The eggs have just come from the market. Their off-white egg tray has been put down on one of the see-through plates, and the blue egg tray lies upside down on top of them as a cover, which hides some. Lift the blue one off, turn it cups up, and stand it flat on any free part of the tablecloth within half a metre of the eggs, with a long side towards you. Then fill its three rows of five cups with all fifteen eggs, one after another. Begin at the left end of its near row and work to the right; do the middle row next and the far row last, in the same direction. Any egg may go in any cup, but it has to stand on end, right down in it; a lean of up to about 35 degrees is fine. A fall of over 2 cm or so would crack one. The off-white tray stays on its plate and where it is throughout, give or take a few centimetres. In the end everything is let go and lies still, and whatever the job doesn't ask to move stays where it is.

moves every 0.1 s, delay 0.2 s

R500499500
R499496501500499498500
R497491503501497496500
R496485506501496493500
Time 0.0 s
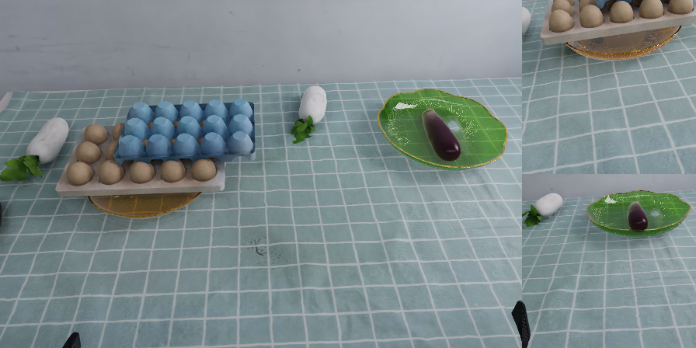C546 R577601295495525597600506504100 L434604291505535594599508492100

R494478509503494490500
R492471512505493486500
R490467516506491484500
R488464520506490482500
R486462524507489481500
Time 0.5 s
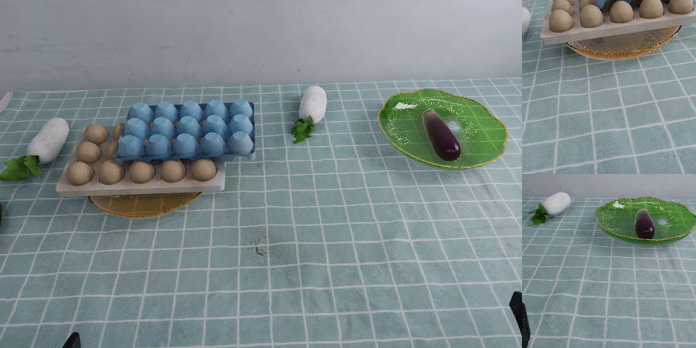C546 R575595298491526596599495511100 L434604291505535594599508492100

R483461529508488479500
R479462534509487478500
R475463538509487477500
R471465542510486476500
R467469546511486475500
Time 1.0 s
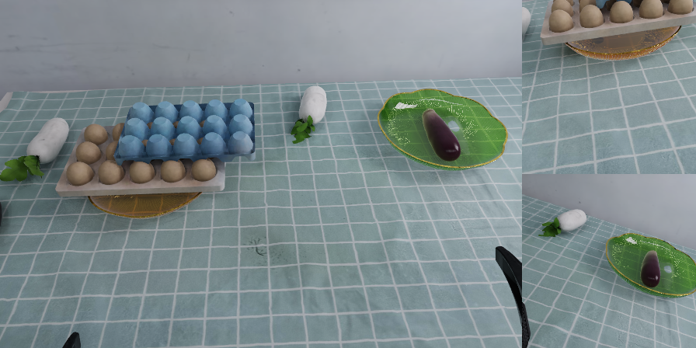C546 R568582309482523596592468524100 L434604291505535594599508492100

R462474549512486475500
R459480551513486475500
R457486552514487477500
R453493551514487477500
R449499550515486477500
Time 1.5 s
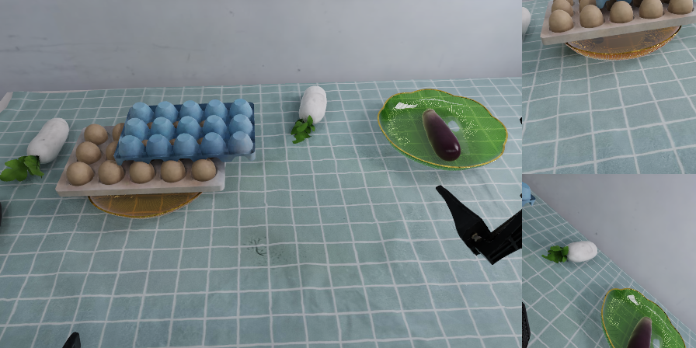C546 R553574329470519593569436535100 L434604291505535594599508492100

R446507547515486477500
R445512544516487479500
R443518538517487479500
R443523533517488480500
R445527528516488482500
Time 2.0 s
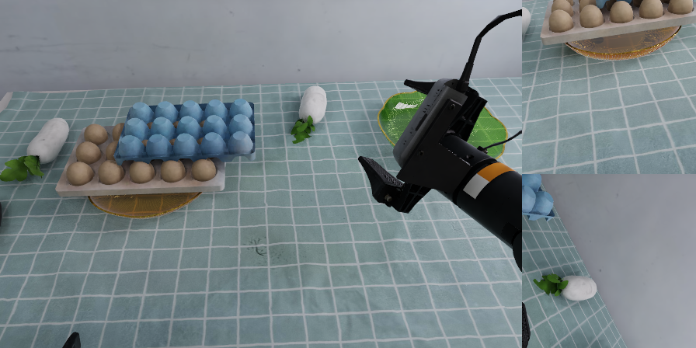C546 R532582348457516589538414534100 L434604291505535594599508492100

R448530523516489483500
R451531518515490485500
R454531513515491486500
R458530508514491488500
R464527505513492490500
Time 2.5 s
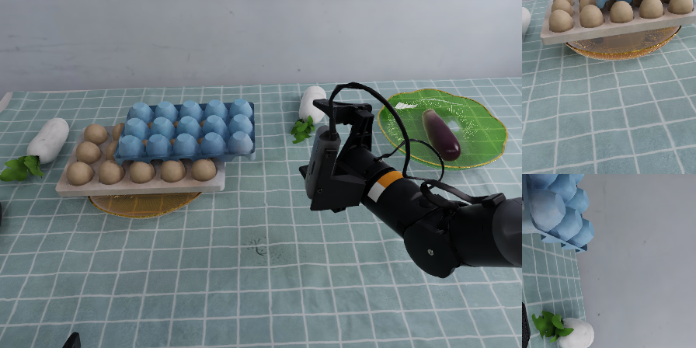C546 R512597358447513584511403522100 L434604291505535594599508492100

R470524503511493492500
R475519501510495493500
R480513500508496495500
R486506499506497497500
R492500500504498500500
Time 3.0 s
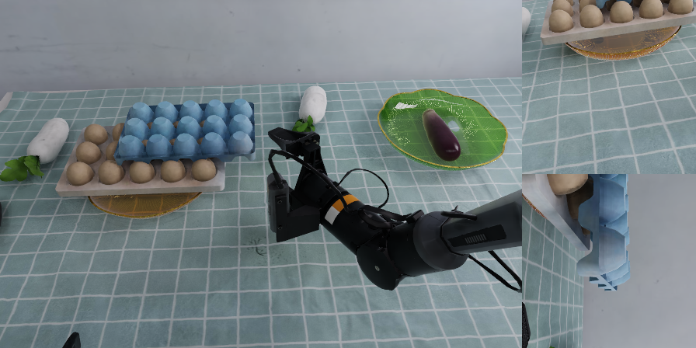C546 R501609359442511580496401510100 L434604291505535594599508492100

R495496500504499501500
R497495500503499501500
R497496500
R497496500
R497496500
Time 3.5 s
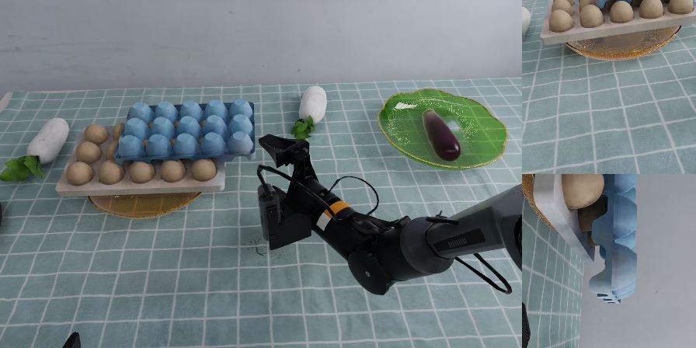C546 R499610358441509580495400508100 L434604291505535594599508492100

R498497500
R498498500
hold
hold
hold
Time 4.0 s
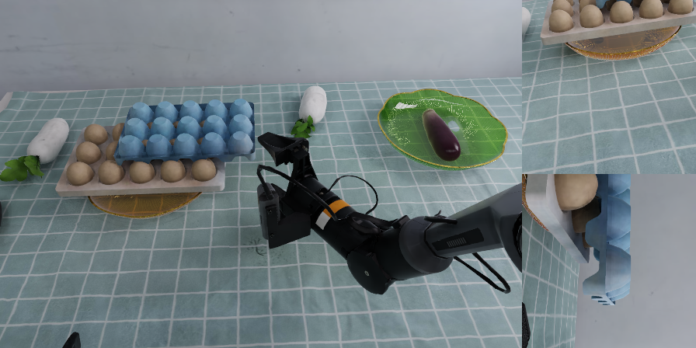C546 R498609359440508580496400507100 L434604291505535594599508492100

hold
R495499510501500501478
R490498521502500502478
R485498528502501502485
R484500530501501501495
R491504521
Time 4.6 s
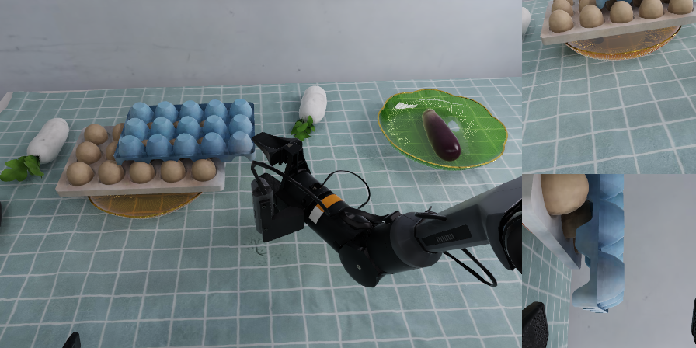C546 R494608363439503579498400502077 L434604291505535594599508492100

R492506519498501499495
R492506518497501499500
R492505519497501499500
R496505513497501499500
R497505511497501499500
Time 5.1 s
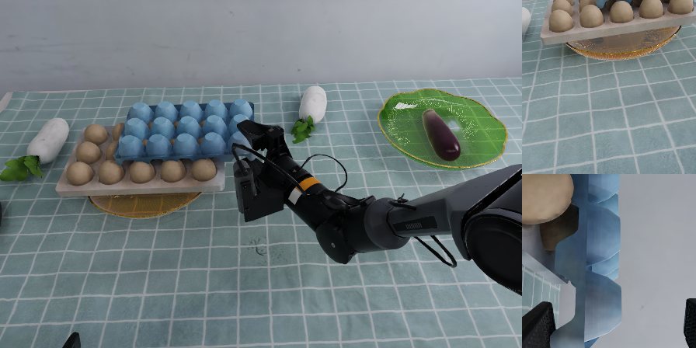C546 R489608371439502580499400501071 L434604291505535594599508492100

R497505511
R496505511
R497504510
R498504509
R498504509
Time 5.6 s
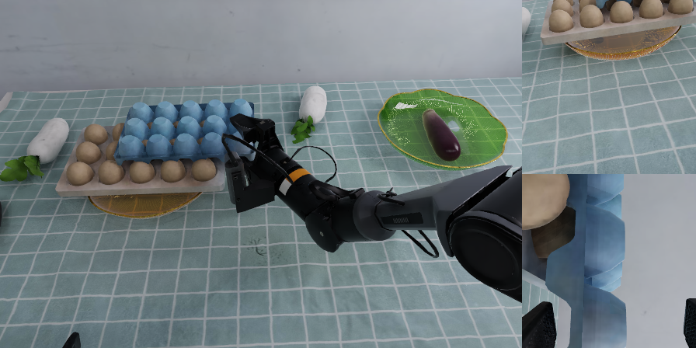C546 R486608375440502580498400502071 L434604291505535594599508492100

R497504509
R499505507
R501504505
R502504503
R502503502
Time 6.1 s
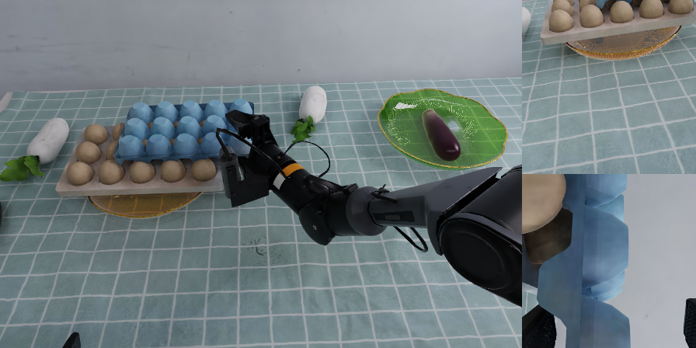C546 R485609378440503580498400502071 L434604291505535594599508492100

R502504502
R502504502
R502503502
R502502501
R502500501
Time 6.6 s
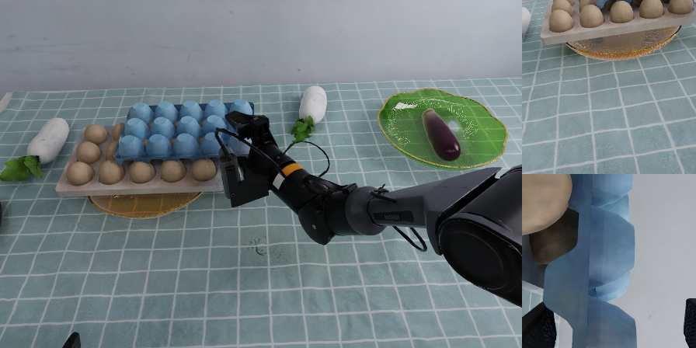C546 R485610378440504580497400503071 L434604291505535594599508492100

hold
hold
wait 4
R500499500500500500460
R500500500500500500460
R500500500500500500460
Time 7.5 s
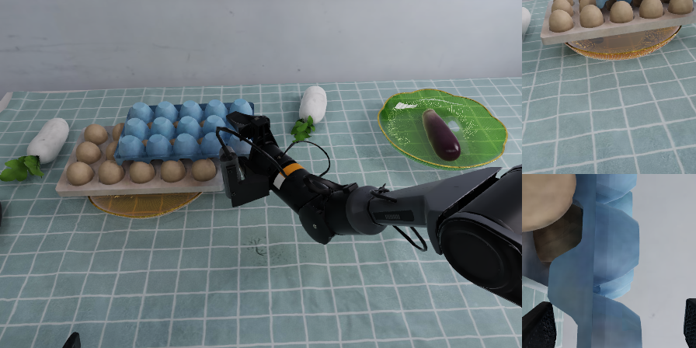C546 R485610378440505580497400504057 L434604291505535594599508492100

R500499500500500500473
R500499500500500500486
R500502500500500499487
R500502500500500499487
R500502500500500499487
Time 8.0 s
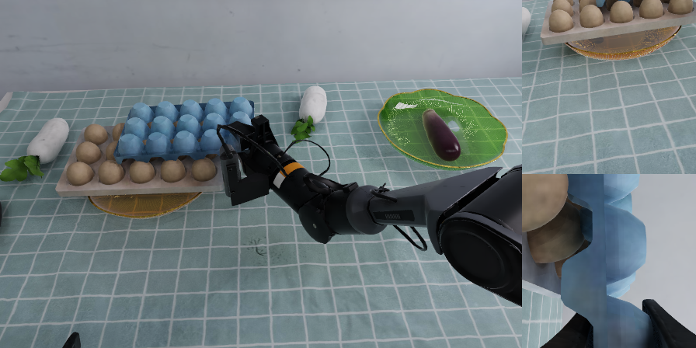C546 R485609378440504580499400504025 L434604291505535594599508492100

R500487500500500502490
R500473500500500505490
R501461495500500509490
R502451491500500513490
R503457480495498516490
R503465471489497519490
R503476462486495519490
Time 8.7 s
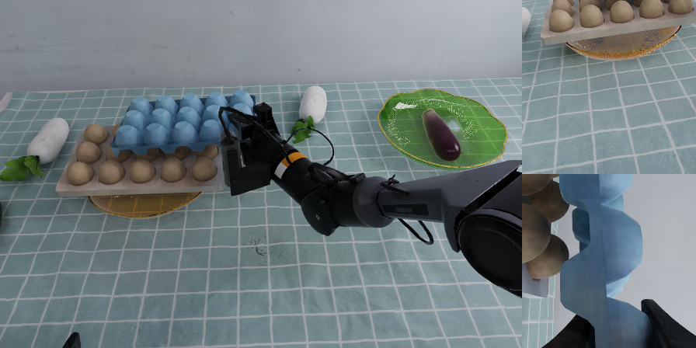C546 R486600376440503580505400508024 L434604291505535594599508492100

R501483457485495518490
R500487454485494518490
R500487453486494518490
R501486454487494518490
R501484454487494519490
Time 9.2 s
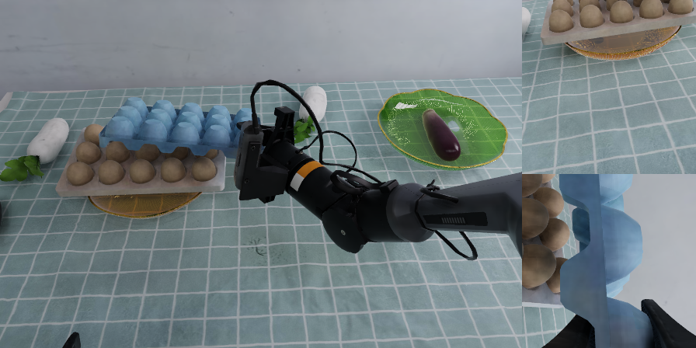C546 R490599361437512577523408533024 L434604291505535594599508492100

R501483454488494519490
R501482454488494519490
R501483454488494519490
R501484453487495519490
R501484453487495519490
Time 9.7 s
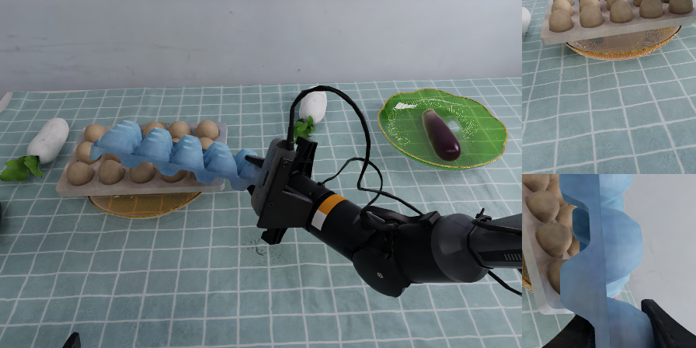C546 R493599343431517571536424553024 L434604291505535594599508492100

R501484454487494519490
R501485455487494519490 L504489506498503503500
R501485455486495519490 L509477512495506506500
R501485454486495519490 L514466519495510509500
R502486453486494519490 L517459523496513511500
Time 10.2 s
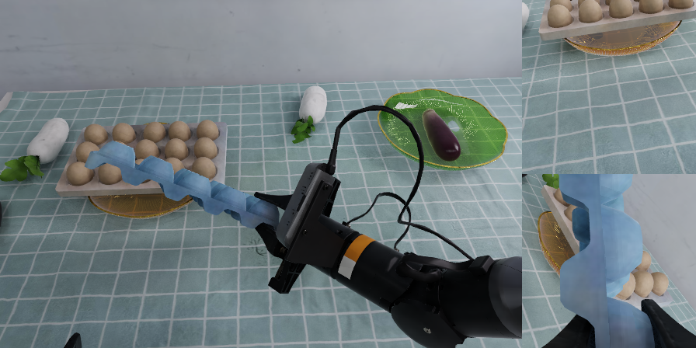C546 R495599324425519564546446570024 L435604292506540592599509490100

R503486455486495520490 L520462524495515512495
R503486455486495520490 L521464524494516513495
R503486455486495520490 L523469523493517514500
R503486456486496519490 L526473521491518513500
R502486471474500526490 L527477519491518512500
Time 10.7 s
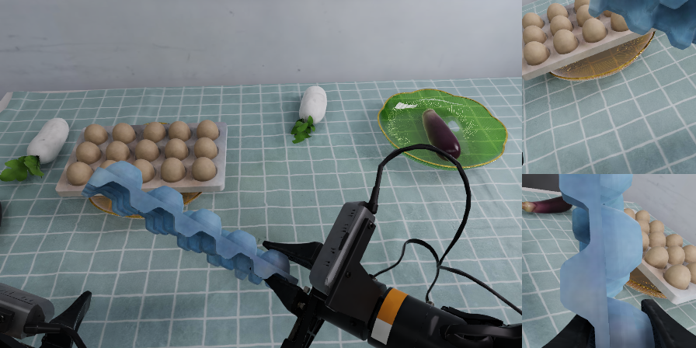C546 R497599305418519555549472583024 L442589301515550586592524470095

R500485486462504533490 L528479518491519512500
R499485496453507539490 L529481516492519513495
R499485499449507541490 L530483515492519513495
R499486499448507541490 L530485513492519512495
R498487498448507540490 L529487512493519513500
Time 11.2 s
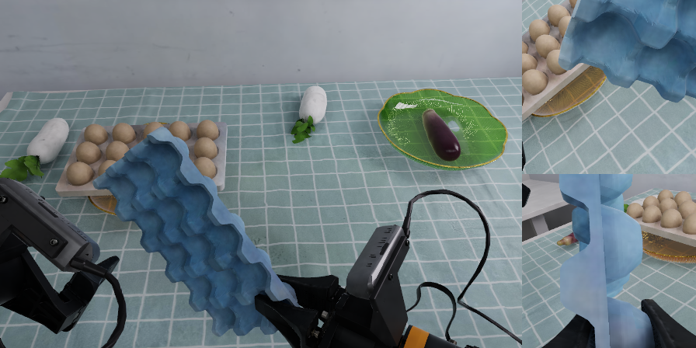C546 R498598299416517552554544572024 L454580309526564572574534442090

R498488497449506539490 L529488510493520513500
R498488498449506539490 L530489508493520513500
R498488498466504528490 L529490507493520513500
R498488498484502517490 L529491506494520513500
R498488498497500508490 L520493503496514509500
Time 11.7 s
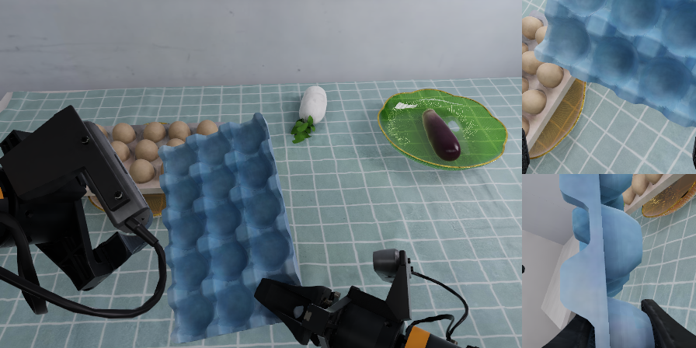C546 R498597299416516553529594517023 L466576314531577556549537421089

R498488498501499505490 L518493502497513508495
R498488498502499505490 L518494501496513508495
R498488498503499504490 L519494501496513508500
R498490498503499504490 L513496500498509505500
R499492498502499503490 L510496500498508504500
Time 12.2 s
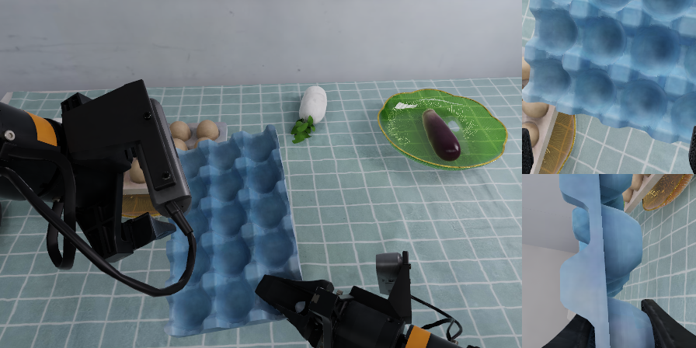C546 R498596299416514553525596515023 L474574315532583546530537412084

R499496499 L510496500498507504500
L511495500498508504500
L512496499498508504500
L510496499498507504500
L511496499498507504500
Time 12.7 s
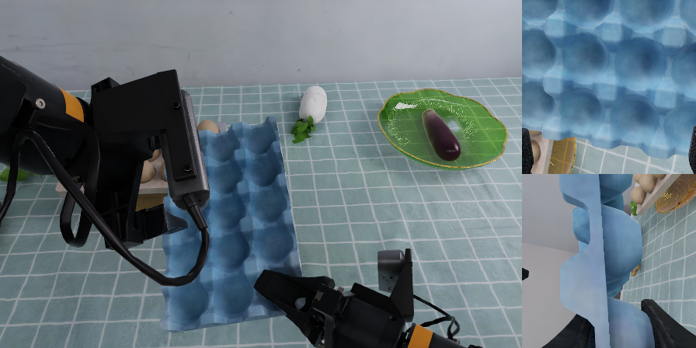C546 R498594299416511553523596517023 L477572316532585541521536409084

L508497499499506503500
L505498499499504502500
L503499500
L503499500
L503499500
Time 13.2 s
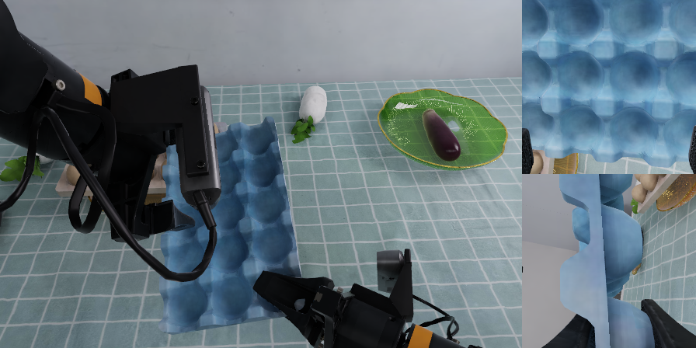C546 R497594298415511552523596517023 L479572315532587538515535408084

L502499499
L502499499
hold
hold
hold
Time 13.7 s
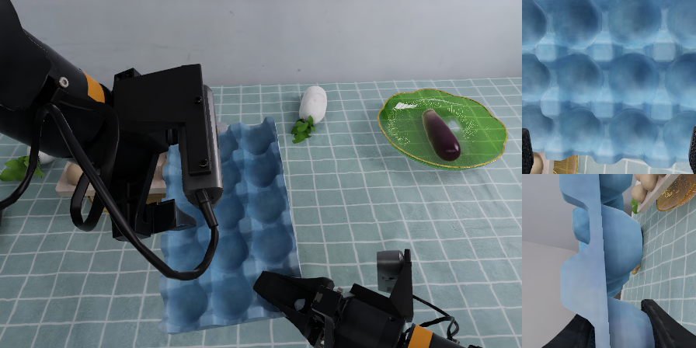C546 R497594298415511552523596517023 L479572315532587537514535407084

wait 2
L506510501496500504500
L512519502492499507500
L516527504491498508500
L516530504491497508500
L510520503495497505500
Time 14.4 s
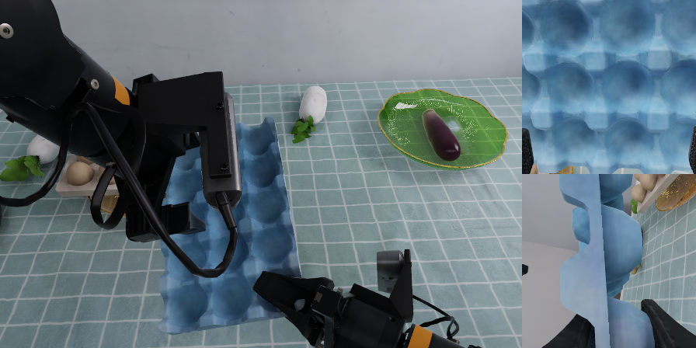C546 R497594298415511552523596517023 L483576316527591531511530405084

L508518503495497504500
L506516503496498504500
L507517504496498504500
L504512502497498503500
L502510502
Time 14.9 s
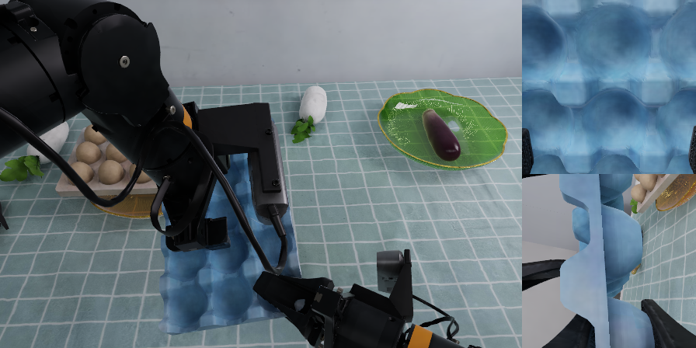C546 R497594298415511552523596517023 L487585317520595525510523403084

L501509502499499501500
L501510503
L502511503499499500500
L502511503
L501512503499499501500
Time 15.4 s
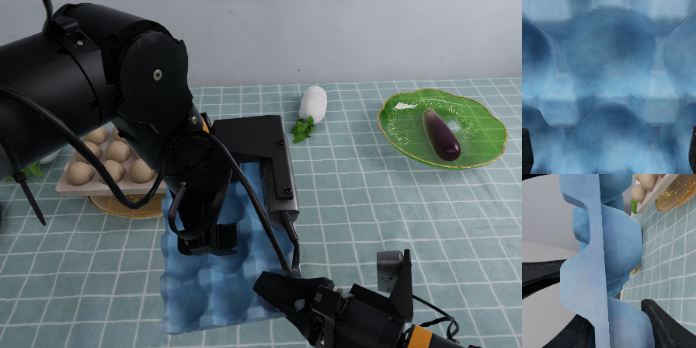C546 R497594298415511552523596517023 L488589318518596523510521403084

L501512502
L500510501
L500506501
L500504501
L499504501
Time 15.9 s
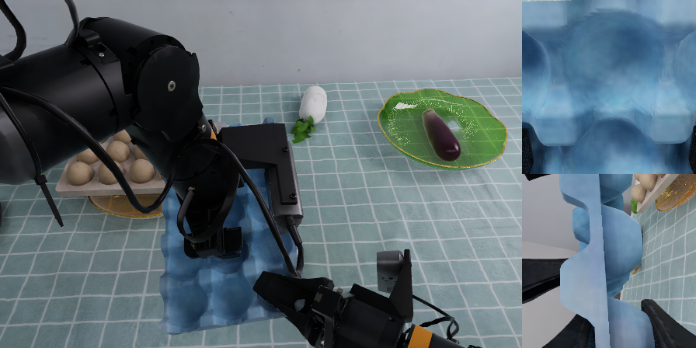C546 R497594298415511552523596517023 L489591319517596522510520403084

L499503501
L499503501
L499503500
hold
hold
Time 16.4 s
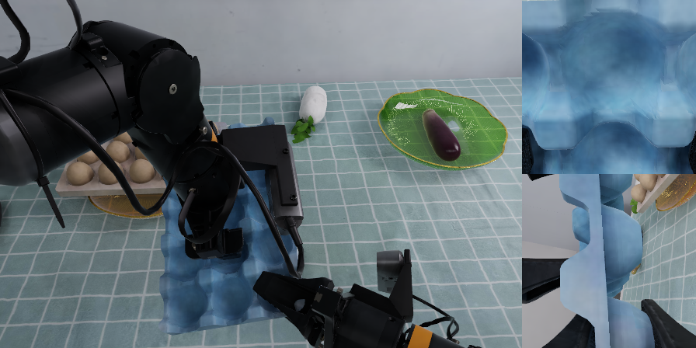C546 R497594298415511552523596517023 L489592319517596522511520403084

hold
L500499500500500500460
L500499500500500500460
L500499500500500500469
L500499500500500500488
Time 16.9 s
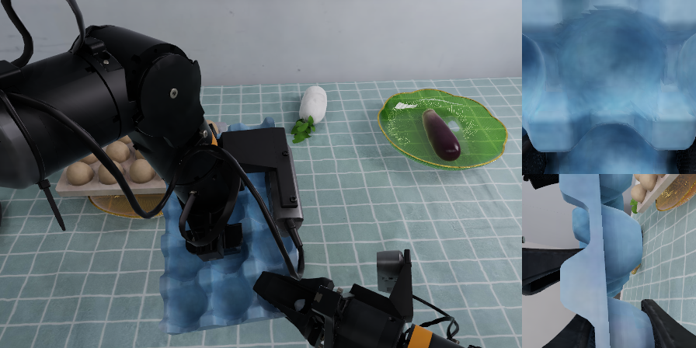C546 R497594298415511552523596517023 L489593319517596522511520403050

L500499500500500500488
L500499500500500500489
R500500499500500500540
R500499500500500500540
R500500500500501499531
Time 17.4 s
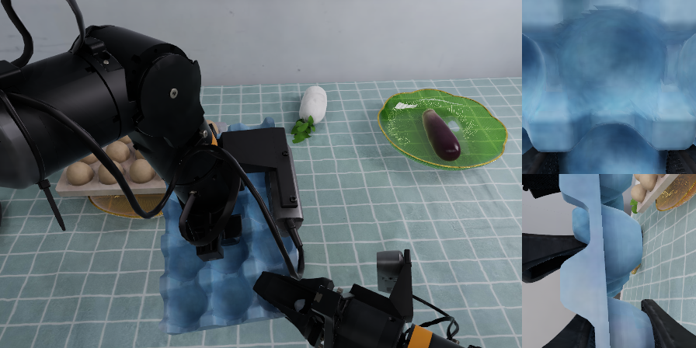C546 R497593298415510552522596517043 L489593319517596522511520403050

R501502500500501499511
R501502500
R501502501
R501502501
R501502501
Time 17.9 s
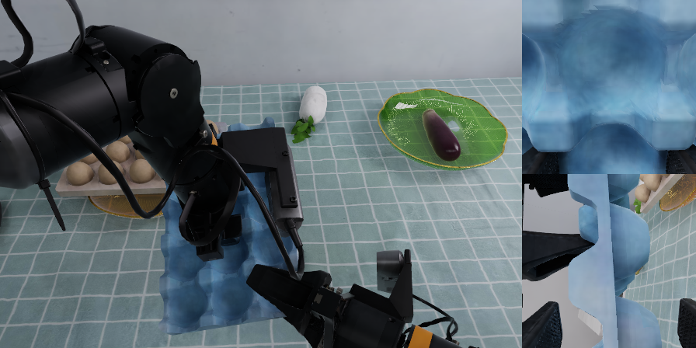C546 R497593298415510552522596518064 L489593319517596522511520403050

R512501492
R524499485
R533498484499501499500
R536497487500503500500
R534499504499507500500
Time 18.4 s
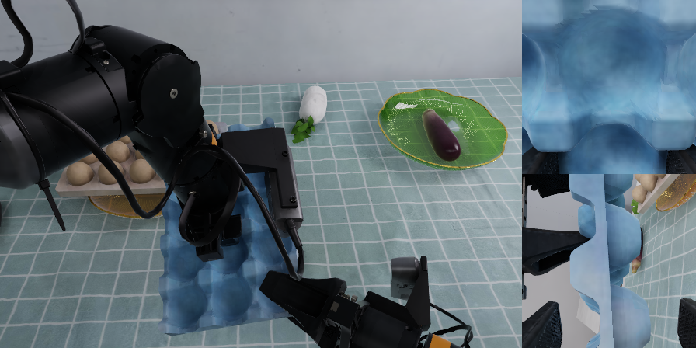C546 R503593295416510553522596518064 L489593319516596521511520403050

R533500519499511500500
R531500530499514500500 L502505502498492499490
R529501531499514499500 L505511504496485499490
R530502530499514499500 L506516505495479499490
R531502529499514500500 L507518506495478499490
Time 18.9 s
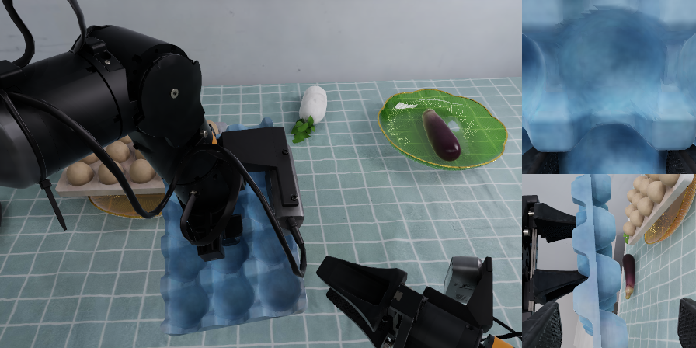C546 R516592302425510565525596514064 L489594319516597521518518403050

R532501528499514500500 L508518506495477499490
R533501527499514500500 L508517507496477499490
R534501525499514500500 L509517507496477498490
R535501523500514500500 L509517507496477498490
R536501522500514500500 L509517507496477498490
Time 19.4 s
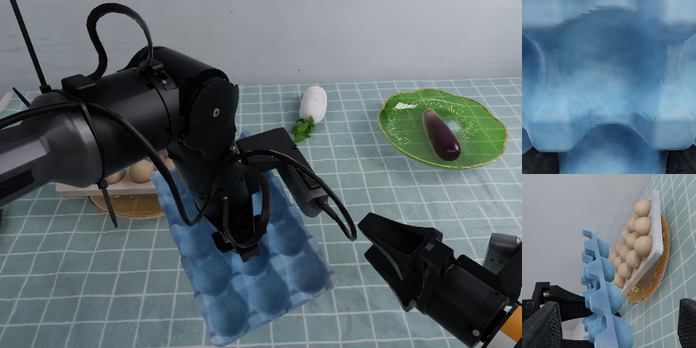C546 R531592315442510581528596508064 L491602321508598516551510415050

R538501521499514500500 L509517507496477499490
R539501519500515500500 L509517507496477499490
R539501518499514500500 L508517506496477499490
R540501516499514500500 L507517505496477499490
R542501515499515501500 L507518504495477499490
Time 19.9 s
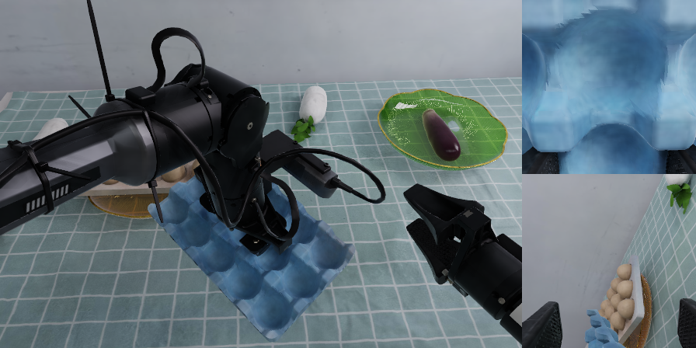C546 R545592323458510590529596502064 L493609324504599513574506433050

R541501512500514501500 L507518504495477499490
R541501511500514501500 L507518504495477499490
R542501509500515501500 L508518504494477499490
R542500507500514500500 L508519504494477499490
R529501504500510500500 L508520503494477499490
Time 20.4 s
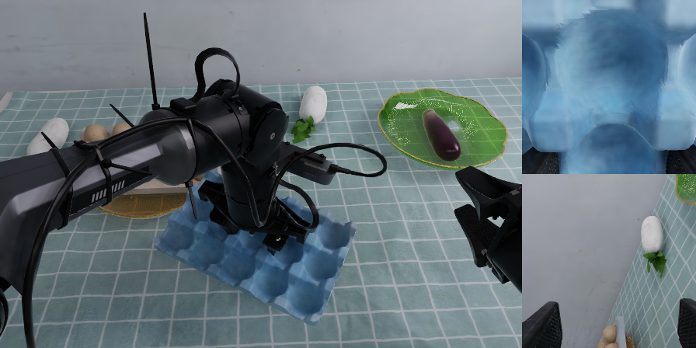C546 R562592329478511597528596496064 L496616327501600509592503460050

R515501502500505500500 L507520502494476499490
R504501500 L506519502493476499490
R503501500 L505519501493476498490
R503501500 L504520500494483499490
R502501500 L501519500495490500490
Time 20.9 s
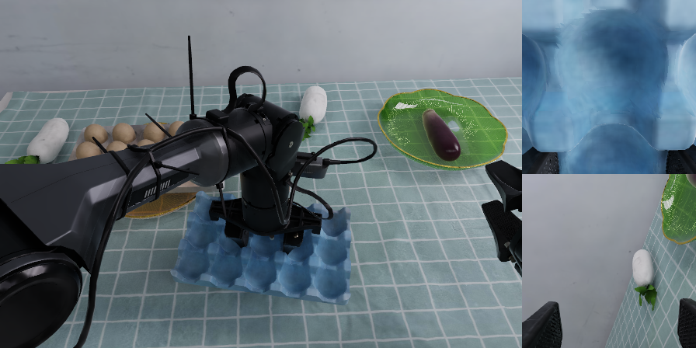C546 R569592331486510598528596494064 L499625328500600502600501491050

L501517500497496501490
L501514501498498500490
L501509501
L501507501
L502507501
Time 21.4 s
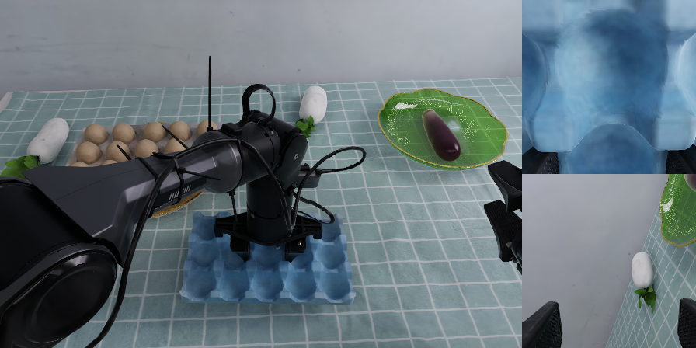C546 R569592331487510599528596494064 L499631328497600497600503499050

L502509501
L501511500
L500513499
L499510498
L499508497
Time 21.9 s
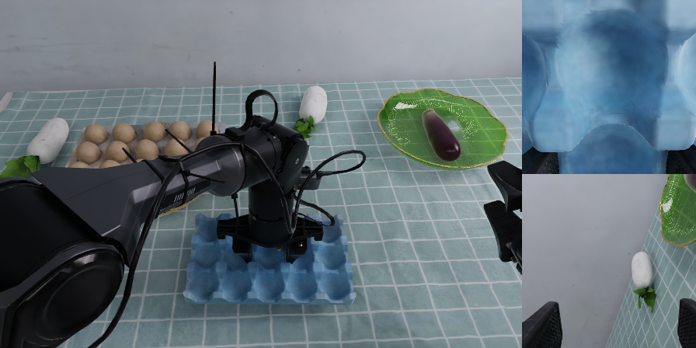C546 R569592331487510599528596494064 L499633329498600499600502499050

L498505497
L499504497
L499504497
L499504497
L499503498
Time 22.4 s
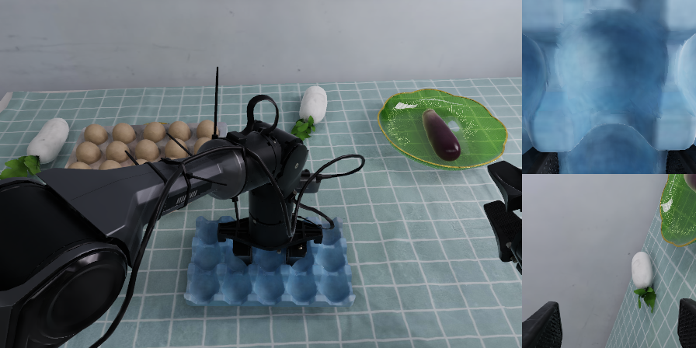C546 R569592331487510599528596494064 L499635328498600498600502499050

L499502499
hold
hold
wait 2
L500499500500500500514
L500498500500500500515
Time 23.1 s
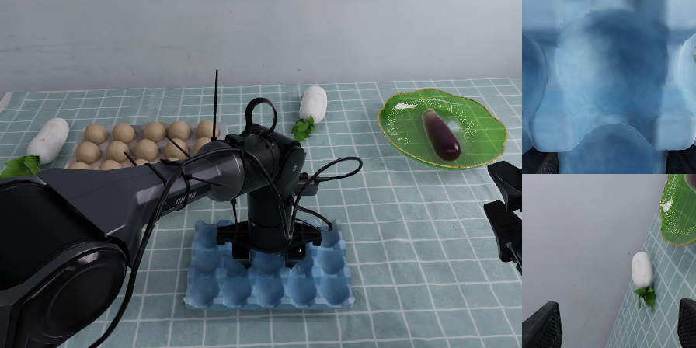C546 R569592331487510599528596494064 L499635328499600497600501500052

L500483501501503500511
L499469501502506500500
L495460510505512498500
L489459518507517497500
L482467527508519497500
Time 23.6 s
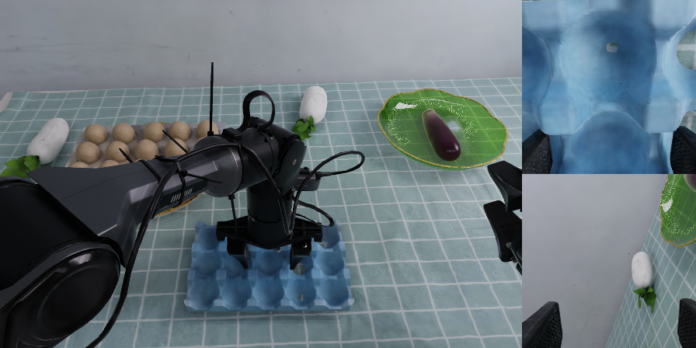C546 R569592331487510599528596494064 L499629328500600499600500496064

L478474532508518498500
L476479534507518499491
L476481536507518499491
L476482536507519499495
L477483535507519498500
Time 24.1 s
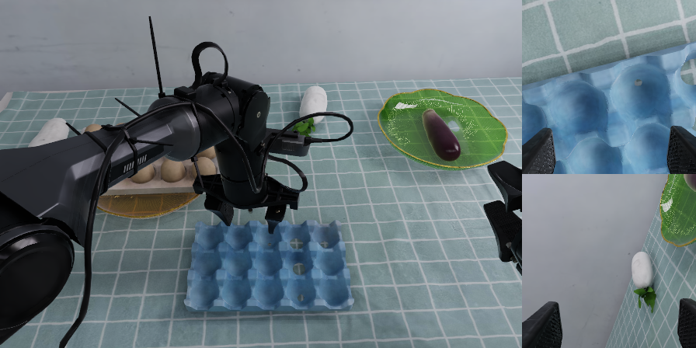C546 R569592331487510599528596494064 L490618343506599510595497470056

L477486534507519498500
L478488534506518498500
L480489532506517498500
L483490528506515498500
L486492522505513499500
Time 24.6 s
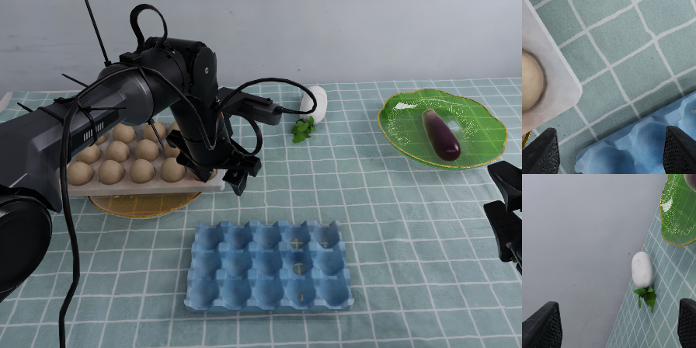C546 R569592331487510599528596494064 L481613356513598517587497450056

L492495513502509499500
L494496511502508499500
L495497509502507499500
L495496509502506499500
L495496509502506499500
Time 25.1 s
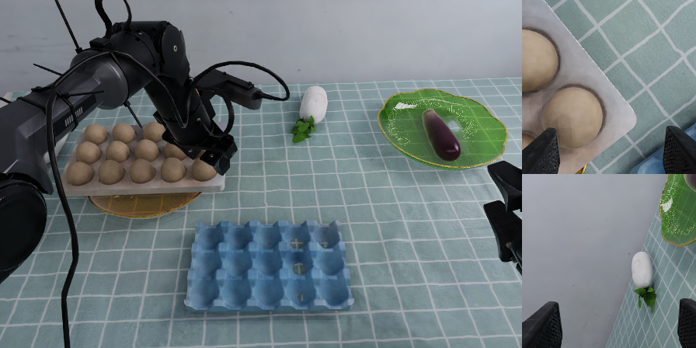C546 R569592331487510599528596494064 L476611363517596520580498439056

L496497509502505499500
L497497508502505500500
L497498507502504500500
L497497507502504500500
L498498505501503499500
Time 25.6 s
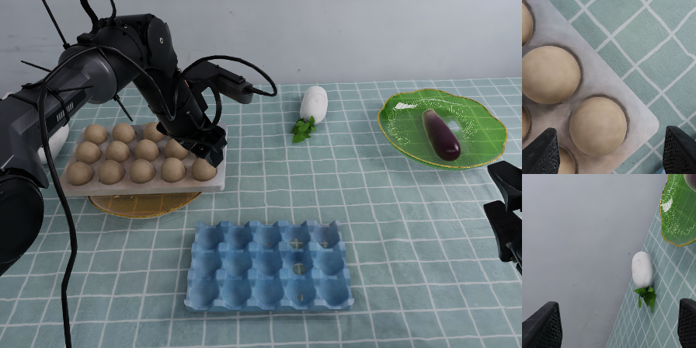C546 R569592331487510599528596494064 L474610366519596522576500435056

L499499503
hold
hold
hold
hold
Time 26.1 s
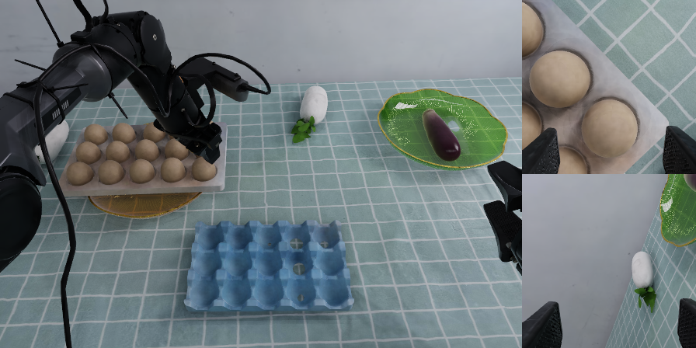C546 R569592331487510599528596494064 L473609367520595523575500433056

L500509501498501501500
L499515501497501501500
L498518500496501502500
L498515499496500502500
L499512499
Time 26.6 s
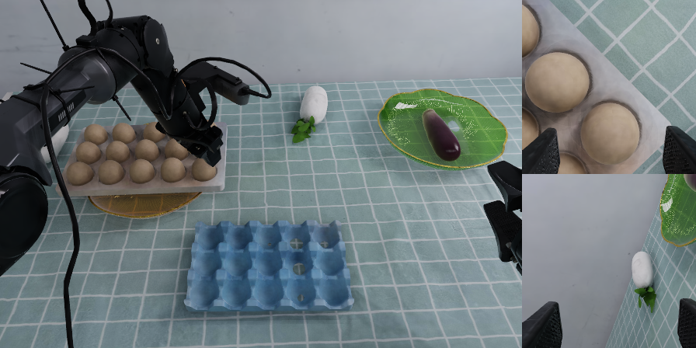C546 R569592331487510599528596494064 L473614368520596520574499433056

L499509500
L499509500
L499510500
L499512500
L499513499
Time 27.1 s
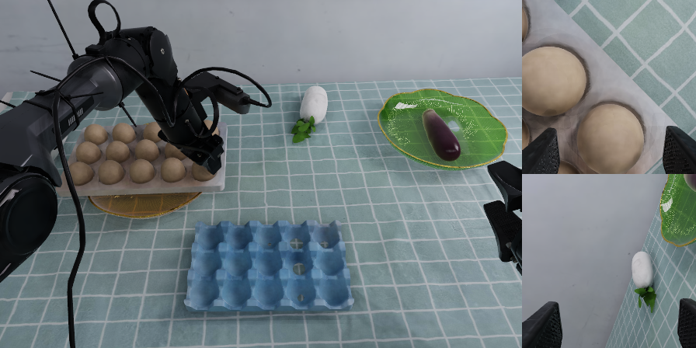C546 R569592331487510599528596494064 L473616368519596519574498433056

L499511499
L500507499
L500505500
L500504500
L500504499
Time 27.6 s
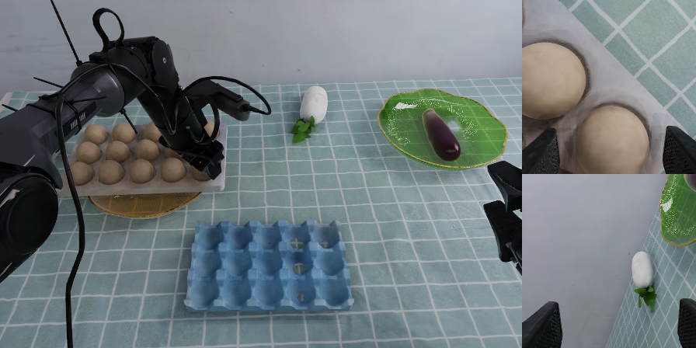C546 R569592331487510599528596494064 L472619367519596519574498433056

L500503499
L500503499
hold
hold
hold
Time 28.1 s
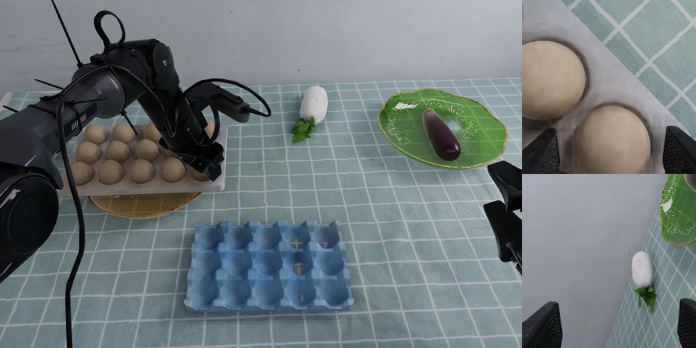C546 R569592331487510599528596494064 L472620367519596518574498433056

hold
hold
L500499500500500500478
L500499500500500500478
L500499500500500500489
L500499500500500500495
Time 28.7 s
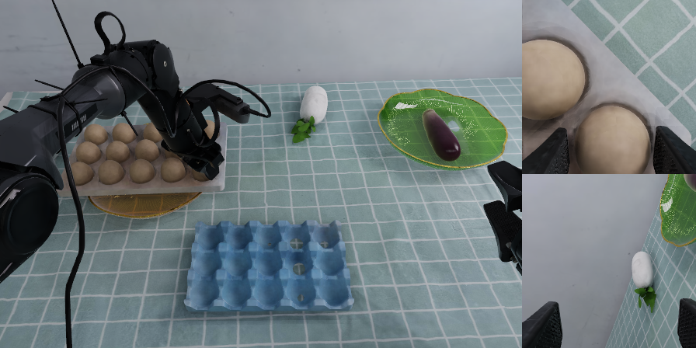C546 R569592331487510599528596494064 L472620367519596518574498433038

L500500500499500500495
L500499500500500500495
L500485500501500500505
L500470500502501499500
L501466489
L502466479502501500500
L502479468499501501500
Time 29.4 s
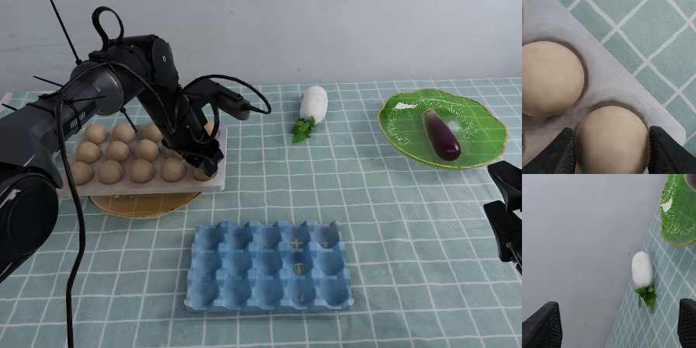C546 R569592331487510599528596494064 L473615367519596518574498432038

L503493460496501502500
L504503456496501503500
L505505456
L505504459
L504503460501500501500
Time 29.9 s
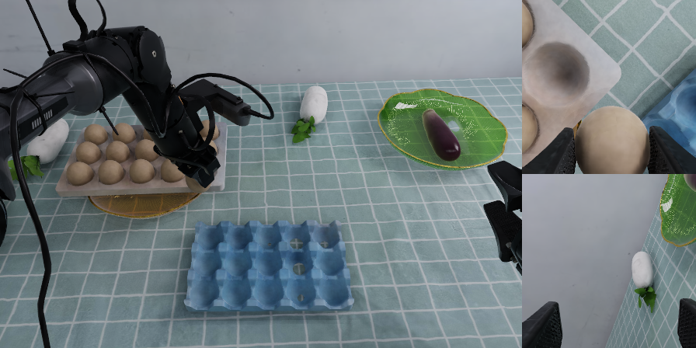C546 R569592331487510599528596494064 L473612351518598514572497431038

L504502460
L504503460
L504503460501500501500
L504503462
L503501474
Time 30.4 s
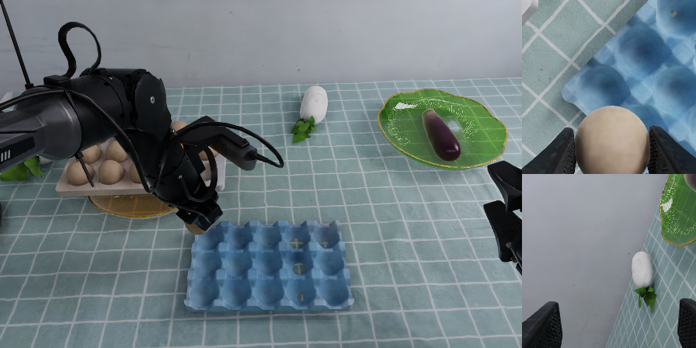C546 R569592331487510599528596494064 L475614333516598513572497430038

L503502478
L502502480502500500500
L502503480
L502502483
L502504489501500501500
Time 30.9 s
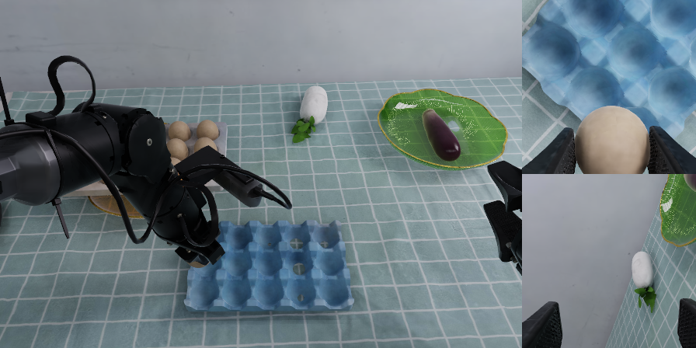C546 R569592331487510599528596494064 L476615321516598513571498430038

L501506493
L501507496
L500507497
L501507497
L501507497
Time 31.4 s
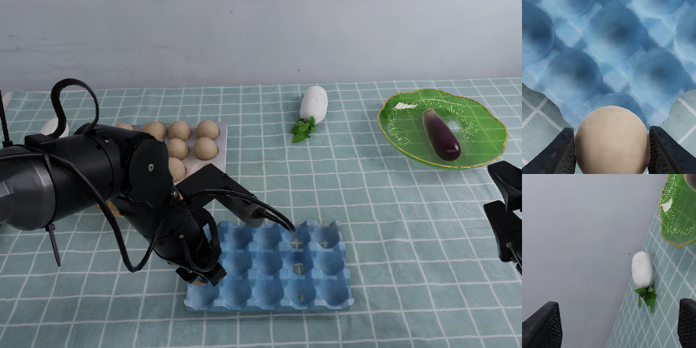C546 R569592331487510599528596494064 L476618318515598512571498430038

L501506498
L501503499
hold
hold
hold
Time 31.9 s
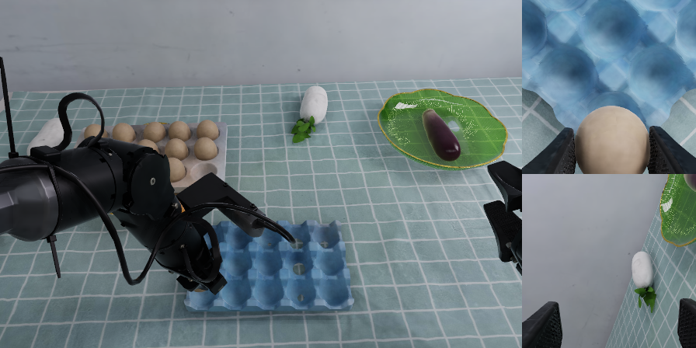C546 R569592331487510599528596494064 L476620317515598513571498430038

L500508500
L500514499
L500517499
L500515499
L501513500
L501512500
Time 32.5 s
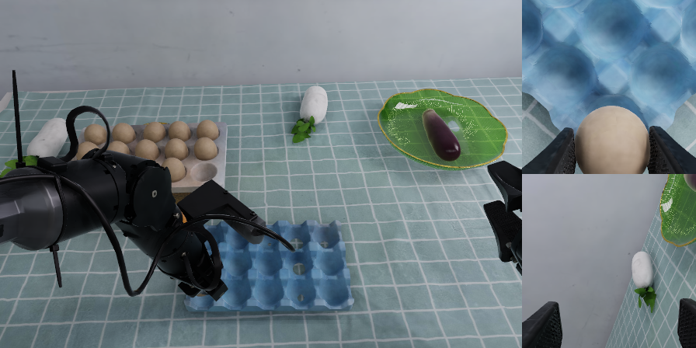C546 R569592331487510599528596494064 L476624317515598514572499430038

L501512500
L501512499
L501512499
L502511499
L502508499
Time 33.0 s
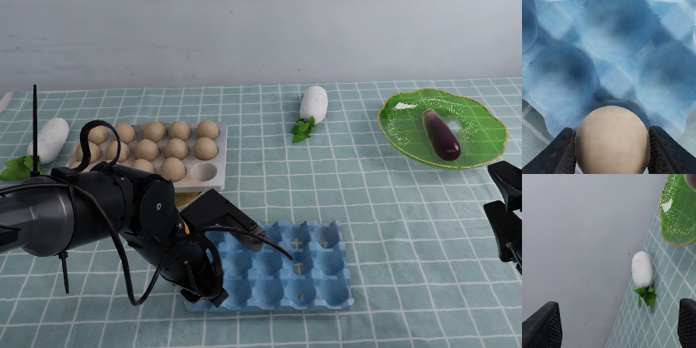C546 R569592331487510599528596494064 L476628317514598515572500430038

L502505499
L502503498
L501503498
L501503499
L501503499
L501502499
hold
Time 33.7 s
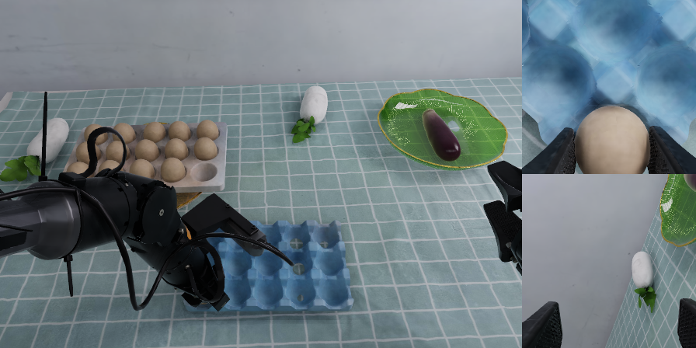C546 R569592331487510599528596494064 L476629317515598514571500430038

hold
hold
L500499500499500500514
L500499500499500500509
L500485500
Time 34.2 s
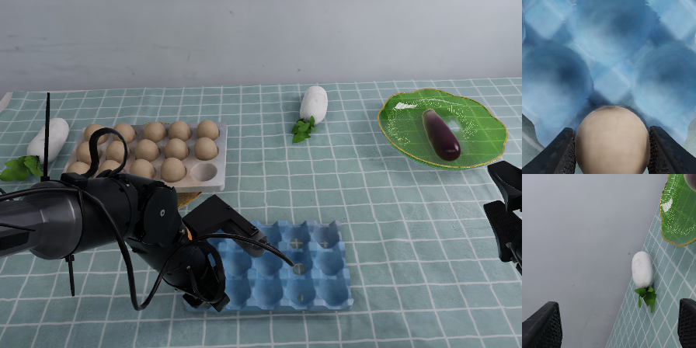C546 R569592331487510599528596494064 L476630317515598514571499430042

L500471500
L499460502500500500506
L498454504501500500506
L493462515501499501505
L489470525
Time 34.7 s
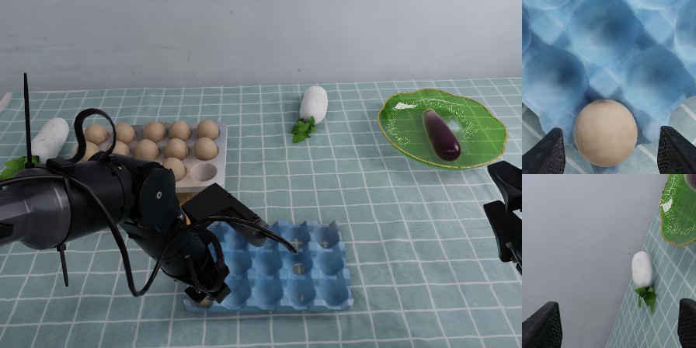C546 R569592331487510599528596494064 L478619317516598512570497429053

L484479534
L483487538501499502500
L482492539
L483493539
L483493539501499502500
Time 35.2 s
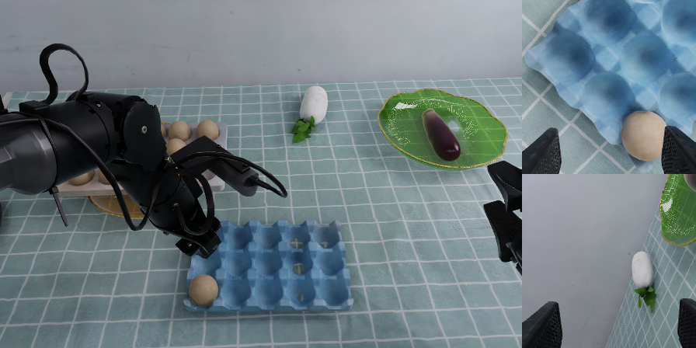C546 R569592331487510599528596494064 L474613329516598514572499431054

L483492538
L483492538
L482491538
L483491538501499501500
L483492537
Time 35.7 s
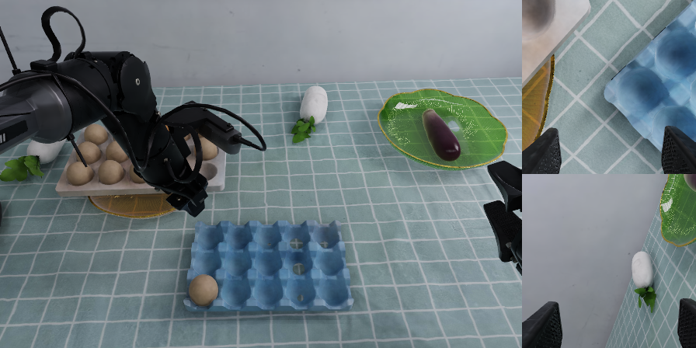C546 R569592331487510599528596494064 L468611346515598515573500431054

L484492538503499500500
L483491538504499499500
L484497535504499500500
L487502530503499500500
L491504519
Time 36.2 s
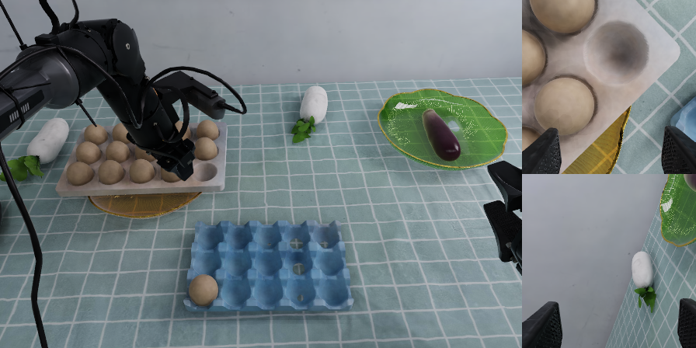C546 R569592331487510599528596494064 L462609362515597520573503432054

L494509510499499500500
L495510504498499501500
L496511502497499501500
L497507502
L497504502
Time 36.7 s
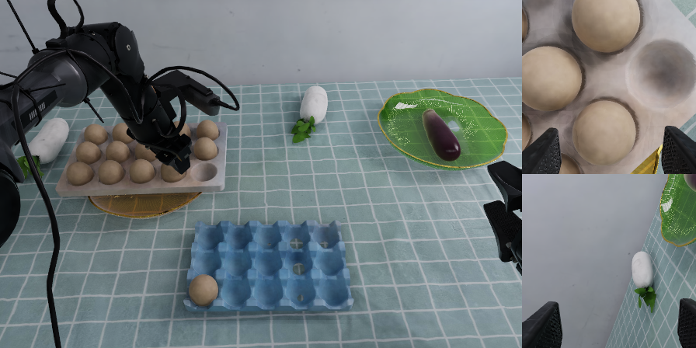C546 R569592331487510599528596494064 L460615366514597519574502432054

L497503501
L497504502499500500500
L497506502
L497508501
L497504501
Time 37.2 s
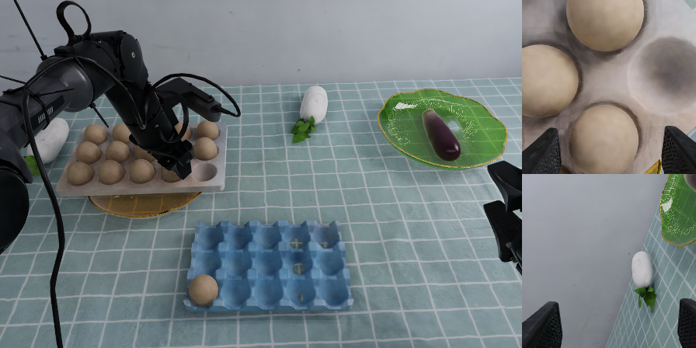C546 R569592331487510599528596494064 L460618366514598516573501432054

L497501502
L497500501
L496500501
L496499501
L496499501
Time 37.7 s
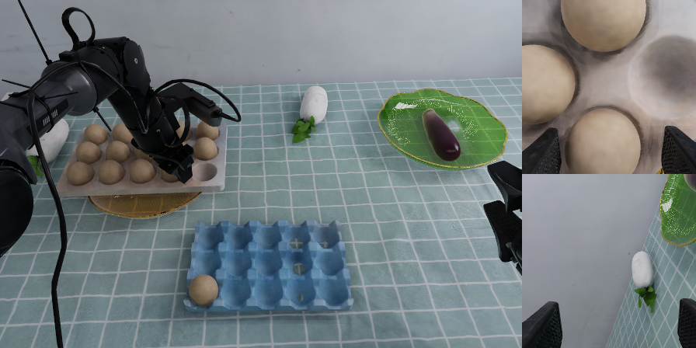C546 R569592331487510599528596494064 L460620366514598516573501432054

L497499501
hold
hold
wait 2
L500499500500500500479
L500500500500500500479
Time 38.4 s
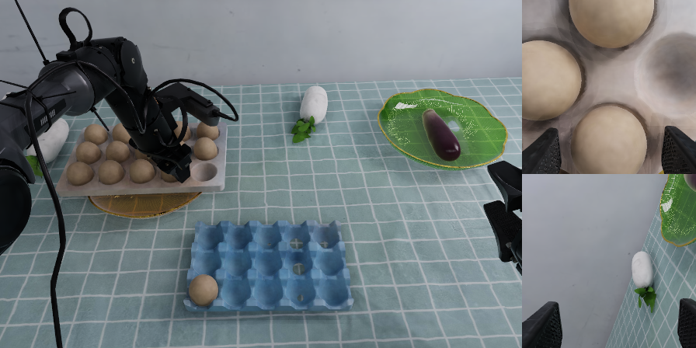C546 R569592331487510599528596494064 L459620367514598517574501432049

L500499500500500500489
L500499500500500500495
L500500500500500500495
L500500500500500500495
L500485500502500500505
L499471501504500500500
L504466493504500499500
L509463485503501499500
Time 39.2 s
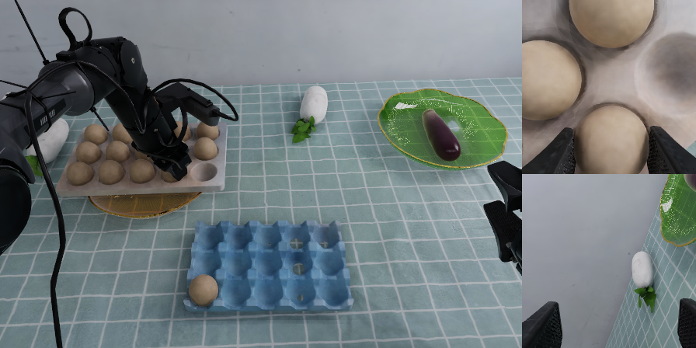C546 R569592331487510599528596494064 L459618367514598517574501432038

L515476474500501500500
L520491464496500501500
L523501460494501501500
L523504460496501501500
L521502463
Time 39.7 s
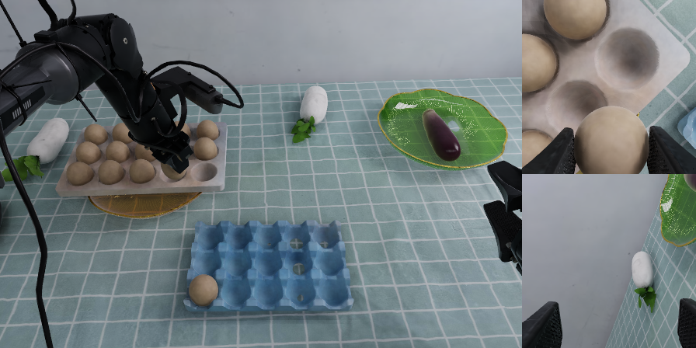C546 R569592331487510599528596494064 L465610357515598516573500432038

L521501464
L522500465501500501500
L522500466
L521501466
L521501465501501500500
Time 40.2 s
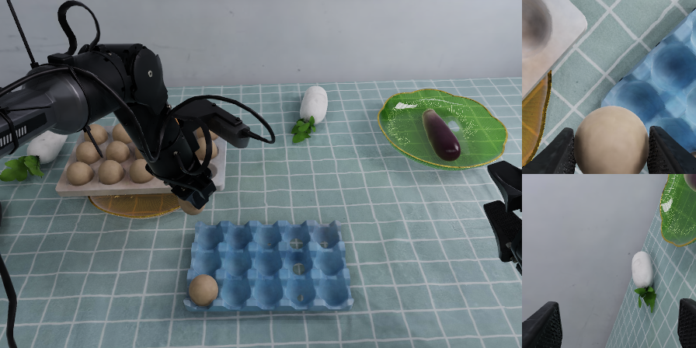C546 R569592331487510599528596494064 L474611341515598513572498431038

L521502465
L521502465
L521502465
L521501466
L519508470501501500500
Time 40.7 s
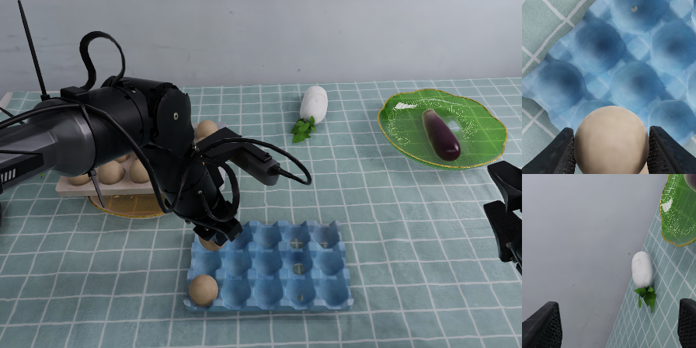C546 R569592331487510599528596494064 L482613326515598512572498430038

L516514475
L510521485
L505523493
L502516498
L501516500
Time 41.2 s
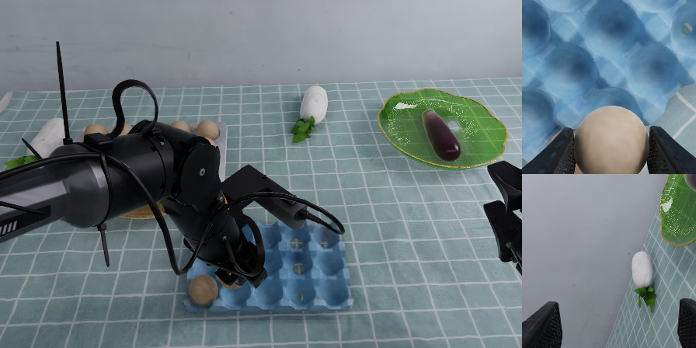C546 R569592331487510599528596494064 L488619317515598512571498430038

L501516500
L501517500
L501513499
L502511499
L502510499
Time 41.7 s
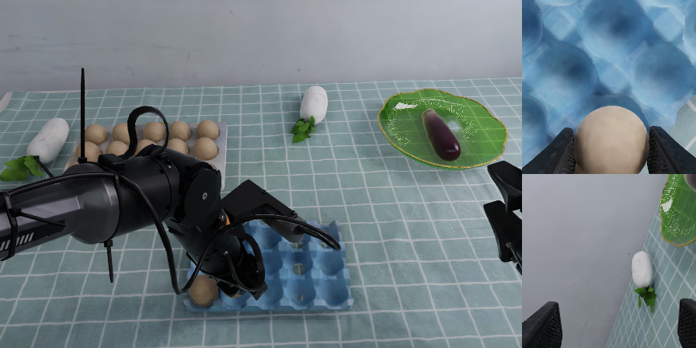C546 R569592331487510599528596494064 L488624317515598513572498430038

L502511499
L502512499
L502512498
L502511498
L502507498
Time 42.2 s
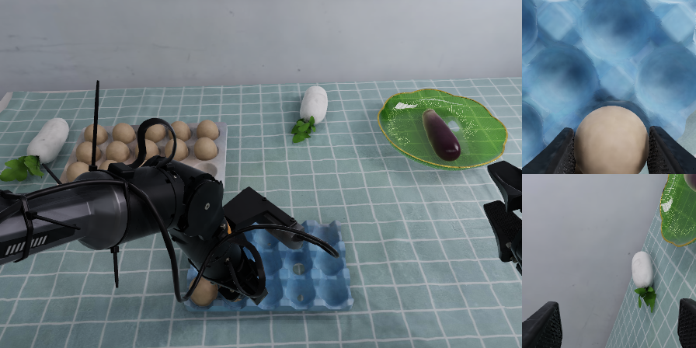C546 R569592331487510599528596494064 L488628317515598513572499431038

L502504498
L502503498
L502503498
L502503498
L501502498
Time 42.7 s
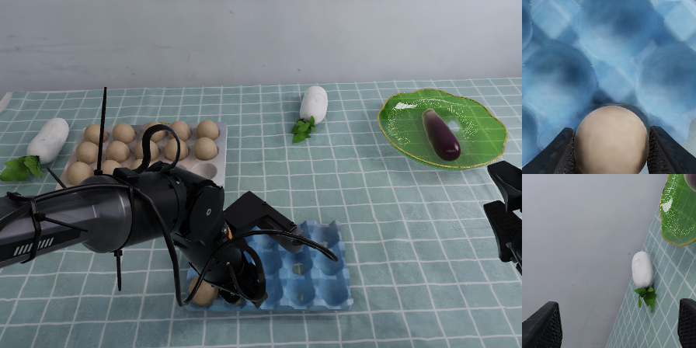C546 R569592331487510599528596494064 L488629317515598513572499430038

hold
hold
hold
hold
L500500500500500500514
L500499500500500500509
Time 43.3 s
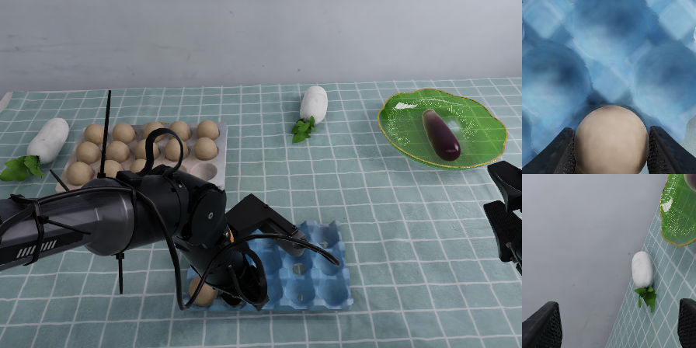C546 R569592331487510599528596494064 L488629317515598513571499430038

L500484500
L500470500
L498457502500500500507
L497451505501500500507
L487462515501499500505
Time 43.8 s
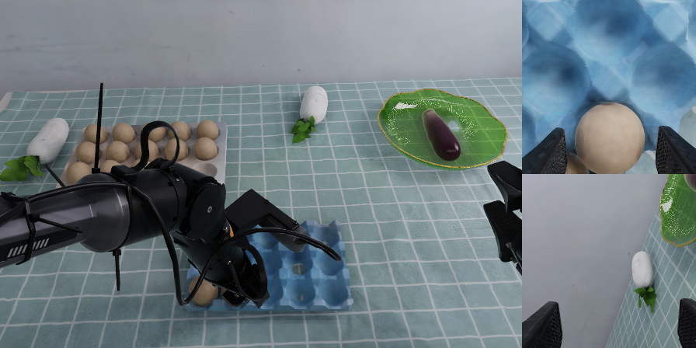C546 R569592331487510599528596494064 L489622316515598513571498429052

L478473524
L471483532
L469488534
L470492534500499500500
L471494533
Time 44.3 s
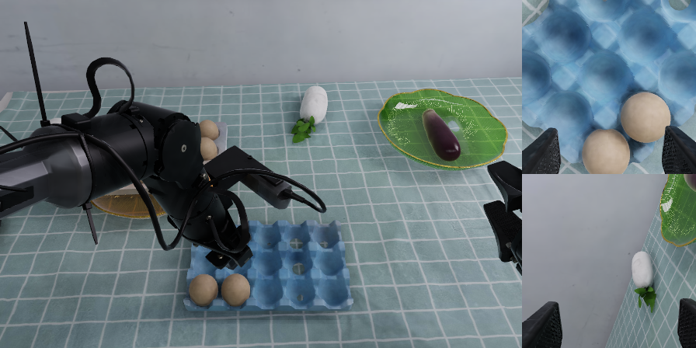C546 R569592331487510599528596494064 L481613326515598515571500430055

L471493533
L471492533499499499500
L471493532
L471493532
L471493532499499499500
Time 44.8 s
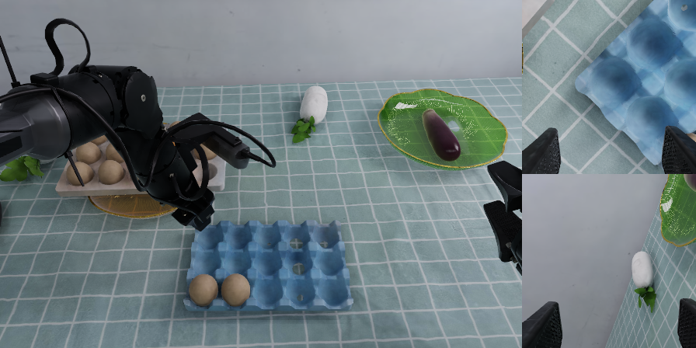C546 R569592331487510599528596494064 L469612339515598515572499431055

L471493532
L471493532
L471493532500499499500
L471493532502499498500
L470492532503499498500
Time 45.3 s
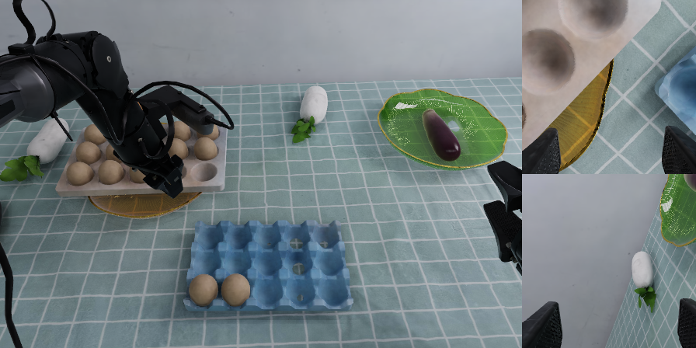C546 R569592331487510599528596494064 L458610353516598515573499431055

L472497530504499498500
L475501526503499498500
L482503518
L490508511499499499500
L495511505
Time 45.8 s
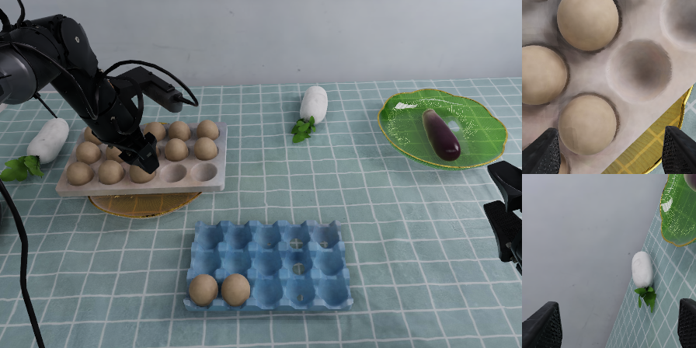C546 R569592331487510599528596494064 L447612365517597520574501432055

L497512502497499499500
L497508502
L497507502
L497505502499499499500
L497505502
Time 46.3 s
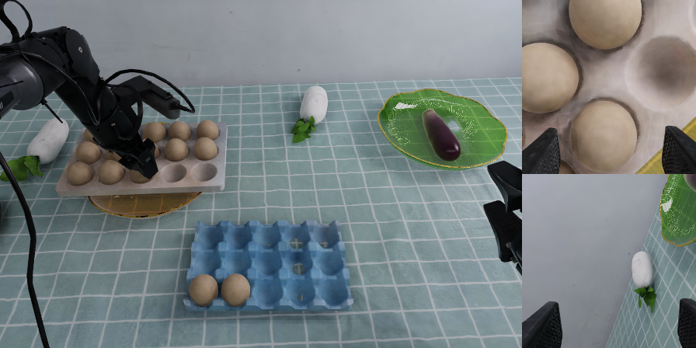C546 R569592331487510599528596494064 L447617366517597516574498432055

L497506502
L497507502499499500500
L497508501
L497505500
L497502500
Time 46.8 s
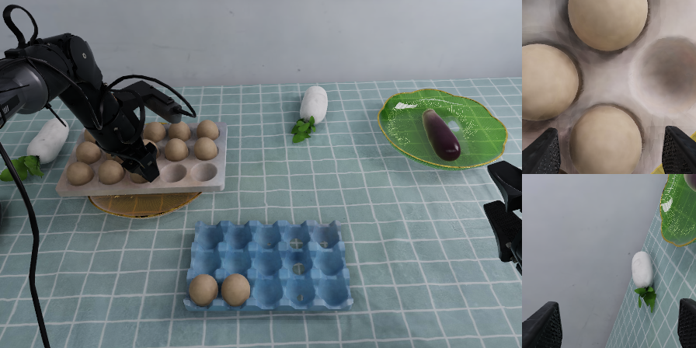C546 R569592331487510599528596494064 L447619366517597515574498432055

L497500500
L497500500
L498499500
L498499500
L498499500
L498499500
L498500500
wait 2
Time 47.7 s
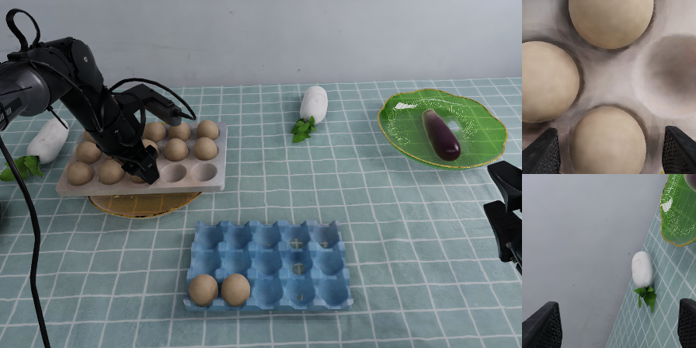C546 R569592331487510599528596494064 L446620366517597515574498433055

hold
hold
L500500500500500499478
L500500500500500499478
L500500500500500500489
L501500499500501500495
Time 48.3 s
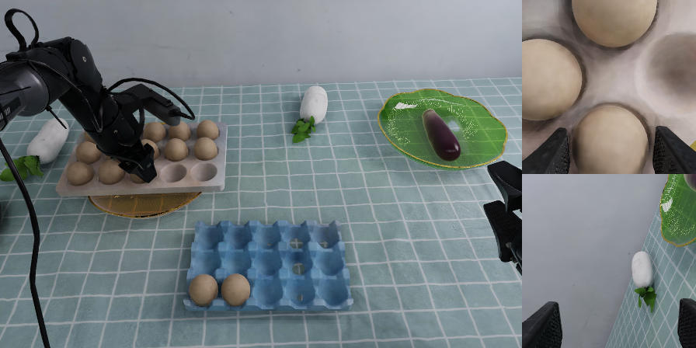C546 R569592331487510599528596494064 L446620366517597515574497433039

L501500499500501500495
L501500499500501500495
L500485500502500500505
L500471500504500499500
L508465493504500499500
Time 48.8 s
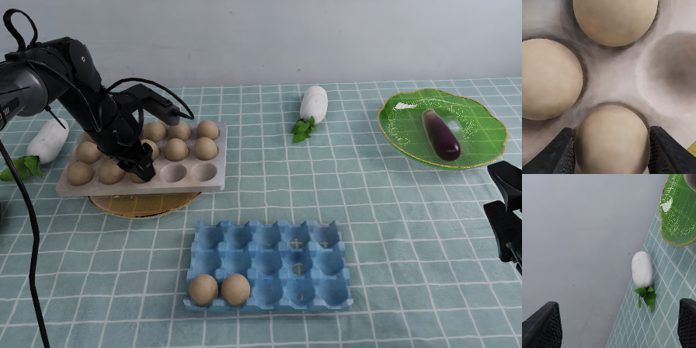C546 R569592331487510599528596494064 L446620366517597516574498433039

L515463488504501500500
L523474480501500500500
L530488473497501501500
L532498469495501501500
L531501469496500502500
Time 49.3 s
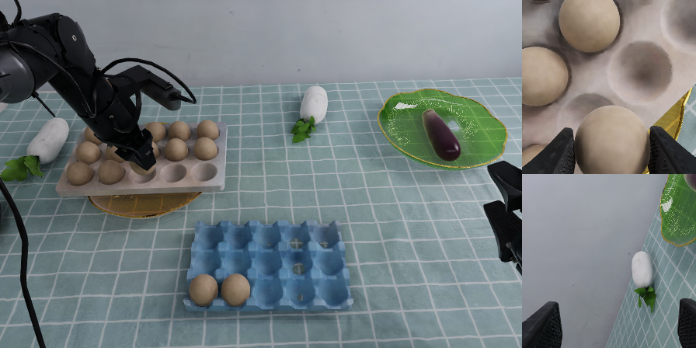C546 R569592331487510599528596494064 L452610361518597518573499432039

L531500469
L531499471
L531498474502500501500
L531497475503500501500
L531498475503500501500
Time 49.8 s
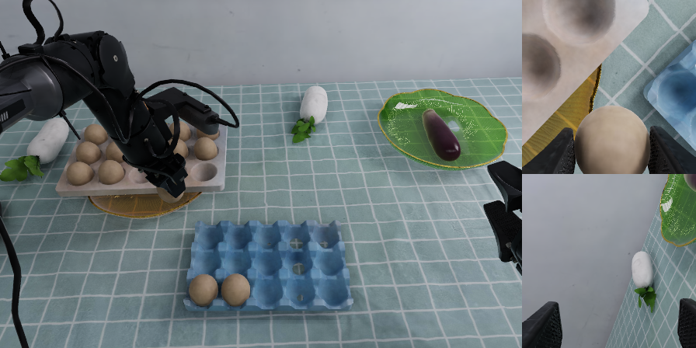C546 R569592331487510599528596494064 L466612347517598511573495431039

L531498474503500501500
L530498474
L530498475
L531498475
L531499475502500501500
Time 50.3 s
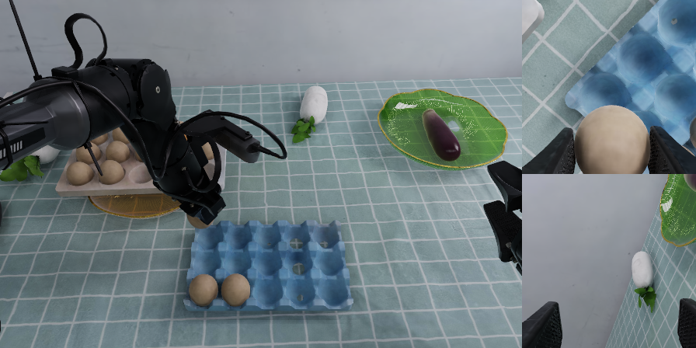C546 R569592331487510599528596494064 L478613336516598511572496431039

L531499474
L531499474
L531499474
L531499475503500500500
L528504478
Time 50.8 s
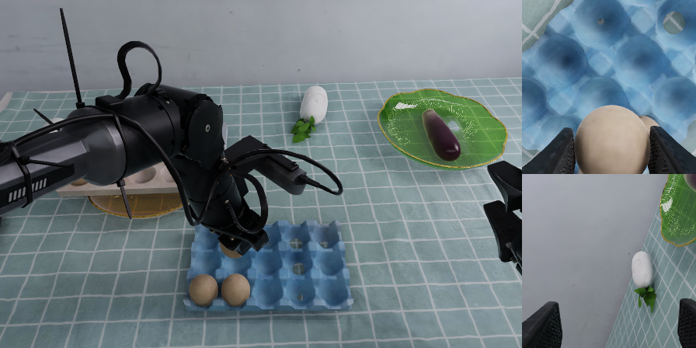C546 R569592331487510599528596494064 L492614323515598511571497430039

L525510481
L516517489502500500500
L509521496
L504517501
L502517502
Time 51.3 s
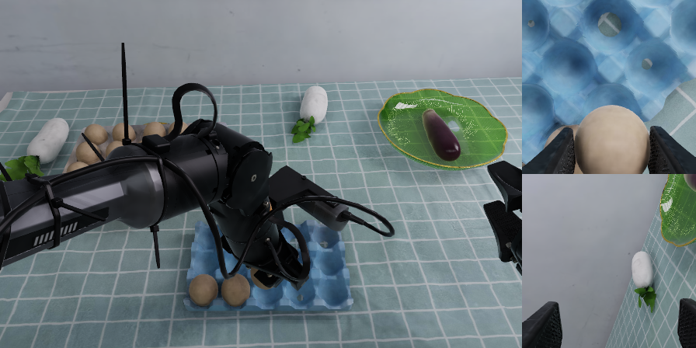C546 R569592331487510599528596494064 L499619316514598511571498430039

L502515502
L503515502
L503511502
L503509502
L502508502
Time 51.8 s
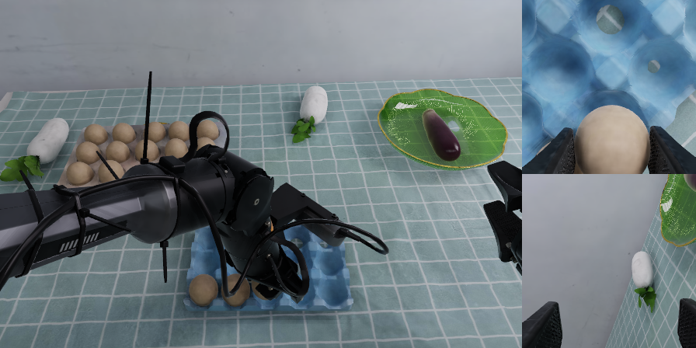C546 R569592331487510599528596494064 L499625316514598511572498430039

L502509502
L502509501
L502509501
L502508501
L502506501
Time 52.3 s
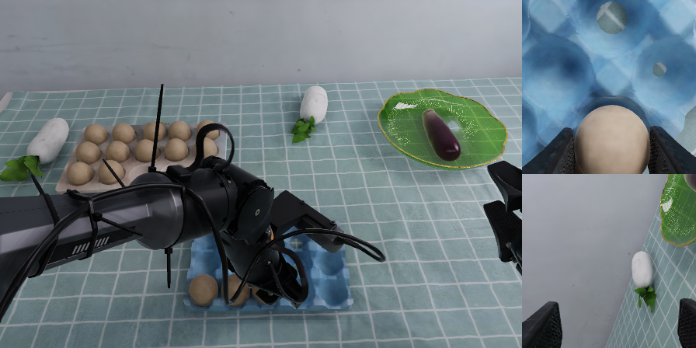C546 R569592331487510599528596494064 L499628316514598512572498430039

L502504501
L502502501
L502501501
L502501501
L502501501
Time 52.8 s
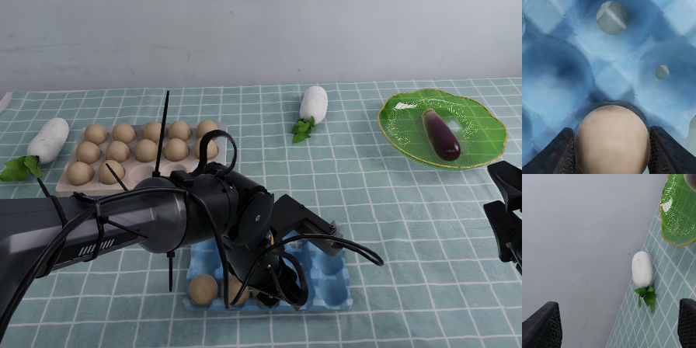C546 R569592331487510599528596494064 L499630316514598512572498430039

hold
hold
hold
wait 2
L500499500500500500514
L500498500500500500509
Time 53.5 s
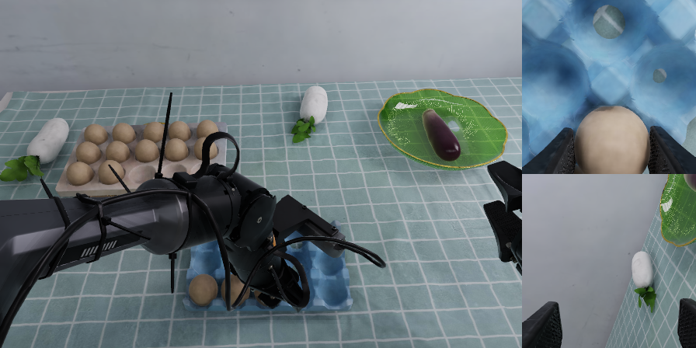C546 R569592331487510599528596494064 L500630316514598513571499430039

L500484500
L500470500
L498458501500500500506
L497452503501500500506
L486461510501499500505
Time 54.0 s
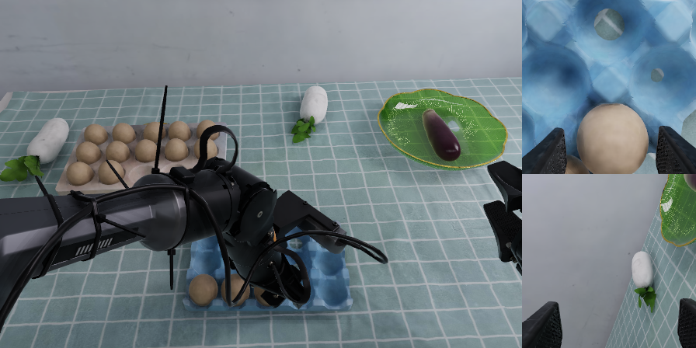C546 R569592331487510599528596494064 L500623317514598513571499429052

L476471517
L467482523
L465487525
L466489525
L467488525
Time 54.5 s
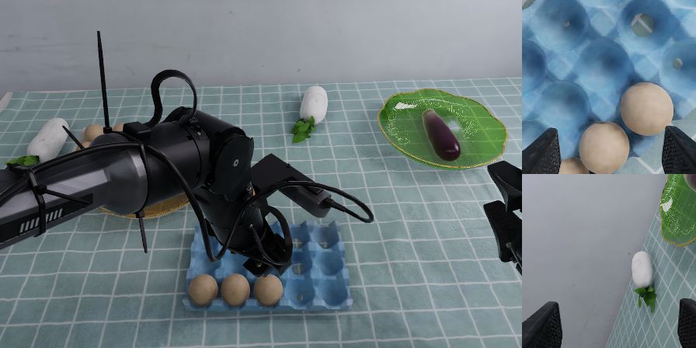C546 R569592331487510599528596494064 L491615323513598514572501430054

L467488525501500499500
L467489525
L467491524
L467492524
L467494524499500499500
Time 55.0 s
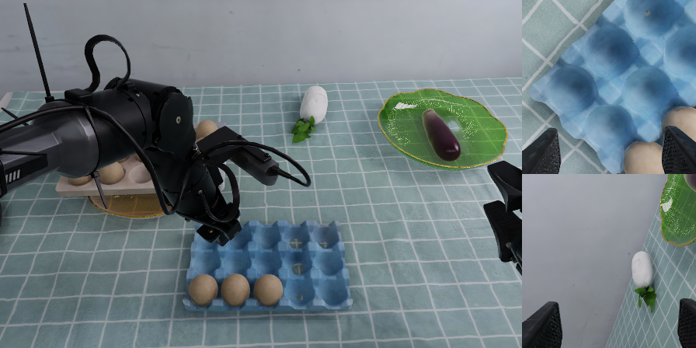C546 R569592331487510599528596494064 L477612333513598516572502431055

L467494524
L467494524
L467493524499500498500
L467493524
L467493524499500499500
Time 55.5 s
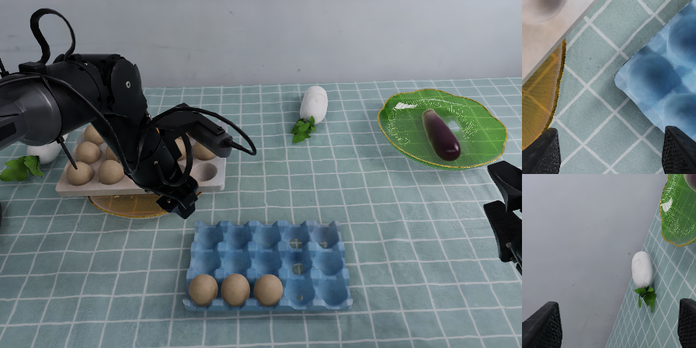C546 R569592331487510599528596494064 L463611344513598516573502431055

L467493523
L467494523499500499500
L467494523500500498500
L467493523
L467493523503500498500
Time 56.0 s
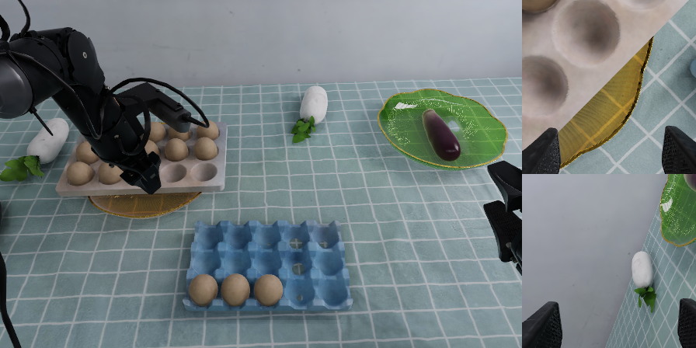C546 R569592331487510599528596494064 L449610354513598516573502432055

L467493523504500498500
L470498522504500498500
L474503520503500499500
L482503513
L491507507499501499500
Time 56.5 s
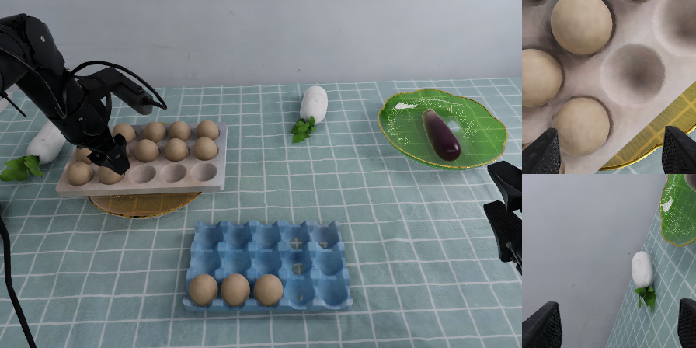C546 R569592331487510599528596494064 L435610364513597521574505433055

L496510504
L499511502498501498500
L499508502
L499507501499500498500
L499505502
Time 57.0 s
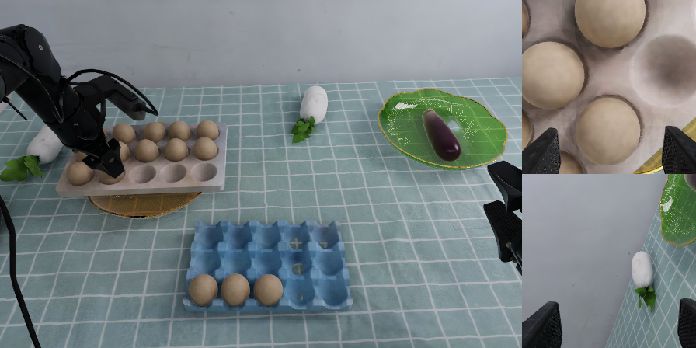C546 R569592331487510599528596494064 L433616365513598518574503432055

L499505501499500498500
L499507500
L499508500
L499506500
L499504500
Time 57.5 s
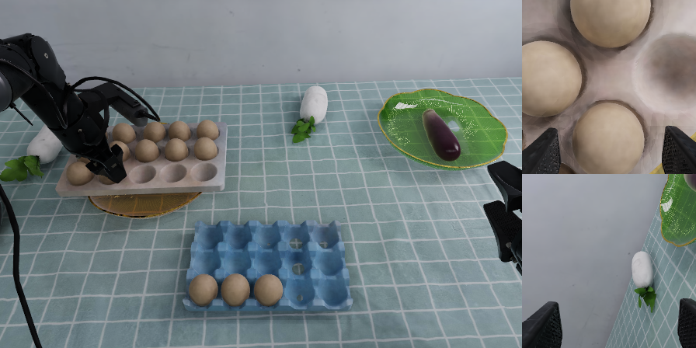C546 R569592331487510599528596494064 L433619366513598517573502432055

L499502499
hold
hold
hold
hold
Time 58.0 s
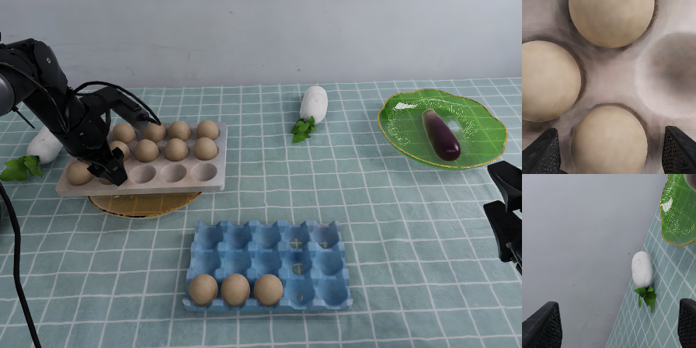C546 R569592331487510599528596494064 L433620366513598517573502432055

hold
hold
hold
hold
L500499500499500500478
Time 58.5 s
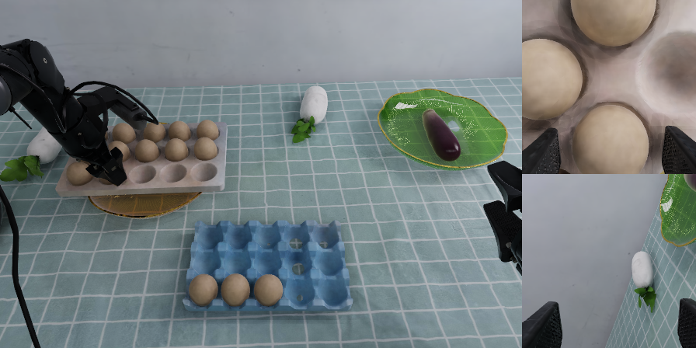C546 R569592331487510599528596494064 L433620366514597517574501432055

L500499500499500500478
L500499500499500500489
L500499501500499500495
L500499501500500501495
L500499501500500501495
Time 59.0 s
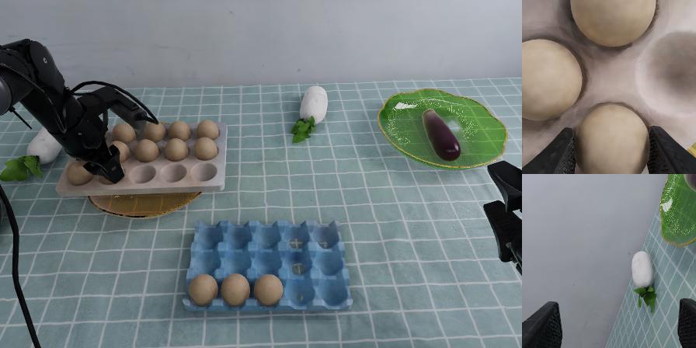C546 R569592331487510599528596494064 L433620366515598517574501432038

L500485501502500500505
L500471501504500500500
L508465496505500500500
L515463491505500500500
L525475484502500500500
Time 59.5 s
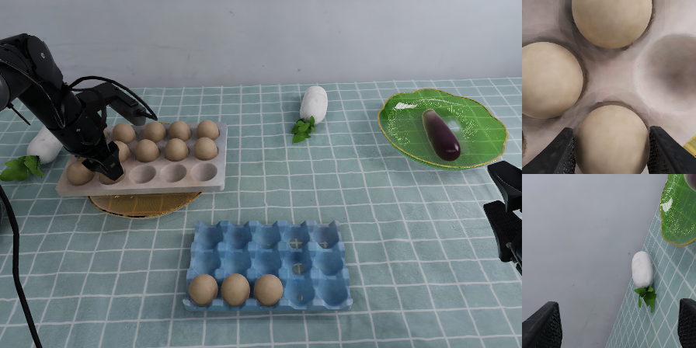C546 R569592331487510599528596494064 L433615366515597518573501432038

L534490477497500500500
L538500474495501501500
L537503473495501501500
L536501473497500501500
L535500475
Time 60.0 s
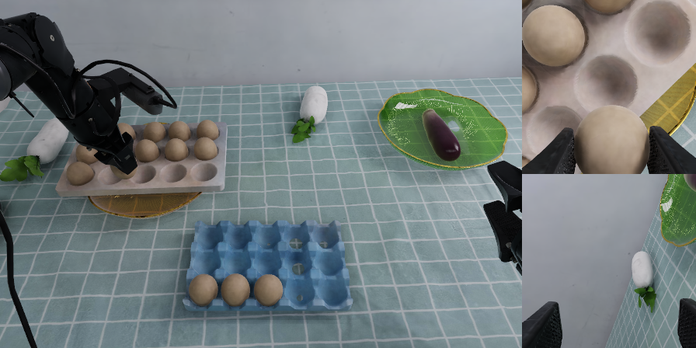C546 R569592331487510599528596494064 L447610357515598515573499432038

L535500477
L536500478502500501500
L536500478
L536500478502501500500
L535499479
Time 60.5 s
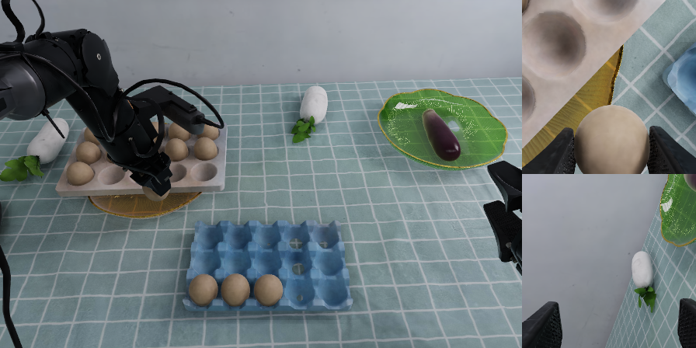C546 R569592331487510599528596494064 L460611348515598513573498432038

L535500479
L535500479
L535500478501500501500
L535500478
L535500478
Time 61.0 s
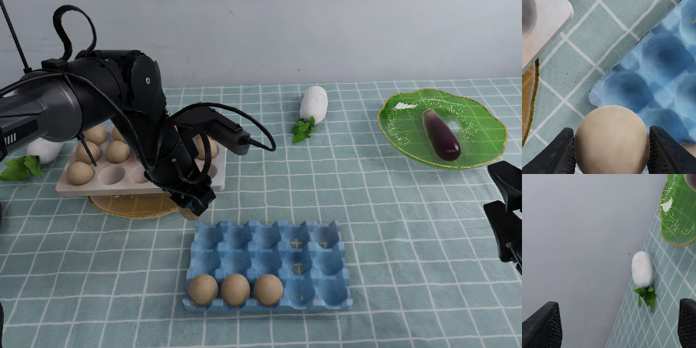C546 R569592331487510599528596494064 L476611338514598513572498431038

L535500477
L535500478
L535500478502500499500
L535500478
L535500478
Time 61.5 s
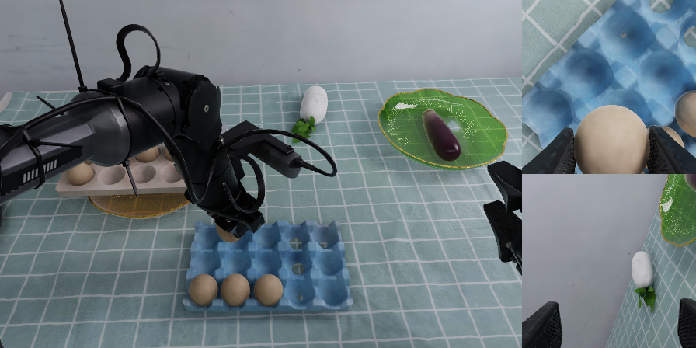C546 R569592331487510599528596494064 L490612330514598512572498431038

L535501478502501500500
L535501478
L536502479
L534508483
L530513486
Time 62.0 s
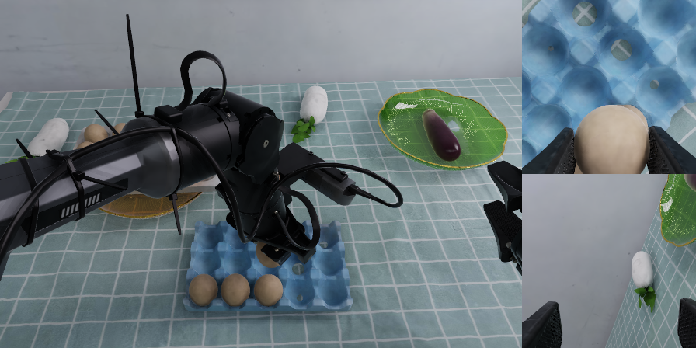C546 R569592331487510599528596494064 L504613320513598511571499430038

L520520493
L512523498502501499500
L505518501
L501518500
L501517500
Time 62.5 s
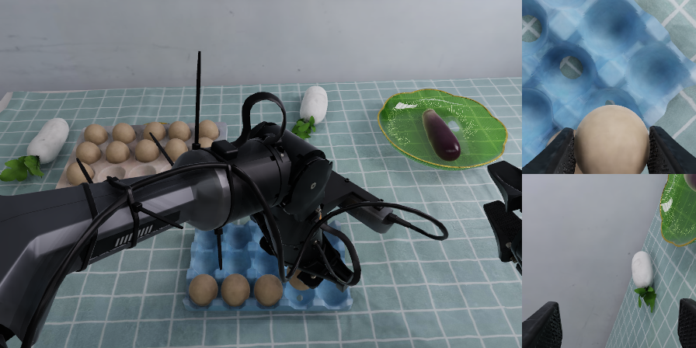C546 R569592331487510599528596494064 L511620317513598512572499430038

L501517500
L501513500
L501511500
L501510500
L501511500
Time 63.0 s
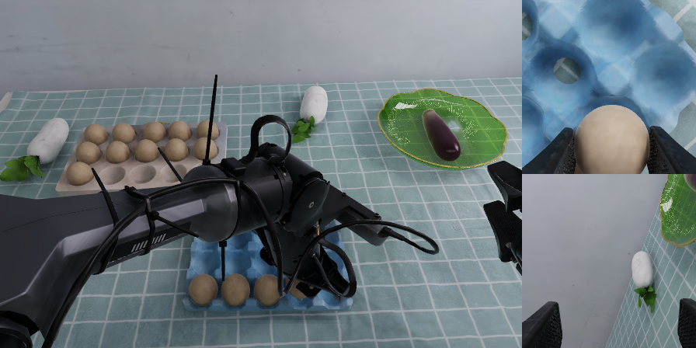C546 R569592331487510599528596494064 L511625317513598512572499430038

L500512499
L500512499
L501510499
L501507500
L501504499
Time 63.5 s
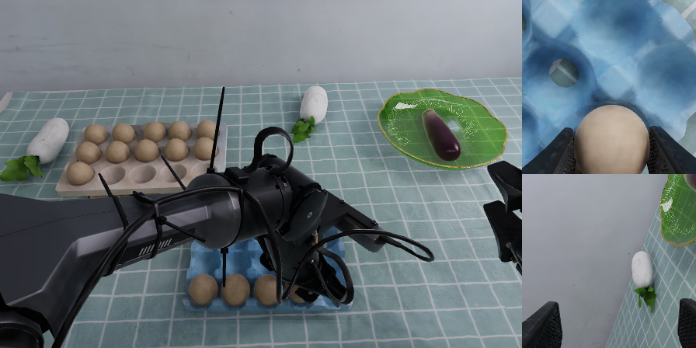C546 R569592331487510599528596494064 L511629317513598512572499430038

L501503499
L501502499
L501502499
hold
hold
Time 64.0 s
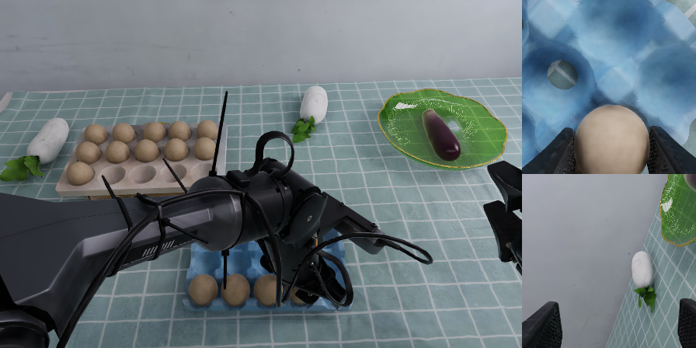C546 R569592331487510599528596494064 L511629317513598513572499430038

hold
hold
hold
hold
L500499501500500500514
L500498500500500500509
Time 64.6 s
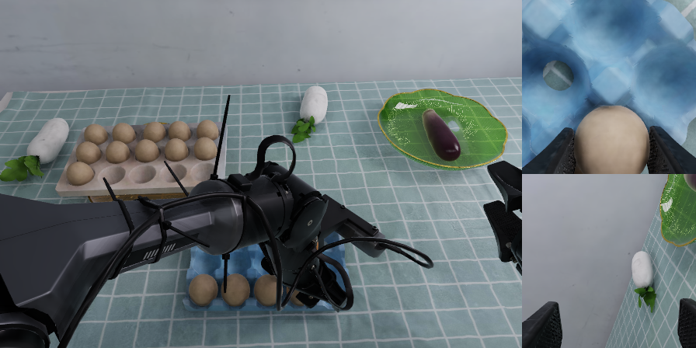C546 R569592331487510599528596494064 L511630316514598513571499430038

L500484500
L500470500
L498458501500500500506
L497453503501499499506
L485463508500499500505
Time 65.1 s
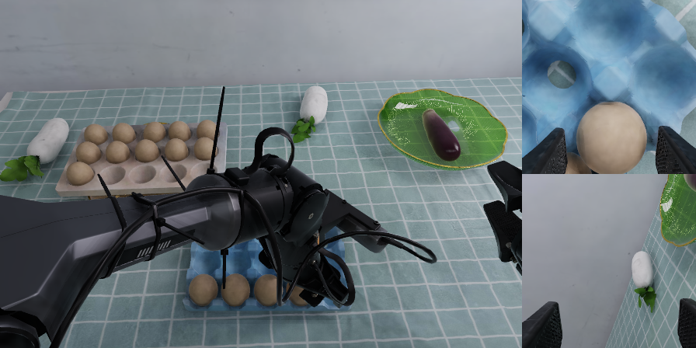C546 R569592331487510599528596494064 L511622316514598513571499430051

L474474514
L464485519
L461491521500499501500
L460495519
L460497517
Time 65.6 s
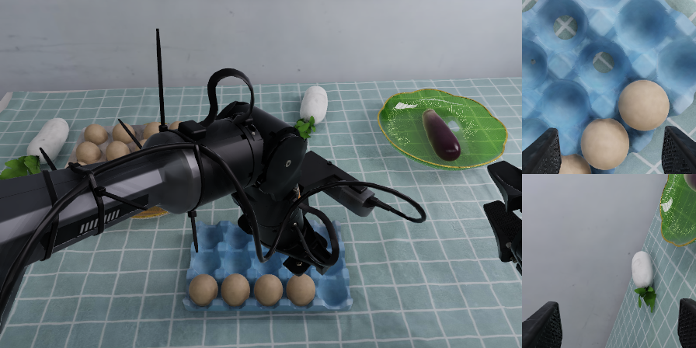C546 R569592331487510599528596494064 L503613322514598515571501429054

L461498518499498500500
L462497518
L462497518
L462496518
L462496517499499500500
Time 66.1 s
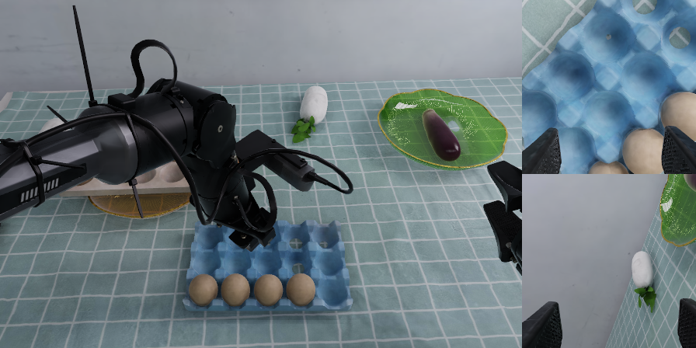C546 R569592331487510599528596494064 L487612331512598516571502430054

L462497516
L463497516
L463496517
L463495519
L464495520499499499500
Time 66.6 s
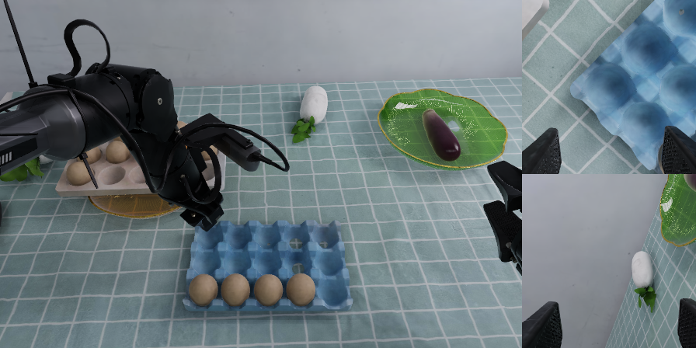C546 R569592331487510599528596494064 L471611338511598516572503430054

L464497519
L464498519499499499500
L464498519
L464497519499499499500
L464497519
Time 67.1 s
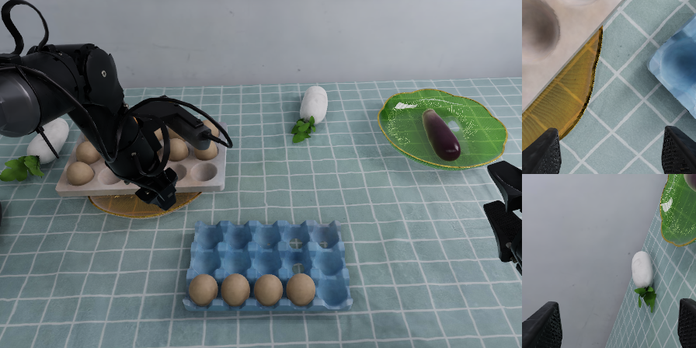C546 R569592331487510599528596494064 L455610346511598517572504431054

L464497519
L464498519499499499500
L464498519
L464498518500499499500
L464497518501499499500
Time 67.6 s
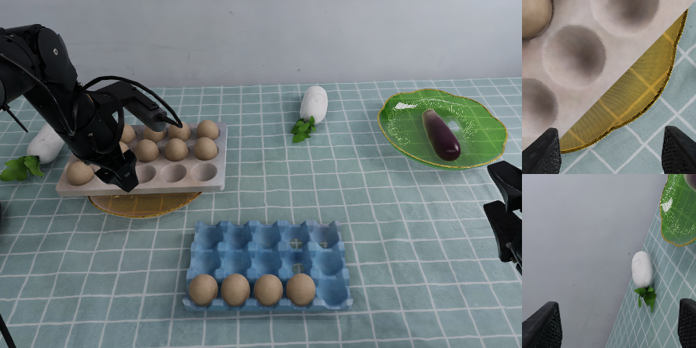C546 R569592331487510599528596494064 L438609356510598518573505431054

L464497518502499499500
L464497519504499499500
L466503518503499498500
L471507516
L480507511
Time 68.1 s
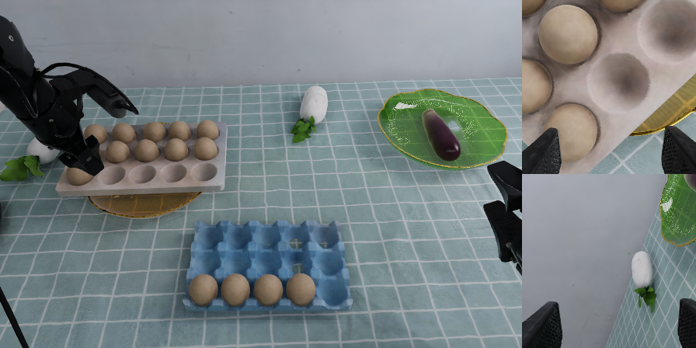C546 R569592331487510599528596494064 L425609363509597523573509432054

L490512505498499498500
L496514502496499498500
L499515501496499498500
L499511500497499498500
L500509499
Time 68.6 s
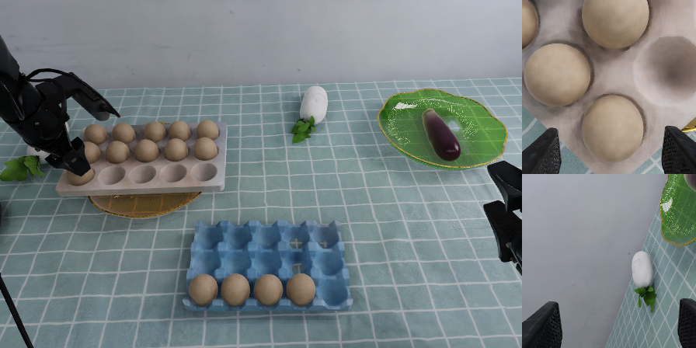C546 R569592331487510599528596494064 L419614366510597521573507432054

L500508499
L500510499498499498500
L500512499498499498500
L500513499497499498500
L500511499
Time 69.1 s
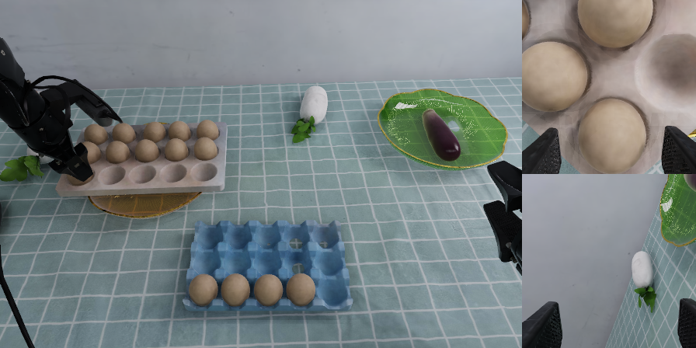C546 R569592331487510599528596494064 L419617365510598519573506432054

L500508499
L500505500
L500503500
L500503500
L500503500
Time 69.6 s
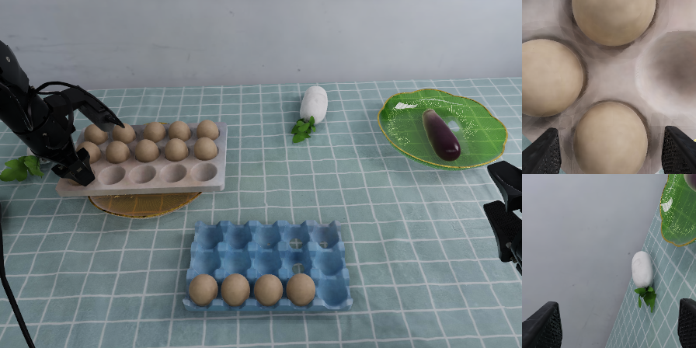C546 R569592331487510599528596494064 L419619365510598518573505432054

L500503500
hold
hold
hold
hold
hold
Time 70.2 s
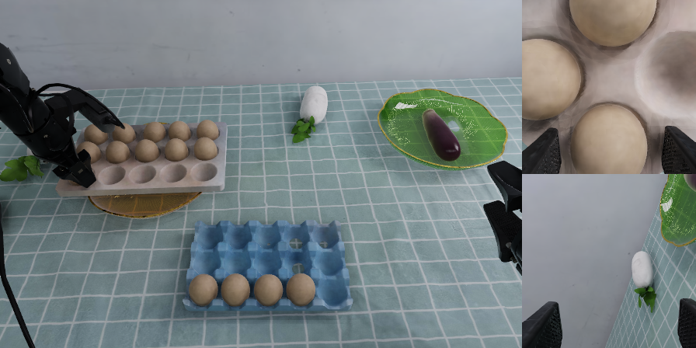C546 R569592331487510599528596494064 L419620365511598517574504433054

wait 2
L500499500500500500479
L500499500500500500479
L500499500500500500489
L500499500500500500494
L500499500500500500494
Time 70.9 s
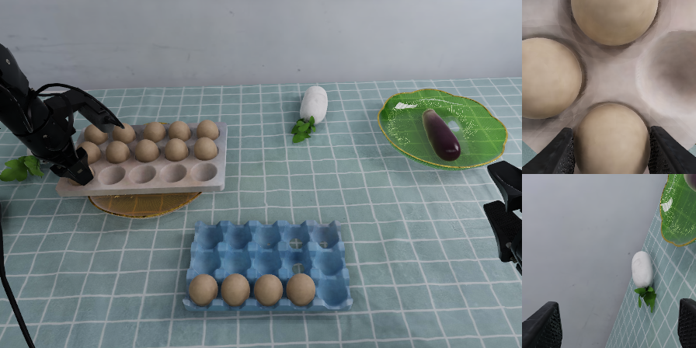C546 R569592331487510599528596494064 L419620365511598518574504433039

L500499500500500500494
L500485500502500501504
L499471501504500501500
L508465497505500501500
L517463492505501500500
L527475487502500500500
L537490481497501499500
L542499478494500499500
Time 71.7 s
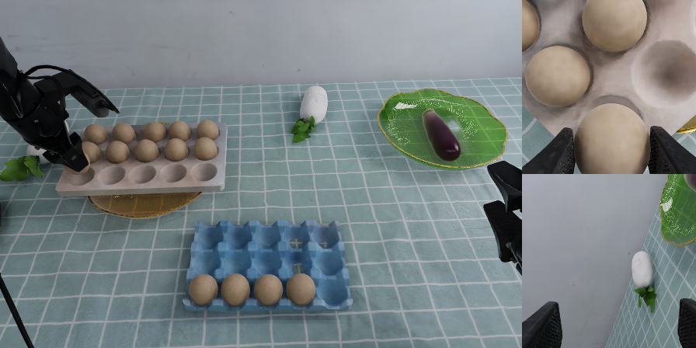C546 R569592331487510599528596494064 L423609364511597523574507433039

L542502476494500500500
L540501477496500501500
L539500477
L538500478499500501500
L538500481
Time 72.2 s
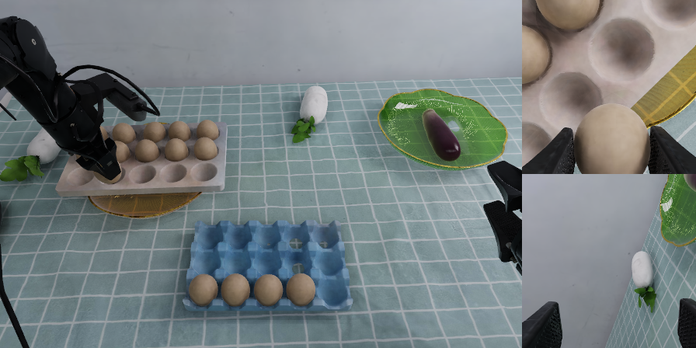C546 R569592331487510599528596494064 L441610355513598515573501432039

L537500482
L537499482501500500500
L538499482
L538499482
L538500482
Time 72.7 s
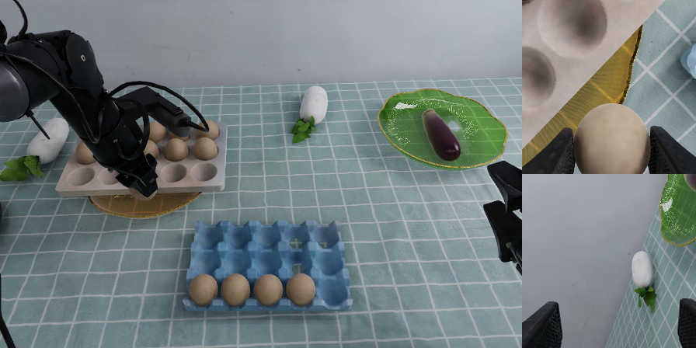C546 R569592331487510599528596494064 L455610349513598514573500431039

L538500481
L537500481501500501500
L537500482
L537500482
L537500482
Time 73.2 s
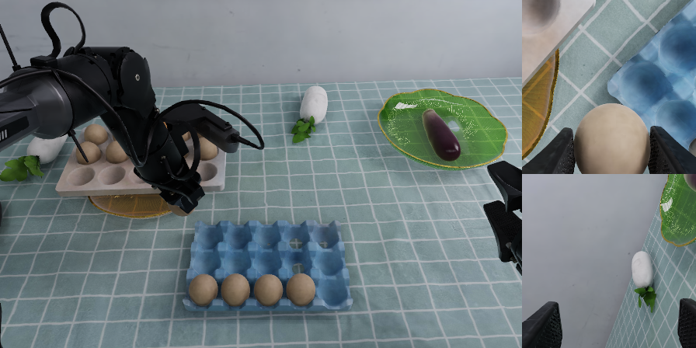C546 R569592331487510599528596494064 L471611341513598513572500431039

L537500481502500500500
L537500481
L538500482
L538500482501500500500
L538500483
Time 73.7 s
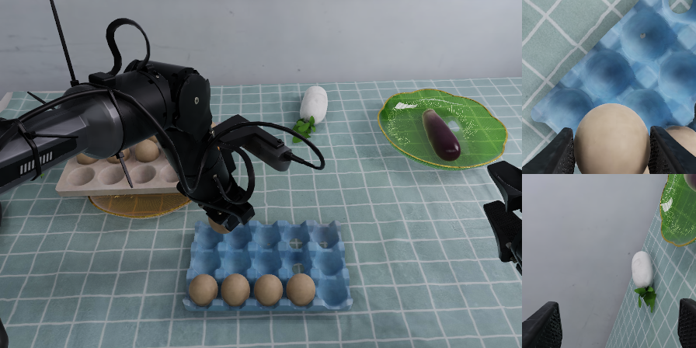C546 R569592331487510599528596494064 L487612333513598513572500431039

L538500484
L538500483
L538501482501500500500
L538501482
L538501482
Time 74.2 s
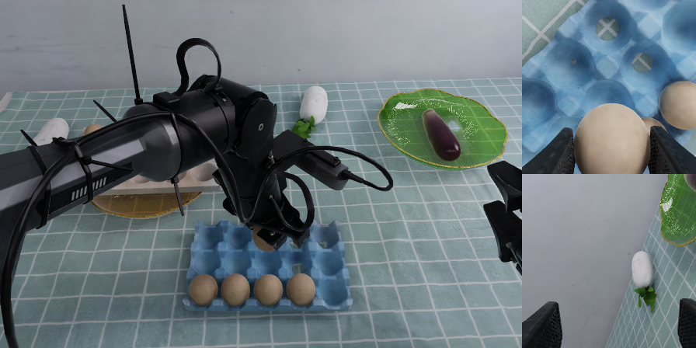C546 R569592331487510599528596494064 L503612326514598513572499430039

L538501482
L538501481501500500500
L533507483
L529513485
L518520492
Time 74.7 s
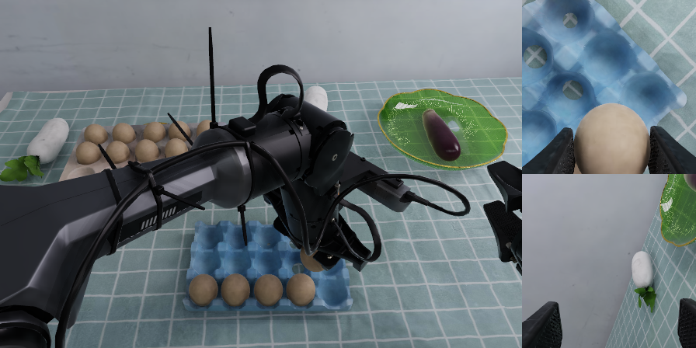C546 R569592331487510599528596494064 L518614319514598512571499430039

L511523497502501500500
L506516501
L503516501
L502517501
L501517500
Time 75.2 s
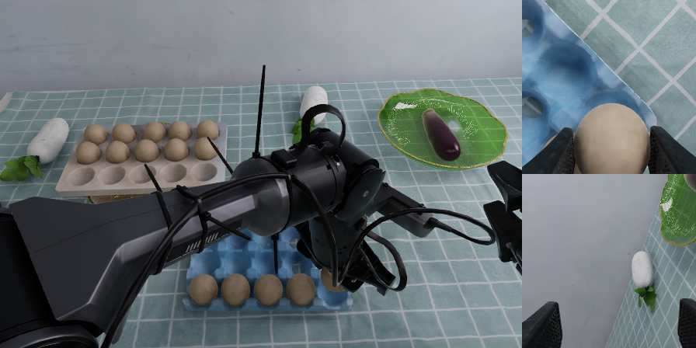C546 R569592331487510599528596494064 L523621316514598512571499430039

L501513500
L501511500
L501509500
L501510499
L500511499
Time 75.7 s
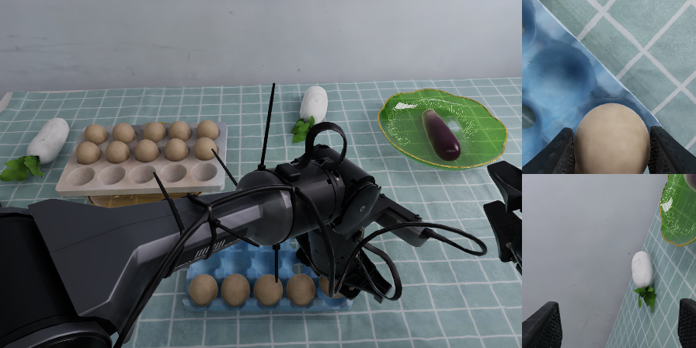C546 R569592331487510599528596494064 L523626317514598512572499430039

L500512499
L501510499
L501507500
L501504499
L501503499
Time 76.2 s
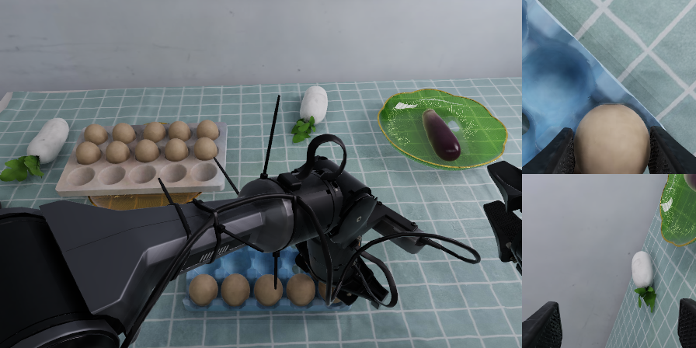C546 R569592331487510599528596494064 L523629317514598512572499430039

L501502499
L500502499
hold
hold
hold
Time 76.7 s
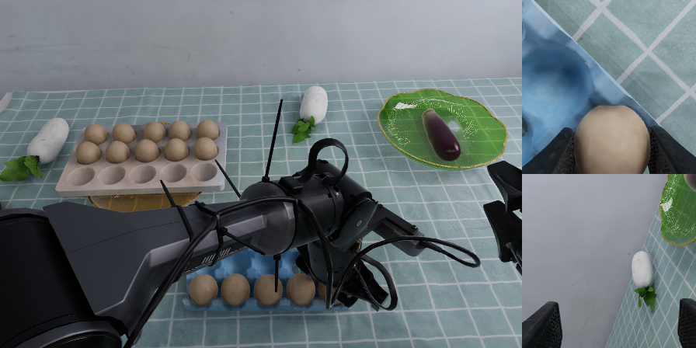C546 R569592331487510599528596494064 L523630316513598513571500429039

hold
hold
L500499500500500500514
L500498500500500500509
L500484500
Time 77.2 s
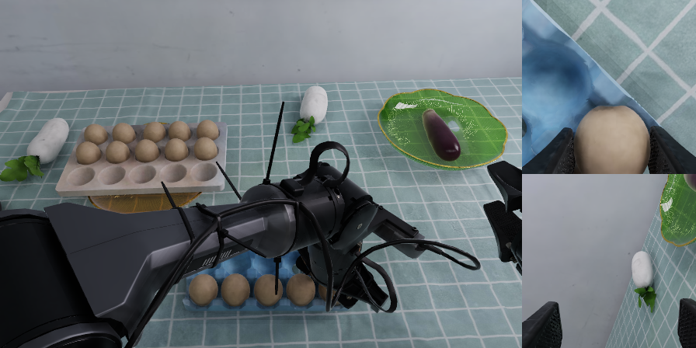C546 R569592331487510599528596494064 L523630316513598513571500429043

L500470500
L499459501500499499505
L499453503501499499505
L491462513501499498505
L483472522
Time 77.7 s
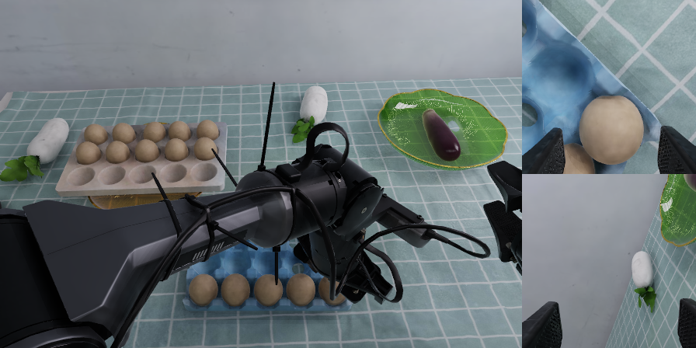C546 R569592331487510599528596494064 L523621317514598514571500430052

L475483530501499499500
L472489534501500499500
L473491533501500498500
L474492533501500497500
L475491533501500496500
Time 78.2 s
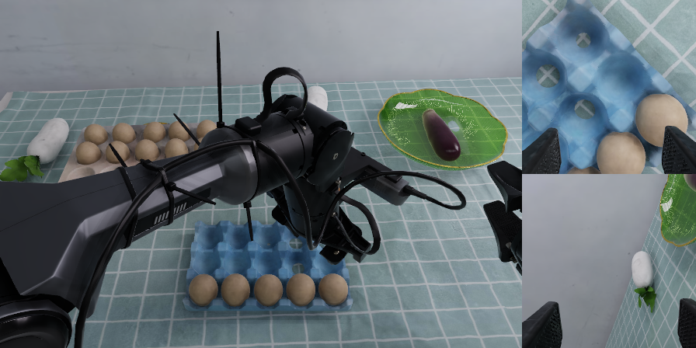C546 R569592331487510599528596494064 L514615327514598516572501430054

L476490534502500496500
L477490535503500496500
L477490536503500496500
L477492536502500496500
L477494536502500496500
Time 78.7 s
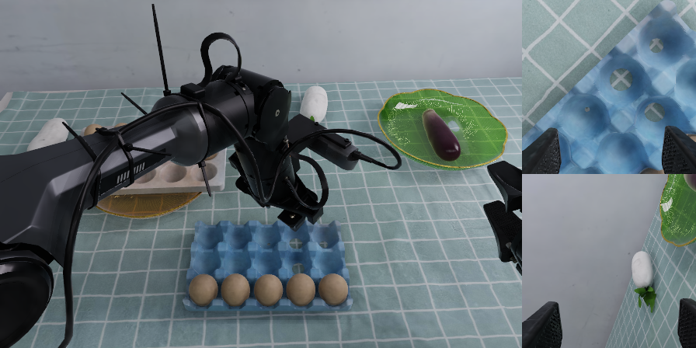C546 R569592331487510599528596494064 L503612340517597518573500431054

L476496535501500497500
L475496534501501497500
L475496533
L474496532500500497500
L474496532
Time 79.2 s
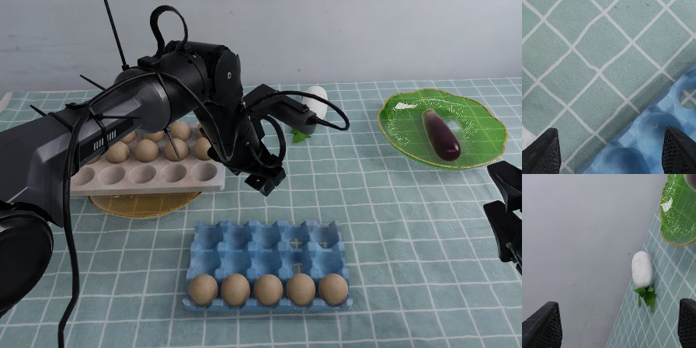C546 R569592331487510599528596494064 L491610356521595522573500432054

L474497532500500497500
L474497531501501497500
L474497531502501497500
L475496531503501497500
L475496532504501496500
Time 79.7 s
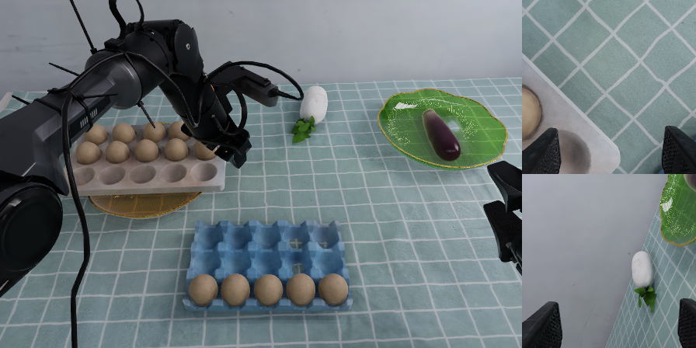C546 R569592331487510599528596494064 L482610368523594525574500433054

L476501529503500496500
L479506525502500496500
L486507516
L493512508498501498500
L498513504497501499500
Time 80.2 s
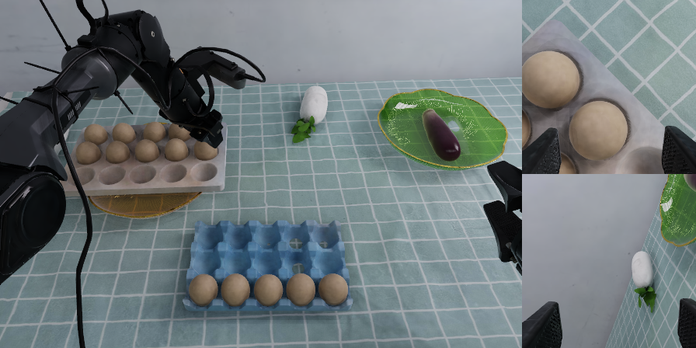C546 R569592331487510599528596494064 L472611379526592530575501434054

L500514501497501499500
L500510500497501499500
L500508500
L500508500
L500508500
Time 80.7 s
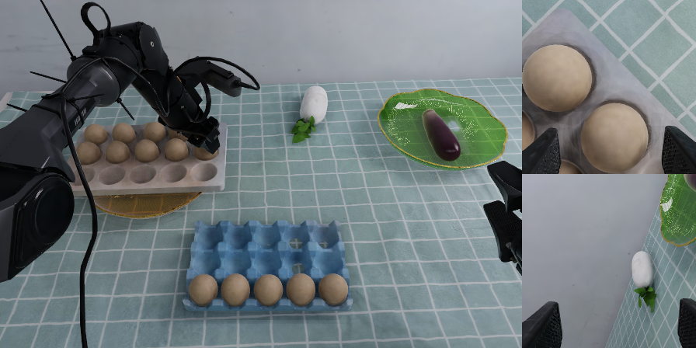C546 R569592331487510599528596494064 L471616380525593527575499433054

L500510500
L500511500
L500509501
L500505501
L500502501
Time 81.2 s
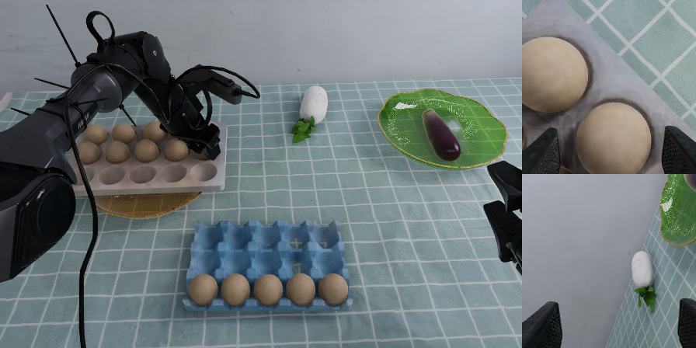C546 R569592331487510599528596494064 L471620380525593526574499433054

hold
hold
hold
hold
hold
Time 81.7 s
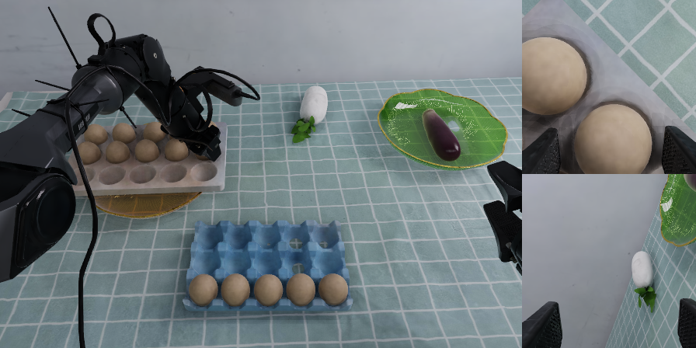C546 R569592331487510599528596494064 L472620380526593527574498433054

hold
hold
hold
L501500500500500500478
L501500500500501500478
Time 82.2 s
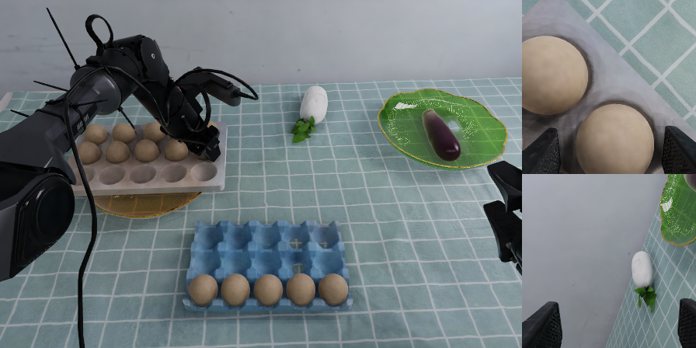C546 R569592331487510599528596494064 L471620380527593526574498433054

L501500500500500500489
L500499500500500500494
L500499500500500500494
L500500500500500500494
L501486500501500500504
L501471499503500499500
L502466489501501501500
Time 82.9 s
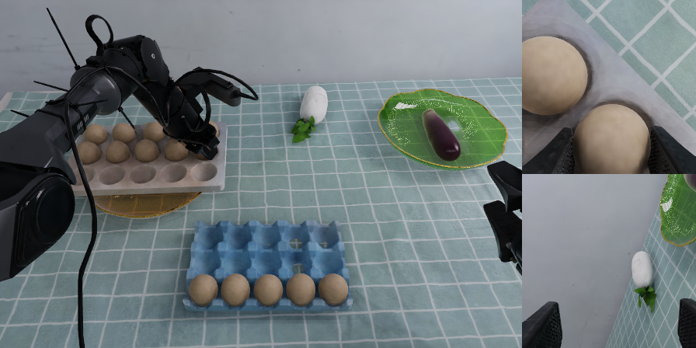C546 R569592331487510599528596494064 L471620380527593526574498433039

L502464479
L503474469498500503500
L504487460495501504500
L505498456495501505500
L505501455496501505500
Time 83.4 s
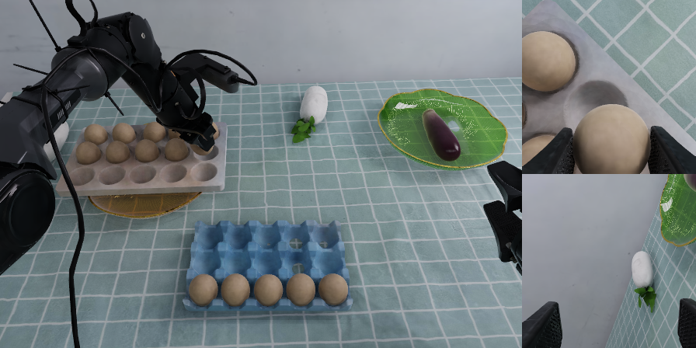C546 R569592331487510599528596494064 L472610372526593524573497432039

L504500458498501504500
L504498460500501503500
L504498460500501503500
L504499460500500503500
L504499460500500503500
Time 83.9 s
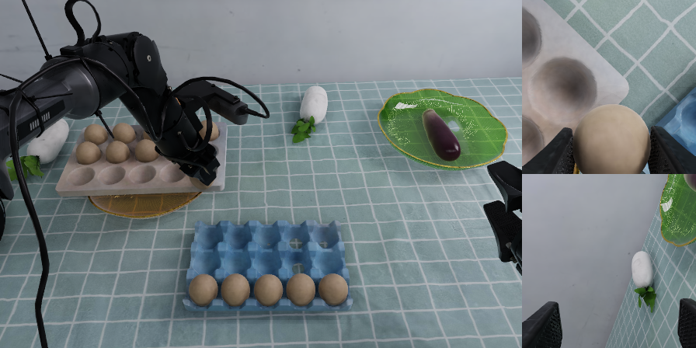C546 R569592331487510599528596494064 L474612352522596517572496431039

L504499459500500503500
L504500459500501503500
L504500459500501504500
L503507464499501504500
L502513469499501504500
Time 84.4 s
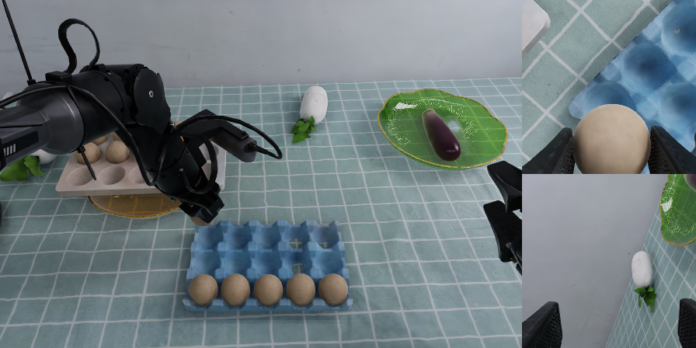C546 R569592331487510599528596494064 L476613336518597514572496430039

L501519481
L500522491
L500514498
L500514500
L500516499
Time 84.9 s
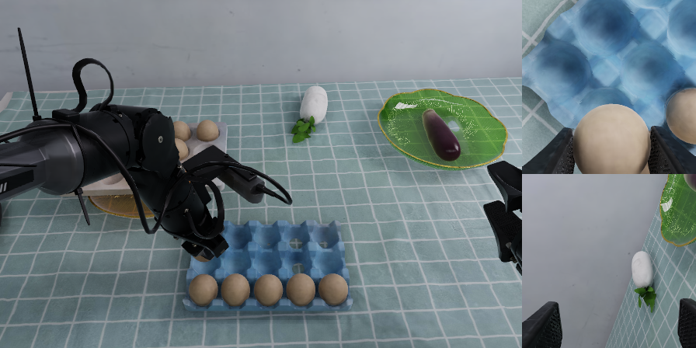C546 R569592331487510599528596494064 L476620328516598512571497430039

L500517499
L501513499
L501510499
L502509498
L502510498
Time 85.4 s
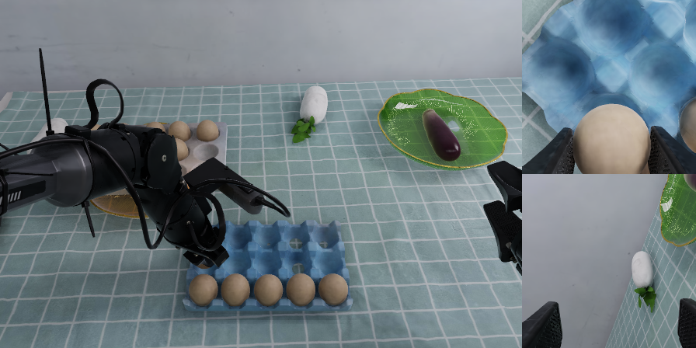C546 R569592331487510599528596494064 L476625328515598513572498431039

L502511497
L502511498
L502509498
L502506498
L502504497
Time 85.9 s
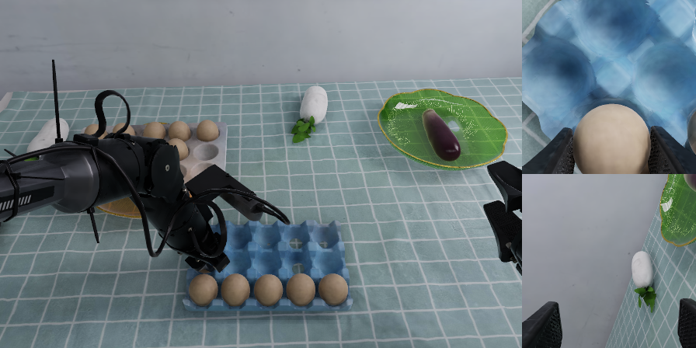C546 R569592331487510599528596494064 L476628328515598513572498430039

L501502497
L501502497
L502502497
L502501498
L501501498
hold
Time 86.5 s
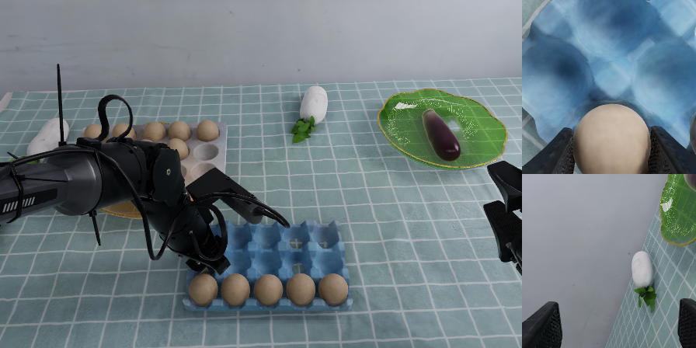C546 R569592331487510599528596494064 L476629328515598513571498430039

hold
hold
hold
L500499499499500500514
L500498499499500500508
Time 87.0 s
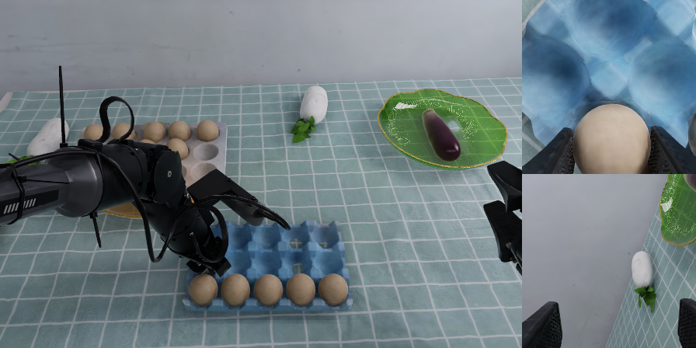C546 R569592331487510599528596494064 L476629328515598513571499430041

L500484499
L500470500
L500459503501500500506
L499454505502499500506
L493462516502499499505
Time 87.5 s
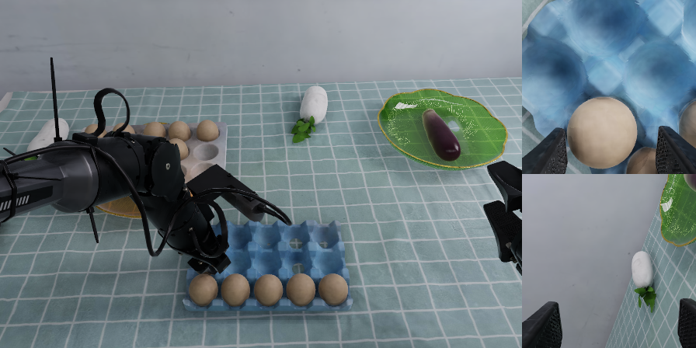C546 R569592331487510599528596494064 L477622328516598512571497429051

L488471527503498499500
L484481536503498499500
L483489540502499498500
L483494541501499498500
L484494540501499498500
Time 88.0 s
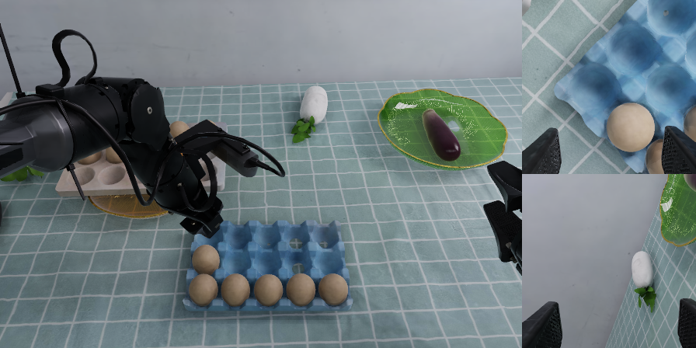C546 R569592331487510599528596494064 L473612339518597517571499430054

L484494540501499498500
L484493540502499498500
L483493540502499498500
L483493540502499498500
L483493540501498497500
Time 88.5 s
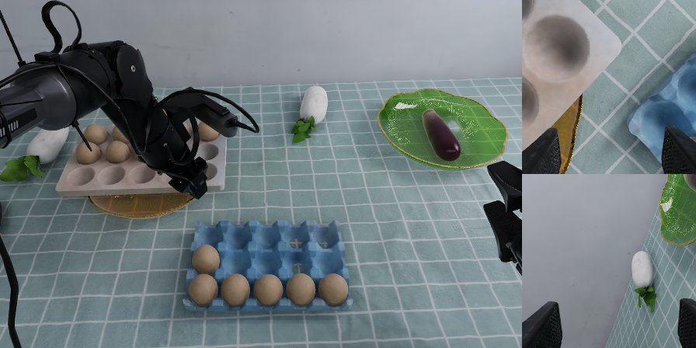C546 R569592331487510599528596494064 L468611354521596520572499431054

L483494540501498497500
L483493539503499497500
L483493539505499497500
L484499536505499497500
L485504532505499497500
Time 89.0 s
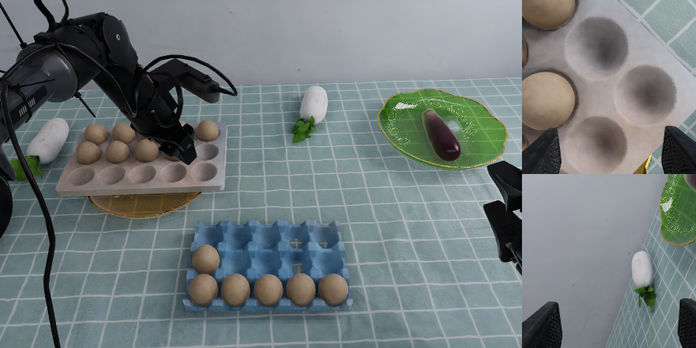C546 R569592331487510599528596494064 L462609371524594524573499431054

L489505522503499498500
L492509513500499498500
L495511507499499499500
L495512504
L495508503499499500500
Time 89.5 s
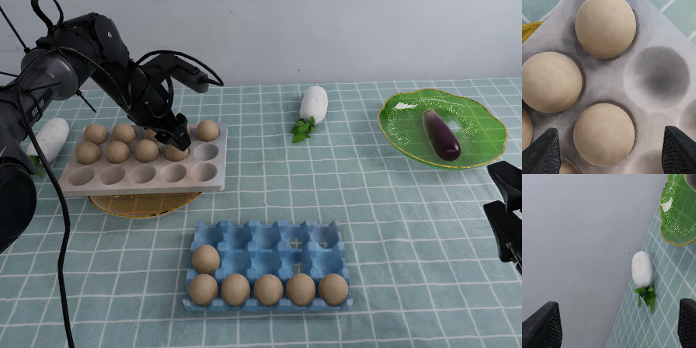C546 R569592331487510599528596494064 L460614379526593526573499432054

L495507504
L495508503
L495508503499499500500
L495509503
L495510502
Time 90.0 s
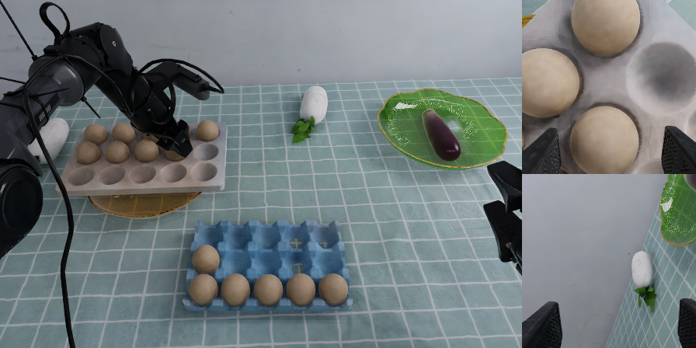C546 R569592331487510599528596494064 L460617379526593525573498432054

L496507503
L496504503
L495502503
L495501502
L495501502
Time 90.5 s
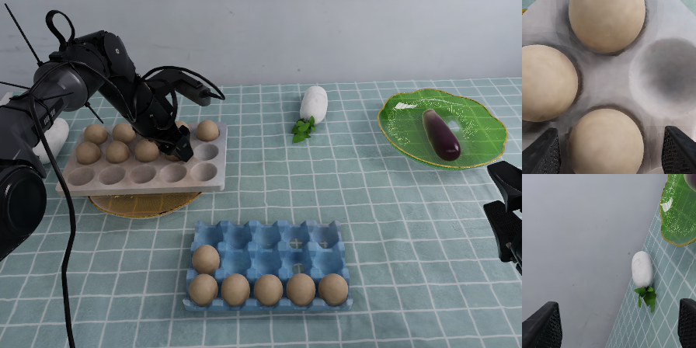C546 R569592331487510599528596494064 L459619379526593525573498432054

L495501502
L495501502
L496501501
L497500501
hold
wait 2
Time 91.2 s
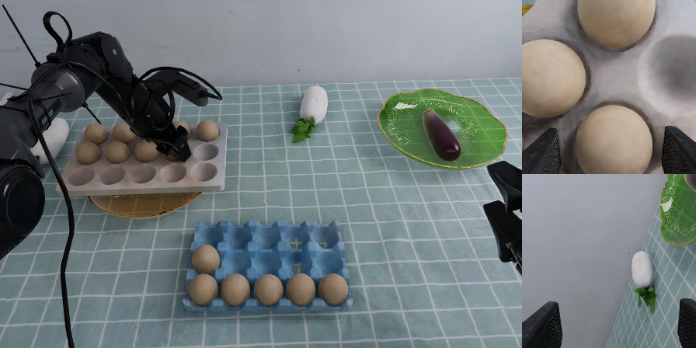C546 R569592331487510599528596494064 L458620379526593525574497432054

hold
L501500500500500500479
L501500500500500500479
L500500500500500500488
L500500500500500500495
L500500500500500500495
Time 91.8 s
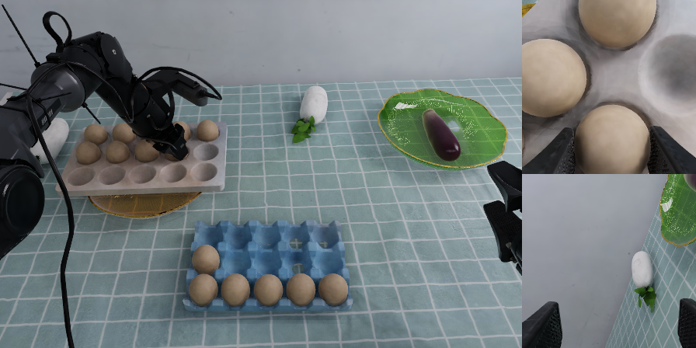C546 R569592331487510599528596494064 L458620379526593525574497432038

L500500500500500500495
L501486500501500500505
L501471499503500499500
L506466491502500500500
L511463482502500501500
L516474472498500502500
L521488464494501504500
L523499460494501504500
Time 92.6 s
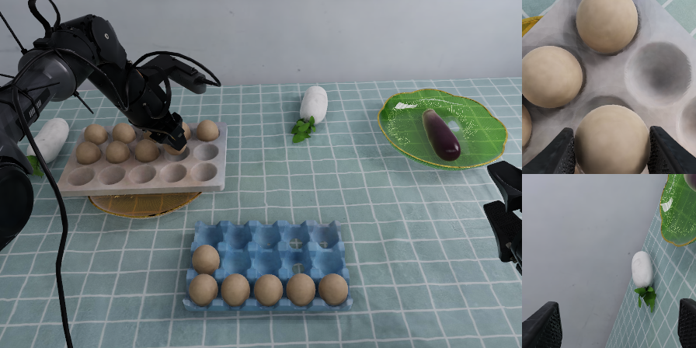C546 R569592331487510599528596494064 L460610376526593527574499433038

L522502459495501504500
L521501461497501504500
L520498465500500503500
L521498465500500503500
L521498465
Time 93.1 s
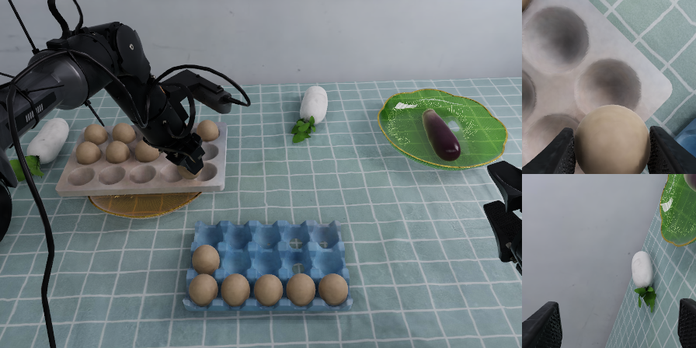C546 R569592331487510599528596494064 L470612358522596518572496431038

L521499465500501503500
L521499465500501503500
L521499465500501503500
L520499465500500503500
L520499465500500503500
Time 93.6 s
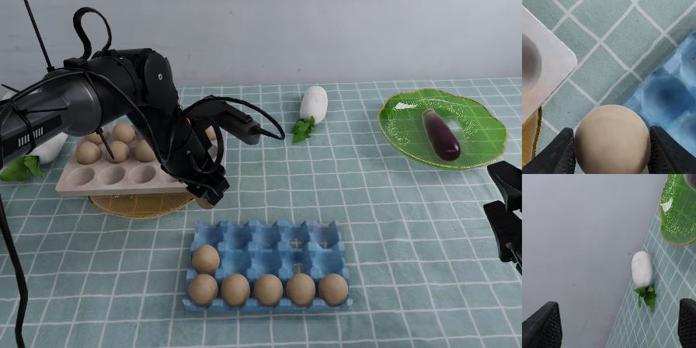C546 R569592331487510599528596494064 L479613344520597515572496430038

L520500465500500503500
L518506469500500503500
L516512473500500503500
L509519484
L505521492501500502500
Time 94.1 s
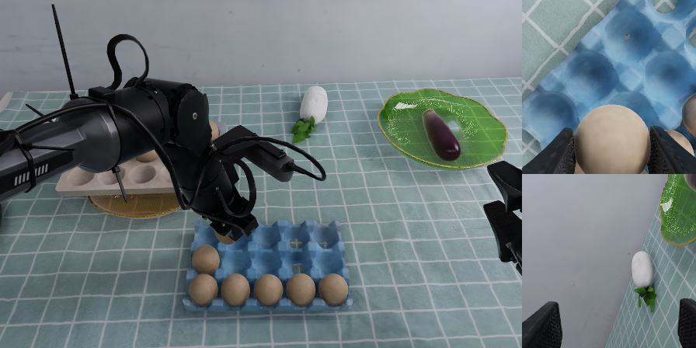C546 R569592331487510599528596494064 L487616330516598512571497430038

L501514499
L501514501
L500515501
L500517500
L500512500
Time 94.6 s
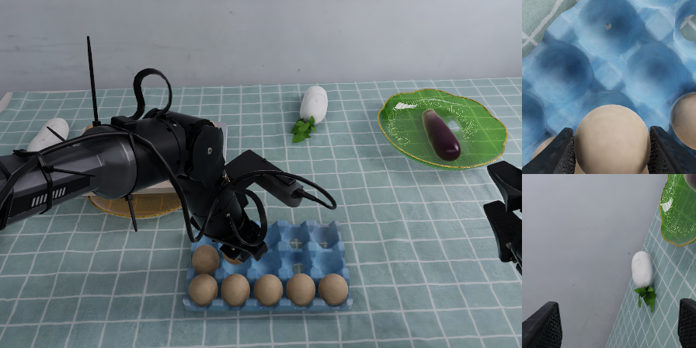C546 R569592331487510599528596494064 L488622328516598513572498430038

L500510500
L501509500
L501510500
L501510499
L501510499
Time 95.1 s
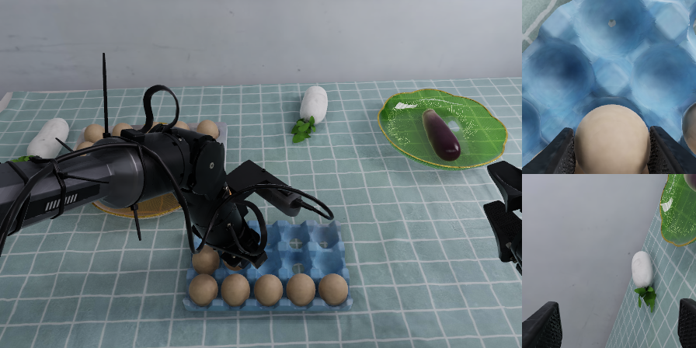C546 R569592331487510599528596494064 L488627328515598513572498431038

L501509499
L501506499
L501503499
L501502499
L501502499
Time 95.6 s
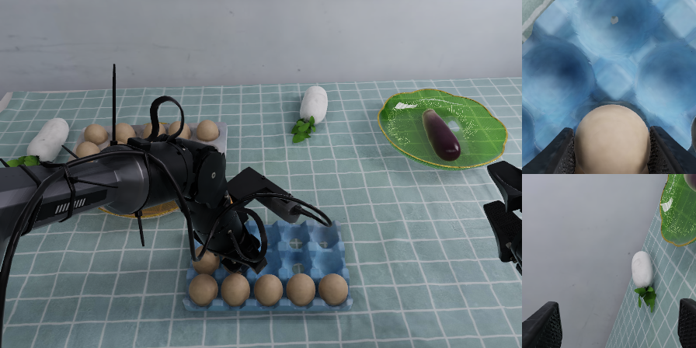C546 R569592331487510599528596494064 L488629328515598513572499431038

L501502499
L501501499
hold
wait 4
L500500500500501500514
L500499500500501500509
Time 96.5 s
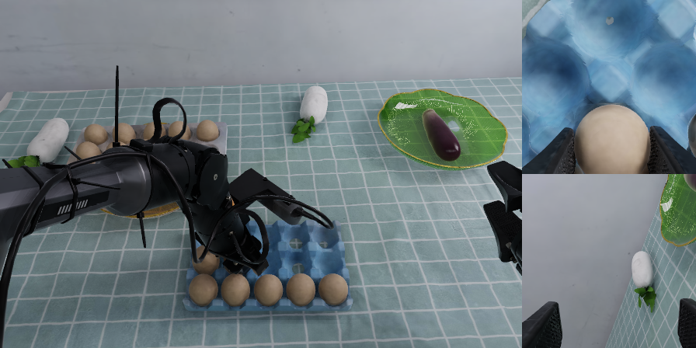C546 R569592331487510599528596494064 L488629328515598513572499430038

L500484500
L500470500
L498457502500499500507
L497450505501499500507
L488460515502498500505
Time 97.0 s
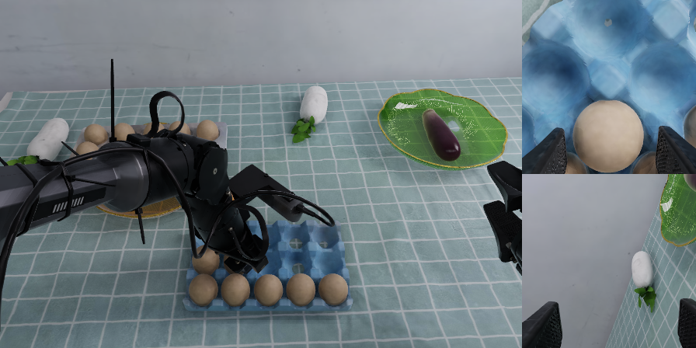C546 R569592331487510599528596494064 L488622328515598513570499429052

L479471524502498500500
L471482531502498500500
L469487534502498500500
L469492535
L470493534501499500500
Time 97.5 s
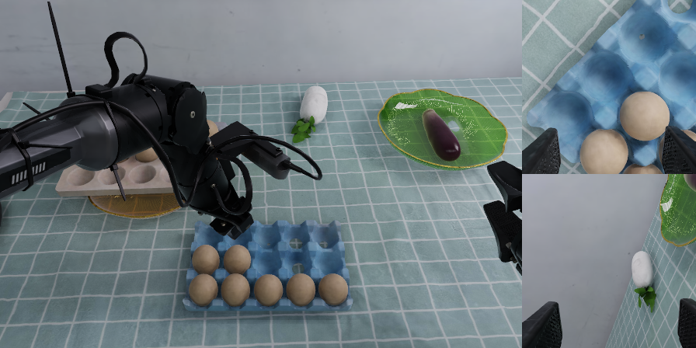C546 R569592331487510599528596494064 L481613337514598517571502430055

L471493533
L472492533501499499500
L472492533502499499500
L472492533
L472492533501499499500
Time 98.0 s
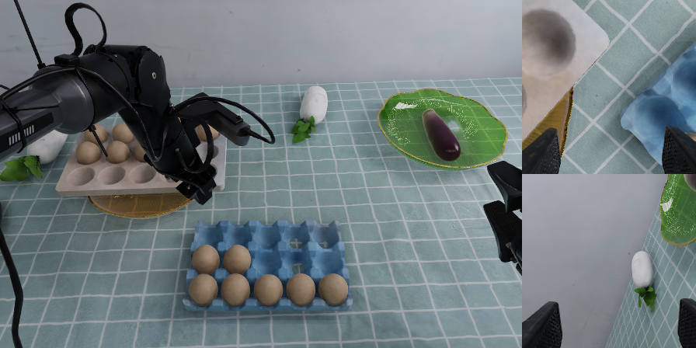C546 R569592331487510599528596494064 L468611353513597520572505430055

L472492533501498498500
L472492532502498498500
L472492532502499498500
L472492532504499498500
L472492532506499498500
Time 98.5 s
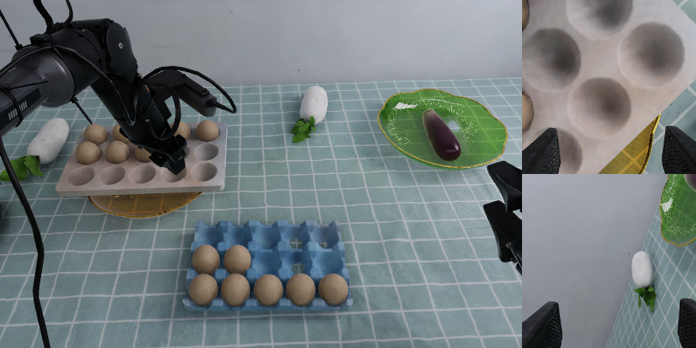C546 R569592331487510599528596494064 L456610367513596524572507431055

L473496531506499498500
L476499528505499498500
L483500521503499498500
L490506512500499498500
L496510505498499499500
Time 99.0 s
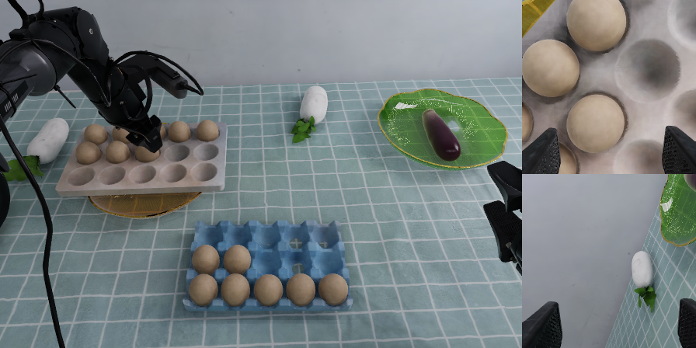C546 R569592331487510599528596494064 L446610378513595530573511433055

L498512502497499499500
L499509501
L499506501
L499504500
L499504501499500499500
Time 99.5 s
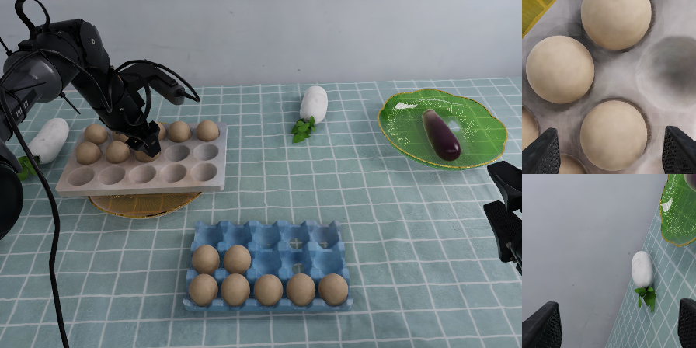C546 R569592331487510599528596494064 L445616379513596527573509432055

L499507501
L499507501
L499505501
L499503501
hold
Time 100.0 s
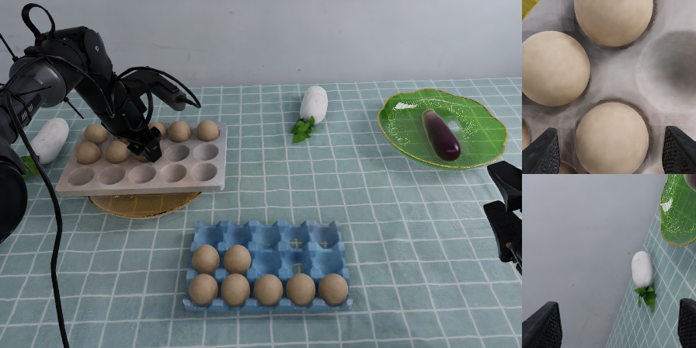C546 R569592331487510599528596494064 L445619379512596526573509432055

hold
hold
hold
L500499500499499498477
L499499500499499499477
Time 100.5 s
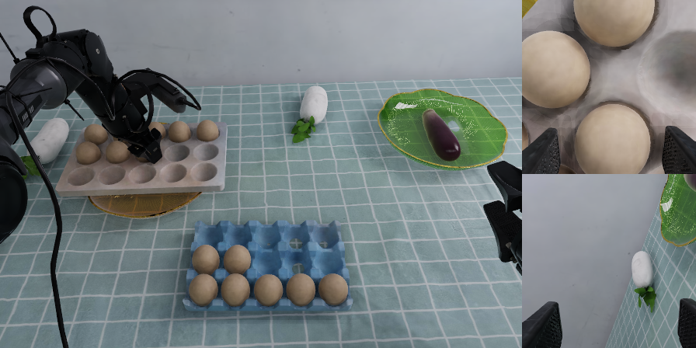C546 R569592331487510599528596494064 L445619379513596526573509432050

L499499500500499499488
L499498500500500500494
L500499500500500500494
L500499500500500500494
L501484499502500500504
L501470499504500499500
L508465493504500499500
L516462487504500499500
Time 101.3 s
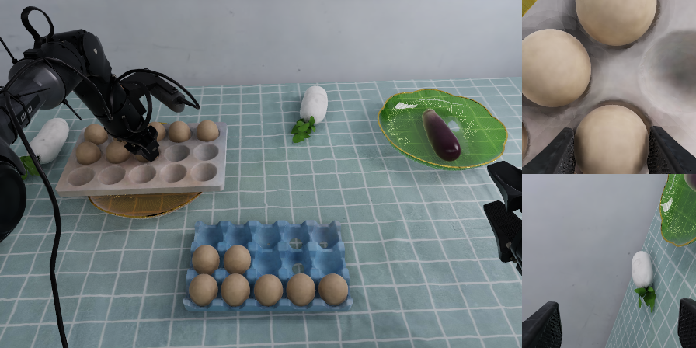C546 R569592331487510599528596494064 L445618378514596525573508432039

L524474479501500499500
L532489472496501500500
L535499468494501501500
L535502467493501501500
L532501467495500501500
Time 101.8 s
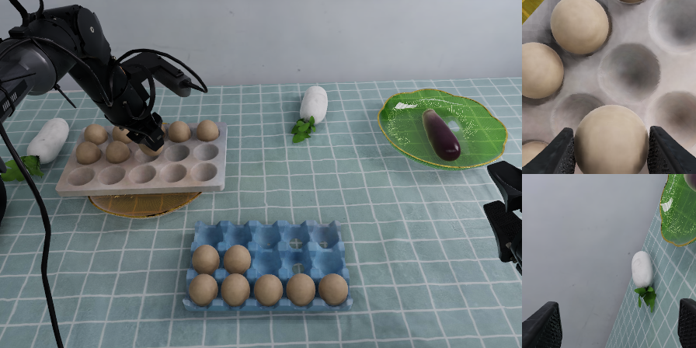C546 R569592331487510599528596494064 L455610370515596524573506432039

L531500468497500501500
L531500469
L532499472500500501500
L532499473
L532499472501500501500
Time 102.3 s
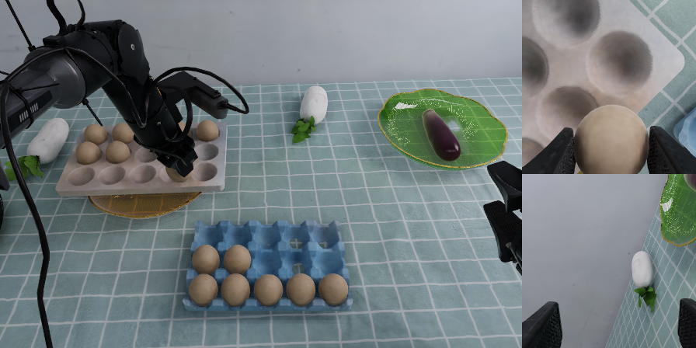C546 R569592331487510599528596494064 L467611358515597518572502431039

L532499472501500501500
L532499472500501500500
L531499472
L531500472500500500500
L531500472
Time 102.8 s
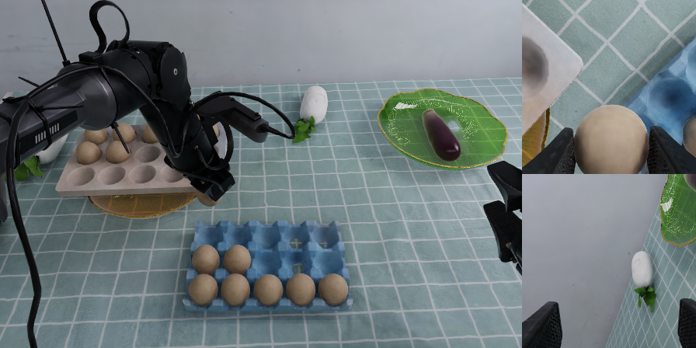C546 R569592331487510599528596494064 L481612345515598515572500430039

L532500472501500500500
L532500472501500500500
L532500472501501500500
L528506475500501500500
L525512477
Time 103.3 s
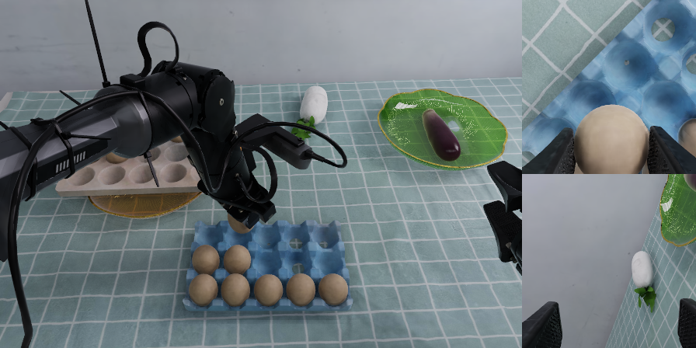C546 R569592331487510599528596494064 L493613334515598513571499430039

L515519486
L508523493
L503518499
L502518501
L502517501
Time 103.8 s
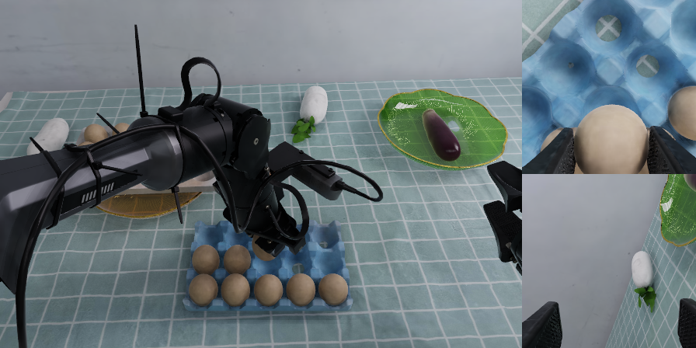C546 R569592331487510599528596494064 L499619328515598512571498430039

L502517500
L501513500
L501511500
L501510500
L501510500
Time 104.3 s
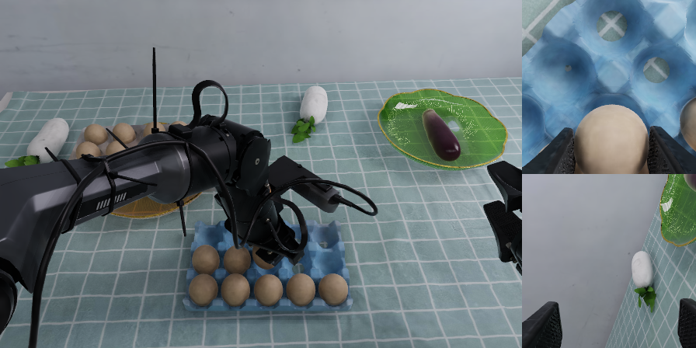C546 R569592331487510599528596494064 L499625328515598513572498430039

L501511499
L501511499
L501511499
L502507499
L502505499
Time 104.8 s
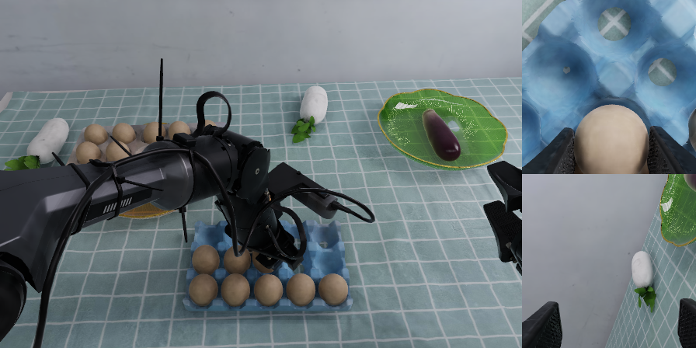C546 R569592331487510599528596494064 L499628329515598513572498430039

L501503499
L501503499
L501503499
L501503499
L501502499
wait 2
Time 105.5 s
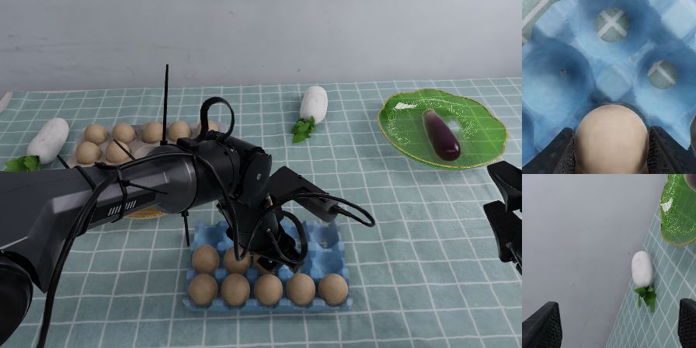C546 R569592331487510599528596494064 L499629328515598513571499430039

hold
hold
L500499500499500500514
L500499500499500500509
L500484500
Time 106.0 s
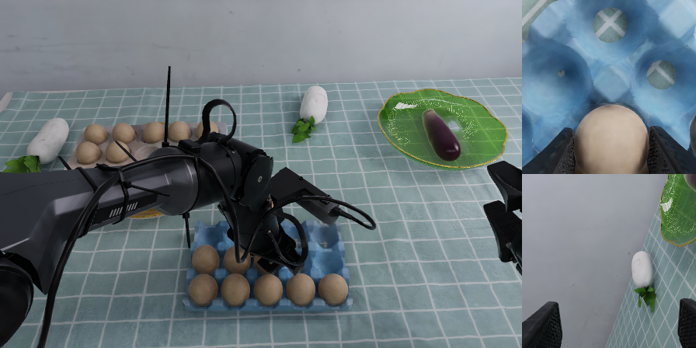C546 R569592331487510599528596494064 L500629328515598514571499430043

L499470500
L498459501500500500506
L496452503501499500506
L486461511501499500505
L476471518502498500500
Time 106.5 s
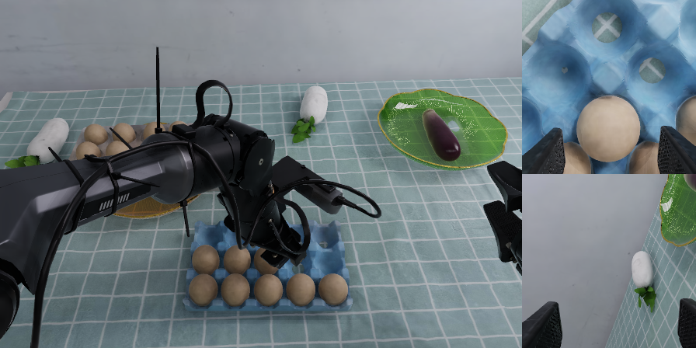C546 R569592331487510599528596494064 L500620328514598513570499429053

L467482524
L464488526502499500500
L464490527
L465490526502500499500
L466489526502500498500
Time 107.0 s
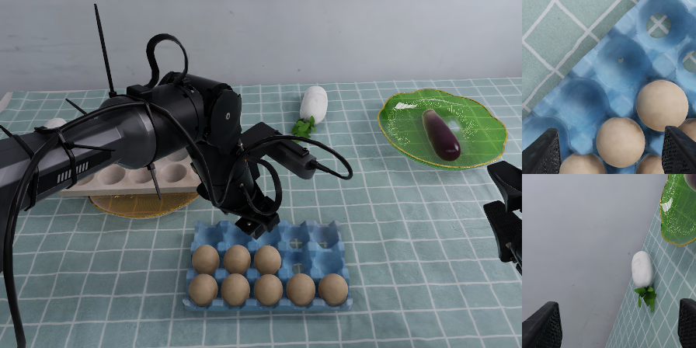C546 R569592331487510599528596494064 L488614337513598516572502430054

L467491525502500498500
L467492525
L467493525501499499500
L467495525
L467495525501499499500
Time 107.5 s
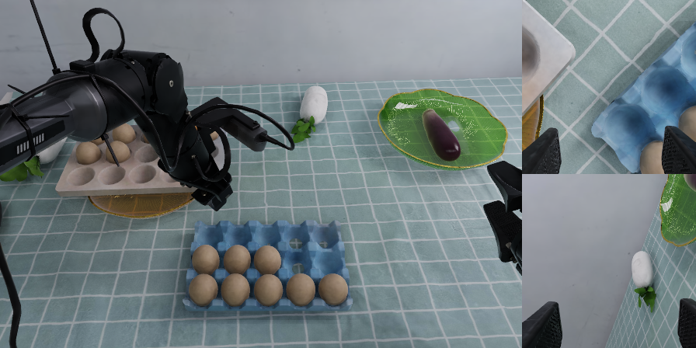C546 R569592331487510599528596494064 L474611348514597519572504430054

L467495525
L467494525501500499500
L466494525
L466494524501500498500
L466494524501500498500
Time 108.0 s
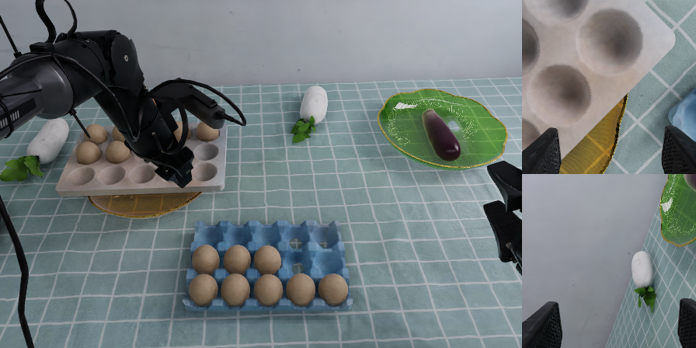C546 R569592331487510599528596494064 L458610359513597522572505431054

L467494524501499498500
L467494525502499498500
L467494524503500498500
L467494524505500498500
L467494524505500499500
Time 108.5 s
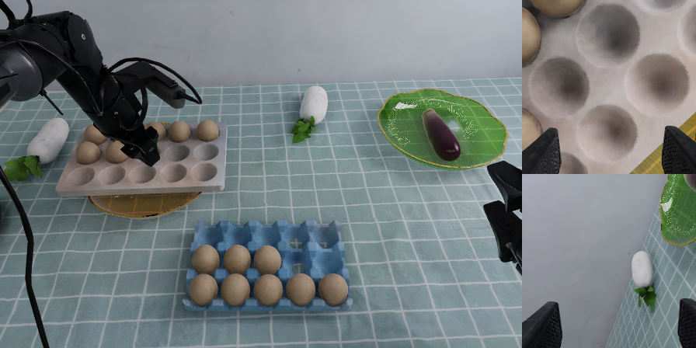C546 R569592331487510599528596494064 L446609369514596525573507432054

L469499523504500499500
L473503521503500499500
L482504513
L490509506499500498500
L497511502498500498500
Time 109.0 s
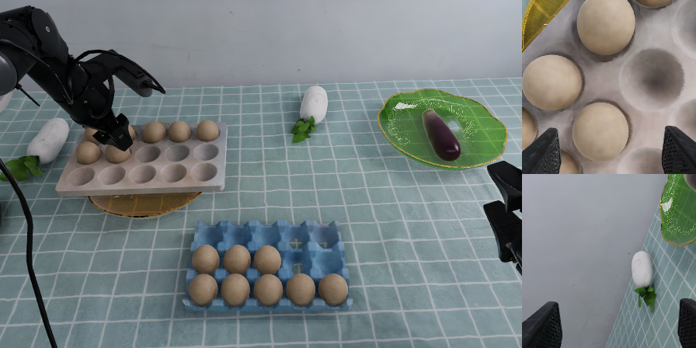C546 R569592331487510599528596494064 L433611378513594530573511433054

L499512501497500498500
L499509501
L499507501
L499505500
L499505501
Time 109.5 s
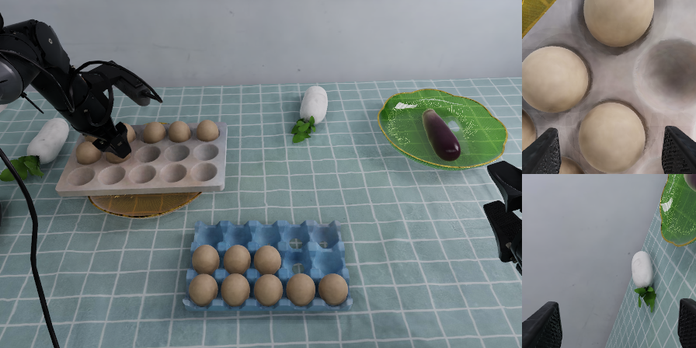C546 R569592331487510599528596494064 L432616378513595527573509432054

L499508500
L499508500
L499508500
L500504501
L499502501
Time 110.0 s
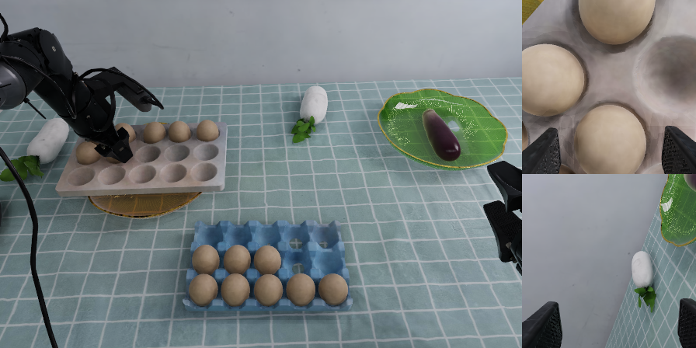C546 R569592331487510599528596494064 L432619378514595527573509432054

hold
hold
hold
L500500500499499498477
L500500500499499498477
L499500500499500499488
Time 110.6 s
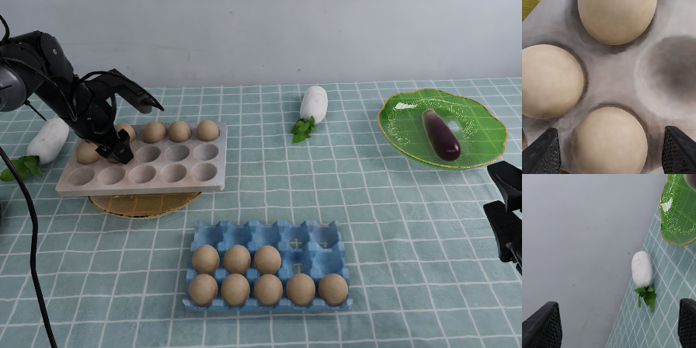C546 R569592331487510599528596494064 L433619379514595527573509432044

L500499499499500500494
L500499499500500500494
L500499499500500500494
L499485500501500500504
L499471500503500500500
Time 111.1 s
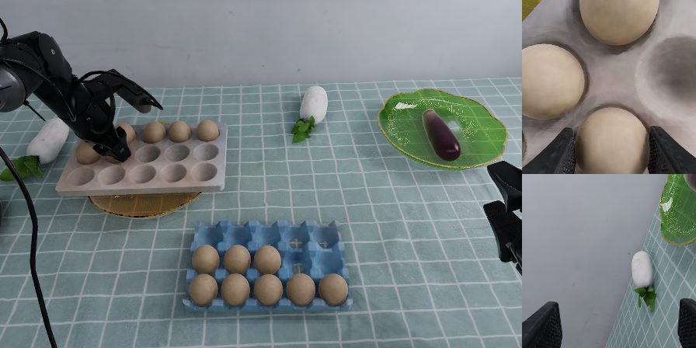C546 R569592331487510599528596494064 L432619379515595527574508433038

L508465495503500500500
L516464491503500500500
L526473485501500500500
L535485479498501500500
L539496475495501501500
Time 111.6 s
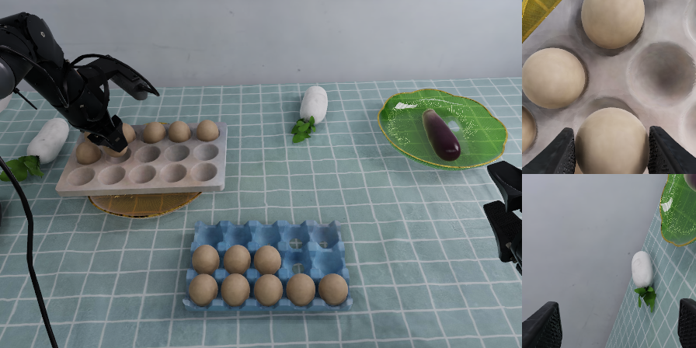C546 R569592331487510599528596494064 L435610377516594529574508433038

L538500474495500501500
L537499475496500501500
L536498475
L536497477
L536497479501500501500
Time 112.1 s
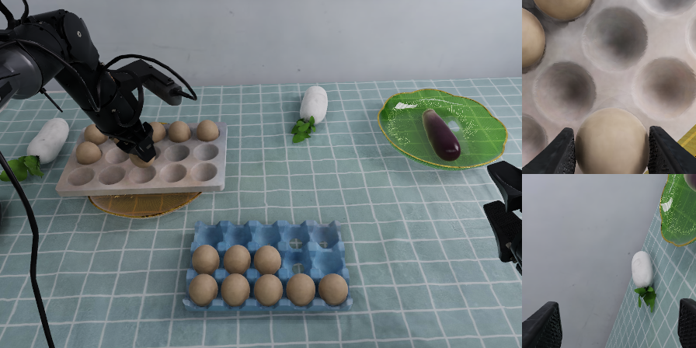C546 R569592331487510599528596494064 L452610365516597520572502431038

L536497480
L536497479501500501500
L536497479
L536497479501499501500
L537497479
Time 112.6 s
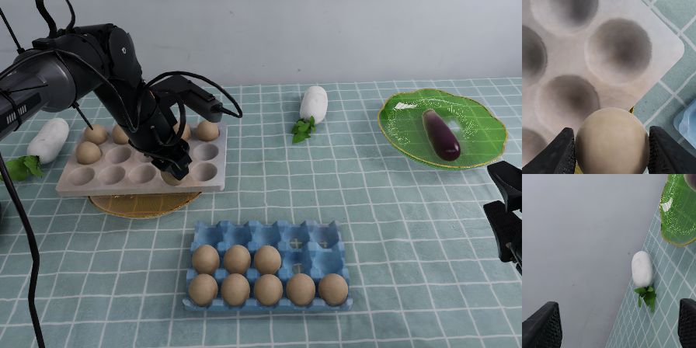C546 R569592331487510599528596494064 L466611357516597518572502430038

L536497479501500501500
L536497479
L536498479501500500500
L536498479
L536498478501500500500
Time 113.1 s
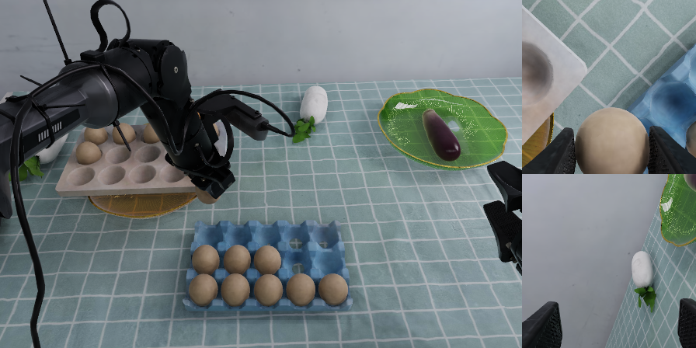C546 R569592331487510599528596494064 L482612347515598516571501430038

L536497478
L536497478501500500500
L536498478
L536498478501500500500
L536498478500500500500
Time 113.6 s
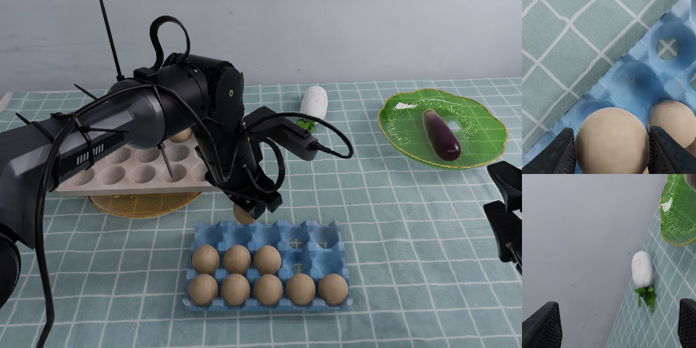C546 R569592331487510599528596494064 L495612339515598514571500430038

L537499479
L533506481
L529512483500500500500
L518519490
L510523497
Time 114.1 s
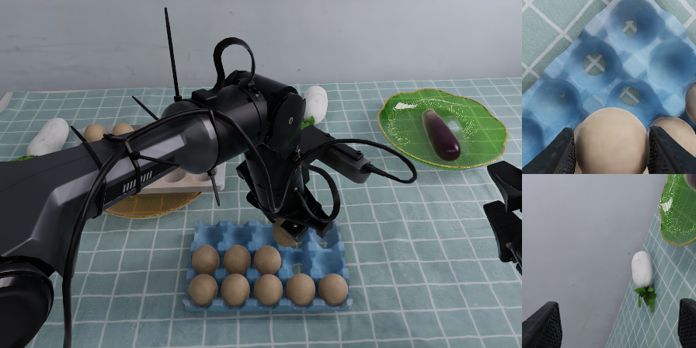C546 R569592331487510599528596494064 L509615329514598512571498429038

L505517501
L503516501
L503515501
L503515500
L502511500
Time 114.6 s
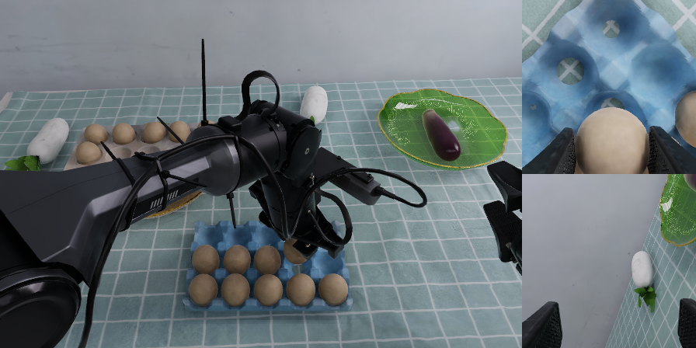C546 R569592331487510599528596494064 L511622329514598512571498430038

L502509500
L503508500
L503509500
L503510500
L502510499
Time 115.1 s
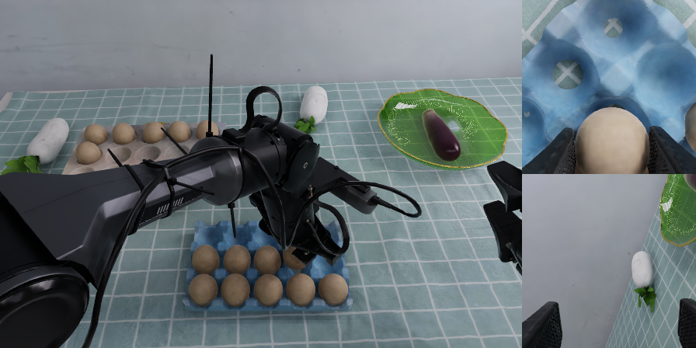C546 R569592331487510599528596494064 L511626329514598512571498430038

L502509500
L502506499
L502504499
L501503498
L501502499
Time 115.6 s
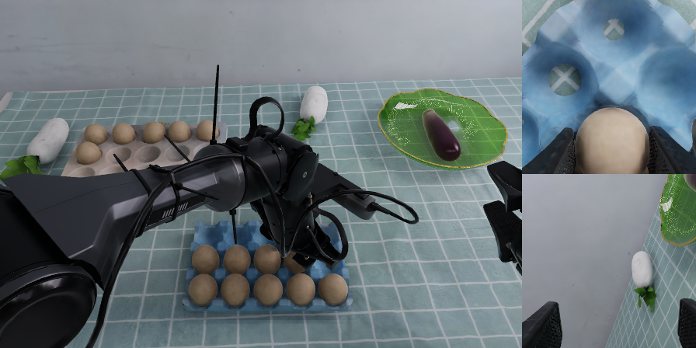C546 R569592331487510599528596494064 L511628329514598513571499430038

L501502499
L501502499
L501501499
hold
hold
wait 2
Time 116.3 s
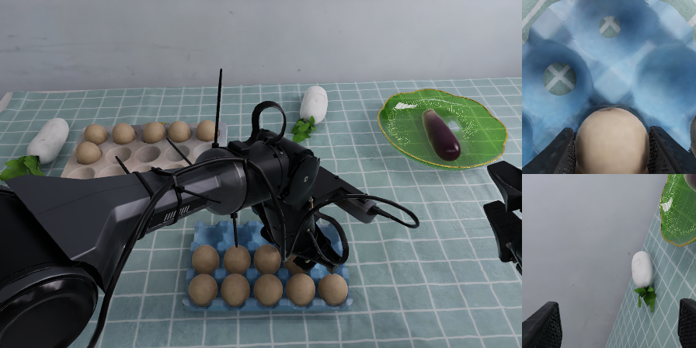C546 R569592331487510599528596494064 L511629328514598513571499430038

hold
hold
L500499500500500500514
L500498500500500500509
L500484500
L500470500
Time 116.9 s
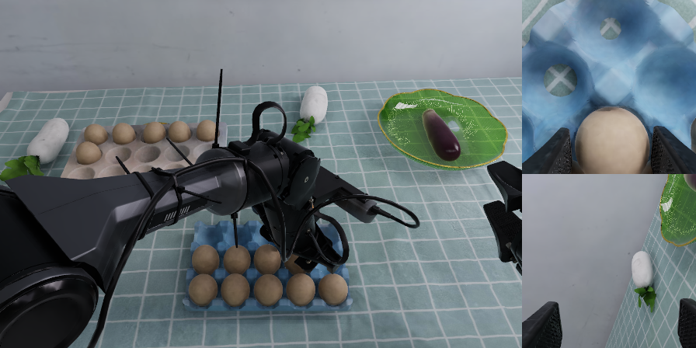C546 R569592331487510599528596494064 L511629329514598513571499430049

L499458501500500500507
L497452502501500500507
L485462507501500500505
L473474514
L464485519501499500500
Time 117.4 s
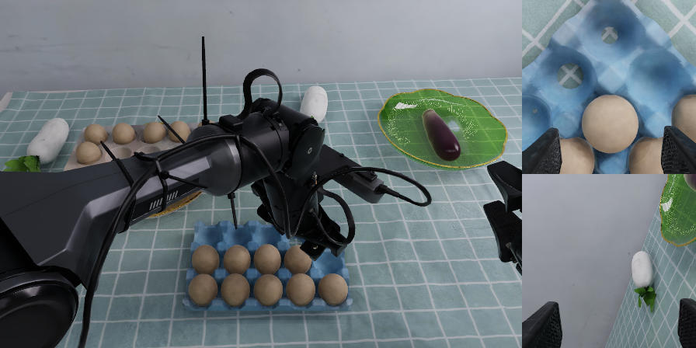C546 R569592331487510599528596494064 L510615330515598514571500429054

L460491522
L459495520501500500500
L461496519
L462496519501500499500
L463495520
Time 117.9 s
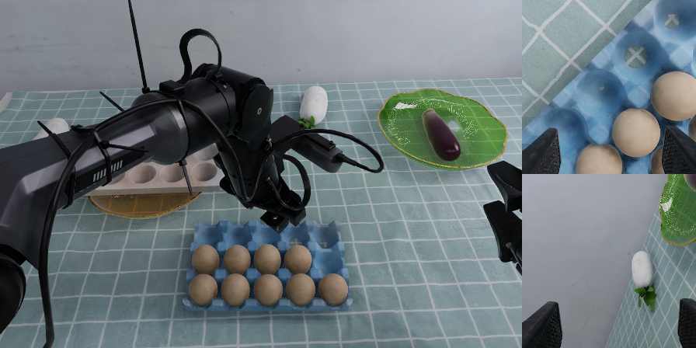C546 R569592331487510599528596494064 L496613337513598516572502430054

L463495520502500498500
L463496520
L462496520502500499500
L463496520
L463495520502500498500
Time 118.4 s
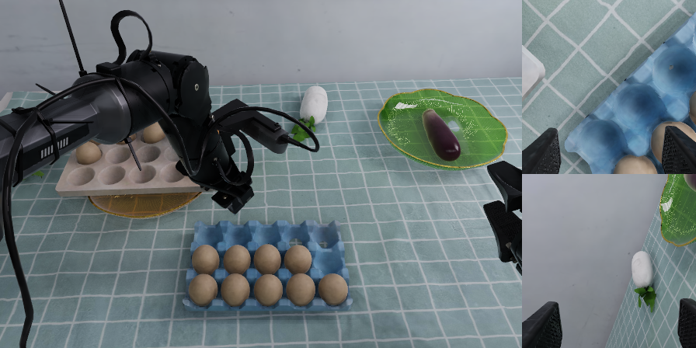C546 R569592331487510599528596494064 L480611346514597518572503431055

L463495521
L463494522502500498500
L464494522503500498500
L464495521
L464497521
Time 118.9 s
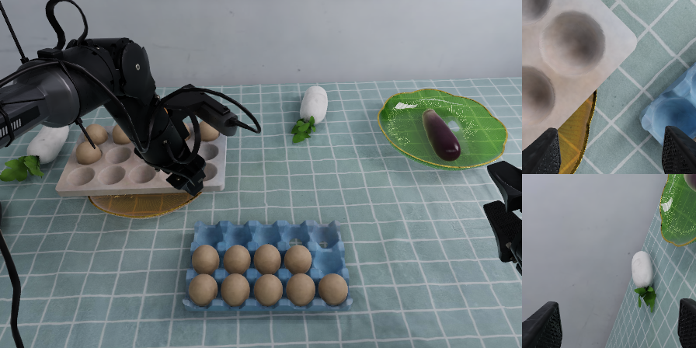C546 R569592331487510599528596494064 L464610354515596522573504432055

L463497521501501498500
L463497520
L463497519501501499500
L464497519
L464497519501500498500
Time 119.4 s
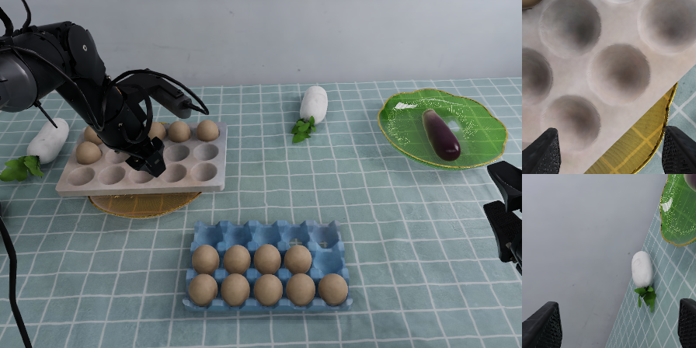C546 R569592331487510599528596494064 L449609362515596525573506432055

L463497519
L463497519501500498500
L463497519502501498500
L464497519504501498500
L464497519505501498500
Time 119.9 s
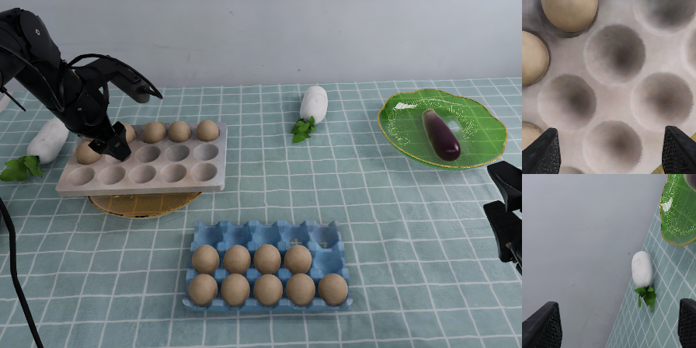C546 R569592331487510599528596494064 L432608372515595528574508433055

L466502518504501498500
L470507515503501498500
L480508510
L490512505499501498500
L496513502498501498500
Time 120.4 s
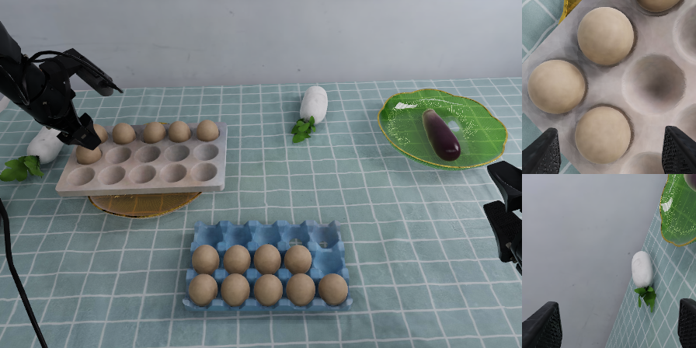C546 R569592331487510599528596494064 L419610378516593533574511433055

L499514501497501498500
L499510501498500498500
L499508501
L499507500
L499508500499501499500
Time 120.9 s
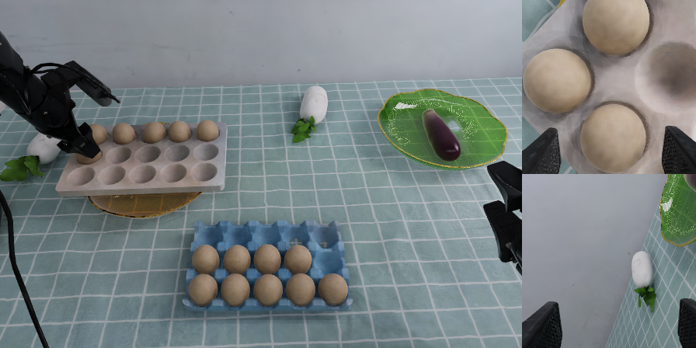C546 R569592331487510599528596494064 L419615378516594530574509433055

L499510500
L500511500
L500510500
L500507499
L500505499
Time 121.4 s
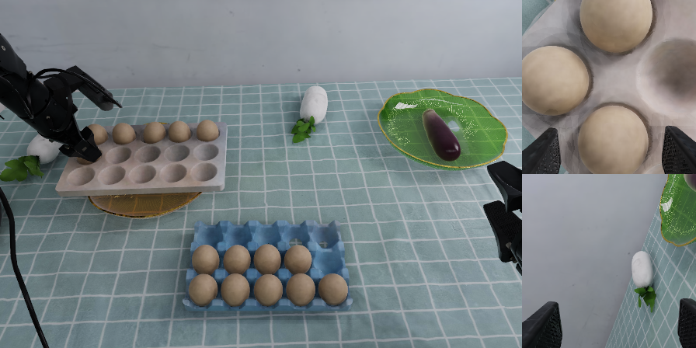C546 R569592331487510599528596494064 L419618378516594530574509433055

L501504499
L500502500
L500502500
hold
hold
hold
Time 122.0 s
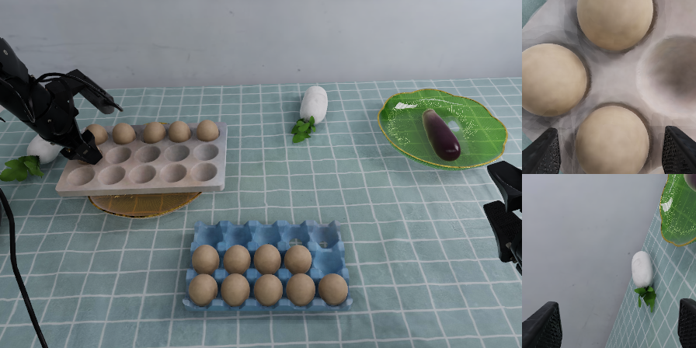C546 R569592331487510599528596494064 L419619378517594530573508432055

hold
hold
hold
hold
hold
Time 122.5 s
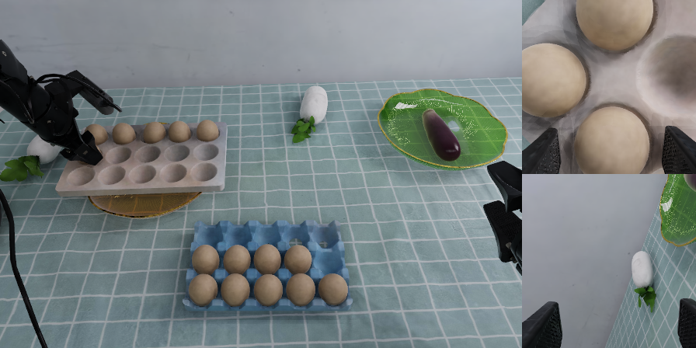C546 R569592331487510599528596494064 L419619378517594530573508432055

L501500500500500500477
L501499500500500500477
L500499500500500500488
L500500500500500500494
L501500500500500500494
L501499500500500500495
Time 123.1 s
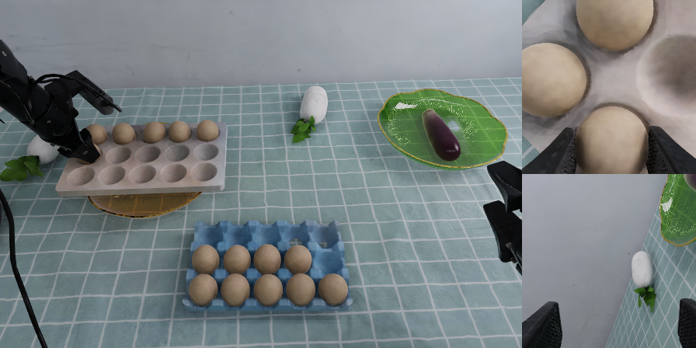C546 R569592331487510599528596494064 L419619378517594529573508432037

L500485500502500500505
L500471500504500500500
L509465496503500500500
L517461493503500500500
L528472488500500500500
L536484484498500500500
L541495480495500501500
L540501479494500501500
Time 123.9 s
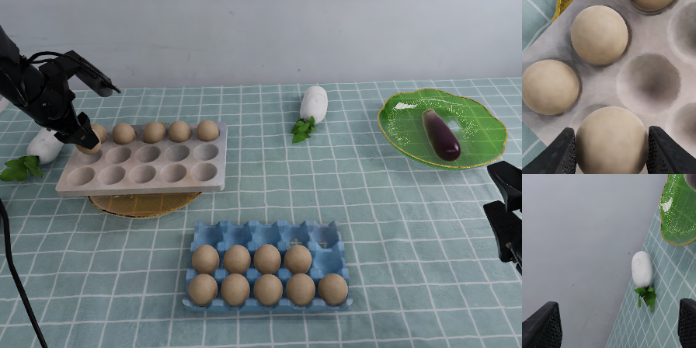C546 R569592331487510599528596494064 L427609375519594530573507432037

L539500480496500502500
L538499480
L537498481
L537497483501499501500
L537497484501499501500
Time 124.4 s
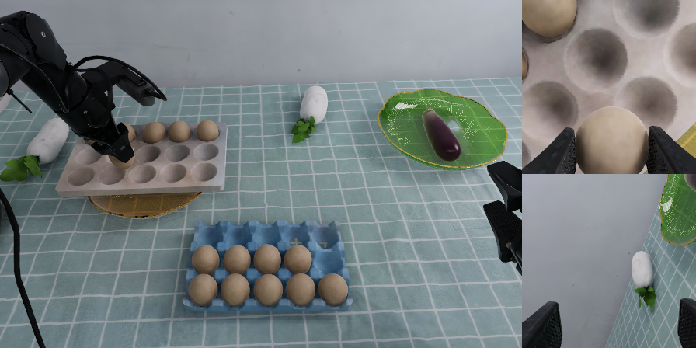C546 R569592331487510599528596494064 L444610366518596523572503431037

L538497484500499501500
L538497484
L537498483501499502500
L537498483501500502500
L537498483
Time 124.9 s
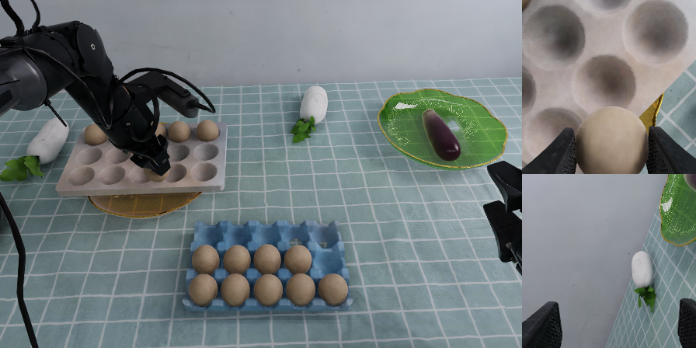C546 R569592331487510599528596494064 L458610359518596521572502431037

L537497483501500501500
L537497483
L537498483500499501500
L538498483
L538498483
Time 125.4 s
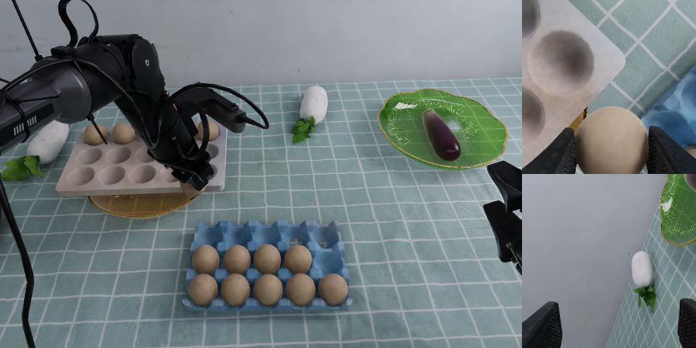C546 R569592331487510599528596494064 L476611351517597518572501430037

L537498483500500501500
L537499483
L537499483
L538499483500500501500
L538499483
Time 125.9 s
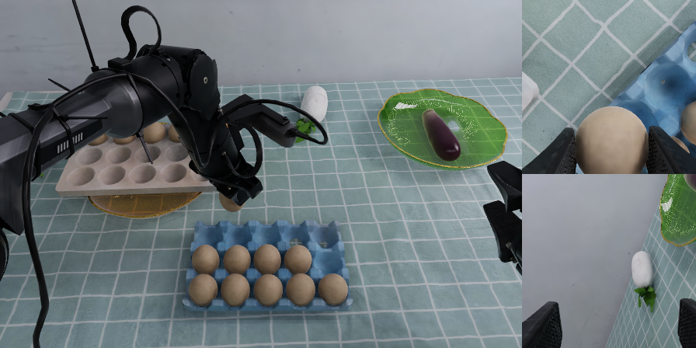C546 R569592331487510599528596494064 L490611344516597517571500430037

L538499483500500501500
L538500483500500501500
L538500483499499502500
L538500483
L538499483
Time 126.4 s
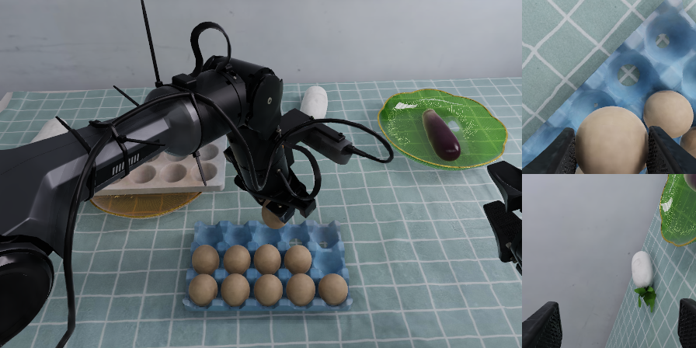C546 R569592331487510599528596494064 L506612337516598515571499430037

L537499483501500500500
L533505485500500500500
L530512486499500501500
L519519492
L510523496
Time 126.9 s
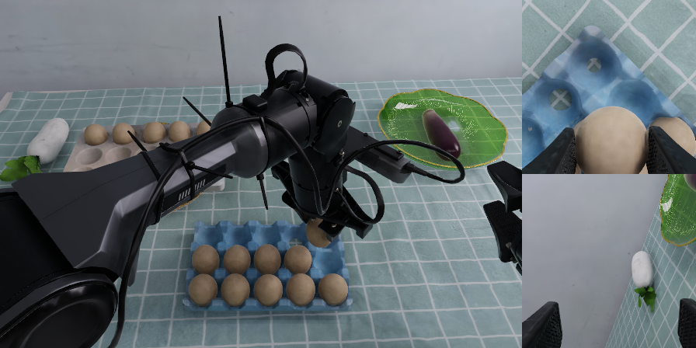C546 R569592331487510599528596494064 L521614330515598513571498430037

L504516500
L502515502
L501515502
L501516502
L502512502
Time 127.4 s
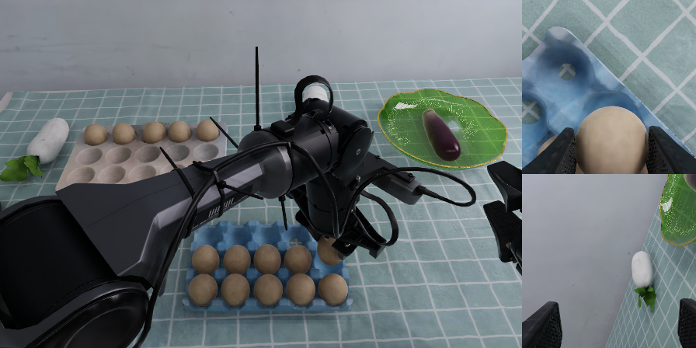C546 R569592331487510599528596494064 L523622328514598511571498430037

L502510502
L502508502
L501509501
L501510501
L501510501
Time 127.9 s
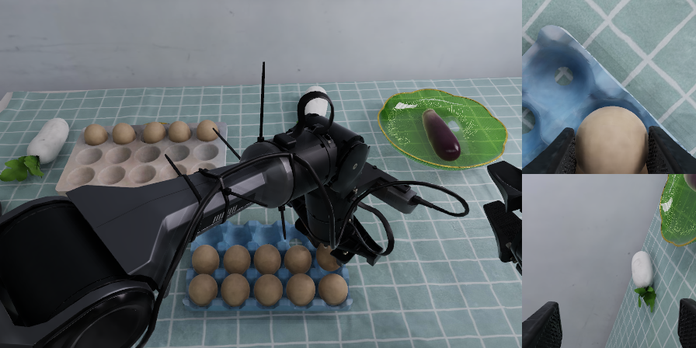C546 R569592331487510599528596494064 L523626328514598511571498430037

L501509501
L502506501
L502503501
L502501501
hold
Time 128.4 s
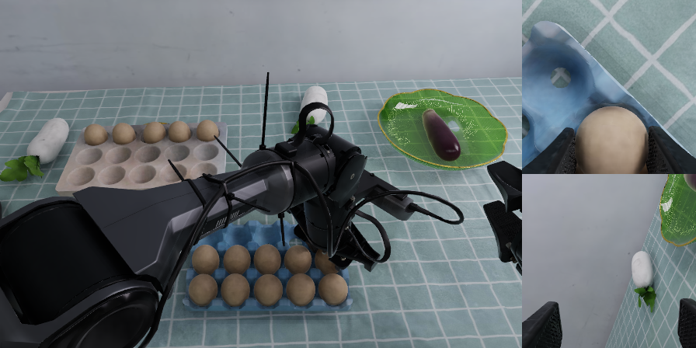C546 R569592331487510599528596494064 L523629328514598511572498430037

hold
hold
hold
hold
hold
hold
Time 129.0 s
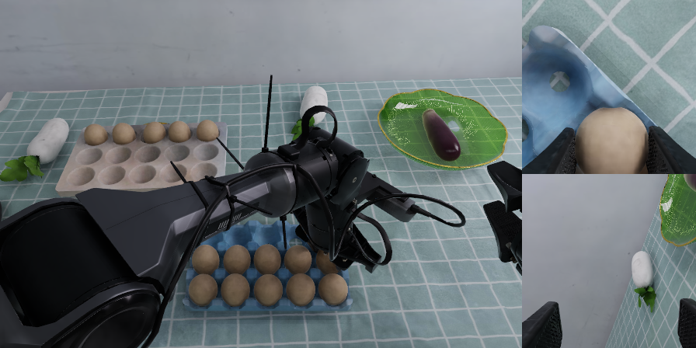C546 R569592331487510599528596494064 L523629329514598513571499430037

L499499500500500500514
L499498500500500500510
L500484500500500500505
L500471500
L499459502500500499506
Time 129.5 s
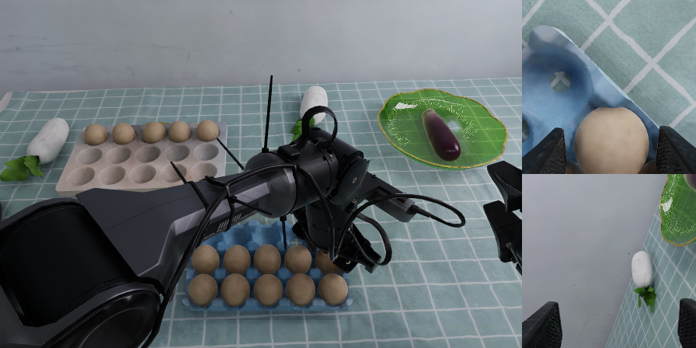C546 R569592331487510599528596494064 L523629329514598513571499430048

L498451503501500498506
L489460512503500497505
L481471522503500497500
L474483530503500497500
L471489534503499497500
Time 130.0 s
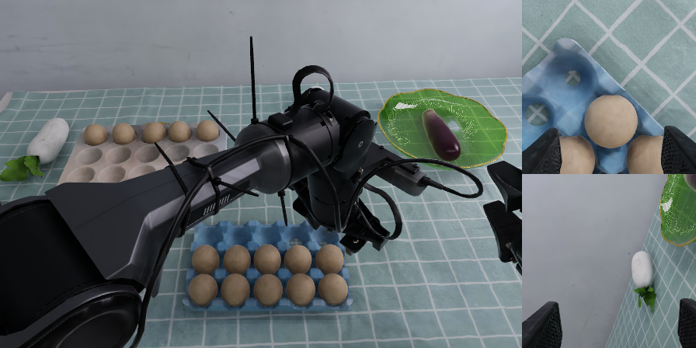C546 R569592331487510599528596494064 L522615331516597516571500430054

L472491534503500496500
L474491534504500495500
L474493533503500495500
L474494533503500495500
L474494533503500495500
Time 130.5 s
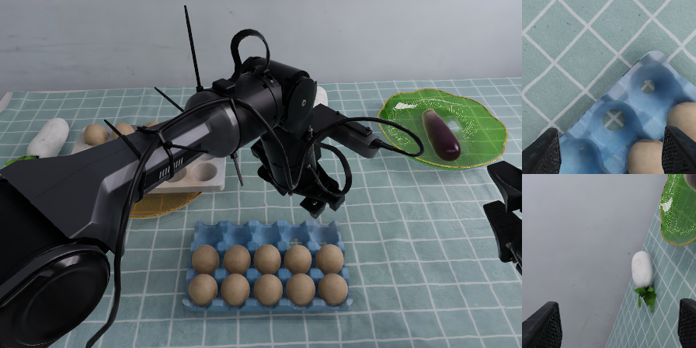C546 R569592331487510599528596494064 L510613345519596520572500431054

L475493534504500495500
L476493535504500495500
L476494536504500495500
L476494536504500495500
L475494536504500495500
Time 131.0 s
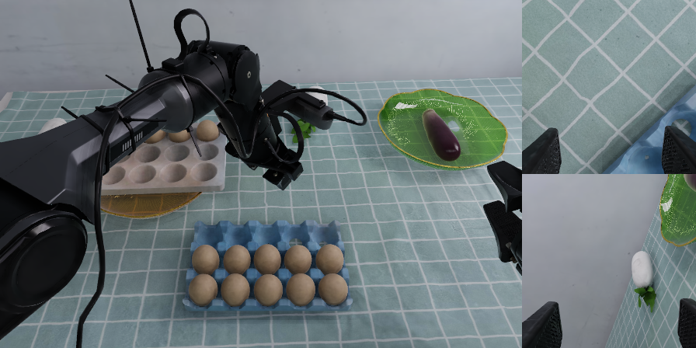C546 R569592331487510599528596494064 L499611358523594525573500431054

L475494536504500495500
L475494535504500495500
L475494534503501495500
L474495533503501495500
L474495532502501495500
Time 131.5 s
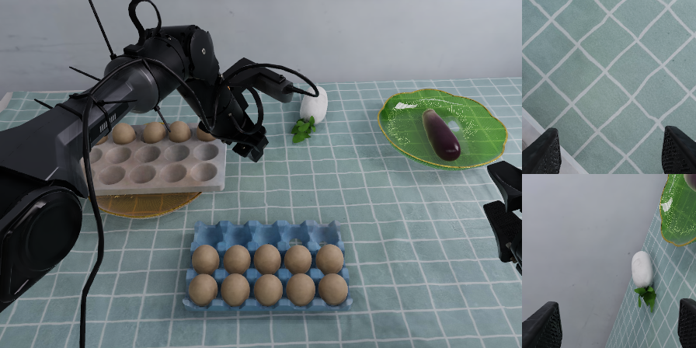C546 R569592331487510599528596494064 L489610372528591531574500432054

L474496531502501495500
L474495531504501495500
L474495531506501494500
L475501529506501494500
L479505525505501495500
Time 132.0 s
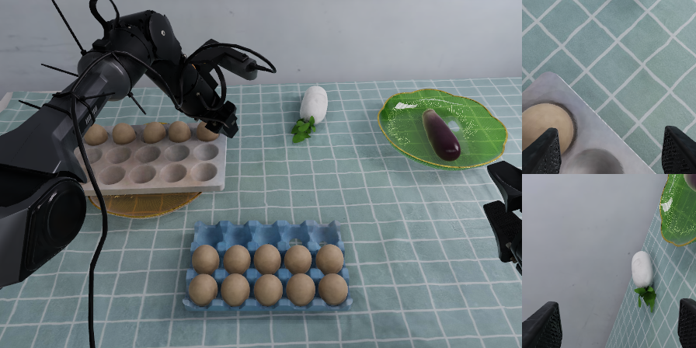C546 R569592331487510599528596494064 L478609386533587536574500433054

L486505517503500496500
L493508510501500497500
L497510506
L499510505500501498500
L499508504
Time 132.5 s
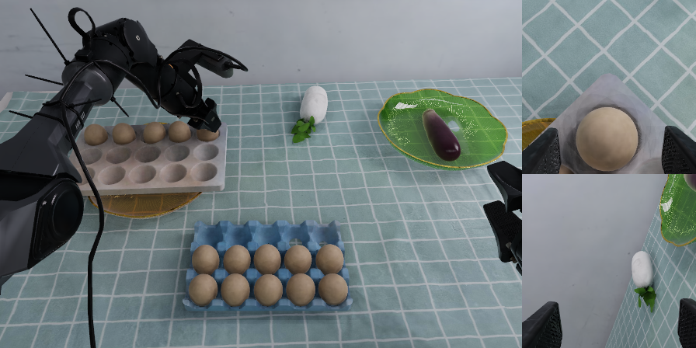C546 R569592331487510599528596494064 L472613392536585538574499433054

L499509502
L499506502
L498505502
L498507501
L498507501
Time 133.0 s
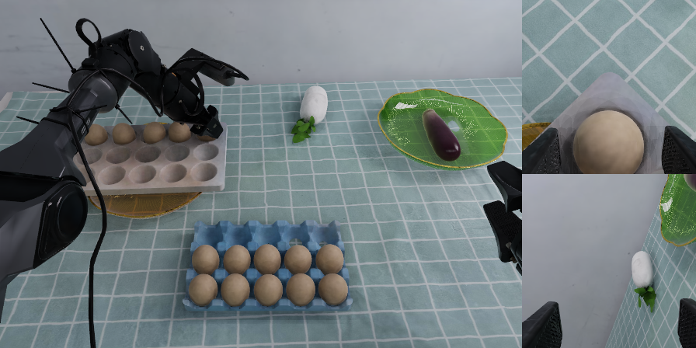C546 R569592331487510599528596494064 L472618392536585537574498432054

L498503502
L498497502
L498496501
L498496501
L498496501
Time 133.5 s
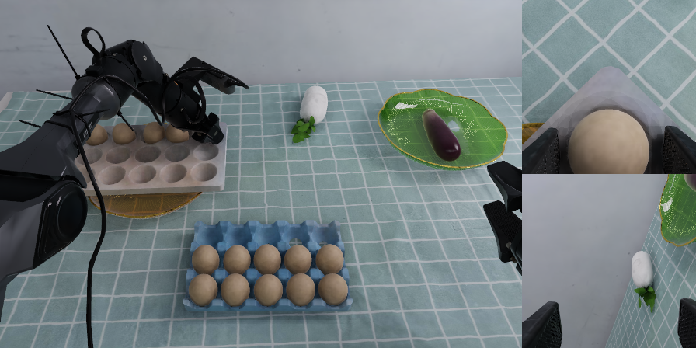C546 R569592331487510599528596494064 L472621393536585537574498432054

L498496501
L498496500
L499497500
L500497500
hold
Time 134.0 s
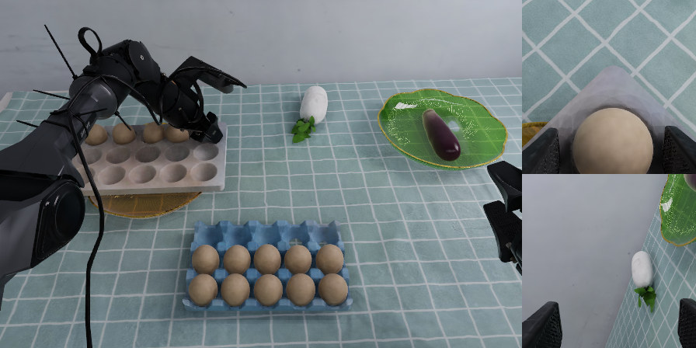C546 R569592331487510599528596494064 L471620393537585538574498432054

hold
hold
L501499500499500500479
L500499500499500500479
L500500500499500500489
L500504499499499500495
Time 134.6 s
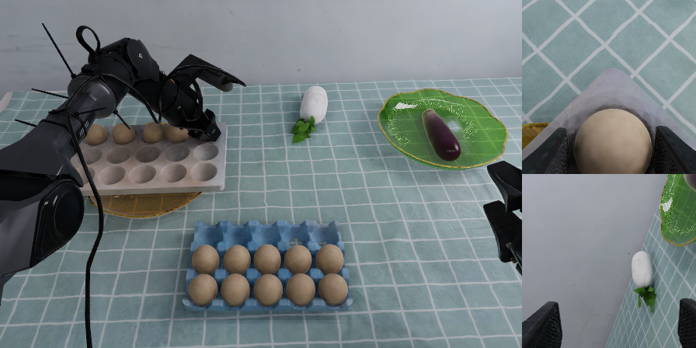C546 R569592331487510599528596494064 L472619393538584538573498432039

L499504500499499500495
L499503500500499500495
L500487500501500500505
L500473500
L501468489500500501500
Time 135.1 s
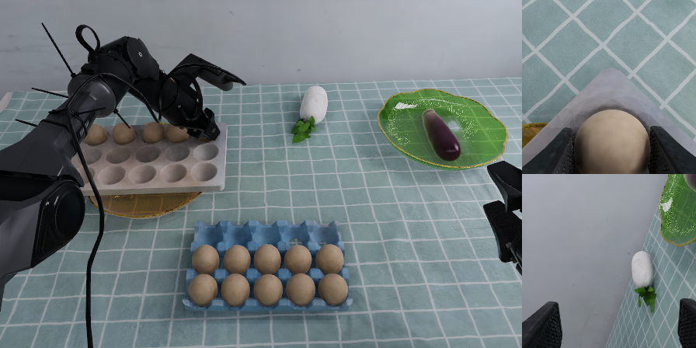C546 R569592331487510599528596494064 L472618393538585537573497432039

L501468479498501503500
L502482467497501504500
L504493460496501505500
L507501457497502504500
L508502459499503504500
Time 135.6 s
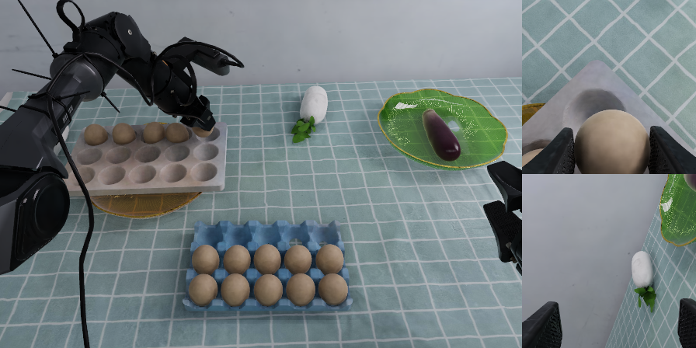C546 R569592331487510599528596494064 L471610384536587534574496433039

L507501460500503504500
L506500460500503504500
L506500460500502504500
L506501459500502504500
L506501459500502504500
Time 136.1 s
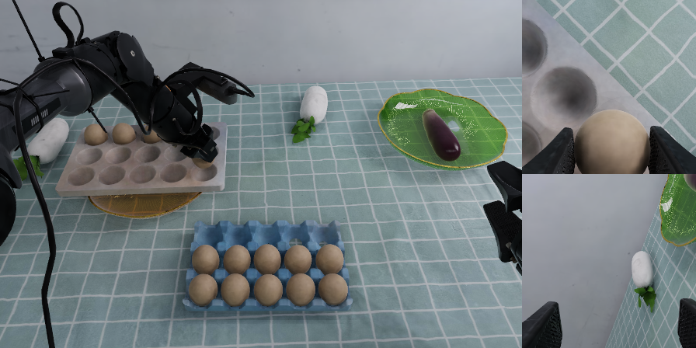C546 R569592331487510599528596494064 L474612366532590529573495432039

L505502459500502503500
L505502459499502503500
L505503459499502503500
L505508463499502504500
L504514468499502504500
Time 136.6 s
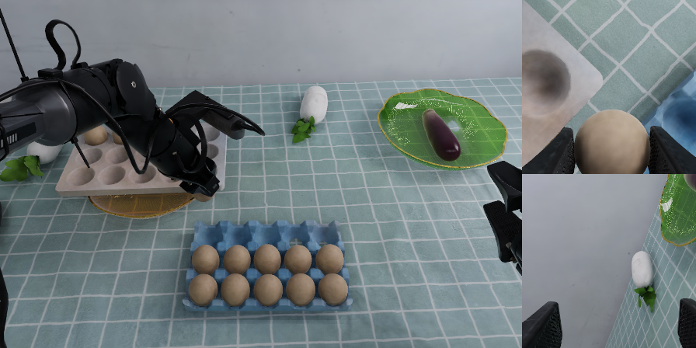C546 R569592331487510599528596494064 L475613349529592525572496431039

L503521480500501503500
L502524490500501502500
L501517497
L501516499
L502518499
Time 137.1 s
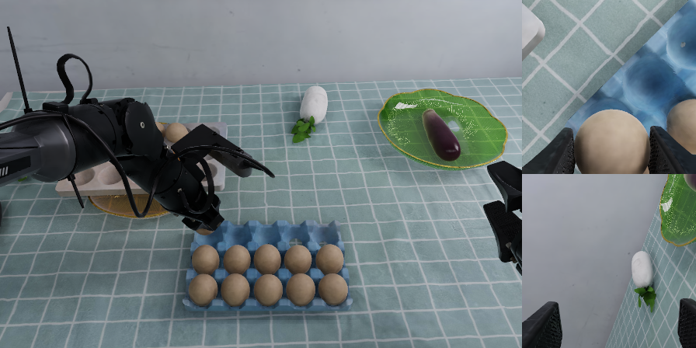C546 R569592331487510599528596494064 L476620340526594523572497431039

L503519499
L503514498
L503512498
L503511498
L503512498
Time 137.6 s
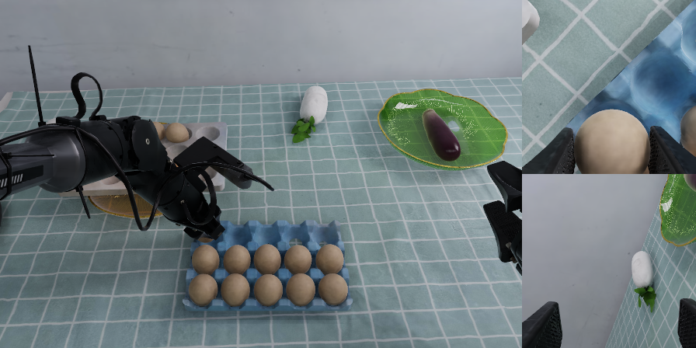C546 R569592331487510599528596494064 L476625341526594523572498431039

L503512497
L503512497
L503511497
L503509498
L502507497
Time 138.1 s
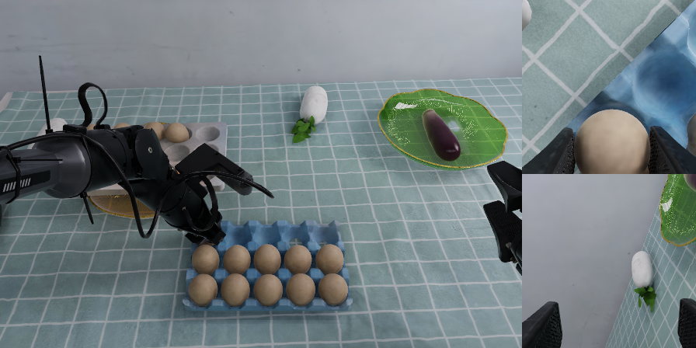C546 R569592331487510599528596494064 L476628341526594524572498431039

L502505497
L502504497
L502504497
L502504497
L502503498
L501502499
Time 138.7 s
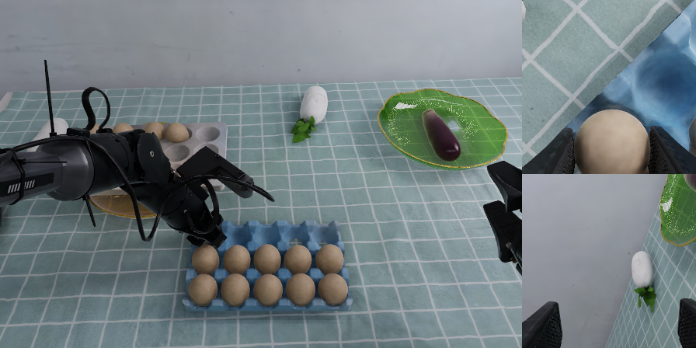C546 R569592331487510599528596494064 L476629340526594523572498430039

L501501499
hold
hold
L500500499500500500514
L500499499500500500509
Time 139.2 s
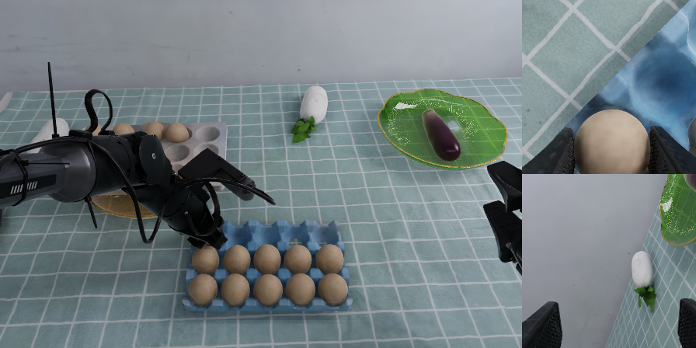C546 R569592331487510599528596494064 L476629340526594524571498430039

L500485499
L500470500
L499458502501500500506
L498451506502500500506
L493460517503499500505
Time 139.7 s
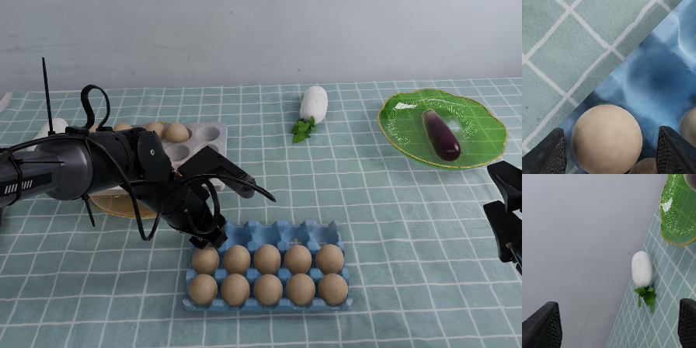C546 R569592331487510599528596494064 L477624339526594522571497429050

L488469528504499500500
L483479537504498500500
L480486541503499500500
L480491541502499501500
L481492541502499500500
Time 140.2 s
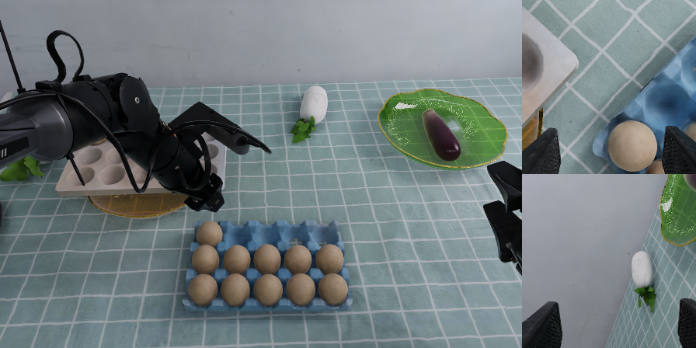C546 R569592331487510599528596494064 L475613350528592527571499430055

L483491540503499500500
L482490540503499499500
L482490540503499499500
L482490540
L482490540503499499500
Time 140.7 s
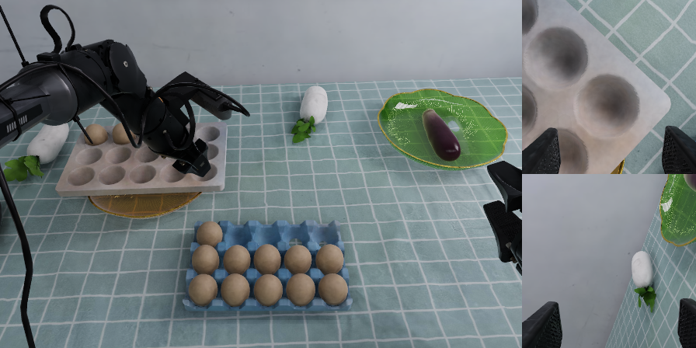C546 R569592331487510599528596494064 L468611366528591530572501431055

L482490540
L482490540504499499500
L482489539504499499500
L482495536506499499500
L483500531506499498500
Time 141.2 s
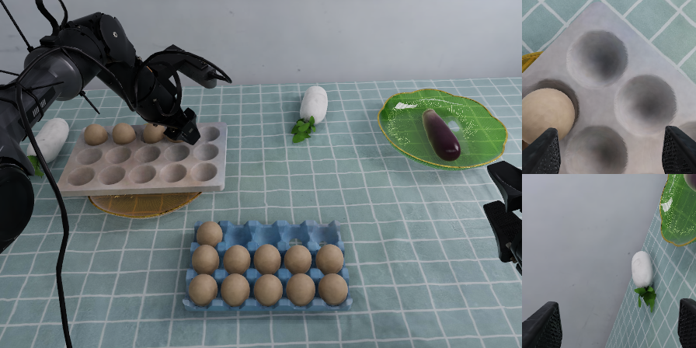C546 R569592331487510599528596494064 L463609384529589535573503431055

L487501522505499499500
L491507513502499499500
L494509506500499500500
L495509504499499500500
L494505504
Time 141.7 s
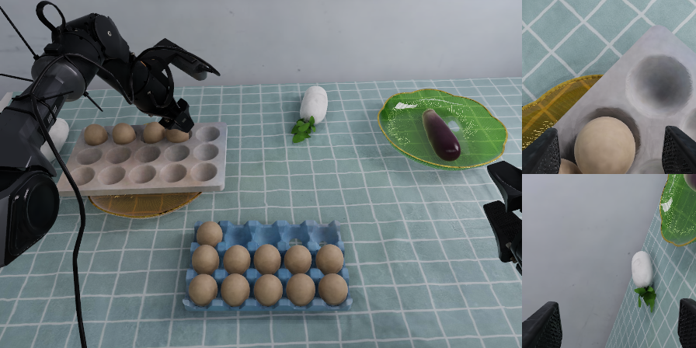C546 R569592331487510599528596494064 L459613391530588538573505432055

L494503504
L495502504
L495503504
L495505503501499500500
L495505502
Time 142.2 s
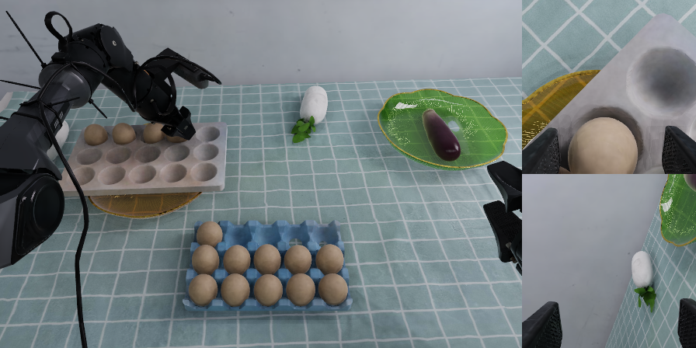C546 R569592331487510599528596494064 L459617392530588537573504432055

L495503502
L495501503
L495497503
L495496503
L495496503
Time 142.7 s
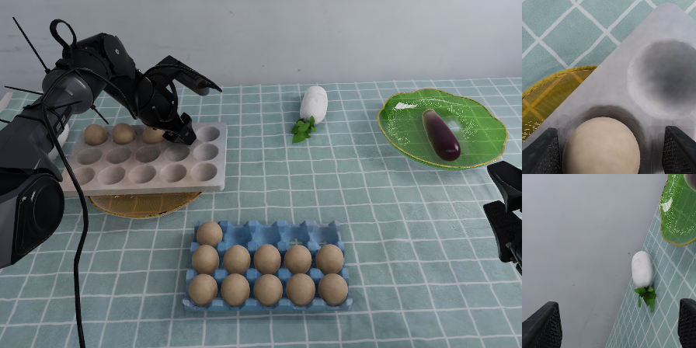C546 R569592331487510599528596494064 L459620392530588536573504432055

L495496503
L495496502
L496496502
L498497501
L500497500
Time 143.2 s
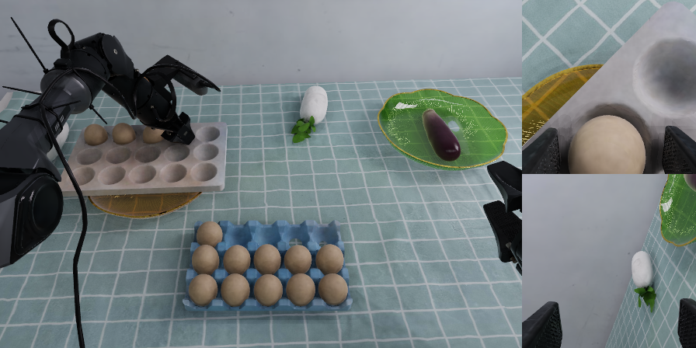C546 R569592331487510599528596494064 L458620392529588537574504432055

L500497500
L500498500
hold
hold
hold
hold
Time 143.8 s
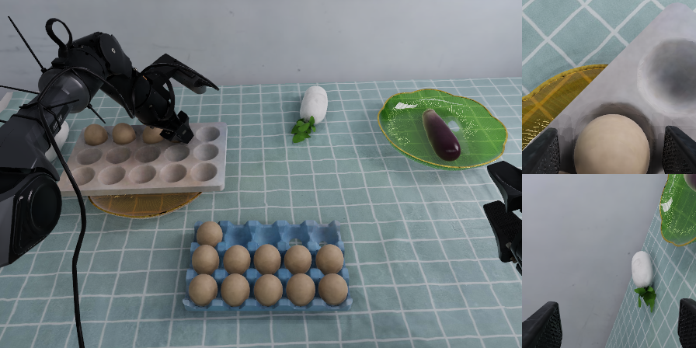C546 R569592331487510599528596494064 L458619392529588538574504432055

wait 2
L500500500499500500477
L500500500499500500477
L500500500499500500488
L500502499
L500502499
hold
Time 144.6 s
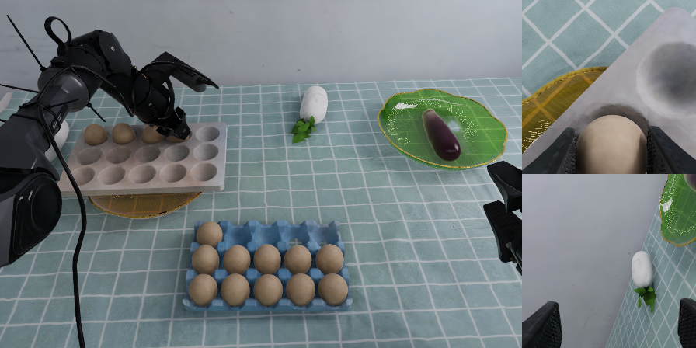C546 R569592331487510599528596494064 L458619392530588537573504432036

L500486500501500500506
L500472500502500500500
L505467491
L509469482500500502500
L515483472496500503500
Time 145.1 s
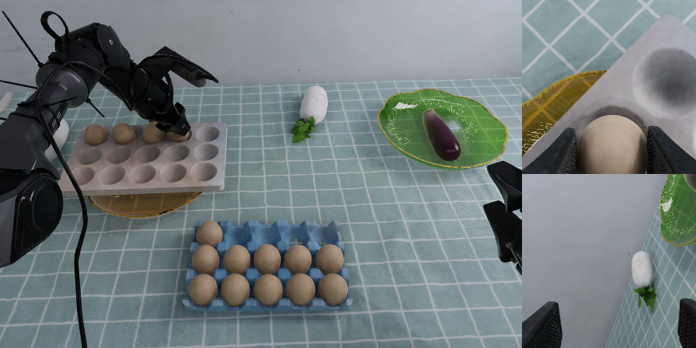C546 R569592331487510599528596494064 L459613392530587538573504432036

L521494466493501503500
L525502461493501503500
L525505460494501503500
L524504462497501503500
L524501465499501503500
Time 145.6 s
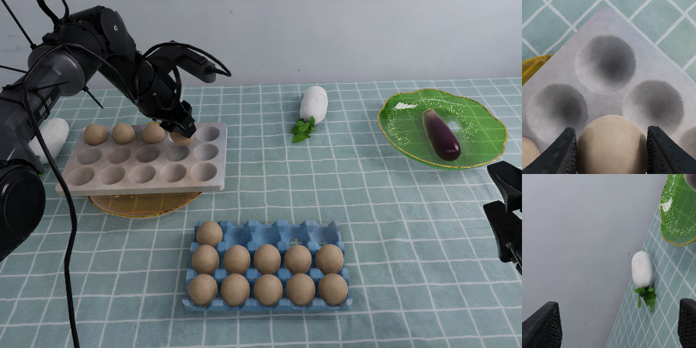C546 R569592331487510599528596494064 L466610377527592529573500431036

L524501466499501502500
L524501466499501502500
L523502465499500502500
L523502464499500502500
L523502464499500502500
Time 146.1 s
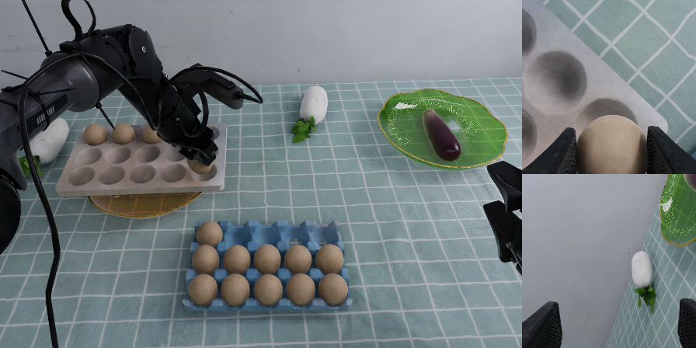C546 R569592331487510599528596494064 L475611364525593525572499431036

L523502464499501502500
L522503464499501503500
L522503464499501503500
L520509468498501502500
L518515472498501502500
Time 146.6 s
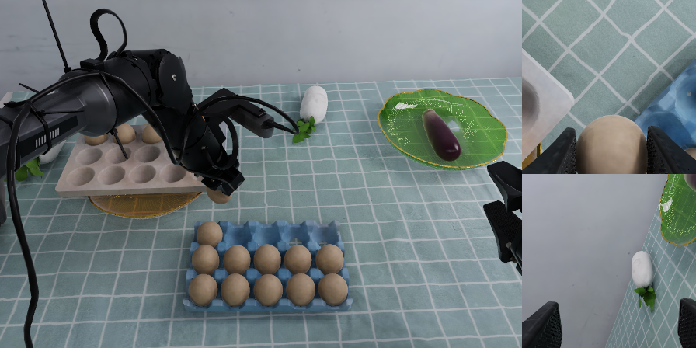C546 R569592331487510599528596494064 L485613347522595520571498430036

L511521482
L506525490
L502517497
L501517500
L501518499
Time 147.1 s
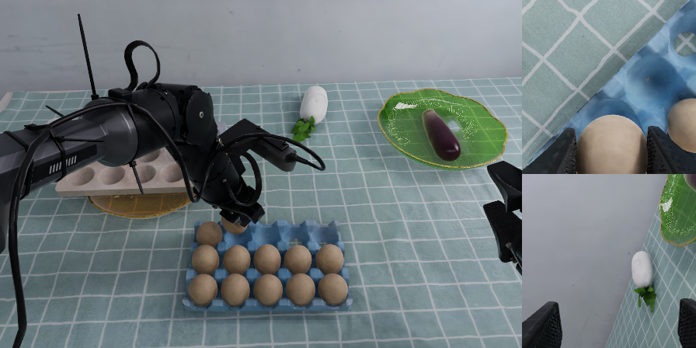C546 R569592331487510599528596494064 L488619341521596518571497430036

L501520499
L502516498
L502513498
L502512498
L503512497
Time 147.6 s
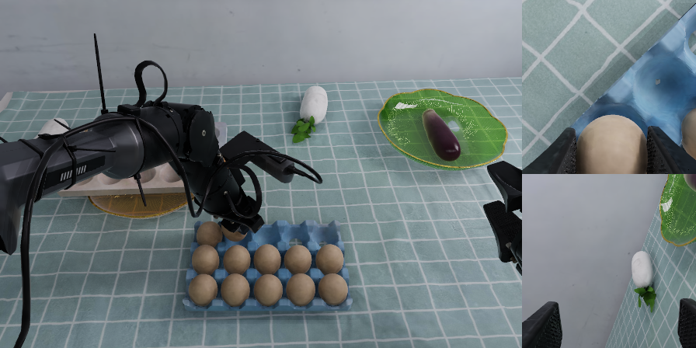C546 R569592331487510599528596494064 L488624342521596519572498431036

L503514497
L503514497
L503512497
L502509496
L502507496
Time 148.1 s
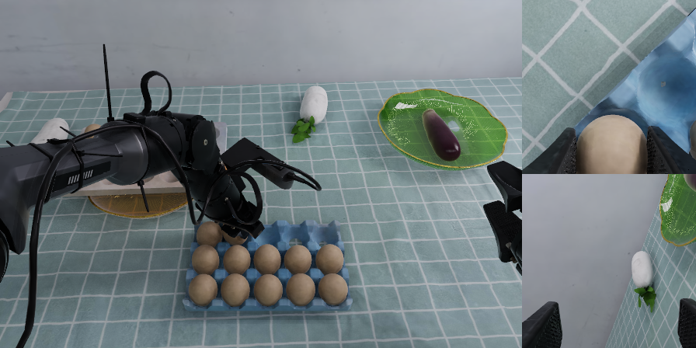C546 R569592331487510599528596494064 L488627342521596520572498431036

L502506496
L501506496
L501506496
L501504497
L501502498
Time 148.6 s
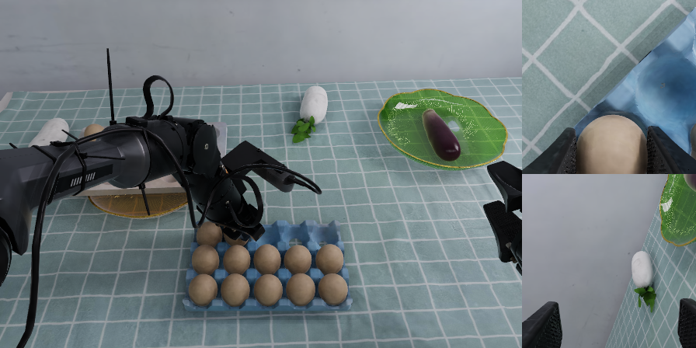C546 R569592331487510599528596494064 L488628341521596520572499430036

hold
hold
L500500499499500501514
L500499500499500501511
L500484500499500500506
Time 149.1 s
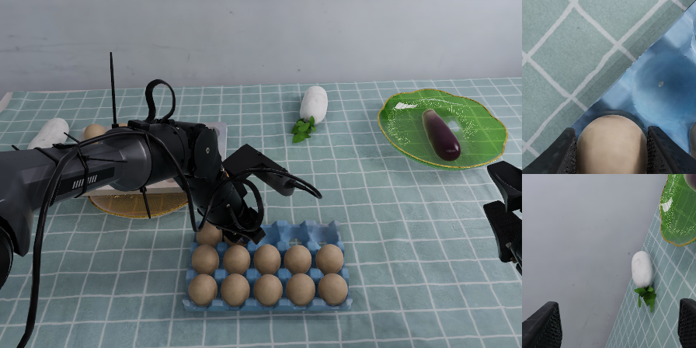C546 R569592331487510599528596494064 L488629341521596520571499430041

L500469500
L498457504501500500508
L495450507503499500508
L485459517504498500500
L477471526504498500500
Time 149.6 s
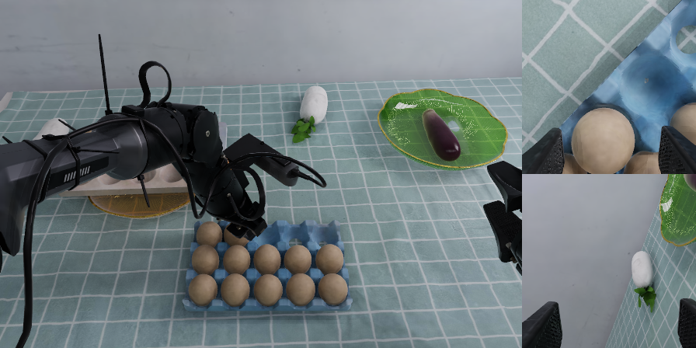C546 R569592331487510599528596494064 L490620341522596518570498429055

L469482534504498500500
L466487536504499500500
L467492536503499499500
L469493535503499499500
L470492535503499499500
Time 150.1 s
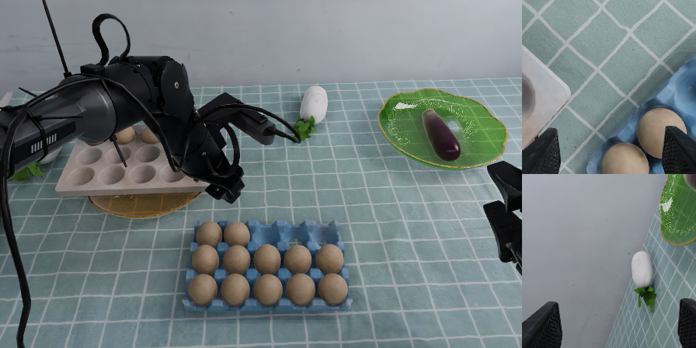C546 R569592331487510599528596494064 L479612353522595524571501430055

L470492535503499499500
L469492535503499499500
L469492535503499499500
L469492534503499499500
L469492534503500498500
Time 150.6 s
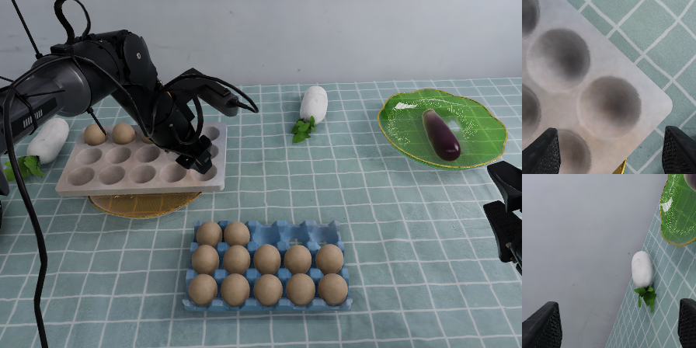C546 R569592331487510599528596494064 L468611367522593528572504431055

L468491534503500498500
L468491533503499498500
L468492533505499499500
L469492533507499498500
L470496532508499498500
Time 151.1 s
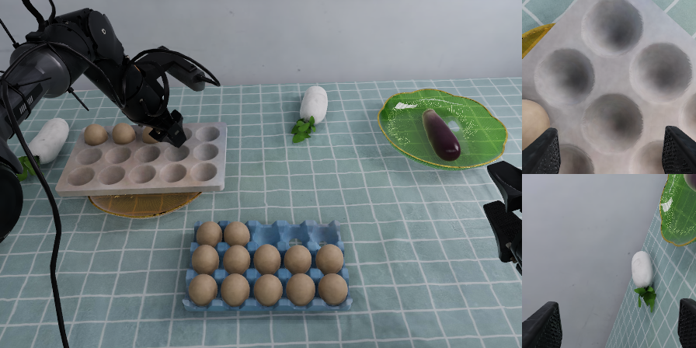C546 R569592331487510599528596494064 L456609381524591533573505432055

L473499528507499498500
L480500520505499499500
L487506512502500499500
L493510507500500500500
L495512504
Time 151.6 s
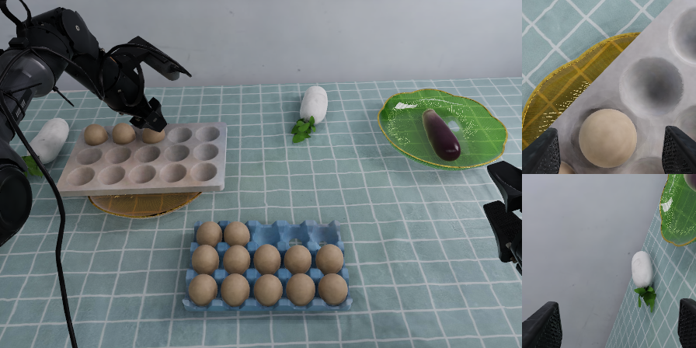C546 R569592331487510599528596494064 L447611391525588539573509433055

L495508503499499500500
L495505503
L495505503
L495505502
L495506502500499500500
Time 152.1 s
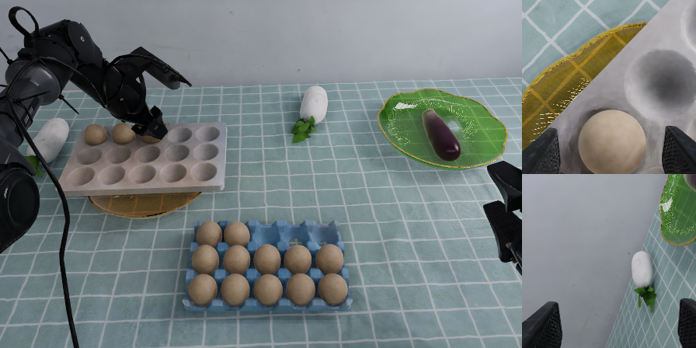C546 R569592331487510599528596494064 L446616391525589537573508432055

L496506502
L496504502
L496502502
L496500502
L496498502
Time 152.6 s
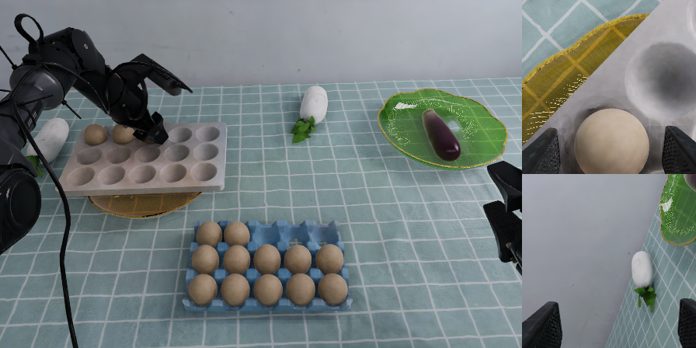C546 R569592331487510599528596494064 L446619391525590536573508432055

L497497502
L497497502
L497497502
L497498502
L497498502
L497498501
L498498501
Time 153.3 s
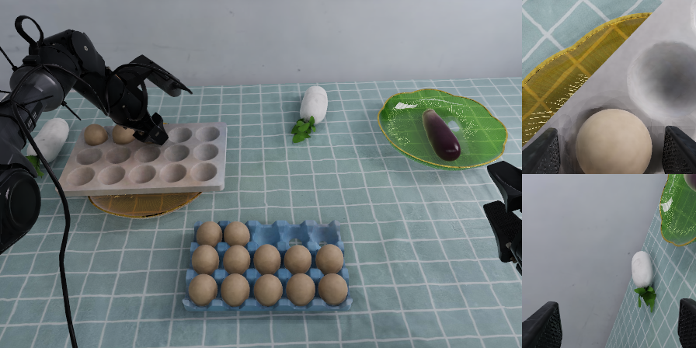C546 R569592331487510599528596494064 L446619391525590537573508432055

L500499500
hold
hold
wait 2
L501499500500500500477
L500499500499500500477
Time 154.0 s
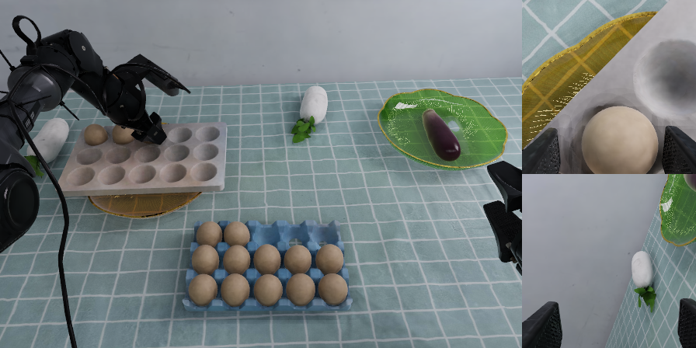C546 R569592331487510599528596494064 L445619392525589537573508433055

L500499500500500500488
L500499500500500500495
L500500499499500500495
L500500499499500500495
L502486498501500500505
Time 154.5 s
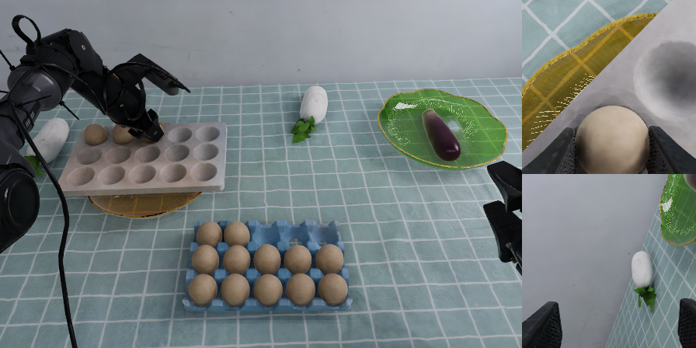C546 R569592331487510599528596494064 L445619392525589537573508432037

L504472497503500499500
L510466491502500500500
L516465485
L524478477497500501500
L530493471493501501500
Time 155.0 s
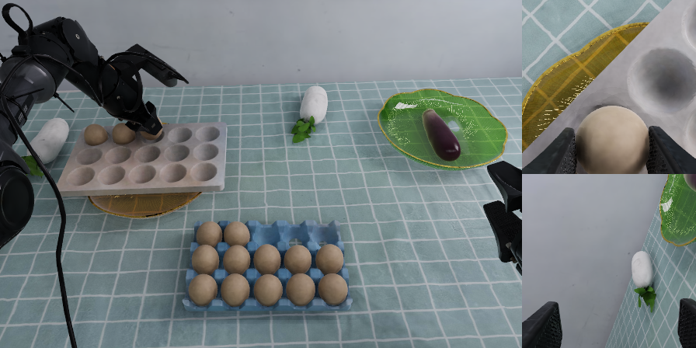C546 R569592331487510599528596494064 L448609389525588539573509433037

L532504468492501502500
L531507467493500502500
L530505468495500502500
L530502472
L529501473499500501500
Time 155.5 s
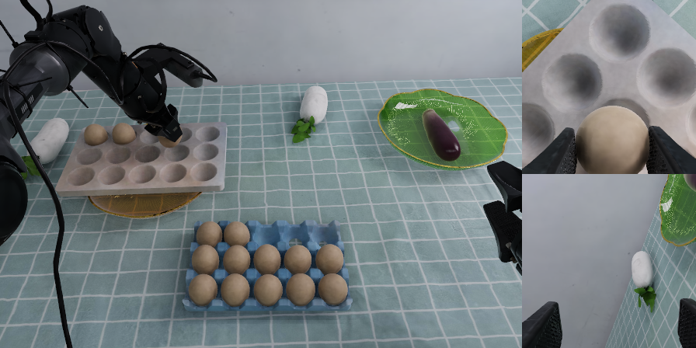C546 R569592331487510599528596494064 L461610376525592529572503431037

L529502473499500501500
L529502473499499502500
L530502472499499502500
L530502472499499502500
L530502472499500501500
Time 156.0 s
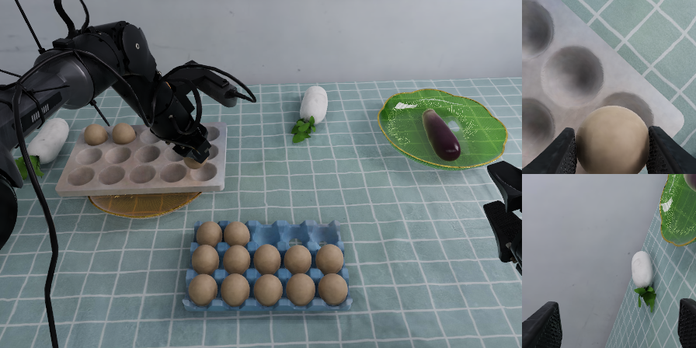C546 R569592331487510599528596494064 L473610365524593526572502430037

L529503472499500501500
L529503472499500501500
L529503472498500502500
L530503472
L530503472498500502500
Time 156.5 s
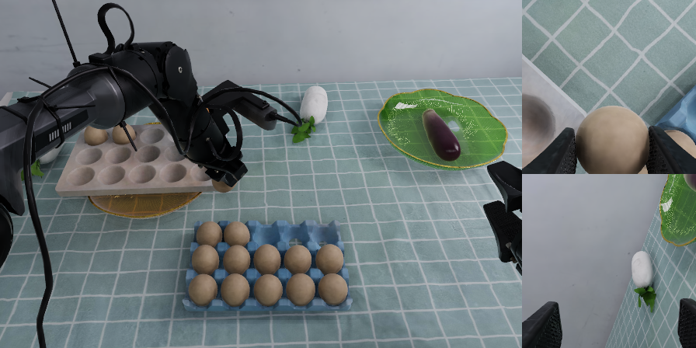C546 R569592331487510599528596494064 L486612353523595523571500430037

L529503471
L526509475498500501500
L522515477
L514522486499500501500
L507525494
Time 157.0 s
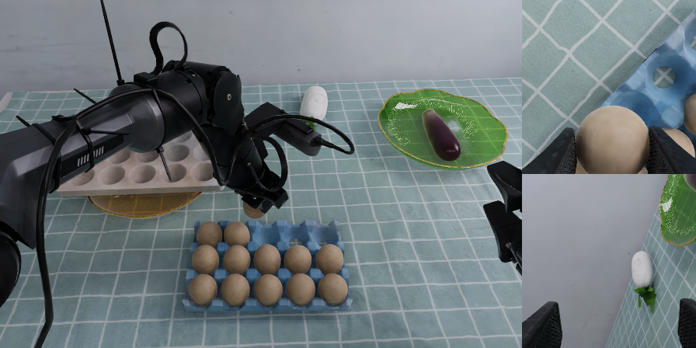C546 R569592331487510599528596494064 L498614342522596519571498429037

L502519499
L499520501
L499520501
L500520501
L500516500
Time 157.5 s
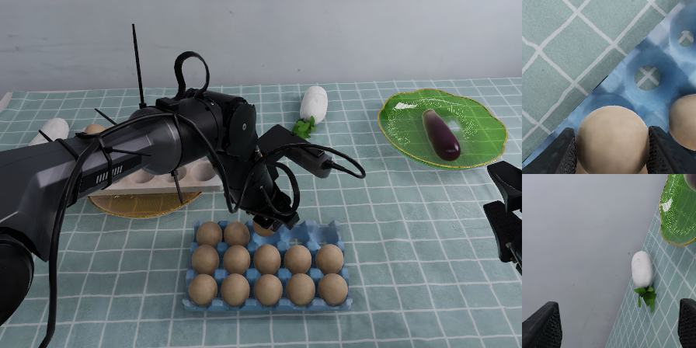C546 R569592331487510599528596494064 L499621340521596519571498430037

L500514500
L500513500
L500514500
L500514499
L501514499
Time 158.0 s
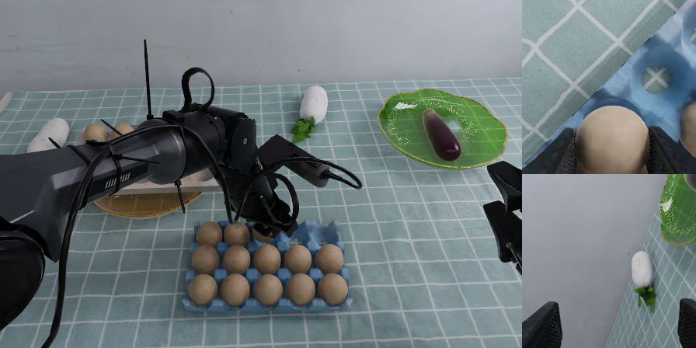C546 R569592331487510599528596494064 L499625340521596519571498430037

L501513499
L501511499
L500509498
L500507498
L500506498
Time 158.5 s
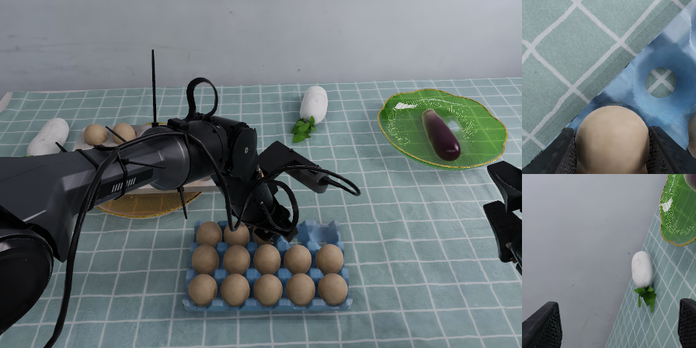C546 R569592331487510599528596494064 L499628341521596520571499430037

L500506498
L500506498
L500505498
L500504498
L499502499
hold
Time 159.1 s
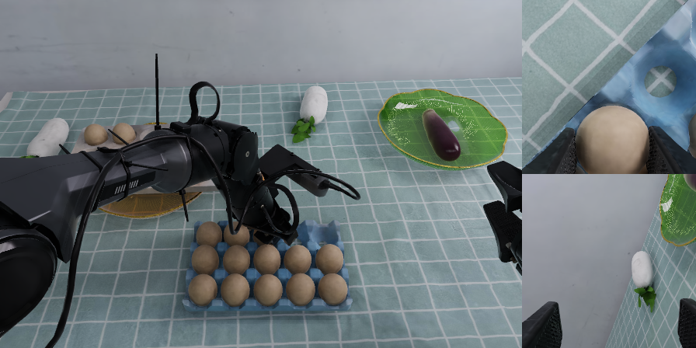C546 R569592331487510599528596494064 L499629340521596519571499430037

hold
hold
L500499500499499500514
L500498500499500500510
L500484500500500500505
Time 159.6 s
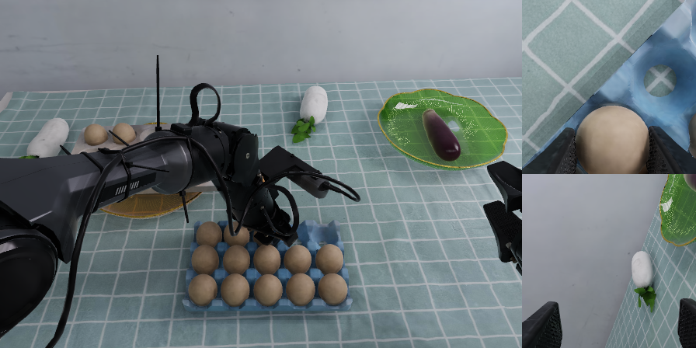C546 R569592331487510599528596494064 L499629340521596519571499429042

L500470500
L498457503501499500507
L497449505502499499507
L486458513503499499505
L476470520504499499500
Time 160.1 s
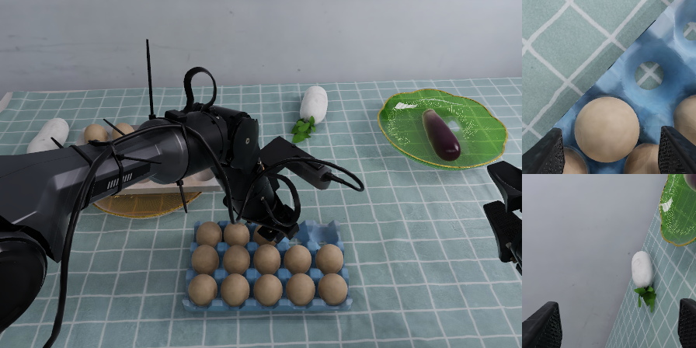C546 R569592331487510599528596494064 L500620340521596518570498429054

L466481526504499500500
L464486528504499499500
L465487528504499498500
L466487528504499498500
L467487529504500498500
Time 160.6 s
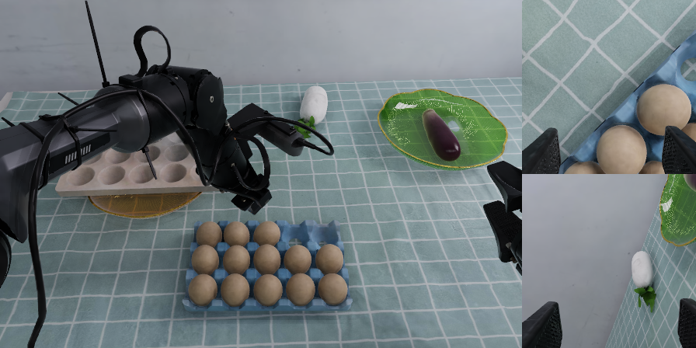C546 R569592331487510599528596494064 L488614348521595522571500430055

L467488529504500498500
L466491528503500498500
L466493527503500498500
L466493527503500498500
L466492527503500498500
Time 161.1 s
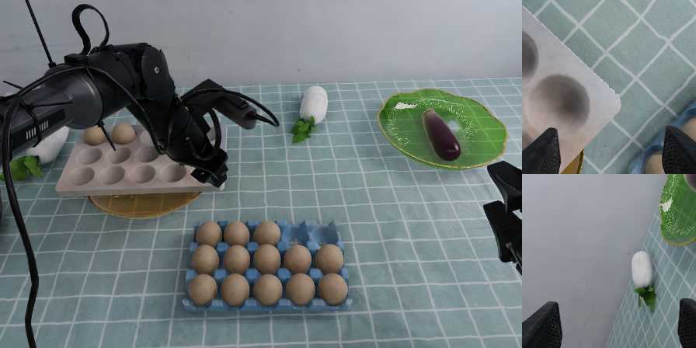C546 R569592331487510599528596494064 L473611359523594527572502430055

L466492527503500499500
L466492526503499499500
L466492526503499498500
L466492526503500498500
L466492526503500498500
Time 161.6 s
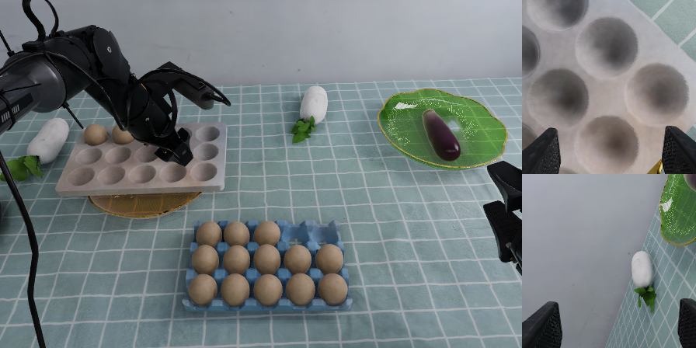C546 R569592331487510599528596494064 L459610370524592531572504431055

L466492526503500498500
L466492526503500498500
L466492526
L466492526504500498500
L466492525506500498500
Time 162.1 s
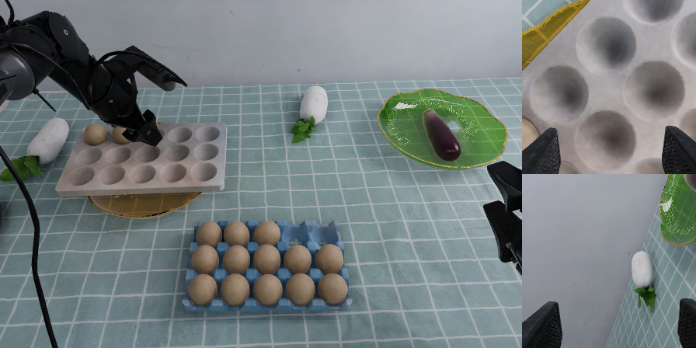C546 R569592331487510599528596494064 L445609381526590535573506432055

L468497523507500498500
L471501521506500498500
L480502514504500499500
L489507508
L496510503499500499500
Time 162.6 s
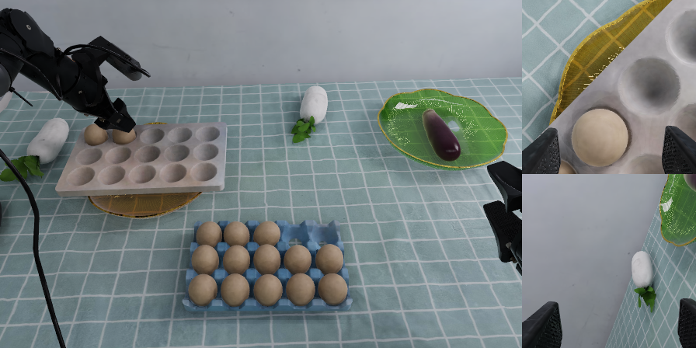C546 R569592331487510599528596494064 L432610390527587541573509433055

L499510503
L499509503
L499506503
L499504503
L499506502500500499500
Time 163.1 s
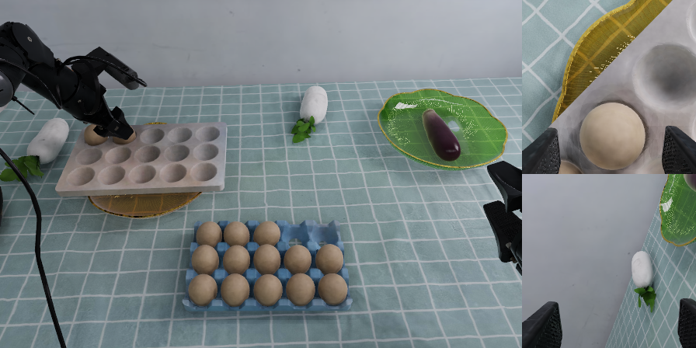C546 R569592331487510599528596494064 L431615391527588539573508432055

L499507501
L499507501
L498505501
L498503502
L498500502
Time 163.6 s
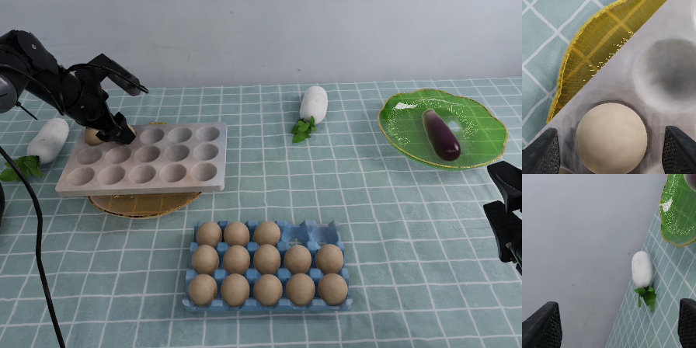C546 R569592331487510599528596494064 L431618391528588539573507432055

L498498502
L498498502
L498498502
L498498502
L498498501
L499498501
L500498501
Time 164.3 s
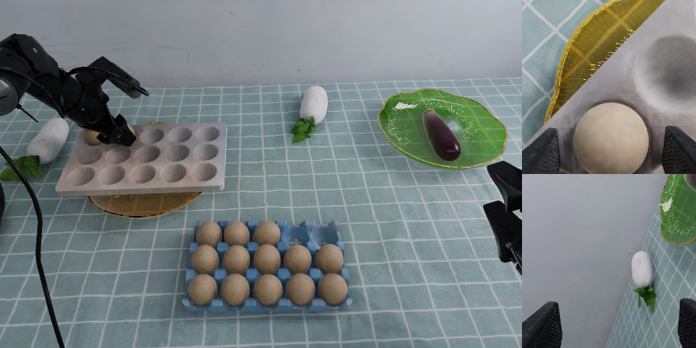C546 R569592331487510599528596494064 L431619391528588539573507432055

hold
hold
L500499500500500500477
L500499500500500500477
L500499500500500500487
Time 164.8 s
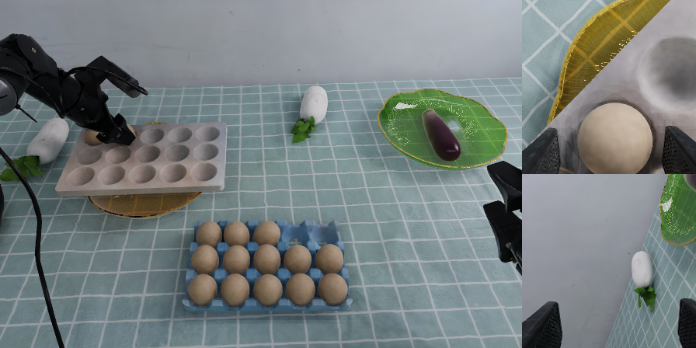C546 R569592331487510599528596494064 L431619391528588539573507432044

L500499500500500500495
L500499500500500500495
L500499500500500500495
L501485499501500500505
L502471498503500500500
L510465493502500501500
L517464488
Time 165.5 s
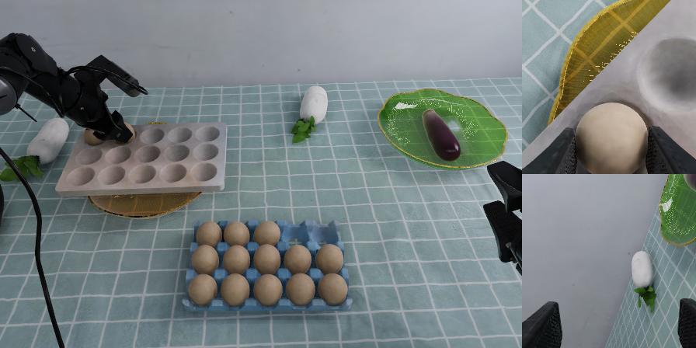C546 R569592331487510599528596494064 L431617391528587539573507432037

L526475482497500501500
L535490477493500501500
L539502473492501502500
L539506472493500502500
L537504473495500502500
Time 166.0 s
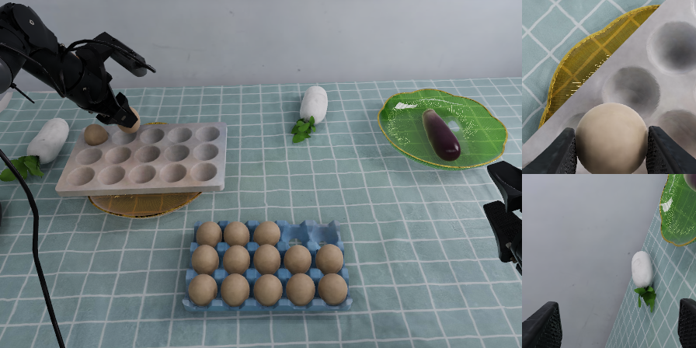C546 R569592331487510599528596494064 L440608385528589537573506432037

L536500477
L536499478499499502500
L536500478499500502500
L536500477
L535501477499500502500
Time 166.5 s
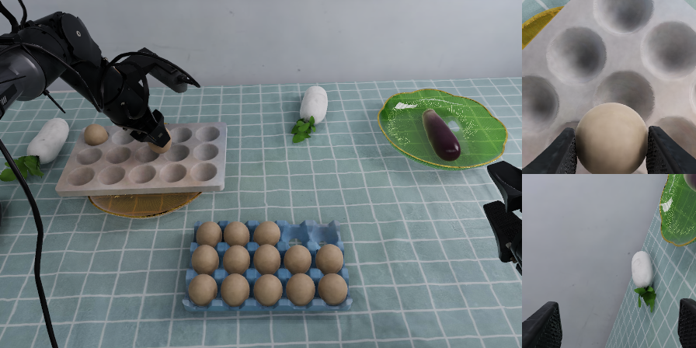C546 R569592331487510599528596494064 L456609375527591531572503431037

L535500477499499502500
L535500477498499502500
L536501477
L536501477498500502500
L535501477
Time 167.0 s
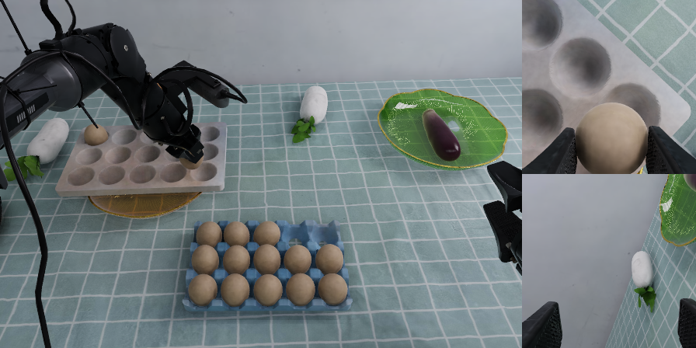C546 R569592331487510599528596494064 L471610365525593528572502430037

L535501476499500502500
L535501476499500502500
L535501476499500502500
L535501477499500502500
L535501477499499501500
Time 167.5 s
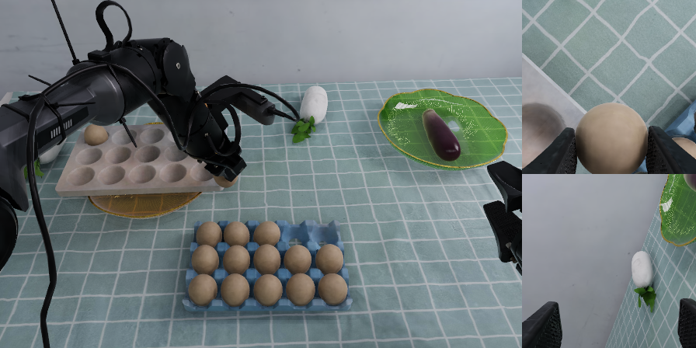C546 R569592331487510599528596494064 L486611356524594524571501430037

L535501476498499501500
L534501476
L534502475498500502500
L534502475498500503500
L531509478498500503500
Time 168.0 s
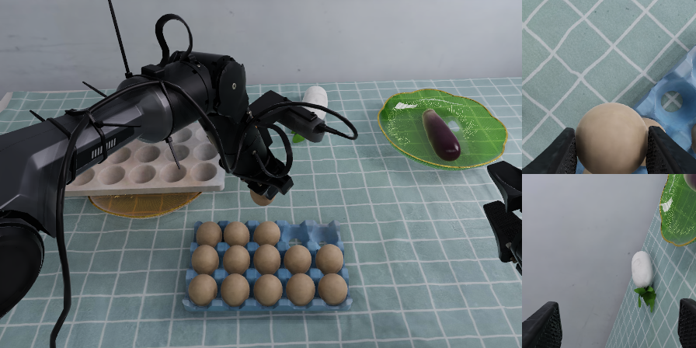C546 R569592331487510599528596494064 L501612347523595522571499430037

L527515481498500503500
L517523488498500502500
L509526495
L503519499
L500519500
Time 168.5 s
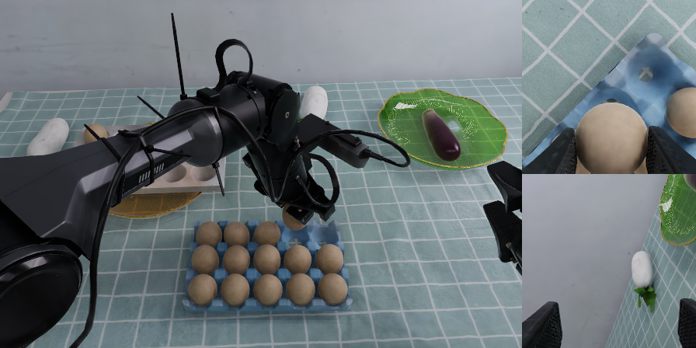C546 R569592331487510599528596494064 L511618340521596518571498430037

L500518500
L501519500
L501515499
L500513499
L501512499
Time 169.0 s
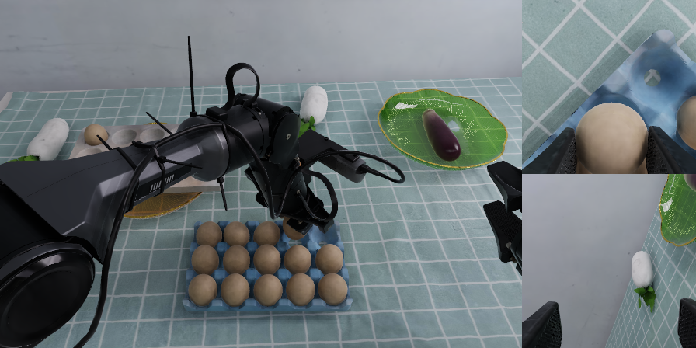C546 R569592331487510599528596494064 L510623340521596519571498430037

L501512499
L501513498
L501513498
L501512498
L501509498
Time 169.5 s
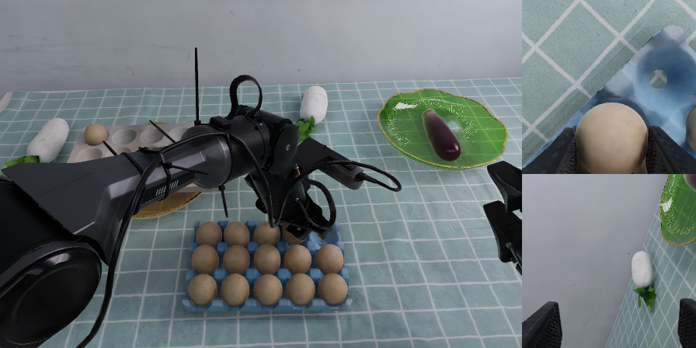C546 R569592331487510599528596494064 L510627340521596519572498430037

L501506497
L500505497
L500505497
L500505497
L500505497
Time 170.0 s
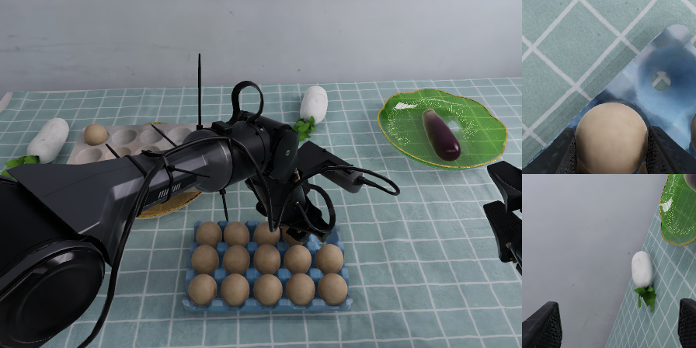C546 R569592331487510599528596494064 L510627341521596519572499430037

L500504497
L500503498
hold
hold
hold
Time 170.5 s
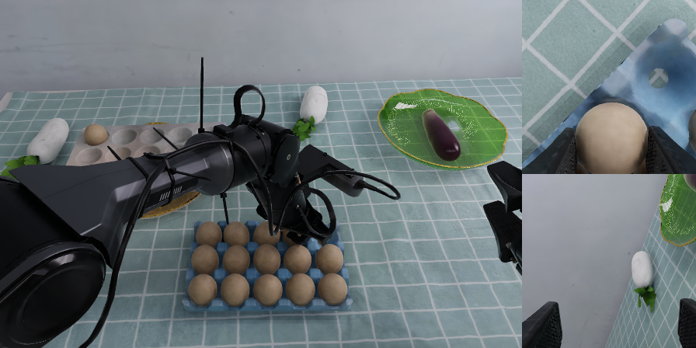C546 R569592331487510599528596494064 L511629340521596519571499430037

hold
L500499500500500501514
L500498500500500500510
L500484500500500500505
L500470500
L498457502500500500507
L497449504502500499507
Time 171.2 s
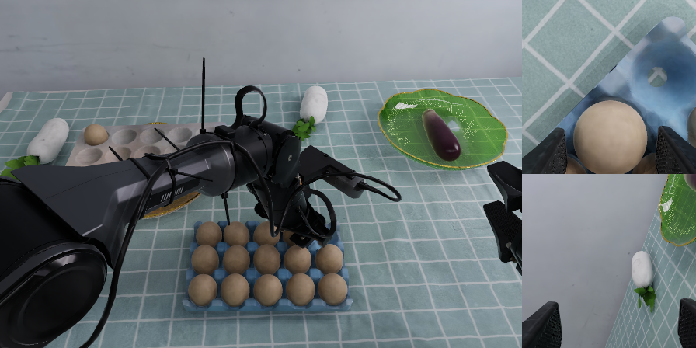C546 R569592331487510599528596494064 L511627339520596518571499429047

L485458510503499498505
L472470516503498498500
L463481522503498498500
L458489523503499499500
L459493521
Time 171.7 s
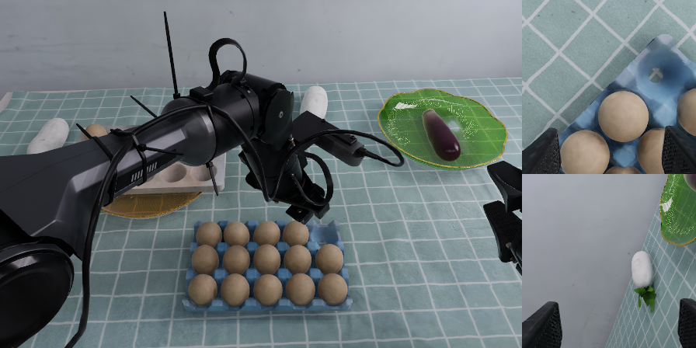C546 R569592331487510599528596494064 L505613344521595522571501429054

L462493522503499497500
L463491523503499496500
L463491523504499496500
L462491523504499497500
L462491523504499497500
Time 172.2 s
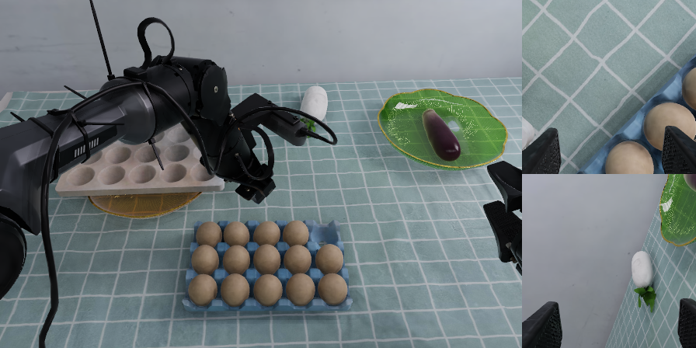C546 R569592331487510599528596494064 L489613352522595524571501430054

L462491522504499497500
L462491522504499497500
L463491523504499496500
L463491524504499496500
L463490525504499497500
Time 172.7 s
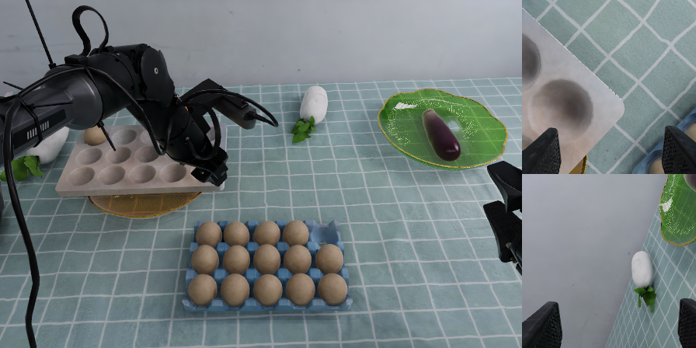C546 R569592331487510599528596494064 L473612360524593528571503430054

L463491525504499497500
L463492523504500497500
L463493522503500497500
L462493522503500497500
L462493522503499497500
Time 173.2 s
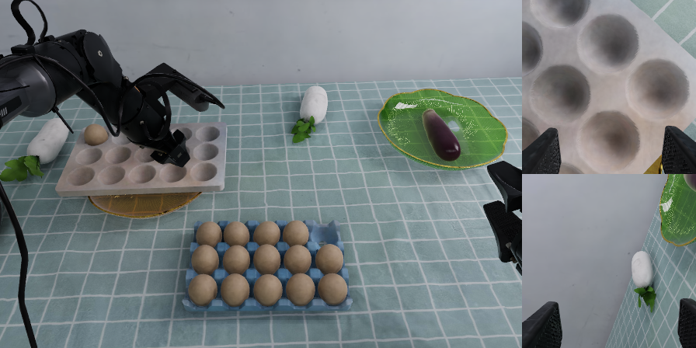C546 R569592331487510599528596494064 L458610369526591533572505431054

L462493522503500497500
L463493521503500497500
L463493521502500497500
L463492521502500496500
L463492521503500496500
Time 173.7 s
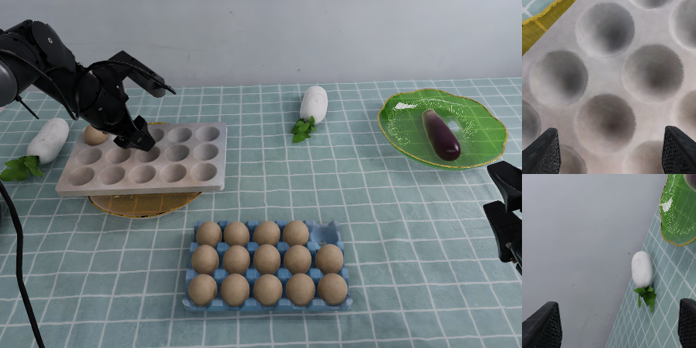C546 R569592331487510599528596494064 L441609379528589537572506431054

L462493520503500497500
L462493520505500497500
L463492519507500497500
L465497518507500497500
L469501516506500497500
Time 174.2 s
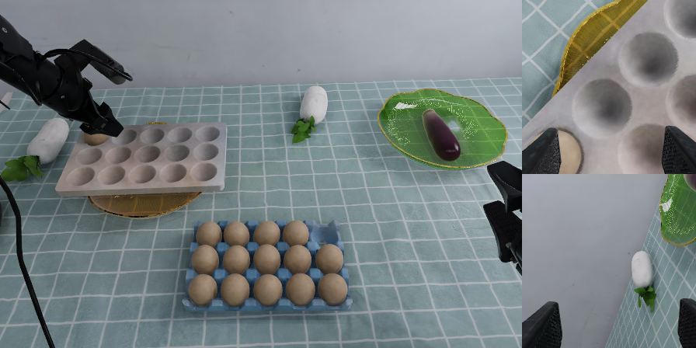C546 R569592331487510599528596494064 L425608388529585543573509432054

L479502511504500497500
L489507506501500497500
L495509502499500497500
L498509501498501498500
L498505500
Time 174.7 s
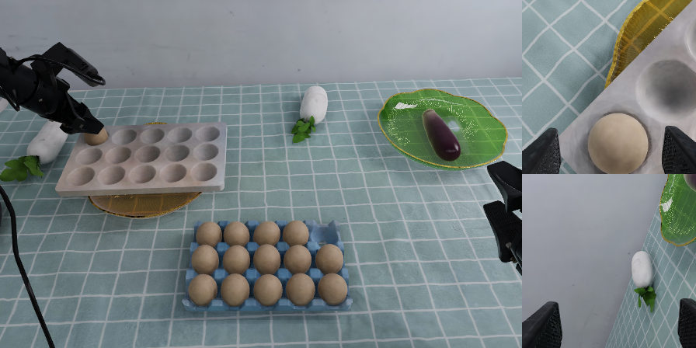C546 R569592331487510599528596494064 L418613391531584545573509433054

L498503500
L498502500
L498503500
L498506500
L498507500500499498500
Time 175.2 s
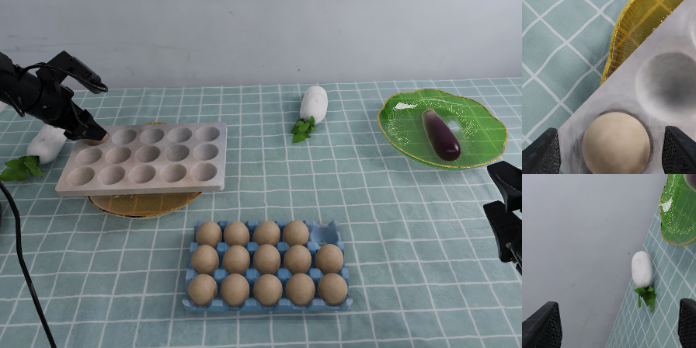C546 R569592331487510599528596494064 L418616391531585543573508432054

L498504501
L498501501
hold
L498498501
L498497501
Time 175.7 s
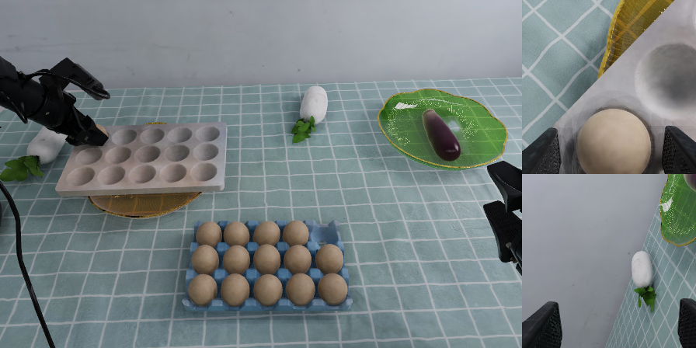C546 R569592331487510599528596494064 L418619391531585543573508432054

L498497501
L498497501
L498498500
hold
hold
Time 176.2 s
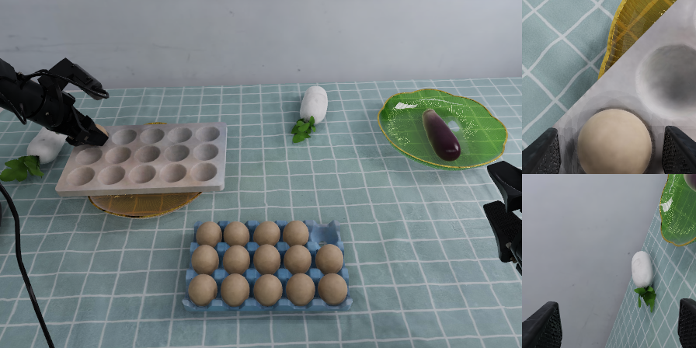C546 R569592331487510599528596494064 L418619391532584543573507432054

hold
hold
L500499500500500500476
L500499500500500500476
L500499500500500500487
L500500500500500500494
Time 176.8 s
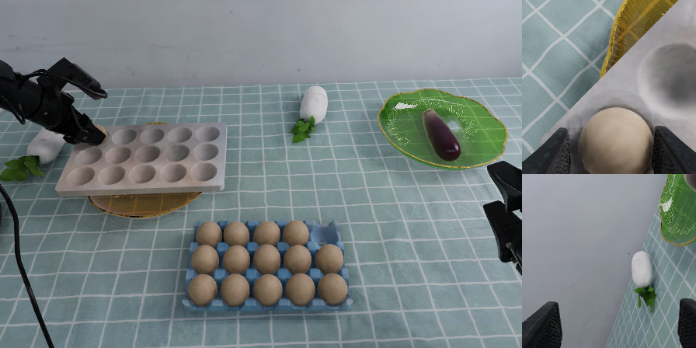C546 R569592331487510599528596494064 L418618391532584543573507432037

L500500500500500500494
L500500500500500500494
L501485499501500500504
L502471498503500500500
L511465494502500501500
L519462491500500501500
L529474485497500501500
L538490480493501501500
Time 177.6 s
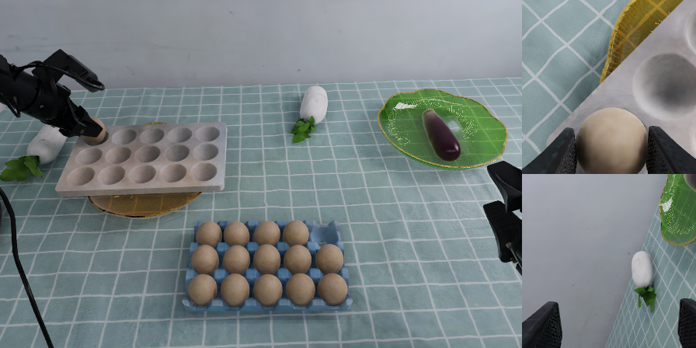C546 R569592331487510599528596494064 L419610391532583546574509433037

L543499478493501502500
L542502480495500502500
L540501481497500502500
L539498483
L538498483499500502500
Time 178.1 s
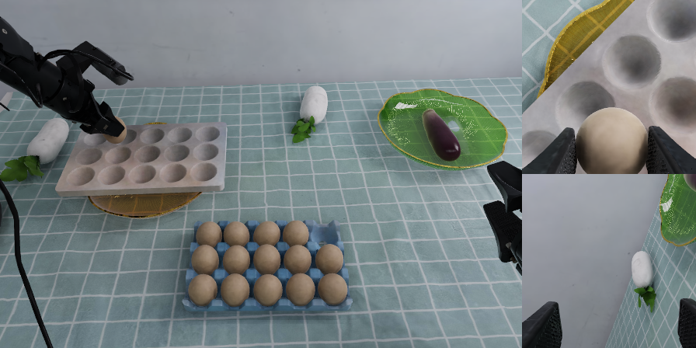C546 R569592331487510599528596494064 L435609382532587538572503431037

L539498483499499502500
L539498482499499503500
L539499482499499503500
L538499482499500502500
L538499482499500502500
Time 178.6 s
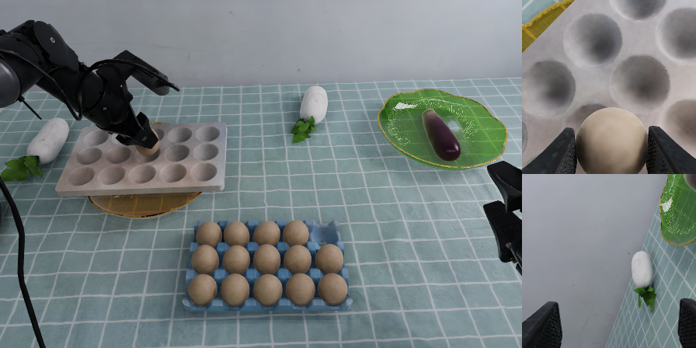C546 R569592331487510599528596494064 L453609374530589535572503431037

L538499482499500502500
L539498482499500502500
L539498482499500502500
L538499482499499502500
L538499482499499502500
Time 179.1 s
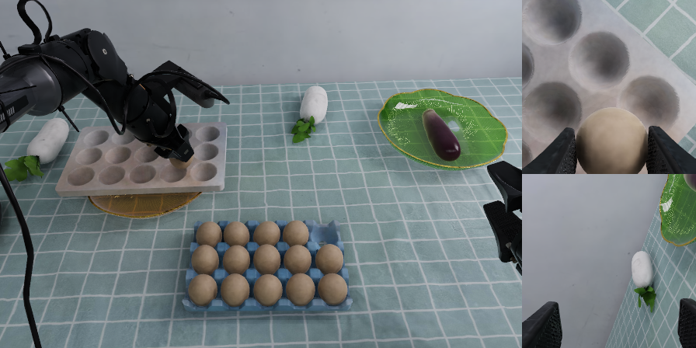C546 R569592331487510599528596494064 L467610367529591531571502430037

L538499482499499502500
L538499482499500502500
L538499482499500502500
L538499482499500502500
L538499481499500502500
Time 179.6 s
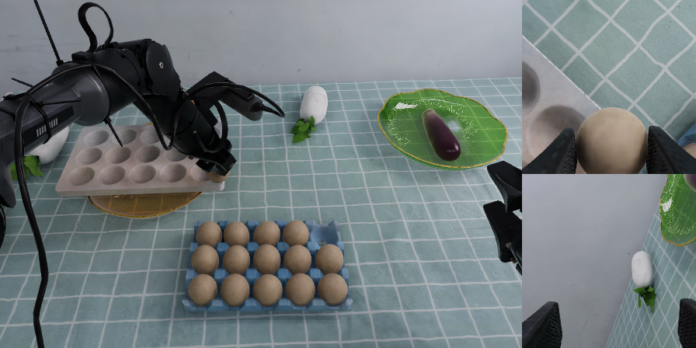C546 R569592331487510599528596494064 L483611359527592528571501430037

L539498481499500502500
L539498482498500502500
L539499482
L538501482498500502500
L538502481498500503500
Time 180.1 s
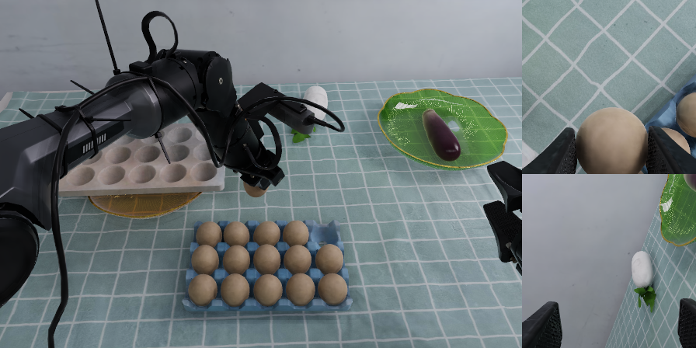C546 R569592331487510599528596494064 L499611352525593526571500430037

L538501481498500503500
L539501481498500503500
L538501481498500502500
L534507483498499502500
L530513485498499502500
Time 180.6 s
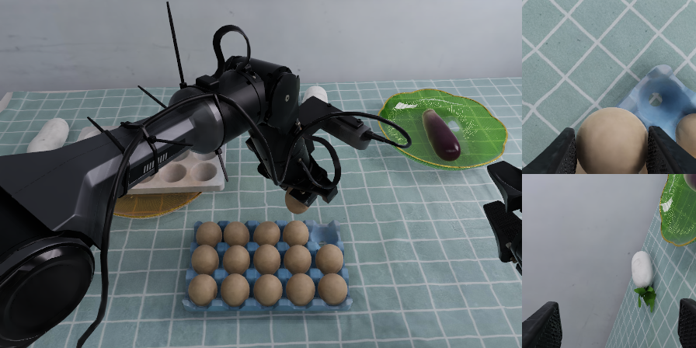C546 R569592331487510599528596494064 L515612344524595522571499429037

L519520491
L510524496499500502500
L504517500
L502517502
L501517501
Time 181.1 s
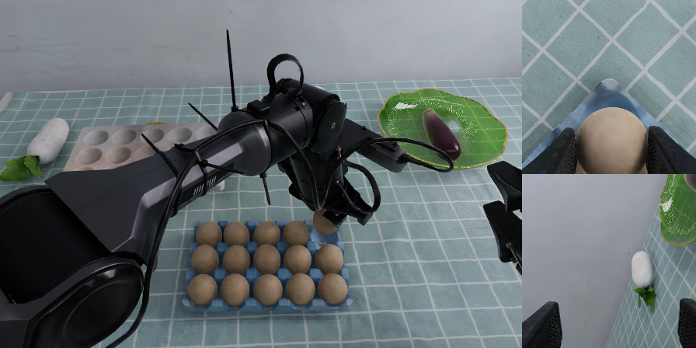C546 R569592331487510599528596494064 L522619340522596519571497430037

L501517501
L501513501
L502510501
L502509501
L502510501
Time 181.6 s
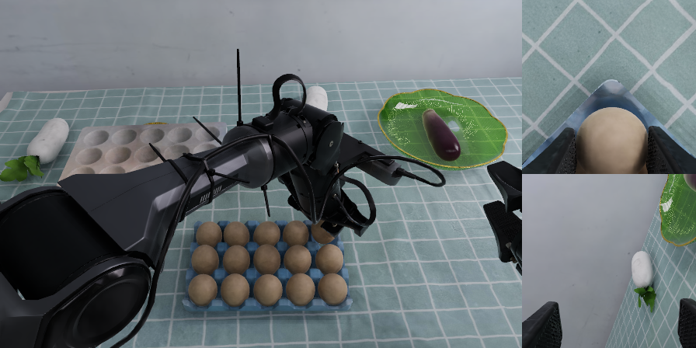C546 R569592331487510599528596494064 L522624340522596519571498430037

L501511500
L501512500
L501510500
L501508500
L501506499
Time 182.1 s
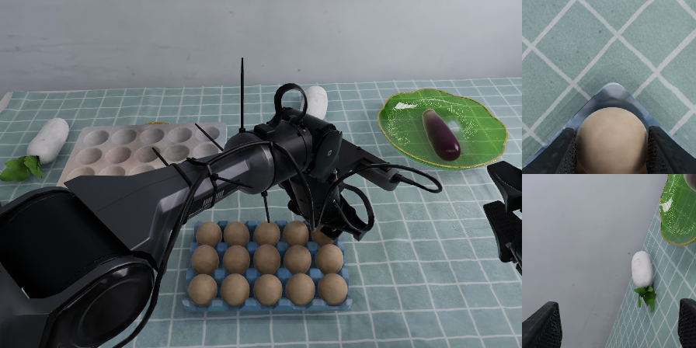C546 R569592331487510599528596494064 L522627340522596520572498430037

L501504499
L500504499
L500504499
L500504499
L500503499
L500502499
hold
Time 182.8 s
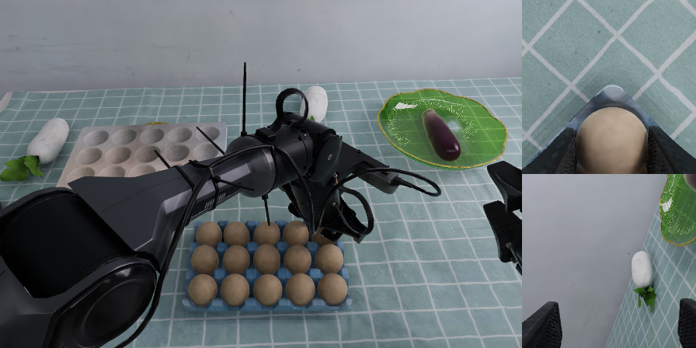C546 R569592331487510599528596494064 L523628340522596520571498430037

hold
hold
hold
L500500500500500501514
L500499500500500501510
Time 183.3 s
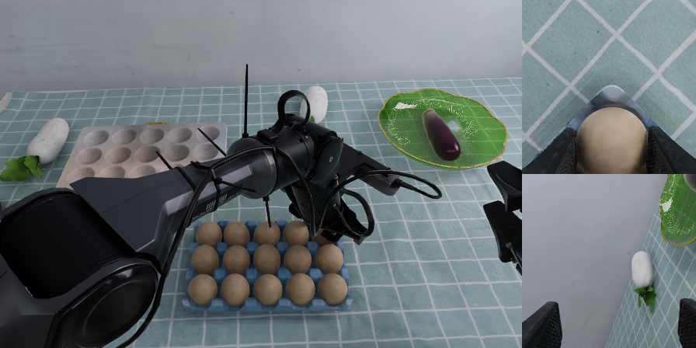C546 R569592331487510599528596494064 L523628340522596520571499430037

L500485500501500499506
L500470500502500498500
L497458496503499497500
L494451493504499495500
L487454487504499495500
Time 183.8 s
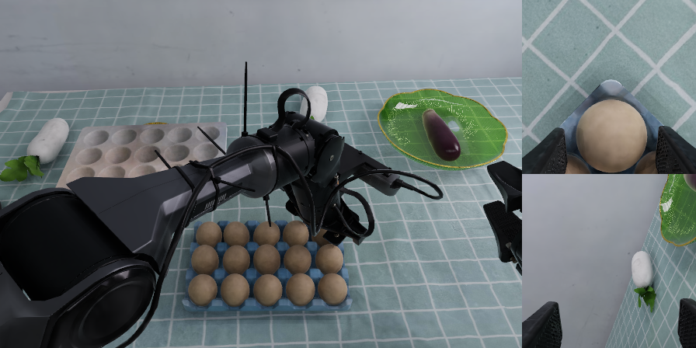C546 R569592331487510599528596494064 L522624339521596520571499429048

L480464480504499496500
L476472476503499496500
L476473477504500495500
L486479486504500496500
L494486495503500496500
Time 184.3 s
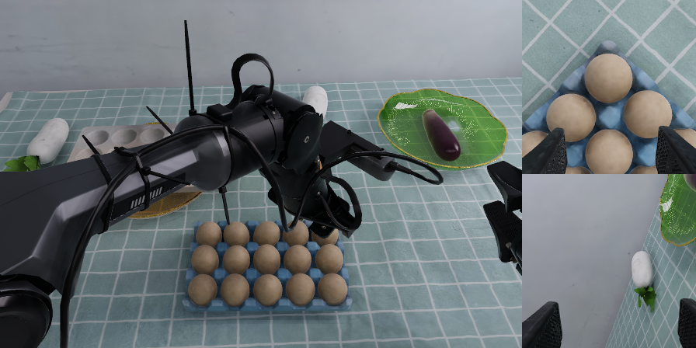C546 R569592331487510599528596494064 L514610331525594525571500429048

L500492501502499497500
L501495502
L501494502
L501494502
L501495502
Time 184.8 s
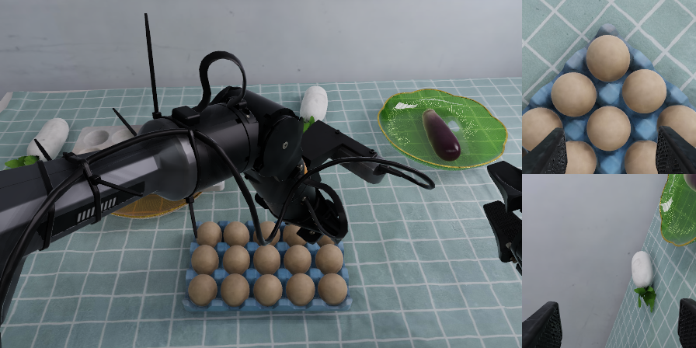C546 R569592331487510599528596494064 L513608329526593527571500429048

L501496501
L500498501
hold
hold
hold
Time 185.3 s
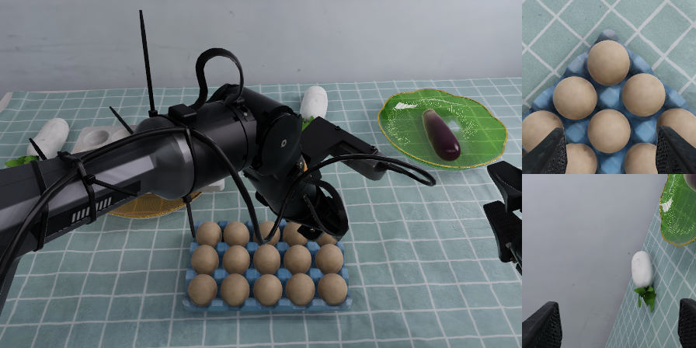C546 R569592331487510599528596494064 L513607330528592528571500429048

hold
hold
hold
hold
hold
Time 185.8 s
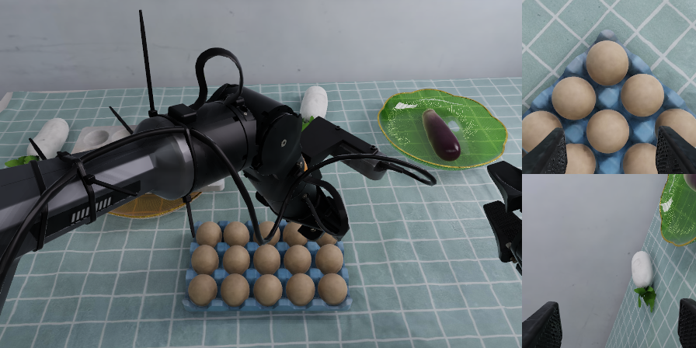C546 R569592331487510599528596494064 L513607330528592528571500429048

hold
hold
hold
hold
hold
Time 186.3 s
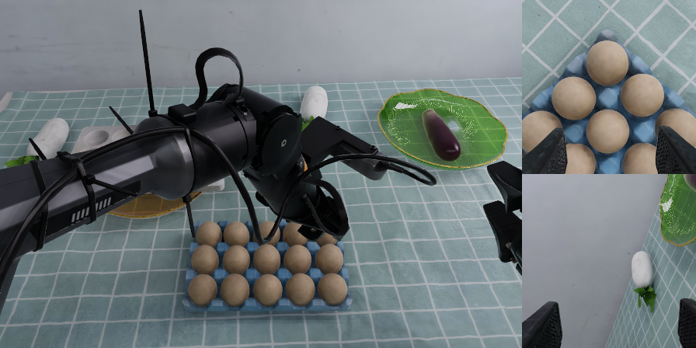C546 R569592331487510599528596494064 L513607330528592528571500429048

done
